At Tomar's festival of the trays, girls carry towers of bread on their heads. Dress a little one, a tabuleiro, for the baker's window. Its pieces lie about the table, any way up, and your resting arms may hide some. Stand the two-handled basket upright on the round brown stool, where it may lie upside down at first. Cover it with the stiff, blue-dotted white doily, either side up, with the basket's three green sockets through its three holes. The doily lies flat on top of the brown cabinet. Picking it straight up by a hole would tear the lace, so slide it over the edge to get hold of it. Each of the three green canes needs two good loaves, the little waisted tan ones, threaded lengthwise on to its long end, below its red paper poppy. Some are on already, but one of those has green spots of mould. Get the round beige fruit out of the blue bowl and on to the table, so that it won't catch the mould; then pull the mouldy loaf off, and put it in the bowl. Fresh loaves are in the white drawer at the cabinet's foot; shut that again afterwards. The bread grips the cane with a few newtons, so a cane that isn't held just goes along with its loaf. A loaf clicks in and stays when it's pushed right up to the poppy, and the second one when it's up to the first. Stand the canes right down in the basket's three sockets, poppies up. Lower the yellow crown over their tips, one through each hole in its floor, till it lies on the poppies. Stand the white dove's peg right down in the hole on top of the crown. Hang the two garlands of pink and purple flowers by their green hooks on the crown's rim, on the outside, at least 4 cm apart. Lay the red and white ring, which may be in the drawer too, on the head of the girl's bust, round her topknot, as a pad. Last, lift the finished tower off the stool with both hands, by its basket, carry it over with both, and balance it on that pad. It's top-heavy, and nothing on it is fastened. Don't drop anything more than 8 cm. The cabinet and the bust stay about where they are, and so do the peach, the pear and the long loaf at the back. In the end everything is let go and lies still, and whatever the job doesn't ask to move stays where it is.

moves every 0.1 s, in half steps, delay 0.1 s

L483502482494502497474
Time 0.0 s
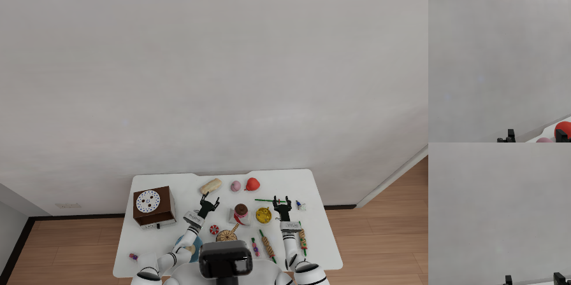C552 R580798381502505600600505497058e570744285 L487792383546509588588511453058e424743283

L467502465490502495474
L448502449488502497483
L447500443488502495500
L447498441488502495500
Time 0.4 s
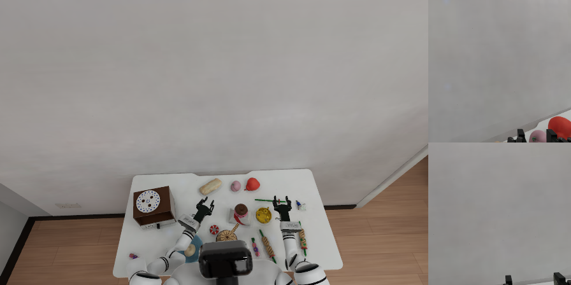C552 R580798381502505600600505497058e570744285 L479791374549513586587504451032e414741278

L455496438490504497500
L459492436494504497500
L462492434496504500500
L472494455
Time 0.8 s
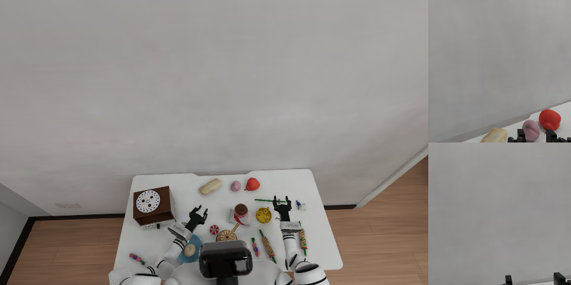C552 R580798381502505600600505497058e570744285 L472790361551517584585501448032e404736270

L478494452
L481490438502504500500
L476494428
L478496454502502500500
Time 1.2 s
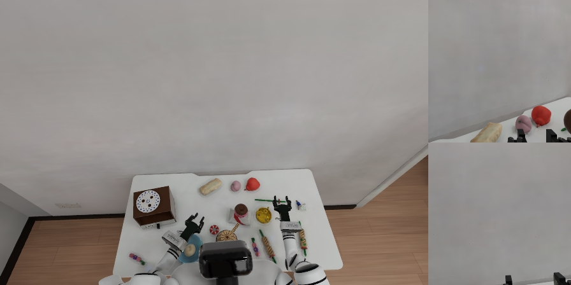C552 R580798381502505600600505497058e570744285 L468788350553516583584501446032e399733263

L488502451504502502500
L490504437506504503500e504500452
L489510423506504503500e507500444
L484510454
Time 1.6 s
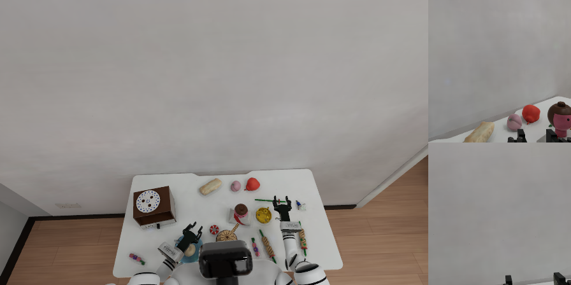C552 R580798381502505600600505497058e570744285 L467788340556513582582504443032e398732257

L498516454502502502500
L505520440504504502500
L508528428504506502500e530514458
L504520452e527512464
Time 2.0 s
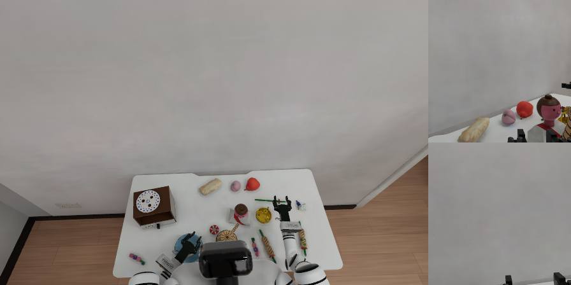C552 R580798381502505600600505497058e570744285 L467791328558512580580507441032e400733251

L506524460498498500500
L519526447498502500500
L528532434496504500500
L516522457
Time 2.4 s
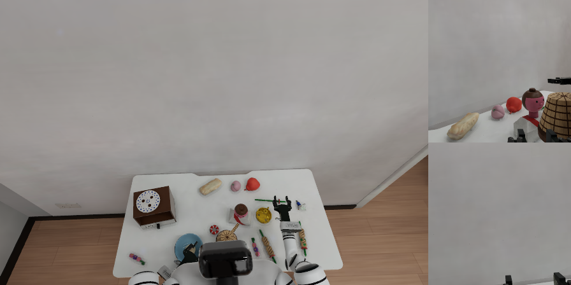C552 R580798381502505600600505497058e570744285 L470797317560512579579507439032e406736245

L519518462496502500500
L524518456494504497500e527504472
L528518454492504497500e527504470
L515516469494498499500
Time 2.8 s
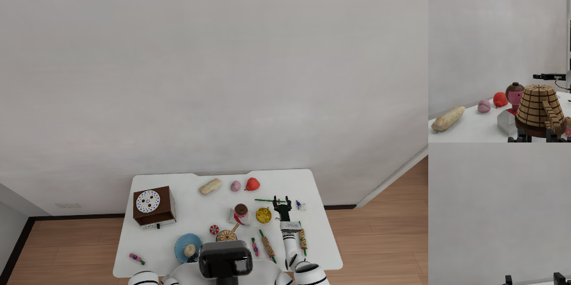C552 R580798381502505600600505497058e570744285 L475800308562514577577504437032e411737242

L512512477
L512508479496500498500
L512506481
L512506481496502498500
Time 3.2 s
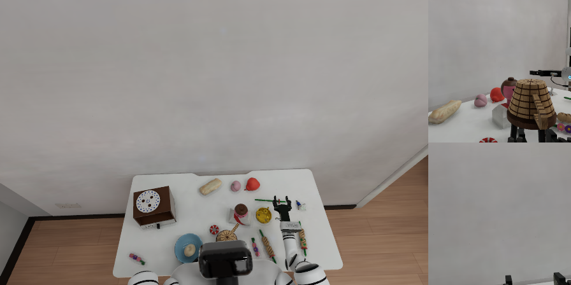C552 R580798381502505600600505497058e570744285 L477802304562516577577503436032e413738240

L511506485
L509504487
L509504485496500500500
L509504485
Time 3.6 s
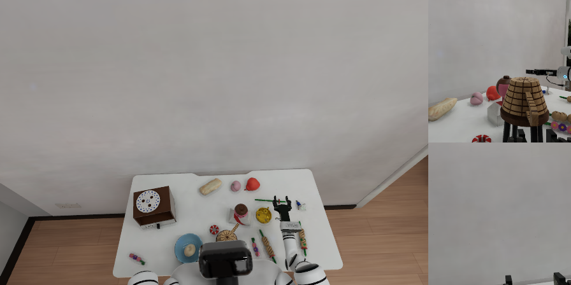C552 R580798381502505600600505497058e570744285 L479803302563517576577501436032e415738239

L507502489
L503502494
hold
hold
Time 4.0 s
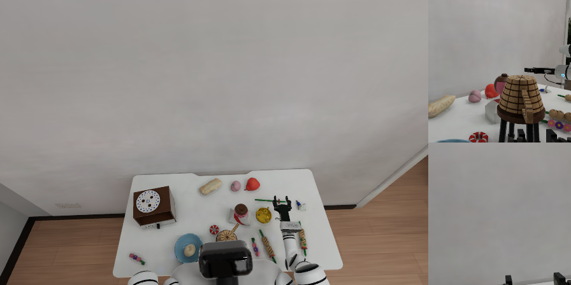C552 R580798381502505600600505497058e570744285 L479803301563517576577501436032e415738238

hold
hold
R486484495505496494475 L515494511
R475470492511494491475 L526490526
R465452491517490487484e505496507 L529486537
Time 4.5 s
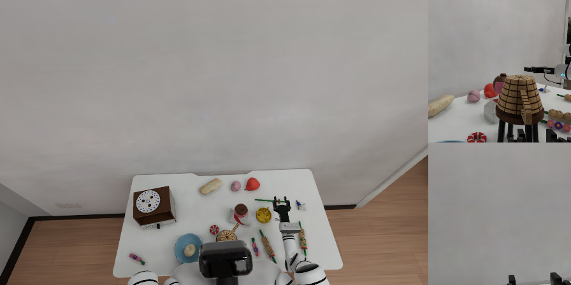C552 R578795380501501600600502499036e571743286 L483803302563518575576500435032e415738238

R453448484518488483500 L527488539
R463464485513492489500e509494511 L521490532
R465456491515490489500 L518496528
R459450484518488483500 L518502528
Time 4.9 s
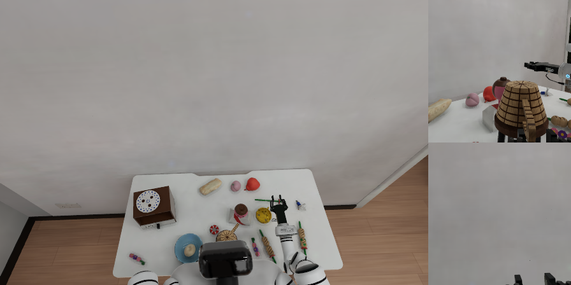C552 R570786377493490599599491506033e572743288 L487802308563518575577500436032e415738239

R459456486515490487500 L518500524
R459454486515490487500 L512500519
R451450484518486483500 L511500517
R461458489517488485500 L507500517
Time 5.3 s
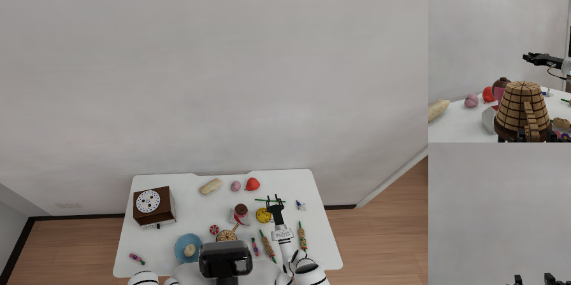C552 R561777373484480597597479512033e572742289 L490802311563518576577500436032e416739241

R461460489517490485500 L503500510500502500468
R452456480520488484500 L499500506500502500468
R457464484515490487500 L500498504500500500481
R457464486515490485500 L500498504502500500491
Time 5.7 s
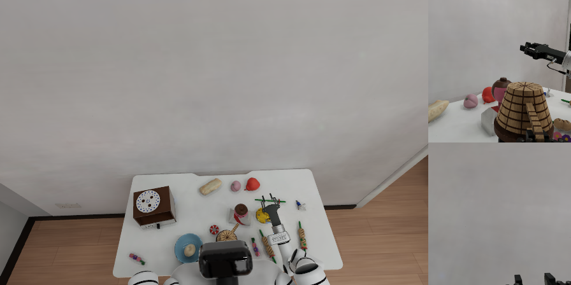C552 R553769371475471592593467515033e572742290 L490802312564518575576500435010e416740241

R447458483520486484500 L500498504502500500491
R461466487515488489500 L500498504500500500491
R459470486515488485500
R445464481520486480500
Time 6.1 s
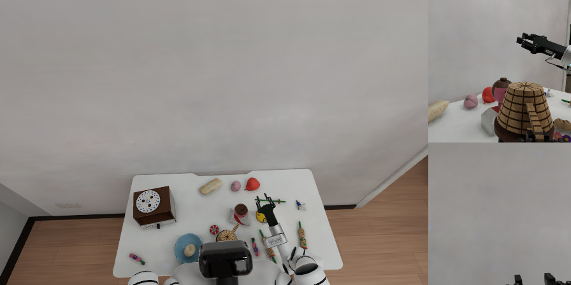C552 R545763368465465587588456518033e572741292 L490802312564518575576500435010e416740241

R463472487515490487500
R461476487515490489500 L500474500
R446472479522486482500 L500450500
R434468476524482478500 L495434508494500497491
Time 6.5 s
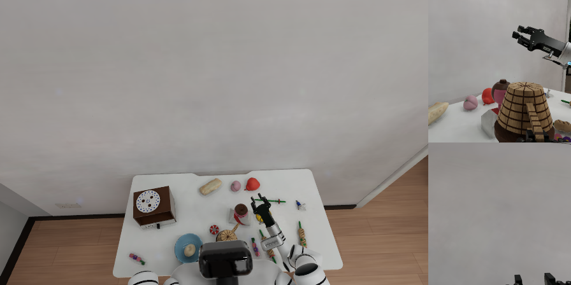C552 R534756364452458577579442518033e571740295 L491798313564518575576501435010e412737240

R436470476524484478500e502490518 L491434515488500497491
R438472476524484478500 L487440535476502494491
R438478476524482478500 L486452547464504493491
R463486487515488487500 L491468531480504496491
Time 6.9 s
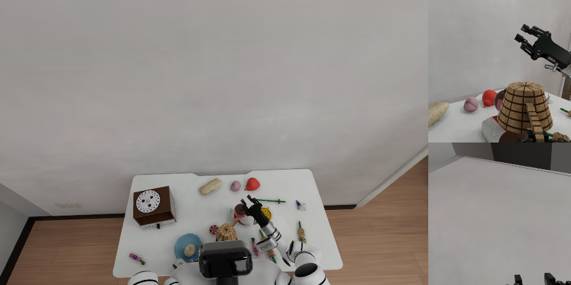C552 R522751359437455563567427515033e570738298 L488788320565529571576486436010e402729239

R465488487515490489500 L496462528482506494491
R451486482520488484500 L490464539466504493491
R451484482518488483500e500480528 L489440551466506493491
R463486487513488487500 L494436542466508495491
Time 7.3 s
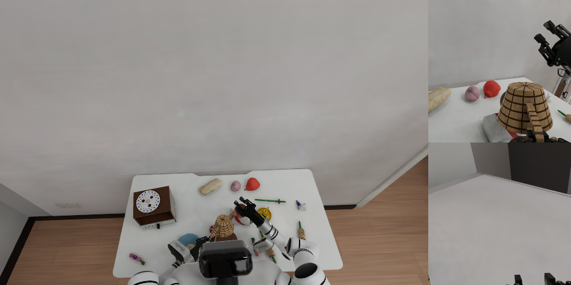C552 R513749355428455553558419510033e569736301 L486780328568539562574468440010e393723246

R480494494507494493500 L493438537464508497491
R492498499 L493434534464506495491
L493434530466506497491
L492434527468508499491
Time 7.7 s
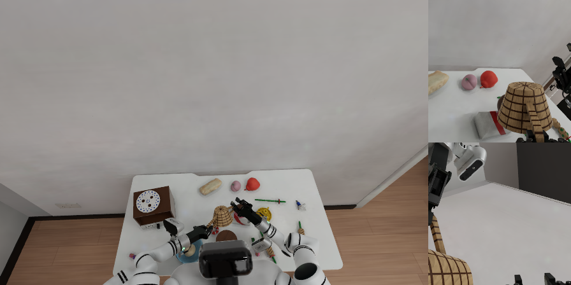C552 R511748355426456550555417509033e570734304 L483768336571551548570448451010e385715260

L494458518484506501491e471436574
L488460521484504503491
Re509502493 L488450517468502497491
Re511504493 L486458527484502503491
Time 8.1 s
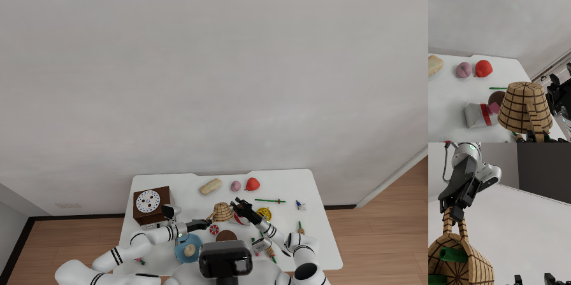C552 R510747355426455550555417509033e570734304 L483757339575556535566436461010e380702275

R504506498 L482464524482502502491
L486448519468500497491
L486456527482498500491
L484460523480500498491
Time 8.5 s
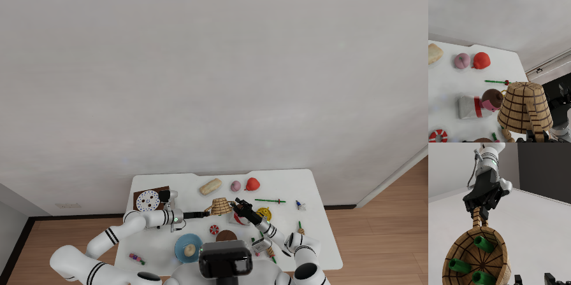C552 R511748355426456550555417509033e571734304 L481748344575561527566431471010e380692284

L484448517468500493491
L484454527480498496491
L480458520480498496491
L478446516470500493491
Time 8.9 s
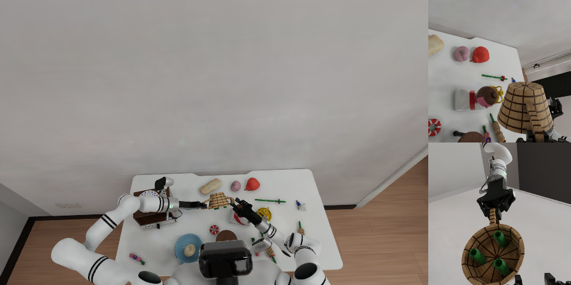C552 R511748355426456550555417509033e571734303 L478739346578561515563424485010e382688290

L480450522478498494491
L482456519482498494491
L483460509480498494491
Re511502493 L485462513484498495491
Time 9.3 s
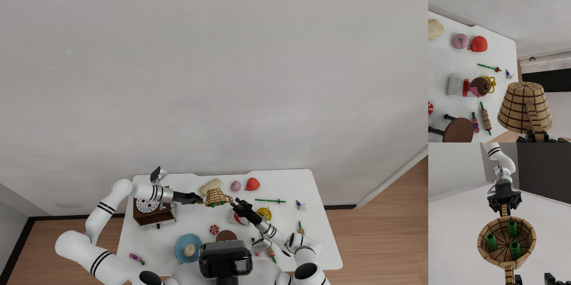C552 R511748355426456550555417509033e572734303 L474729349580559507559419498010e385685295

Re511502493 L487468509488500497491
L492478505490500497491
L494482501492500497491
R500496502 L494486499492500497491
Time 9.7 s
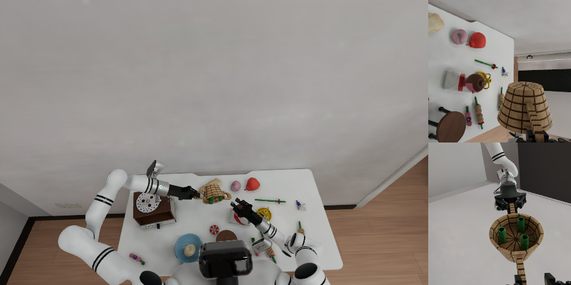C552 R511748355425457550555417509033e572734303 L472725351581558503558418503010e387683298

R498496502 L496484500492500497491
L496486500492500497491
L496486500492500497491
L496488502492500497491
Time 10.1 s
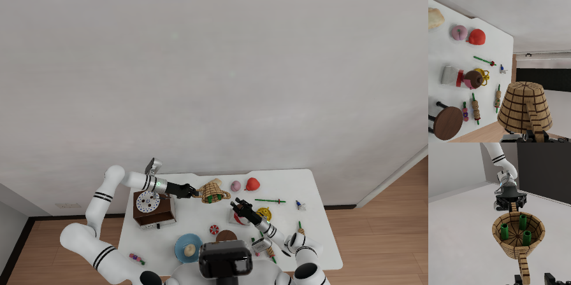C552 R511748355425456550555417509033e573734303 L471721352582557501556418508010e388683300

L496490500
L500494498
L500498496
L500500496
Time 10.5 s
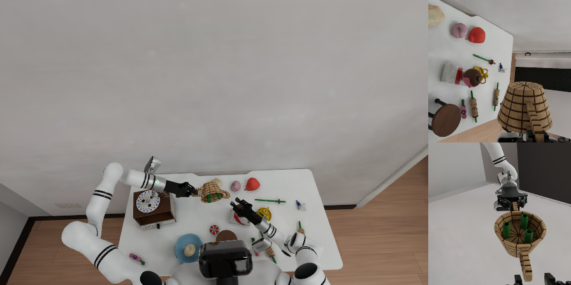C552 R511748355426456550555417509033e572734303 L471720352583556500556417509010e389682301

L500500496
L500500496
L500500496
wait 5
R487492513500498502500
R471482528502496502500
R465478529
R468480523
R470482519
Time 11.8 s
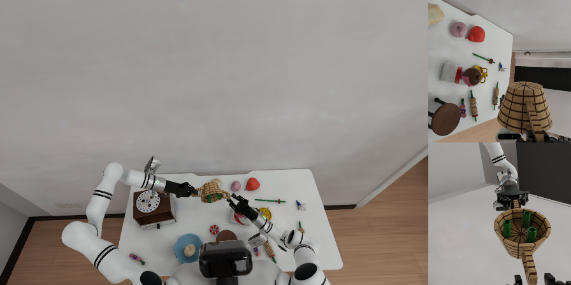C552 R505745360425455549555417509033e570732306 L471720352583556499556417509010e389682301

R472480520
R483486511500500502467
R496494504500498502467
R500500502500500500480
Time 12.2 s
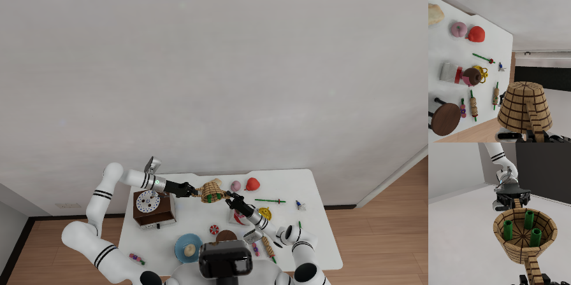C552 R502742362425455548556418509015e568730309 L471720352583556500556417509010e389682301

R500500500500500500491
R500500500500500500491
R500500500500500500491
hold
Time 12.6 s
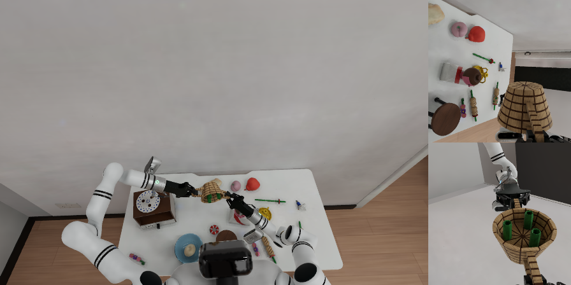C552 R502742362425455548556418509010e568730309 L471720352583556499556417509010e389682301

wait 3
L500500500500500500515
L500500500500500500515
L500500500500500500512
hold
hold
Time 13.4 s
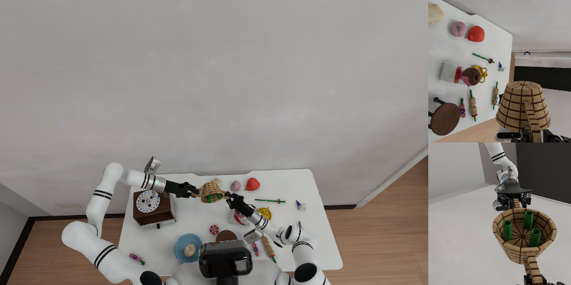C552 R502743362425455548556417510010e568730309 L471720352583556499555417509023e389682301

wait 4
R504506518494504497491 L480488500
R509514535486506495491 L462474501
R515522554479510492491 L456478502504502502534
R520528564473512492491 L462488499508506505534
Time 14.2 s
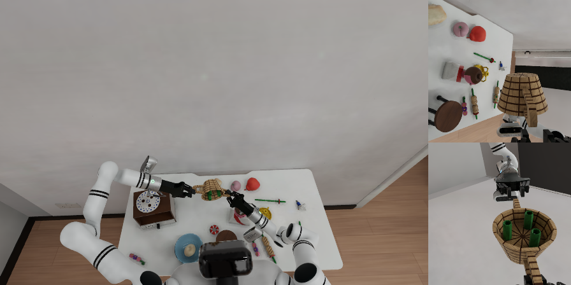C552 R503745368426462555554417515010e570727311 L464718351583556499556418508034e388681300

R514516543484506495491 L480492498506504503523
R517518536482506494491 L499520494513508507506
R521530540471510491491 L507548487523516514500
R530536527465510491491 L508564479525522516500
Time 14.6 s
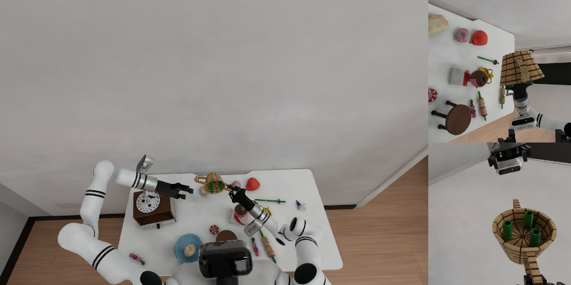C552 R507751376428476565551419527010e574720315 L462722350579562499562421495057e388681299

R531534509466506493491 L510564479525522516500
R530536477466502493491 L514564479525520514500
R530534454468498493491 L516562477523520514500
R521522464478498496491 L512542483513514509500
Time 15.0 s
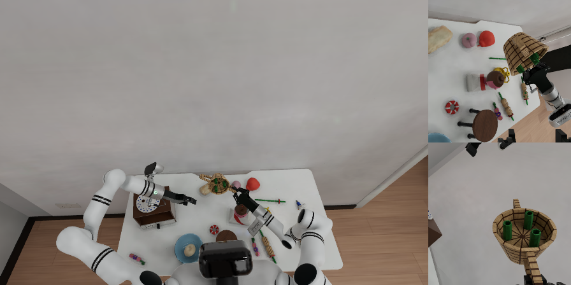C552 R513759372429496570549425545010e579712318 L464735346571571500568432471057e386683297

R515516461482496496491 L511538485511514507500
R511520443478492496491 L511548489517514510500
R512522437478490498491 L513548485515514509500
R507520440478488498491 L511556485517518510500
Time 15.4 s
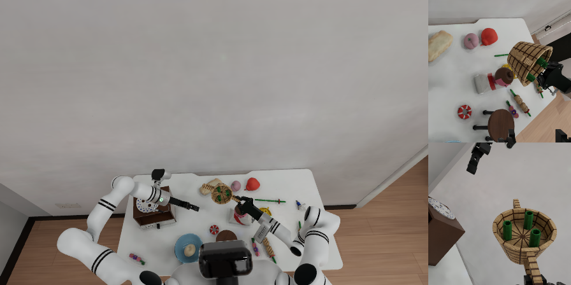C552 R515763362426508567545432558010e583707319 L466744344566575502569441458057e386686296

R504524436474486496491 L509568487521520512500
R500518454480488496491 L511552485513514507500
R497512470482488496491 L509550487512514505500
R493518469478488496491 L501564494517518510500
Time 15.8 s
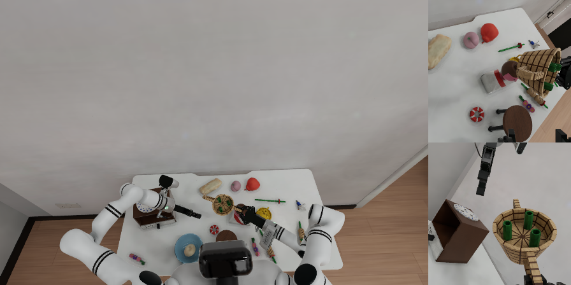C552 R516767353422518560539440570010e585703319 L467754343561579504567451444057e385690296

R491516471480488496491 L501562490513516509500
R492516477482490496491 L499560494511516507500
R494518481480492494491 L492568497513516507500
R494520481478492494491 L490572497511514507500
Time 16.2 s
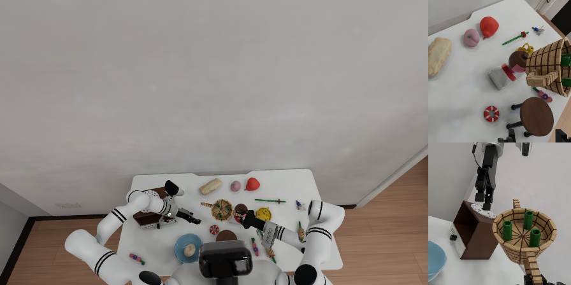C552 R515772348419530550532452582010e583697322 L465769342555583506561465429057e386696295

R495510490486494495491 L498544496506508503500
R497512488488496495491 L498544500506508503500
R500520480480498494491 L492560505511512507500
R502526476476498494491 L488574501509514509500
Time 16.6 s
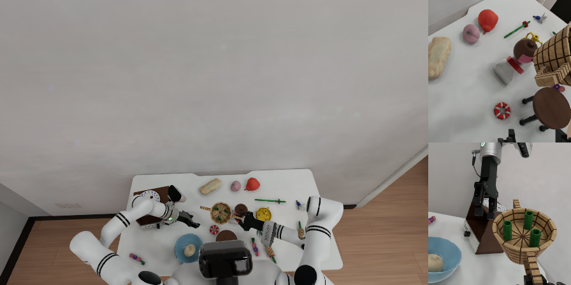C552 R514774345418537544529460587010e581694323 L464778343553585508557472423057e387700295

R499514488486498495491 L496546500506508505500
R504514482488498495491 L502546504506508505500
R509522471480500494491 L503562508509514509500
R511528463476502494491 L506574505507514511500e524526520
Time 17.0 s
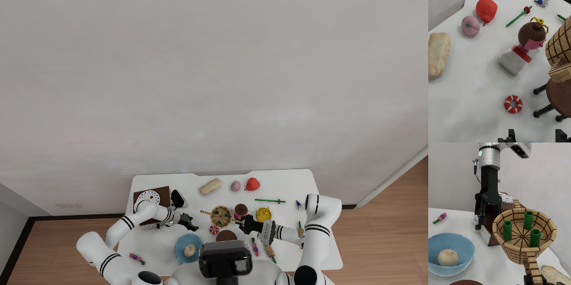C552 R515779341420546539527471592010e580691324 L462790344548587509551480417057e389706295

R504516476486500497491 L512542505506508505500
R507518470486502495491 L519540510507510507500
R512524459480504494491 L527554512509514511500
R516530451476504494491 L540562506507518511500
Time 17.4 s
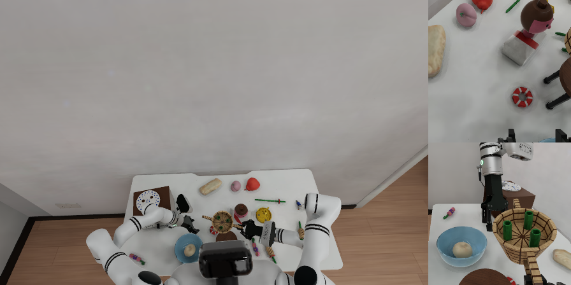C552 R516783335422553534529481594010e579690325 L463802345543590510546488412057e393710298

R511518471486502497491 L530538505504510504500
R509518469486502497491 L534532505504510504500
R511522461484504497491 L533536509505510508500
R514524459484504495491 L542534504503510506500
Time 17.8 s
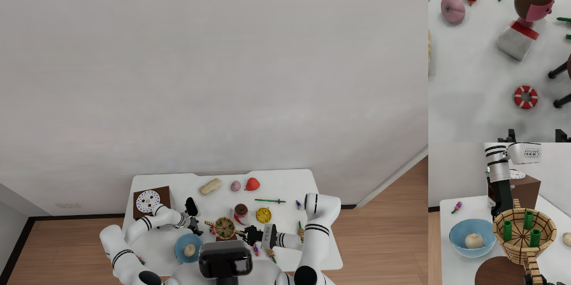C552 R519787328424558530531491595010e579690325 L468811346538592510539494408057e400715303

R511518469486502497491 L536528503503510506500
R506512476490502499491 L524520504504508504500
R504514482 L522514504502506502500
R503516486496500498491 L518514504502504504500
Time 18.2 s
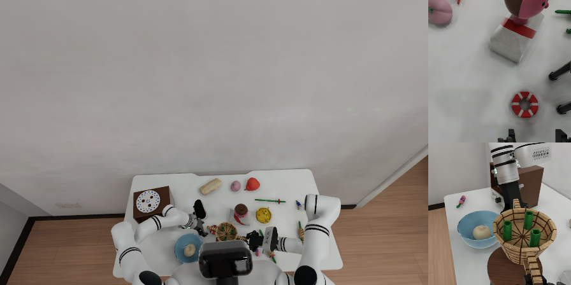C552 R521790323426562527533498595010e579692324 L474817346535593510534497406057e407718306

R503516492 L518512504
R501514492 L518508502502504502500
R501512492496500500491 L514508503504504502500
R501512492 L514508503502504502500
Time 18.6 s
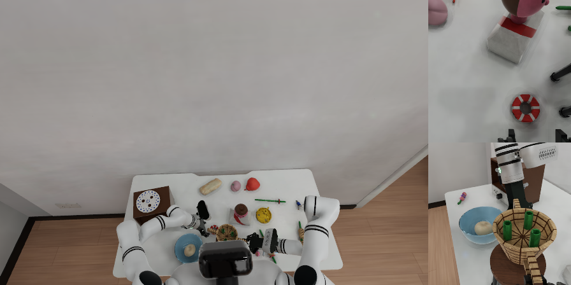C552 R521793322427563526533500594010e579694324 L477819346533594510532499405057e410720307

R501512492 L514510503502504502500
R501510492 L510506503
R500504496 L506502501
L502498504
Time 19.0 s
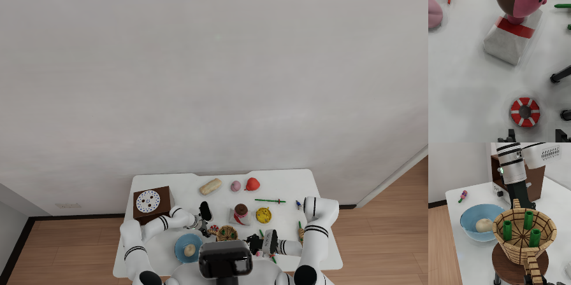C552 R521794321427563525533500594010e579695324 L478821346533594510530500405057e412720308

L502498504
hold
hold
hold
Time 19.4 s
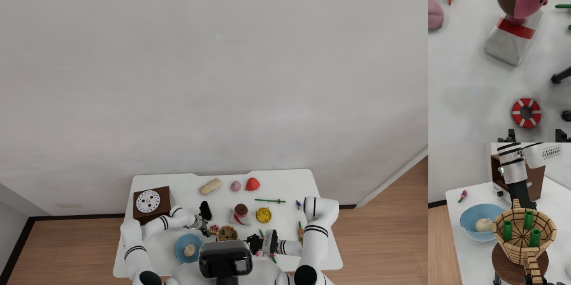C552 R521795321427563525533500594010e579696324 L478820347533594510530500405057e414721309

hold
R498510496 L514514503
R496518496498502502491 L528528506498498500500
R498522496 L538538505
R500520498 L539542508500498500500
R500512498500500500515 L530542505
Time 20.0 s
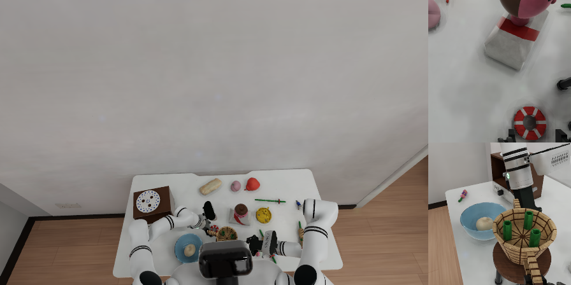C552 R521798320427563525533501594010e579699323 L484827349532594511532500405057e420724309

R500504498500500500515 L522540502
R500502500500500500513 L512530501
L510520501
R508484497 L506510503500500500460
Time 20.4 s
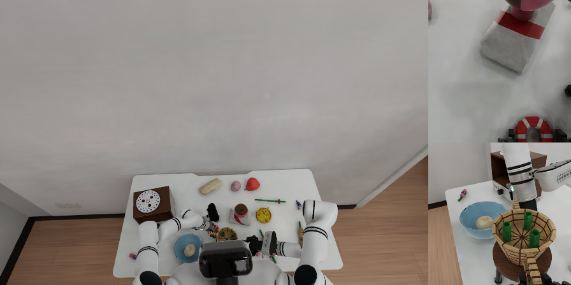C552 R521798321426563525533501594024e580699323 L487834349532594510531500405057e427727309

R517466493 L504502500500500500460
R520458496 L502498500500500500460
R520456498 L502498500500500500460
R514474499 L496474500500500500460
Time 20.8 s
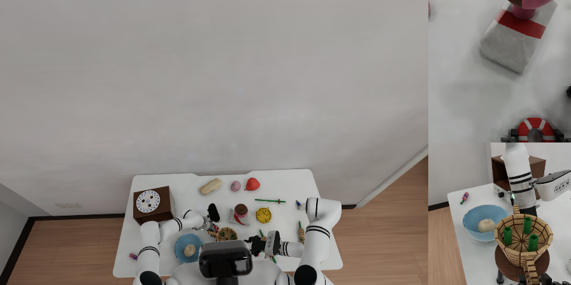C552 R524792319426563525533502594024e581695323 L487834349532594510532500405050e427727309

R506492503 L492450499
L497436510500500498490
L503432516498498498490
L507452515
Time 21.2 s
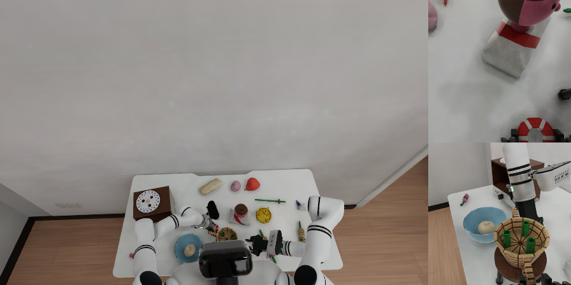C552 R525790319426563525534501594024e582692323 L487823350533594509533498406050e423723312

L518460524498498498490
L531458531494494497490e530472529
L542448544494492495490
L526468528
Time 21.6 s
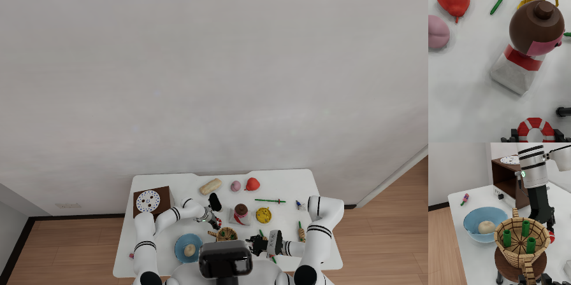C552 R525790319426563525533501594024e582692323 L493814355535593507537494407050e426718316

L524468526496494500490
L532458525492490497490
L545446534494488495490
L528468521496492500490
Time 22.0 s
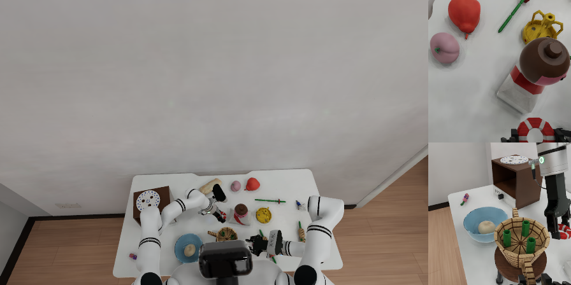C552 R525790319426563525533501594024e582692323 L498807360536593506541490409050e432714319

L531466517498490500490
L539456517496484500490
L550444523496484498490
L533462515496490498490
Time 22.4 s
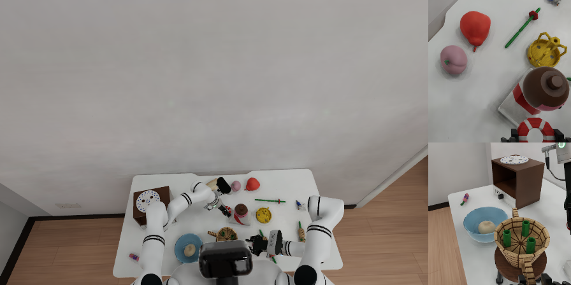C552 R525790319426563525533501594024e582692323 L507798365536593507551487415050e439708322

L535468513500490502490
L545464516502486504490
L557456513504488502490
L537470509502492502490
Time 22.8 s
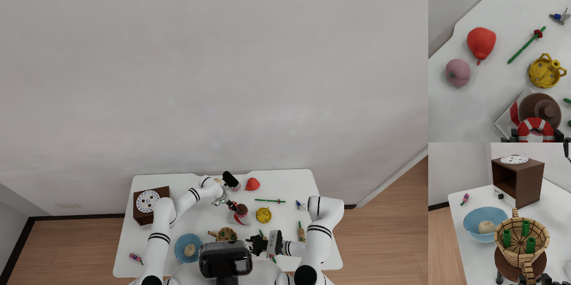C552 R525790319426563525533501594024e582692323 L515790368534593511559487421050e447703324

L534484501506502505490
L533492495509508507490
L535494489509510507490
L529496493509508507490
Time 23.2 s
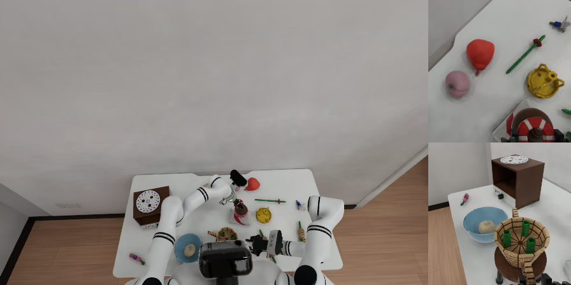C552 R525790319426563525533501594024e582692323 L521788368531594515557494418050e454701324

L521498494506506505490
L512504495
L504512496502504500490
L502514496
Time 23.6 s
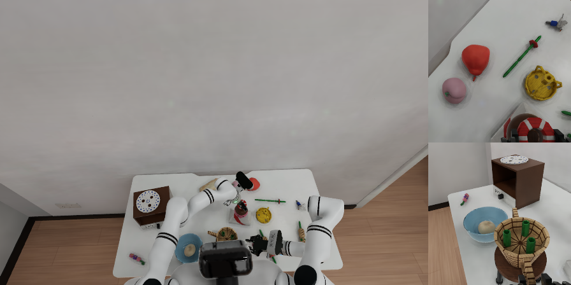C552 R525790319426563525533501594024e582692323 L524788367529594517555498417050e457700323

L501516494502504502490
L501518494
L501514494
L498508498
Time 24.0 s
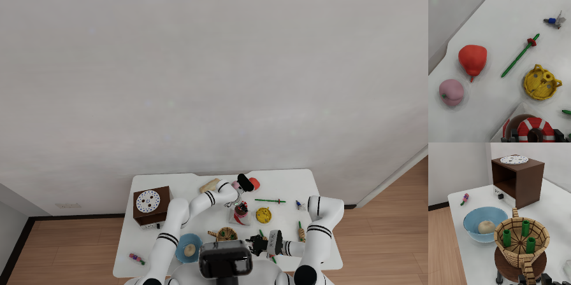C552 R525790319426563525533501594024e582692323 L525791366529594517553499415050e458701322

L498504500
L498504500
L496504500
hold
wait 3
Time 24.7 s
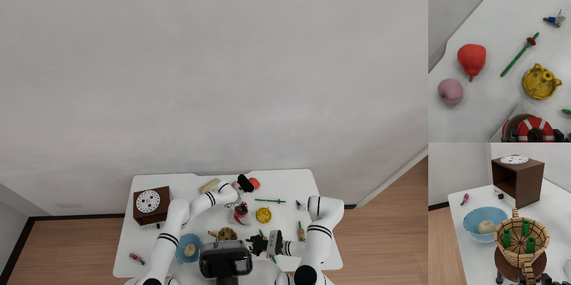C552 R525790319426563525533501594024e582692323 L525791366529594517553499415050e457702322

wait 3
L498506500504502498490
L496512502504500496490
L498514498
L500514500
L500512498
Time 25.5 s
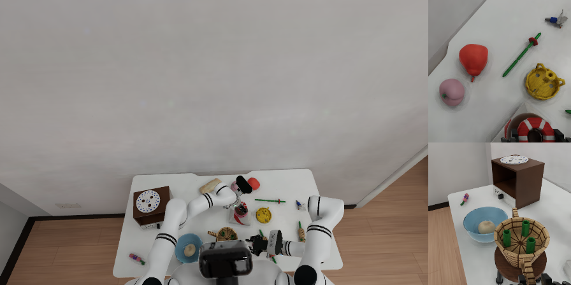C552 R525790319426563525533501594024e582692323 L525794366530593519553500415050e455703322

L500514498
L500514500
L500512498
L500506500
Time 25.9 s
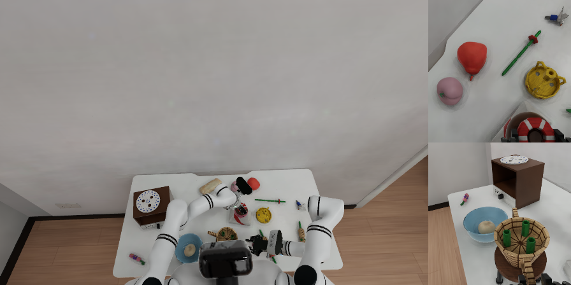C552 R525790319426563525533501594024e582692323 L524796366530593519553500415050e456705322

hold
hold
hold
R514500495498506496500 L500500502502500500514
R529500489495514493500 L500500502502500500509
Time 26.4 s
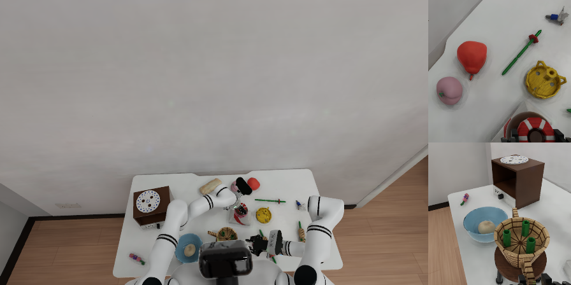C552 R526790319427564526534501594024e583692323 L524796366530593519553500415050e455704322

R544502480491522491500 L496476498500502500508
R552504477489528489500 L493454493
R550510476487532487500 L480448502498494496460
R546514478485534487500 L469452509499486494460
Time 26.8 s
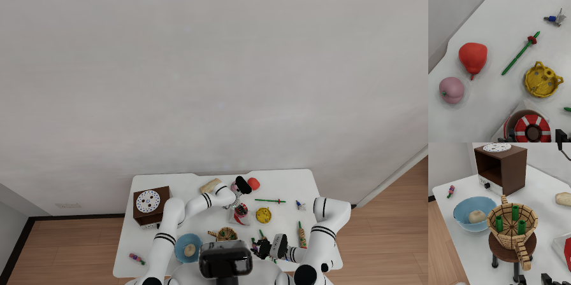C552 R535791314438571533550503586024e587692321 L523790365531593519554499416045e451702323

R540522477485532487500 L448468521495476493461
R536526481485530487500 L437478527493470491480
R519518486489520493500 L452490520495478493493
R523522486491518491500 L454492518497480494500
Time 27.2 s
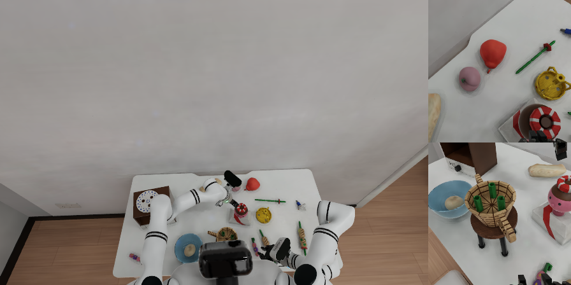C552 R542795311451579537566506575024e590694319 L514785369532593520567493426003e441700325

R536534483489524487500 L446490521493472489500
R526526482489518493500 L452492520495478493500
R528528482489518493500 L454492520495478493500
R544538482489524489500 L450490518493472489500
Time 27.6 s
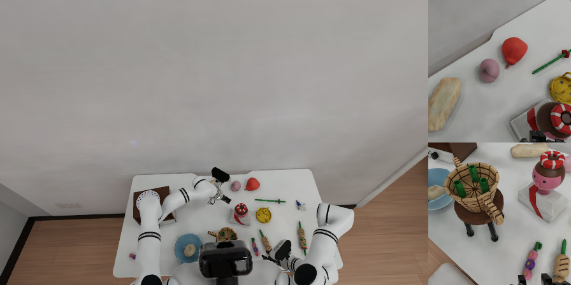C552 R549801308463585537577505564024e590698318 L504783373534591522578485439002e431700324

R536532483491520491500 L452494520497476494500
R534534483491518491500 L454496518497478494500
R542544482491524491500 L452494518495474490500
R536538479493520491500 L454498518495478493500
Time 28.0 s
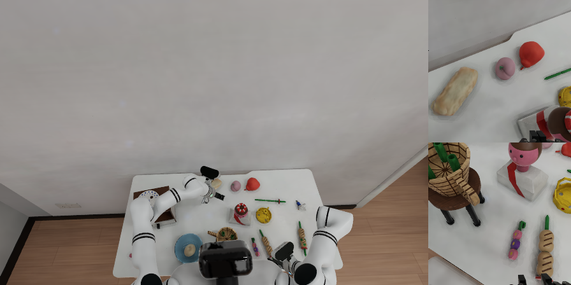C552 R558809305476590536586503551024e591703316 L493783377535590525587479456002e424700323

R532540479491520491500 L452498518495476493500e467492491
R536550481491526491500 L444496521493468489500
R525536484493516493500 L450498518496478496500
R516526483494512495500 L457498514497476494500
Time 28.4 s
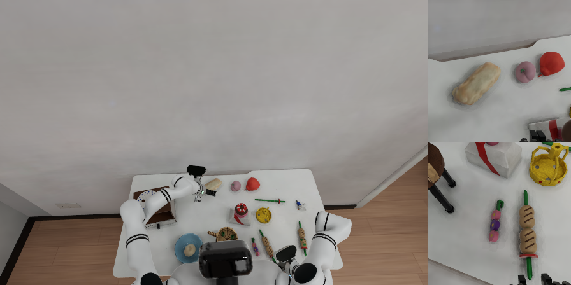C552 R564816302485593533592501539024e591708314 L485782380535590527592473471002e417700321

R515528489494514495500 L448498518495468490500
R511522491496510496500 L430500524495464490500
R500508496 L432498522495464490500
L436496520495462490500
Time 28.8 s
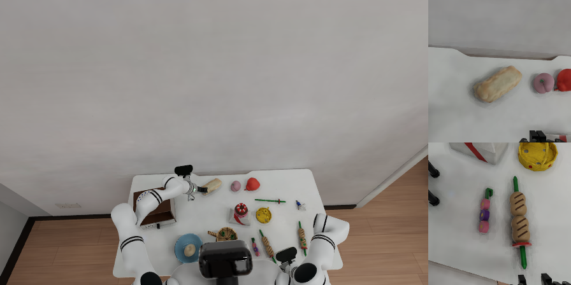C552 R567820300491594531595499533024e590710313 L472782385534588533594465496002e410700317

L438496521495462490500
L438494519495464490500
L438494519495464490500
L438492517497462490500
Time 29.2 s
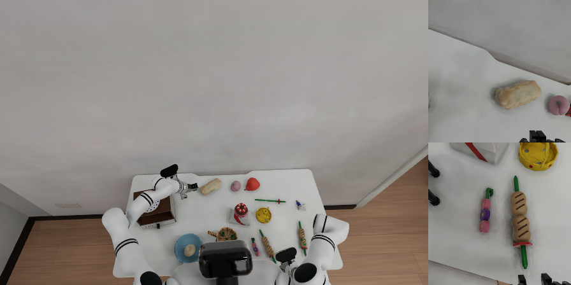C552 R567820300490594531595499532024e590711313 L459781389531587538588458523002e404700313

L438490517497462490500
L441490513497464490500
L440490515497464490500
L441490513497464492500
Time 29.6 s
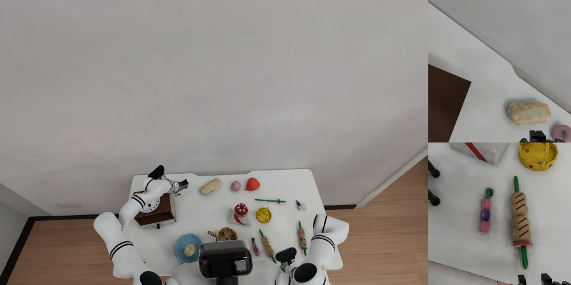C552 R567820300490594532595499532024e590711313 L447780392527586543575453547002e399700310

L439490513499462492500
L439492509499462492500
L441494507499464492500
L441494507499464492500
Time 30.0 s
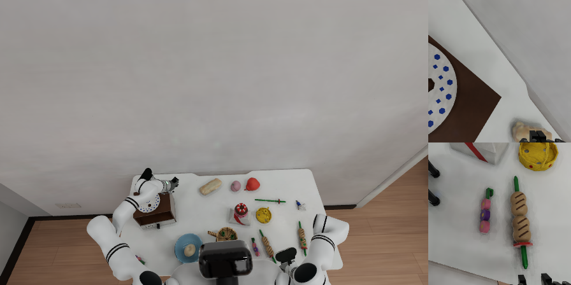C552 R567820300490594532595499532024e590711313 L435778394519585549555450566002e395699306

L439496507499464492500
L435502504501464492500
L433504504501462494500
L434510500501462494500
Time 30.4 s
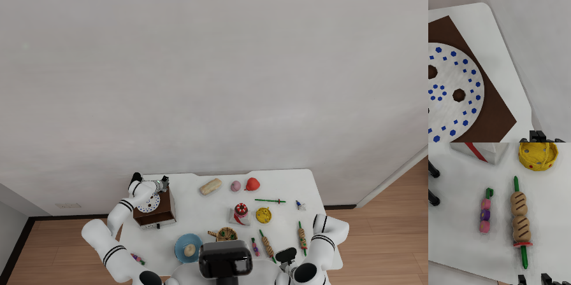C552 R567820300490594532595499532024e590711313 L423778395511585552535447577002e393699304

L438510501501462492500
L434516498501462492500
L436516500503466494500
L460514498500480496500
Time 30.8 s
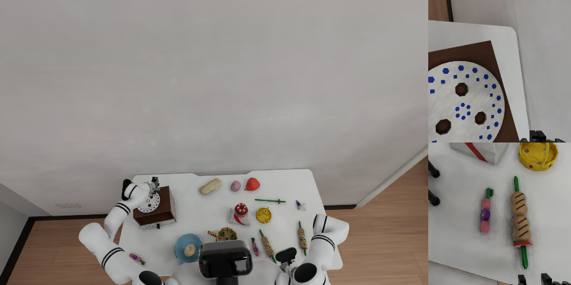C552 R567820300490594532595499532024e590711313 L408781396499584555507445583002e391700301

L472512500500484496500
L472510502502482496500
L470512497500482496500
L478510498500486496500
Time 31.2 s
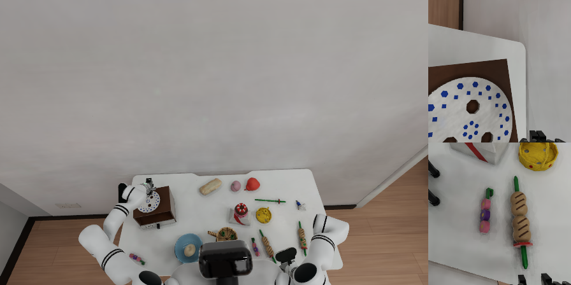C552 R567820300490594532595499532024e590711313 L402783396495583555498445583002e391701300

L484506501500490498500
L488506499500492498500
L488504499502492498500
L488506499502492498500
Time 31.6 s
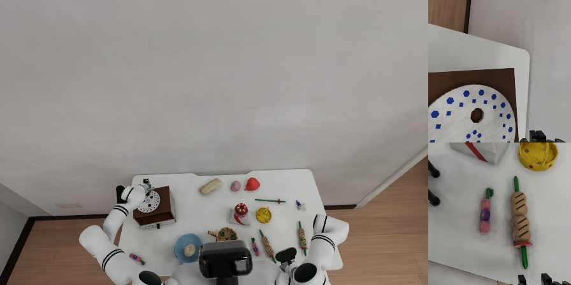C552 R567820300490594532595499532024e590711313 L398784396492583555490444582002e391702300

L490506499500492498500
L490504501500492496500
L492502501
hold
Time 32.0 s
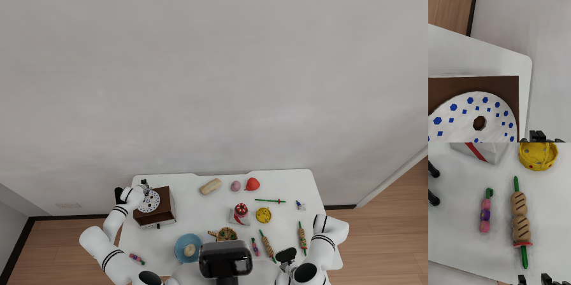C552 R567820300490594532595499532024e590711313 L395785396491583555485444582002e391703299

hold
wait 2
R497514512 L502516496
R492528525 L503530494
R487538533502500502500 L501532492
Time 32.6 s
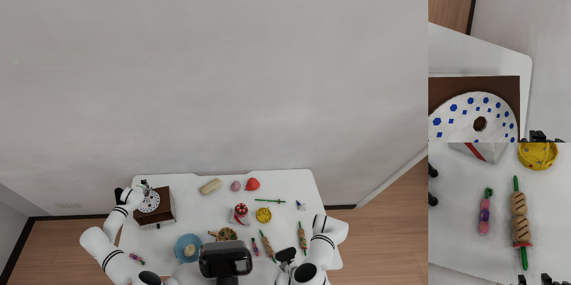C552 R566822301491594532595499532024e589712313 L396786395491583555485444581002e391704299

R485542535 L500524496
R490540523 L501514488
R492536517 L502508476
R495528510 L505506468498500502505
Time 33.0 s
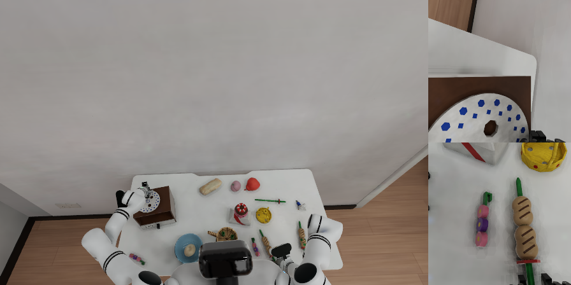C552 R564831308490594533595499532024e586714314 L396790394491582556485443581001e391706297

R496522504 L505506466498500502505
R498512498500500500476 L505506466498500500505
R498504498500500500476 L503506466498500500505
R500500498500500500487 L503506466498500500505
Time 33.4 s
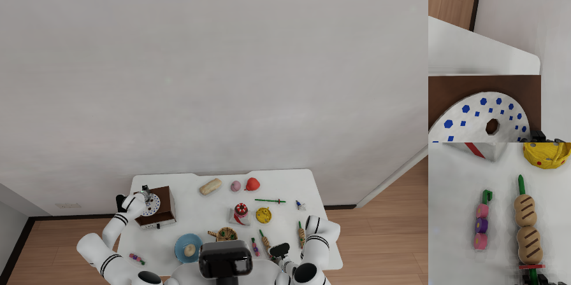C552 R564834309490594533595499532011e585716313 L397790389491582556485443581001e389706294

R500500500500500500493 L503506466496500500505
R500500500500500500493 L502484478496500500505
R500500500500500500493 L499462494498498502505
R500478496 L496458502501496492518
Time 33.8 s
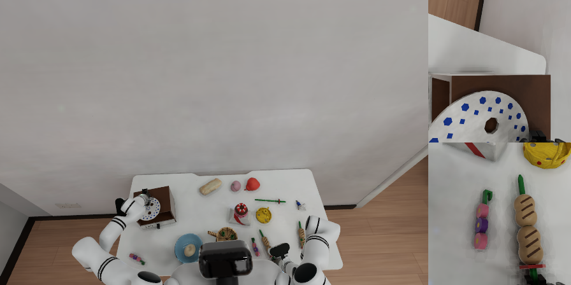C552 R564834308490594533595499532009e585716313 L398788384491583554484445582002e386705291

R503456492 L500464502502494482518
R505444494 L490470495502488474511
R504442498 L483476486501484470500
R502466500 L481476486501482468500
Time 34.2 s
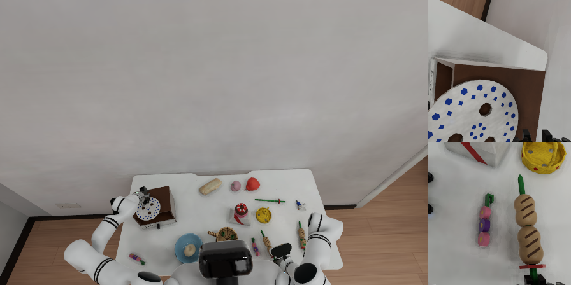C552 R564826306490594532595499532009e586712315 L399782383502584555471448580019e384701288

R504488504 L483476484501482468500
R502498504 L483480482501482468500
L484482480501482468500
L484484478499482468500
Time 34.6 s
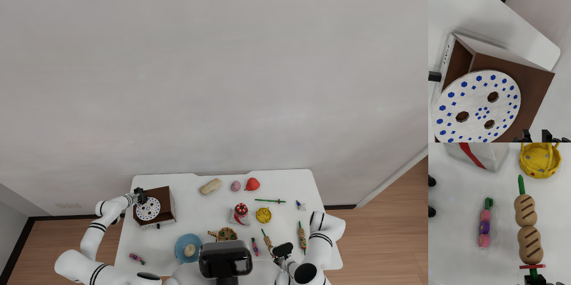C552 R565823306490594533595499532009e587710315 L398776380518580557447459574019e381701280

L486484477499482466500
L488486477499480466500
L490490473497482466500
L494492473499482466500
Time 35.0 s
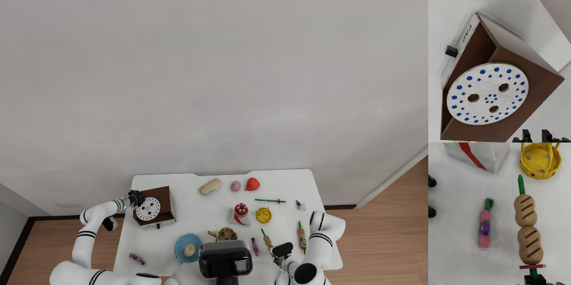C552 R564823306490594533595499532009e587710315 L397772376531574560430475567019e380703274

L492494473499480466500
L495496469499482466500
L495494469499482466500
L497498470499482466500
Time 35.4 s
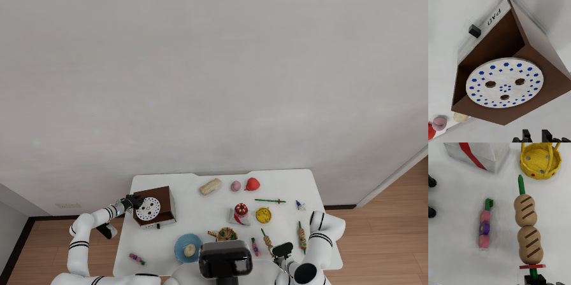C552 R564823307490594533595499532009e587710315 L396769371540565565418494556019e381707268

L497500470499482466500
L499502470499482466500
L499502470501482466500
L498504472501482464500
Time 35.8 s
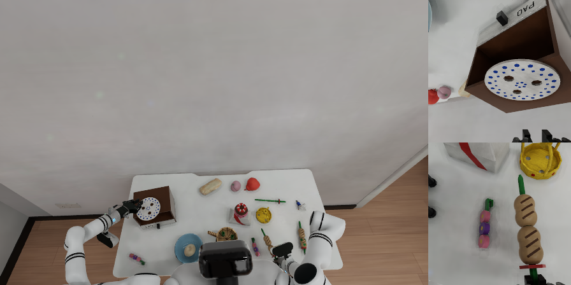C552 R564823307490594533595499532009e587710315 L396768366546555570413513547019e382712262

L498506472499482464500
L500508472499480466500
L500508472499480466500
L502510472501482464500
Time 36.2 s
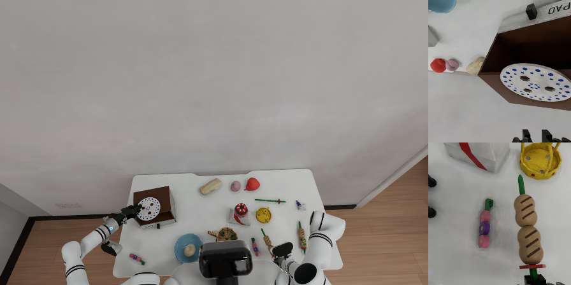C552 R564823307490594533595499532009e587710315 L395769361548543577413534535019e386718257

L502510476501482464500
L502514476499482464500
L502514476499482464500
L500516476501482464500
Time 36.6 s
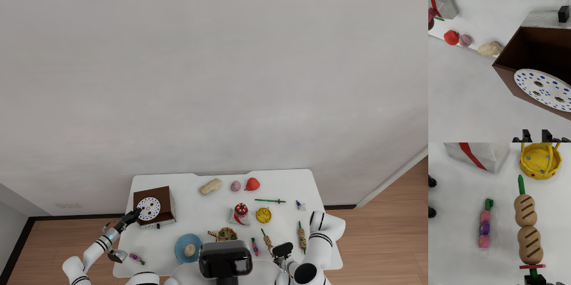C552 R564823307490594533595499532009e587710315 L395770356546528584422558523019e391724252

L502518476501482464500
L502520476499480464500
L502520478499482464500
L502520478499482466500
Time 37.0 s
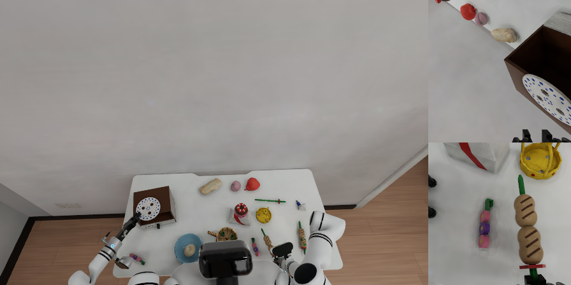C552 R564823307490594533595499532009e587710315 L395773352541518589434574515019e396729251

L504520480499482464500
L504520478501482464500
L502524478499482464500
L504524478499482464500
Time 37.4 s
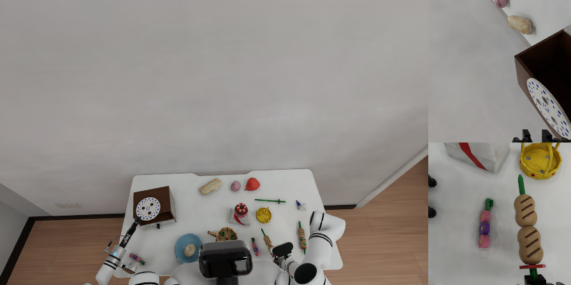C552 R564823307490594533595499532009e587710315 L395777347531507595456590507019e403735250

L504524478499482464500
L504526478499482464500
L502522480499484468500
L503516486498490478500
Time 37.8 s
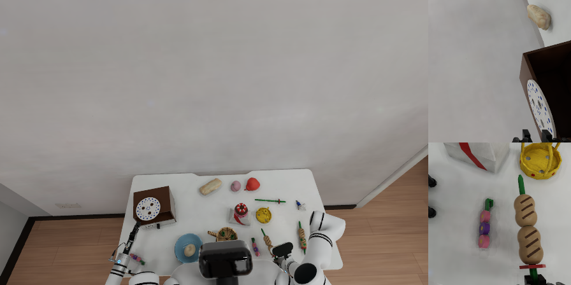C552 R564823307490594533595499532009e587710315 L395782343520502598479598502019e408738250

L503512490499492484500
L501510490499492484500
L503512490500492482500
L501508490501492484500
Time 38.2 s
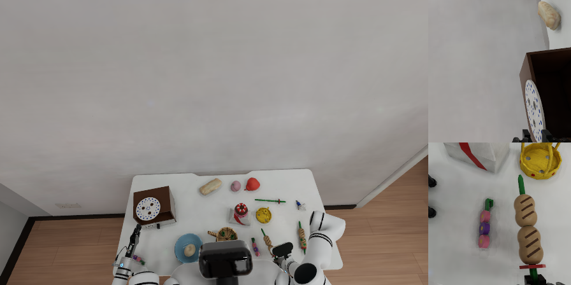C552 R564823307490594533595499532009e587710315 L395784341515501599489599501019e411740250

L503510490499492484500
L504508496499494484500
L503506494501494490500
L502504498
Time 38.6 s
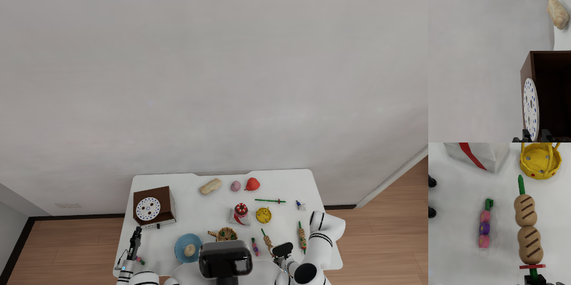C552 R564823307490594533595499532009e587710315 L394786339508500600500600500019e414741249

hold
L502498502
L504494504
L503496506
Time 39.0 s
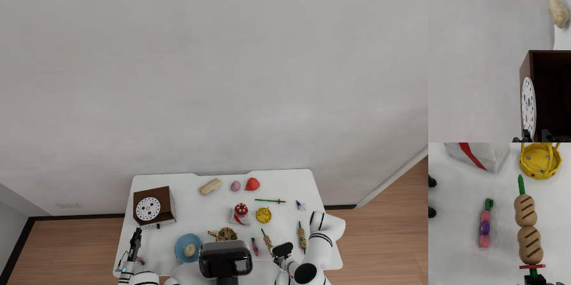C552 R564823307490594533595499532009e587710315 L395786339508499600500600501019e414741249

hold
hold
hold
hold
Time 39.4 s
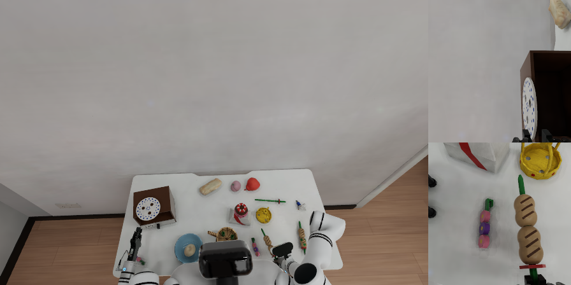C552 R564823307490594533595499532009e587710315 L395786339508499600501600501019e415742250

L509504517
L517512532500498500500
L524518544500496500500
L526518548500496500500
L518510546
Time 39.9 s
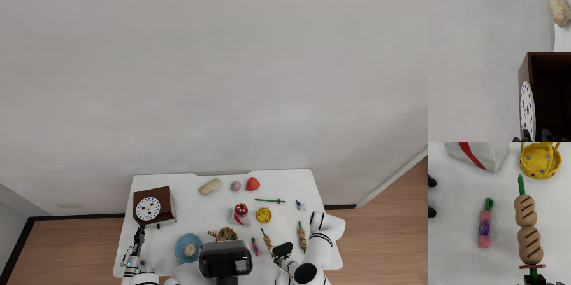C552 R564823307490594533595499532009e587710315 L399789346506500600500600500019e416743253

L508502541
L501498532
L502498524
L501500512500498500481
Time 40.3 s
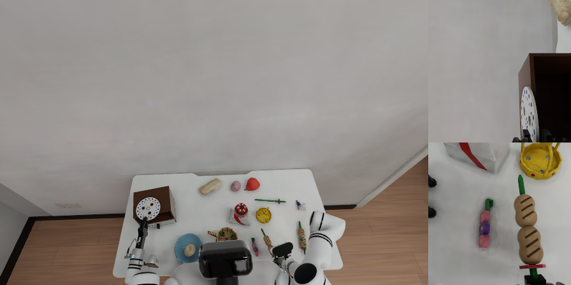C552 R564823307490594533595499532009e587710315 L400789353506499600500600501019e418744256

L500500504500498500481
L498502498500500498491
L497504494
hold
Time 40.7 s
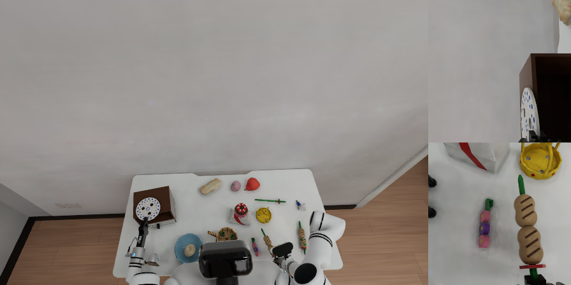C552 R564823307490594533595499532009e587710315 L400789354506499600500600501003e418744256

hold
L498490480
L497472464
L510460453500502502497
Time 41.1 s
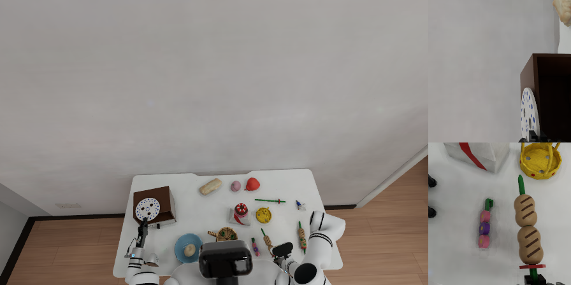C552 R564823307490594533595499532009e587710315 L400786351506500600501600500003e419743251

L525460450500506502497
L548478462502510502497
L563494473502514502497
L574502478500516500497e500490478
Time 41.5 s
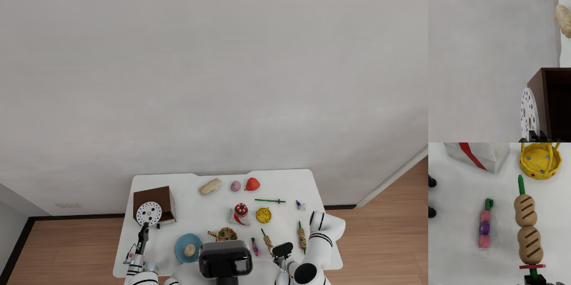C552 R564823307490594533595499532009e587710315 L407782344511499599500600501003e423741239

L570500478500516500497e498488478
L570504476498516500497
L568502478500516500497
L543500488500510500497
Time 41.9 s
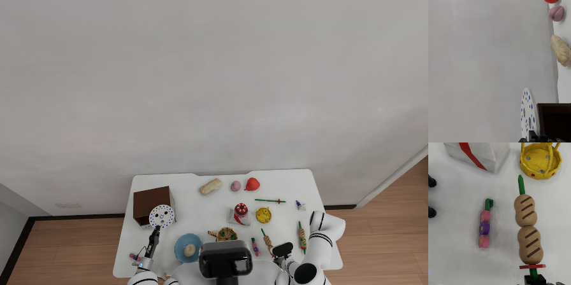C552 R564823307490594533595499532009e587710315 L423782339524500597500600500004e424740236

L543500488500510500497
L560500481500514500497
L574500478500518500497e495492488
L543498488502510500497e489492491
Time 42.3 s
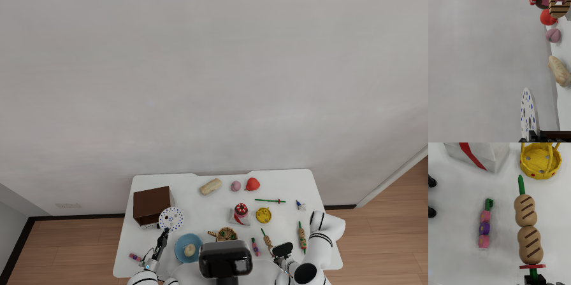C552 R564823307490594533595499532009e587710315 L435782336533499594500600501004e425739234

L542502484500510500497
L558502481500514500497
L574500476500518500497
L543498486500510500497
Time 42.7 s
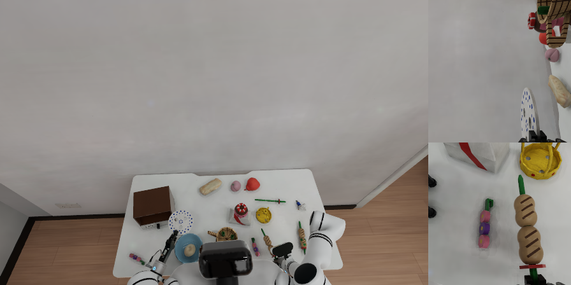C552 R564823307490594533595499532009e587710315 L446783333542499591500600501004e424738233

L541500486500510500497
L558502483500514500497
L574502478500516500497e492496497
L543498488500508500497e488496497
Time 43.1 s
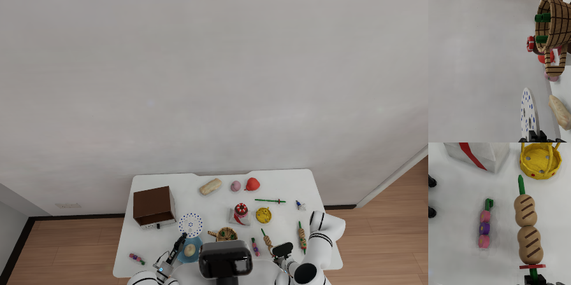C552 R564823307490594533595499532009e587710315 L455783330548499588500600501004e425738232

L542502482500512500497
L554502481500514500497
L574504476500518500497
L545498490502510500497
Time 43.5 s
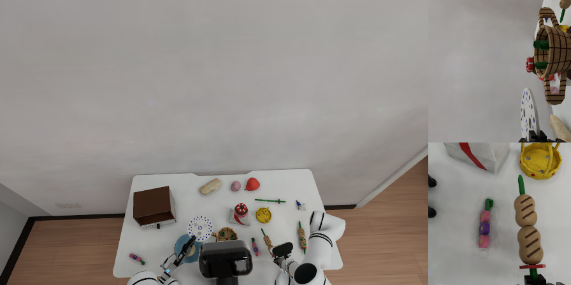C552 R564823307490594533595499532009e587710315 L468783326557500582500600501004e424738232

L543500488500510500497
L560500483500514500497
L572498478500516498497
L543498488500508498497e489500507
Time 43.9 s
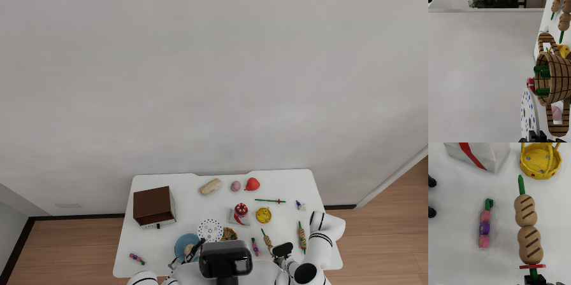C552 R564823307490594533595499532009e587710315 L479784323564500576500600501004e425738232

L537500489500508500497e487500509
L543504486500512502497
L543498488502512500497
L537496491502508498497
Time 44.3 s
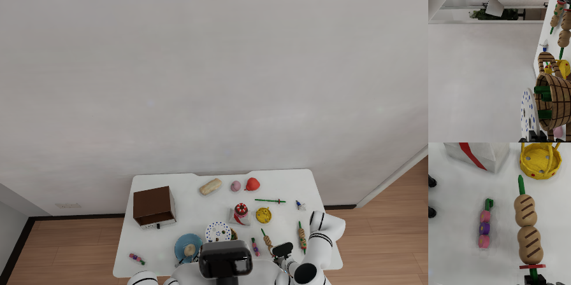C552 R564823307490594533595499532009e587710315 L486784321568500573500600500004e424738233

L531498493502506500497
L520500496e489502509
L512504497500504500497e487504513
L512510495500506500497
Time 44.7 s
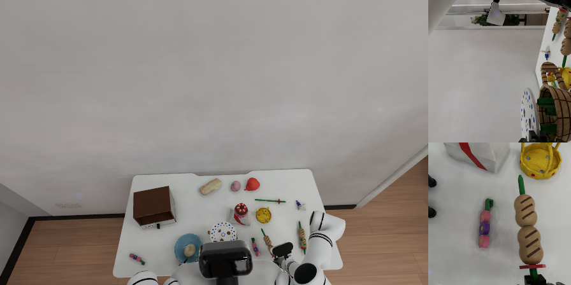C552 R564823307490594533595499532009e587710315 L491784320570499571500600501004e425739234

L512512495
L512510499
L510510499500504500497
L510508499e492506519
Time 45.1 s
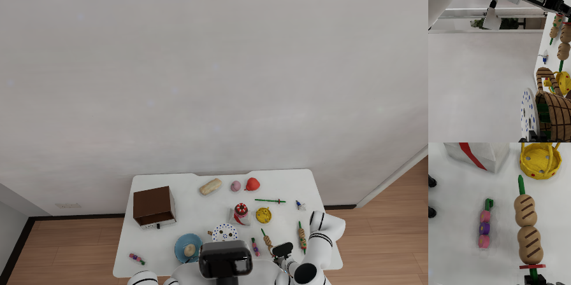C552 R564823307490594533595499532009e587710315 L493786319571499570500600501004e425740236

L506504499
L504504496
hold
hold
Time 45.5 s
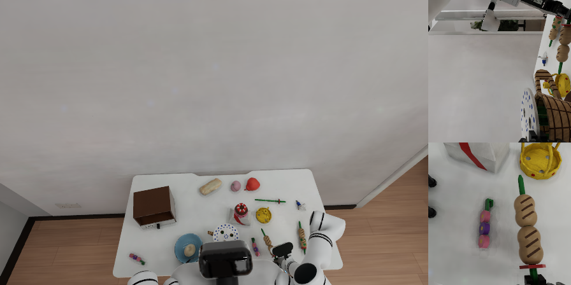C552 R564823307490594533595499532009e587710315 L493787319572499570500600501004e424741238

hold
L504506500502504500497
L508510499
L508506503
L504500502
hold
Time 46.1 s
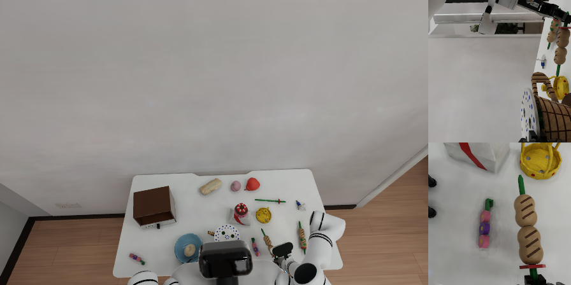C552 R564823307490594533595499532009e587710315 L495789318573499568500600501004e425742240

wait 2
L500504502
L500510504
L502508504
L502508502
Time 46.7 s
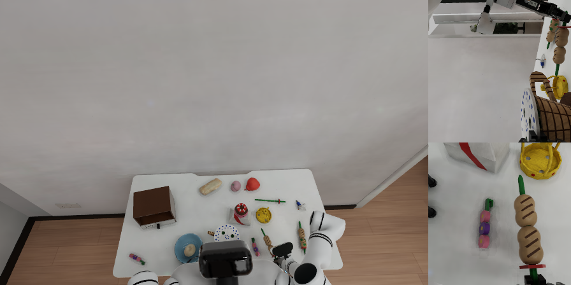C552 R564823307490594533595499532009e587710315 L494790319573499568500600501004e425743241

L500514500
L500514500
L500512500e491502509
L498512500e489500507
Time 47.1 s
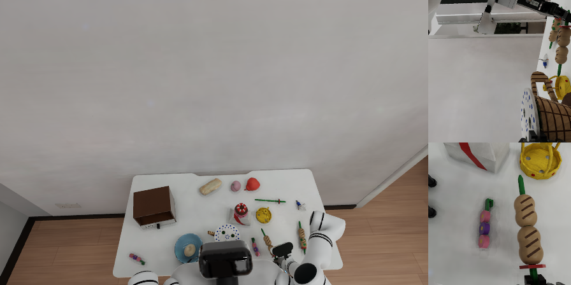C552 R564823307490594533595499532009e587710315 L495790319573497569502600503003e426744243

L498514496
L498512498
L498512498
L498512498
L498512498
L498512498
L498512498
L498512498
L498512498
L498512498
L498512498
L498504496
L500498496496502502497
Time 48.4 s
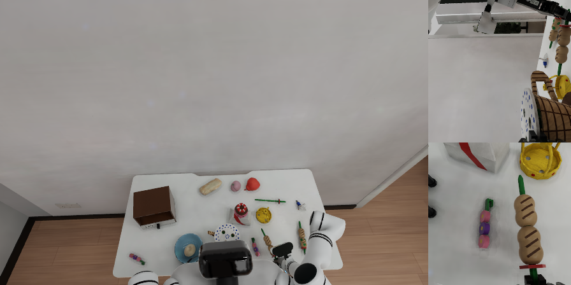C552 R564823307490594533595499532009e587710315 L495790319573497568501600503004e425743244

L498500496
L498504496
L500504496
L500506498
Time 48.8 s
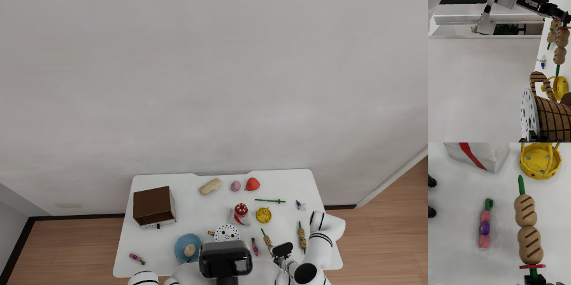C552 R564823307490594533595499532009e587710315 L494790319574498568501600501004e424743243

L502510498
L502514498
L502514500e495502514
L500514498e491500509
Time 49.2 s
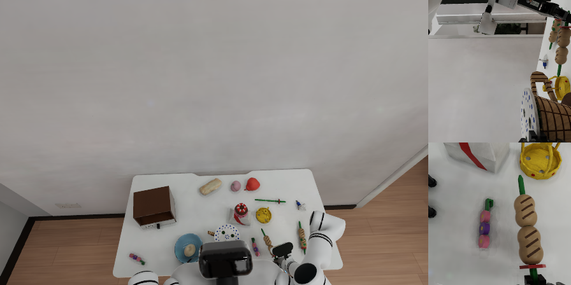C552 R564823307490594533595499532009e587710315 L495790319573497568502600502004e424743244

L500514496
L500514496
L500514498
L500514498
L500514498
L500514496
L500514496
L500514496
L500514496
L500514496
L500514496
L500508498
L500500498
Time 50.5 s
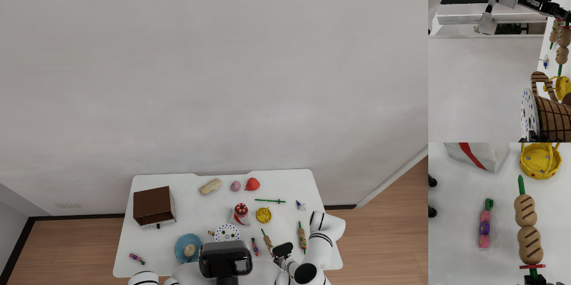C552 R564823307490594533595499532009e587710315 L495790319574497568502600502004e423743244

L500502496496498504497
L498502496496498504497
L498502496496500504497
L498502496496500504497
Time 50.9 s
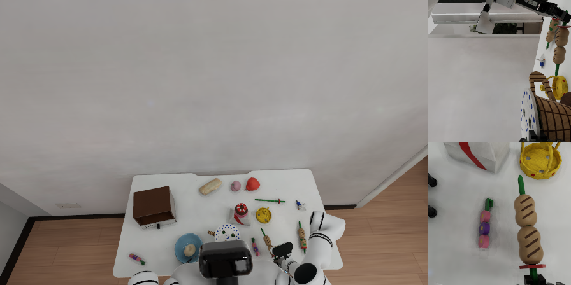C552 R564823307490594533595499532009e587710315 L495790319573501568499600500004e422742242

hold
L500500496496500504497
L500500498496500504497e481490492
L498502496496500504497e482492496
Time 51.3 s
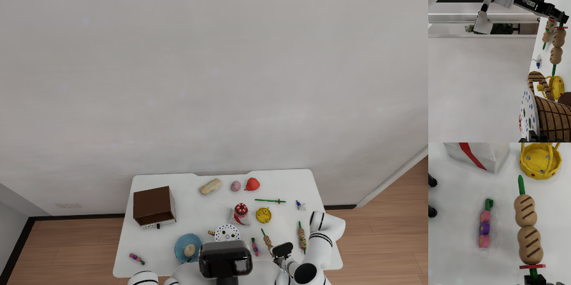C552 R564823307490594533595499532009e587710315 L495790319573503568497600498004e420741240

L500502496
hold
hold
hold
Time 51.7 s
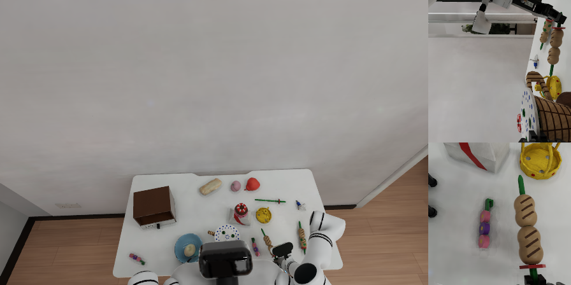C552 R564823307490594533595499532009e587708316 L495790319573505568496600497004e418740240

R490482503494506503492 L500500498500500500514
R479464506487510507492 L500500498500500500507
R470446519483512509492 L500498498
R470438521481514508492 L500502498
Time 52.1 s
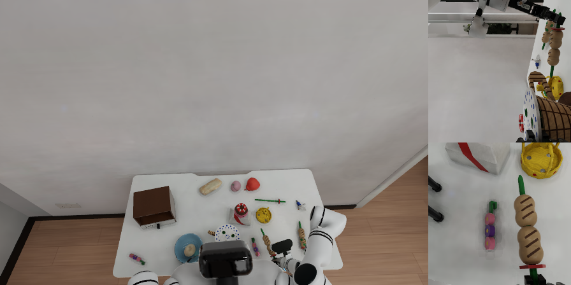C552 R561817306488596525597506525009e586700319 L495789319573505568496600497008e418740240

R476448522487512507492 L500500498
R476448520485512507492 L493500491
R469442515481516508492 L485500485
R468444521485512509492 L483498484
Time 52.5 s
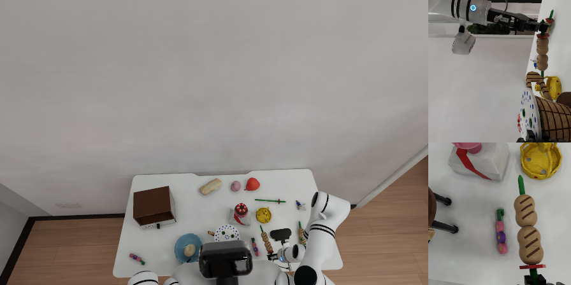C552 R554806309484598513598514514009e583681323 L494790318573506568495600496008e417739239

R470444519483512509492 L481494482
R466440517481516508492 L480490480
R468448523487514509492 L481490484
R466448521485514509492 L481496488504502504540
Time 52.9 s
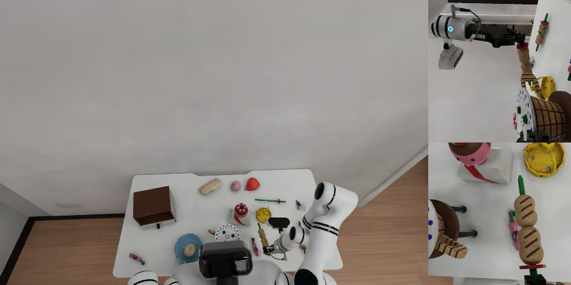C552 R548795311478598502598522502009e580664321 L490791314574507567494600496009e415737237

R462444517481518510492 L481500490507504511540
R466452519485512509492 L482498494507504511536
R467452515483514509492 L484502501507508515517
R461444513481518510492 L484508505510510523507
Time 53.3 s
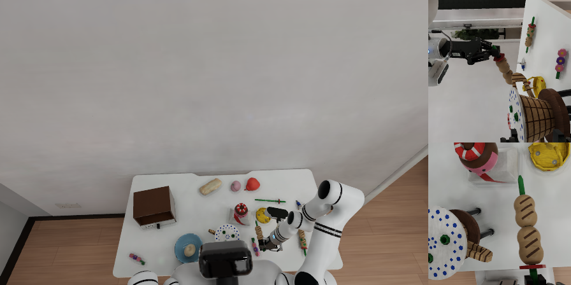C552 R541785312472596491595527487009e578654317 L486794311575514564484599498056e412735237

R467454513485512509492 L487504509510508519500
R467456513485512509492 L491500511511510517500
R459448512479518512492 L489504511512512523500
R469458511485514509492 L489498513511510517500
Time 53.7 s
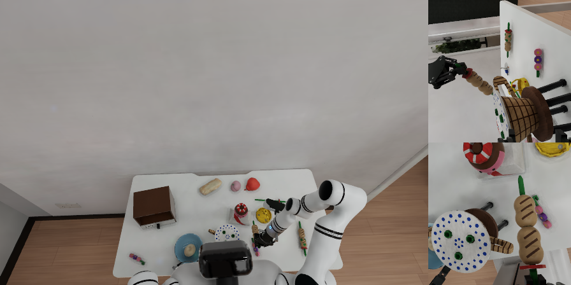C552 R533775314463591482591531472009e576649315 L483799312576524560466594505057e407733238

R467458511485514509492 L489498513511510517500
R459448510477518512492 L487502515514512525500
R469462513485512511492 L491496513511508517500
R469462511483512511492 L489494513511510517500
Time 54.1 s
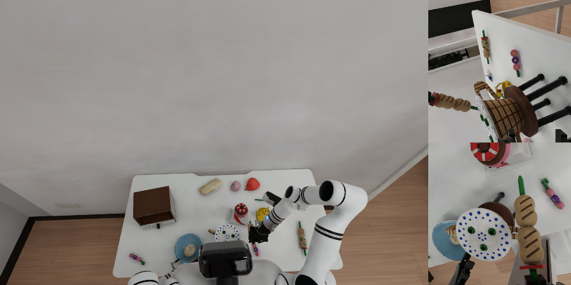C552 R527767316455586476585533459009e575648314 L479801313576533556453587512057e402730239

R459452510475518512492 L485502515514514525500
R471468511485512509492 L491496513511508517500
R471470507483512509492 L493494511511508515500
R463458511475520512492 L487498511514512523500
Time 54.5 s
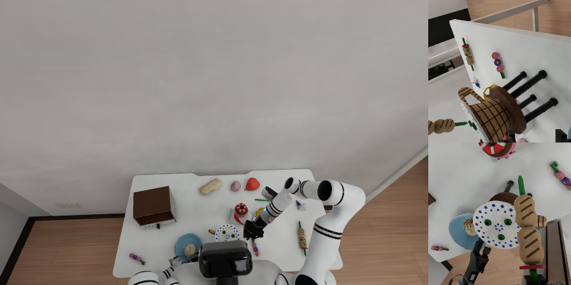C552 R521759318447579469578531446009e575650315 L476804315573542554440578521057e398727241

R456454520473522516492 L479502512513514529500
R458458518471520515492 L481500510513516529500
R460464519471520515492 L479502506513518531500
R460466519471520515492 L478502504513518531500
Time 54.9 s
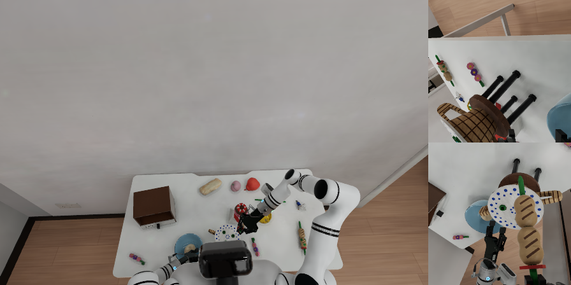C552 R512750322434566464565526429009e574655319 L469808316566555551426559533057e393723244

R462474521469520513492 L478502504513518529500
R460476523469520513492 L476504504511518529500
R460482521469520513492 L474504504511520529500
R460484521469520515492 L474502504511520529500
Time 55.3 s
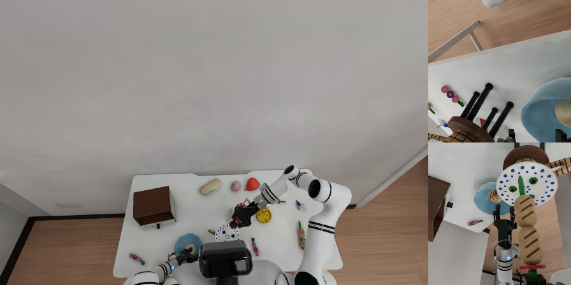C552 R505745327424553462553516417009e574662322 L463811316559565548419540544057e388718249

R462488519471520513492 L471502506509522529500
R466492517475516512492 L475500506508522525500
R477496510485510509492 L485496509505514514500
R488508505492506505492 L493496505503512510500
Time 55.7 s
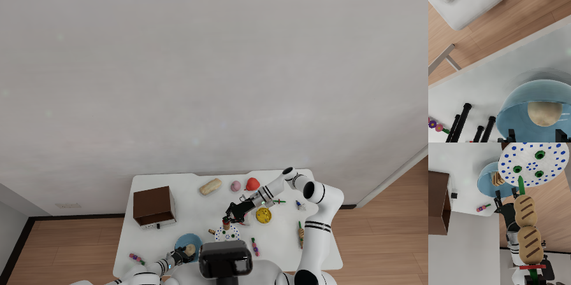C552 R498743331415539464541503409009e573672325 L454813317549575545420519556057e383712260

R494514503494504503492 L496496504503514510500
R494514503494502501492 L495496506503512510500
R494510501496502502492 L498496504503510508500
R494506499 L504494502502508504500
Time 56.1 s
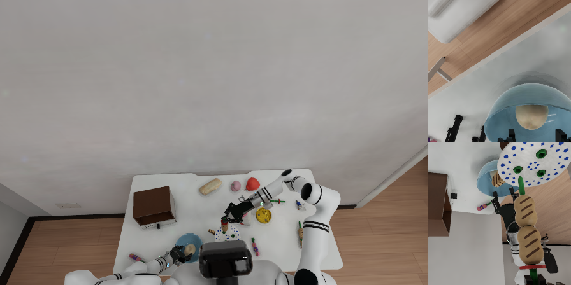C552 R497745332414537464539500408009e573675326 L451814318545578544422511561057e381709265

R496502500 L504494502502508502500
L504496502502510504500e499494510
L502498500501510506500
L506494503502506502500
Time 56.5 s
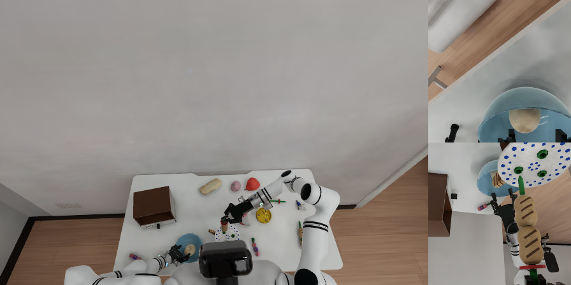C552 R497746332414537464539500408009e573676326 L448815318542580542424505565057e381708268

L512494499
L516494497
L516494497
L516494497
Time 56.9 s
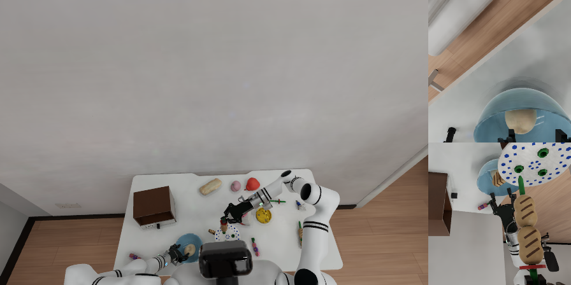C552 R496746332414536464539500408009e573676326 L447815319541580543425503566057e381707269

L516494497
L512494501
L508496501
L504498500
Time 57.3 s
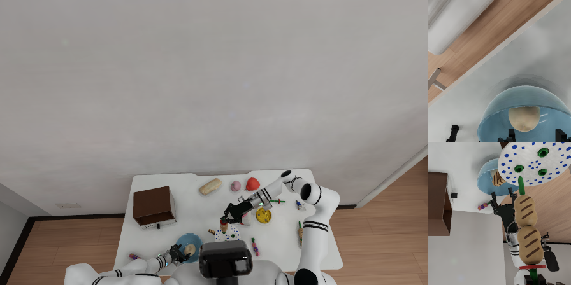C552 R496746332414536464538500408009e573677326 L449814319543580542426505567057e381707269

hold
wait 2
R502512502 L506518503
R504524502 L512536505
R504532502 L515550507498498500500
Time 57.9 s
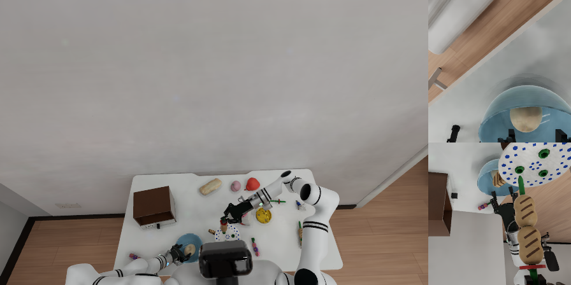C552 R496748332414536465538501408009e573679327 L450817319543580542426505567057e382710270

R502532498 L517556508
R502534498 L519548512
R502534498 L519538516
R502534498 L515526515
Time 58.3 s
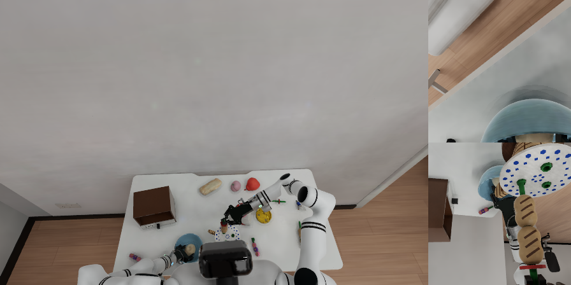C552 R497754332414536465538500408009e572684327 L453826321543580541425506566057e386718271

R500534498 L511518511
R500520498 L505510507500500500460
R502508496 L502504504500500500460
L500500502500500500460
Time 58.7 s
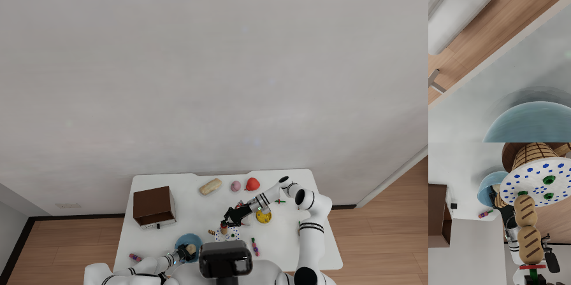C552 R497758332414536465538500408009e572689327 L455829322543580541426506567053e388721272

L498500502500500500460
L498500502500500500460
hold
hold
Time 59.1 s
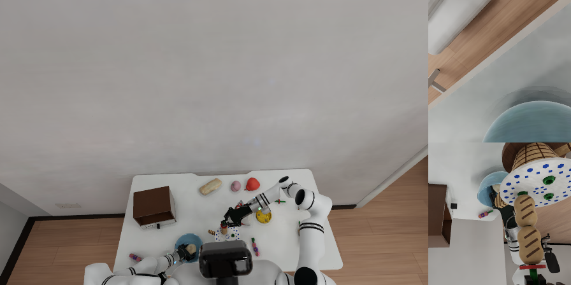C552 R497759332414536464538500408009e572689327 L455829323543580541426506567052e388720272

hold
L492478495
L487456489
L488438495500498500490
L492430503500496500490
L497452506e484468497
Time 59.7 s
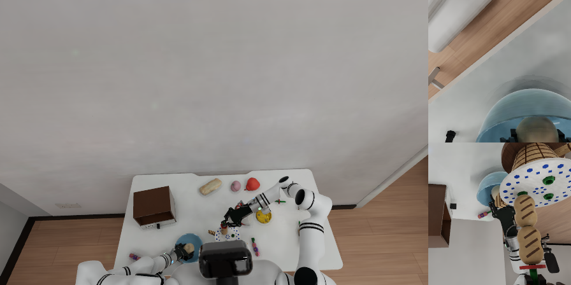C552 R497759332414536464539500408009e572689327 L453818323542580542424506565052e384713273

L502460520500496500490e492480503
L507454535498488498490
L512442547502490500490
L507462531
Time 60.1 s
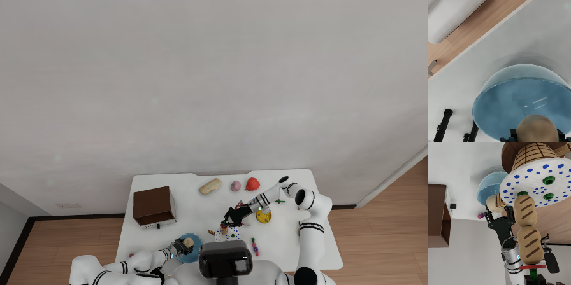C552 R497759332414536464539500408009e572689327 L453810327540580544421506561052e382708276

L509472537502494500490
L506472551500488500490
L512460565502490498490e510488541
L508474541e504496518
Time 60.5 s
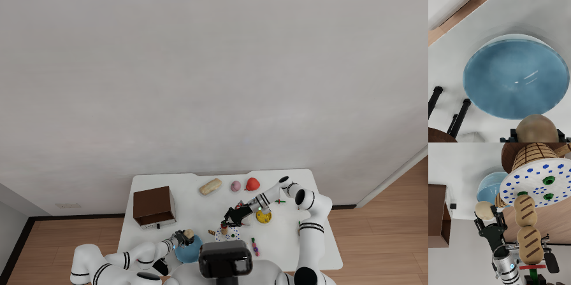C552 R497759332414536464539500408009e572689327 L454803338536580547416506554052e384705285

L508500543502494500490
L509522553498488500490
L516524570500488500490
L515536562500490500490
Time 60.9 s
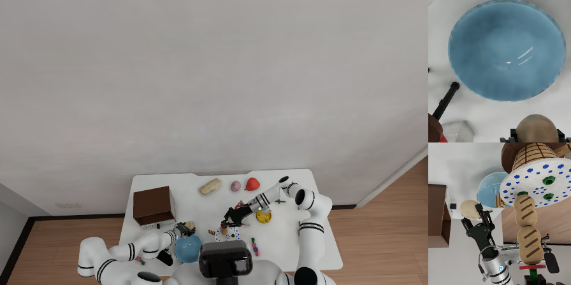C552 R497759332414536464539500408009e572689327 L455805349533580550413506548052e388708290

L513548553500490500490
L514556547500490500490e539556511
L514536527500494498490e526542500
L511536517498494498490
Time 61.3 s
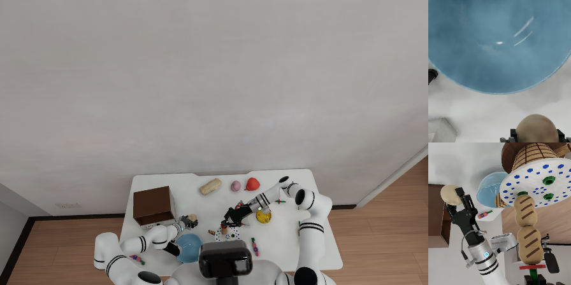C552 R497759332414536464539500408009e572689327 L457813359530580553410505543052e395716295

L504544518498492500490
L506542523498494500490
L510532519498496498490
L507524513
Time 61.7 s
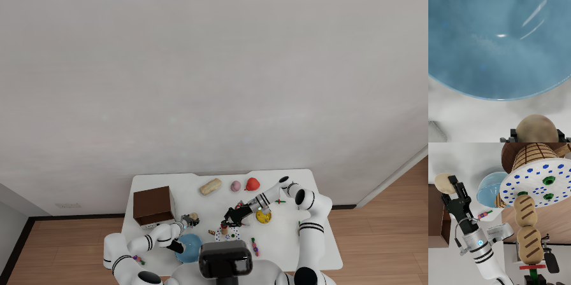C552 R497759332414536464539500408009e572689327 L457820363527580553408505539052e399721296

L506522505e515522493
L506520503500498500490e513522491
L502520498
L501520494
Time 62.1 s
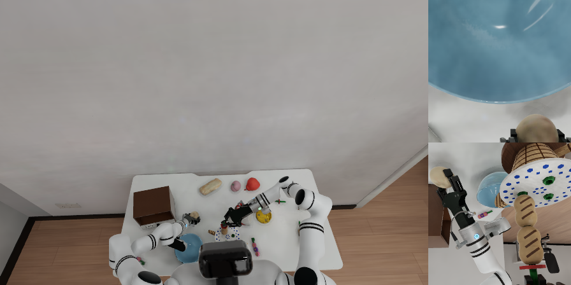C552 R497759332414536464539500408009e572689327 L458824366527580554408505538052e402724296

L500520496
L500520496
L501518494
L501512494
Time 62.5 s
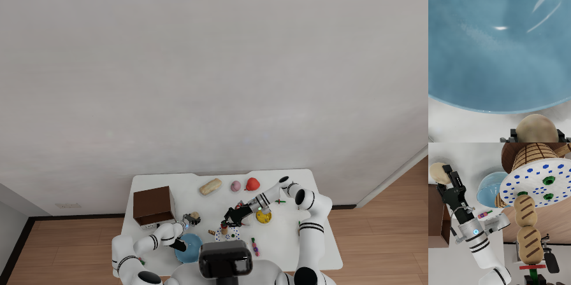C552 R497759332414536464539500408009e572689327 L458827366526580554407505538052e404726296

L501508492
L501506492
L501504492
L499504492
L499506492
L499504494
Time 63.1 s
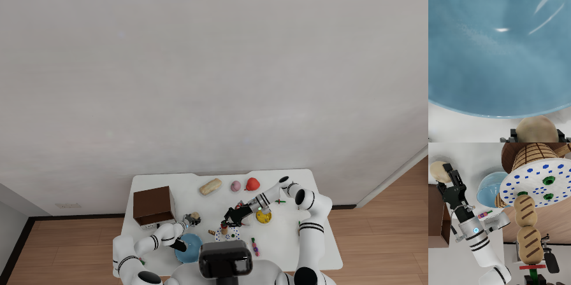C552 R497759332414536464539500408009e572689327 L458827366527580554408505538052e404726296

hold
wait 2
R498500500500500502514 L500500498500496498490
R498500500500500502507 L500500498502492496490
R498476498500500502505 L500500500502490496490
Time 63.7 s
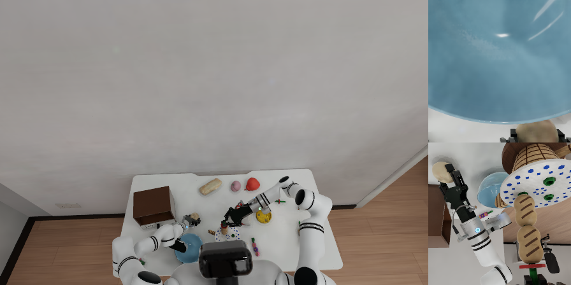C552 R497759332414536464538500408017e572687327 L458828365526579555407506536052e404727294

R500452500 L500502496500490496490
R520448502506496497510 L500500498500490496490
R540458498511492493510 L500500498503490494490
R559476491515490489507 L500500500502492496490
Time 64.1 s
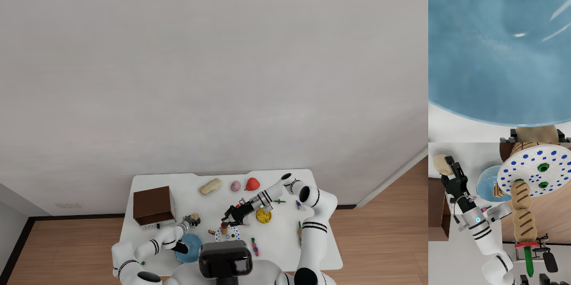C552 R501750331415538463541502409024e575680326 L458828365525578557405508530052e405730290

R569492488517488489500 L500502496500492496490
R573500488519486488500 L502498500502492496490
R573502488519484488500 L500504500500494498490
R571504488519484488500 L500510500
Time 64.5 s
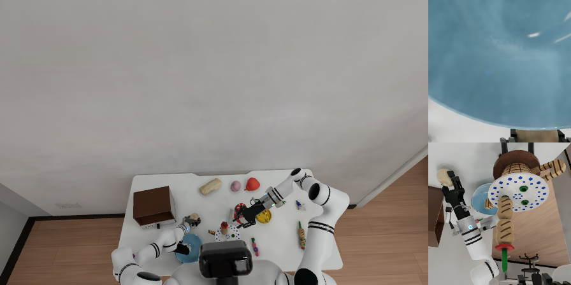C552 R515750328423550461550510414025e579671323 L458828364524577559404509526052e406733287

R569508486517486487500 L498512502
R568512486517486487500 L500506504502498498514
R569518488517486487500 L500500504500498498507
R563520488517486487500 L498500500500498500506
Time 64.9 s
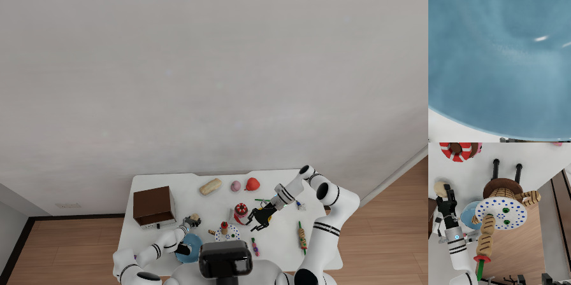C552 R529752325432561460560516422025e582665320 L458830364524577559404510525056e406733286

R561526487517486487500 L494488495
R561530487517484489500 L495478488
R563532488517484489500 L489476483
R561536487515486487500 L487476483
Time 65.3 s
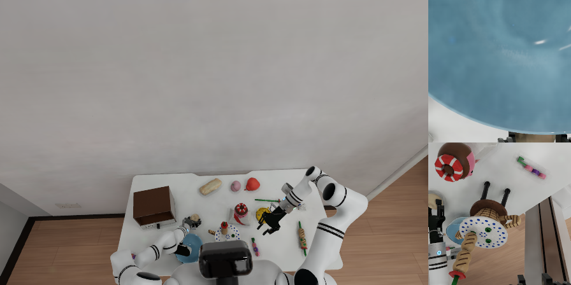C552 R542758323441571461570521432025e585662318 L458827362524577559404510525057e404733285

R561542489515486487500 L487476483
R559544489515486489500 L487476483
R539528491509492493500 L491486489
R539528491509492493500 L494496497
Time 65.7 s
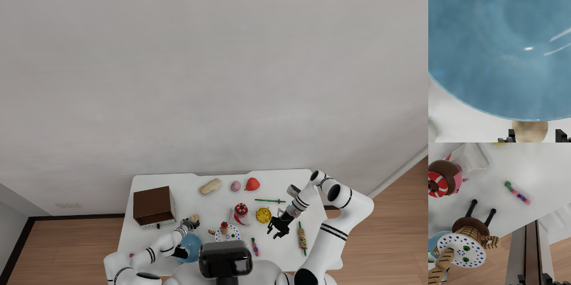C552 R552766321450579463578521440025e587661316 L456822359524577559404510526057e401731283

R549538492513488491500
R561548489513486489500
R539530491509492493500
R539532491507492493500
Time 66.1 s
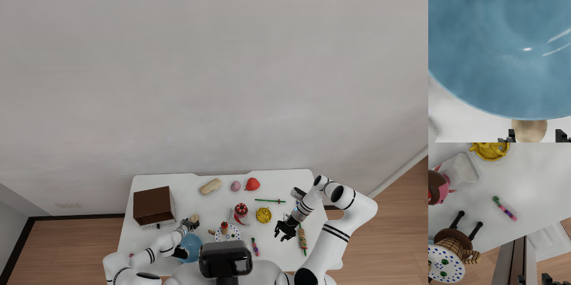C552 R561773320457584466583522449025e589661315 L456822359524577559404510526057e400731282

R549542492511488491500
R559550489513488489500
R535530489508492495500
R537532491509492493500
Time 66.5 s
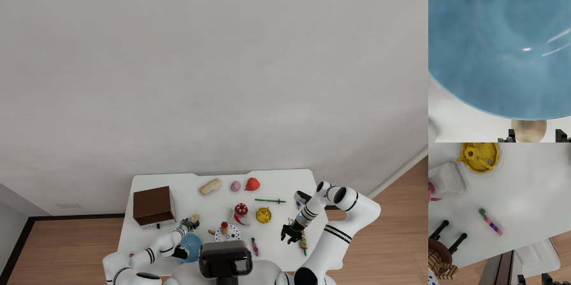C552 R571781318465589470588520458026e592663314 L456822359523577559404510525057e400731282

R547544492511490491500
R555552489513488489500
R537534489507492493500
R535532489507492495500
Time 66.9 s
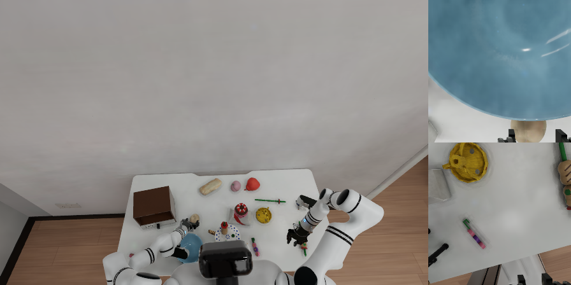C552 R578788317472593475592518465026e594665313 L456822359523577559404510525057e400731282

R545546492513488491500
R553554487513488489500
R533534489507494495500
R531536489509494493500
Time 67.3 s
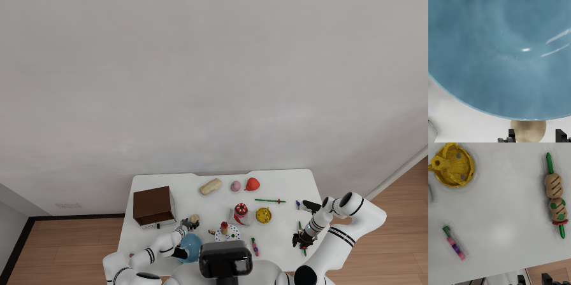C552 R588797315479596481595515474026e597668311 L456822359523577559404510525057e400731282

R541548492513488491500
R548556484513488489500
R531536487507494493500
R527534486507492495500
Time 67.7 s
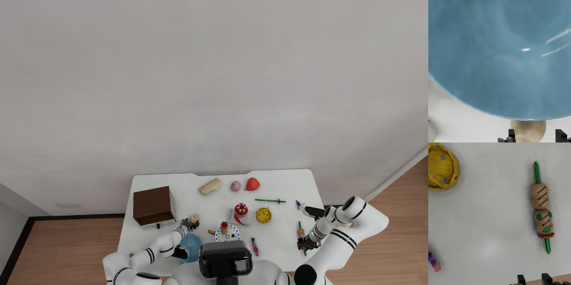C552 R595805315487598488598511482026e600672310 L456822359523577559404510525057e400731282

R531540493511490493500
R533542485509492493500
R523534486507494495500
R519524490505496494500
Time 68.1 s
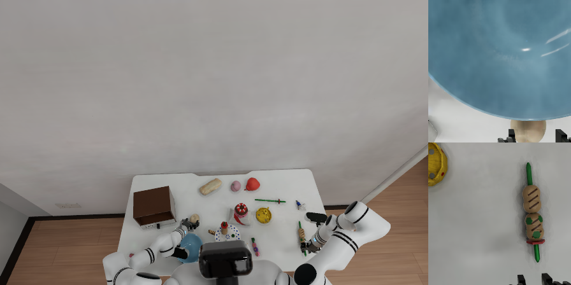C552 R601812313492599494599508488026e603677308 L456822359523577559404510525057e400731282

R515518493504496496500
R509518493502496498500
R511516493502496498500
R510514497
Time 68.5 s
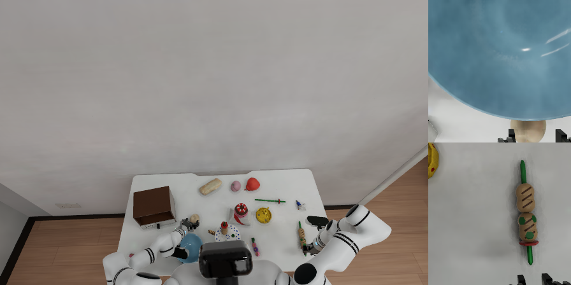C552 R604816312494600497599505491026e605680306 L456822359523577559404510525057e400731282

R510514497502498496500
R510514495502498496500
R507514495502496498500
R505510494
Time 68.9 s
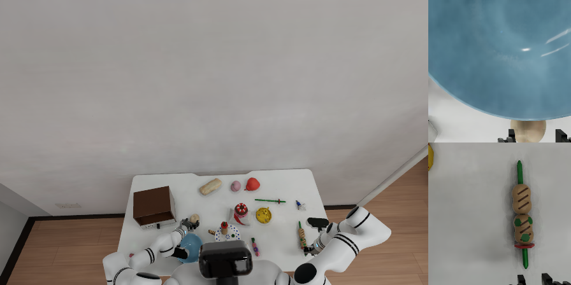C552 R606818312496600499600504493026e606682306 L456822359523577559404510525057e400731282

R504504498
hold
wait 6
R497518508 L516484497495498493491
R496534518502500498500 L530468497491496489491
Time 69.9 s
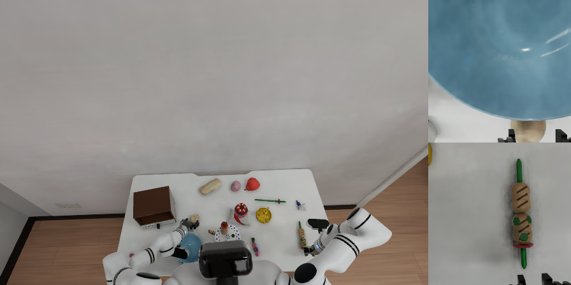C552 R607820313497600499600503494026e606685305 L456822358523578558403512523054e400729284

R492542517 L550448502491498485493
R493540513502502500500 L558444501489498483500
R495534512 L552448503493498487500
R496530502 L550446502491498487500
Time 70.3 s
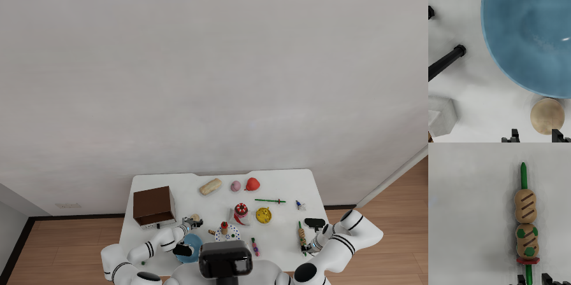C552 R606828316498600501600502494026e604691306 L465813358529580553404523519048e398725290

R496528500 L557446495487496483500
R496526496 L558440501491498483500
R498520498 L559444495489498483500
R498516498 L558444497487496483500
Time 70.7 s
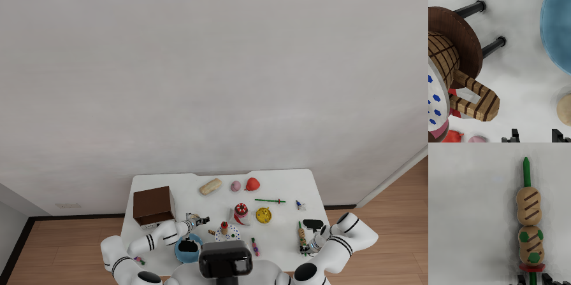C552 R606833316497600501600503494026e604696306 L475803356537581546407536512048e399721296

R498514500 L556444497487496485500
R498508498500500500475 L556442497489498485500
R498502498500500500475 L556442497487498483500
R500500500500502500486 L554444499487496483500
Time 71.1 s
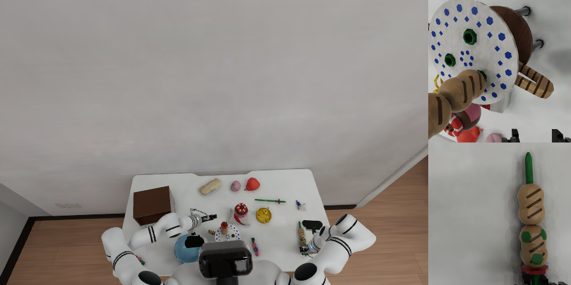C552 R606834316498600501600503494009e603698306 L486793354545580539412548503048e400716302

R498500500500502500492 L554442501487496485500e516486525
R500500500500502500492 L556440497487496485500
R500500500500500500492 L556442497487496485500
L557444495485498483500
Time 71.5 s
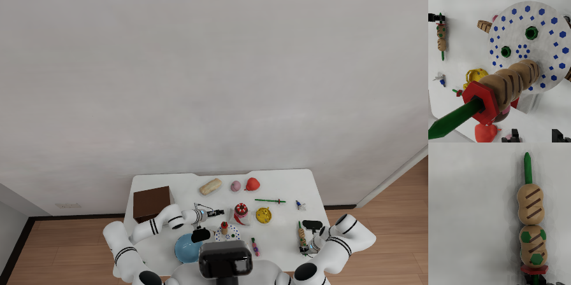C552 R606834316497600501600503494009e603698306 L495783354551579534417556495048e403714306

L556444497487498483500
L554446501489496485500
R500476500 L563442494485496483500
R500452500 L575434489482496480500
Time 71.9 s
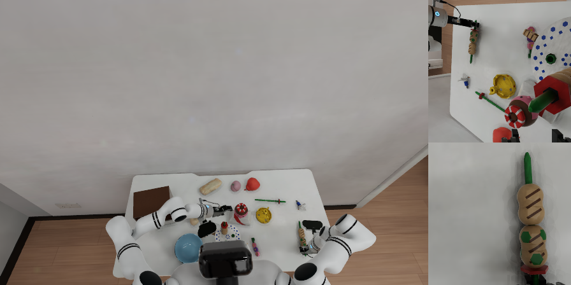C552 R606834316497600501600503494009e604697306 L505773353560575527425565485048e406711310

R493434509502498504492 L565444490485496485500
R482428517501496508492 L551460490491498487500
R487452511499498506492 L531480491495500493500e518508506
R473464516499496512492 L514490495
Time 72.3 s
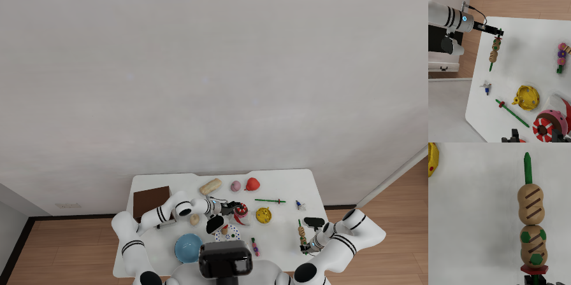C552 R603821316493600500600507495009e605686306 L516763351567571522433570476048e411710314

R449464514498492520492 L506496497
R445460513498492522492 L506496499
R472474504497496512492 L506496497
R469474507497496514492 L506496497
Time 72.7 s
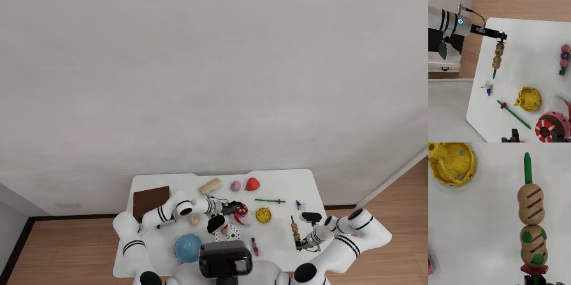C552 R592815318480598497598520499009e607682304 L517763351567571522433570476048e412711314

R453464514498494520492 L504498498
R444458517498494522492 L502498498
R467472505497496514492
R465472509499494514492
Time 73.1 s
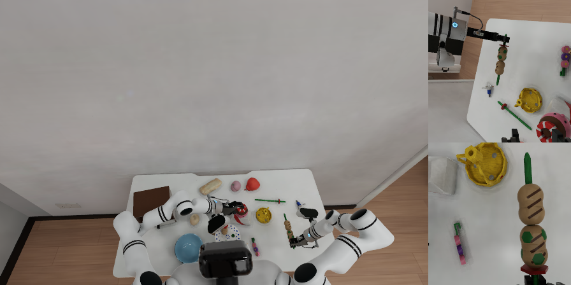C552 R583809320468595494595532503009e607681303 L517762351567571522433570476048e412711314

R453462514498492518492
R442456517498494522492
R465470513499496514492
R463470511499494514492
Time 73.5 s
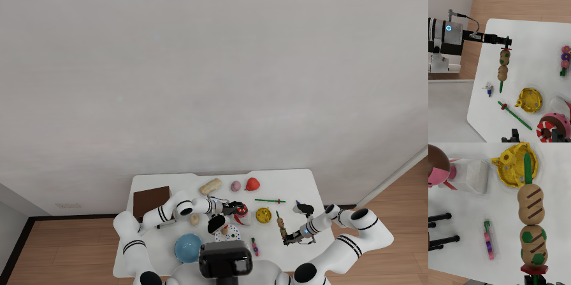C552 R574802322457590491590544506009e607680303 L517762351567571522433570476048e412711314

R451462512498492518492
R436456516498492524492
R461472509499494516492
R459472508499494514492
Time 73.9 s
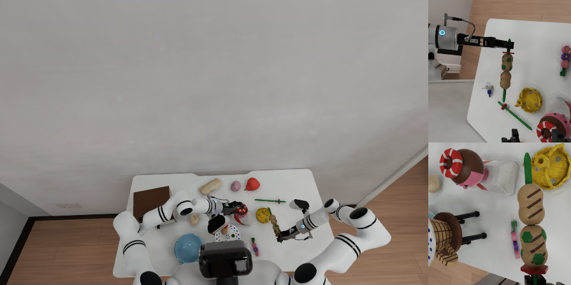C552 R564795324446583487583555509009e606681304 L517762351567571522433570476048e412711314

R447464507498492520492
R434456514498492524492
R461474507499494516492
R459472508499494516492
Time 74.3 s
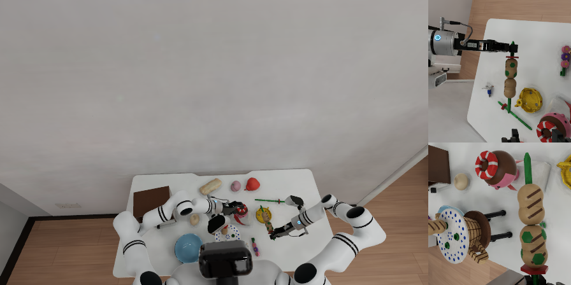C552 R554788325436575483574566513009e605684306 L517762351567571522433570476048e412710314

R449462508498492520492
R435456510498492524492
R457472506499494516492
R461474507499494514492
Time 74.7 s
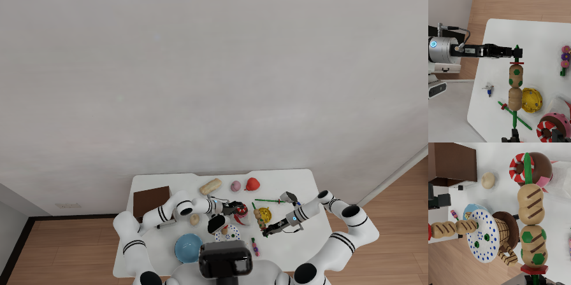C552 R544781326428566479564575514009e603687309 L517762351567571522433570476048e412710314

R457468508499494516492
R453466510498494518492
R463474505499494514492
R474482504499496510492
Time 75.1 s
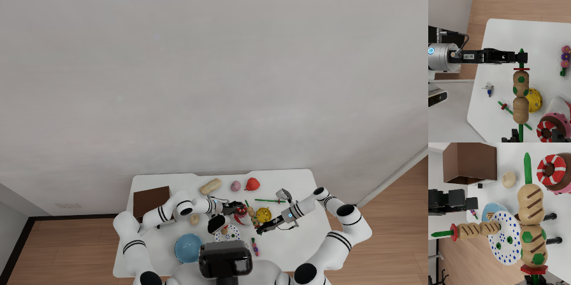C552 R537776328423558475556581515009e601689310 L517762351567571522433570476048e412710314

R480484504499498508492
R482486504499498506492
R482486504501498506492
R484486505501498506493
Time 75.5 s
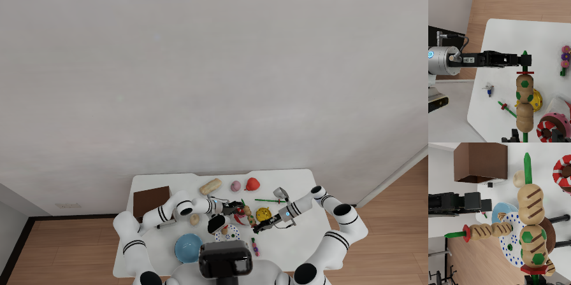C552 R533773328420554474552584516009e599691312 L517762351567571522433570476048e412710314

R486488503499498506492
R486488505
R486488505499498506493
R490490503
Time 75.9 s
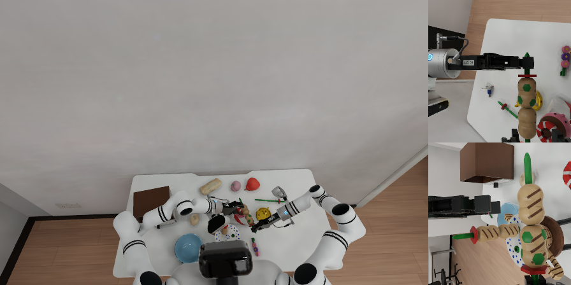C552 R530771329418551473549586516009e599692312 L517762351567571522433570476048e412710314

R494496501
R498496502
R498496502
R498496502
R498498502
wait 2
L514516503503498494500
L527530508503498490500
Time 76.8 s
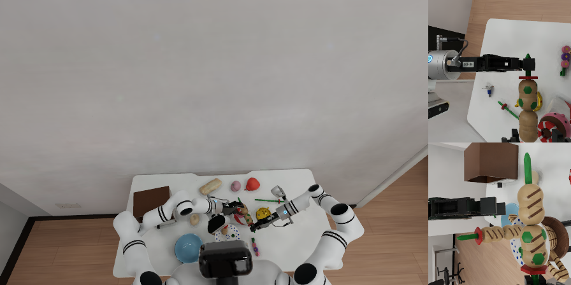C552 R530771329418550472548586516009e598693313 L518762352568569523434572478048e413712314

L528540502499498492500
L526536506
L526534504
L526532506
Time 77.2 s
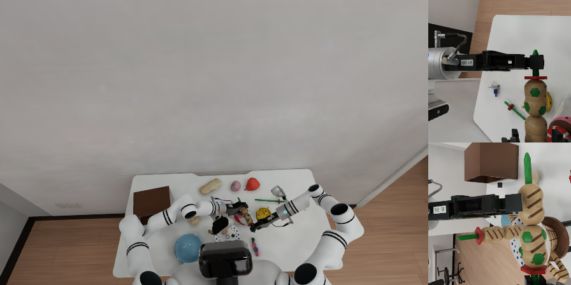C552 R530771329418550472547587516009e598693313 L524769353570567524437574477048e416717313

L518518504500500500460
L506506501500500500460
L500502498500500500465
L500502498500500500469
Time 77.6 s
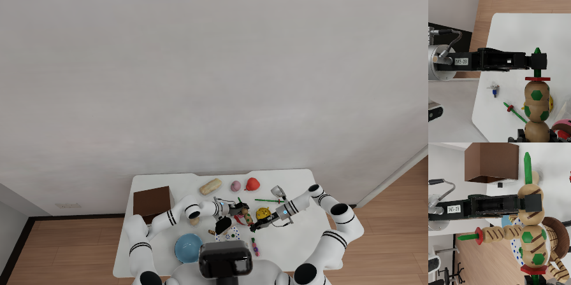C552 R530771329418550472547587516009e598693313 L526771354570567524437574478032e419718313

L500502500500500500469
L500502500498500500469
hold
hold
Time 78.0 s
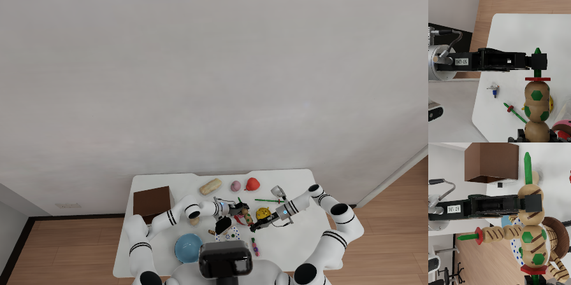C552 R530771329418550472547587516009e598693313 L526771354571567524437574477032e419718313

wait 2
R502500496 L498500504
R503500492 L497500508
R505498484 L495500516
R508498477 L492500523
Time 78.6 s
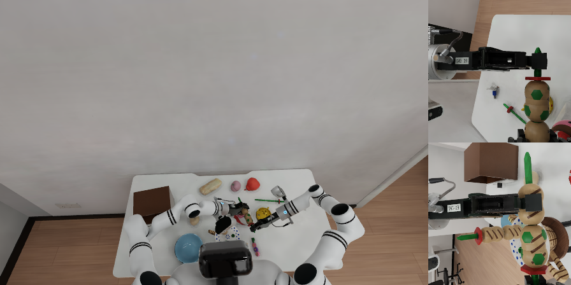C552 R530771329418551473548586516009e599692312 L526771354571567523437574477032e419718313

R513498467 L487500535
R515500461 L485500539
R516500455 L482500547
R518500453 L482500549
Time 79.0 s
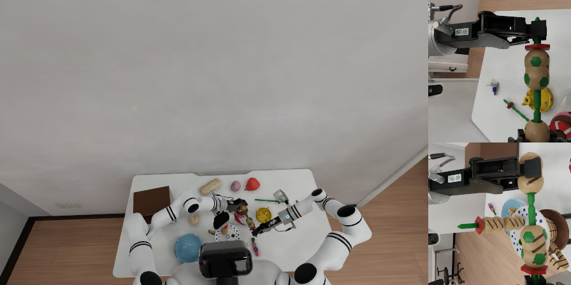C552 R532770322418550473547587517009e602689309 L524771360571567522437574477032e419716314

R518500459 L484500543
R515500467 L487500535
R510502481 L476486522
R507504491 L465472515
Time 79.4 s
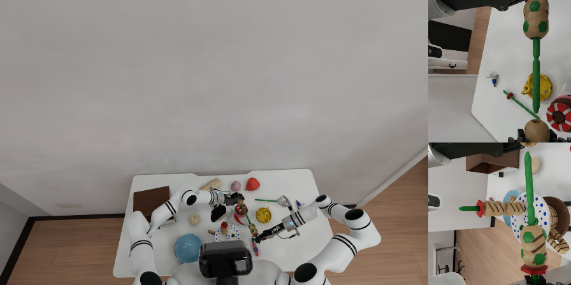C552 R534770316418550472547587516008e605687306 L520771367571567523437574477032e419715315

R504504498 L453488506502502504490e475496492
R504502498 L448512497499504508490e477502488
R504502498 L453544486497504514490
R504502496 L459558484497506516490
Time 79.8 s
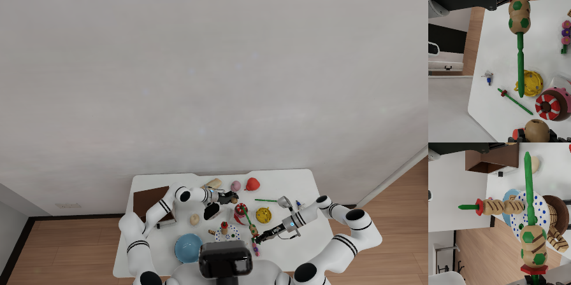C552 R534770316418550472547587516008e606687305 L512771367568570521433571479032e416714315

R504502496 L462564481497508516490
L464562481495506516490
L464566479495506516490
L466566481497508516490
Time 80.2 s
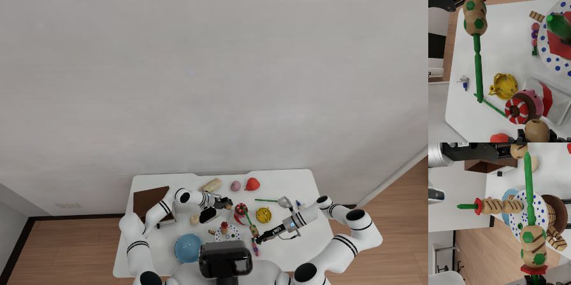C552 R534770315418550472547587516009e606687305 L505784363560578516423562483032e416715314

L466566481497508516490
L464566479496508518490
L466564479496508518490
L468562479497508516490e517522493
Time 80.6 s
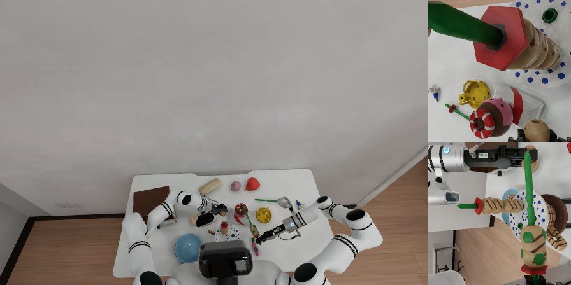C552 R534770315418550472547587516009e606687305 L498797359551586511415552487032e419717314

L470562479497508516490e519524492
L472564475495506514490
L468566475495506516490
L464566477495508516490
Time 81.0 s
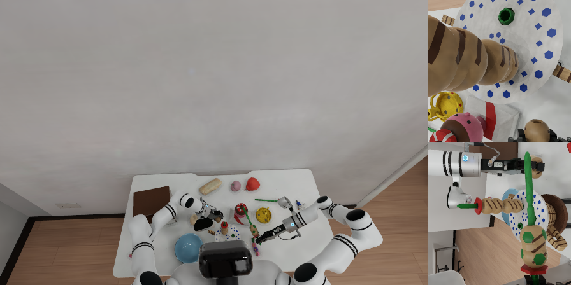C552 R534770315418550472547587516009e606687305 L491810355541591507409542491032e422720313

L468564477497508516490
L474556482497506516490
L481546484497506512490
L483536488499506510490
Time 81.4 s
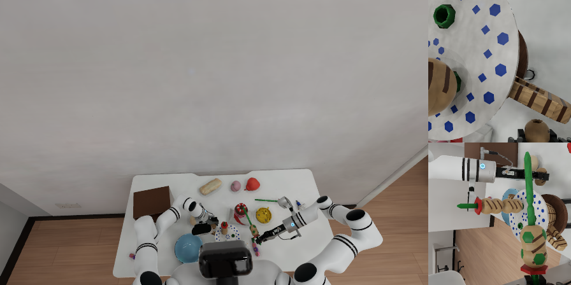C552 R534770315418550472547587516009e606687305 L485821351532595502405532496032e426722313

L485530491499504508490
L491522493
L494518497500502502490
L496518498
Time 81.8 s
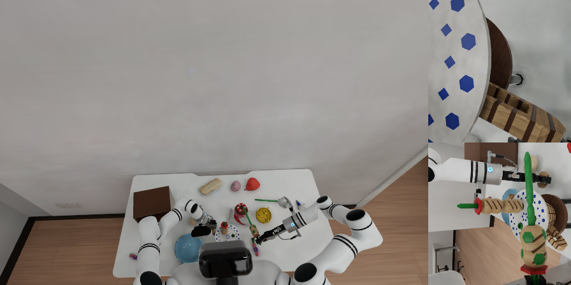C552 R534770315418550472547587516009e606687305 L483826350528596502404528498032e429724312

L498518496
L500516496498500502490
L498516496
L498514498
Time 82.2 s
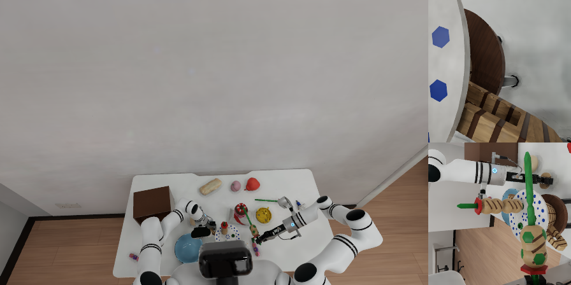C552 R534770315418550472547587516009e606687305 L482829349526596500404526498032e431725312

L500510500
L502504500
hold
hold
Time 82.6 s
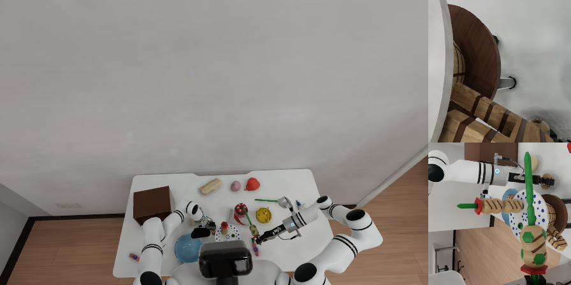C552 R534770315418550472547587516009e606687305 L482831349526596500404526498032e433725312

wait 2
R484506519502500498492 L504506500500502500490
R471512536502502496492 L504514498
R455512550502502496492 L502516498
R449512556502502496492 L500512498
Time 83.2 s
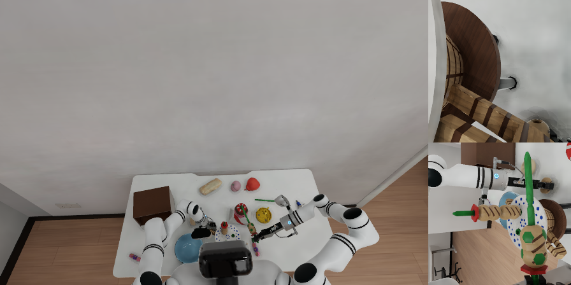C552 R531772319419552473550585516009e604688307 L482832349526596500404526499032e434726312

R449510554504502498492 L500510500
R449512552504502498492 L500506500502500500514
R449514556502504496492 L500502500502500500510
R449510554 L498502498500500500508
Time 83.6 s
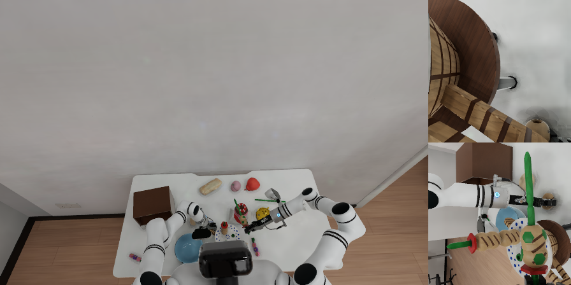C552 R523776330420555476553583516009e597691313 L483834350527596501404527499036e435726311

R452508548504502498492 L488482497
R454510542 L486458497
R469504527 L492438499500500500507
R485498509 L494432499500500498507
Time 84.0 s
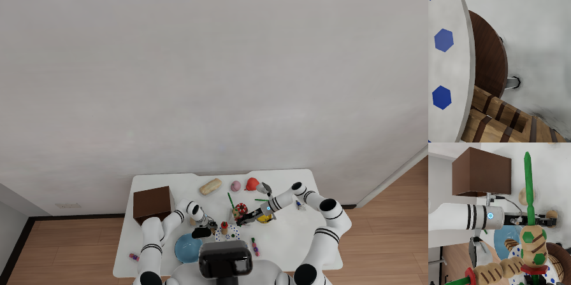C552 R514778339421557478554582517009e591694318 L483826349527596501404527498043e430724312

R494496501 L494458499500500498505
R496496504 L498458500500498498500
R496496504 L508444499501496494500
R496496502 L514430503503496492500
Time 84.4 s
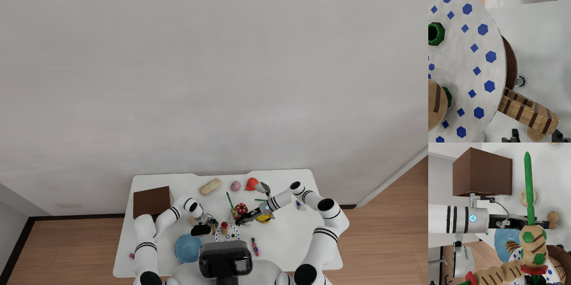C552 R514778339421557478554582517009e590695319 L485815349530595502405530497047e424720314

R496496502 L504460500
L504460498502498496500
L510444499501496494500
L514430501501496494500
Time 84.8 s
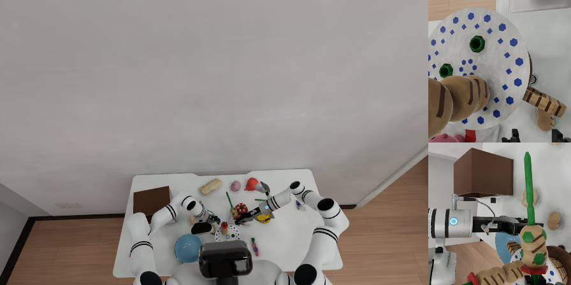C552 R514778339420557478554582517009e589695319 L487806349533594503406533495047e420717314

L504456502
L510452503504498496500
L512440501503494492500
L518428504503496490500
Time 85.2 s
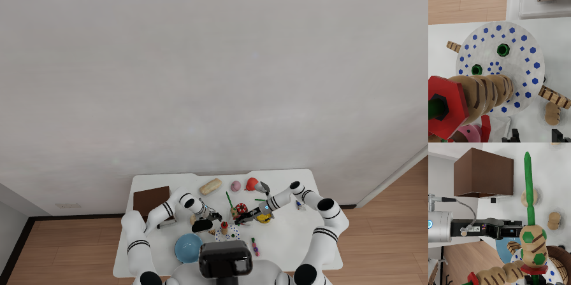C552 R513778339420556478554583517009e589695319 L491793349538592505408538491047e416712315

L508456503
L512456503504496496500
L518442502503492492500
L524428502505494490500e492492499
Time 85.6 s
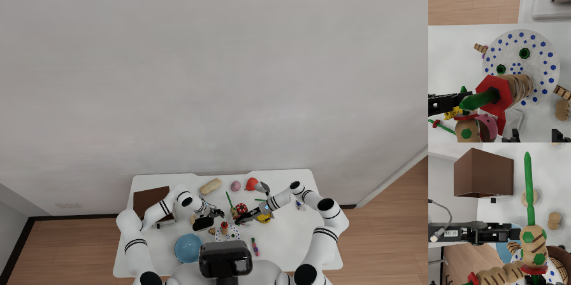C552 R514778339420556478554582517009e589695319 L494782350542590508411543487047e414709316

L512456501503496494500e496500498
L522470498503494492500
L528472498503490490500
L530470497503494488500
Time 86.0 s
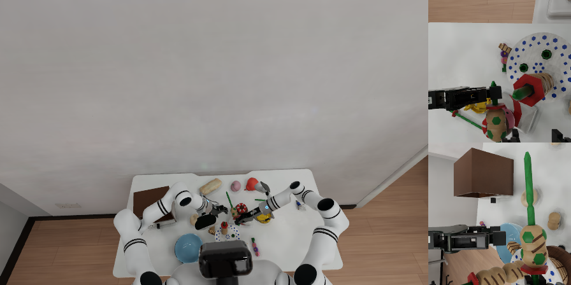C552 R514778339420557478554582517009e589695319 L499773350547587513414549484047e414709316

L522478496501494490500
L516484499501494492500
L516490499503496494500
L514496499501494494500
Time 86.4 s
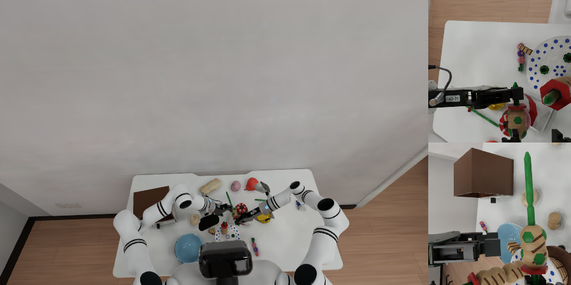C552 R514778339420557478554582517009e589695319 L504768350552584516418554482047e414709316

L514500495501496494500
L512502497500496496500
L512500497500496496500
L512500497500496496500
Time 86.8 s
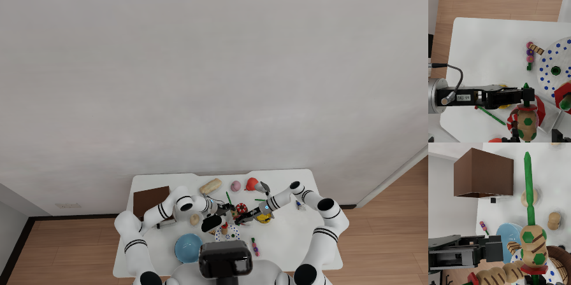C552 R514778339420557478554582517009e589695319 L507768350554582518420557480047e414711315

L506502497
L500506496
L496506498
L496506498
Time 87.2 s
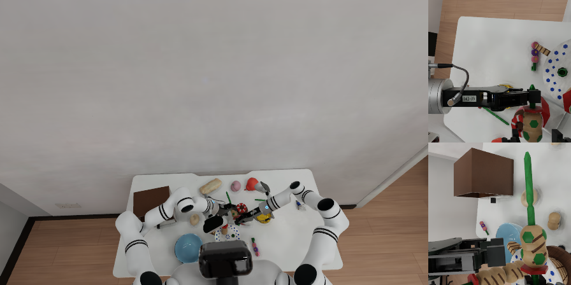C552 R514778339420556478554582517009e589695319 L508767350555581519421558479047e414711315

L496504498
L496504498
L498504500
hold
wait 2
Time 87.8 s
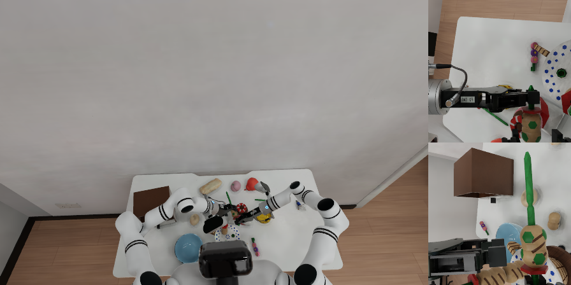C552 R514778339420556478554582517009e589695319 L508768350555581519421558479047e415712315

hold
L508516505
L515534507
L520538506
L522532504
L522528506
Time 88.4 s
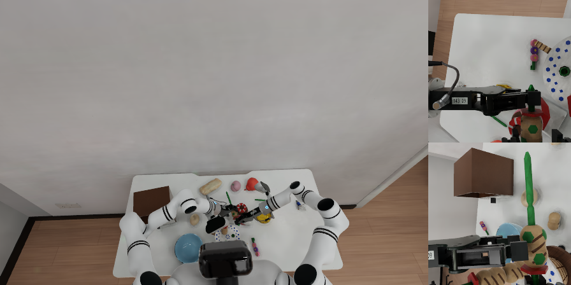C552 R514778339420556478554582517009e589695319 L511775352555581519421558479047e418715315

L522528506
L516516503500500498460
L510502499500500498460
L504498500500500500465
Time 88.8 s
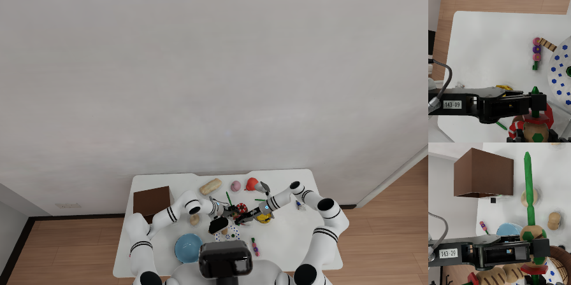C552 R513778339420556478554583517009e589695319 L514778352556581519422559479031e420717314

L500500500500500502470
L500500498500502500470
L500498498500502500470
hold
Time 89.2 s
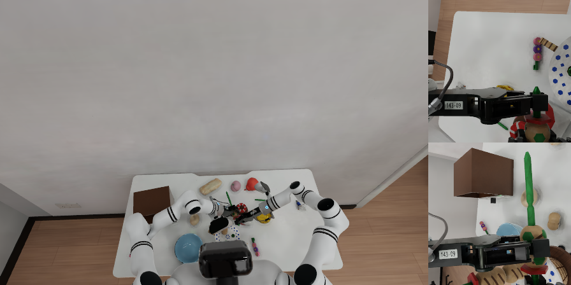C552 R513778339420557478554582517009e589695319 L514778352555581519422559479031e420717314

hold
hold
hold
R502500496 L499500506
R503500492 L499500510
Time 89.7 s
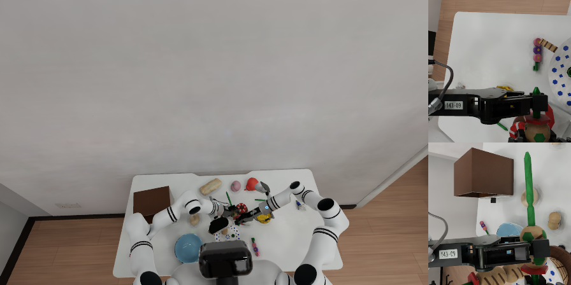C552 R513778339420557478554582517009e590695319 L514778352556581518422558478031e420717315

R506500482 L496500518
R508500475 L492500525
R511500463 L487500539
R512500457 L486498545
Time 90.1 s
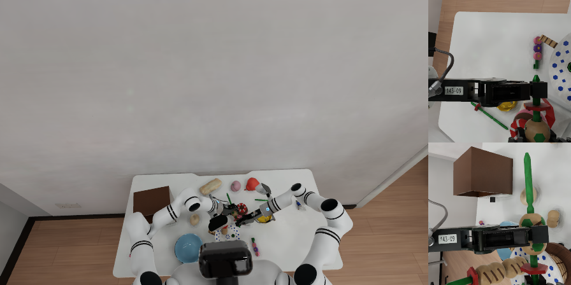C552 R515778336420557479554582517009e593693317 L513778356556581517422558479031e421716315

R515500449 L485498553
R515502445 L485498557
R517502445 L487496557
R517502447 L487496555
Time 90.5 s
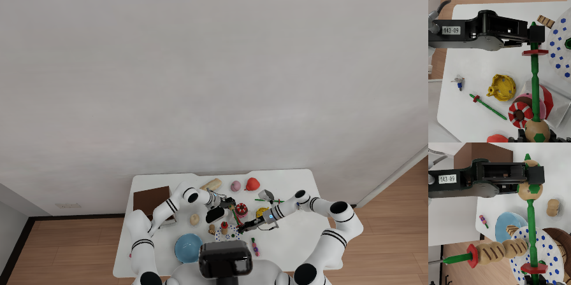C552 R517778327420557479554582517009e598690313 L510778365555581518421558479031e423714317

R514502453 L490496545
R514502459 L493498537
R510504479 L486480525
R507504493 L472462518
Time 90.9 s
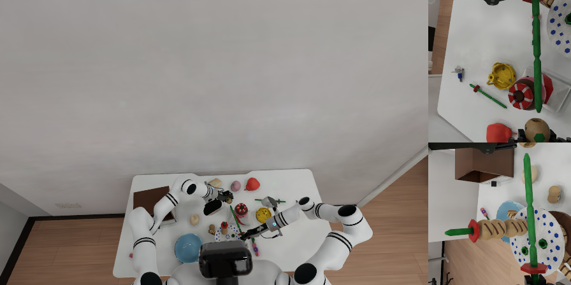C552 R519777320420556478554583517009e602689310 L507777372555581518422558478031e423711319

R504504496 L454466498501500506490
R504504496 L446480475499500512490e465494491
R502504496 L443504459497500516490e465504485
R502504496 L446516451495500514490
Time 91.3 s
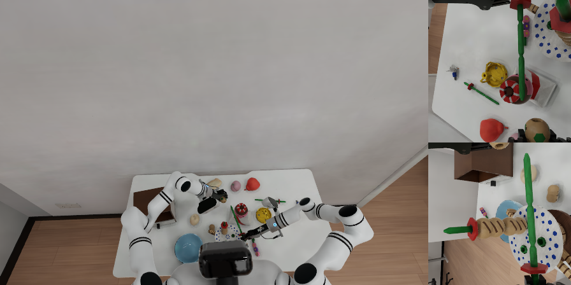C552 R519777320420556478554583517009e602688309 L499773369551585517419553477031e419709318

R502502496 L448520449497500516490
L463514469499500510490
L469516469497502510490
L457526460495500514490
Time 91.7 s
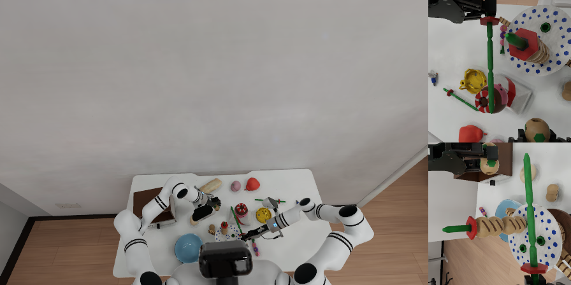C552 R519778320420556478554583517009e602689309 L489776359542590514414544476031e413709316

L448532453495500516490
L465522469497498510490
L468526471497498510490
L463536465497500512490
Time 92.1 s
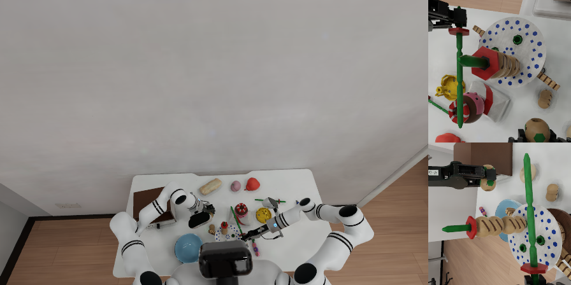C552 R519778320420556478554583517009e602689309 L482782352534593512410536474031e410710313

L454546456495500514490
L470530471497500508490
L474532472497500508490
L469544469497498510490e496528480
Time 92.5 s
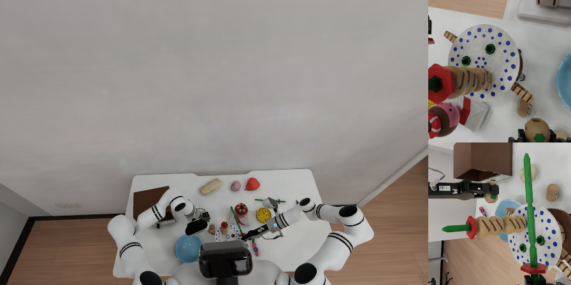C552 R519778320420556478554583517009e602688309 L474789346526596510408528473031e408712311

L464554459493498511490e496532476
L481538466493498505490
L483538470497500506490
L475548468497500510490
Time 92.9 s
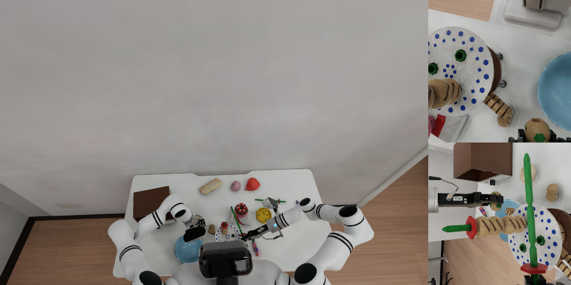C552 R519778320420556478554583517009e602688309 L469797340520598507406521471031e407716308

L470556457495500512490
L482538472497498506490
L484538473495498506490
L479550470497500508490
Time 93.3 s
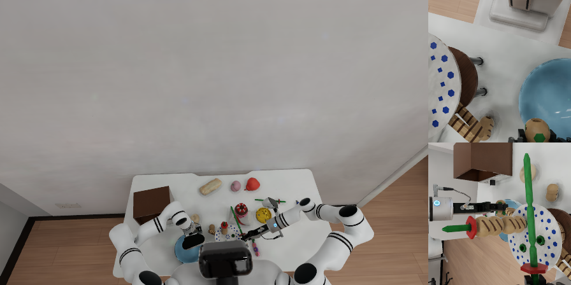C552 R519778320420556478554583517009e602688309 L463806334512599505405513471031e407720304

L471560461495500510490
L483540470495498506490
L484536476498498504490
L482540476499500506490
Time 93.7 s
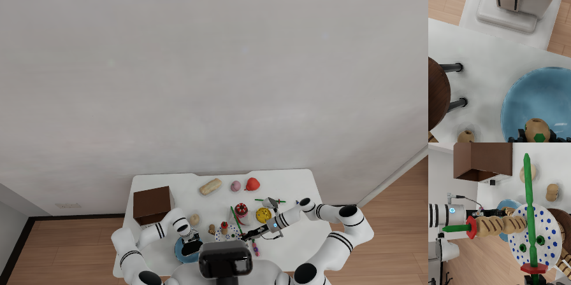C552 R519778320420556478554583517009e602688309 L458815328506600503405507471031e407723302

L480542472495498506490
L490534479498498504490
L489526485e506520482
L497522486498500502490
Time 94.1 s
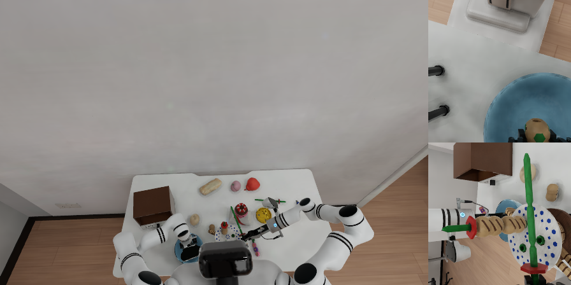C552 R519778320420556478554583517009e602688309 L454822324502600502405502470031e408726299

L499520490
L501518494
L498518496
L498518496
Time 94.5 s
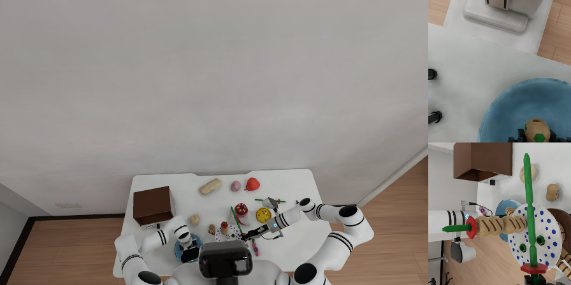C552 R519778320420556478554583517009e602688309 L454825323501600501405502470031e409728298

L499516494
L499514494500500502490
L500510496
L502504498
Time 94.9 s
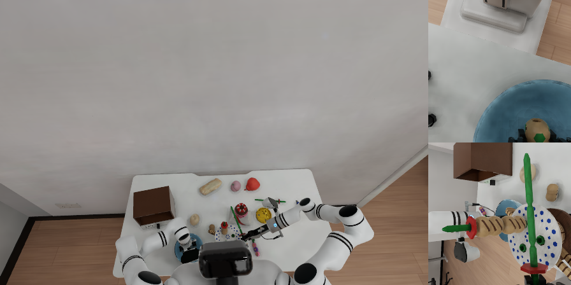C552 R519778320420556478554583517009e602688309 L453828322500600501405500470031e409729297

hold
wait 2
L504508498
L506514497
L507518493
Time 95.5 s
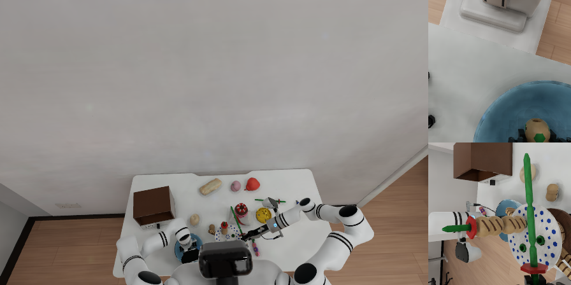C552 R519778320420556478554583517009e602688309 L453829323500600501405500470031e410729297

L503520494
L500514496498500498514
L500506496498500498511
L500502498500500500509
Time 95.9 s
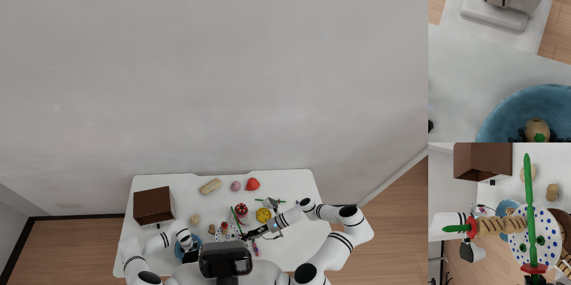C552 R519778320420556478554583517009e602688309 L454831322501600501404501471040e411730296

hold
hold
L502500496
L500478496
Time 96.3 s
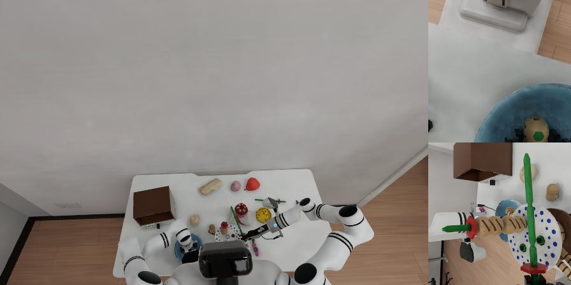C552 R519778320420556478554583517009e602688309 L454831322500600501404501470040e410730296

L500454498
L499442508502506498505
L500440518504514496505
L503444534507524495500
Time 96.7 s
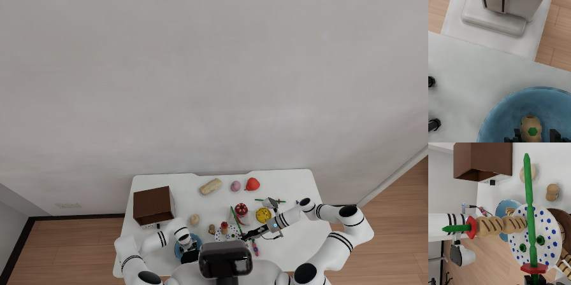C552 R519778319420556478554583517009e602688309 L454822321502600500403502474044e407727298

L508448549511532493500
L519458562511530491500
L528466567507526491500
L526472569507520493500e516486525
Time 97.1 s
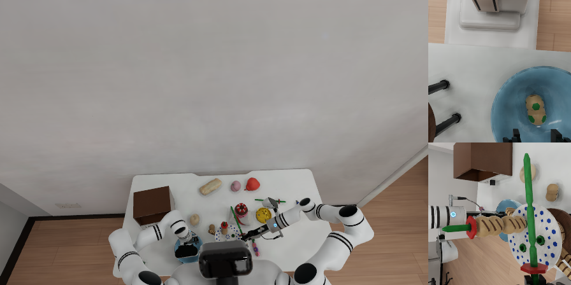C552 R519778319420556478554583517009e602688309 L457814329508600503401509494045e405722302

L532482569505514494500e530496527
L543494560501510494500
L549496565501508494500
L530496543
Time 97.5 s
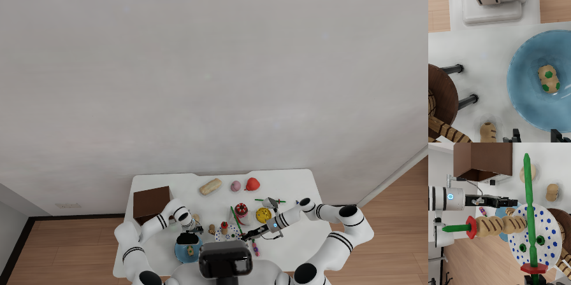C552 R519778319420556478554583517009e602688309 L465812343514599503401514505045e412720308

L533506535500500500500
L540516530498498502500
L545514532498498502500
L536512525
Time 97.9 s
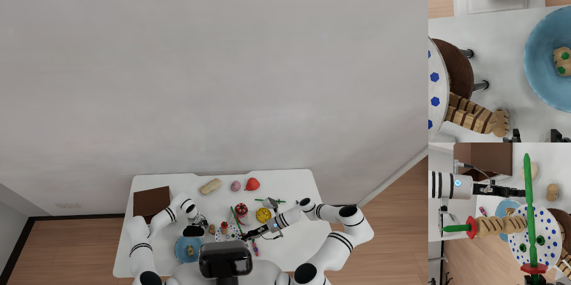C552 R519778319420556478554583517009e602688309 L471814348513599502401513504045e421720313

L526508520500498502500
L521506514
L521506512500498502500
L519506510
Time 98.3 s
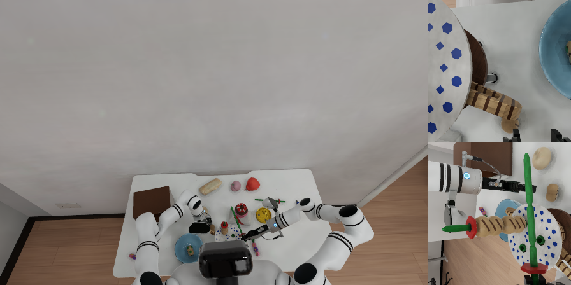C552 R519778319420556478554583517009e602688309 L475816351511599501401511502045e429720315

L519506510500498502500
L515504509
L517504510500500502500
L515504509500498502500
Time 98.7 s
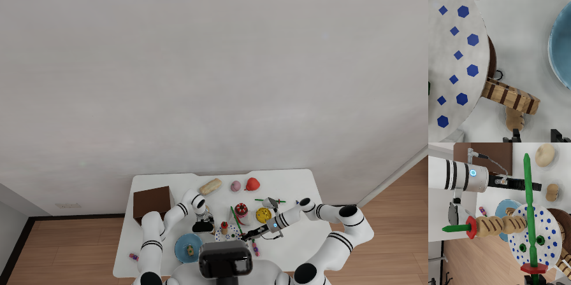C552 R519778319420556478554583517009e602688309 L477818352510600501400510500045e434720316

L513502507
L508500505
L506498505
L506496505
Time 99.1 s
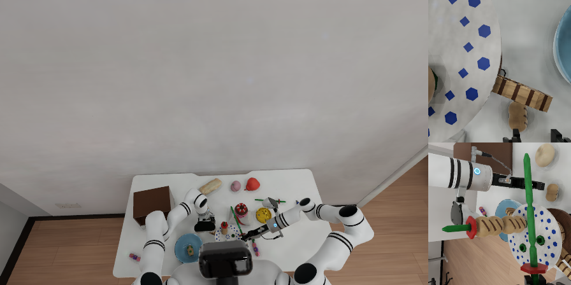C552 R519778319420556478554583517009e602688309 L478819353509600500400509499045e436720316

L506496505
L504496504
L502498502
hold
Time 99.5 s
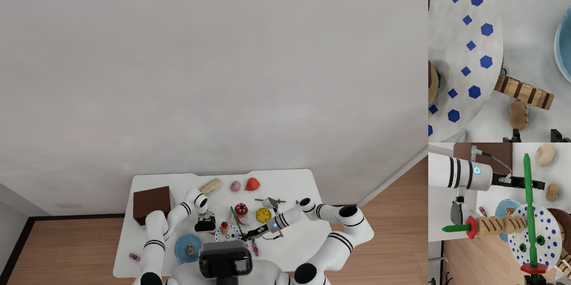C552 R519778319420556478554583517009e602689309 L479819353509600501400509499045e436720316

hold
R492504503500506500492 L502504500499502492500
R483506507500512500492 L500508498499502486500
R473506508500516502492 L493524493500498482500
R469508509502520504492 L497532488498498478500
R471508507500518504492 L508542481497496488500
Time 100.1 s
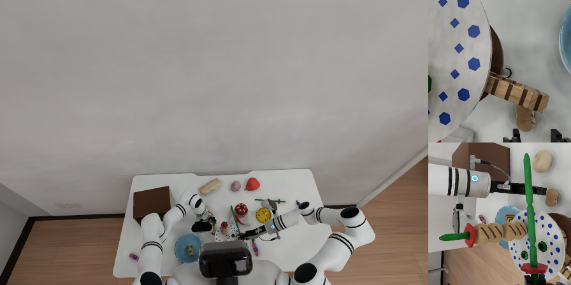C552 R515779321418556487555583513009e604690307 L481821353523597501403523503045e433723314

R478508504498516502492 L514550479
R486504505500508502492 L522548480
R494500499 L511544489
L506532497
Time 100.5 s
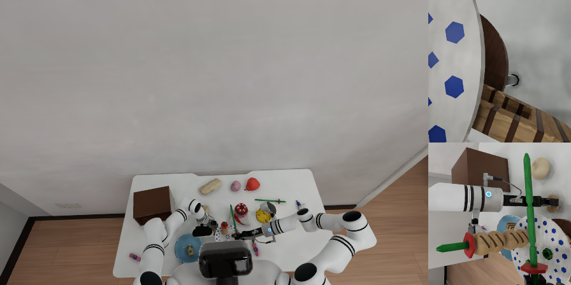C552 R512781322417555492555583508009e605692306 L483829350524597500403524501045e435726312

L506524497
L502514496500500500460
L500506496500500500460
L498502498500500500468
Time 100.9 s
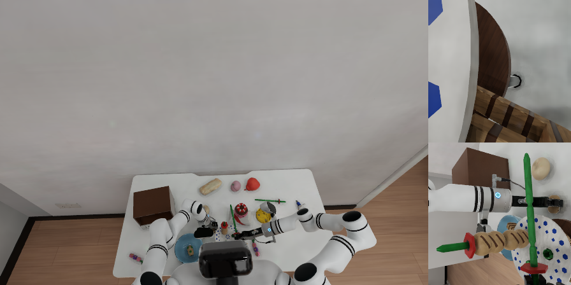C552 R512781322417555492555583509009e605692306 L485833350524597500403524501032e439727311

L494504495500500500469
L494504495498500500469
L494502497
L496502500
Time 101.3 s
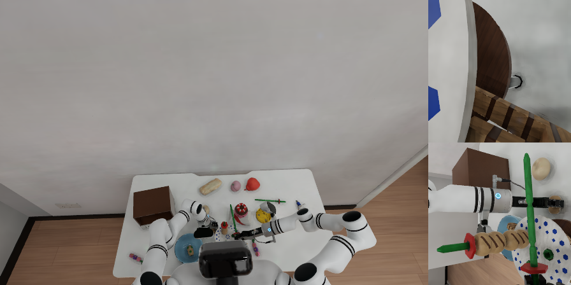C552 R512780322417555492554583508009e605692306 L485833350525597500403525501032e438727311

L494482499
L490460499
L492438503
L490430505502502498490
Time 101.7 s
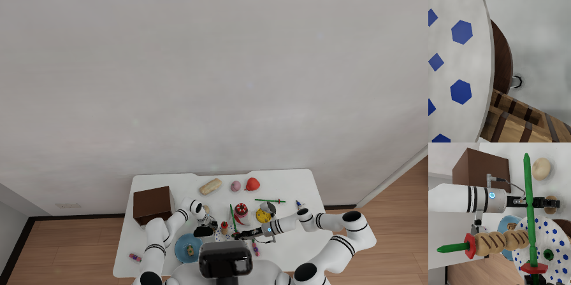C552 R512780322417555492554584508009e605692306 L484826350524597499403524500032e434725312

L493456505
L502462518505504490490
L513452531508506483490
L513450537508504481490
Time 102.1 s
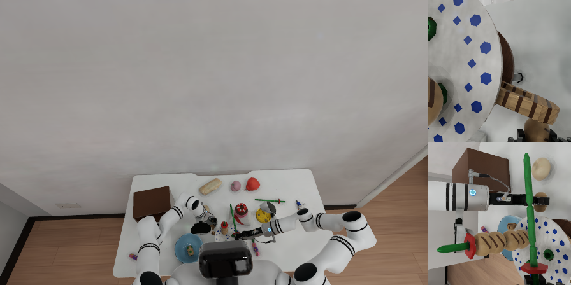C552 R512780322417555492554584508009e605692306 L485816353530595502405530505032e428723313

L511450537506502482490
L513444539506500480490
L512442541506500480490
L517442540504496480490
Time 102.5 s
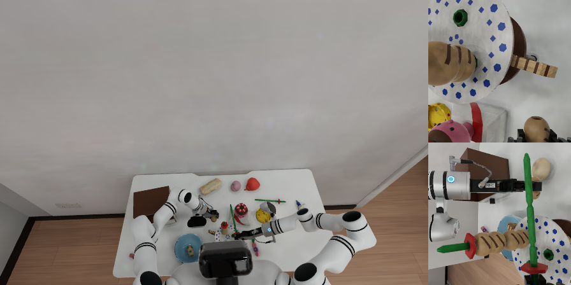C552 R512780322417555492554584508009e605692306 L488805361544590505410543508032e424720314

L519442540500492480490
L523440538502492480490
L529444535500490478490
L541444532498490476490
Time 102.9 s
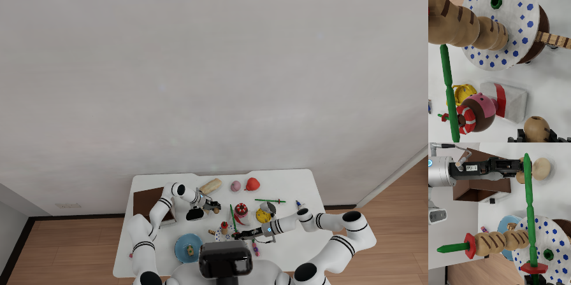C552 R512780322417555492554584508009e605692306 L493794367556582508417556502032e423718315

L538454527496490480490
L543460518496494482490
L539468513497496484490
L537472511497496484490
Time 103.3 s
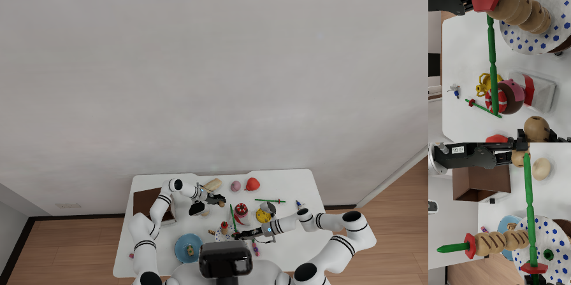C552 R512780322417555492554584508009e605692306 L501786371566575509425566496032e425717316

L531476509497496488490
L524482506499498492490
L522484506501498492490
L518486506501498492490
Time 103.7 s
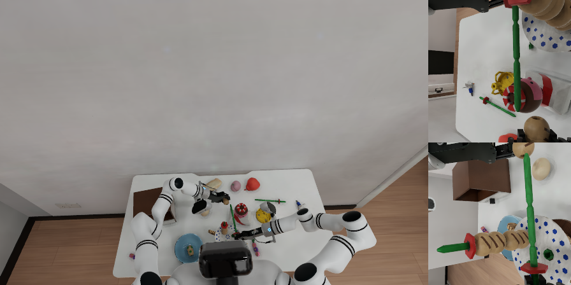C552 R512780322417555492554584508009e605692306 L505783373570571510430571494032e427717316

L518486504499498492490
L516488503499498494490
L516488505499498494490
L520486506499498494490
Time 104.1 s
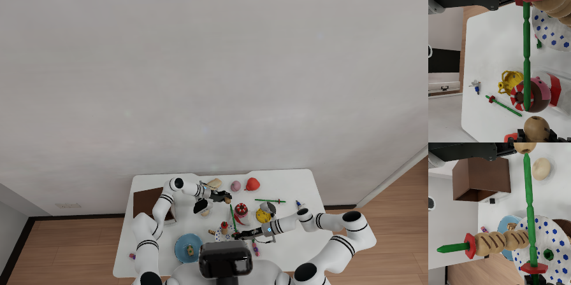C552 R512780322417555492554584508009e605692306 L507781373573568510433574491032e428718316

L514490503
L510492503
L506492503
L506494503
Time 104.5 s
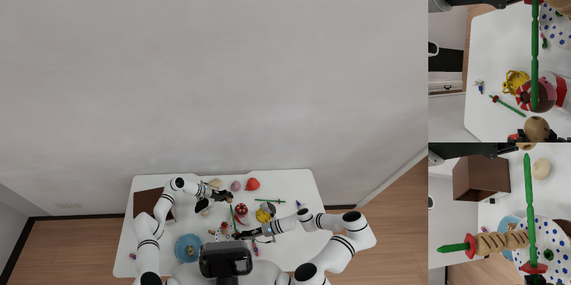C552 R512780322417555492554584508009e605692306 L509780374573567510434574491032e429718317

L506494503
L506494503
L504496500
hold
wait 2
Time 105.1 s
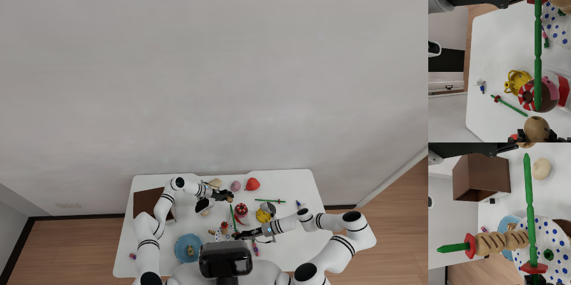C552 R512780322417555492554584508009e605692306 L509780374574567510434574491032e428718316

hold
L498498496
L495498492
R500500504 L493502491
R499500508 L493506491
R497500510 L497504490
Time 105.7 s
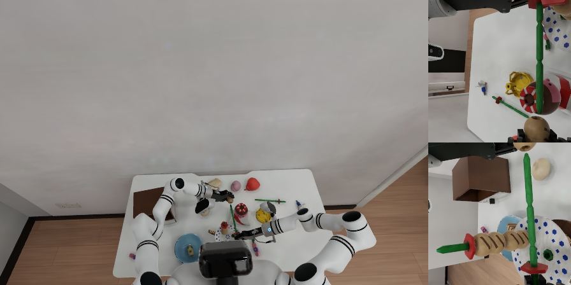C552 R512781322417555492554583508009e605692306 L510779372574566510434575491032e427718316

R497498510 L495504490
R497498512 L495504490
R497500514 L497504486
R496500518 L500504482
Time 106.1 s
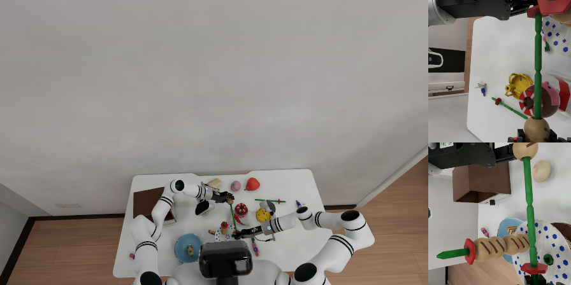C552 R512781324417555492554584508009e604693307 L509779370574566510434575491032e425720314

R496500522 L500502480
R495498530 L500502472
R495498536 L499502466
R494500542 L502504458
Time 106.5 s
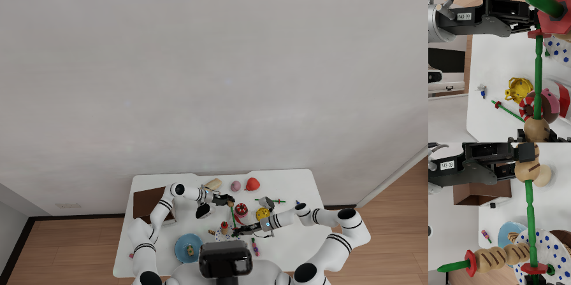C552 R511780329417555492554584508009e601693309 L510779365574566511434575491032e422722311

R492500541 L502504458
R492500541 L502504458
R492498541 L502502460
R495498536 L501502466
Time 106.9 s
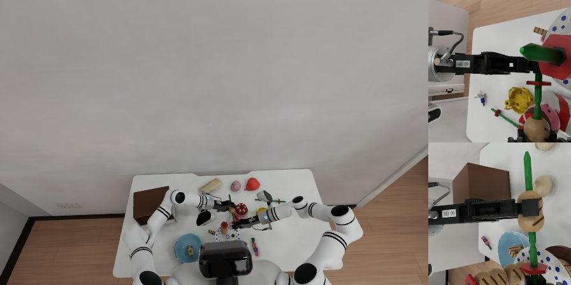C552 R510780336417555492554584508009e598695312 L511779358574567511434575491032e419725307

R495500530 L501502470e490518477
R496500520 L500502478e496516482
R497500516 L500502482
R499500512 L499502488
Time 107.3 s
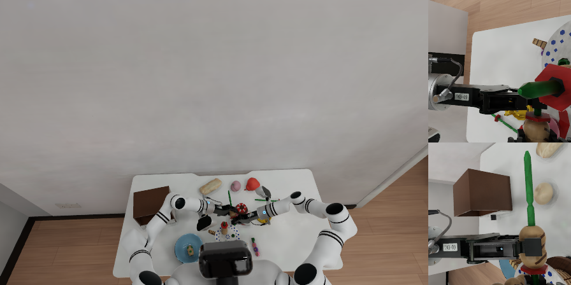C552 R509780341417554492554584508009e595696315 L511779354574567511434575492032e417728304

R499500514 L501502484
R501500514 L503502484498502498514
R501500514 L503502484498502498514
R501500514 L503502484496502500513
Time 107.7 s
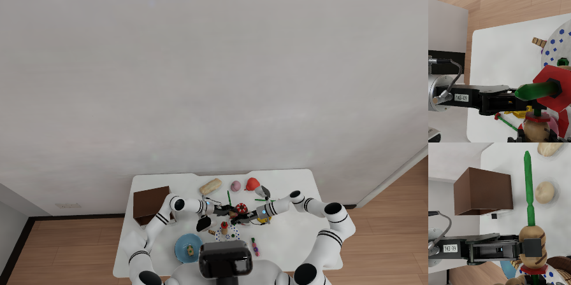C552 R509780341417555491554584508009e594696315 L511779353574566512434575492038e416728303

R498498504 L496506498
L496506500
L498504500
hold
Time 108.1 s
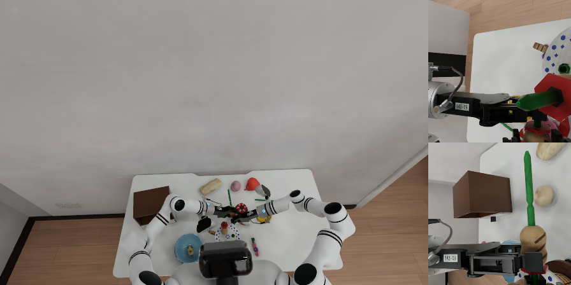C552 R509780342417555492554584508009e594696315 L512780352574566511435575491045e416728303

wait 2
L482484496
L464470495
L442472499504496504486
L426484499505494510486
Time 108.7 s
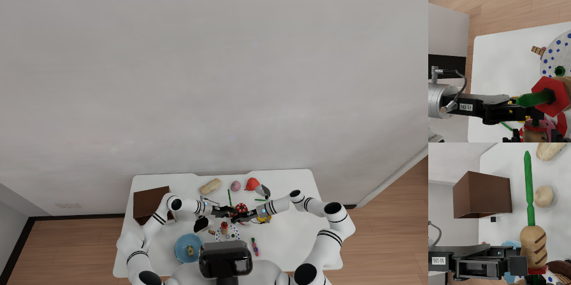C552 R509780343417555492554584508009e594696315 L506775351573567511433574491041e412727302

L450492500503498508491
L450502502505496510500
L436510498507494515500
L420514497508494519500
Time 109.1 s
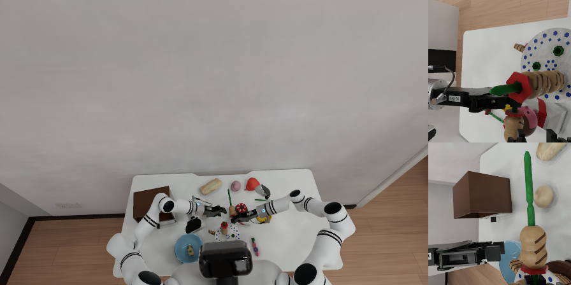C552 R509780343417555492554584508009e594696315 L494775351567573516428568492032e406724299

L448510497505496512500
L450510498505496512500
L436514498505494516500
L422516497506494519500
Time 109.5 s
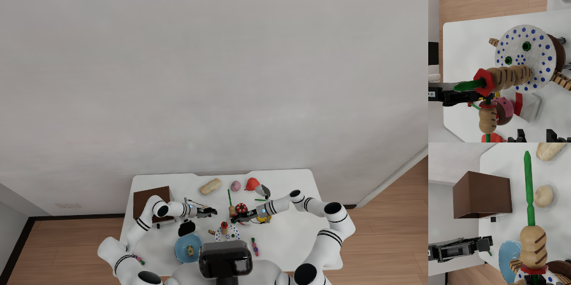C552 R509780343417555492554584508009e594696315 L483777351558579521421561493032e400722296

L448510497505496512500e484500478
L450514496503496512500e486502477
L442516497505494514500
L426522497506492519500
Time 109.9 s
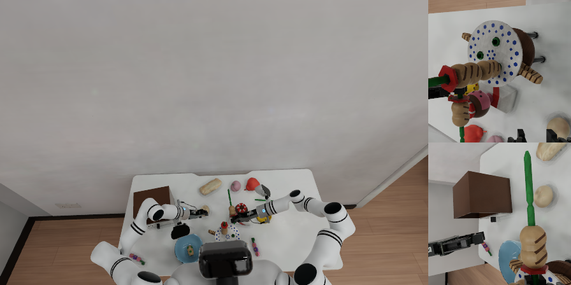C552 R509780343417555492554584508009e594696315 L471780352549583526415552493032e396721292

L450514496505496510500
L452518494503496510500
L438524497505494514500
L428528496506494519500
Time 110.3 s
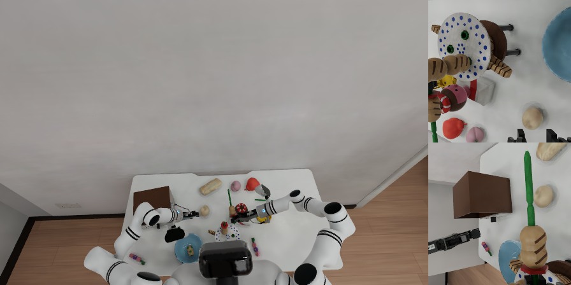C552 R509780343417555492554584508009e594696315 L459784352539587531410543492032e393720287

L454518496503496510500
L456522494503496510500
L442530497505494514500
L432536492505494516500
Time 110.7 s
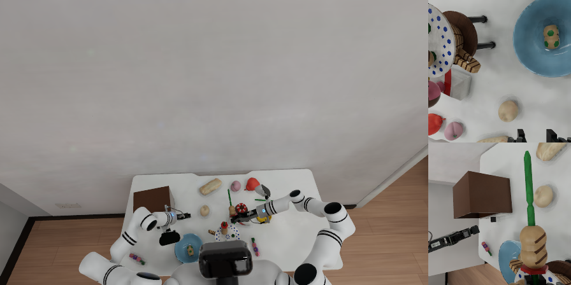C552 R509780343417555492554584508009e594696315 L450788352530588535407535491032e390719283

L458522494503496508500
L459526492503496508500
L444532497505494514500
L435542490505494516500
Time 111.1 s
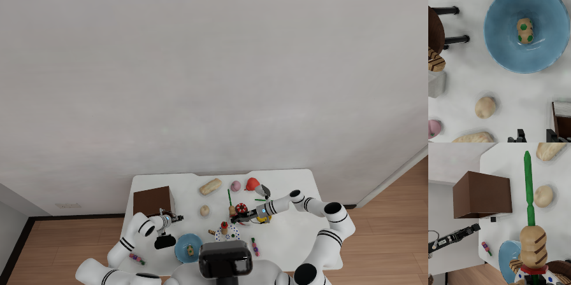C552 R509780343417555492554584508009e594696315 L437794352519590540404525489032e389721277

L463528493503496508500e504516472
L461530490501494508500
L448536495505494512500
L437546490505494514500
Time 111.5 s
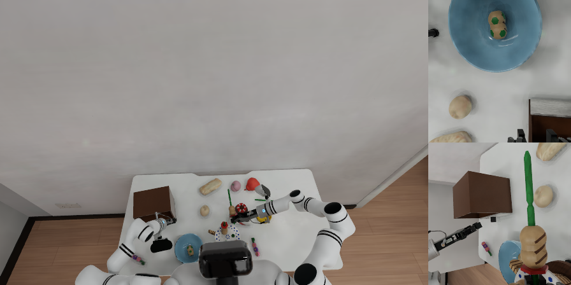C552 R509780343417555492554584508009e594696315 L427800352509589545402516488032e390723272

L463532491501496508500
L465530491501496508500
L458530496503496510500
L457536490501494510500
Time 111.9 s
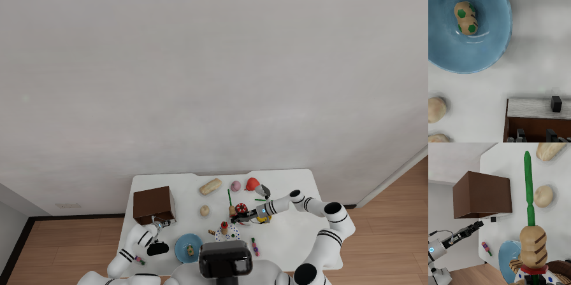C552 R509780343417555492554584508009e594696315 L418806352501588547401509486032e391725268

L466528493503496506500
L479522490502496504500
L481518492
L485516493500498502500
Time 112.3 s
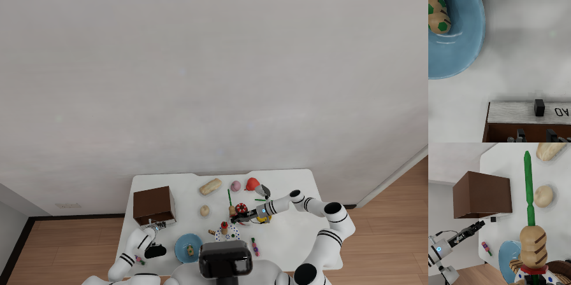C552 R509780343417555492554584508009e594696315 L413810351496587549401505484032e392726265

L483514492500498504500
L485514493500498504500
L486512495
L487512493500498502500
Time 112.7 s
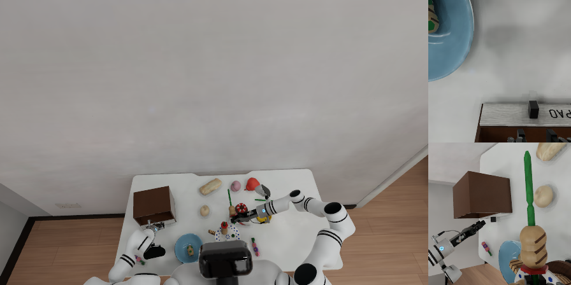C552 R509780343417555492554584508009e594696315 L410811351494587550401502484032e392727264

L487512493502498502500e509510487
L493510493
L497508494
L496502498
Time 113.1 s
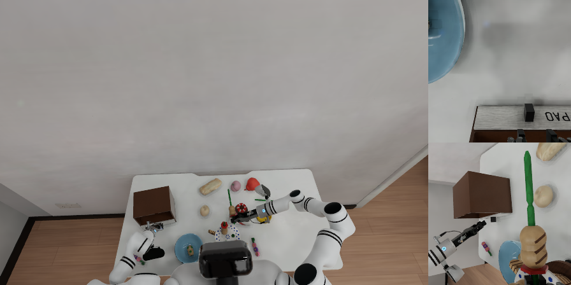C552 R509780343417555492554584508009e594696315 L409813351493586551401502483032e393728263

L496502496
L496502496
L496502496
hold
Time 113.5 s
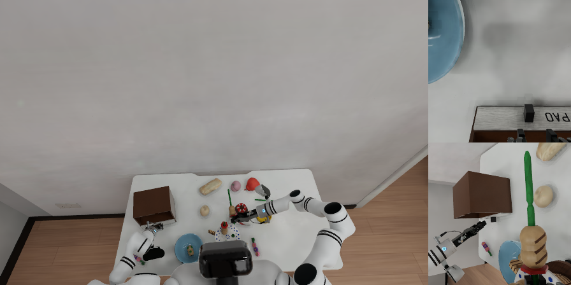C552 R509780343417555492554584508009e594696315 L408813351493586550401501483032e394728263

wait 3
L500518502
L500534502498498502500
L502548502
L507552509
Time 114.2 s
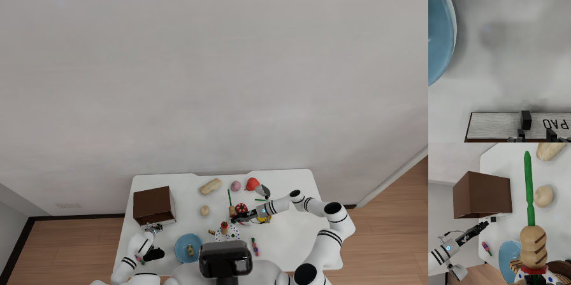C552 R509780343417555492554584508009e594696315 L407818350491586549402500482032e395730263

L505544512
L503534514
L504526520
L502526520
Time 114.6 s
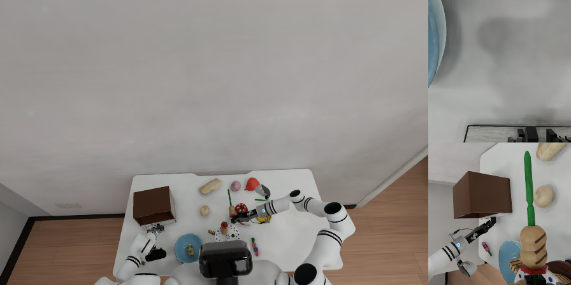C552 R509780343417555492554584508009e594696315 L407827352491587549402501481032e399733265

L505514514500502500468
L505504508500500500468
L505498507502502500481
L501498506500500502487
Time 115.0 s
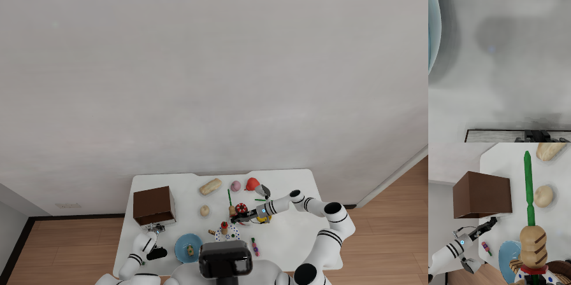C552 R509780343417555492554584508009e594696315 L407829354491587549402501481014e400734267

L501498506500500500487
L501498506502500500487
L506498482
L510498461
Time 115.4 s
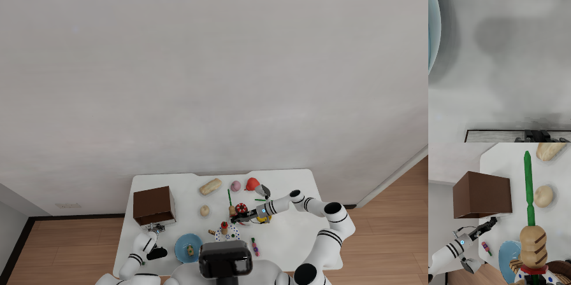C552 R509780343417555492554584508009e594696315 L408829353491586549402500482014e400734265

L513498443
L514498435
L514498433
L514498433
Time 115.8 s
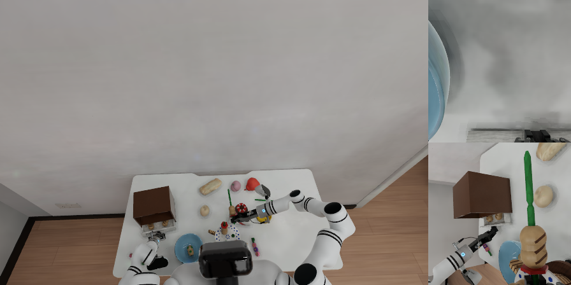C552 R509780343417555492554584508009e594696315 L410829342491586550402500482014e401734255

L514498433
L514498431
L514498437
L513498445
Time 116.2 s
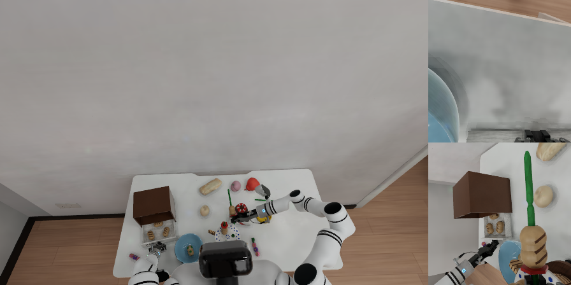C552 R509780343417555492554584508009e594696315 L412829326491586550402500482014e404733242

L507498468500500500515
L503498490500500500515
L502500500500500500512
hold
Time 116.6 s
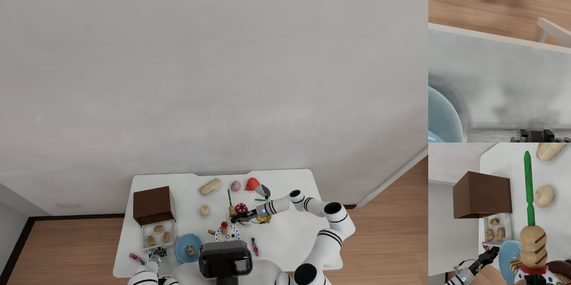C552 R509780343417555492554584508009e594696315 L413829322491586550402500482027e406732237

hold
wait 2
L502480500
L502458500
L492446517504498500513
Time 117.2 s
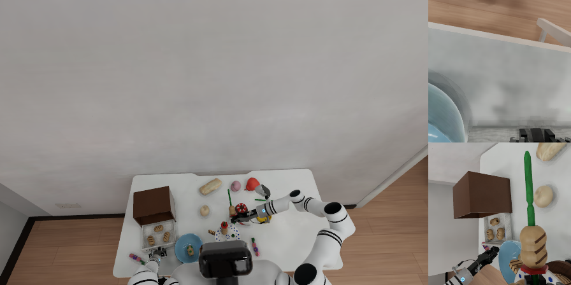C552 R509780343417555492554584508009e594696315 L414826322491586549402500482027e405731237

L481444532510494501513
L475442550516492499508
L475444560518490500500
L472446562518490500500
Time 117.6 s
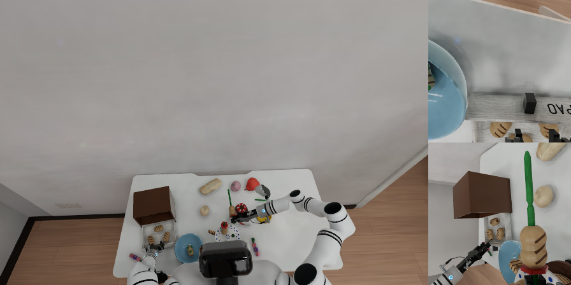C552 R509780343417555492554584508009e594696315 L409814330488582556403502476039e403730237

L476444568520492500500
L483452559516492499500
L488460549514494499500
L495476530508498499500
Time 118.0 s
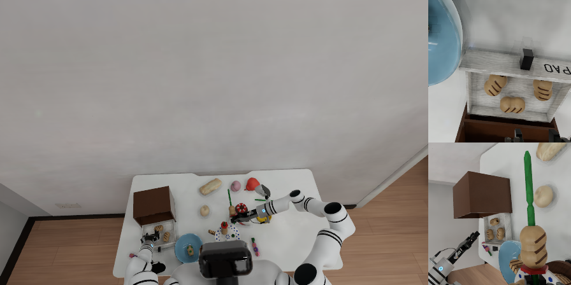C552 R509780343417555492554584508009e594696315 L405806341484575564405505470039e403730238

L499490514
L501496506
L499496506
L499496506
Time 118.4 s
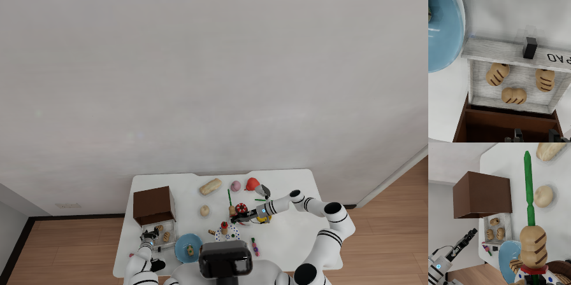C552 R509780343417555492554584508009e594696315 L404805342484575565405506470039e403731239

L501496506
L502498504
hold
hold
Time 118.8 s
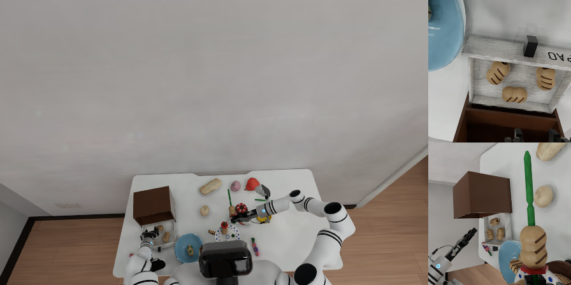C552 R509780343417555492554584508009e594696315 L404804343484574565405506470039e403731240

hold
L497506494494496499506
L493514487488490499506
L492522481480486496500
L494524479478484494500
L493514489486490497500
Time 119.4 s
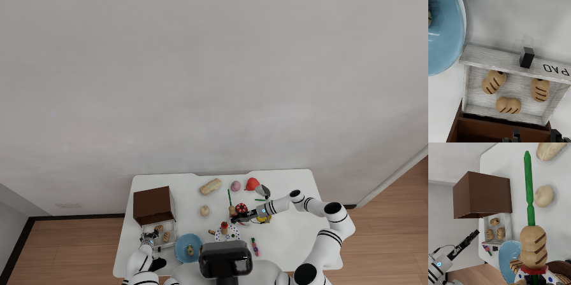C552 R509780343417555492554584508009e594696315 L403808339481582553408504461045e402732244

L495514490486492497500
L493516487486492497500
L491514489488492499500
L491514489488492499500
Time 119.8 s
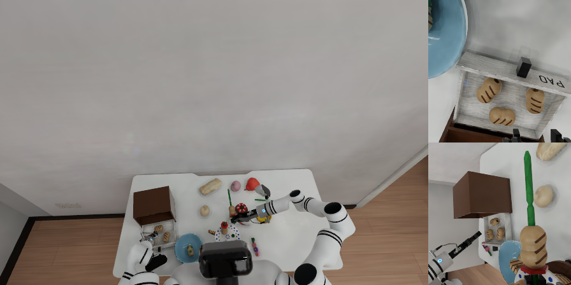C552 R509780343417555492554584508009e594696315 L402811337480587545411502455045e401733250

L497508492492496499500
L497508494494496499500
L495512490490494497500
L495512490490492497500
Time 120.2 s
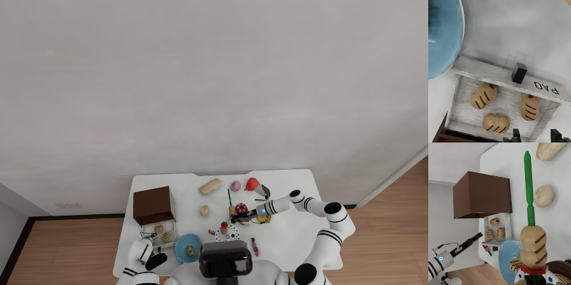C552 R509780343417555492554584508009e594696315 L401813335480590538413501451045e401734253

L494506495494496499500
L498504498
hold
hold
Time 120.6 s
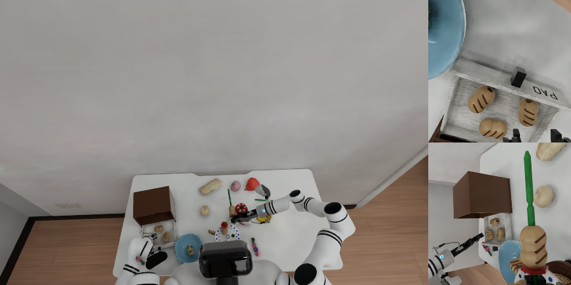C552 R509780343417555492554584508009e594695315 L401814334479591536414500450045e401734255

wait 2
R497478494496500502492 L498518498
R493456487492500501492 L500538498
R491436485490500503492 L503548494498498500500
R491430485490502503492 L503546494
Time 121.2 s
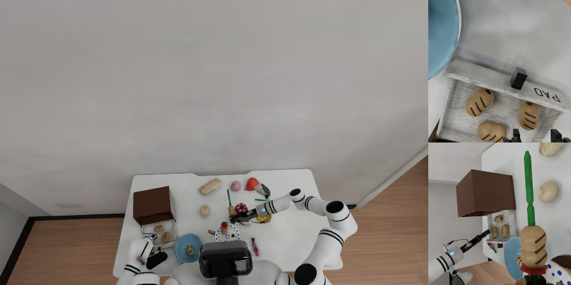C552 R508775341416554490553584504009e595692315 L400818335479591536414500450045e402735255

R491434485490502503492 L502540496
R489434485490500505492 L502532502
R485430483488500505492 L499528506
R482428478488500505492 L497524508
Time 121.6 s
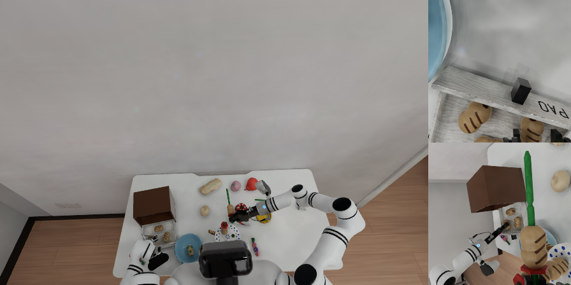C552 R505760337414550486551586494009e597683314 L399826335479591535414500449045e404737256

R489454487494500503492 L500516504
R487456485494500503492 L500512502
R480446476488502503492 L502510504
R474434472486500505492 L500512504
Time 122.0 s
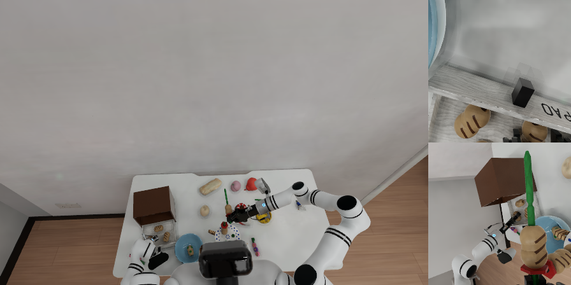C552 R501749332413546482548587487009e597677313 L399829336479591535414500449045e405737257

R485460485492500503492 L502508502
R480464478492500503492 L502504500500500500460
R471458463486502505492 L504502500500500500460
R464448457483500507492 L504502500500500500468
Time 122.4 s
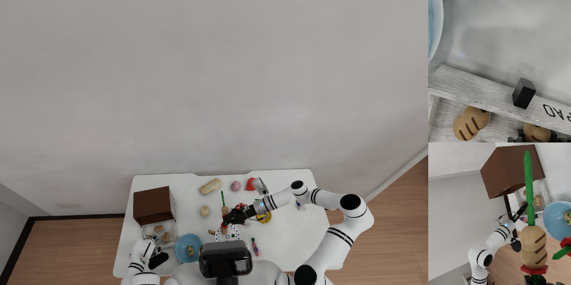C552 R497740327412542479546586479009e597672312 L398830336479591535414500449032e405738258

R480470476490500503492 L502502500500500500469
R477480470488500505492 L502502498500500500469
R466482453479502506492
R459478440475502508492
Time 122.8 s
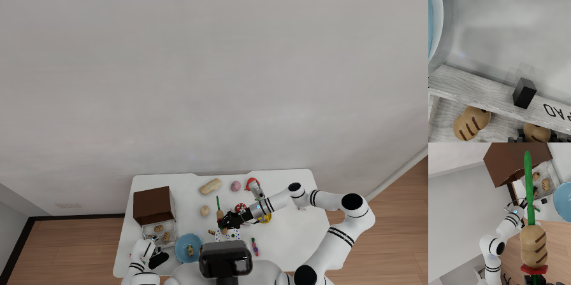C552 R491735319410536475543585469009e597672313 L399830336478591536414500449032e405738258

R461498442475502506492 L505484494
R461516442473502508492 L507468493
R465522443473502508492 L501460492
R466532449475502506492 L503456490500498498490
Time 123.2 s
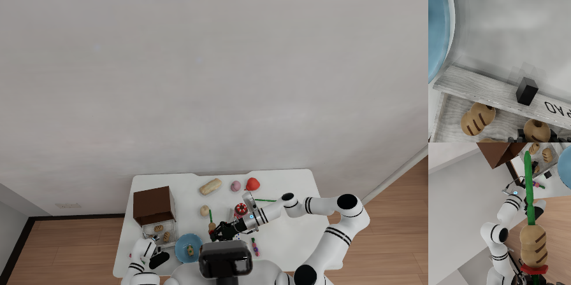C552 R483736308408527471538580454009e596679315 L401825336479591535414500449032e404737257

R466542453477502506492 L509450489498500496490
R466544455477502506492 L511452491
R473536465482502504492 L526460496495502492490
R478528474486502505492 L552466499489502483490
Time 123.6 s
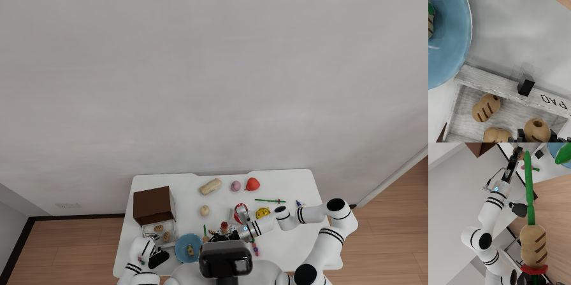C552 R477744300407520469535575443009e594692316 L406817333485593532414503449032e402735258

R482526478488502503492 L559462509489504483490e498502542
R489516487492502501492 L559462511490504481490e500502544
R496504496 L563464510490504479490
L561462511490504481490
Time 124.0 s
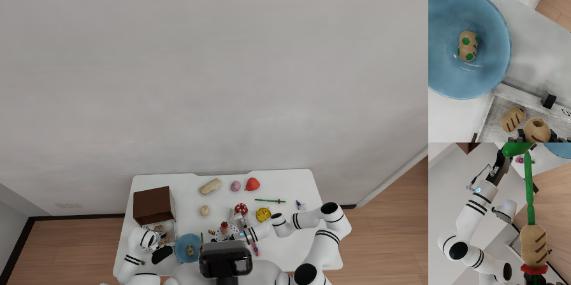C552 R475748297406517469533572439009e592698316 L418811333498597525414511450032e401735264

L533474509493502489490
L533474509493502489490
L548470504489502485490
L559464509490504481490
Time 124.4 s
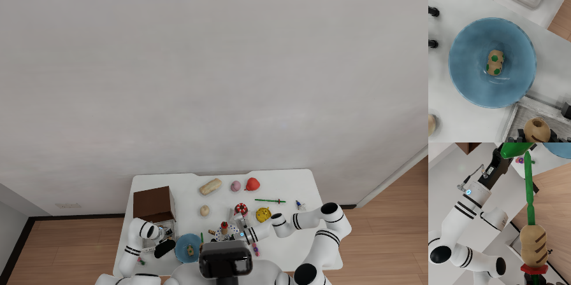C552 R475748297406517469533572439009e592698316 L430805334512598516415518451032e401734273

L536476507493502489490
L536476507493502489490
L554470505489502483490
L564466508490502479490
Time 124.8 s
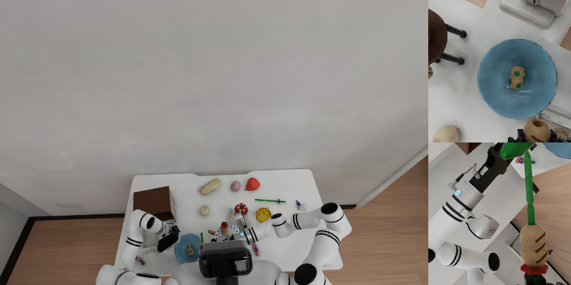C552 R475748297406517469533572439009e592698316 L440799334523597509417524451032e402733280

L538478505493502487490
L540480506493502489490
L556472503489502483490e525502534
L568466506488504479490
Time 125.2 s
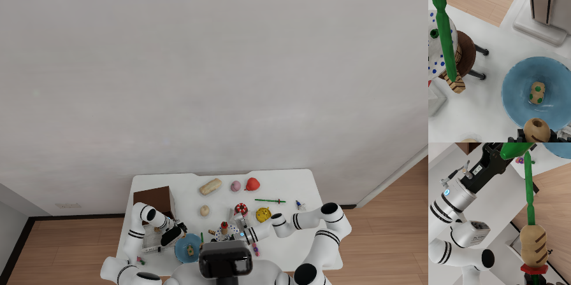C552 R475748297406517469533572439009e592698316 L451794335534594502419531450032e405732287

L542480502493502487490
L538480503493502487490
L544476502491502485490
L546476506493502485490
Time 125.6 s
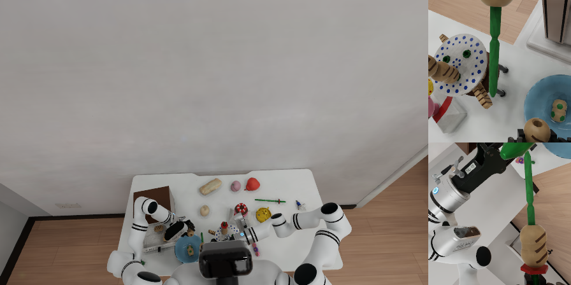C552 R475748297406517469533572439009e592698316 L459790335543590496421535449032e408732291

L536480503493502489490
L524486502495500493490
L520488504497500494490
L518490502497502494490
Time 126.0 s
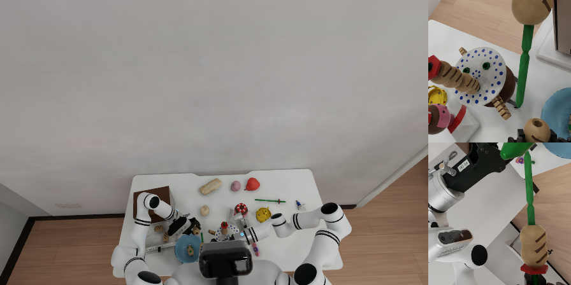C552 R475748297406517469533572439009e592698316 L466787335549586492424539448032e411731295

L516490503499502494490
L514490503
L514492503498500496490
L514490501496500496490
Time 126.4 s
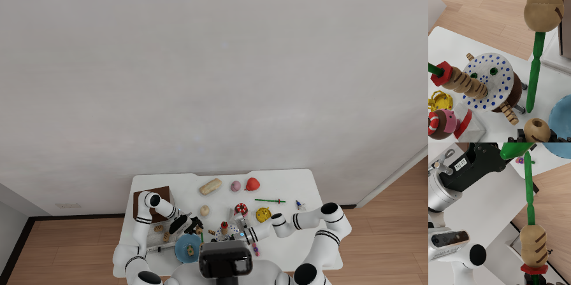C552 R475748297406517469533572439009e592698316 L469785335553584490425541448032e412731297

L512492503496500496490
L508494503
L504496502
hold
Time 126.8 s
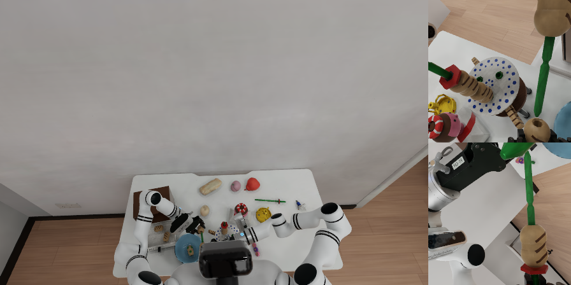C552 R475748297406517469533572439009e592698316 L471784335554583488426541447032e413731298

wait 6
L500496500506502501490
L500494500510502499490
R500504502 L499496494506500501490
R497506506 L499498492
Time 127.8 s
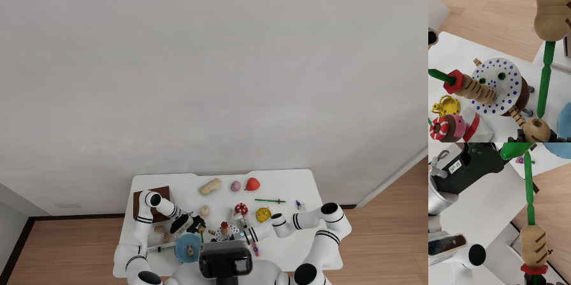C552 R475748298406517469533572439009e592698316 L472782335555583491425544450032e413731297

R497506506 L499496490
R498506504 L497496490
R500506504 L497496490
R500508504 L497496490
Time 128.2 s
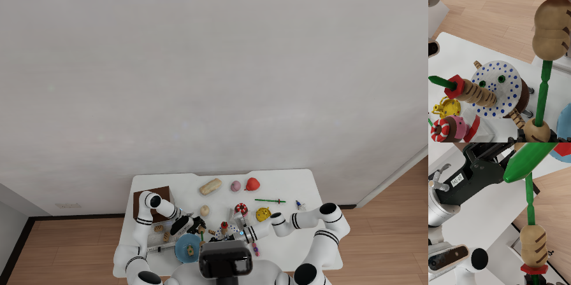C552 R474749300406517470532572438009e591700316 L473781334554584491425544451032e412732296

R497512508 L499492484
R497516512 L500488480
R496520518 L500482476
R496526524 L501476470
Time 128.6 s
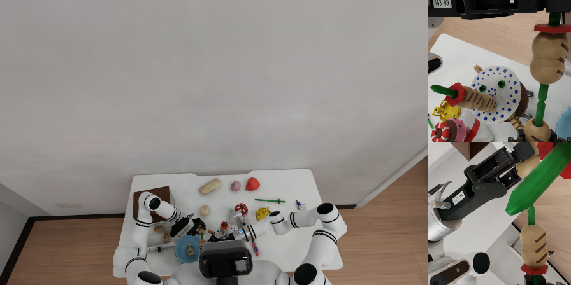C552 R474752303406516470532572438009e589701317 L473778330554584491425544450032e411732295

R496524522 L500480472e479494488
R496522518 L500484476e475490490
R497516512 L495490484
R497510508 L495494488
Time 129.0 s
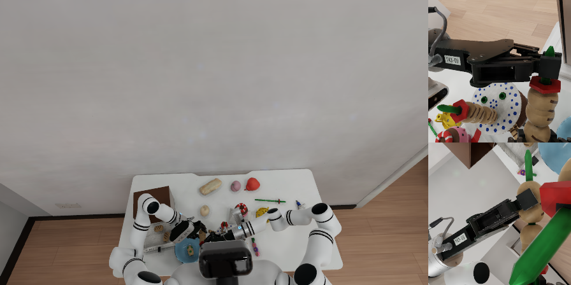C552 R473756307406516470532572438009e586704318 L474774326554584492425544450032e409731294

R497510506 L499496488
R499514510 L501496488
R501514510 L503496490498502498514e486494495
R501514510 L505496490498502496514e488494497
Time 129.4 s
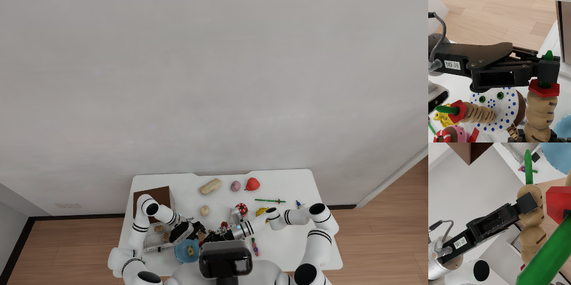C552 R473756306406514468532572439009e585705319 L473773326553584492425543450033e408731293

R501514512 L503498492498500498513
L494504499
L496504500
L496504500
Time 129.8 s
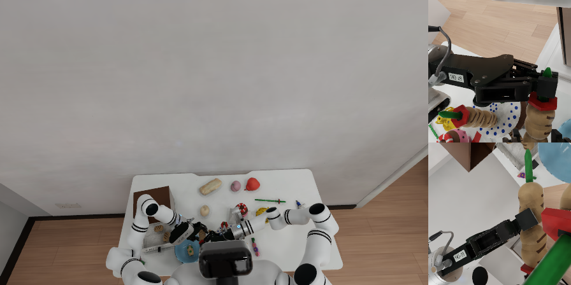C552 R473758308406517470533572439009e585705319 L474772325555583491425544450045e407730293

L496504500
hold
hold
L488482501
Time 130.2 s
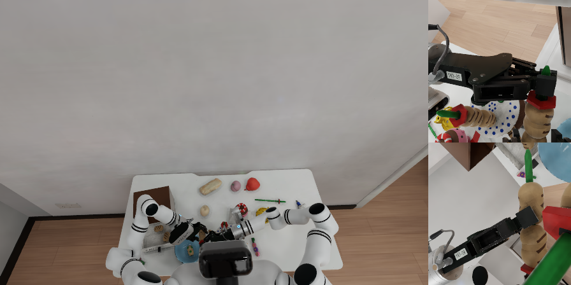C552 R473758308406517469533572439009e585705319 L474773325554584491425544450045e406729294

L476464504
R513498493492502499492 L459468514504506504500
R525494488486504499492 L450478520505510507500
R531488495480506500492 L444502525507514511500e467458513
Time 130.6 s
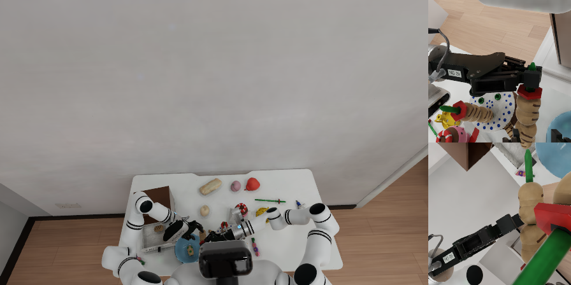C552 R475757307406516469533569435009e586704318 L466768326553585490423543453045e403725295

R530484503478508500492 L439520529511516515500e469458511
R526486506480508498492 L443524529509514515500
R521480516478508498492 L450528526507516515500
R516472527476506500492 L452536526509518515500
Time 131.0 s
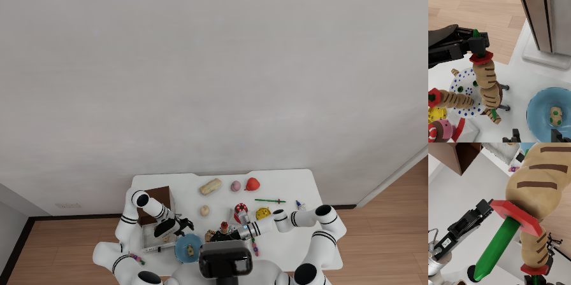C552 R480753308405511472530556423009e590703316 L454773331542590489413537466045e399720297

R513474531480506500492 L456534522509516515500
R513476531480506500492 L458538520507516515500
R516476527476506502492 L458544522507518515500
R516478525480506502492 L462544521507516513500
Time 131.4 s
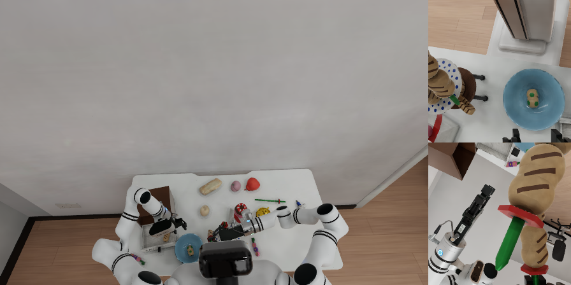C552 R482748313404506474526542413009e591701316 L444782335531595490406528479045e399719298

R523484516480506500492 L464546519507516513500
R529488509478506500492 L464552519507518513500
R532492507476506500492 L466552517507516513500
R534494507476508498492 L466552517507516513500
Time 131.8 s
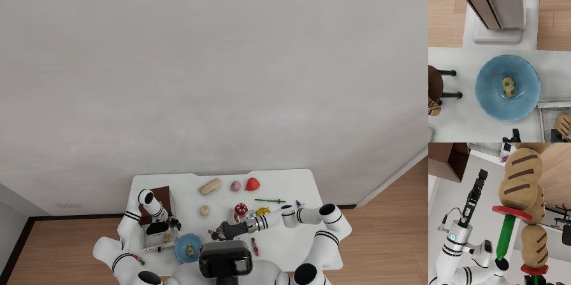C552 R487745315403502477523527407009e593700315 L436793339520598492402519493045e399719298

R537494507478508498492 L467556515507518513500
R538494505478508498492 L465556513507516513500
R531494515480508498492 L469552511507514511500
R524492518482508498492 L475546510505512510500
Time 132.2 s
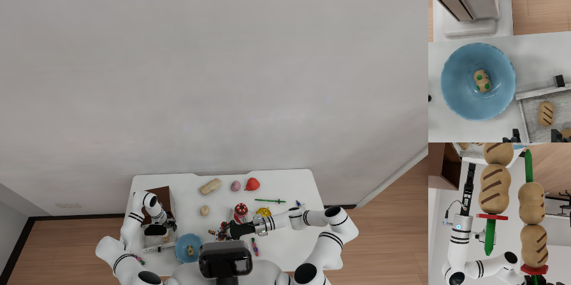C552 R493744316402500481519514403009e596699313 L429802342510599495401511505045e400721298

R520492520486506499492 L481540506503510508500
R517496516490504497492 L487530507503510506500
R513498513494504497492 L490522505504506504500
R507502509496502500492 L492518503502504502500
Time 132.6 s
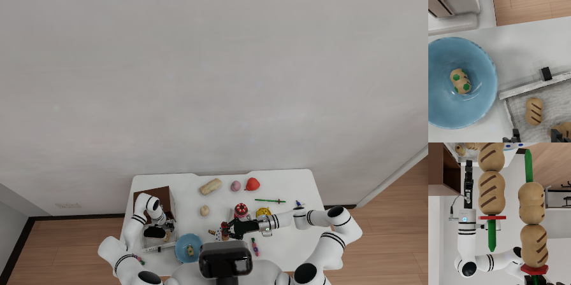C552 R497742320401500484516504401009e598697312 L424810344503600499401504513045e401722297

R505508507496502500492 L494516501502504502500
R504510504 L494514501502504502500
R504508504496502500492 L496514502502504502500
R504508504 L494514503502504502500
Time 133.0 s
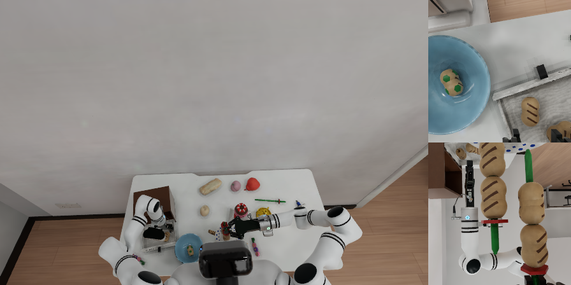C552 R498743321401500485515502401009e597698312 L422813344501600500401501516045e402723296

R504510504 L496514502
R502508504498502500492 L496512502500502502500
R502506500 L498506500
hold
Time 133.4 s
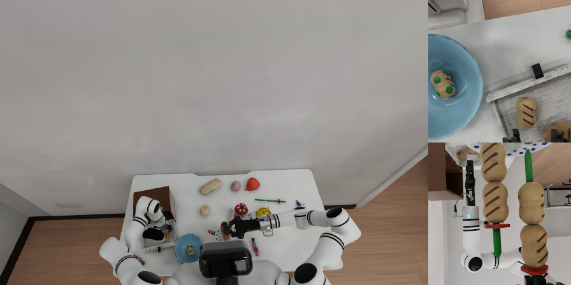C552 R498745321401500486514501401009e597699312 L420815344500600500402500517045e402724296

L504498502
L504498502
L504498502
L504498502
L504500502
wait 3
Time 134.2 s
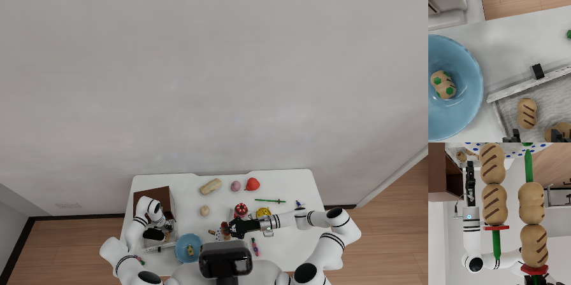C552 R498745321401500486514500401009e597700312 L421815344500600500402500518045e402724296

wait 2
R500510498498500502492 L499518492500504500500
R500522496 L497534484502506500500
R500530496 L494550473
R498532496 L495554469
R500536498 L496552478
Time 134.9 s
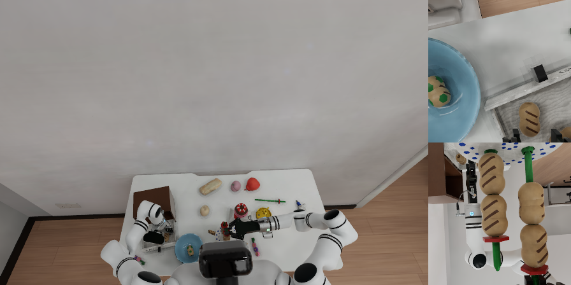C552 R498750321401498486514500401009e595705311 L421823342500600502402500521045e403727294

R500534498 L497546486
R500532498 L497534492
R500532498 L499526492
R498520498 L498514496498498502460
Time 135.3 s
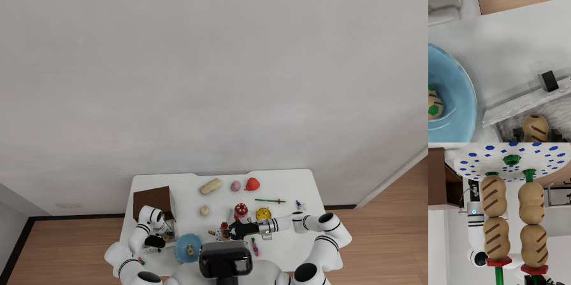C552 R498757321401499486514500401009e593710311 L420830341500600501402500521045e405729293

R498506498 L498506496498500502460
L500500500500500500467
L498500498500500500469
L498500498500500500469
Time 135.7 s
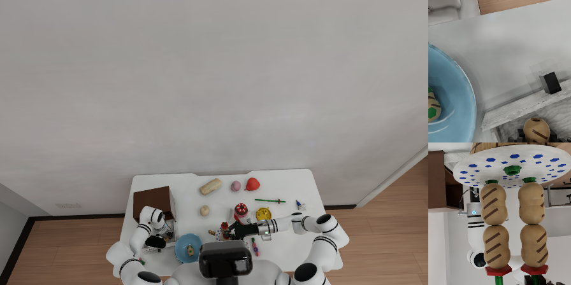C552 R498758321401499486514500401009e592711311 L421830341500600501402500521032e405729293

L498500498500500500469
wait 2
L496482498
L498464498
L500462502
L500478502
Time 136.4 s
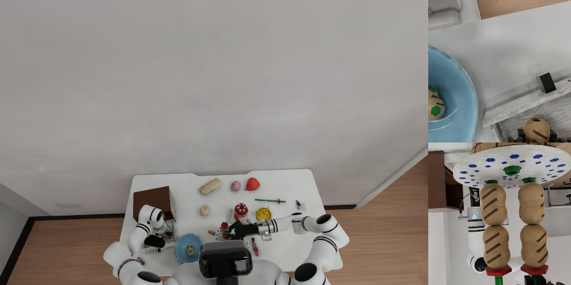C552 R498758321401499486514500401009e592711311 L420825340500600501402499521032e404728293

L498482500
L500480498
L500480500
L500484500
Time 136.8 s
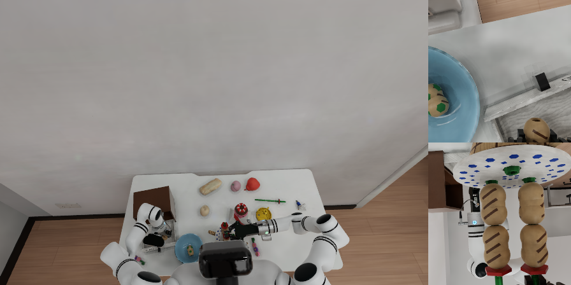C552 R498758321401499486514500401009e592711311 L420822340500600501402499521032e402727292

L500484500
L500484500
L500484500
L500490500
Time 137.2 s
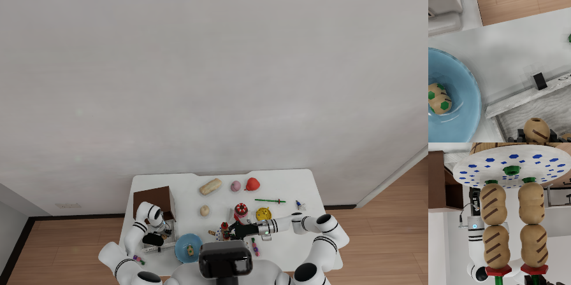C552 R498758321401499486514500401009e592711311 L420819340500600501402499521032e401726292

L500496500
hold
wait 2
R500500500500500502514
R500500500500500502507
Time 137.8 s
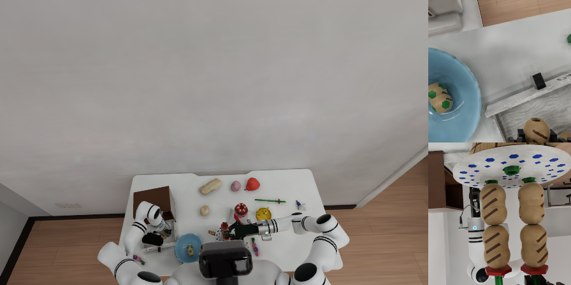C552 R498757321401498486514500401010e592712311 L420818340500600501402500521032e401725292

R500502500500500500505
hold
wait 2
R500478500
R500454500
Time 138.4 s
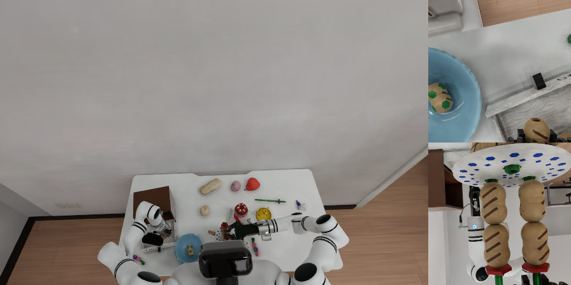C552 R498756320401498486514499401016e593709311 L420818340500600501402500521032e401725292

R521456508503502494512
R543476514505506488512
R561502519508508483508
R569520518506508480500
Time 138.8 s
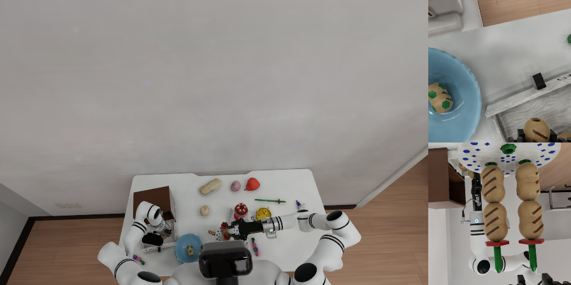C552 R505750322401505489511501401027e599700310 L420818340500600501402500521032e401725292

R571528518506508478500
R545518510503504486500
R543518516505506484500
R554526525506508478500
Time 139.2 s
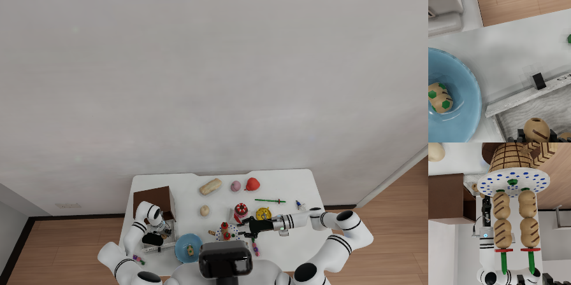C552 R514754325401515493508503400027e603694307 L420818340500600501402500521032e401725292

R564530530506510474500
R557532537506510472500
R550532545509510471500
R537524537508508479500
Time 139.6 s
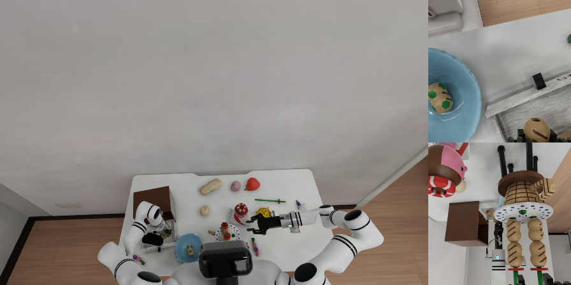C552 R527762333407536502501507400027e606687305 L420818340500600501402500521032e401725292

R529526541506508478500
R528534551506510472500
R520524544506508476500
R518528542506508476500
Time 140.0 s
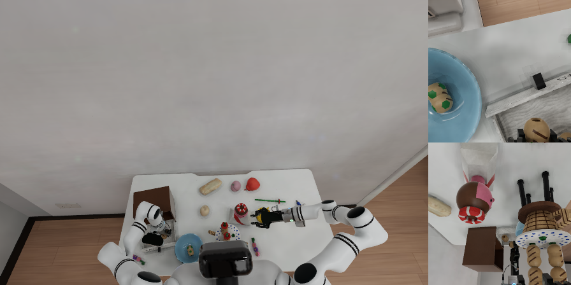C552 R532768341414550509496511401027e605681306 L420818340500600501402500521032e401725292

R522538548506508472500
R518530544506508478500
R521532540506508478500
R526542542506508474500
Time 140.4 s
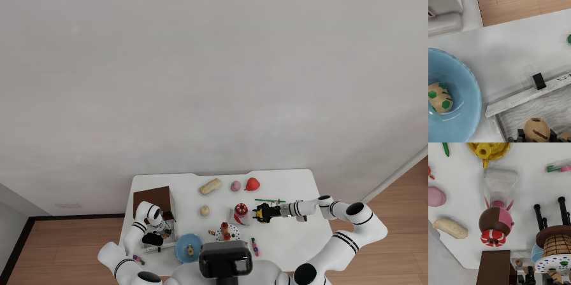C552 R536775349423562516492515401027e603678307 L420818340500600501402500521032e401725292

R525536540506506476500
R525538532506506478500
R533546533506508476500
R535546531506508476500
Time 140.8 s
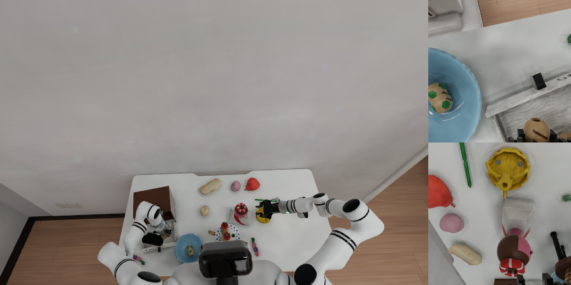C552 R544785358438575524489521403027e601677310 L420818340500600501402500521032e401725292

R536544529506506478500
R540546526504506478500
R546548528504508476500
R546544530506508476500
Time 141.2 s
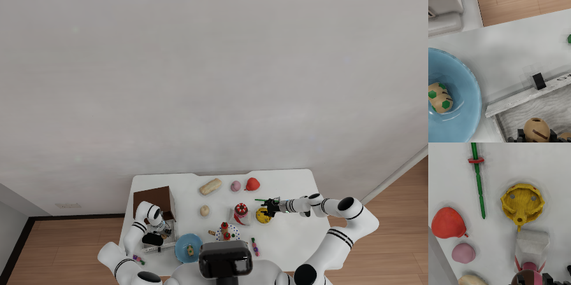C552 R553794364453583530487527405027e598679313 L420818340500600501402500521032e401725292

R546544528508508477500
R548546526506508476500
R548546524506508474500
R550544528506506474500
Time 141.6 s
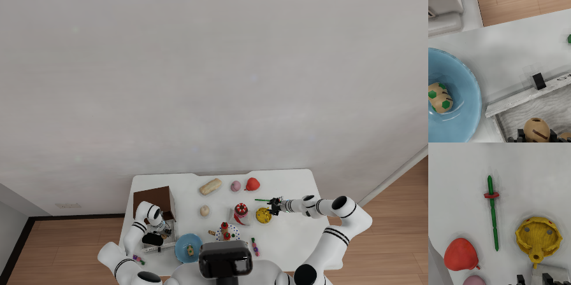C552 R564803369471588537486534407027e595682315 L420818340500600501402500521032e401725292

R542538526506506476500
R544538528508508475500
R542540530508508475500
R536534525506506478500
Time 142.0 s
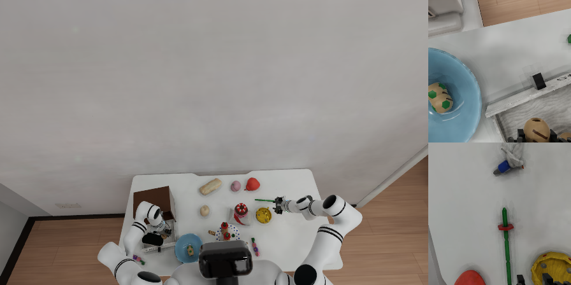C552 R575811375490590542488541410027e591687319 L420818340500600501402500521032e401725292

R526528522506504482500
R524522524506506482500
R522520520503506484500
R510516519503502488500
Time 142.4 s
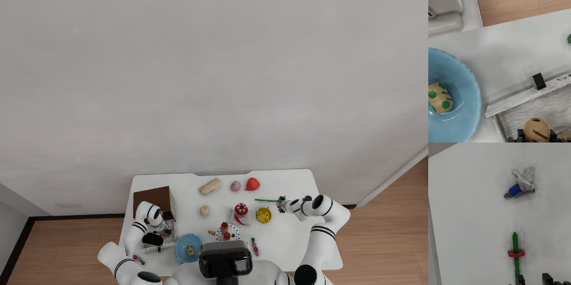C552 R581816379502589545489545411027e585692322 L420818340500600501402500521032e401725292

R507512513503502492500
R507510511503502492500
R509508511503502492500
R505506510503502494500
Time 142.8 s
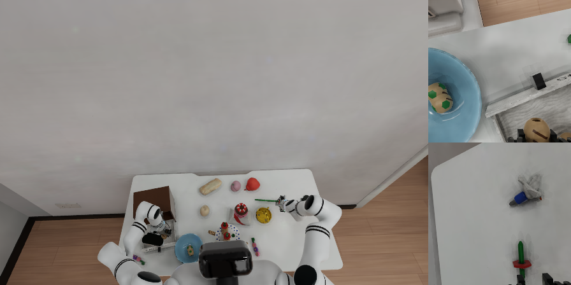C552 R584819381509588547491548413027e580695324 L420818340500600501402500521032e401725292

R505506508503502494500
R507506511503502494500
R505506508502502496500
R501504506
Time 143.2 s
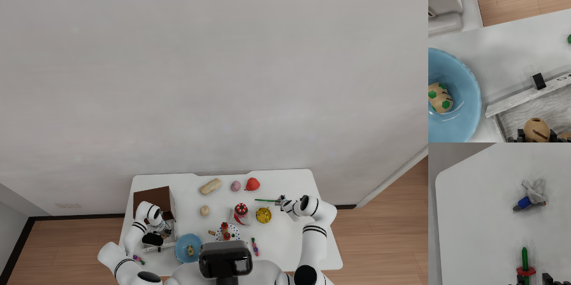C552 R586820383513587548492549413027e578697324 L420818340500600501402500521032e401725292

hold
hold
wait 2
R509514507 L518488502498506498490
R519528516 L536476501498512496490
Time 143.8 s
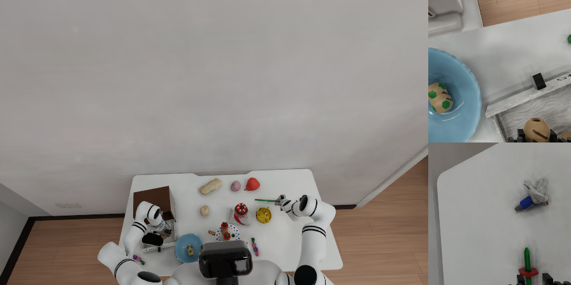C552 R586820384513586548491550414027e577699324 L421818340500600500402500521032e401725293

R521536516 L555462509501518492490
R513538513 L561458509501520492490
R507530509 L551462511501518494490
R499526508 L553462511501518494490
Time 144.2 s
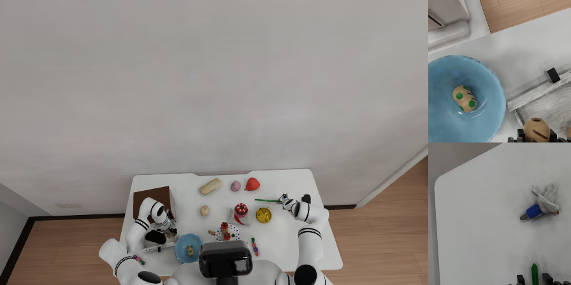C552 R591827388514586549491550414027e573708322 L432811340505600498406506533032e402724296

R499526510 L557458511501520492490
R493526509 L561456511501522492490
R486522505 L559456509501522492490
R490518501 L563456510501522492490
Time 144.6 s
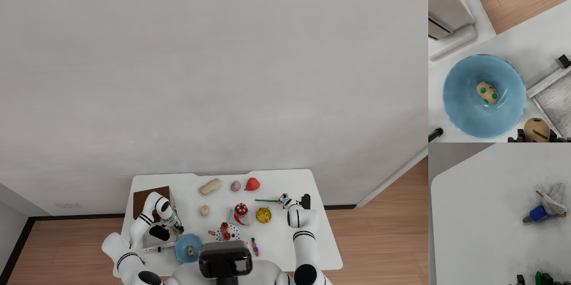C552 R592830390514586549491550414027e568715320 L441804341510599497410510543032e404722300

R496514504 L561458509501520492490
R494510499500498500473 L564456508501520492490
R492506495500498498473 L564456508501522492490
R500502498500502500485 L564458508501522492490e536494529
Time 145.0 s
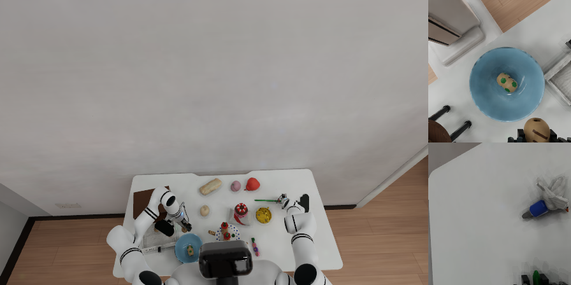C552 R592833390514586549492550414009e567720318 L455794341516599494419516557032e409719307

R498498502500500500492 L562460507501520492490e538494529
R498500502500498500492 L566460502499520492490
R500500500500500500492 L564458504499520492490
L562458505501520492490
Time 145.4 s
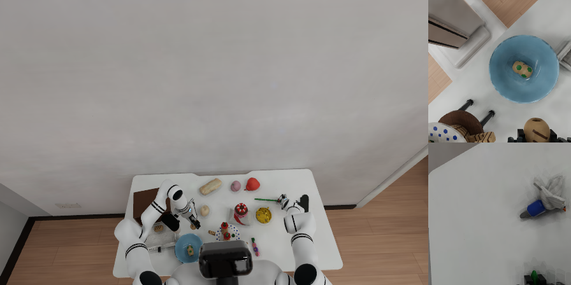C552 R591833390514586549491550414009e566719318 L467786342520597491429521567032e415716313

L562458505501520492490
L554464503501518494490
R496476496 L548468504501516494490
R495452490 L546468504499516494490
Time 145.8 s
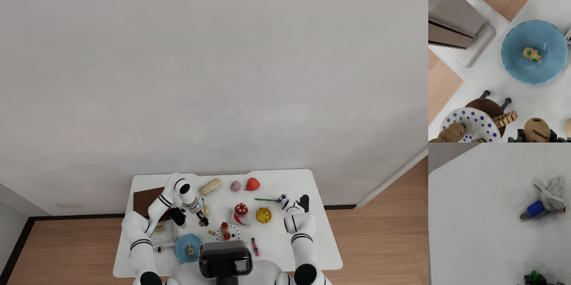C552 R591833389513587548492549413009e568717319 L476780342524596488438524574032e421713317

R494426497504500500492 L530480503500508496490
R500416504508496499492 L512494501
R504442502506498499492
R494454501508492499492
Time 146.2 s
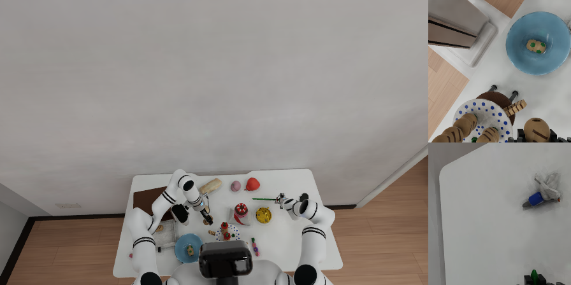C552 R587820387511585551494552415009e580701322 L481776343525596487442526577032e424711319

R464454501510484501492
R458448496510482503492
R486466499506490501492
R480466500508490501492
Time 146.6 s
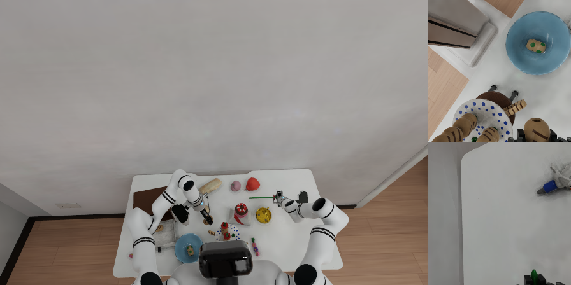C552 R578811388504582557502557418009e588695319 L481777343525596487442526577032e424711319

R466456501510486501492
R454448498512482503492
R478464500508490501492
R476468498508490503492
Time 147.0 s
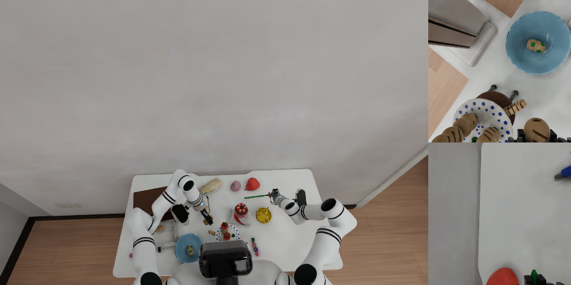C552 R571803388497578562509562422009e593692317 L481777343525596487442526577032e424711319

R462456499512484503492
R454448496514480503492
R478468496508490501492
R474472494510490501492
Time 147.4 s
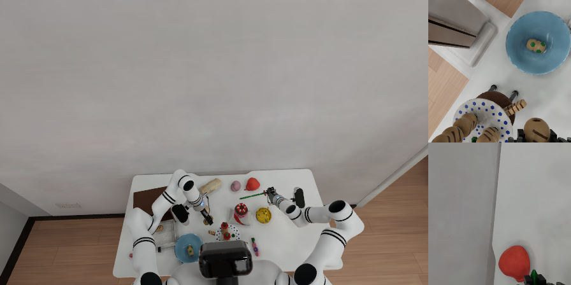C552 R562794388488573567516568429009e597690314 L481777343525596487442526577032e424711319

R455462490514482501492
R445458485514478503492
R475476492508490503492
R473480488510490501492
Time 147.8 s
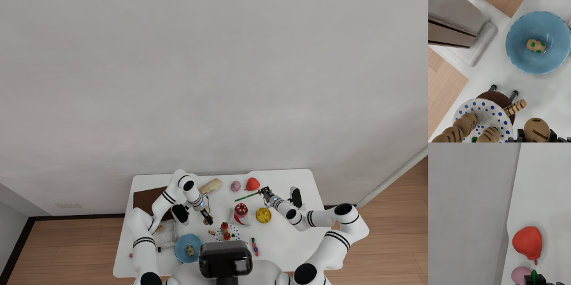C552 R553787386478567571523575437009e600690311 L481777343525596487442526577032e424711319

R453474482514484501492
R440472477514480503492
R442474475514480503492
R438474474516480503492
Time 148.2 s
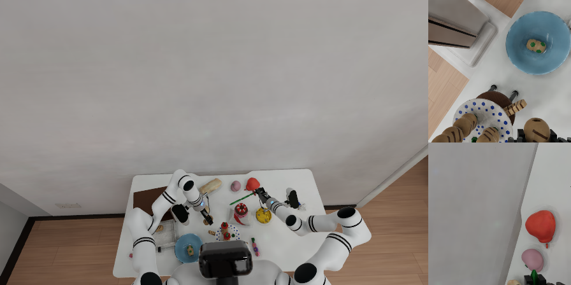C552 R544781383469559574528580447009e602692309 L481777343525596487442526577032e424711319

R436476474516480505492
R438476478514482505492
R447478483512484503492
R455478488510486503492
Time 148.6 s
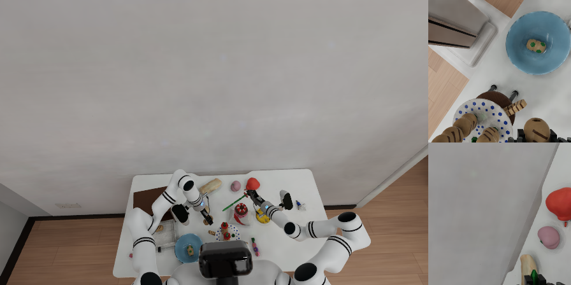C552 R530775379456549575533587462009e603697307 L481777343525596487442526577032e424711319

R465484491508490503492
R475490492504492502492
R478492494504494502492
R482490496504494502492
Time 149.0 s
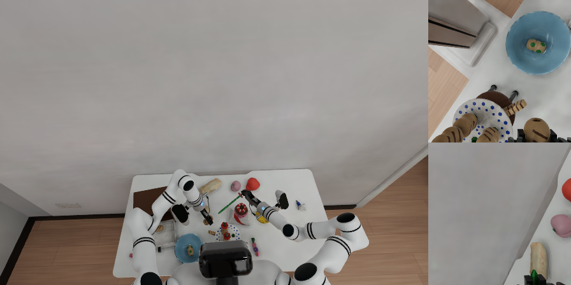C552 R524772377451545574534589468009e603698307 L481777343525596487442526577032e424711319

R484492497
R488494497502496500492
R486492497504496500492
R484492497504496500492
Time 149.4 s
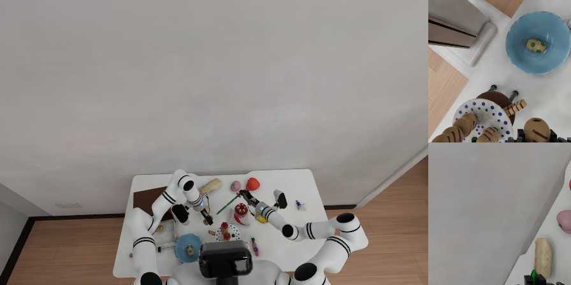C552 R521771377449543574534589471009e603699307 L481777343525596487442526577032e424711319

R484494497504496500492
R488496497
R494498499
hold
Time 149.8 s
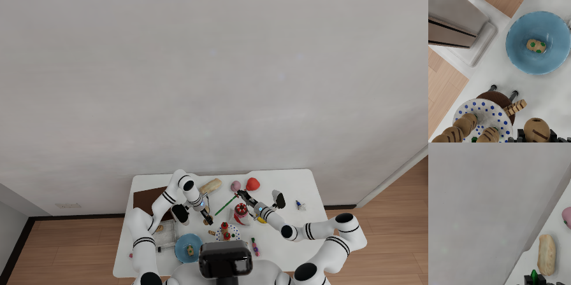C552 R519770376447542574535590473009e602700307 L481777343525596487442526577032e424711319

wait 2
L506500503
L512502503
L514502503
L510500503
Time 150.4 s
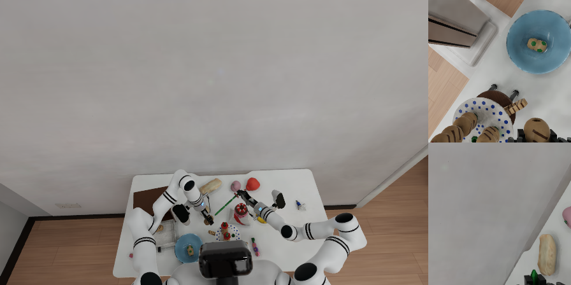C552 R519770376447542574535590473009e602700307 L482777343525596487442526577032e425711319

L504498502
hold
hold
hold
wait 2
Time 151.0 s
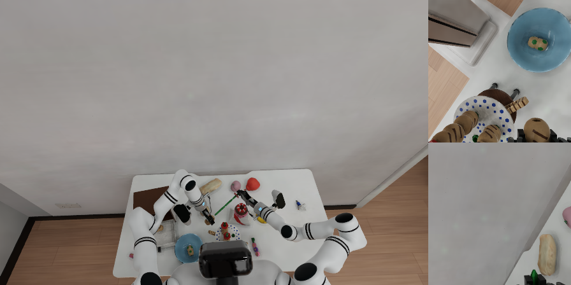C552 R519770376447542574535590473009e602700307 L483777343525596487442526577032e426711319

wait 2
L500500500500498500490
L498500500
R498500498 L502498502
R494500495 L504498504
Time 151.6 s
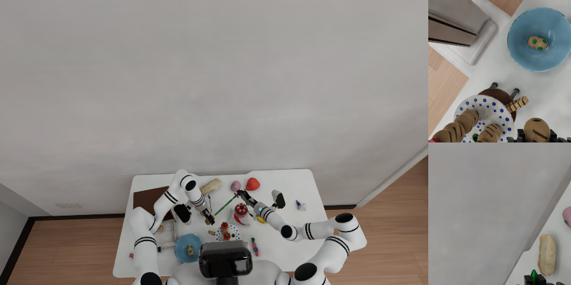C552 R519770377447542574535590474009e602700307 L483777343525596487442526577032e426711320

R491500493 L507498507
R491502491 L509498507
R491502489 L511498507
R491502489 L511498507
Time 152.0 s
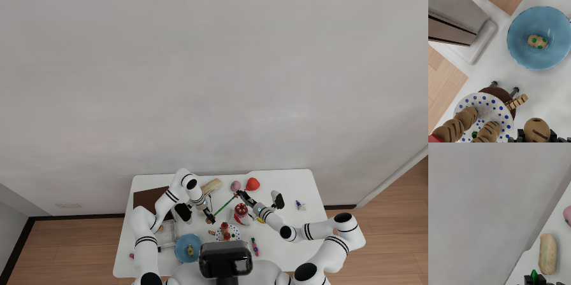C552 R518770376448542574535590474009e601701308 L484777344525596487441526577032e428710320

R485504487 L515498511
R481504484 L517498514
R474504478 L524496518
R472504475 L528494523
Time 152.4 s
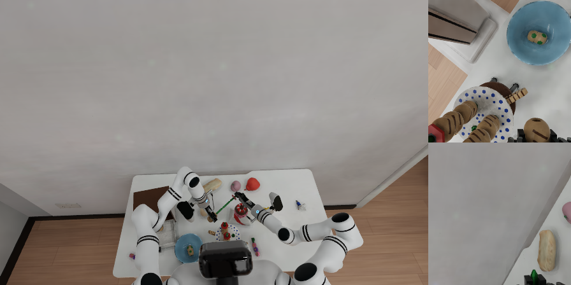C552 R515770374448542575535590474009e600703308 L487777347525596487441525577032e431708322

R464506471 L536494525
R464506471 L536494525
R465506469 L536494525
R465506469 L534494525
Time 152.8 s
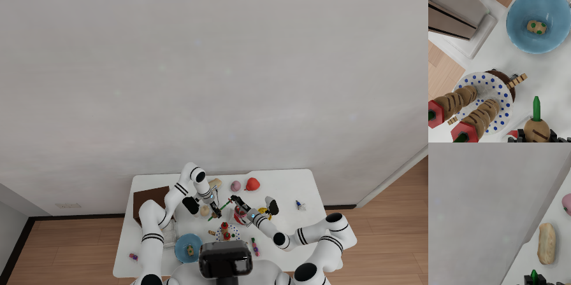C552 R510771369448542575535590474009e597706310 L492776351525596487442525577032e437705324

R468506473 L528494521
R474504478 L525494516
R481504482 L519496512
R485504487 L515498509
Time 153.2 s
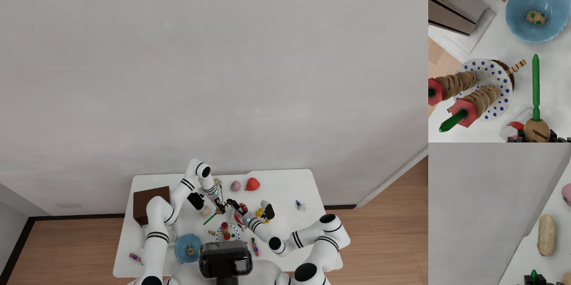C552 R505772365448542574535590474009e593710310 L497775355525596487441525577032e445701325

R489504489 L512498505
R491502489 L512498505
R491502489 L512496505500498498514
R491502489 L512496505500498496514
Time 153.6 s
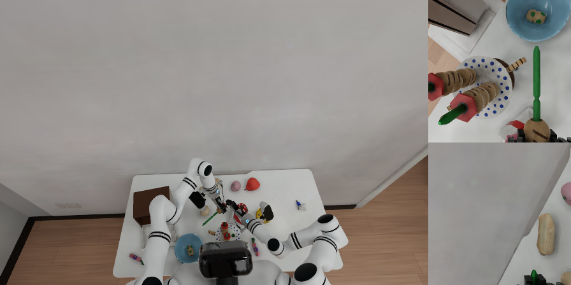C552 R505772365449542575535590474009e592711311 L497775356524596487441525577033e447699325

R489502489 L512496505502500496512
R496500496
hold
hold
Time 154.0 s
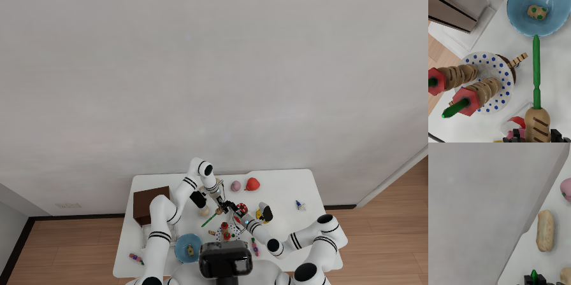C552 R503772363447542574535590473009e592712311 L499774356526596487442526577045e447699325

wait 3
L494480501
L488458505
L467454505504502502493
L453460504508506505493
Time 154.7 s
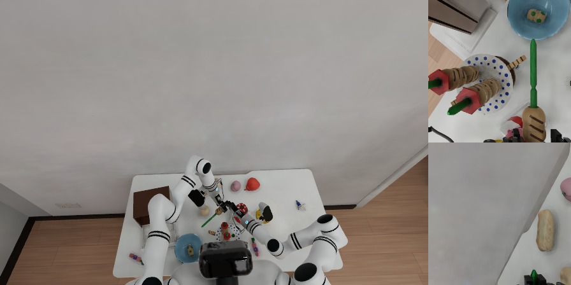C552 R503772363447542574535590474009e592712311 L496768357525596488441524577043e444698325

L436484496511508509495
L426500493513508509500
L422506491513510509500
L422510493513508511500e443532485
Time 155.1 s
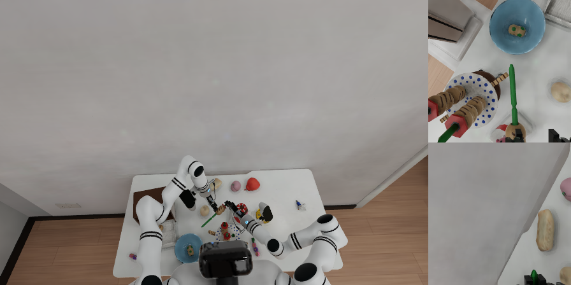C552 R503772363447542574535590474009e592712311 L485767356519598494445516582038e434700325

L424512493513508511500e445532481
L429514488511510509500
L452510494508506505500
L452516494508504505500
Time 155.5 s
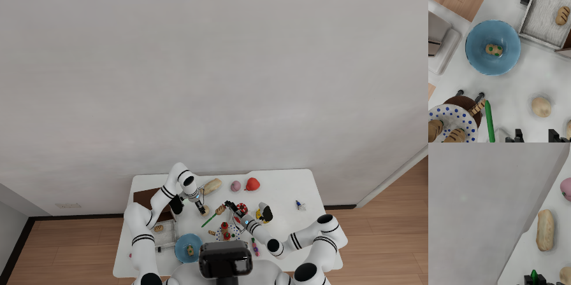C552 R503772363447542574535590474009e592712311 L470769355513599502449505586038e423705321

L442522495511506507500
L428528492513508511500
L456516494507506507500
L459522492506504505500
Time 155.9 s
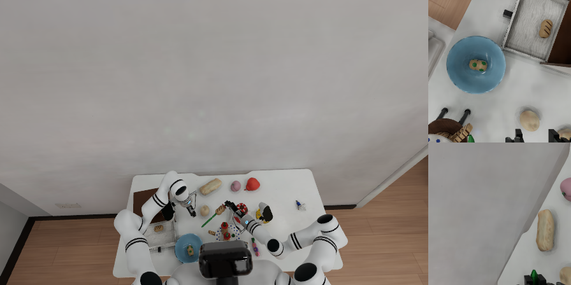C552 R503772363447542574535590474009e592712311 L459773354507599509452495588038e414709316

L446532493509506507500
L433540486511506509500
L461524490508504505500
L463528491506504505500
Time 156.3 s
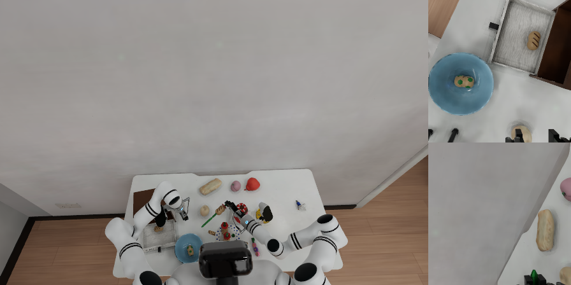C552 R503772363447542574535590474009e592712311 L450779353504599515456488589038e407712310

L454540494509506507500
L441550485509506509500
L467530487506504505500
L467532487504504504500
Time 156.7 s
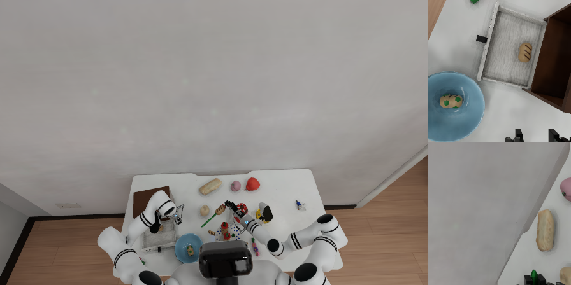C552 R503772363447542574535590474009e592712311 L440787351500598522460480589038e400716301

L457542492509506507500
L443554483509504509500
L469534485
L469534487504504502500
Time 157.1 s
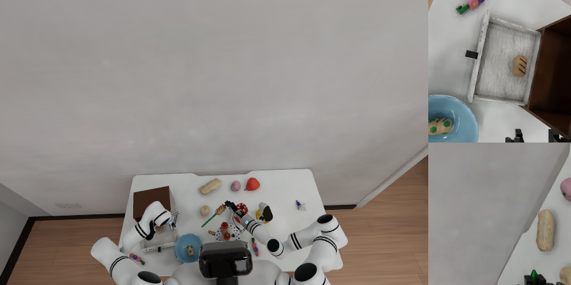C552 R503772363447542574535590474009e592712311 L432795350496596528463473589038e396720292

L459544492508506505500
L445556481507504509500
L469536487504502504500
L473534488502502502500
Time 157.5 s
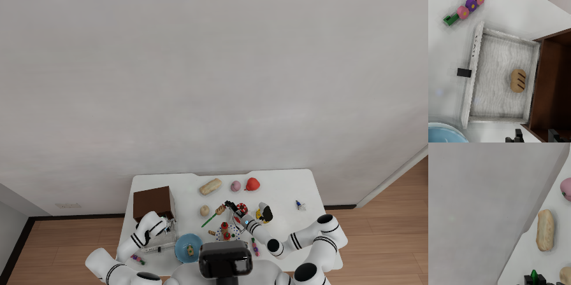C552 R503772363447542574535590474009e592712311 L424803348493594533468466589038e393722284

L466536493506504505500
L461540485503502506500
L471532487504502504500
L481524492e500510472
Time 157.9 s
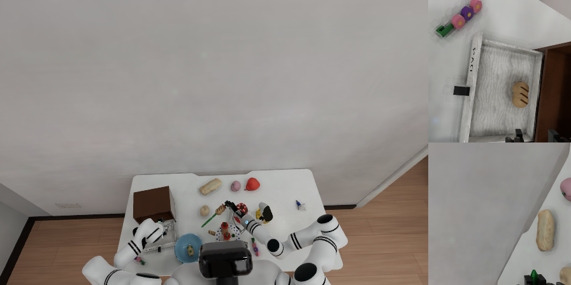C552 R503772363447542574535590474009e592712311 L419808348492592537471462588038e392723278

L485520491502502502500
L486516495
L489516493
L488516495502502502500
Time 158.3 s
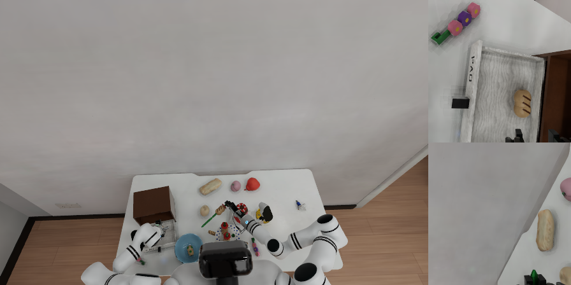C552 R503772363447542574535590474009e592712311 L416812347491591539473460587038e391725274

L488514495
L489516491
L488514495500500502500
L493510493
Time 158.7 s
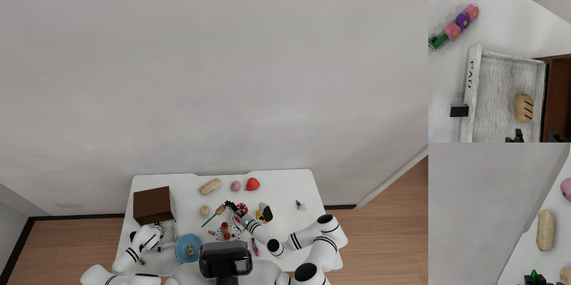C552 R503772363447542574535590474009e592712311 L414814347490591541474458587038e391725272

L499506494
L500502496
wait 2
R491482509506498497492 L490518501
R480462516513496493492 L481534506
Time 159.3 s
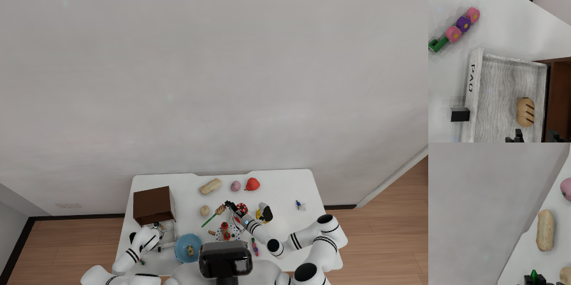C552 R503772364448542574536590475009e591711312 L413815347490591541475458587038e392726272

R470444523519494492492 L477542506500498500500
R466438525521494488492 L481542506
R470444523519496490492 L483534507
R466444521519496492492 L489528507
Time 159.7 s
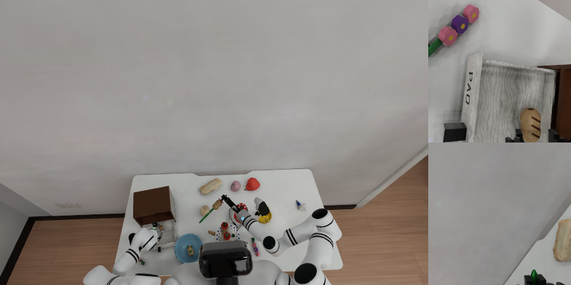C552 R497760369448535578544589489009e586708316 L409823348489591541474458587038e393727272

R468442525521494490492 L497524512
R464438525521494490492 L503522516
R468440525521494488492 L501518514
R464438525523494488492 L501514512
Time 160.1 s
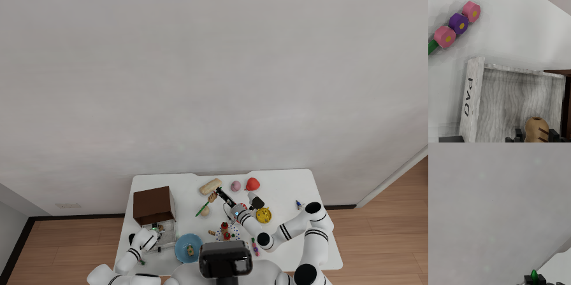C552 R492750373448529580551586502009e581705321 L407827350489591541473458587038e395728273

R470444521521496490492 L503512508
R474452520517496491492 L503506506500500500462
R476454520515496491492 L505500507500500498462
R484468517510498495492 L503498506500500498469
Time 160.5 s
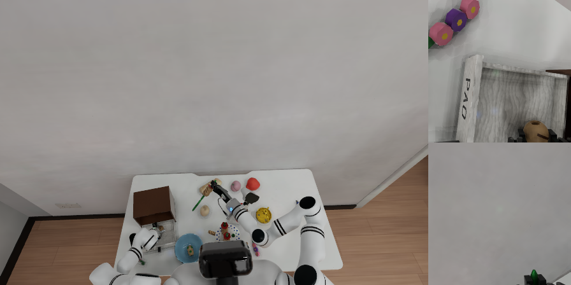C552 R486739377447521582557580516009e576700324 L407829350489591540473458587032e396729274

R495488508 L503498506502502500469
R502500504 L504474500502502500469
L507450493
L505434488500498498490
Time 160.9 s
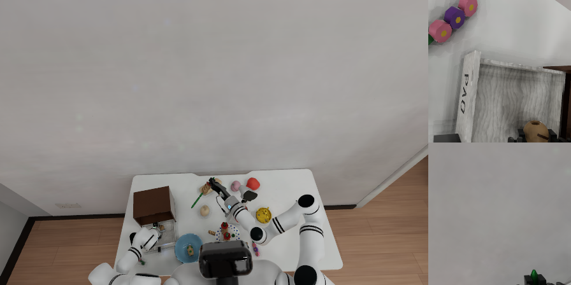C552 R485738378447520582558580518009e574699325 L409825350490591541473458587032e394727274

L509430489498498496490
L507450495
L518456500499496490490
L540452498498492482490
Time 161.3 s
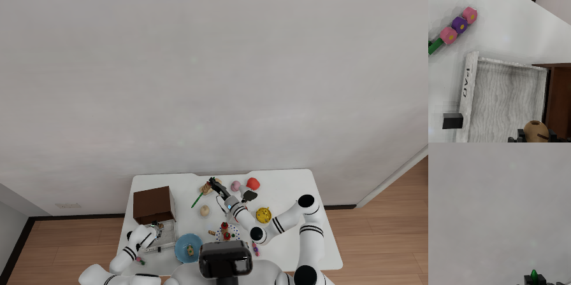C552 R485738378447520582558580518009e574699325 L412814347494592539469462587032e390723273

L546440506500494480490
L529460509501498488490
L525460510501496488490
L542452504498494482490
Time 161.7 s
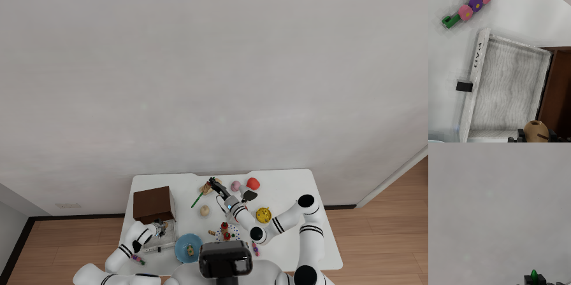C552 R485737378447520582558580518009e574699325 L419807347503593538461466586032e388720273

L549438510498494480490
L529458509499496486490
L529458509501496486490
L542450504498494482490
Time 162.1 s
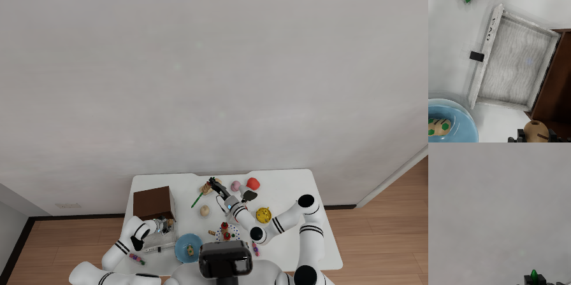C552 R485737378447520582558580518009e574699325 L428797348515592536452475584032e386716275

L548442504498494480490
L529458509501496488490
L530460505499496488490
L544450502498494482490
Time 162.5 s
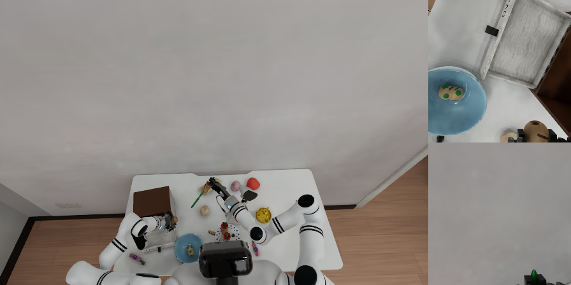C552 R485737378447520582558580518009e574699325 L436789347523591534446483582032e385714276

L549442508500494478490
L532460505499496486490
L528462506499496488490
L538458503499496484490
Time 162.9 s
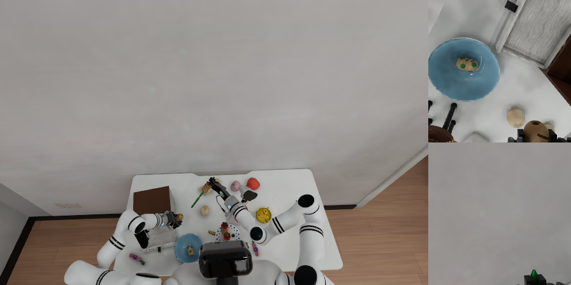C552 R485737378447520582558580518009e574699325 L444780347534588534441492580032e385713277

L536458505501496484490
L528466502499496488490
L518476504499496492490
L516478505501498494490
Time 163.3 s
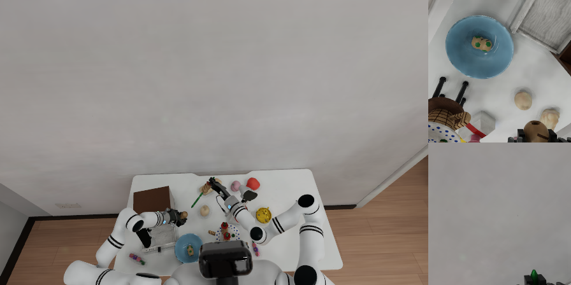C552 R485737378447520582558580518009e574699325 L451773347542584534437500578032e385712278

L516480503501500494490
L516482503501500494490
L512484503
L512484503500498496490
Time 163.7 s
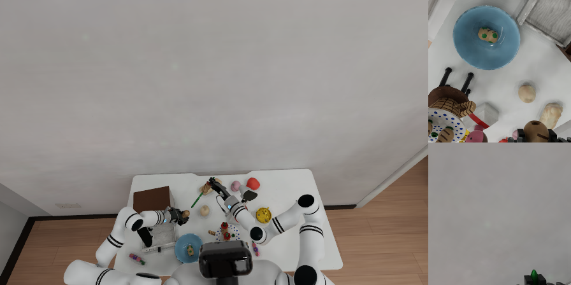C552 R485737378447520582558580518009e574699325 L453770348544583534436503577032e385712279

L512484503
L512486503500500496490
L510488503
L504494504
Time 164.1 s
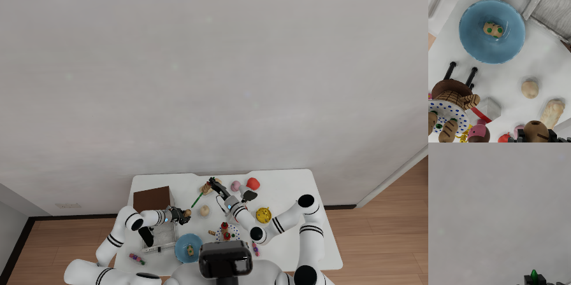C552 R485737378447520582558580518009e574699325 L455768347547582534436505576032e385712279

L500496504
L500496504
L500496504
L500498504
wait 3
L502498504
L503498508
R498502498 L505496507
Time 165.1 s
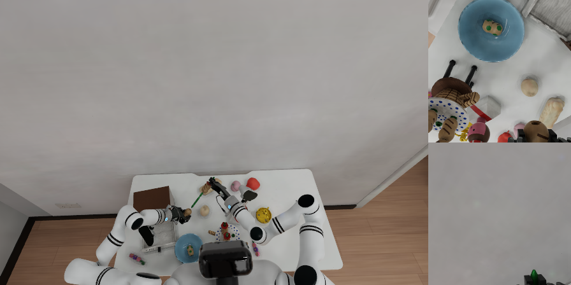C552 R485737378447520582558580518009e574699325 L455767348547582534436505577032e385712280

R494504495 L508496505
R493504493 L508496505
R493504493 L508496505
R493506493 L508496505
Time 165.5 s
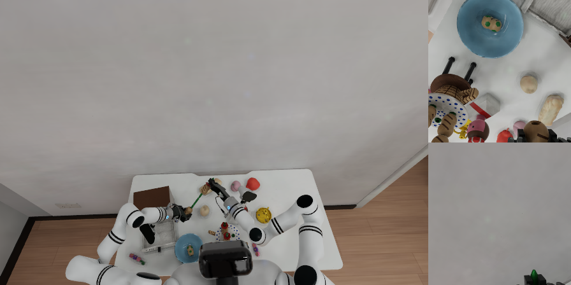C552 R484738378447520582558580517009e573700325 L457766350547582534436504577032e385711282

R491506493 L508496505
R489510489 L511492509
R485514487 L515488511
R480518480 L521484516
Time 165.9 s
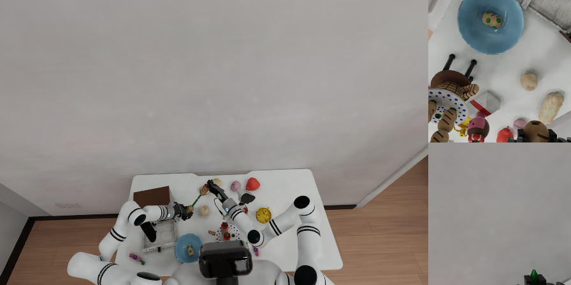C552 R483740376447520582558580518009e571702325 L458764351546582534436505576032e386711285

R476524476 L526478520
R474526474 L526478522
R467530467496494500492 L532472525
R482520480 L519482516
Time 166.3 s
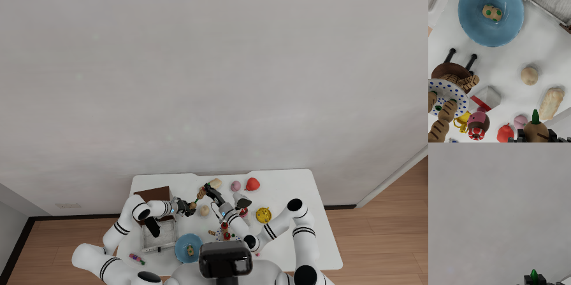C552 R478744372447520582558580518009e566707324 L463760355546582534436505577032e388709292

R491510489 L511490509
R495508493 L507494507
R493510491 L509494507
R493510491 L510494505502500498514
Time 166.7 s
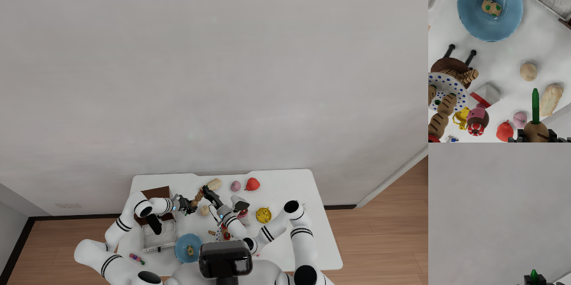C552 R477744372448519583558580518009e564709324 L463760356545583534436504576032e389708294

R493510489 L510494505502500498514
R495508490 L510494503502502498513
hold
hold
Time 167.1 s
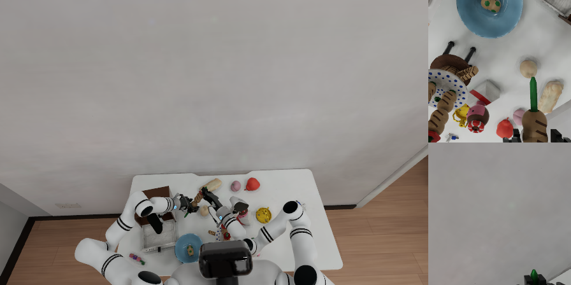C552 R476746370447520582558580518009e564710324 L465759357546582534436504577045e390707295

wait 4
L489480493
L477460484
R510494503507500495492 L456474480501500508461
R522490506513498489492 L440502471499502514461
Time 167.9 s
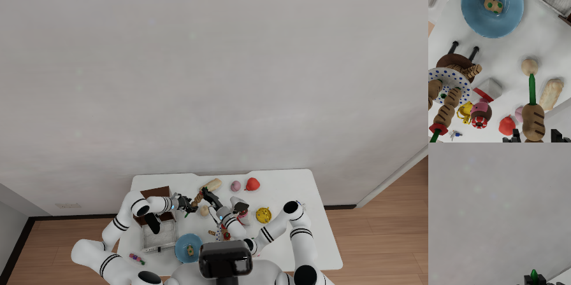C552 R477745370447520582559578519009e565709324 L461754354546582534437503577033e387705293

R527486508517498485492 L439526466498504518473
R529484509518498483492 L438538470500504520493
R528484506517498485492 L441546467498506522500
R516486505513498491492 L460532476497504514500
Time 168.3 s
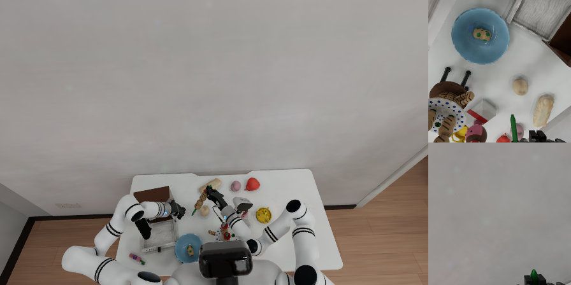C552 R483743372448516584567569529009e567707324 L450760348536588532440495580003e384703288

R514488501513498489492 L464532479499504514500
R516486495515496485492 L454542474501506516500
R520484496518496483492 L447552465500508518500
R512486499513498489492 L464534477501502512500
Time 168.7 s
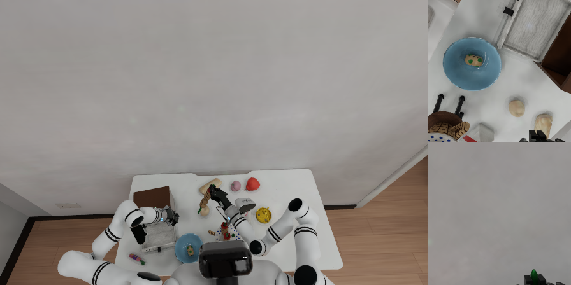C552 R487741371447512584572558537009e569705325 L441767344527591531445488583003e382703283

R510488495513498491492 L470536475501504512500
R511486487517494487492 L460546474503506516500
R515488485520494484492 L457558464501506516500
R511490491513498489492 L476538474501504510500
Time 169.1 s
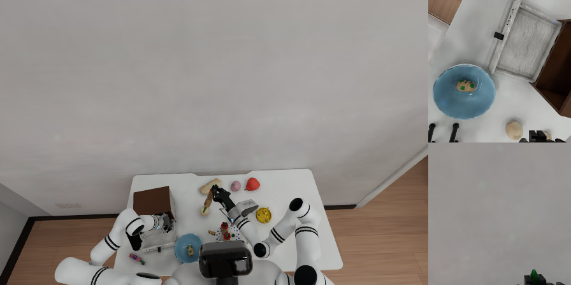C552 R489739369446508584576547545009e570704325 L434776340518593532450480585003e381705277

R513492487511496491492 L478540472501504510500
R518492479515494487492 L470550473505508512500
R524492480518494483492 L469560461503508514500
R515494487511496491492 L480540472501502508500
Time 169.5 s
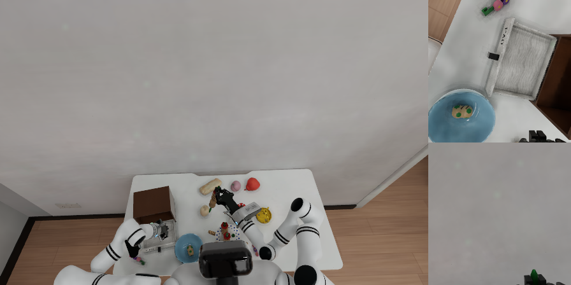C552 R492738366444505583578536551009e571703325 L428783336512593534456474586003e381708271

R525496486511494491492 L489542471501504506500
R536498479515490487492 L477552470505508512500
R546496478517488485492 L478564456503508512500
R529494487511492491492 L489542469501504506500
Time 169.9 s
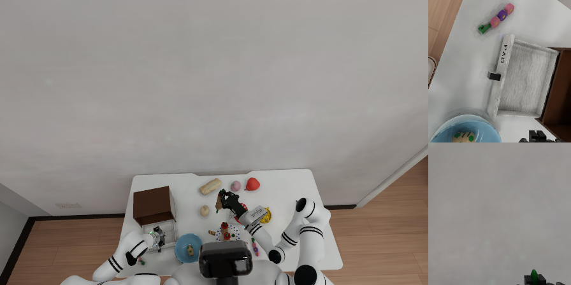C552 R498737362439502579577525559009e576701324 L423793331505593537463467587003e383713263

R532498483509490493492 L491546467501502506500
R539502467511484491492 L483554470507506513500
R549506464515484489492 L484568452505506510500
R532500479511490493492 L493546467504504504500
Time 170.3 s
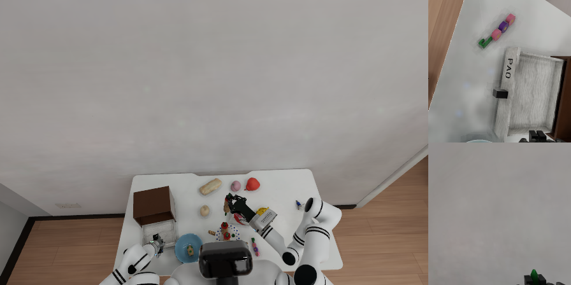C552 R506738355431500572571513569009e583698322 L420804326499590543472459587003e387718251

R519504466507486495492 L491548465503504506500
R513508441508480495492 L485554469509508513500
R518512433511478493492 L488570449505506512500
R511506461506486497492 L495546465501502506500
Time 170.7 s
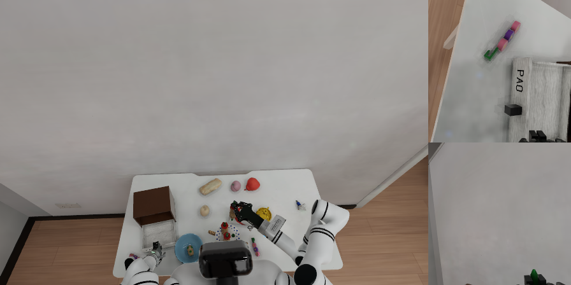C552 R509739345422500563563506578009e587697320 L417814320494587548481452585003e393721241

R502506460504488496492 L498540474500500502500
R493510439506484497492 L493540485504504504500
R492514431504482498492 L494548477501502506500
R494524449502486498492 L495550492
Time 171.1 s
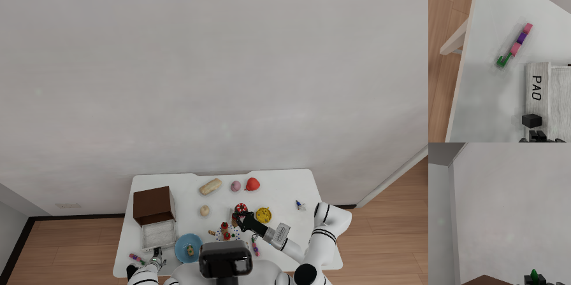C552 R509741334416499554554502584009e589700318 L415822317491586550485449585003e398725237

R495534463502492498492 L500556502
R496524480 L496536518
R497508492 L497514530
L492500547
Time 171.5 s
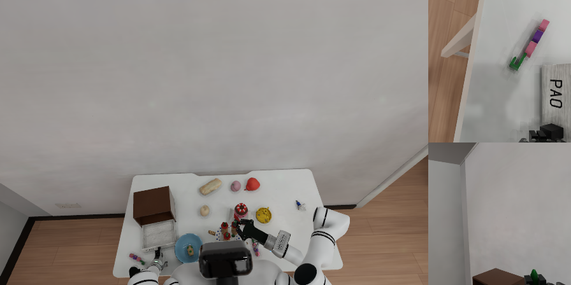C552 R508745330414500552552501586009e589704317 L415829319491587549484450585003e401729240

L489498559
L485494575
L483496579
L487496553
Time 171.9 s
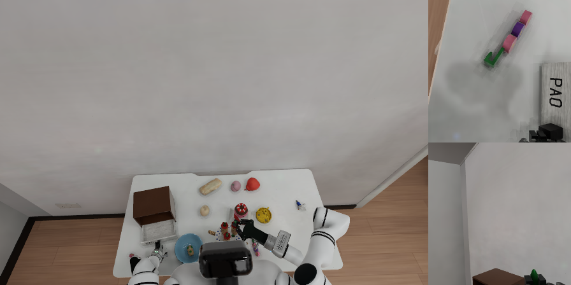C552 R508745330414500552552501586009e589704317 L413830332492587549483451585003e398731250

L487494553
L486498563
L485492557
L488494549
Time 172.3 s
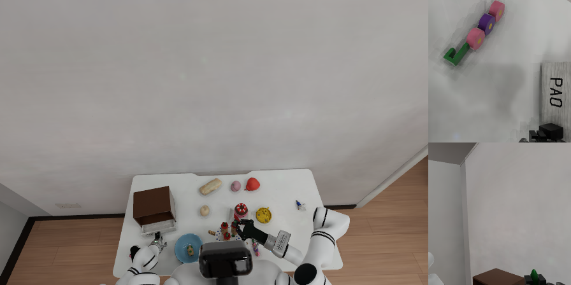C552 R508745330414500551551501586009e589704317 L411829342492587549484450585003e396731260

L487498551
L487494551
L491494537
L492496525
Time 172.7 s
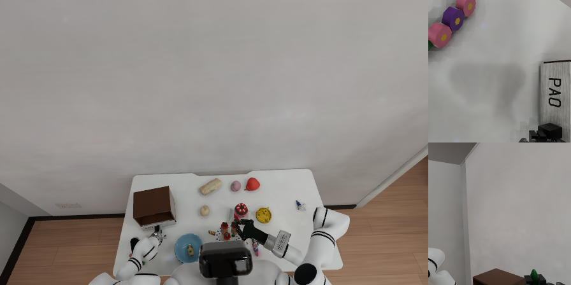C552 R508745330414500551551501586009e589704317 L410829349492587549484450585003e396730267

L494496524
L496490504
L499482492
L501482486504502500505
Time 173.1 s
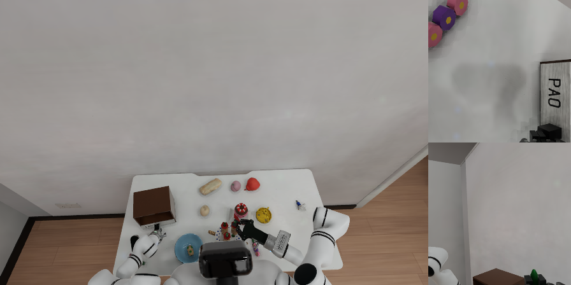C552 R508745330414500551551501586009e589704317 L410828350492587549485450585002e395730268

L499492486
L497496484e491492491
L497494484e491490491
L498494482
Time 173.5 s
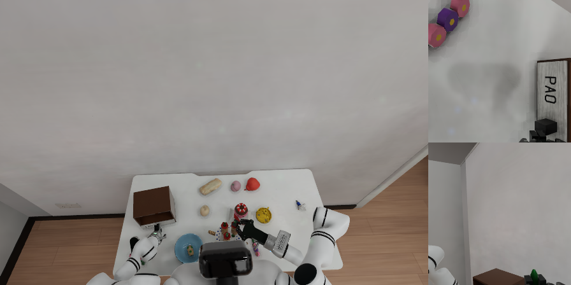C552 R508745330414500551551501586009e589704317 L411826348492586550484449585002e394729266

L498494482
L498496480
L498496482
L497500488
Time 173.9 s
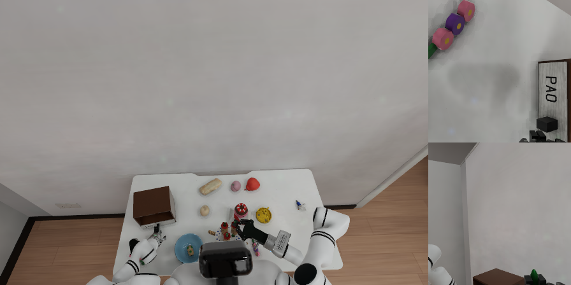C552 R508745330414500551551501586009e589704317 L411825346492586550485449585002e393728264

L497502492
L497502494
L497502494
L497502494
L499502494
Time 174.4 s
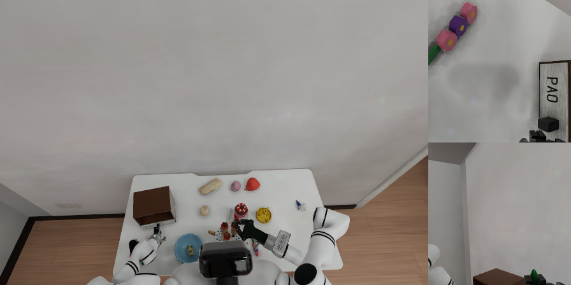C552 R508745330414500551551501586009e589704317 L411825345492586550485449585002e393728263

L498500498
hold
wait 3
R502504500504500502492 L487498485500506500525
R502506500508500505492 L472496471500512502525
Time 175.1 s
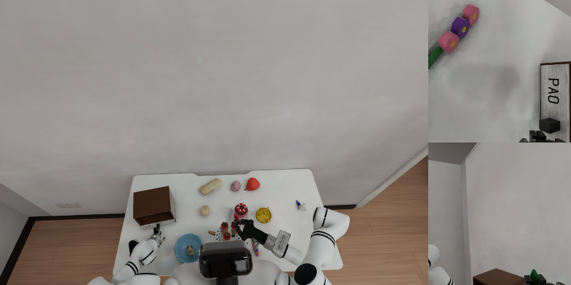C552 R508745330414499551551500586009e589705317 L411825344493586551486449585011e392726262

R502506498 L452494454497518506516
L446492449497522506500
L451494460500518504500
L449492459499518506500
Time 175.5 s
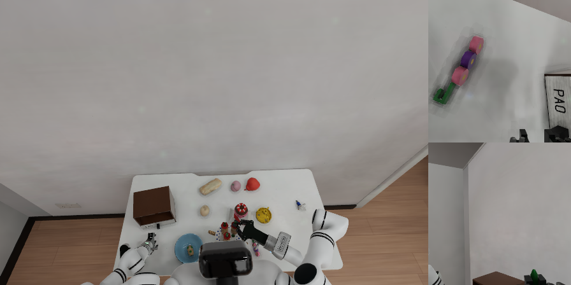C552 R509746330414496551551499586009e589707316 L402824335498586551498449586027e386717257

L448492451499520506500
L442494449499520506500
L442494449497520506500
L442492449497522506500
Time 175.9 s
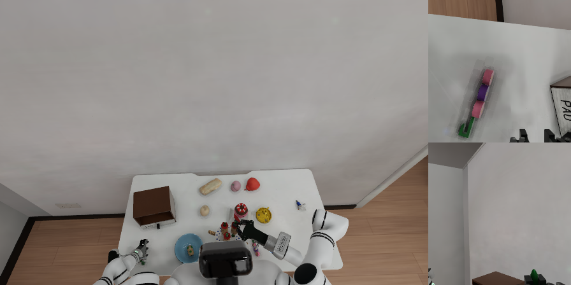C552 R509746330414496551551499586009e589707316 L394822326504586550513450586027e382708253

L442492453499520506500
L448494455499518506500
L457494460499516506500
L463494467500514504500
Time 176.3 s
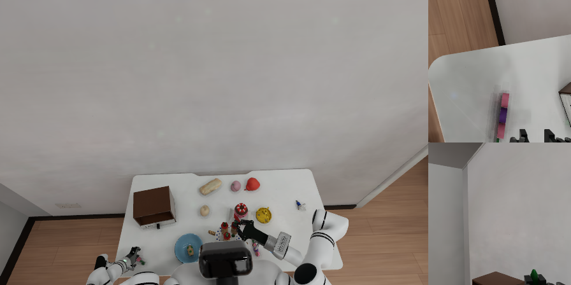C552 R509746330414496551551499586009e589707316 L385821318508587549526450583027e380702251

L470496473500510504500
L478498482498508504500
L483498486500506502500
L483498490500506502500
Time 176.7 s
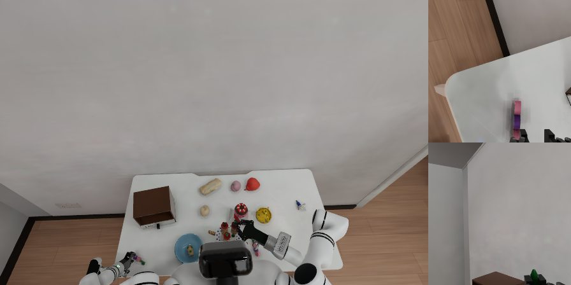C552 R509746330414496551551499586009e589707316 L381820313509587548531451582027e379699250

L485498493500506502500
L487498489500506502500
L489496493
L487498491500504502500
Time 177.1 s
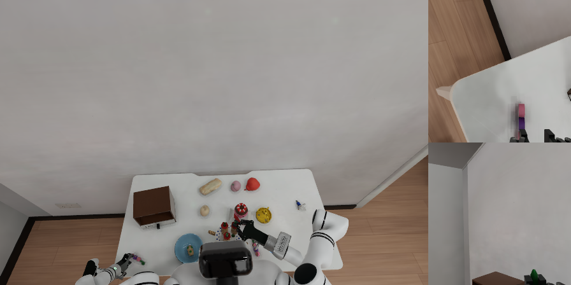C552 R509746330414496551551499586009e589707316 L379820311511587548534451581027e379699250

L487498493
L492500497
hold
hold
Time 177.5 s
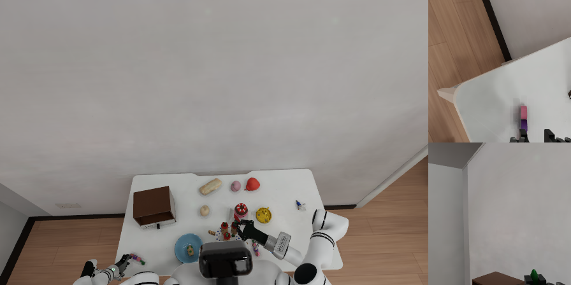C552 R509746330414496551551499586009e589708315 L377820310510587548536452580027e379700251

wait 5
R498512502 L495514512502502498500
R498522502498500500492 L492528523
R500530500 L489538535
R500532500 L492542539504500498500
R500534500 L499540534
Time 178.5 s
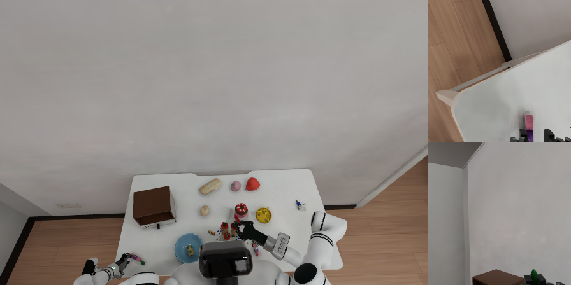C552 R508751330414496551551499586009e588711314 L375826315511587549536451579027e381706255

R500534500 L506536527
R500534500 L508526523
R500534500 L506518519
R500522500 L505508512500500500473
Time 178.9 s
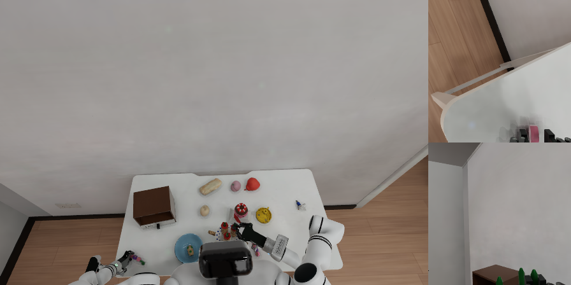C552 R508756330414496551551499586009e587714313 L375832318511586549536450579027e383712258

R500508500 L503502508500500500473
L499500506500502500485
L501498506500502500491
L499498506500500500491
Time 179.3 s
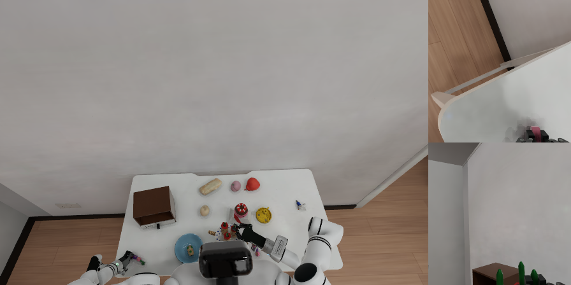C552 R508758330414496551551499586009e587716312 L375833318512587549536451579010e383714260

L501498506502500500491
L500498504
hold
hold
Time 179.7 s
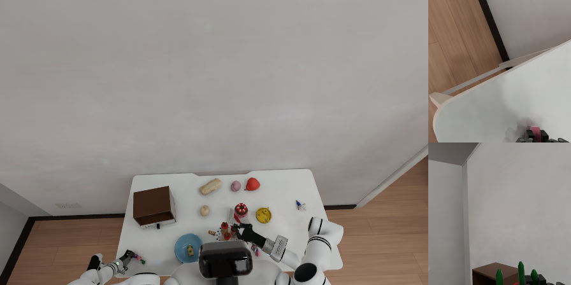C552 R508758330414496551551499586009e587716312 L376833319512586549537450579010e383713259

hold
L499484494
L497470490
L495466490
L495478493
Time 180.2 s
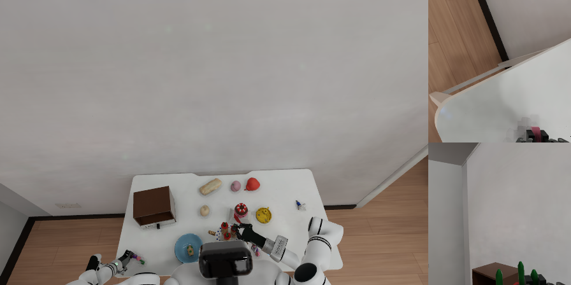C552 R508758330414496551551500586009e587716312 L376829318512586549537450578010e382710258

L497482494
L497482494
L497482494
L496484496
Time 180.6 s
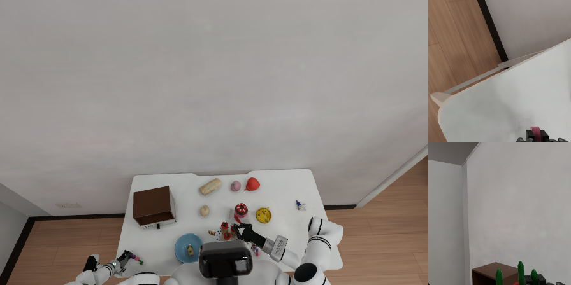C552 R508758330414497551551500586009e587716312 L375825317512586549537450578010e380706256

L496484496
L497484494
L497486494
L498492496
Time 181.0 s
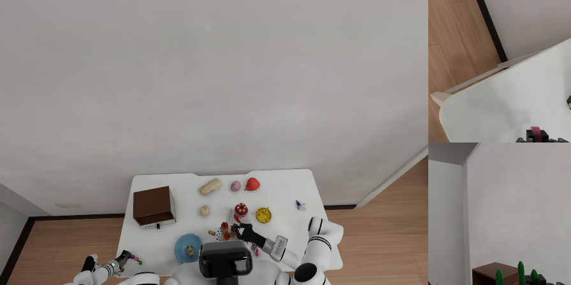C552 R508758330414497551551500586009e587716312 L375822316512586549537450578010e380703255

hold
hold
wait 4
R500500500500500500514 L518488502499500492491
R500500500500500500507 L536474503497500484491
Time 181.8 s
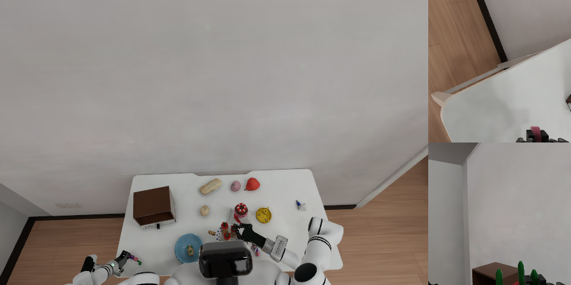C552 R508758330414497551551499586010e587716312 L376821316512586549535450579010e379702255

R511488493500500500505 L551462509498504478491
R523474486 L557454515498504474491
R523472486 L549460512498504478491
R528490496498500498522 L549460514498504480491
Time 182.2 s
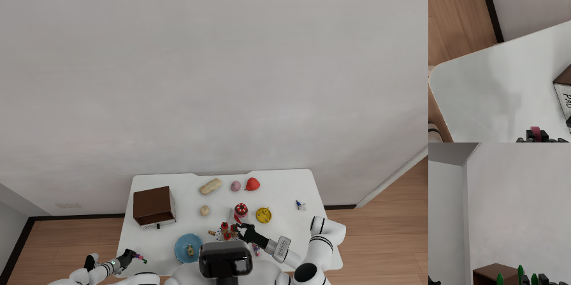C552 R512754328414497551551500586016e589713312 L386814316528584547526446580010e377696258

R536506503497500494522 L557458513496504478491
R540510506497502492514 L561454515498504476491
R541526516493502489500 L559454517498504478491
R544542524491504487500 L559454517496504478491
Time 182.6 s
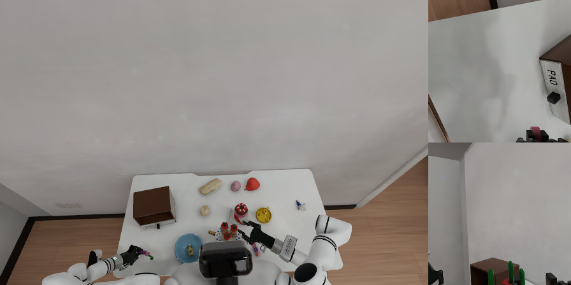C552 R519757329415503552552502585037e592710312 L398805318542579544517445582010e377692262

R548552528491504483500 L561452519496504478491
R533536517495502490500 L539468513497504486491
R532534519495502490500 L539470513497504486491
R540544524491502487500 L549464514494502481491e499496510
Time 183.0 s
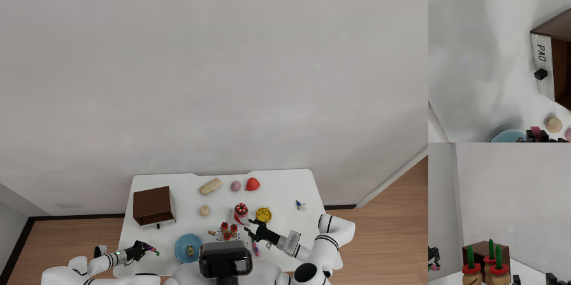C552 R526765334416513553554502584037e594708312 L407798320552574541511446584010e376689265

R548552528491504483500 L559454519494504477491e501496510
R532534519495502488500 L541468516499504486491
R532536519493502487500 L541470516497504488491
R540546526491502487500 L551462517494502481491
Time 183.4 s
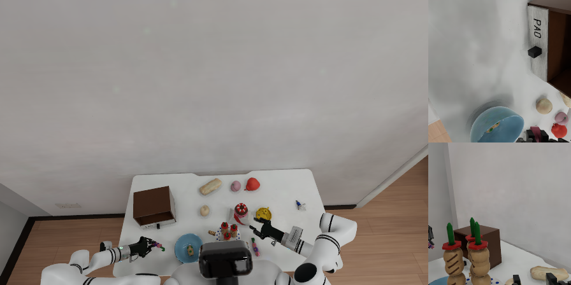C552 R534773338419524554556503583037e594706312 L416791323561569538504449586010e376688267

R548552530491502485500 L561454519494504477491
R532534519495502490500 L541470512495504486491
R533534517495502488500 L543470512497504488491
R540546522491502487500 L551464513493502483491
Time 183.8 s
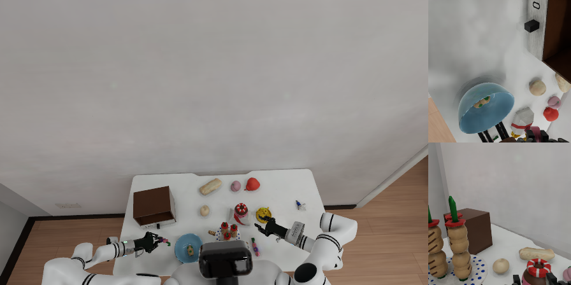C552 R542782343423534554558503582037e594706312 L425784325570563534499453588010e377687270

R550552528489504485500 L563456516492502477491
R533536517493502489500 L543472512495502486491e501508506
R531536515493502489500 L545472510497504486491
R538546521491502487500 L553464513494502481491
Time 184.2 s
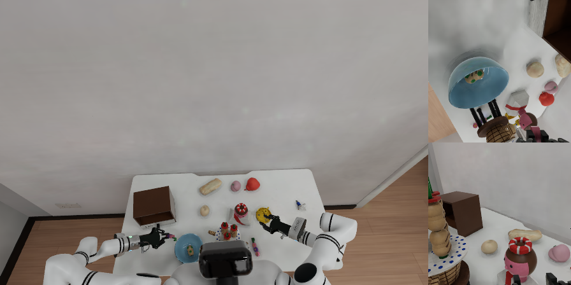C552 R550790347427543553560503580037e594706312 L435778328577555532494457590010e377687272

R546552526491502483500 L563458512492502477491
R531536517495502490500 L545470510495502486491
R529536515493502489500 L545470508495504484491
R539548517489502487500 L555462511494504479491
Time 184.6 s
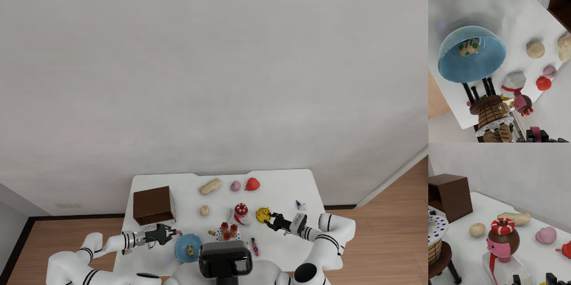C552 R557798352432552551562503579037e593707312 L444771330584546529489463592010e377689275

R546552524489502485500 L565456514494504477491
R527532514495502490500 L543472508497502486491
R518526506497500492500 L543470508495504484491
R519528508495502493500 L553460511494504479491
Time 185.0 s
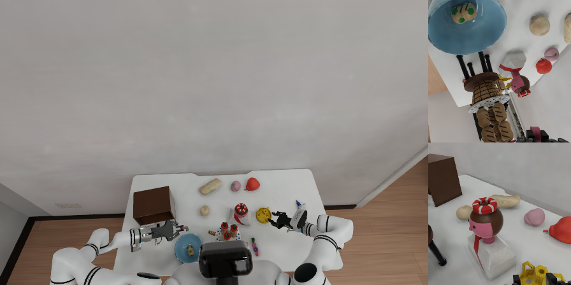C552 R564805356437560550563502578037e592709312 L454764332589536526485469594010e378691278

R525530512495502492500 L563452514494504475491
R516522503497500494500 L541470508497502484491
R504510498 L539470508497504486491
R501506494 L541466510495504484491
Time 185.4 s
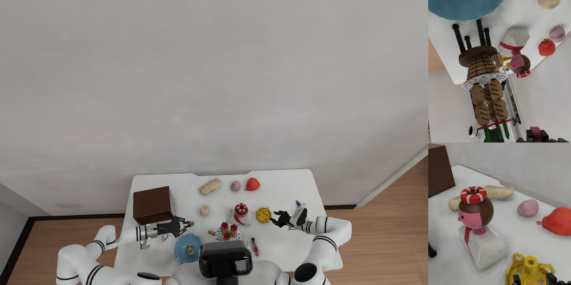C552 R567809358440563549564501577037e592711312 L462757334594526524482475595010e379694281

R501504494 L543464510497504484491
R501504494 L536474507499502488491
R501504494 L528480504499502490491e504516502
R500504496 L524482504499502492491
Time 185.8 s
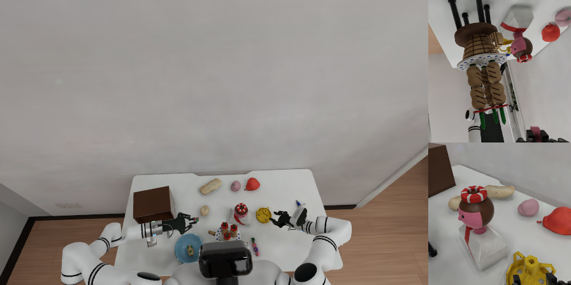C552 R567809358440563549564501577037e592711312 L469752336596517522481479596010e381697283

L518486504499502492491
L514490501499502494491
L514490503499502494491
L516486503
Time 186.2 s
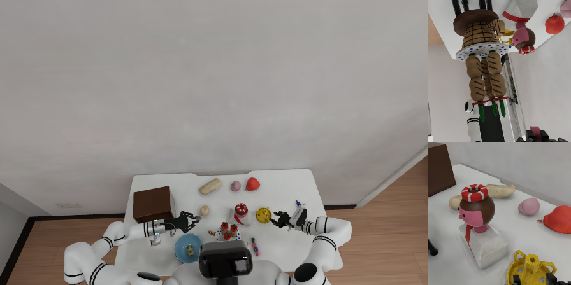C552 R567809357440564549564501577037e592711311 L472750336597513522481481596010e381699283

L516486503501502494491
L516486503501502494491
L510492503
L506496503
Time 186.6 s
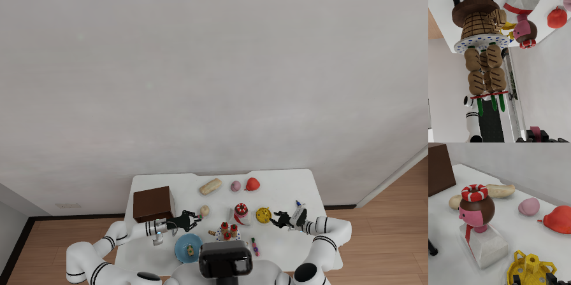C552 R567809357440564549564501577037e592711311 L474748336597510521481482596010e382700284

L504498500
L504498500
L504498502
L504498502
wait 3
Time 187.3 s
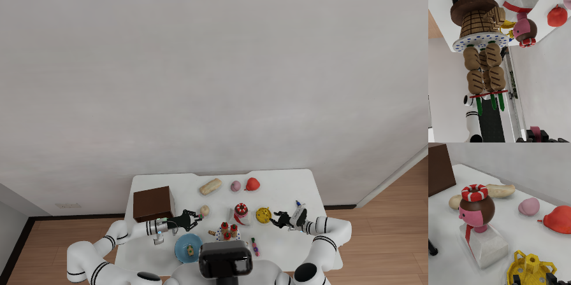C552 R567809357440564549564501577037e591711312 L474747337597510521481482597010e382700284

R491504515
R481510532498502500500
R472512546
R465512551
R466516539
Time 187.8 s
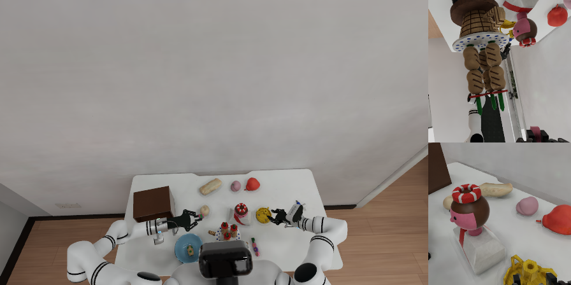C552 R563813365441565548564502576037e588714312 L474747337597510521481482597010e382700284

R469520527
R478518516
R485514511
R492508505500502502463
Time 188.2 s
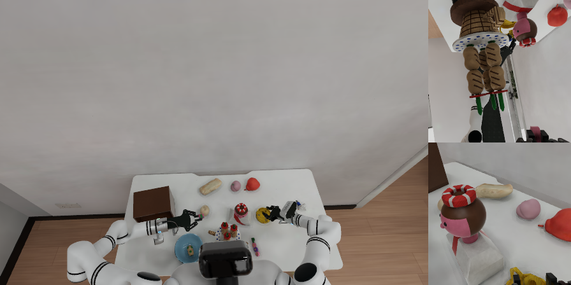C552 R559816369441564549564502577037e586718311 L474747337597510521481482597010e382700284

R496502502500500502463
R500500500500500500476
R500500500502500500479
R498500500500500500479
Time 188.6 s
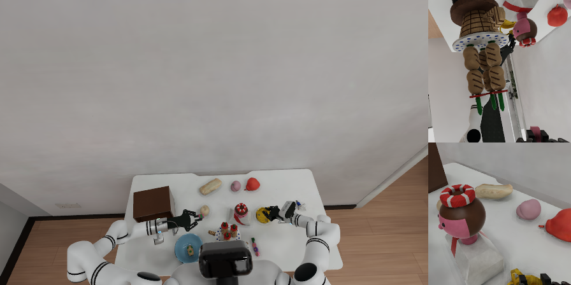C552 R559816369440564549564501577022e585719311 L474747337597510521481482597010e382700284

R500500500500502500479
R507478493
R515454487
R516426497502494502490
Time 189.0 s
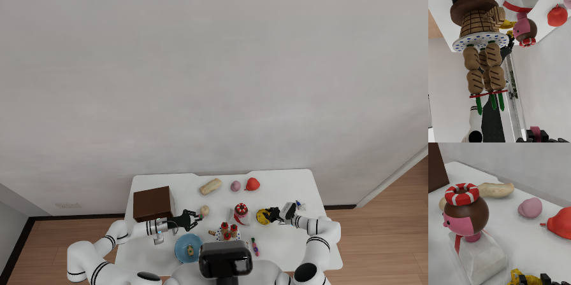C552 R560814366441565548564502577022e586714313 L474747337597510521481482597010e382700284

R512414503504488502490
R493410505502476500490
R477406510502466498490
R467400513506460501490
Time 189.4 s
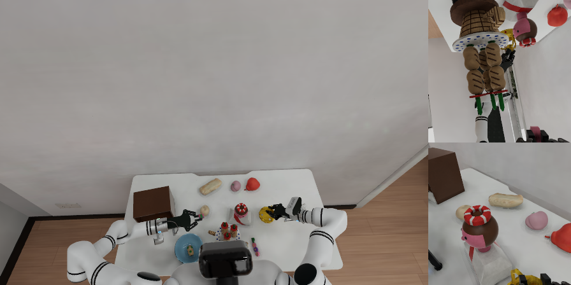C552 R560799365435564540554503584022e587703318 L474747337597510521481482597010e382700284

R465400509506458501490
R464404501504458500490
R462404499504460500490
R459406490504460500490
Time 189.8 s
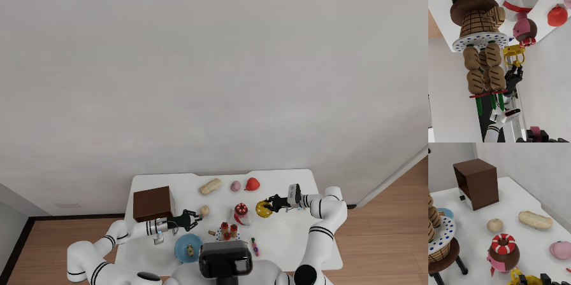C552 R552779364425564518525503597022e583692322 L474747337597510521481482597010e382700284

R455406484504458498490
R450408475504458498490
R446406471504460500490
R441408463502460500490
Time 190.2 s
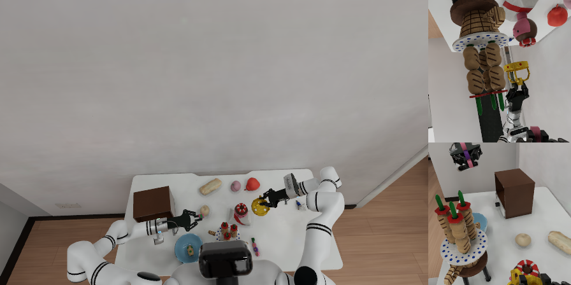C552 R542761359424565496496501600022e577682325 L474747337597510521481482597010e382700284

R440408457502460498490
R432408454502460498490
R430410454502460500490
R426414451502460500490
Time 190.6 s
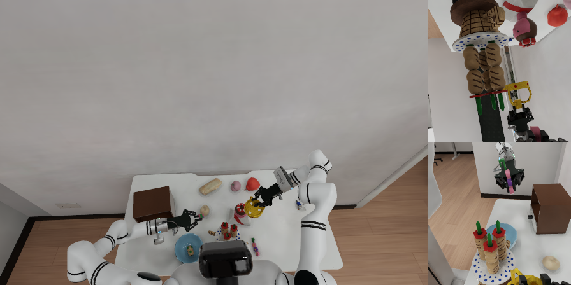C552 R530743349429566476469502595022e566671327 L474747337597510521481482597010e382700284

R424420449502460498490
R430436454500466500490
R438454456500470502490
R443464459500472502490
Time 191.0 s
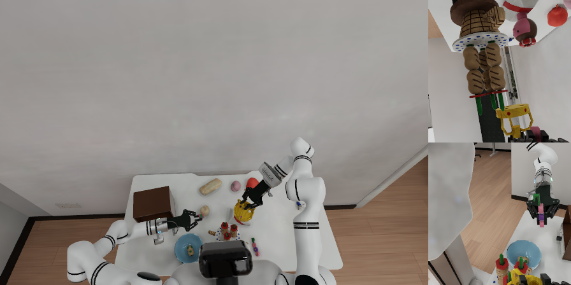C552 R517731340437566460448502585022e556663326 L474747337597510521481482597010e382700284

R462474475500482502490
R466488471500484502490
R465496465500484504490
R463496463500482504490
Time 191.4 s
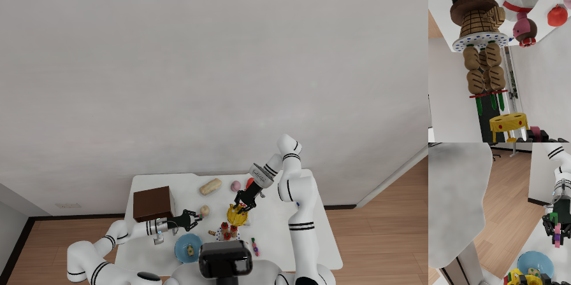C552 R509728334442565452438502578022e550662325 L474747337597510521481482597010e382700284

R471496469500486502490e487488493
R476496476500490502490e493488493
R489496489
R491502491500496502490
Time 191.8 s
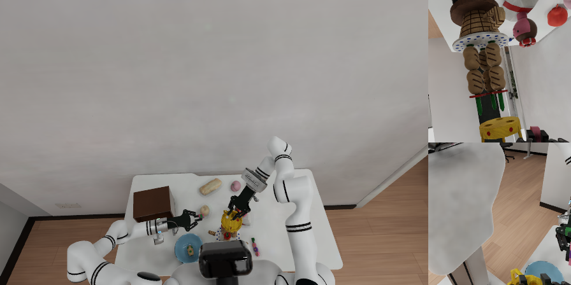C552 R505728330445565448433502574022e546660324 L474747337597510521481482597010e382700284

R491508491
R491510489500496502490
R491508489
R491508491500496504490
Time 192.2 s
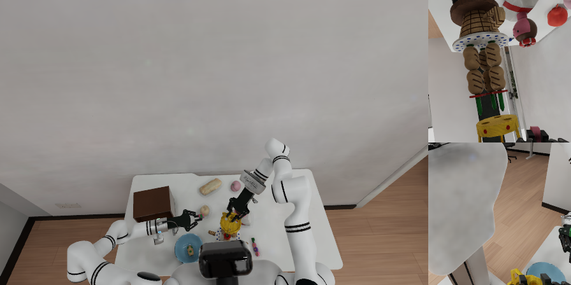C552 R504730328445565447432502573022e545660323 L474747337597510521481482597010e382700284

R491508491500494504490e506502503
R495506493
hold
hold
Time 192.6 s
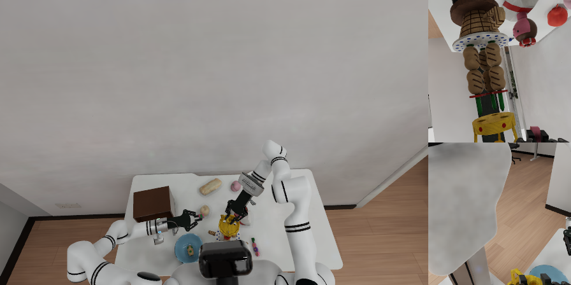C552 R503732327446564445429502571022e545661324 L474747337597510521481482597010e382700284

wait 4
R498508500500502498490
R496518500
R496524500
R498526498
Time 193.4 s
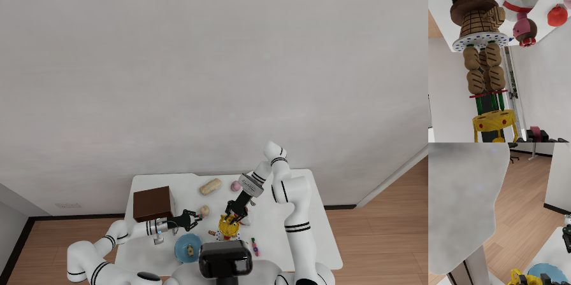C552 R503734327446565446430501571022e545661324 L474747337597510521481482597010e382700284

R500526498
R500526500
R498524500
R498522500
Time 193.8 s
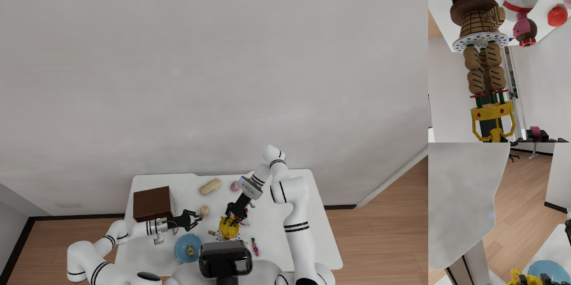C552 R503740327446565446430502572022e545664325 L474747337597510521481482597010e382700284

R498516500
R498516500
R498516500
R498516500
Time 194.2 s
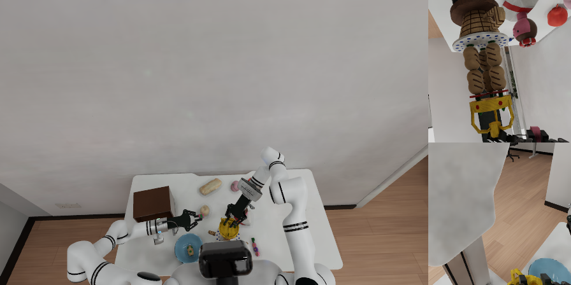C552 R503742327446565446430502572022e545666325 L474747337597510521481482597010e382700284

R498512500
R498506500
hold
hold
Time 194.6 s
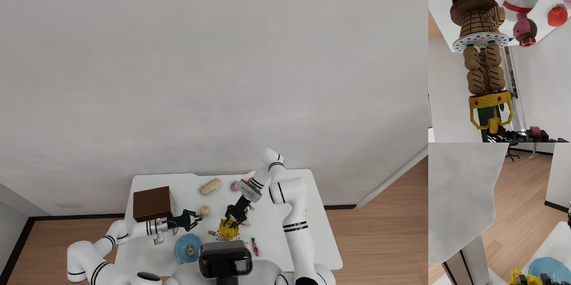C552 R503744327446564446430502572022e545667326 L474747337597510521481482597010e382701285

hold
R500502502498500500514 L518508502498498498491
R500502502498500500510 L538516505496498496491
R506484505500500500508 L549532508493494491491
R511464511 L549546512491492489491
R511462513 L537544509491492489491
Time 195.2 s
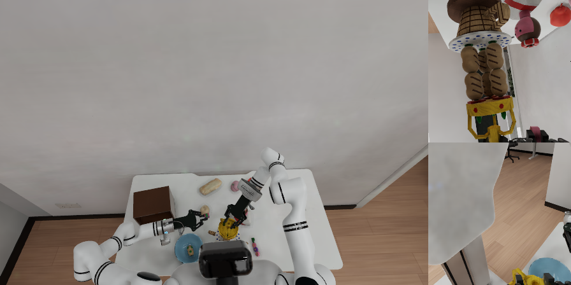C552 R503741327446564445430502572031e546667326 L482753339597506524477487596010e385708286

R521484516504502496487 L541536516494494495491
R533498517507504495487 L552532525498494500491
R535500517507504495492 L556526525
R540518520510504495500 L551528513502498502491
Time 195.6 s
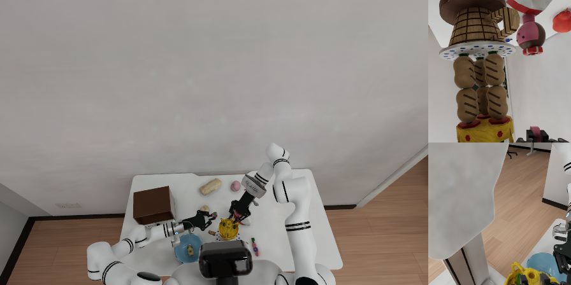C552 R509740331446567449432501573019e548664325 L492760343596506528473490596010e391717288

R548538522513504491500 L542534502505498507491
R554548521513508489500 L541536496505500508491
R533530513508506495500 L527522494
R535528513509506493500 L514518495
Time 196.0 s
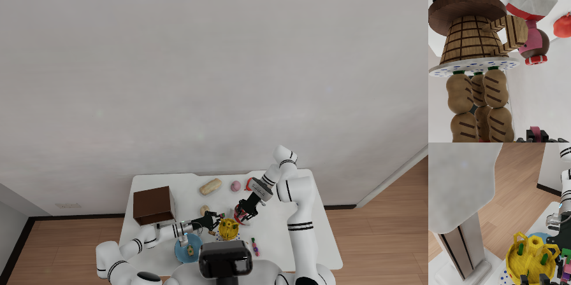C552 R517748334449574457434498575019e550662325 L499766343595509529473486595010e395721289

R544538520513504493500 L508524497
R554544523515506489500 L508530497502500502491
R537528515509506493500 L506520497
R537526515509506493500 L502508496
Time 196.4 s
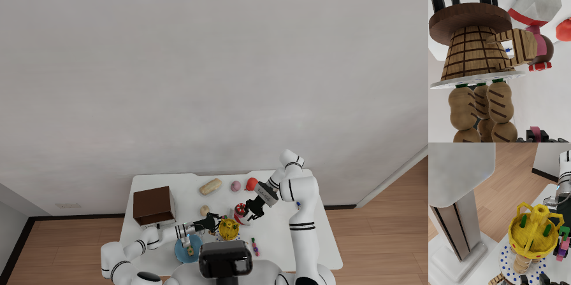C552 R526755338452580465436495577019e552661325 L500771343595509529473485595010e397724289

R546536522513506493500 L500504498
R556544525515506491500
R537528515509504493500
R537528515509506493500
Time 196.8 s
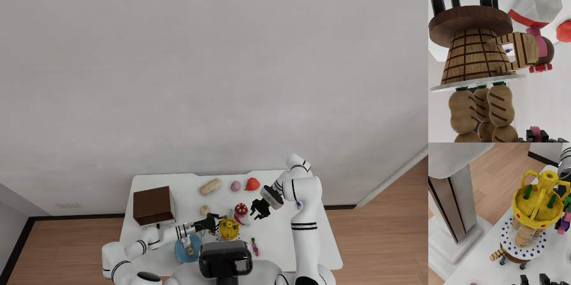C552 R535762342455585474438491578019e554661325 L500771343595509529473485595010e398724289

R548536520513506491500
R558542523515508491500
R535526517510506495500
R539526515511506493500
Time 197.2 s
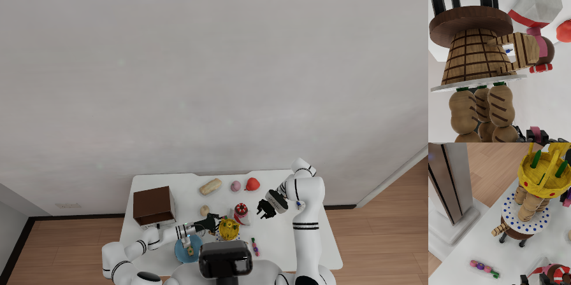C552 R544769345460590483440488579019e556661325 L500771343595510529473484595010e398724289

R548532522515506491500
R560540523515508489500
R539526515508506495500
R539526515508506495500
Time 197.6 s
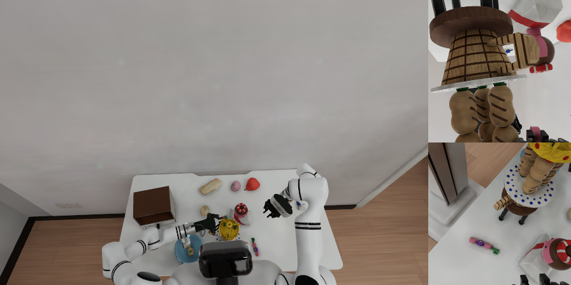C552 R553776349465593493441484579019e559662325 L500771343595510529473484595010e398724289

R550532523513506491500
R558540521515506489500
R537526513510504495500
R539526513509506493500
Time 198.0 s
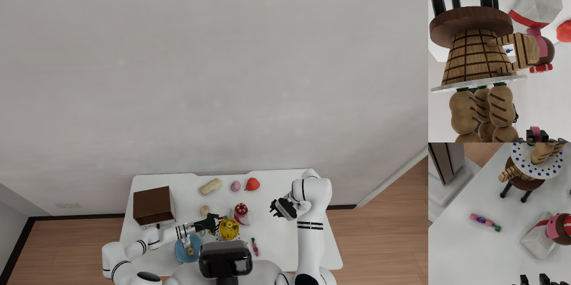C552 R562782352470595501441480578019e562664325 L500771343595510529473484595010e398724289

R550532521513506491500
R561538519515508489500
R541524512509508493500
R539524513509506493500
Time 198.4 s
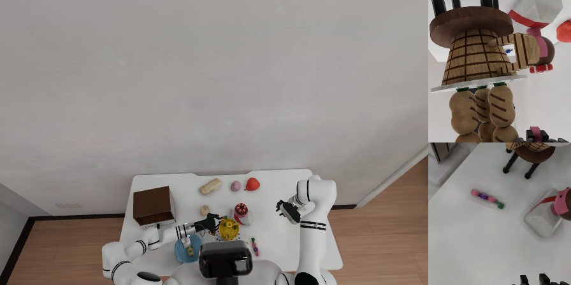C552 R573789355478597511442478578019e567666326 L500771343595510529473484595010e398725289

R548532520513504491500
R565540518513508489500
R543526510509508493500
R543524514509508491500
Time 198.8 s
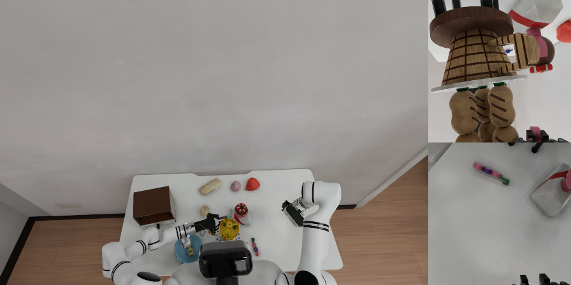C552 R582795358485597519442475578019e572670325 L500771343595510529473484595010e398725289

R550530523511506489500
R564536522511508487500
R545524514509506493500
R543524514507506493500
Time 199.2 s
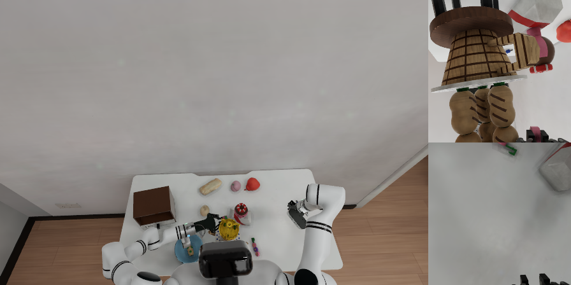C552 R592801362493596526442474577019e576675325 L500771343595510529473484595010e398725289

R556528525511506489500e516534499
R564536528511506485500
R539526515507506493500
R537522515507504493500
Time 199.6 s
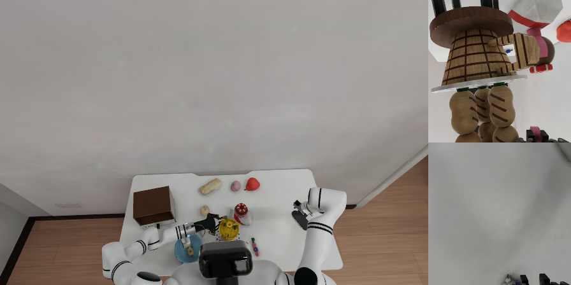C552 R601805366501595532442474577019e579680325 L500771343595510529473484595010e398725289

R544524522509504489500
R546524520507506489500
R535520515507506493500
R523514512506504497500
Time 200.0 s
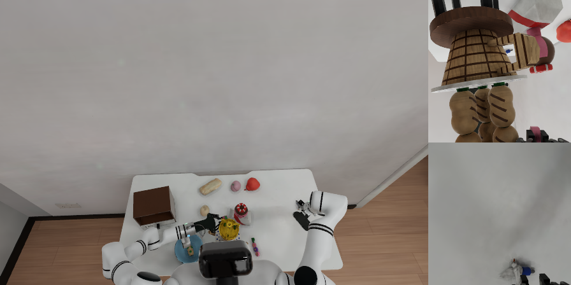C552 R610810370510592537441475577019e582686324 L500771343595510529473484595010e398725289

R521512508504504498500
R521510512502502496500
R515508511502502496500
R511508509504500496500
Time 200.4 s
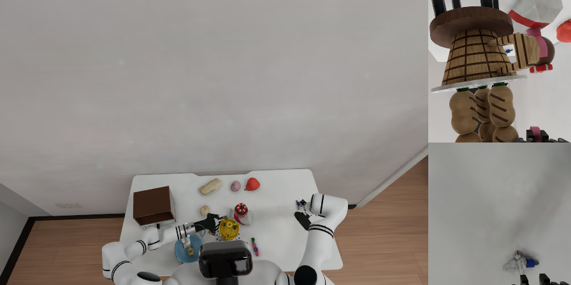C552 R614812371513591538442476577019e583689323 L500771343595510529473484595010e398725289

R513508509
R517506508504506498500
R513506509
R505504507
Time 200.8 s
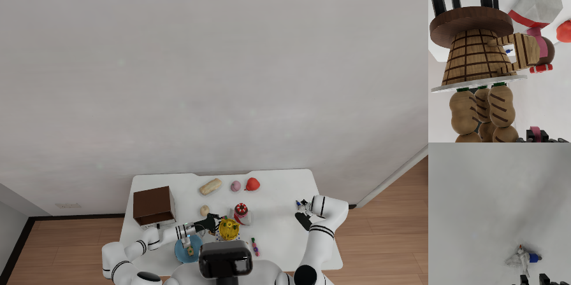C552 R616814372515590540443475578019e584691322 L500771343595510529473484595010e398725289

R504502504
R500500504
R502500504
R501500506
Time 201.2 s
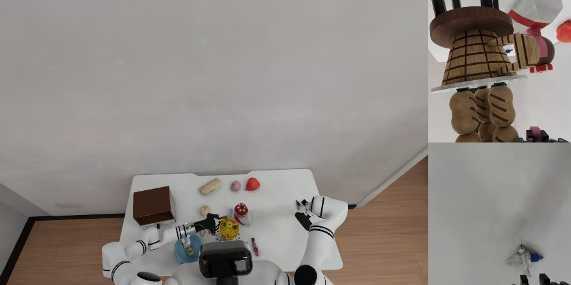C552 R616814372515590540442475578019e584692322 L500771343595510529473484595010e398725289

R501500506
R498500502
hold
hold
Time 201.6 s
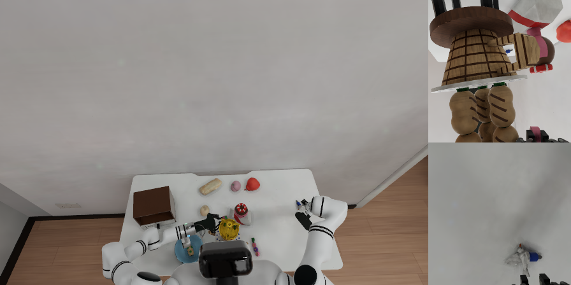C552 R616814373515590540442475577019e584692322 L500771343595510529473484595010e398725289

hold
hold
R504502504505504494500 L502500500500504500491
R507504507507506491500 L504500500502508500491
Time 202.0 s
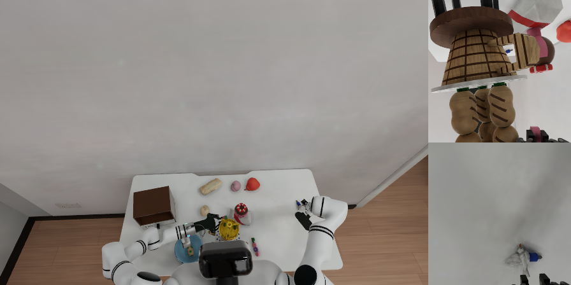C552 R616814374516589542440475576019e583693323 L500772342596510528474485595010e398724290

R499510492507514495500 L506500503504510502491
R494502497508510495500 L506500503502506500491
R473498510515506493500 L506500503502506500491
R476498500517506487500 L504506500
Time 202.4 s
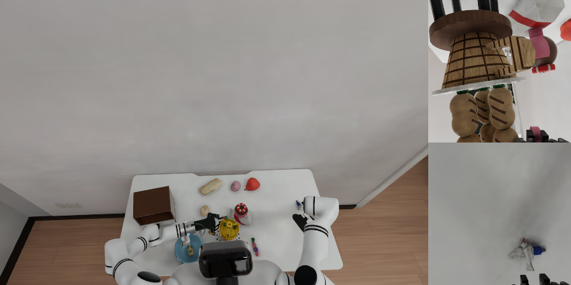C552 R619814372524586545445474579019e577695325 L500772342597510524478483596010e399724292

R467506491515506489500 L502508502
R470508493509502493500 L502508500
R480504496507502493500 L504508500
R484500497509504493500 L504512500
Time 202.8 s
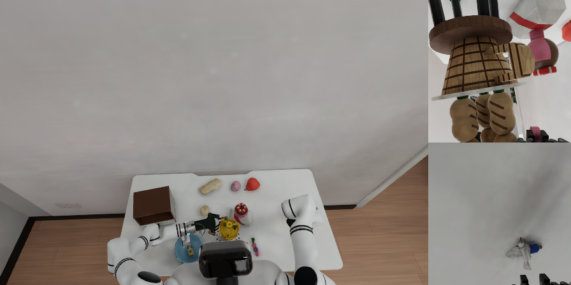C552 R616814371534578552447471579019e561702327 L501774343597510523479483596010e401726293

R484502499506502497500 L504514500
R490504501 L502514498
R498500504 L502508498
hold
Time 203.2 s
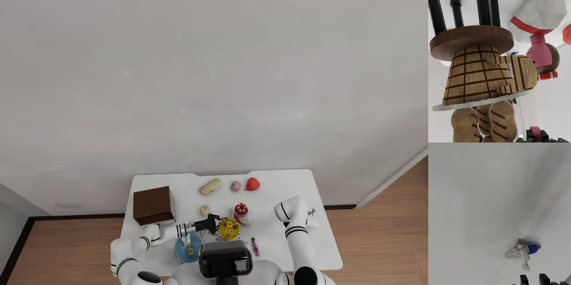C552 R614814371536576554447469579019e557705326 L501776343597510523479483596010e403727293

hold
hold
hold
hold
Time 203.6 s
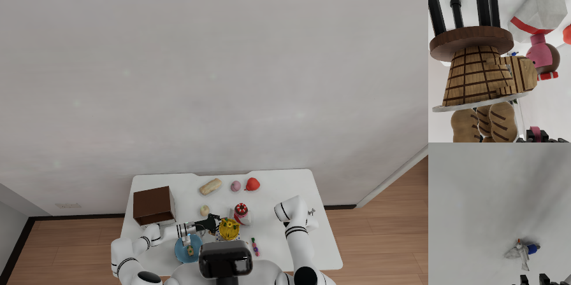C552 R614814371536576554447469579019e555706326 L501776343597510523479483596010e403727294

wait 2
R494506503499500490500 L500500500500500500514
R489514507500502482500 L500500500500500500507
R477542514499502486500 L480498494500500500505
R480562518499500490500 L459496490
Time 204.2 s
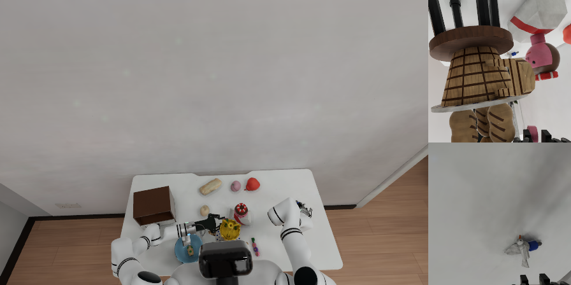C552 R614816374544572554445474579019e550712323 L500776342597509522480482596017e402726293

R495564514 L443486485
R506560505 L439476483500496500500
R516536503 L450456479502492498500
R512528497 L460444480504490496500
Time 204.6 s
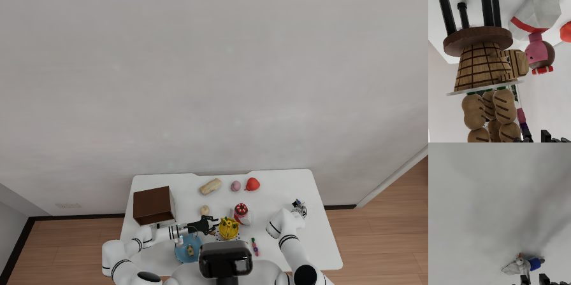C552 R614825378545571554444476579018e550722317 L492771339597509523479482596017e396722290

R510518501 L468442479504492496500
R506512499498502500482 L466444481504492498500
R503506494498502500482 L466440481504490498500
R500504496500500500492e507494507 L466440479504490496500e463464439
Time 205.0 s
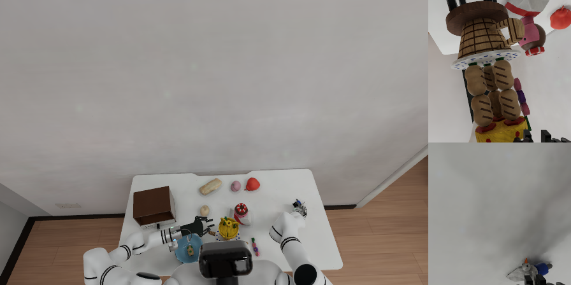C552 R616828379545571554444476579003e552725315 L485757334596505529473479594017e386714280

R501504494e507492507 L466440477504490496500e469464437
R503502494 L466440479502490496500
R503502494 L466440477502490498500
R501502494 L466440477504490498500
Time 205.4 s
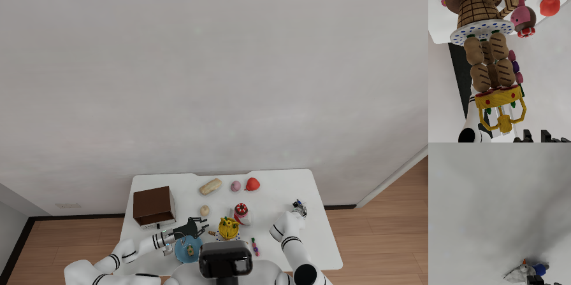C552 R616828379545571554444476579003e553725315 L480746330594501534467477592017e381707271

R501502494 L468442477504492498500
R500502496 L472448481502492498500
R495482490 L473454484502492498500
R489460485 L476456482502494498500
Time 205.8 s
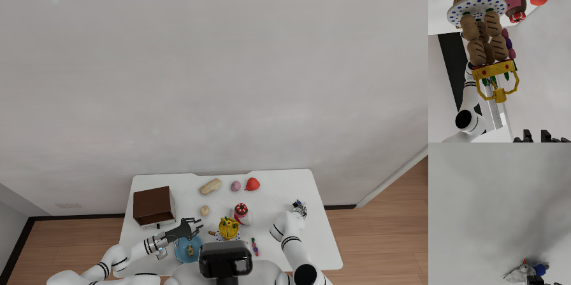C552 R615827376545572552445476580003e552723317 L474733326592497539462475589017e378698262

R490454499 L483476488
R492458517 L492494497e499496484
R495472512 L496502502e501504488
R495478510e503474514 L496502502
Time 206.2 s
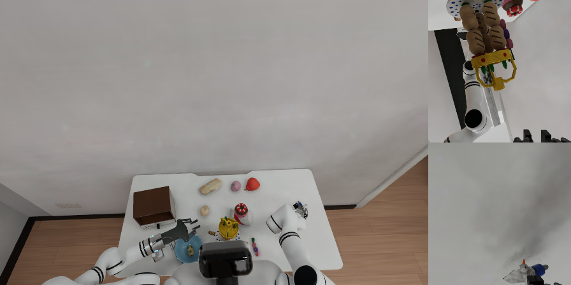C552 R614822374546572552445477580002e550716321 L472729325592497540461475588017e377694258

R495478510e505474514
R501474510
R499476510
R497484510
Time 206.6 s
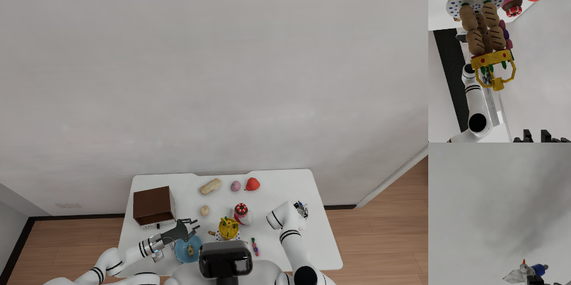C552 R613819374546572552445477580002e550713323 L472730324592497540461475588017e377695258

R497490512
R497492512
R497492512
R497492510
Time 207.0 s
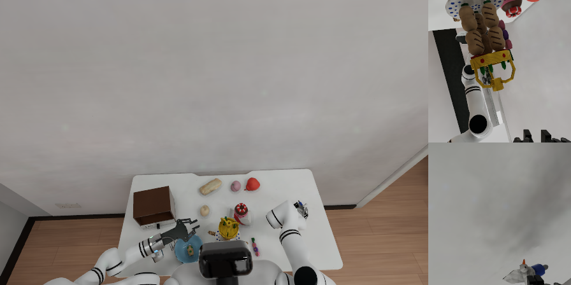C552 R613818374546572552444477580002e549712323 L472730325591497540460475588017e377695258

R499494510
R499496508
R499496506
hold
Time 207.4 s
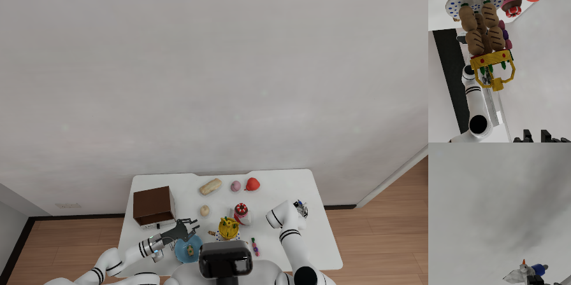C552 R613818375545572553444477580003e549712323 L472730325591497540460475588017e377695258

hold
hold
hold
R488484495496506504498
R477466492491512509498
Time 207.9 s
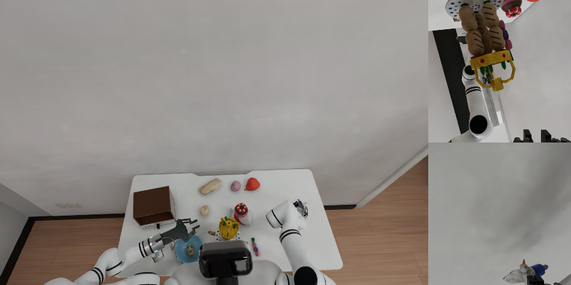C552 R612817374546573551446477581003e548708324 L472730325591497540460475588017e377695258

R460440496487518513498
R454422496485522515498
R442414495484524517498
R441414491482526517498
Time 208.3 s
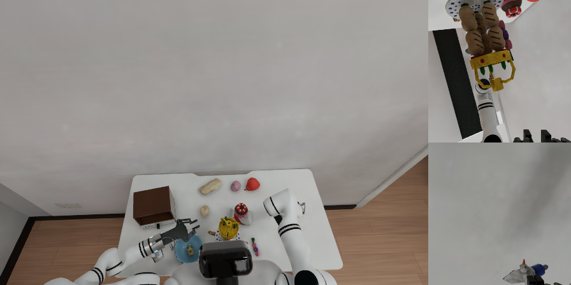C552 R603805370544583535462482591003e544690327 L472730325591497540460475588017e377695258

R435420488482526517498
R431424488482526519498
R429428486482526519498
R429430486482526519498
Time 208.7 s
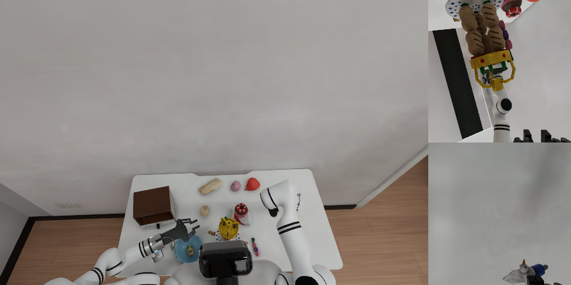C552 R589790366538592514482492598003e539674326 L472730325591497540460475588017e377695258

R425436481482526519498
R428438480482526519498
R428440474482526519498e518468496
R430438472482526519498e524472498
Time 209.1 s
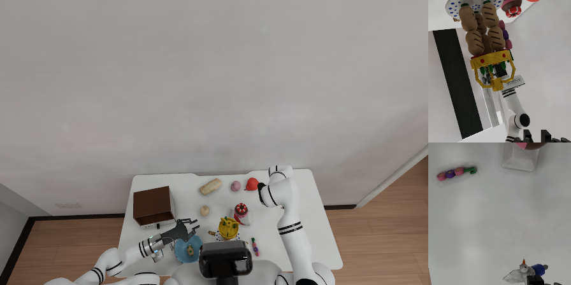C552 R576779361527596497500503600003e539667324 L472730325591497540460475588017e377695258

R436436470482526519498
R437436468482526519499
R435436464482526521499
R439434462480526520499
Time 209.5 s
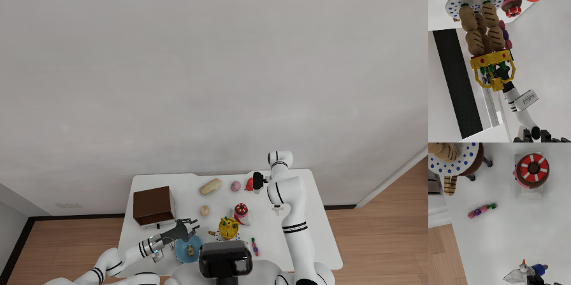C552 R560764354510597479519519596003e543662324 L472730325591497540460475588017e377695258

R443432461480528518499
R445430461480528518499
R447430463482526521499
R449432463482526521499
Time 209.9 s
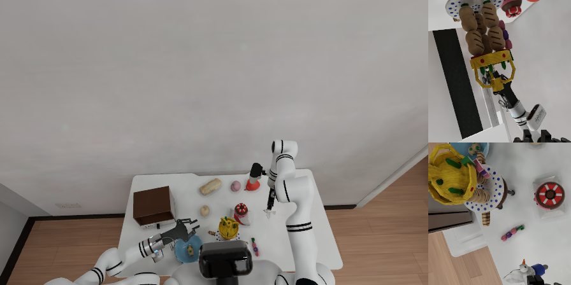C552 R548750345491593465534535587003e548660324 L472730325591497540460475588017e377695258

R449434463480526520499
R447436465480526520499
R445442469482526519499
R440446473482526519499
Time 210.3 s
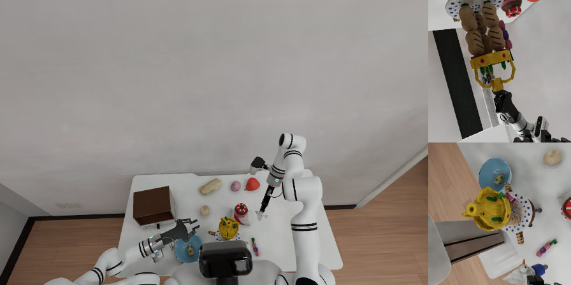C552 R538739339474587457543550575003e553658323 L472730325591497540460475588017e377695258

R438454476480526520499e524490496
R440460479482524519499e524492496
R467478487489516511499
R459480490489516511498
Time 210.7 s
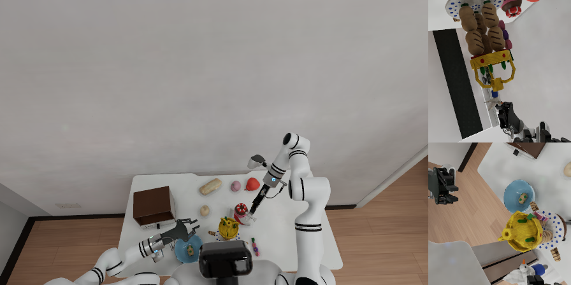C552 R526730334455576453548565559003e557656322 L472730325591497540460475588017e377695258

R445480489485520515498
R453482490489514513498
R463488493491512509498
R462490495491512509498
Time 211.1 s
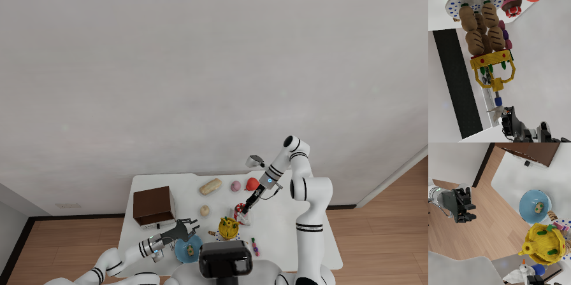C552 R516726332444568453548574547003e557655322 L472730325591497540460475588017e377695258

R466492495491512507498
R474494496493510505498
R478494496495506506498e510498499
R484500499496504504498e510502501
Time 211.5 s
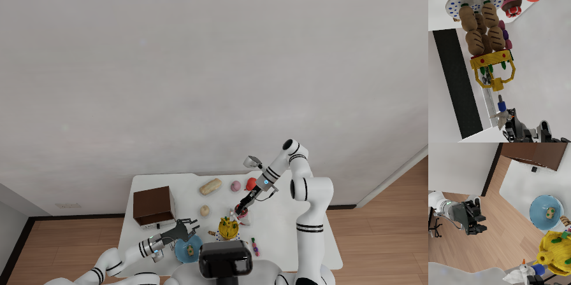C552 R510725331437562453547578541003e557654321 L472730325591497540460475588017e377695258

R494510499
R496516498498504502498
R492514497
R492512499496504502498
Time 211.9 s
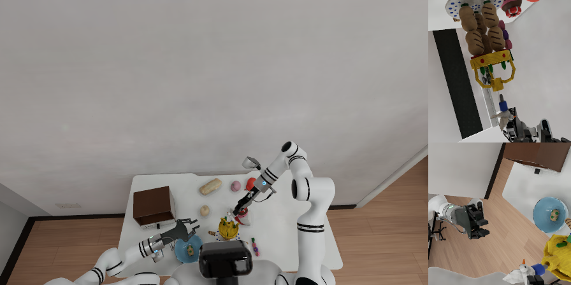C552 R509727331436561454548579539003e558654321 L472730325591497540460475588017e377695258

R494508497
R498506498
hold
hold
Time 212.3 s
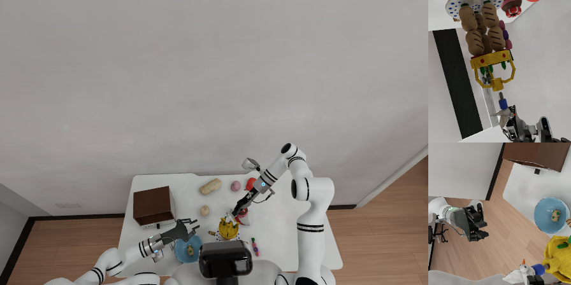C552 R508728331435560454548580537003e558655322 L472730325591497540460475588017e377695258

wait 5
R498504496
R497508494498500500498
R498512496
R498514498
R500516500
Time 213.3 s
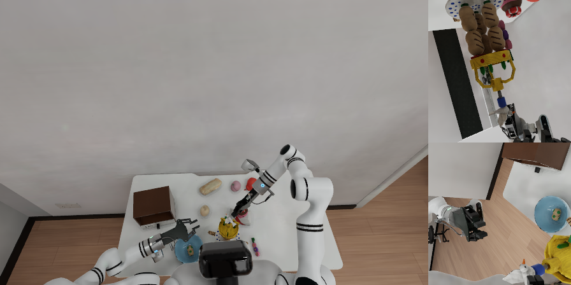C552 R507730331435560454548580536003e558656322 L472730325591497540460475588017e377695258

R500514498
R500514498
R500514498
R500510498
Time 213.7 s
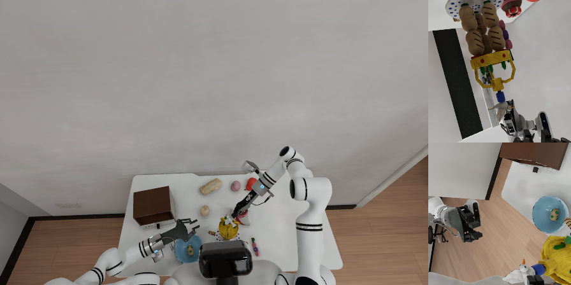C552 R507733331435560454548580537003e558657323 L472730325591497540460475588017e377695258

R500504498
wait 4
R500502500
R500504500
R500504500500500500515
R500502500500500500515
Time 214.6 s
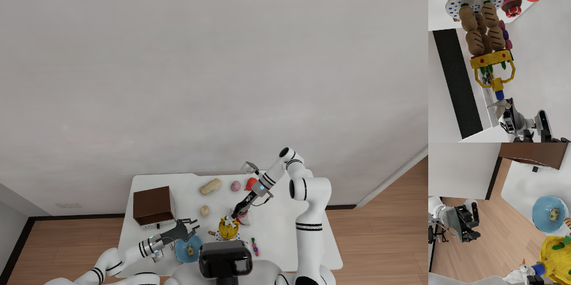C552 R507733330435560454547580536005e558657323 L472730325591497540460475588017e377695258

R502502500500500500512
hold
hold
hold
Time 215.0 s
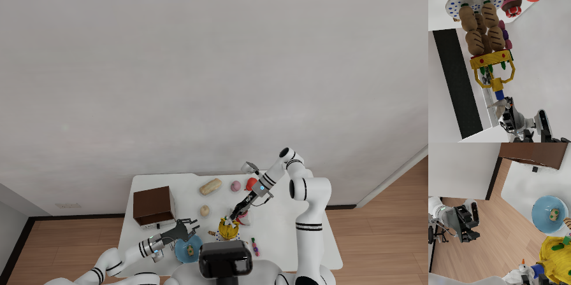C552 R507734330435560454547580536017e559658323 L472730325591497540460475588017e377695258

hold
R515486511
R530474521
R544490526502502498512
R552512525506502499512
R555538515508504497508
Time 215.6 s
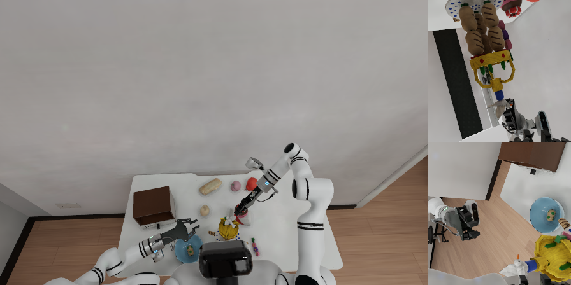C552 R515732335435561455547579538027e562660324 L472730325591497540460475588017e377695258

R549554508508506497500
R546558504506506497500
R538562497507506495500
R533566489507506495500
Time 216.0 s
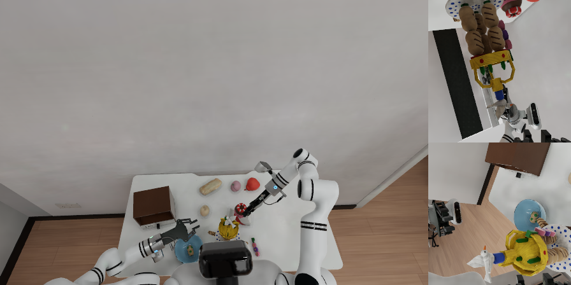C552 R523744336435565461550576542028e566663324 L472730325591497540460475588017e377695258

R531566487507506495500
R521540494502504496500
R513540487500504496500e518504498
R510556481503506494500e518504498
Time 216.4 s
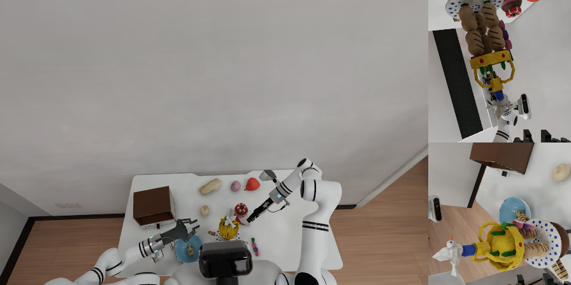C552 R527753334435567464553573543028e568663324 L472730325591497540460475588017e377695258

R516568473503506492500
R509540485
R507540485499504494500
R508558483501506492500
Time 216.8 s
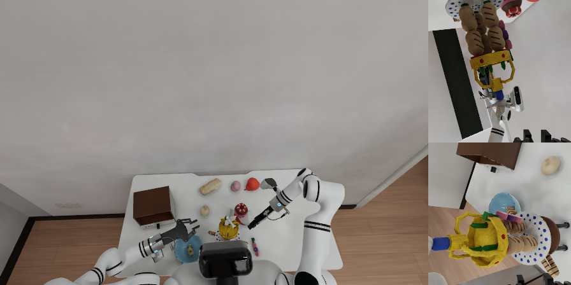C552 R529764330437571468557570542028e570665324 L472730325591497540460475588017e377695258

R508570475499506492500
R505542484499504494500
R511542491497504492500
R518558496499506490500
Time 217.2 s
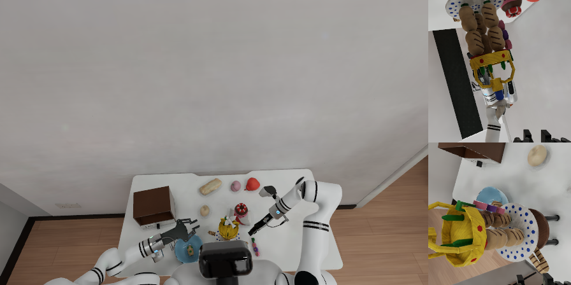C552 R531775326440574469562567540028e570669326 L472730325591497540460475588017e377695258

R525572490497508486500
R515544493497506492500
R516542495499506492500e510522501
R528556498499508488500e512526501
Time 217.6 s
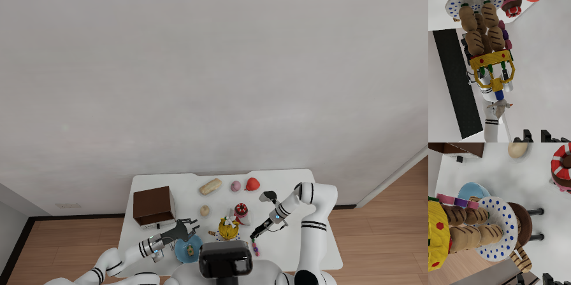C552 R534785325444577470568564537028e570674327 L472730325591497540460475588017e377695258

R539568493497508484500
R522542496499504490500
R521540492499506490500
R527554488501510486500
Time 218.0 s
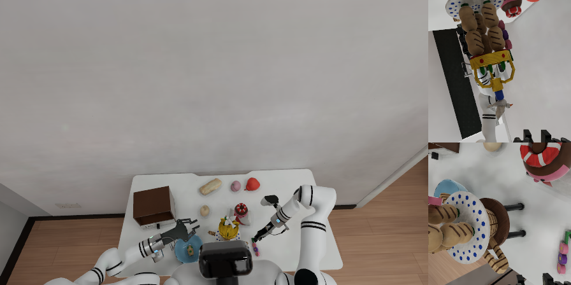C552 R540796325450582473575557533028e571680327 L472730325591497540460475588017e377695258

R534566479499512484500
R519540486499506490500
R516536483499506490500
R516540481501508490500
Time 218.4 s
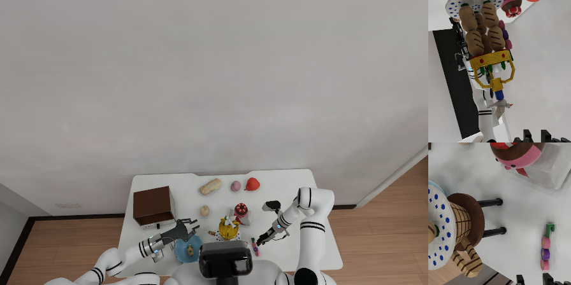C552 R545806322456586476582550529028e572684327 L472730325591497540460475588017e377695258

R516542475501508490500
R514534481499506492500
R509524487499504494500
R507520491501504494500
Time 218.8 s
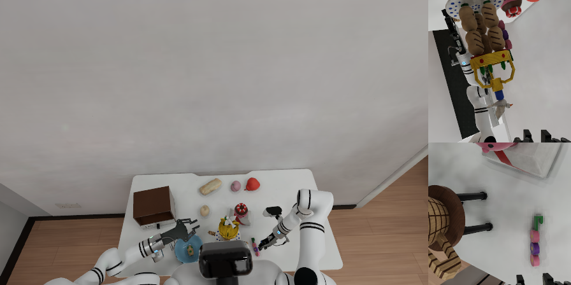C552 R547813318460589477586545526028e572687327 L472730325591497540460475588017e377695258

R507516491
R505514490500502496500e512506497
R505514492
R507512493500502496500
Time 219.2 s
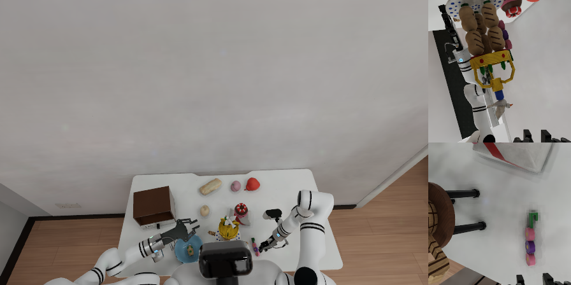C552 R548816316462590479587543525028e573688327 L472730325591497540460475588017e377695258

R509512493500504496500
R505512492
R505508494
hold
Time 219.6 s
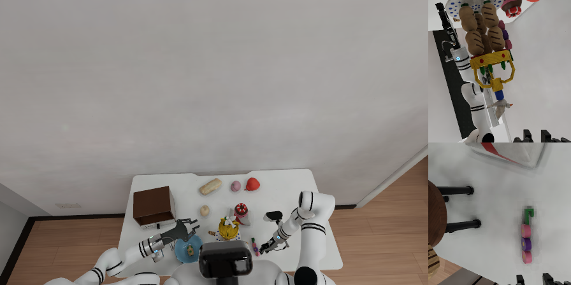C552 R549818315463591479588541523028e574689326 L472730325591497540460475588017e377695258

hold
hold
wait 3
R492516503 L500518502499506506515
R483532509500502498500 L498538504497512512515
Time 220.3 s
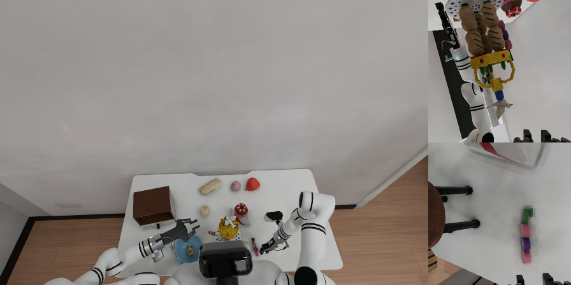C552 R549819316463591480588541523028e573692326 L472731324592498539462475589021e377695260

R475542506 L497558510494518518510
R474546504 L497568512492522521500
R482532500 L497548512497516516500
R487524493 L499546514497516516500
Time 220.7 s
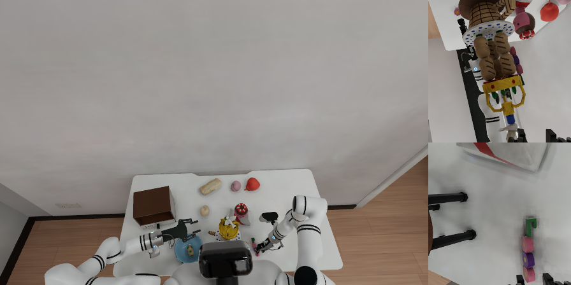C552 R545827318464591480589540523028e570698326 L471742326595510528475476594031e377695268

R489526491 L501560514492520519500
R491522489 L500548520497516516500
R493516493 L504548520497516516500
R496514498 L504562520492520519500
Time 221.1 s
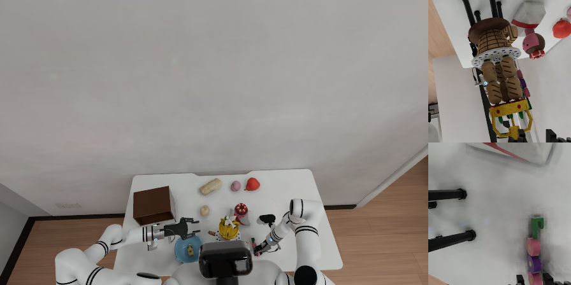C552 R543831316464591480589540523028e569702325 L471754328596524515490479597031e380695281

R496510496 L504548522494516518500
R499504494500500500472 L508548521494516518500
R500502498500500500472 L509562517492520519500
R500500498500500500484 L508556521496516518500
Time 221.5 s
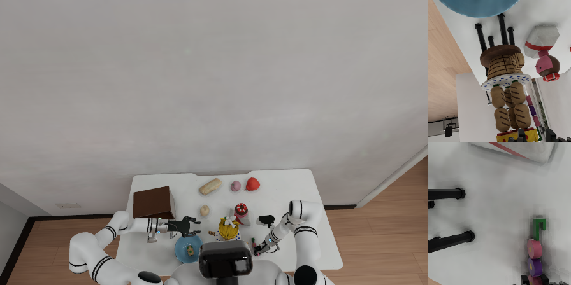C552 R542833316464591480589540523010e569704325 L471766332592538501505485599031e385697293

R500500500500500500491 L512554519496516518500
R502500498500500500491 L515564513492518521500
R502500498500500500491 L515554513494516518500
L517554512494516520500e550530543
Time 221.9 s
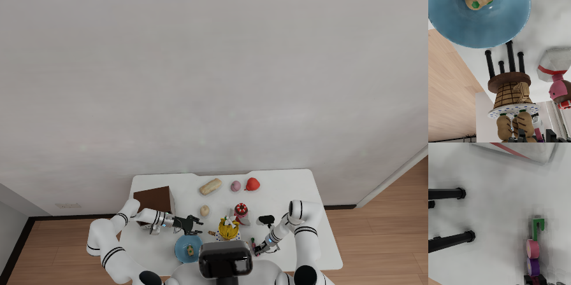C552 R542833316463591480588541523010e569704325 L473778335586550489518491598031e395701304

L517566510492518523500e564534546
L523540512497512514500
R506476503 L517534508497510512500
R510452505 L510538505497512516500
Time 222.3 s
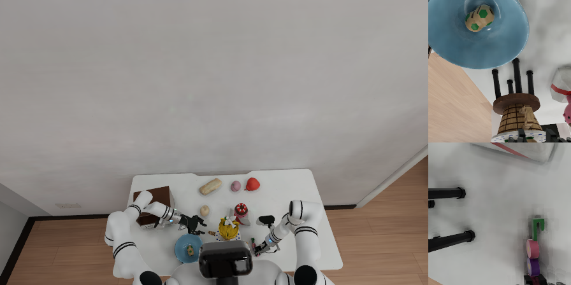C552 R543831315464591479589541523010e570701325 L475788336577560479527498596031e404705311

R507434517506498503491 L510524505497508510500
R504430518509496507491 L510504503e512514501
R500434520515492515491 Le499512494
R496440522522486522491 L504498500
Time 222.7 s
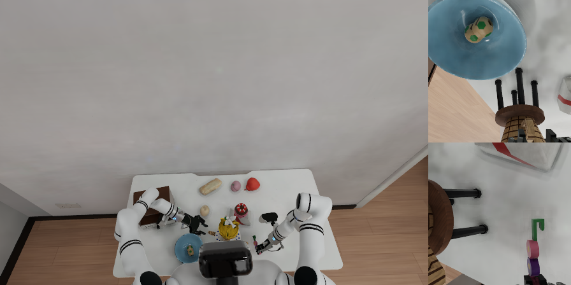C552 R543818317459590483584544530010e577691325 L477791337574563476531500595031e409707314

R499444516524486524491e590470462
R505446512522488524491e586476455
R511448507522486524491
R506448499522484524491
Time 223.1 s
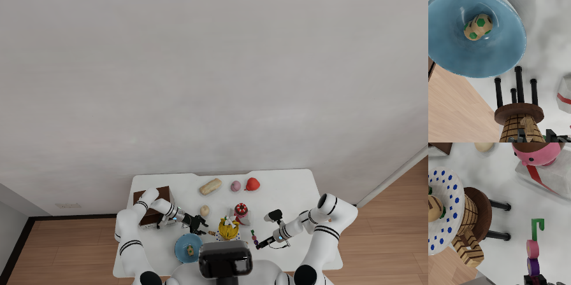C552 R541808320446584491572551546010e590686319 L477791337574563476531500595031e409708314

R499448484522484524491
R498448474520484526491
R493450463520484526491
R490452459520484526491
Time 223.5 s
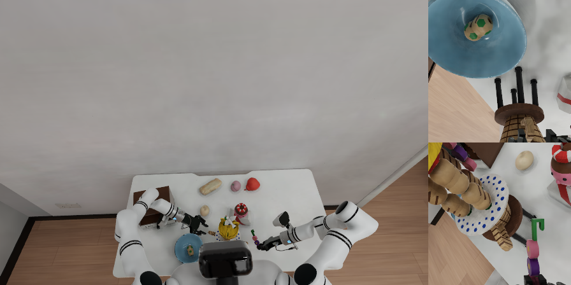C552 R540796316431572497552554566010e602685309 L476791337574563476531500595031e409708314

R484454452518484526491
R480456454520484526491
R472458457520484528491
R469460461518482528491
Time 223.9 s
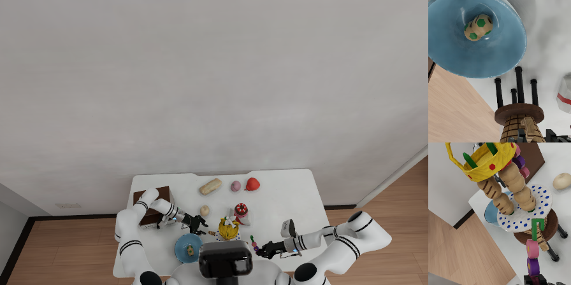C552 R535787307418558497533551580010e608687302 L476791337574563476531500595031e409708314

R464462471520482526491
R458464478520482528491e508532483
R455466488520482528491
R454470494520482528491
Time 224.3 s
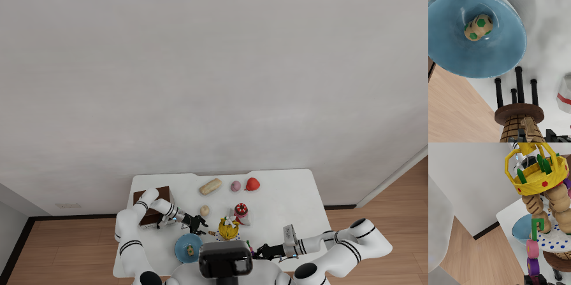C552 R527780303410542493513542590010e609693300 L476791337574563476531500595031e409708314

R449470508520482528491
R446472515520482528491
R444472525520480528491
R445474527520482526491
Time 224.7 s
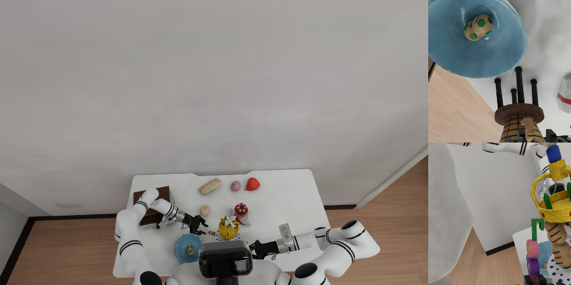C552 R518774306404526487495530595010e605702302 L476791337574563476531500595031e409708314

R460482519512488519491
R471486513509490515491
R473488516509490513491
R473486516509490513491
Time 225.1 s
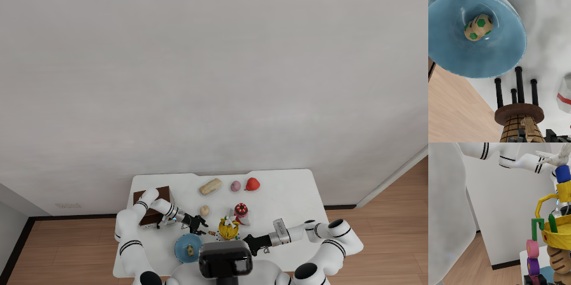C552 R511771311403516482485520597010e599710306 L476791337574563476531500595031e409708314

R477490512507492511491
R481492510507494507491
R486500505506494505491
R490506505504496504491
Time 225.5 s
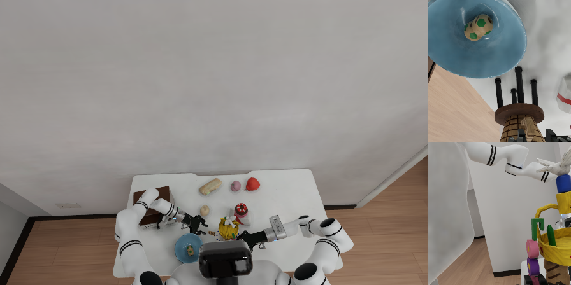C552 R508770313403512479480515597010e594714308 L476791337574563476531500595031e409708314

R490510503502496504491
R490508503502496504491
R492508501
R494502499
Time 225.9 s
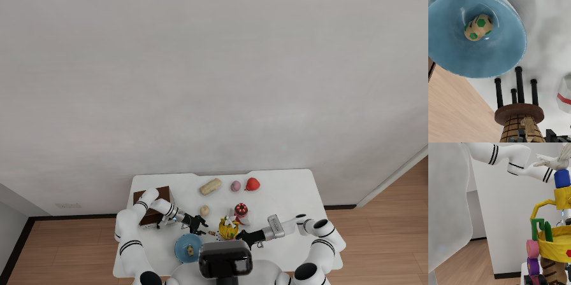C552 R506772314403510477479513597010e590718308 L476791337574563476531500595031e409708314

hold
hold
hold
R498498500506498501491
R498500502510496501491
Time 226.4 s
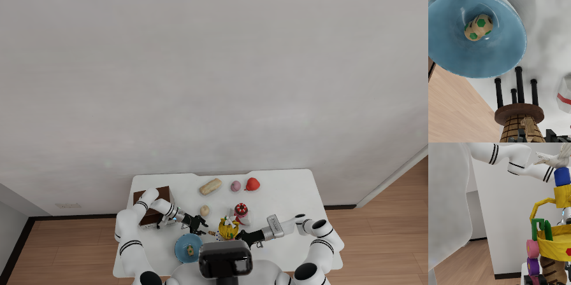C552 R506772314403510477478512597010e590718308 L476791337574563476531500595031e409708314

R500506504506498501491
R500510502504498500491
R500514498
R500516498
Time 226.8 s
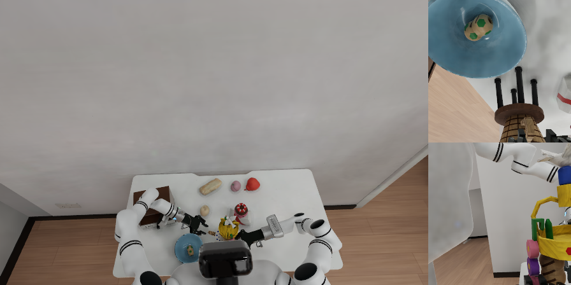C552 R506773315404511476477508597010e588719308 L476791337574563476531500595031e409708314

R498510498
R498510498
R502514498
R500512496
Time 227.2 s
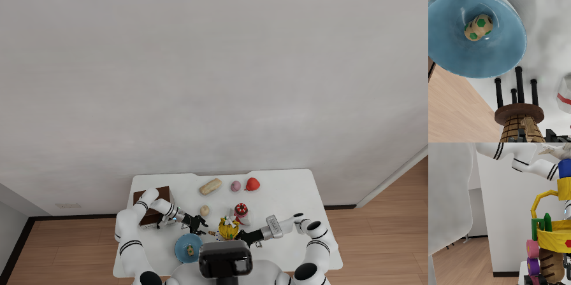C552 R506776315404511476476507597010e586722308 L476791337574563476531500595031e409708314

R500506496
hold
hold
hold
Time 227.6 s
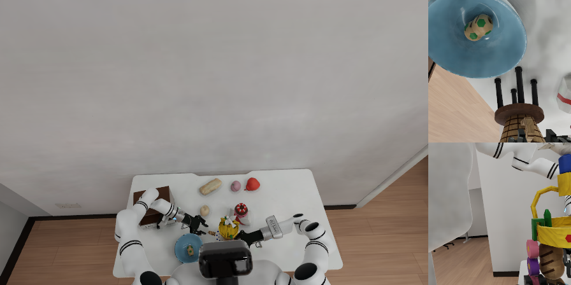C552 R506776315404511476476508597010e585724307 L476791337574563476531500595031e409708314

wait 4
R500500500500500500514
R500500500500500500507
R500500500500500500505
hold
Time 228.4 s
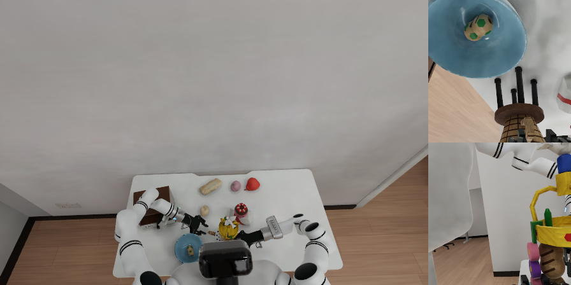C552 R506777315404511476476508597017e585724307 L476791337574563476531500595031e409708314

hold
hold
R520490504
R539482510
R551480517501504492515
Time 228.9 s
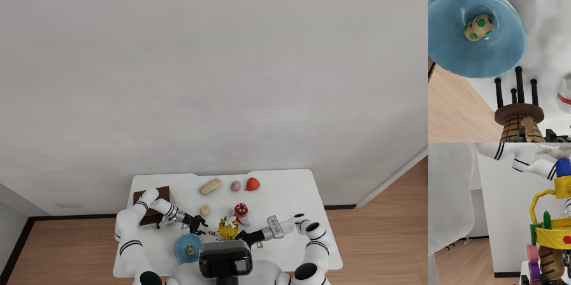C552 R508775315404510475476508597017e586722307 L476791337574563476531500595031e409708314

R551478517501506488515
R547478518502510476510
R536482519503514468500
R526488522503516464500
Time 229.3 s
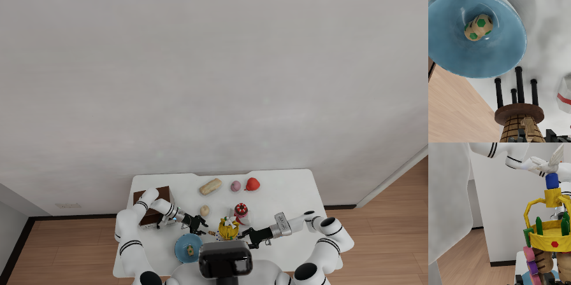C552 R517771317405524481484512598031e598706308 L476791337574563476531500595031e409708314

R516496525503518464500
R506504521505518464500
R505512516505518464500
R509522509503518466500
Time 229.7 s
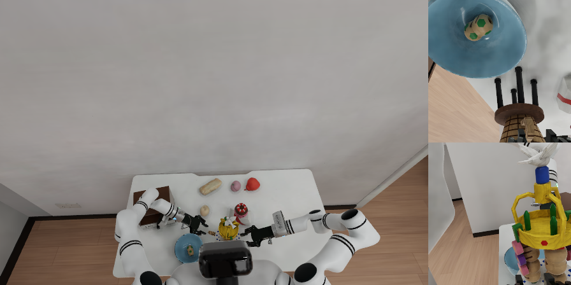C552 R518773320412547493499513599031e605687306 L476791337574563476531500595031e409708314

R516530503503518466500
R526536496503516466500
R531536495503516466500
R520522498502510478500
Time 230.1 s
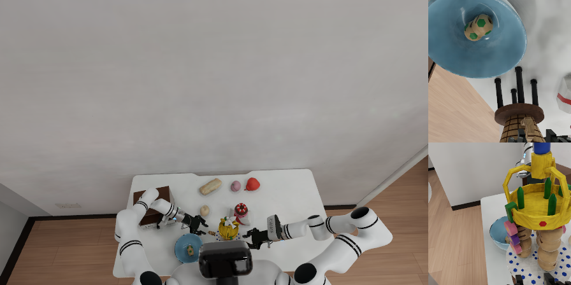C552 R522779319424565502512511599031e607679304 L476791337574563476531500595031e409708314

R516516499502508482500
R518522502502510480500e507496491
R516520499502510480500e507500491
R512512499503506488500
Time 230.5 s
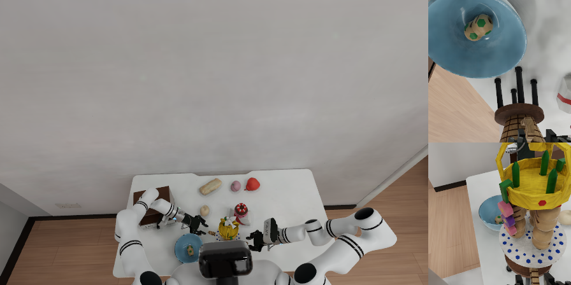C552 R526785318436577509522507597031e607676302 L476791337574563476531500595031e409708314

R508510501503504488500
R508514503501506484500
R502512504501506486500
R500510504501506486500
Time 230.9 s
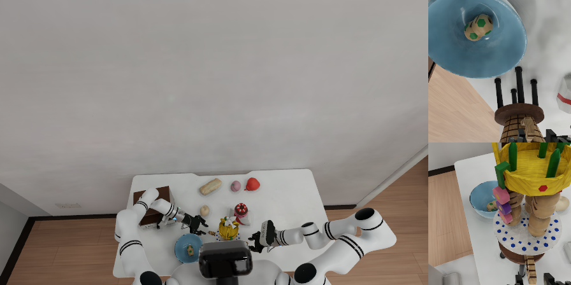C552 R528788319444582512526504596031e607677303 L476791337574563476531500595031e409708314

R500510504499508486500
R495510506501506486500
R496506504501504490500
R494500499
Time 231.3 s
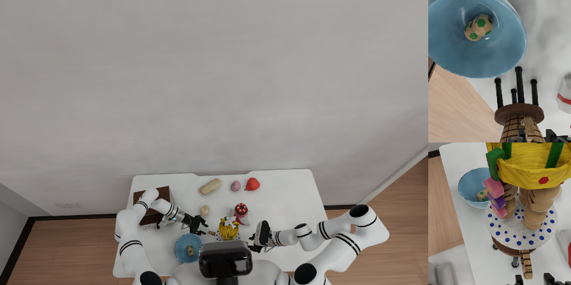C552 R529790319453587515532501595031e605678306 L476791337574563476531500595031e409708314

R496498502
R498498502
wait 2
R492514503502498500500 L514512495
R485530507 L527524488
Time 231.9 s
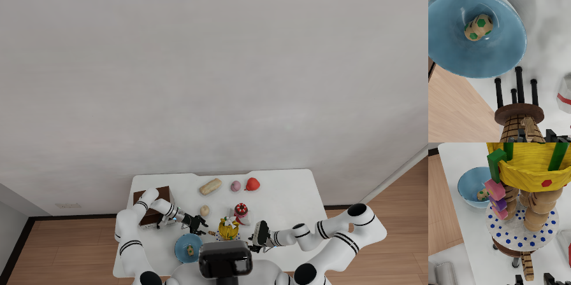C552 R528790320453587515532501595031e604679307 L477792337574563476531500595031e409708314

R482534504 L531526485
R482530502 L527524484
R482528502 L525522488
R484528503 L525522488
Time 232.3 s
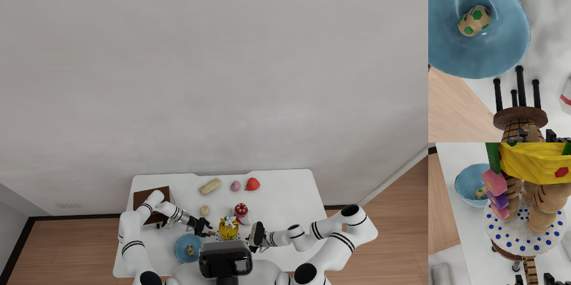C552 R525797321453587515531500595031e602687309 L483797335574563476531500595031e411711314

R490516501500500500485 L515514491498500500485
R496506500500500500485 L504508496500500500485
R500502502500500500490 L498504500500500500490
hold
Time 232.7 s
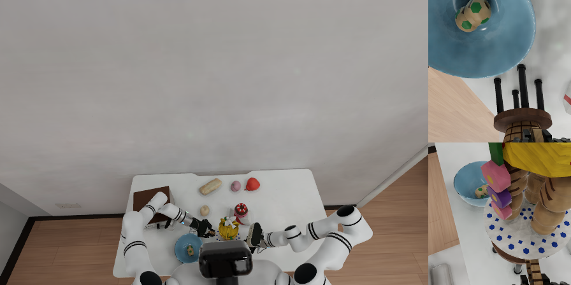C552 R524799321454587515531500595017e601690310 L485798334574563476531500595017e413713314

hold
hold
hold
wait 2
R500500500500500500484 L500500500500500500483
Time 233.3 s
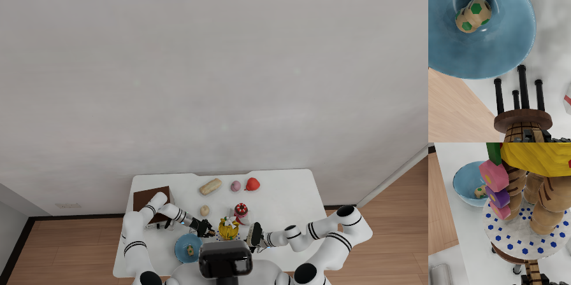C552 R524799321453587515531500595017e601690310 L485799334574563476531500595017e413713313

R500500498500500500484 L500500500500500500483
R500500500500500500491 L500500498500500500491
R500500500500500500491 L500500498500500500491
R500500500500500500491 L500500498500500500491
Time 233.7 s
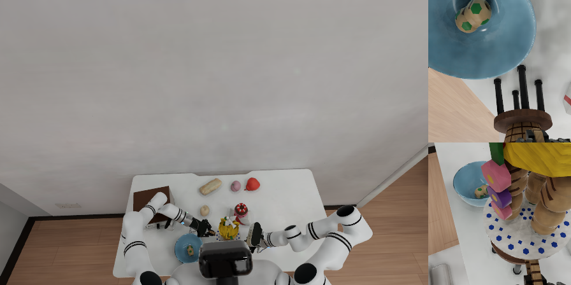C552 R524799321453587515531500595010e601690310 L485799334574563476531500595010e413713313

hold
hold
R500496500 L500498500
R500494500 L500494500
R500488500 L500488500
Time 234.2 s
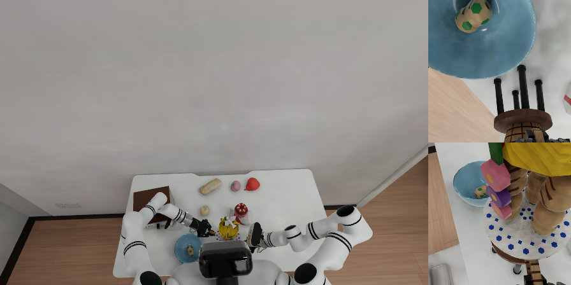C552 R524799321453587515531501595010e601689310 L485798334574563476531500595010e412712313

R500484502 L500484502
R503478506 L501478506
R505474512502498500491 L503474510500498500491
R508470521502496500491 L507470517502496500491
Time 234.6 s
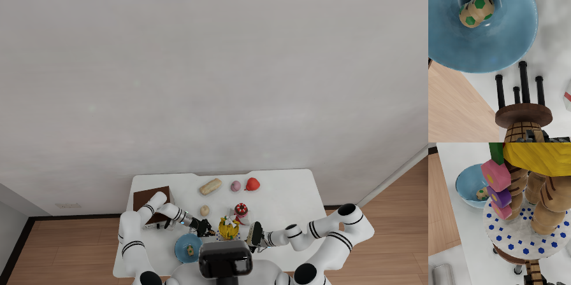C552 R524795321453587514530501595010e601684311 L485795333574562476530501595010e410710313

R512470527 L508468521502494500491
R513468535502494500491 L510466527502494500491
R515466537502494500491 L511466529502494500491
R518466546504492498491 L515466533504494500491
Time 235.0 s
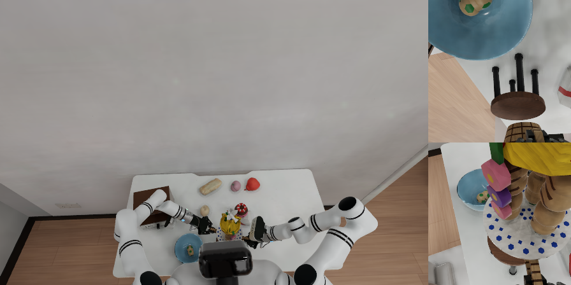C552 R526790326452587512527502596010e597674313 L487789336575562478526502596010e408706314

R518468546504492500491 L515466533504492500491
R518468552504492500491 L517468538504492500491e496488504
R519470552502492500491 L517470538502492500491
R521476554504490498491 L519476540504490500491
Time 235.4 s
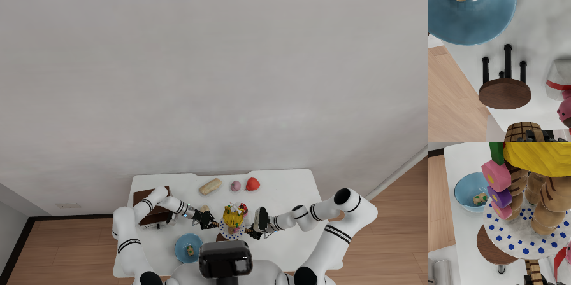C552 R530784333451587509521502598010e590664315 L490784342576563483521502598010e408703315

R521480554504490498491 L519480540504490500491
R521486554502490500491 L519486538502490500491
R521492554502490500491 L521490540502490500491
R521496552502490498491e491514511 L521494538502490500491
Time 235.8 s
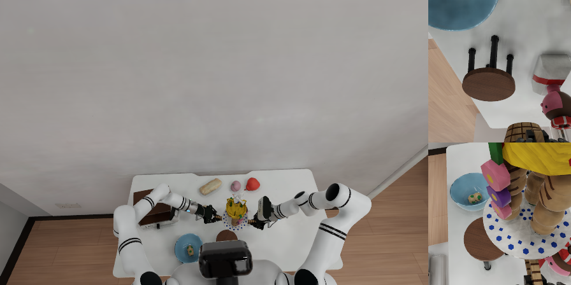C552 R534782342451587506515501599010e585661317 L494781348577563488514501599010e409702316

R521498552502490498491e495520512 L521496538502490500491
R524500550502490500491 L523496536502490500491
R524502546500490500491 L523496534502492500491
R522502544500492500491 L521498532500492500491
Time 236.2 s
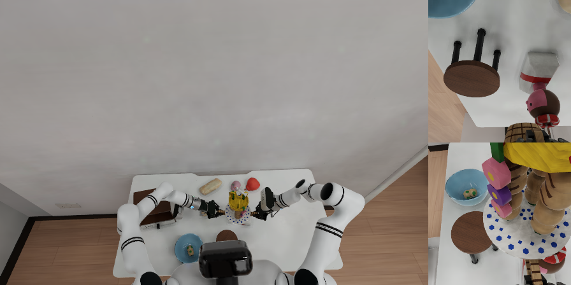C552 R539781353451587502506501600010e583665320 L498781355578563495506501600010e412703318

R520504544502492500491 L521498532502492500491
R519504540502492500491 L520498528502492500491
R517504534500494498491 L518498526502494500491
R512504521 L513498517
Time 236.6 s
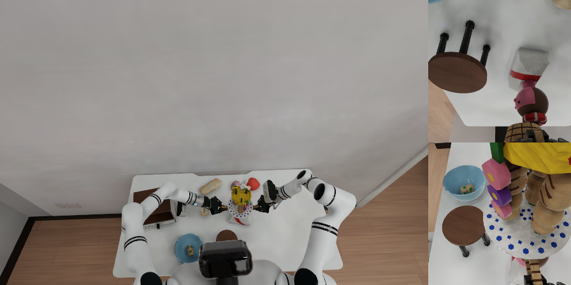C552 R542781360450587500501500600010e581671323 L501782360578563499501501600010e415703319

R510504519500498500491 L511498515500498500491
R510502519500498500491 L513496513500496500491
R510502519502498500491 L511496513
R507502513 L509496511
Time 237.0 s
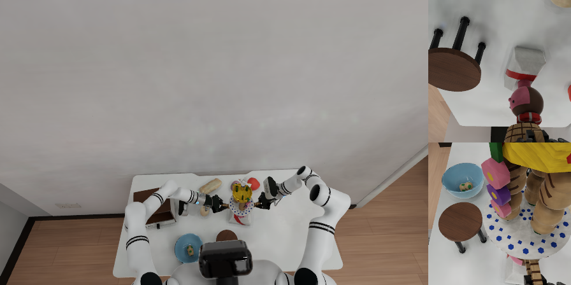C552 R543782363450587499498501600010e579676324 L503782363577563501498501600010e418704320

R507502513500498500491 L509496511
R509502517 L509496511502498498491
R507502515 L509496511
R507504509500498498491 L507496507500498500491
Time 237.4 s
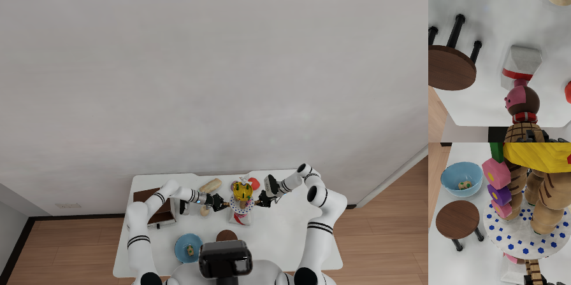C552 R544782366450587498497500600010e579679325 L504783364577563502497500600010e419705320

R505504508 L507496507
R505502507 L508496505
R504502502 L506494503
R504500502 L506494503
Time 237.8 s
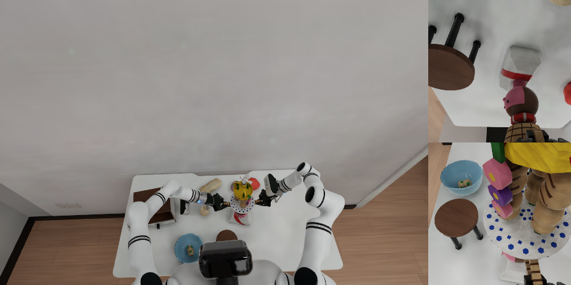C552 R544782366451587498496501600010e578681325 L504783365577563503496501600010e419705320

R504500502 L506494503
R504500502 L506494503
L504494502
L504494500
L504496500
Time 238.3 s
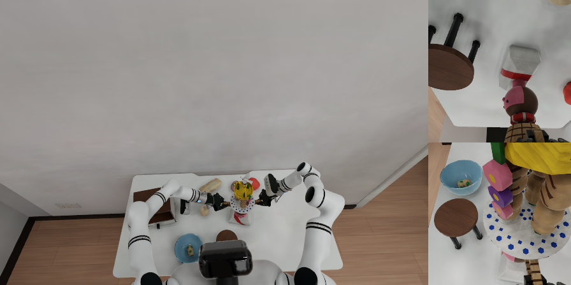C552 R545782367451587498496500600010e578681325 L504782365577563503496501600010e420705320

L504496500
L502496500
L502496500
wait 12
R500506502 L500506500
R500510502 L502512502
R500512500 L500514500
R498512500 L500514498
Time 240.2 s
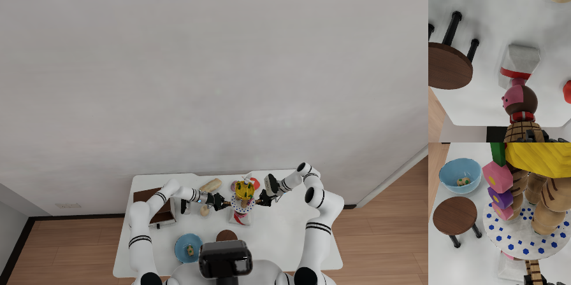C552 R545784367451587498496500600010e578682325 L505783365578563503496500600010e420705320

R498510500 L498512500
R496508500 L498512500
R496504500500500502521 L496510500500500500521
R496500500500500502521 L496508498500500500521
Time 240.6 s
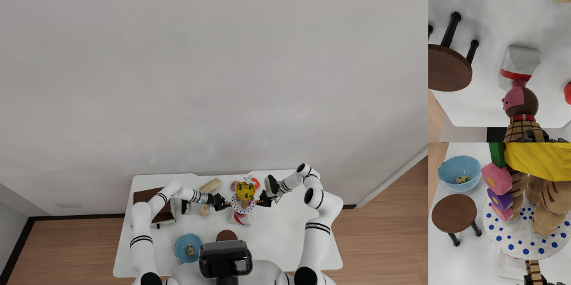C552 R546786367452588498497500600013e578684325 L506784365578562502497500600012e422706320

R494498497500500502517 L492512499500498502517
R492498497 L488516501
R492498497 L484516501
R494498497 L484516503
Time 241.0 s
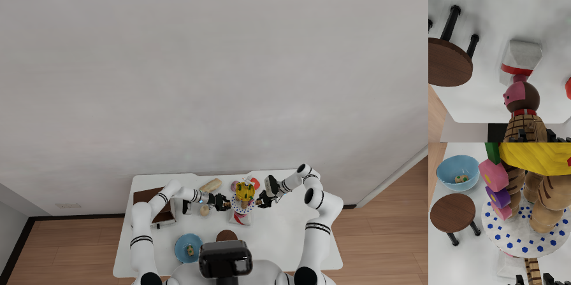C552 R546786367451587498497500600030e578684325 L507783365579561502497500600030e422706320

R496498498 L490512501
R496498498 L494508499
L496506500
R508484503 L486492499
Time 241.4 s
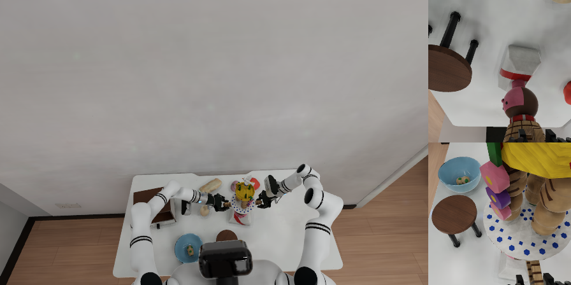C552 R545785367451587498497500600030e578683325 L505785365578563503496500600030e420706320

R516470501 L472480498
R524462502 L464472501
R526462500 L462472501
R534470499 L462474501
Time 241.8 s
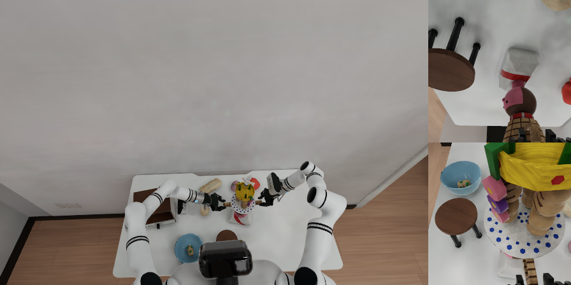C552 R548780367450587498497500600030e580681325 L500781365578563503496500600030e416704319

R538478501 L464478501
R538486499 L468480501
R530492497 L476484502
R524494496 L482488502
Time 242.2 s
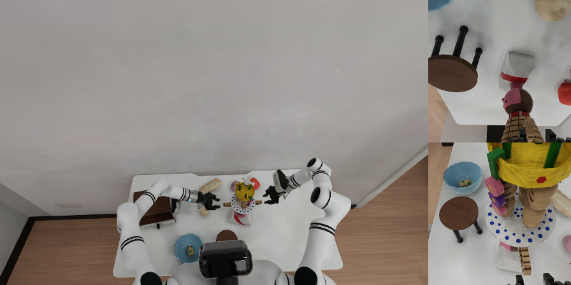C552 R554775368450587498497500600030e582679324 L492777365577563503496500600030e411701318

R522496498 L486490501
R520496498 L486490501
R518498496 L488490501
R518498496 L488490501
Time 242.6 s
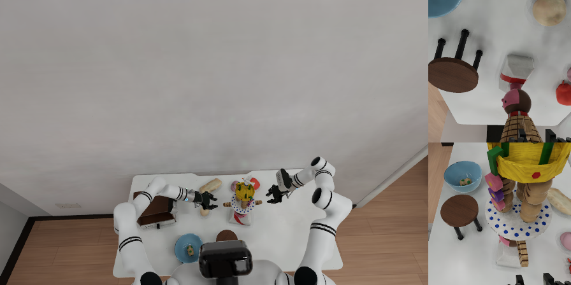C552 R557773368450587498496500600030e583680323 L490776365577563503496500600030e409699317

R520498498 L488490501
R514500495 L492492501
R508504495 L498496502
R504504496
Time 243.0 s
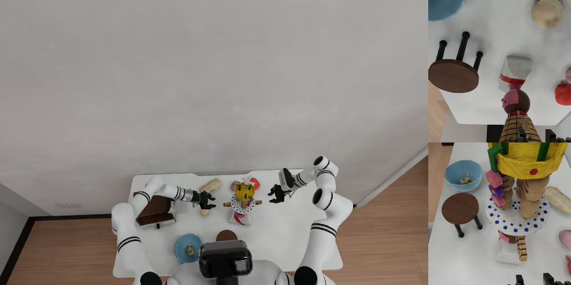C552 R559772368450587499497500600030e584681323 L488775365577563503496500600030e408699317

R504504496
R502502496
R504502496
R502502496
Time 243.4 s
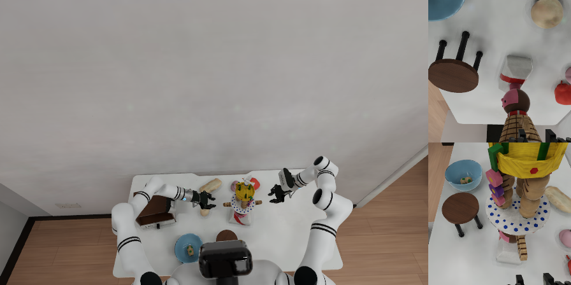C552 R559772368451587498497500600030e584681323 L488775365578563503496500600030e408699317

hold
hold
hold
hold
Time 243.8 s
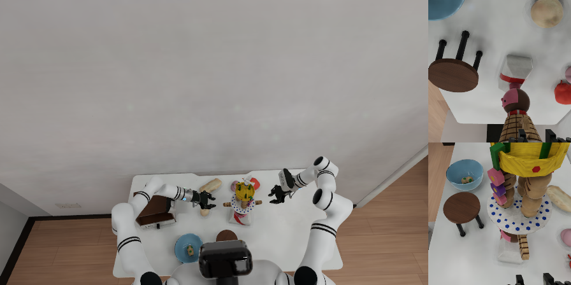C552 R559773367451587498497500600030e584681323 L488774365578563503496500600030e408699317

hold
hold
hold
hold
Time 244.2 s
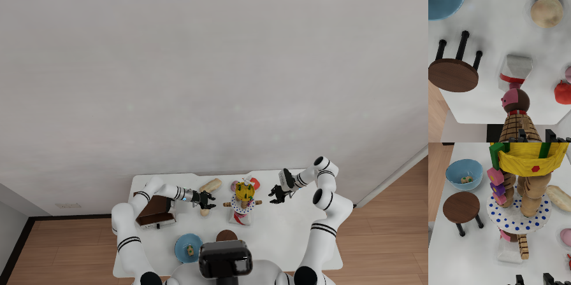C552 R559773367451587498497500600030e584681323 L488774365578563503496500600030e408699317

hold
hold
hold
hold
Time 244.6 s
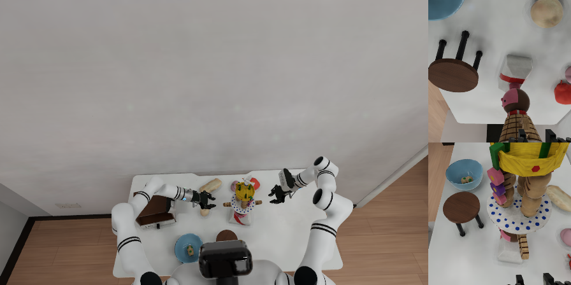C552 R559773367451587498497500600030e584681323 L488774365578563503496500600030e408699317

hold
hold
hold
hold
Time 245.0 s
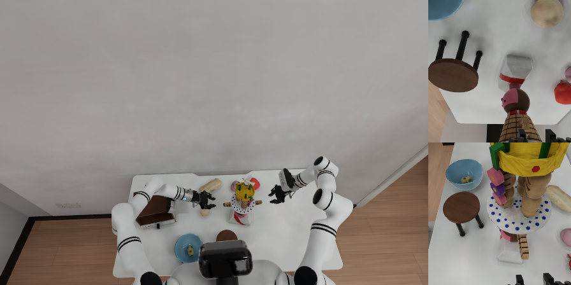C552 R559773367451587498497500600030e584681323 L488774365578563503496500600030e408699317

done
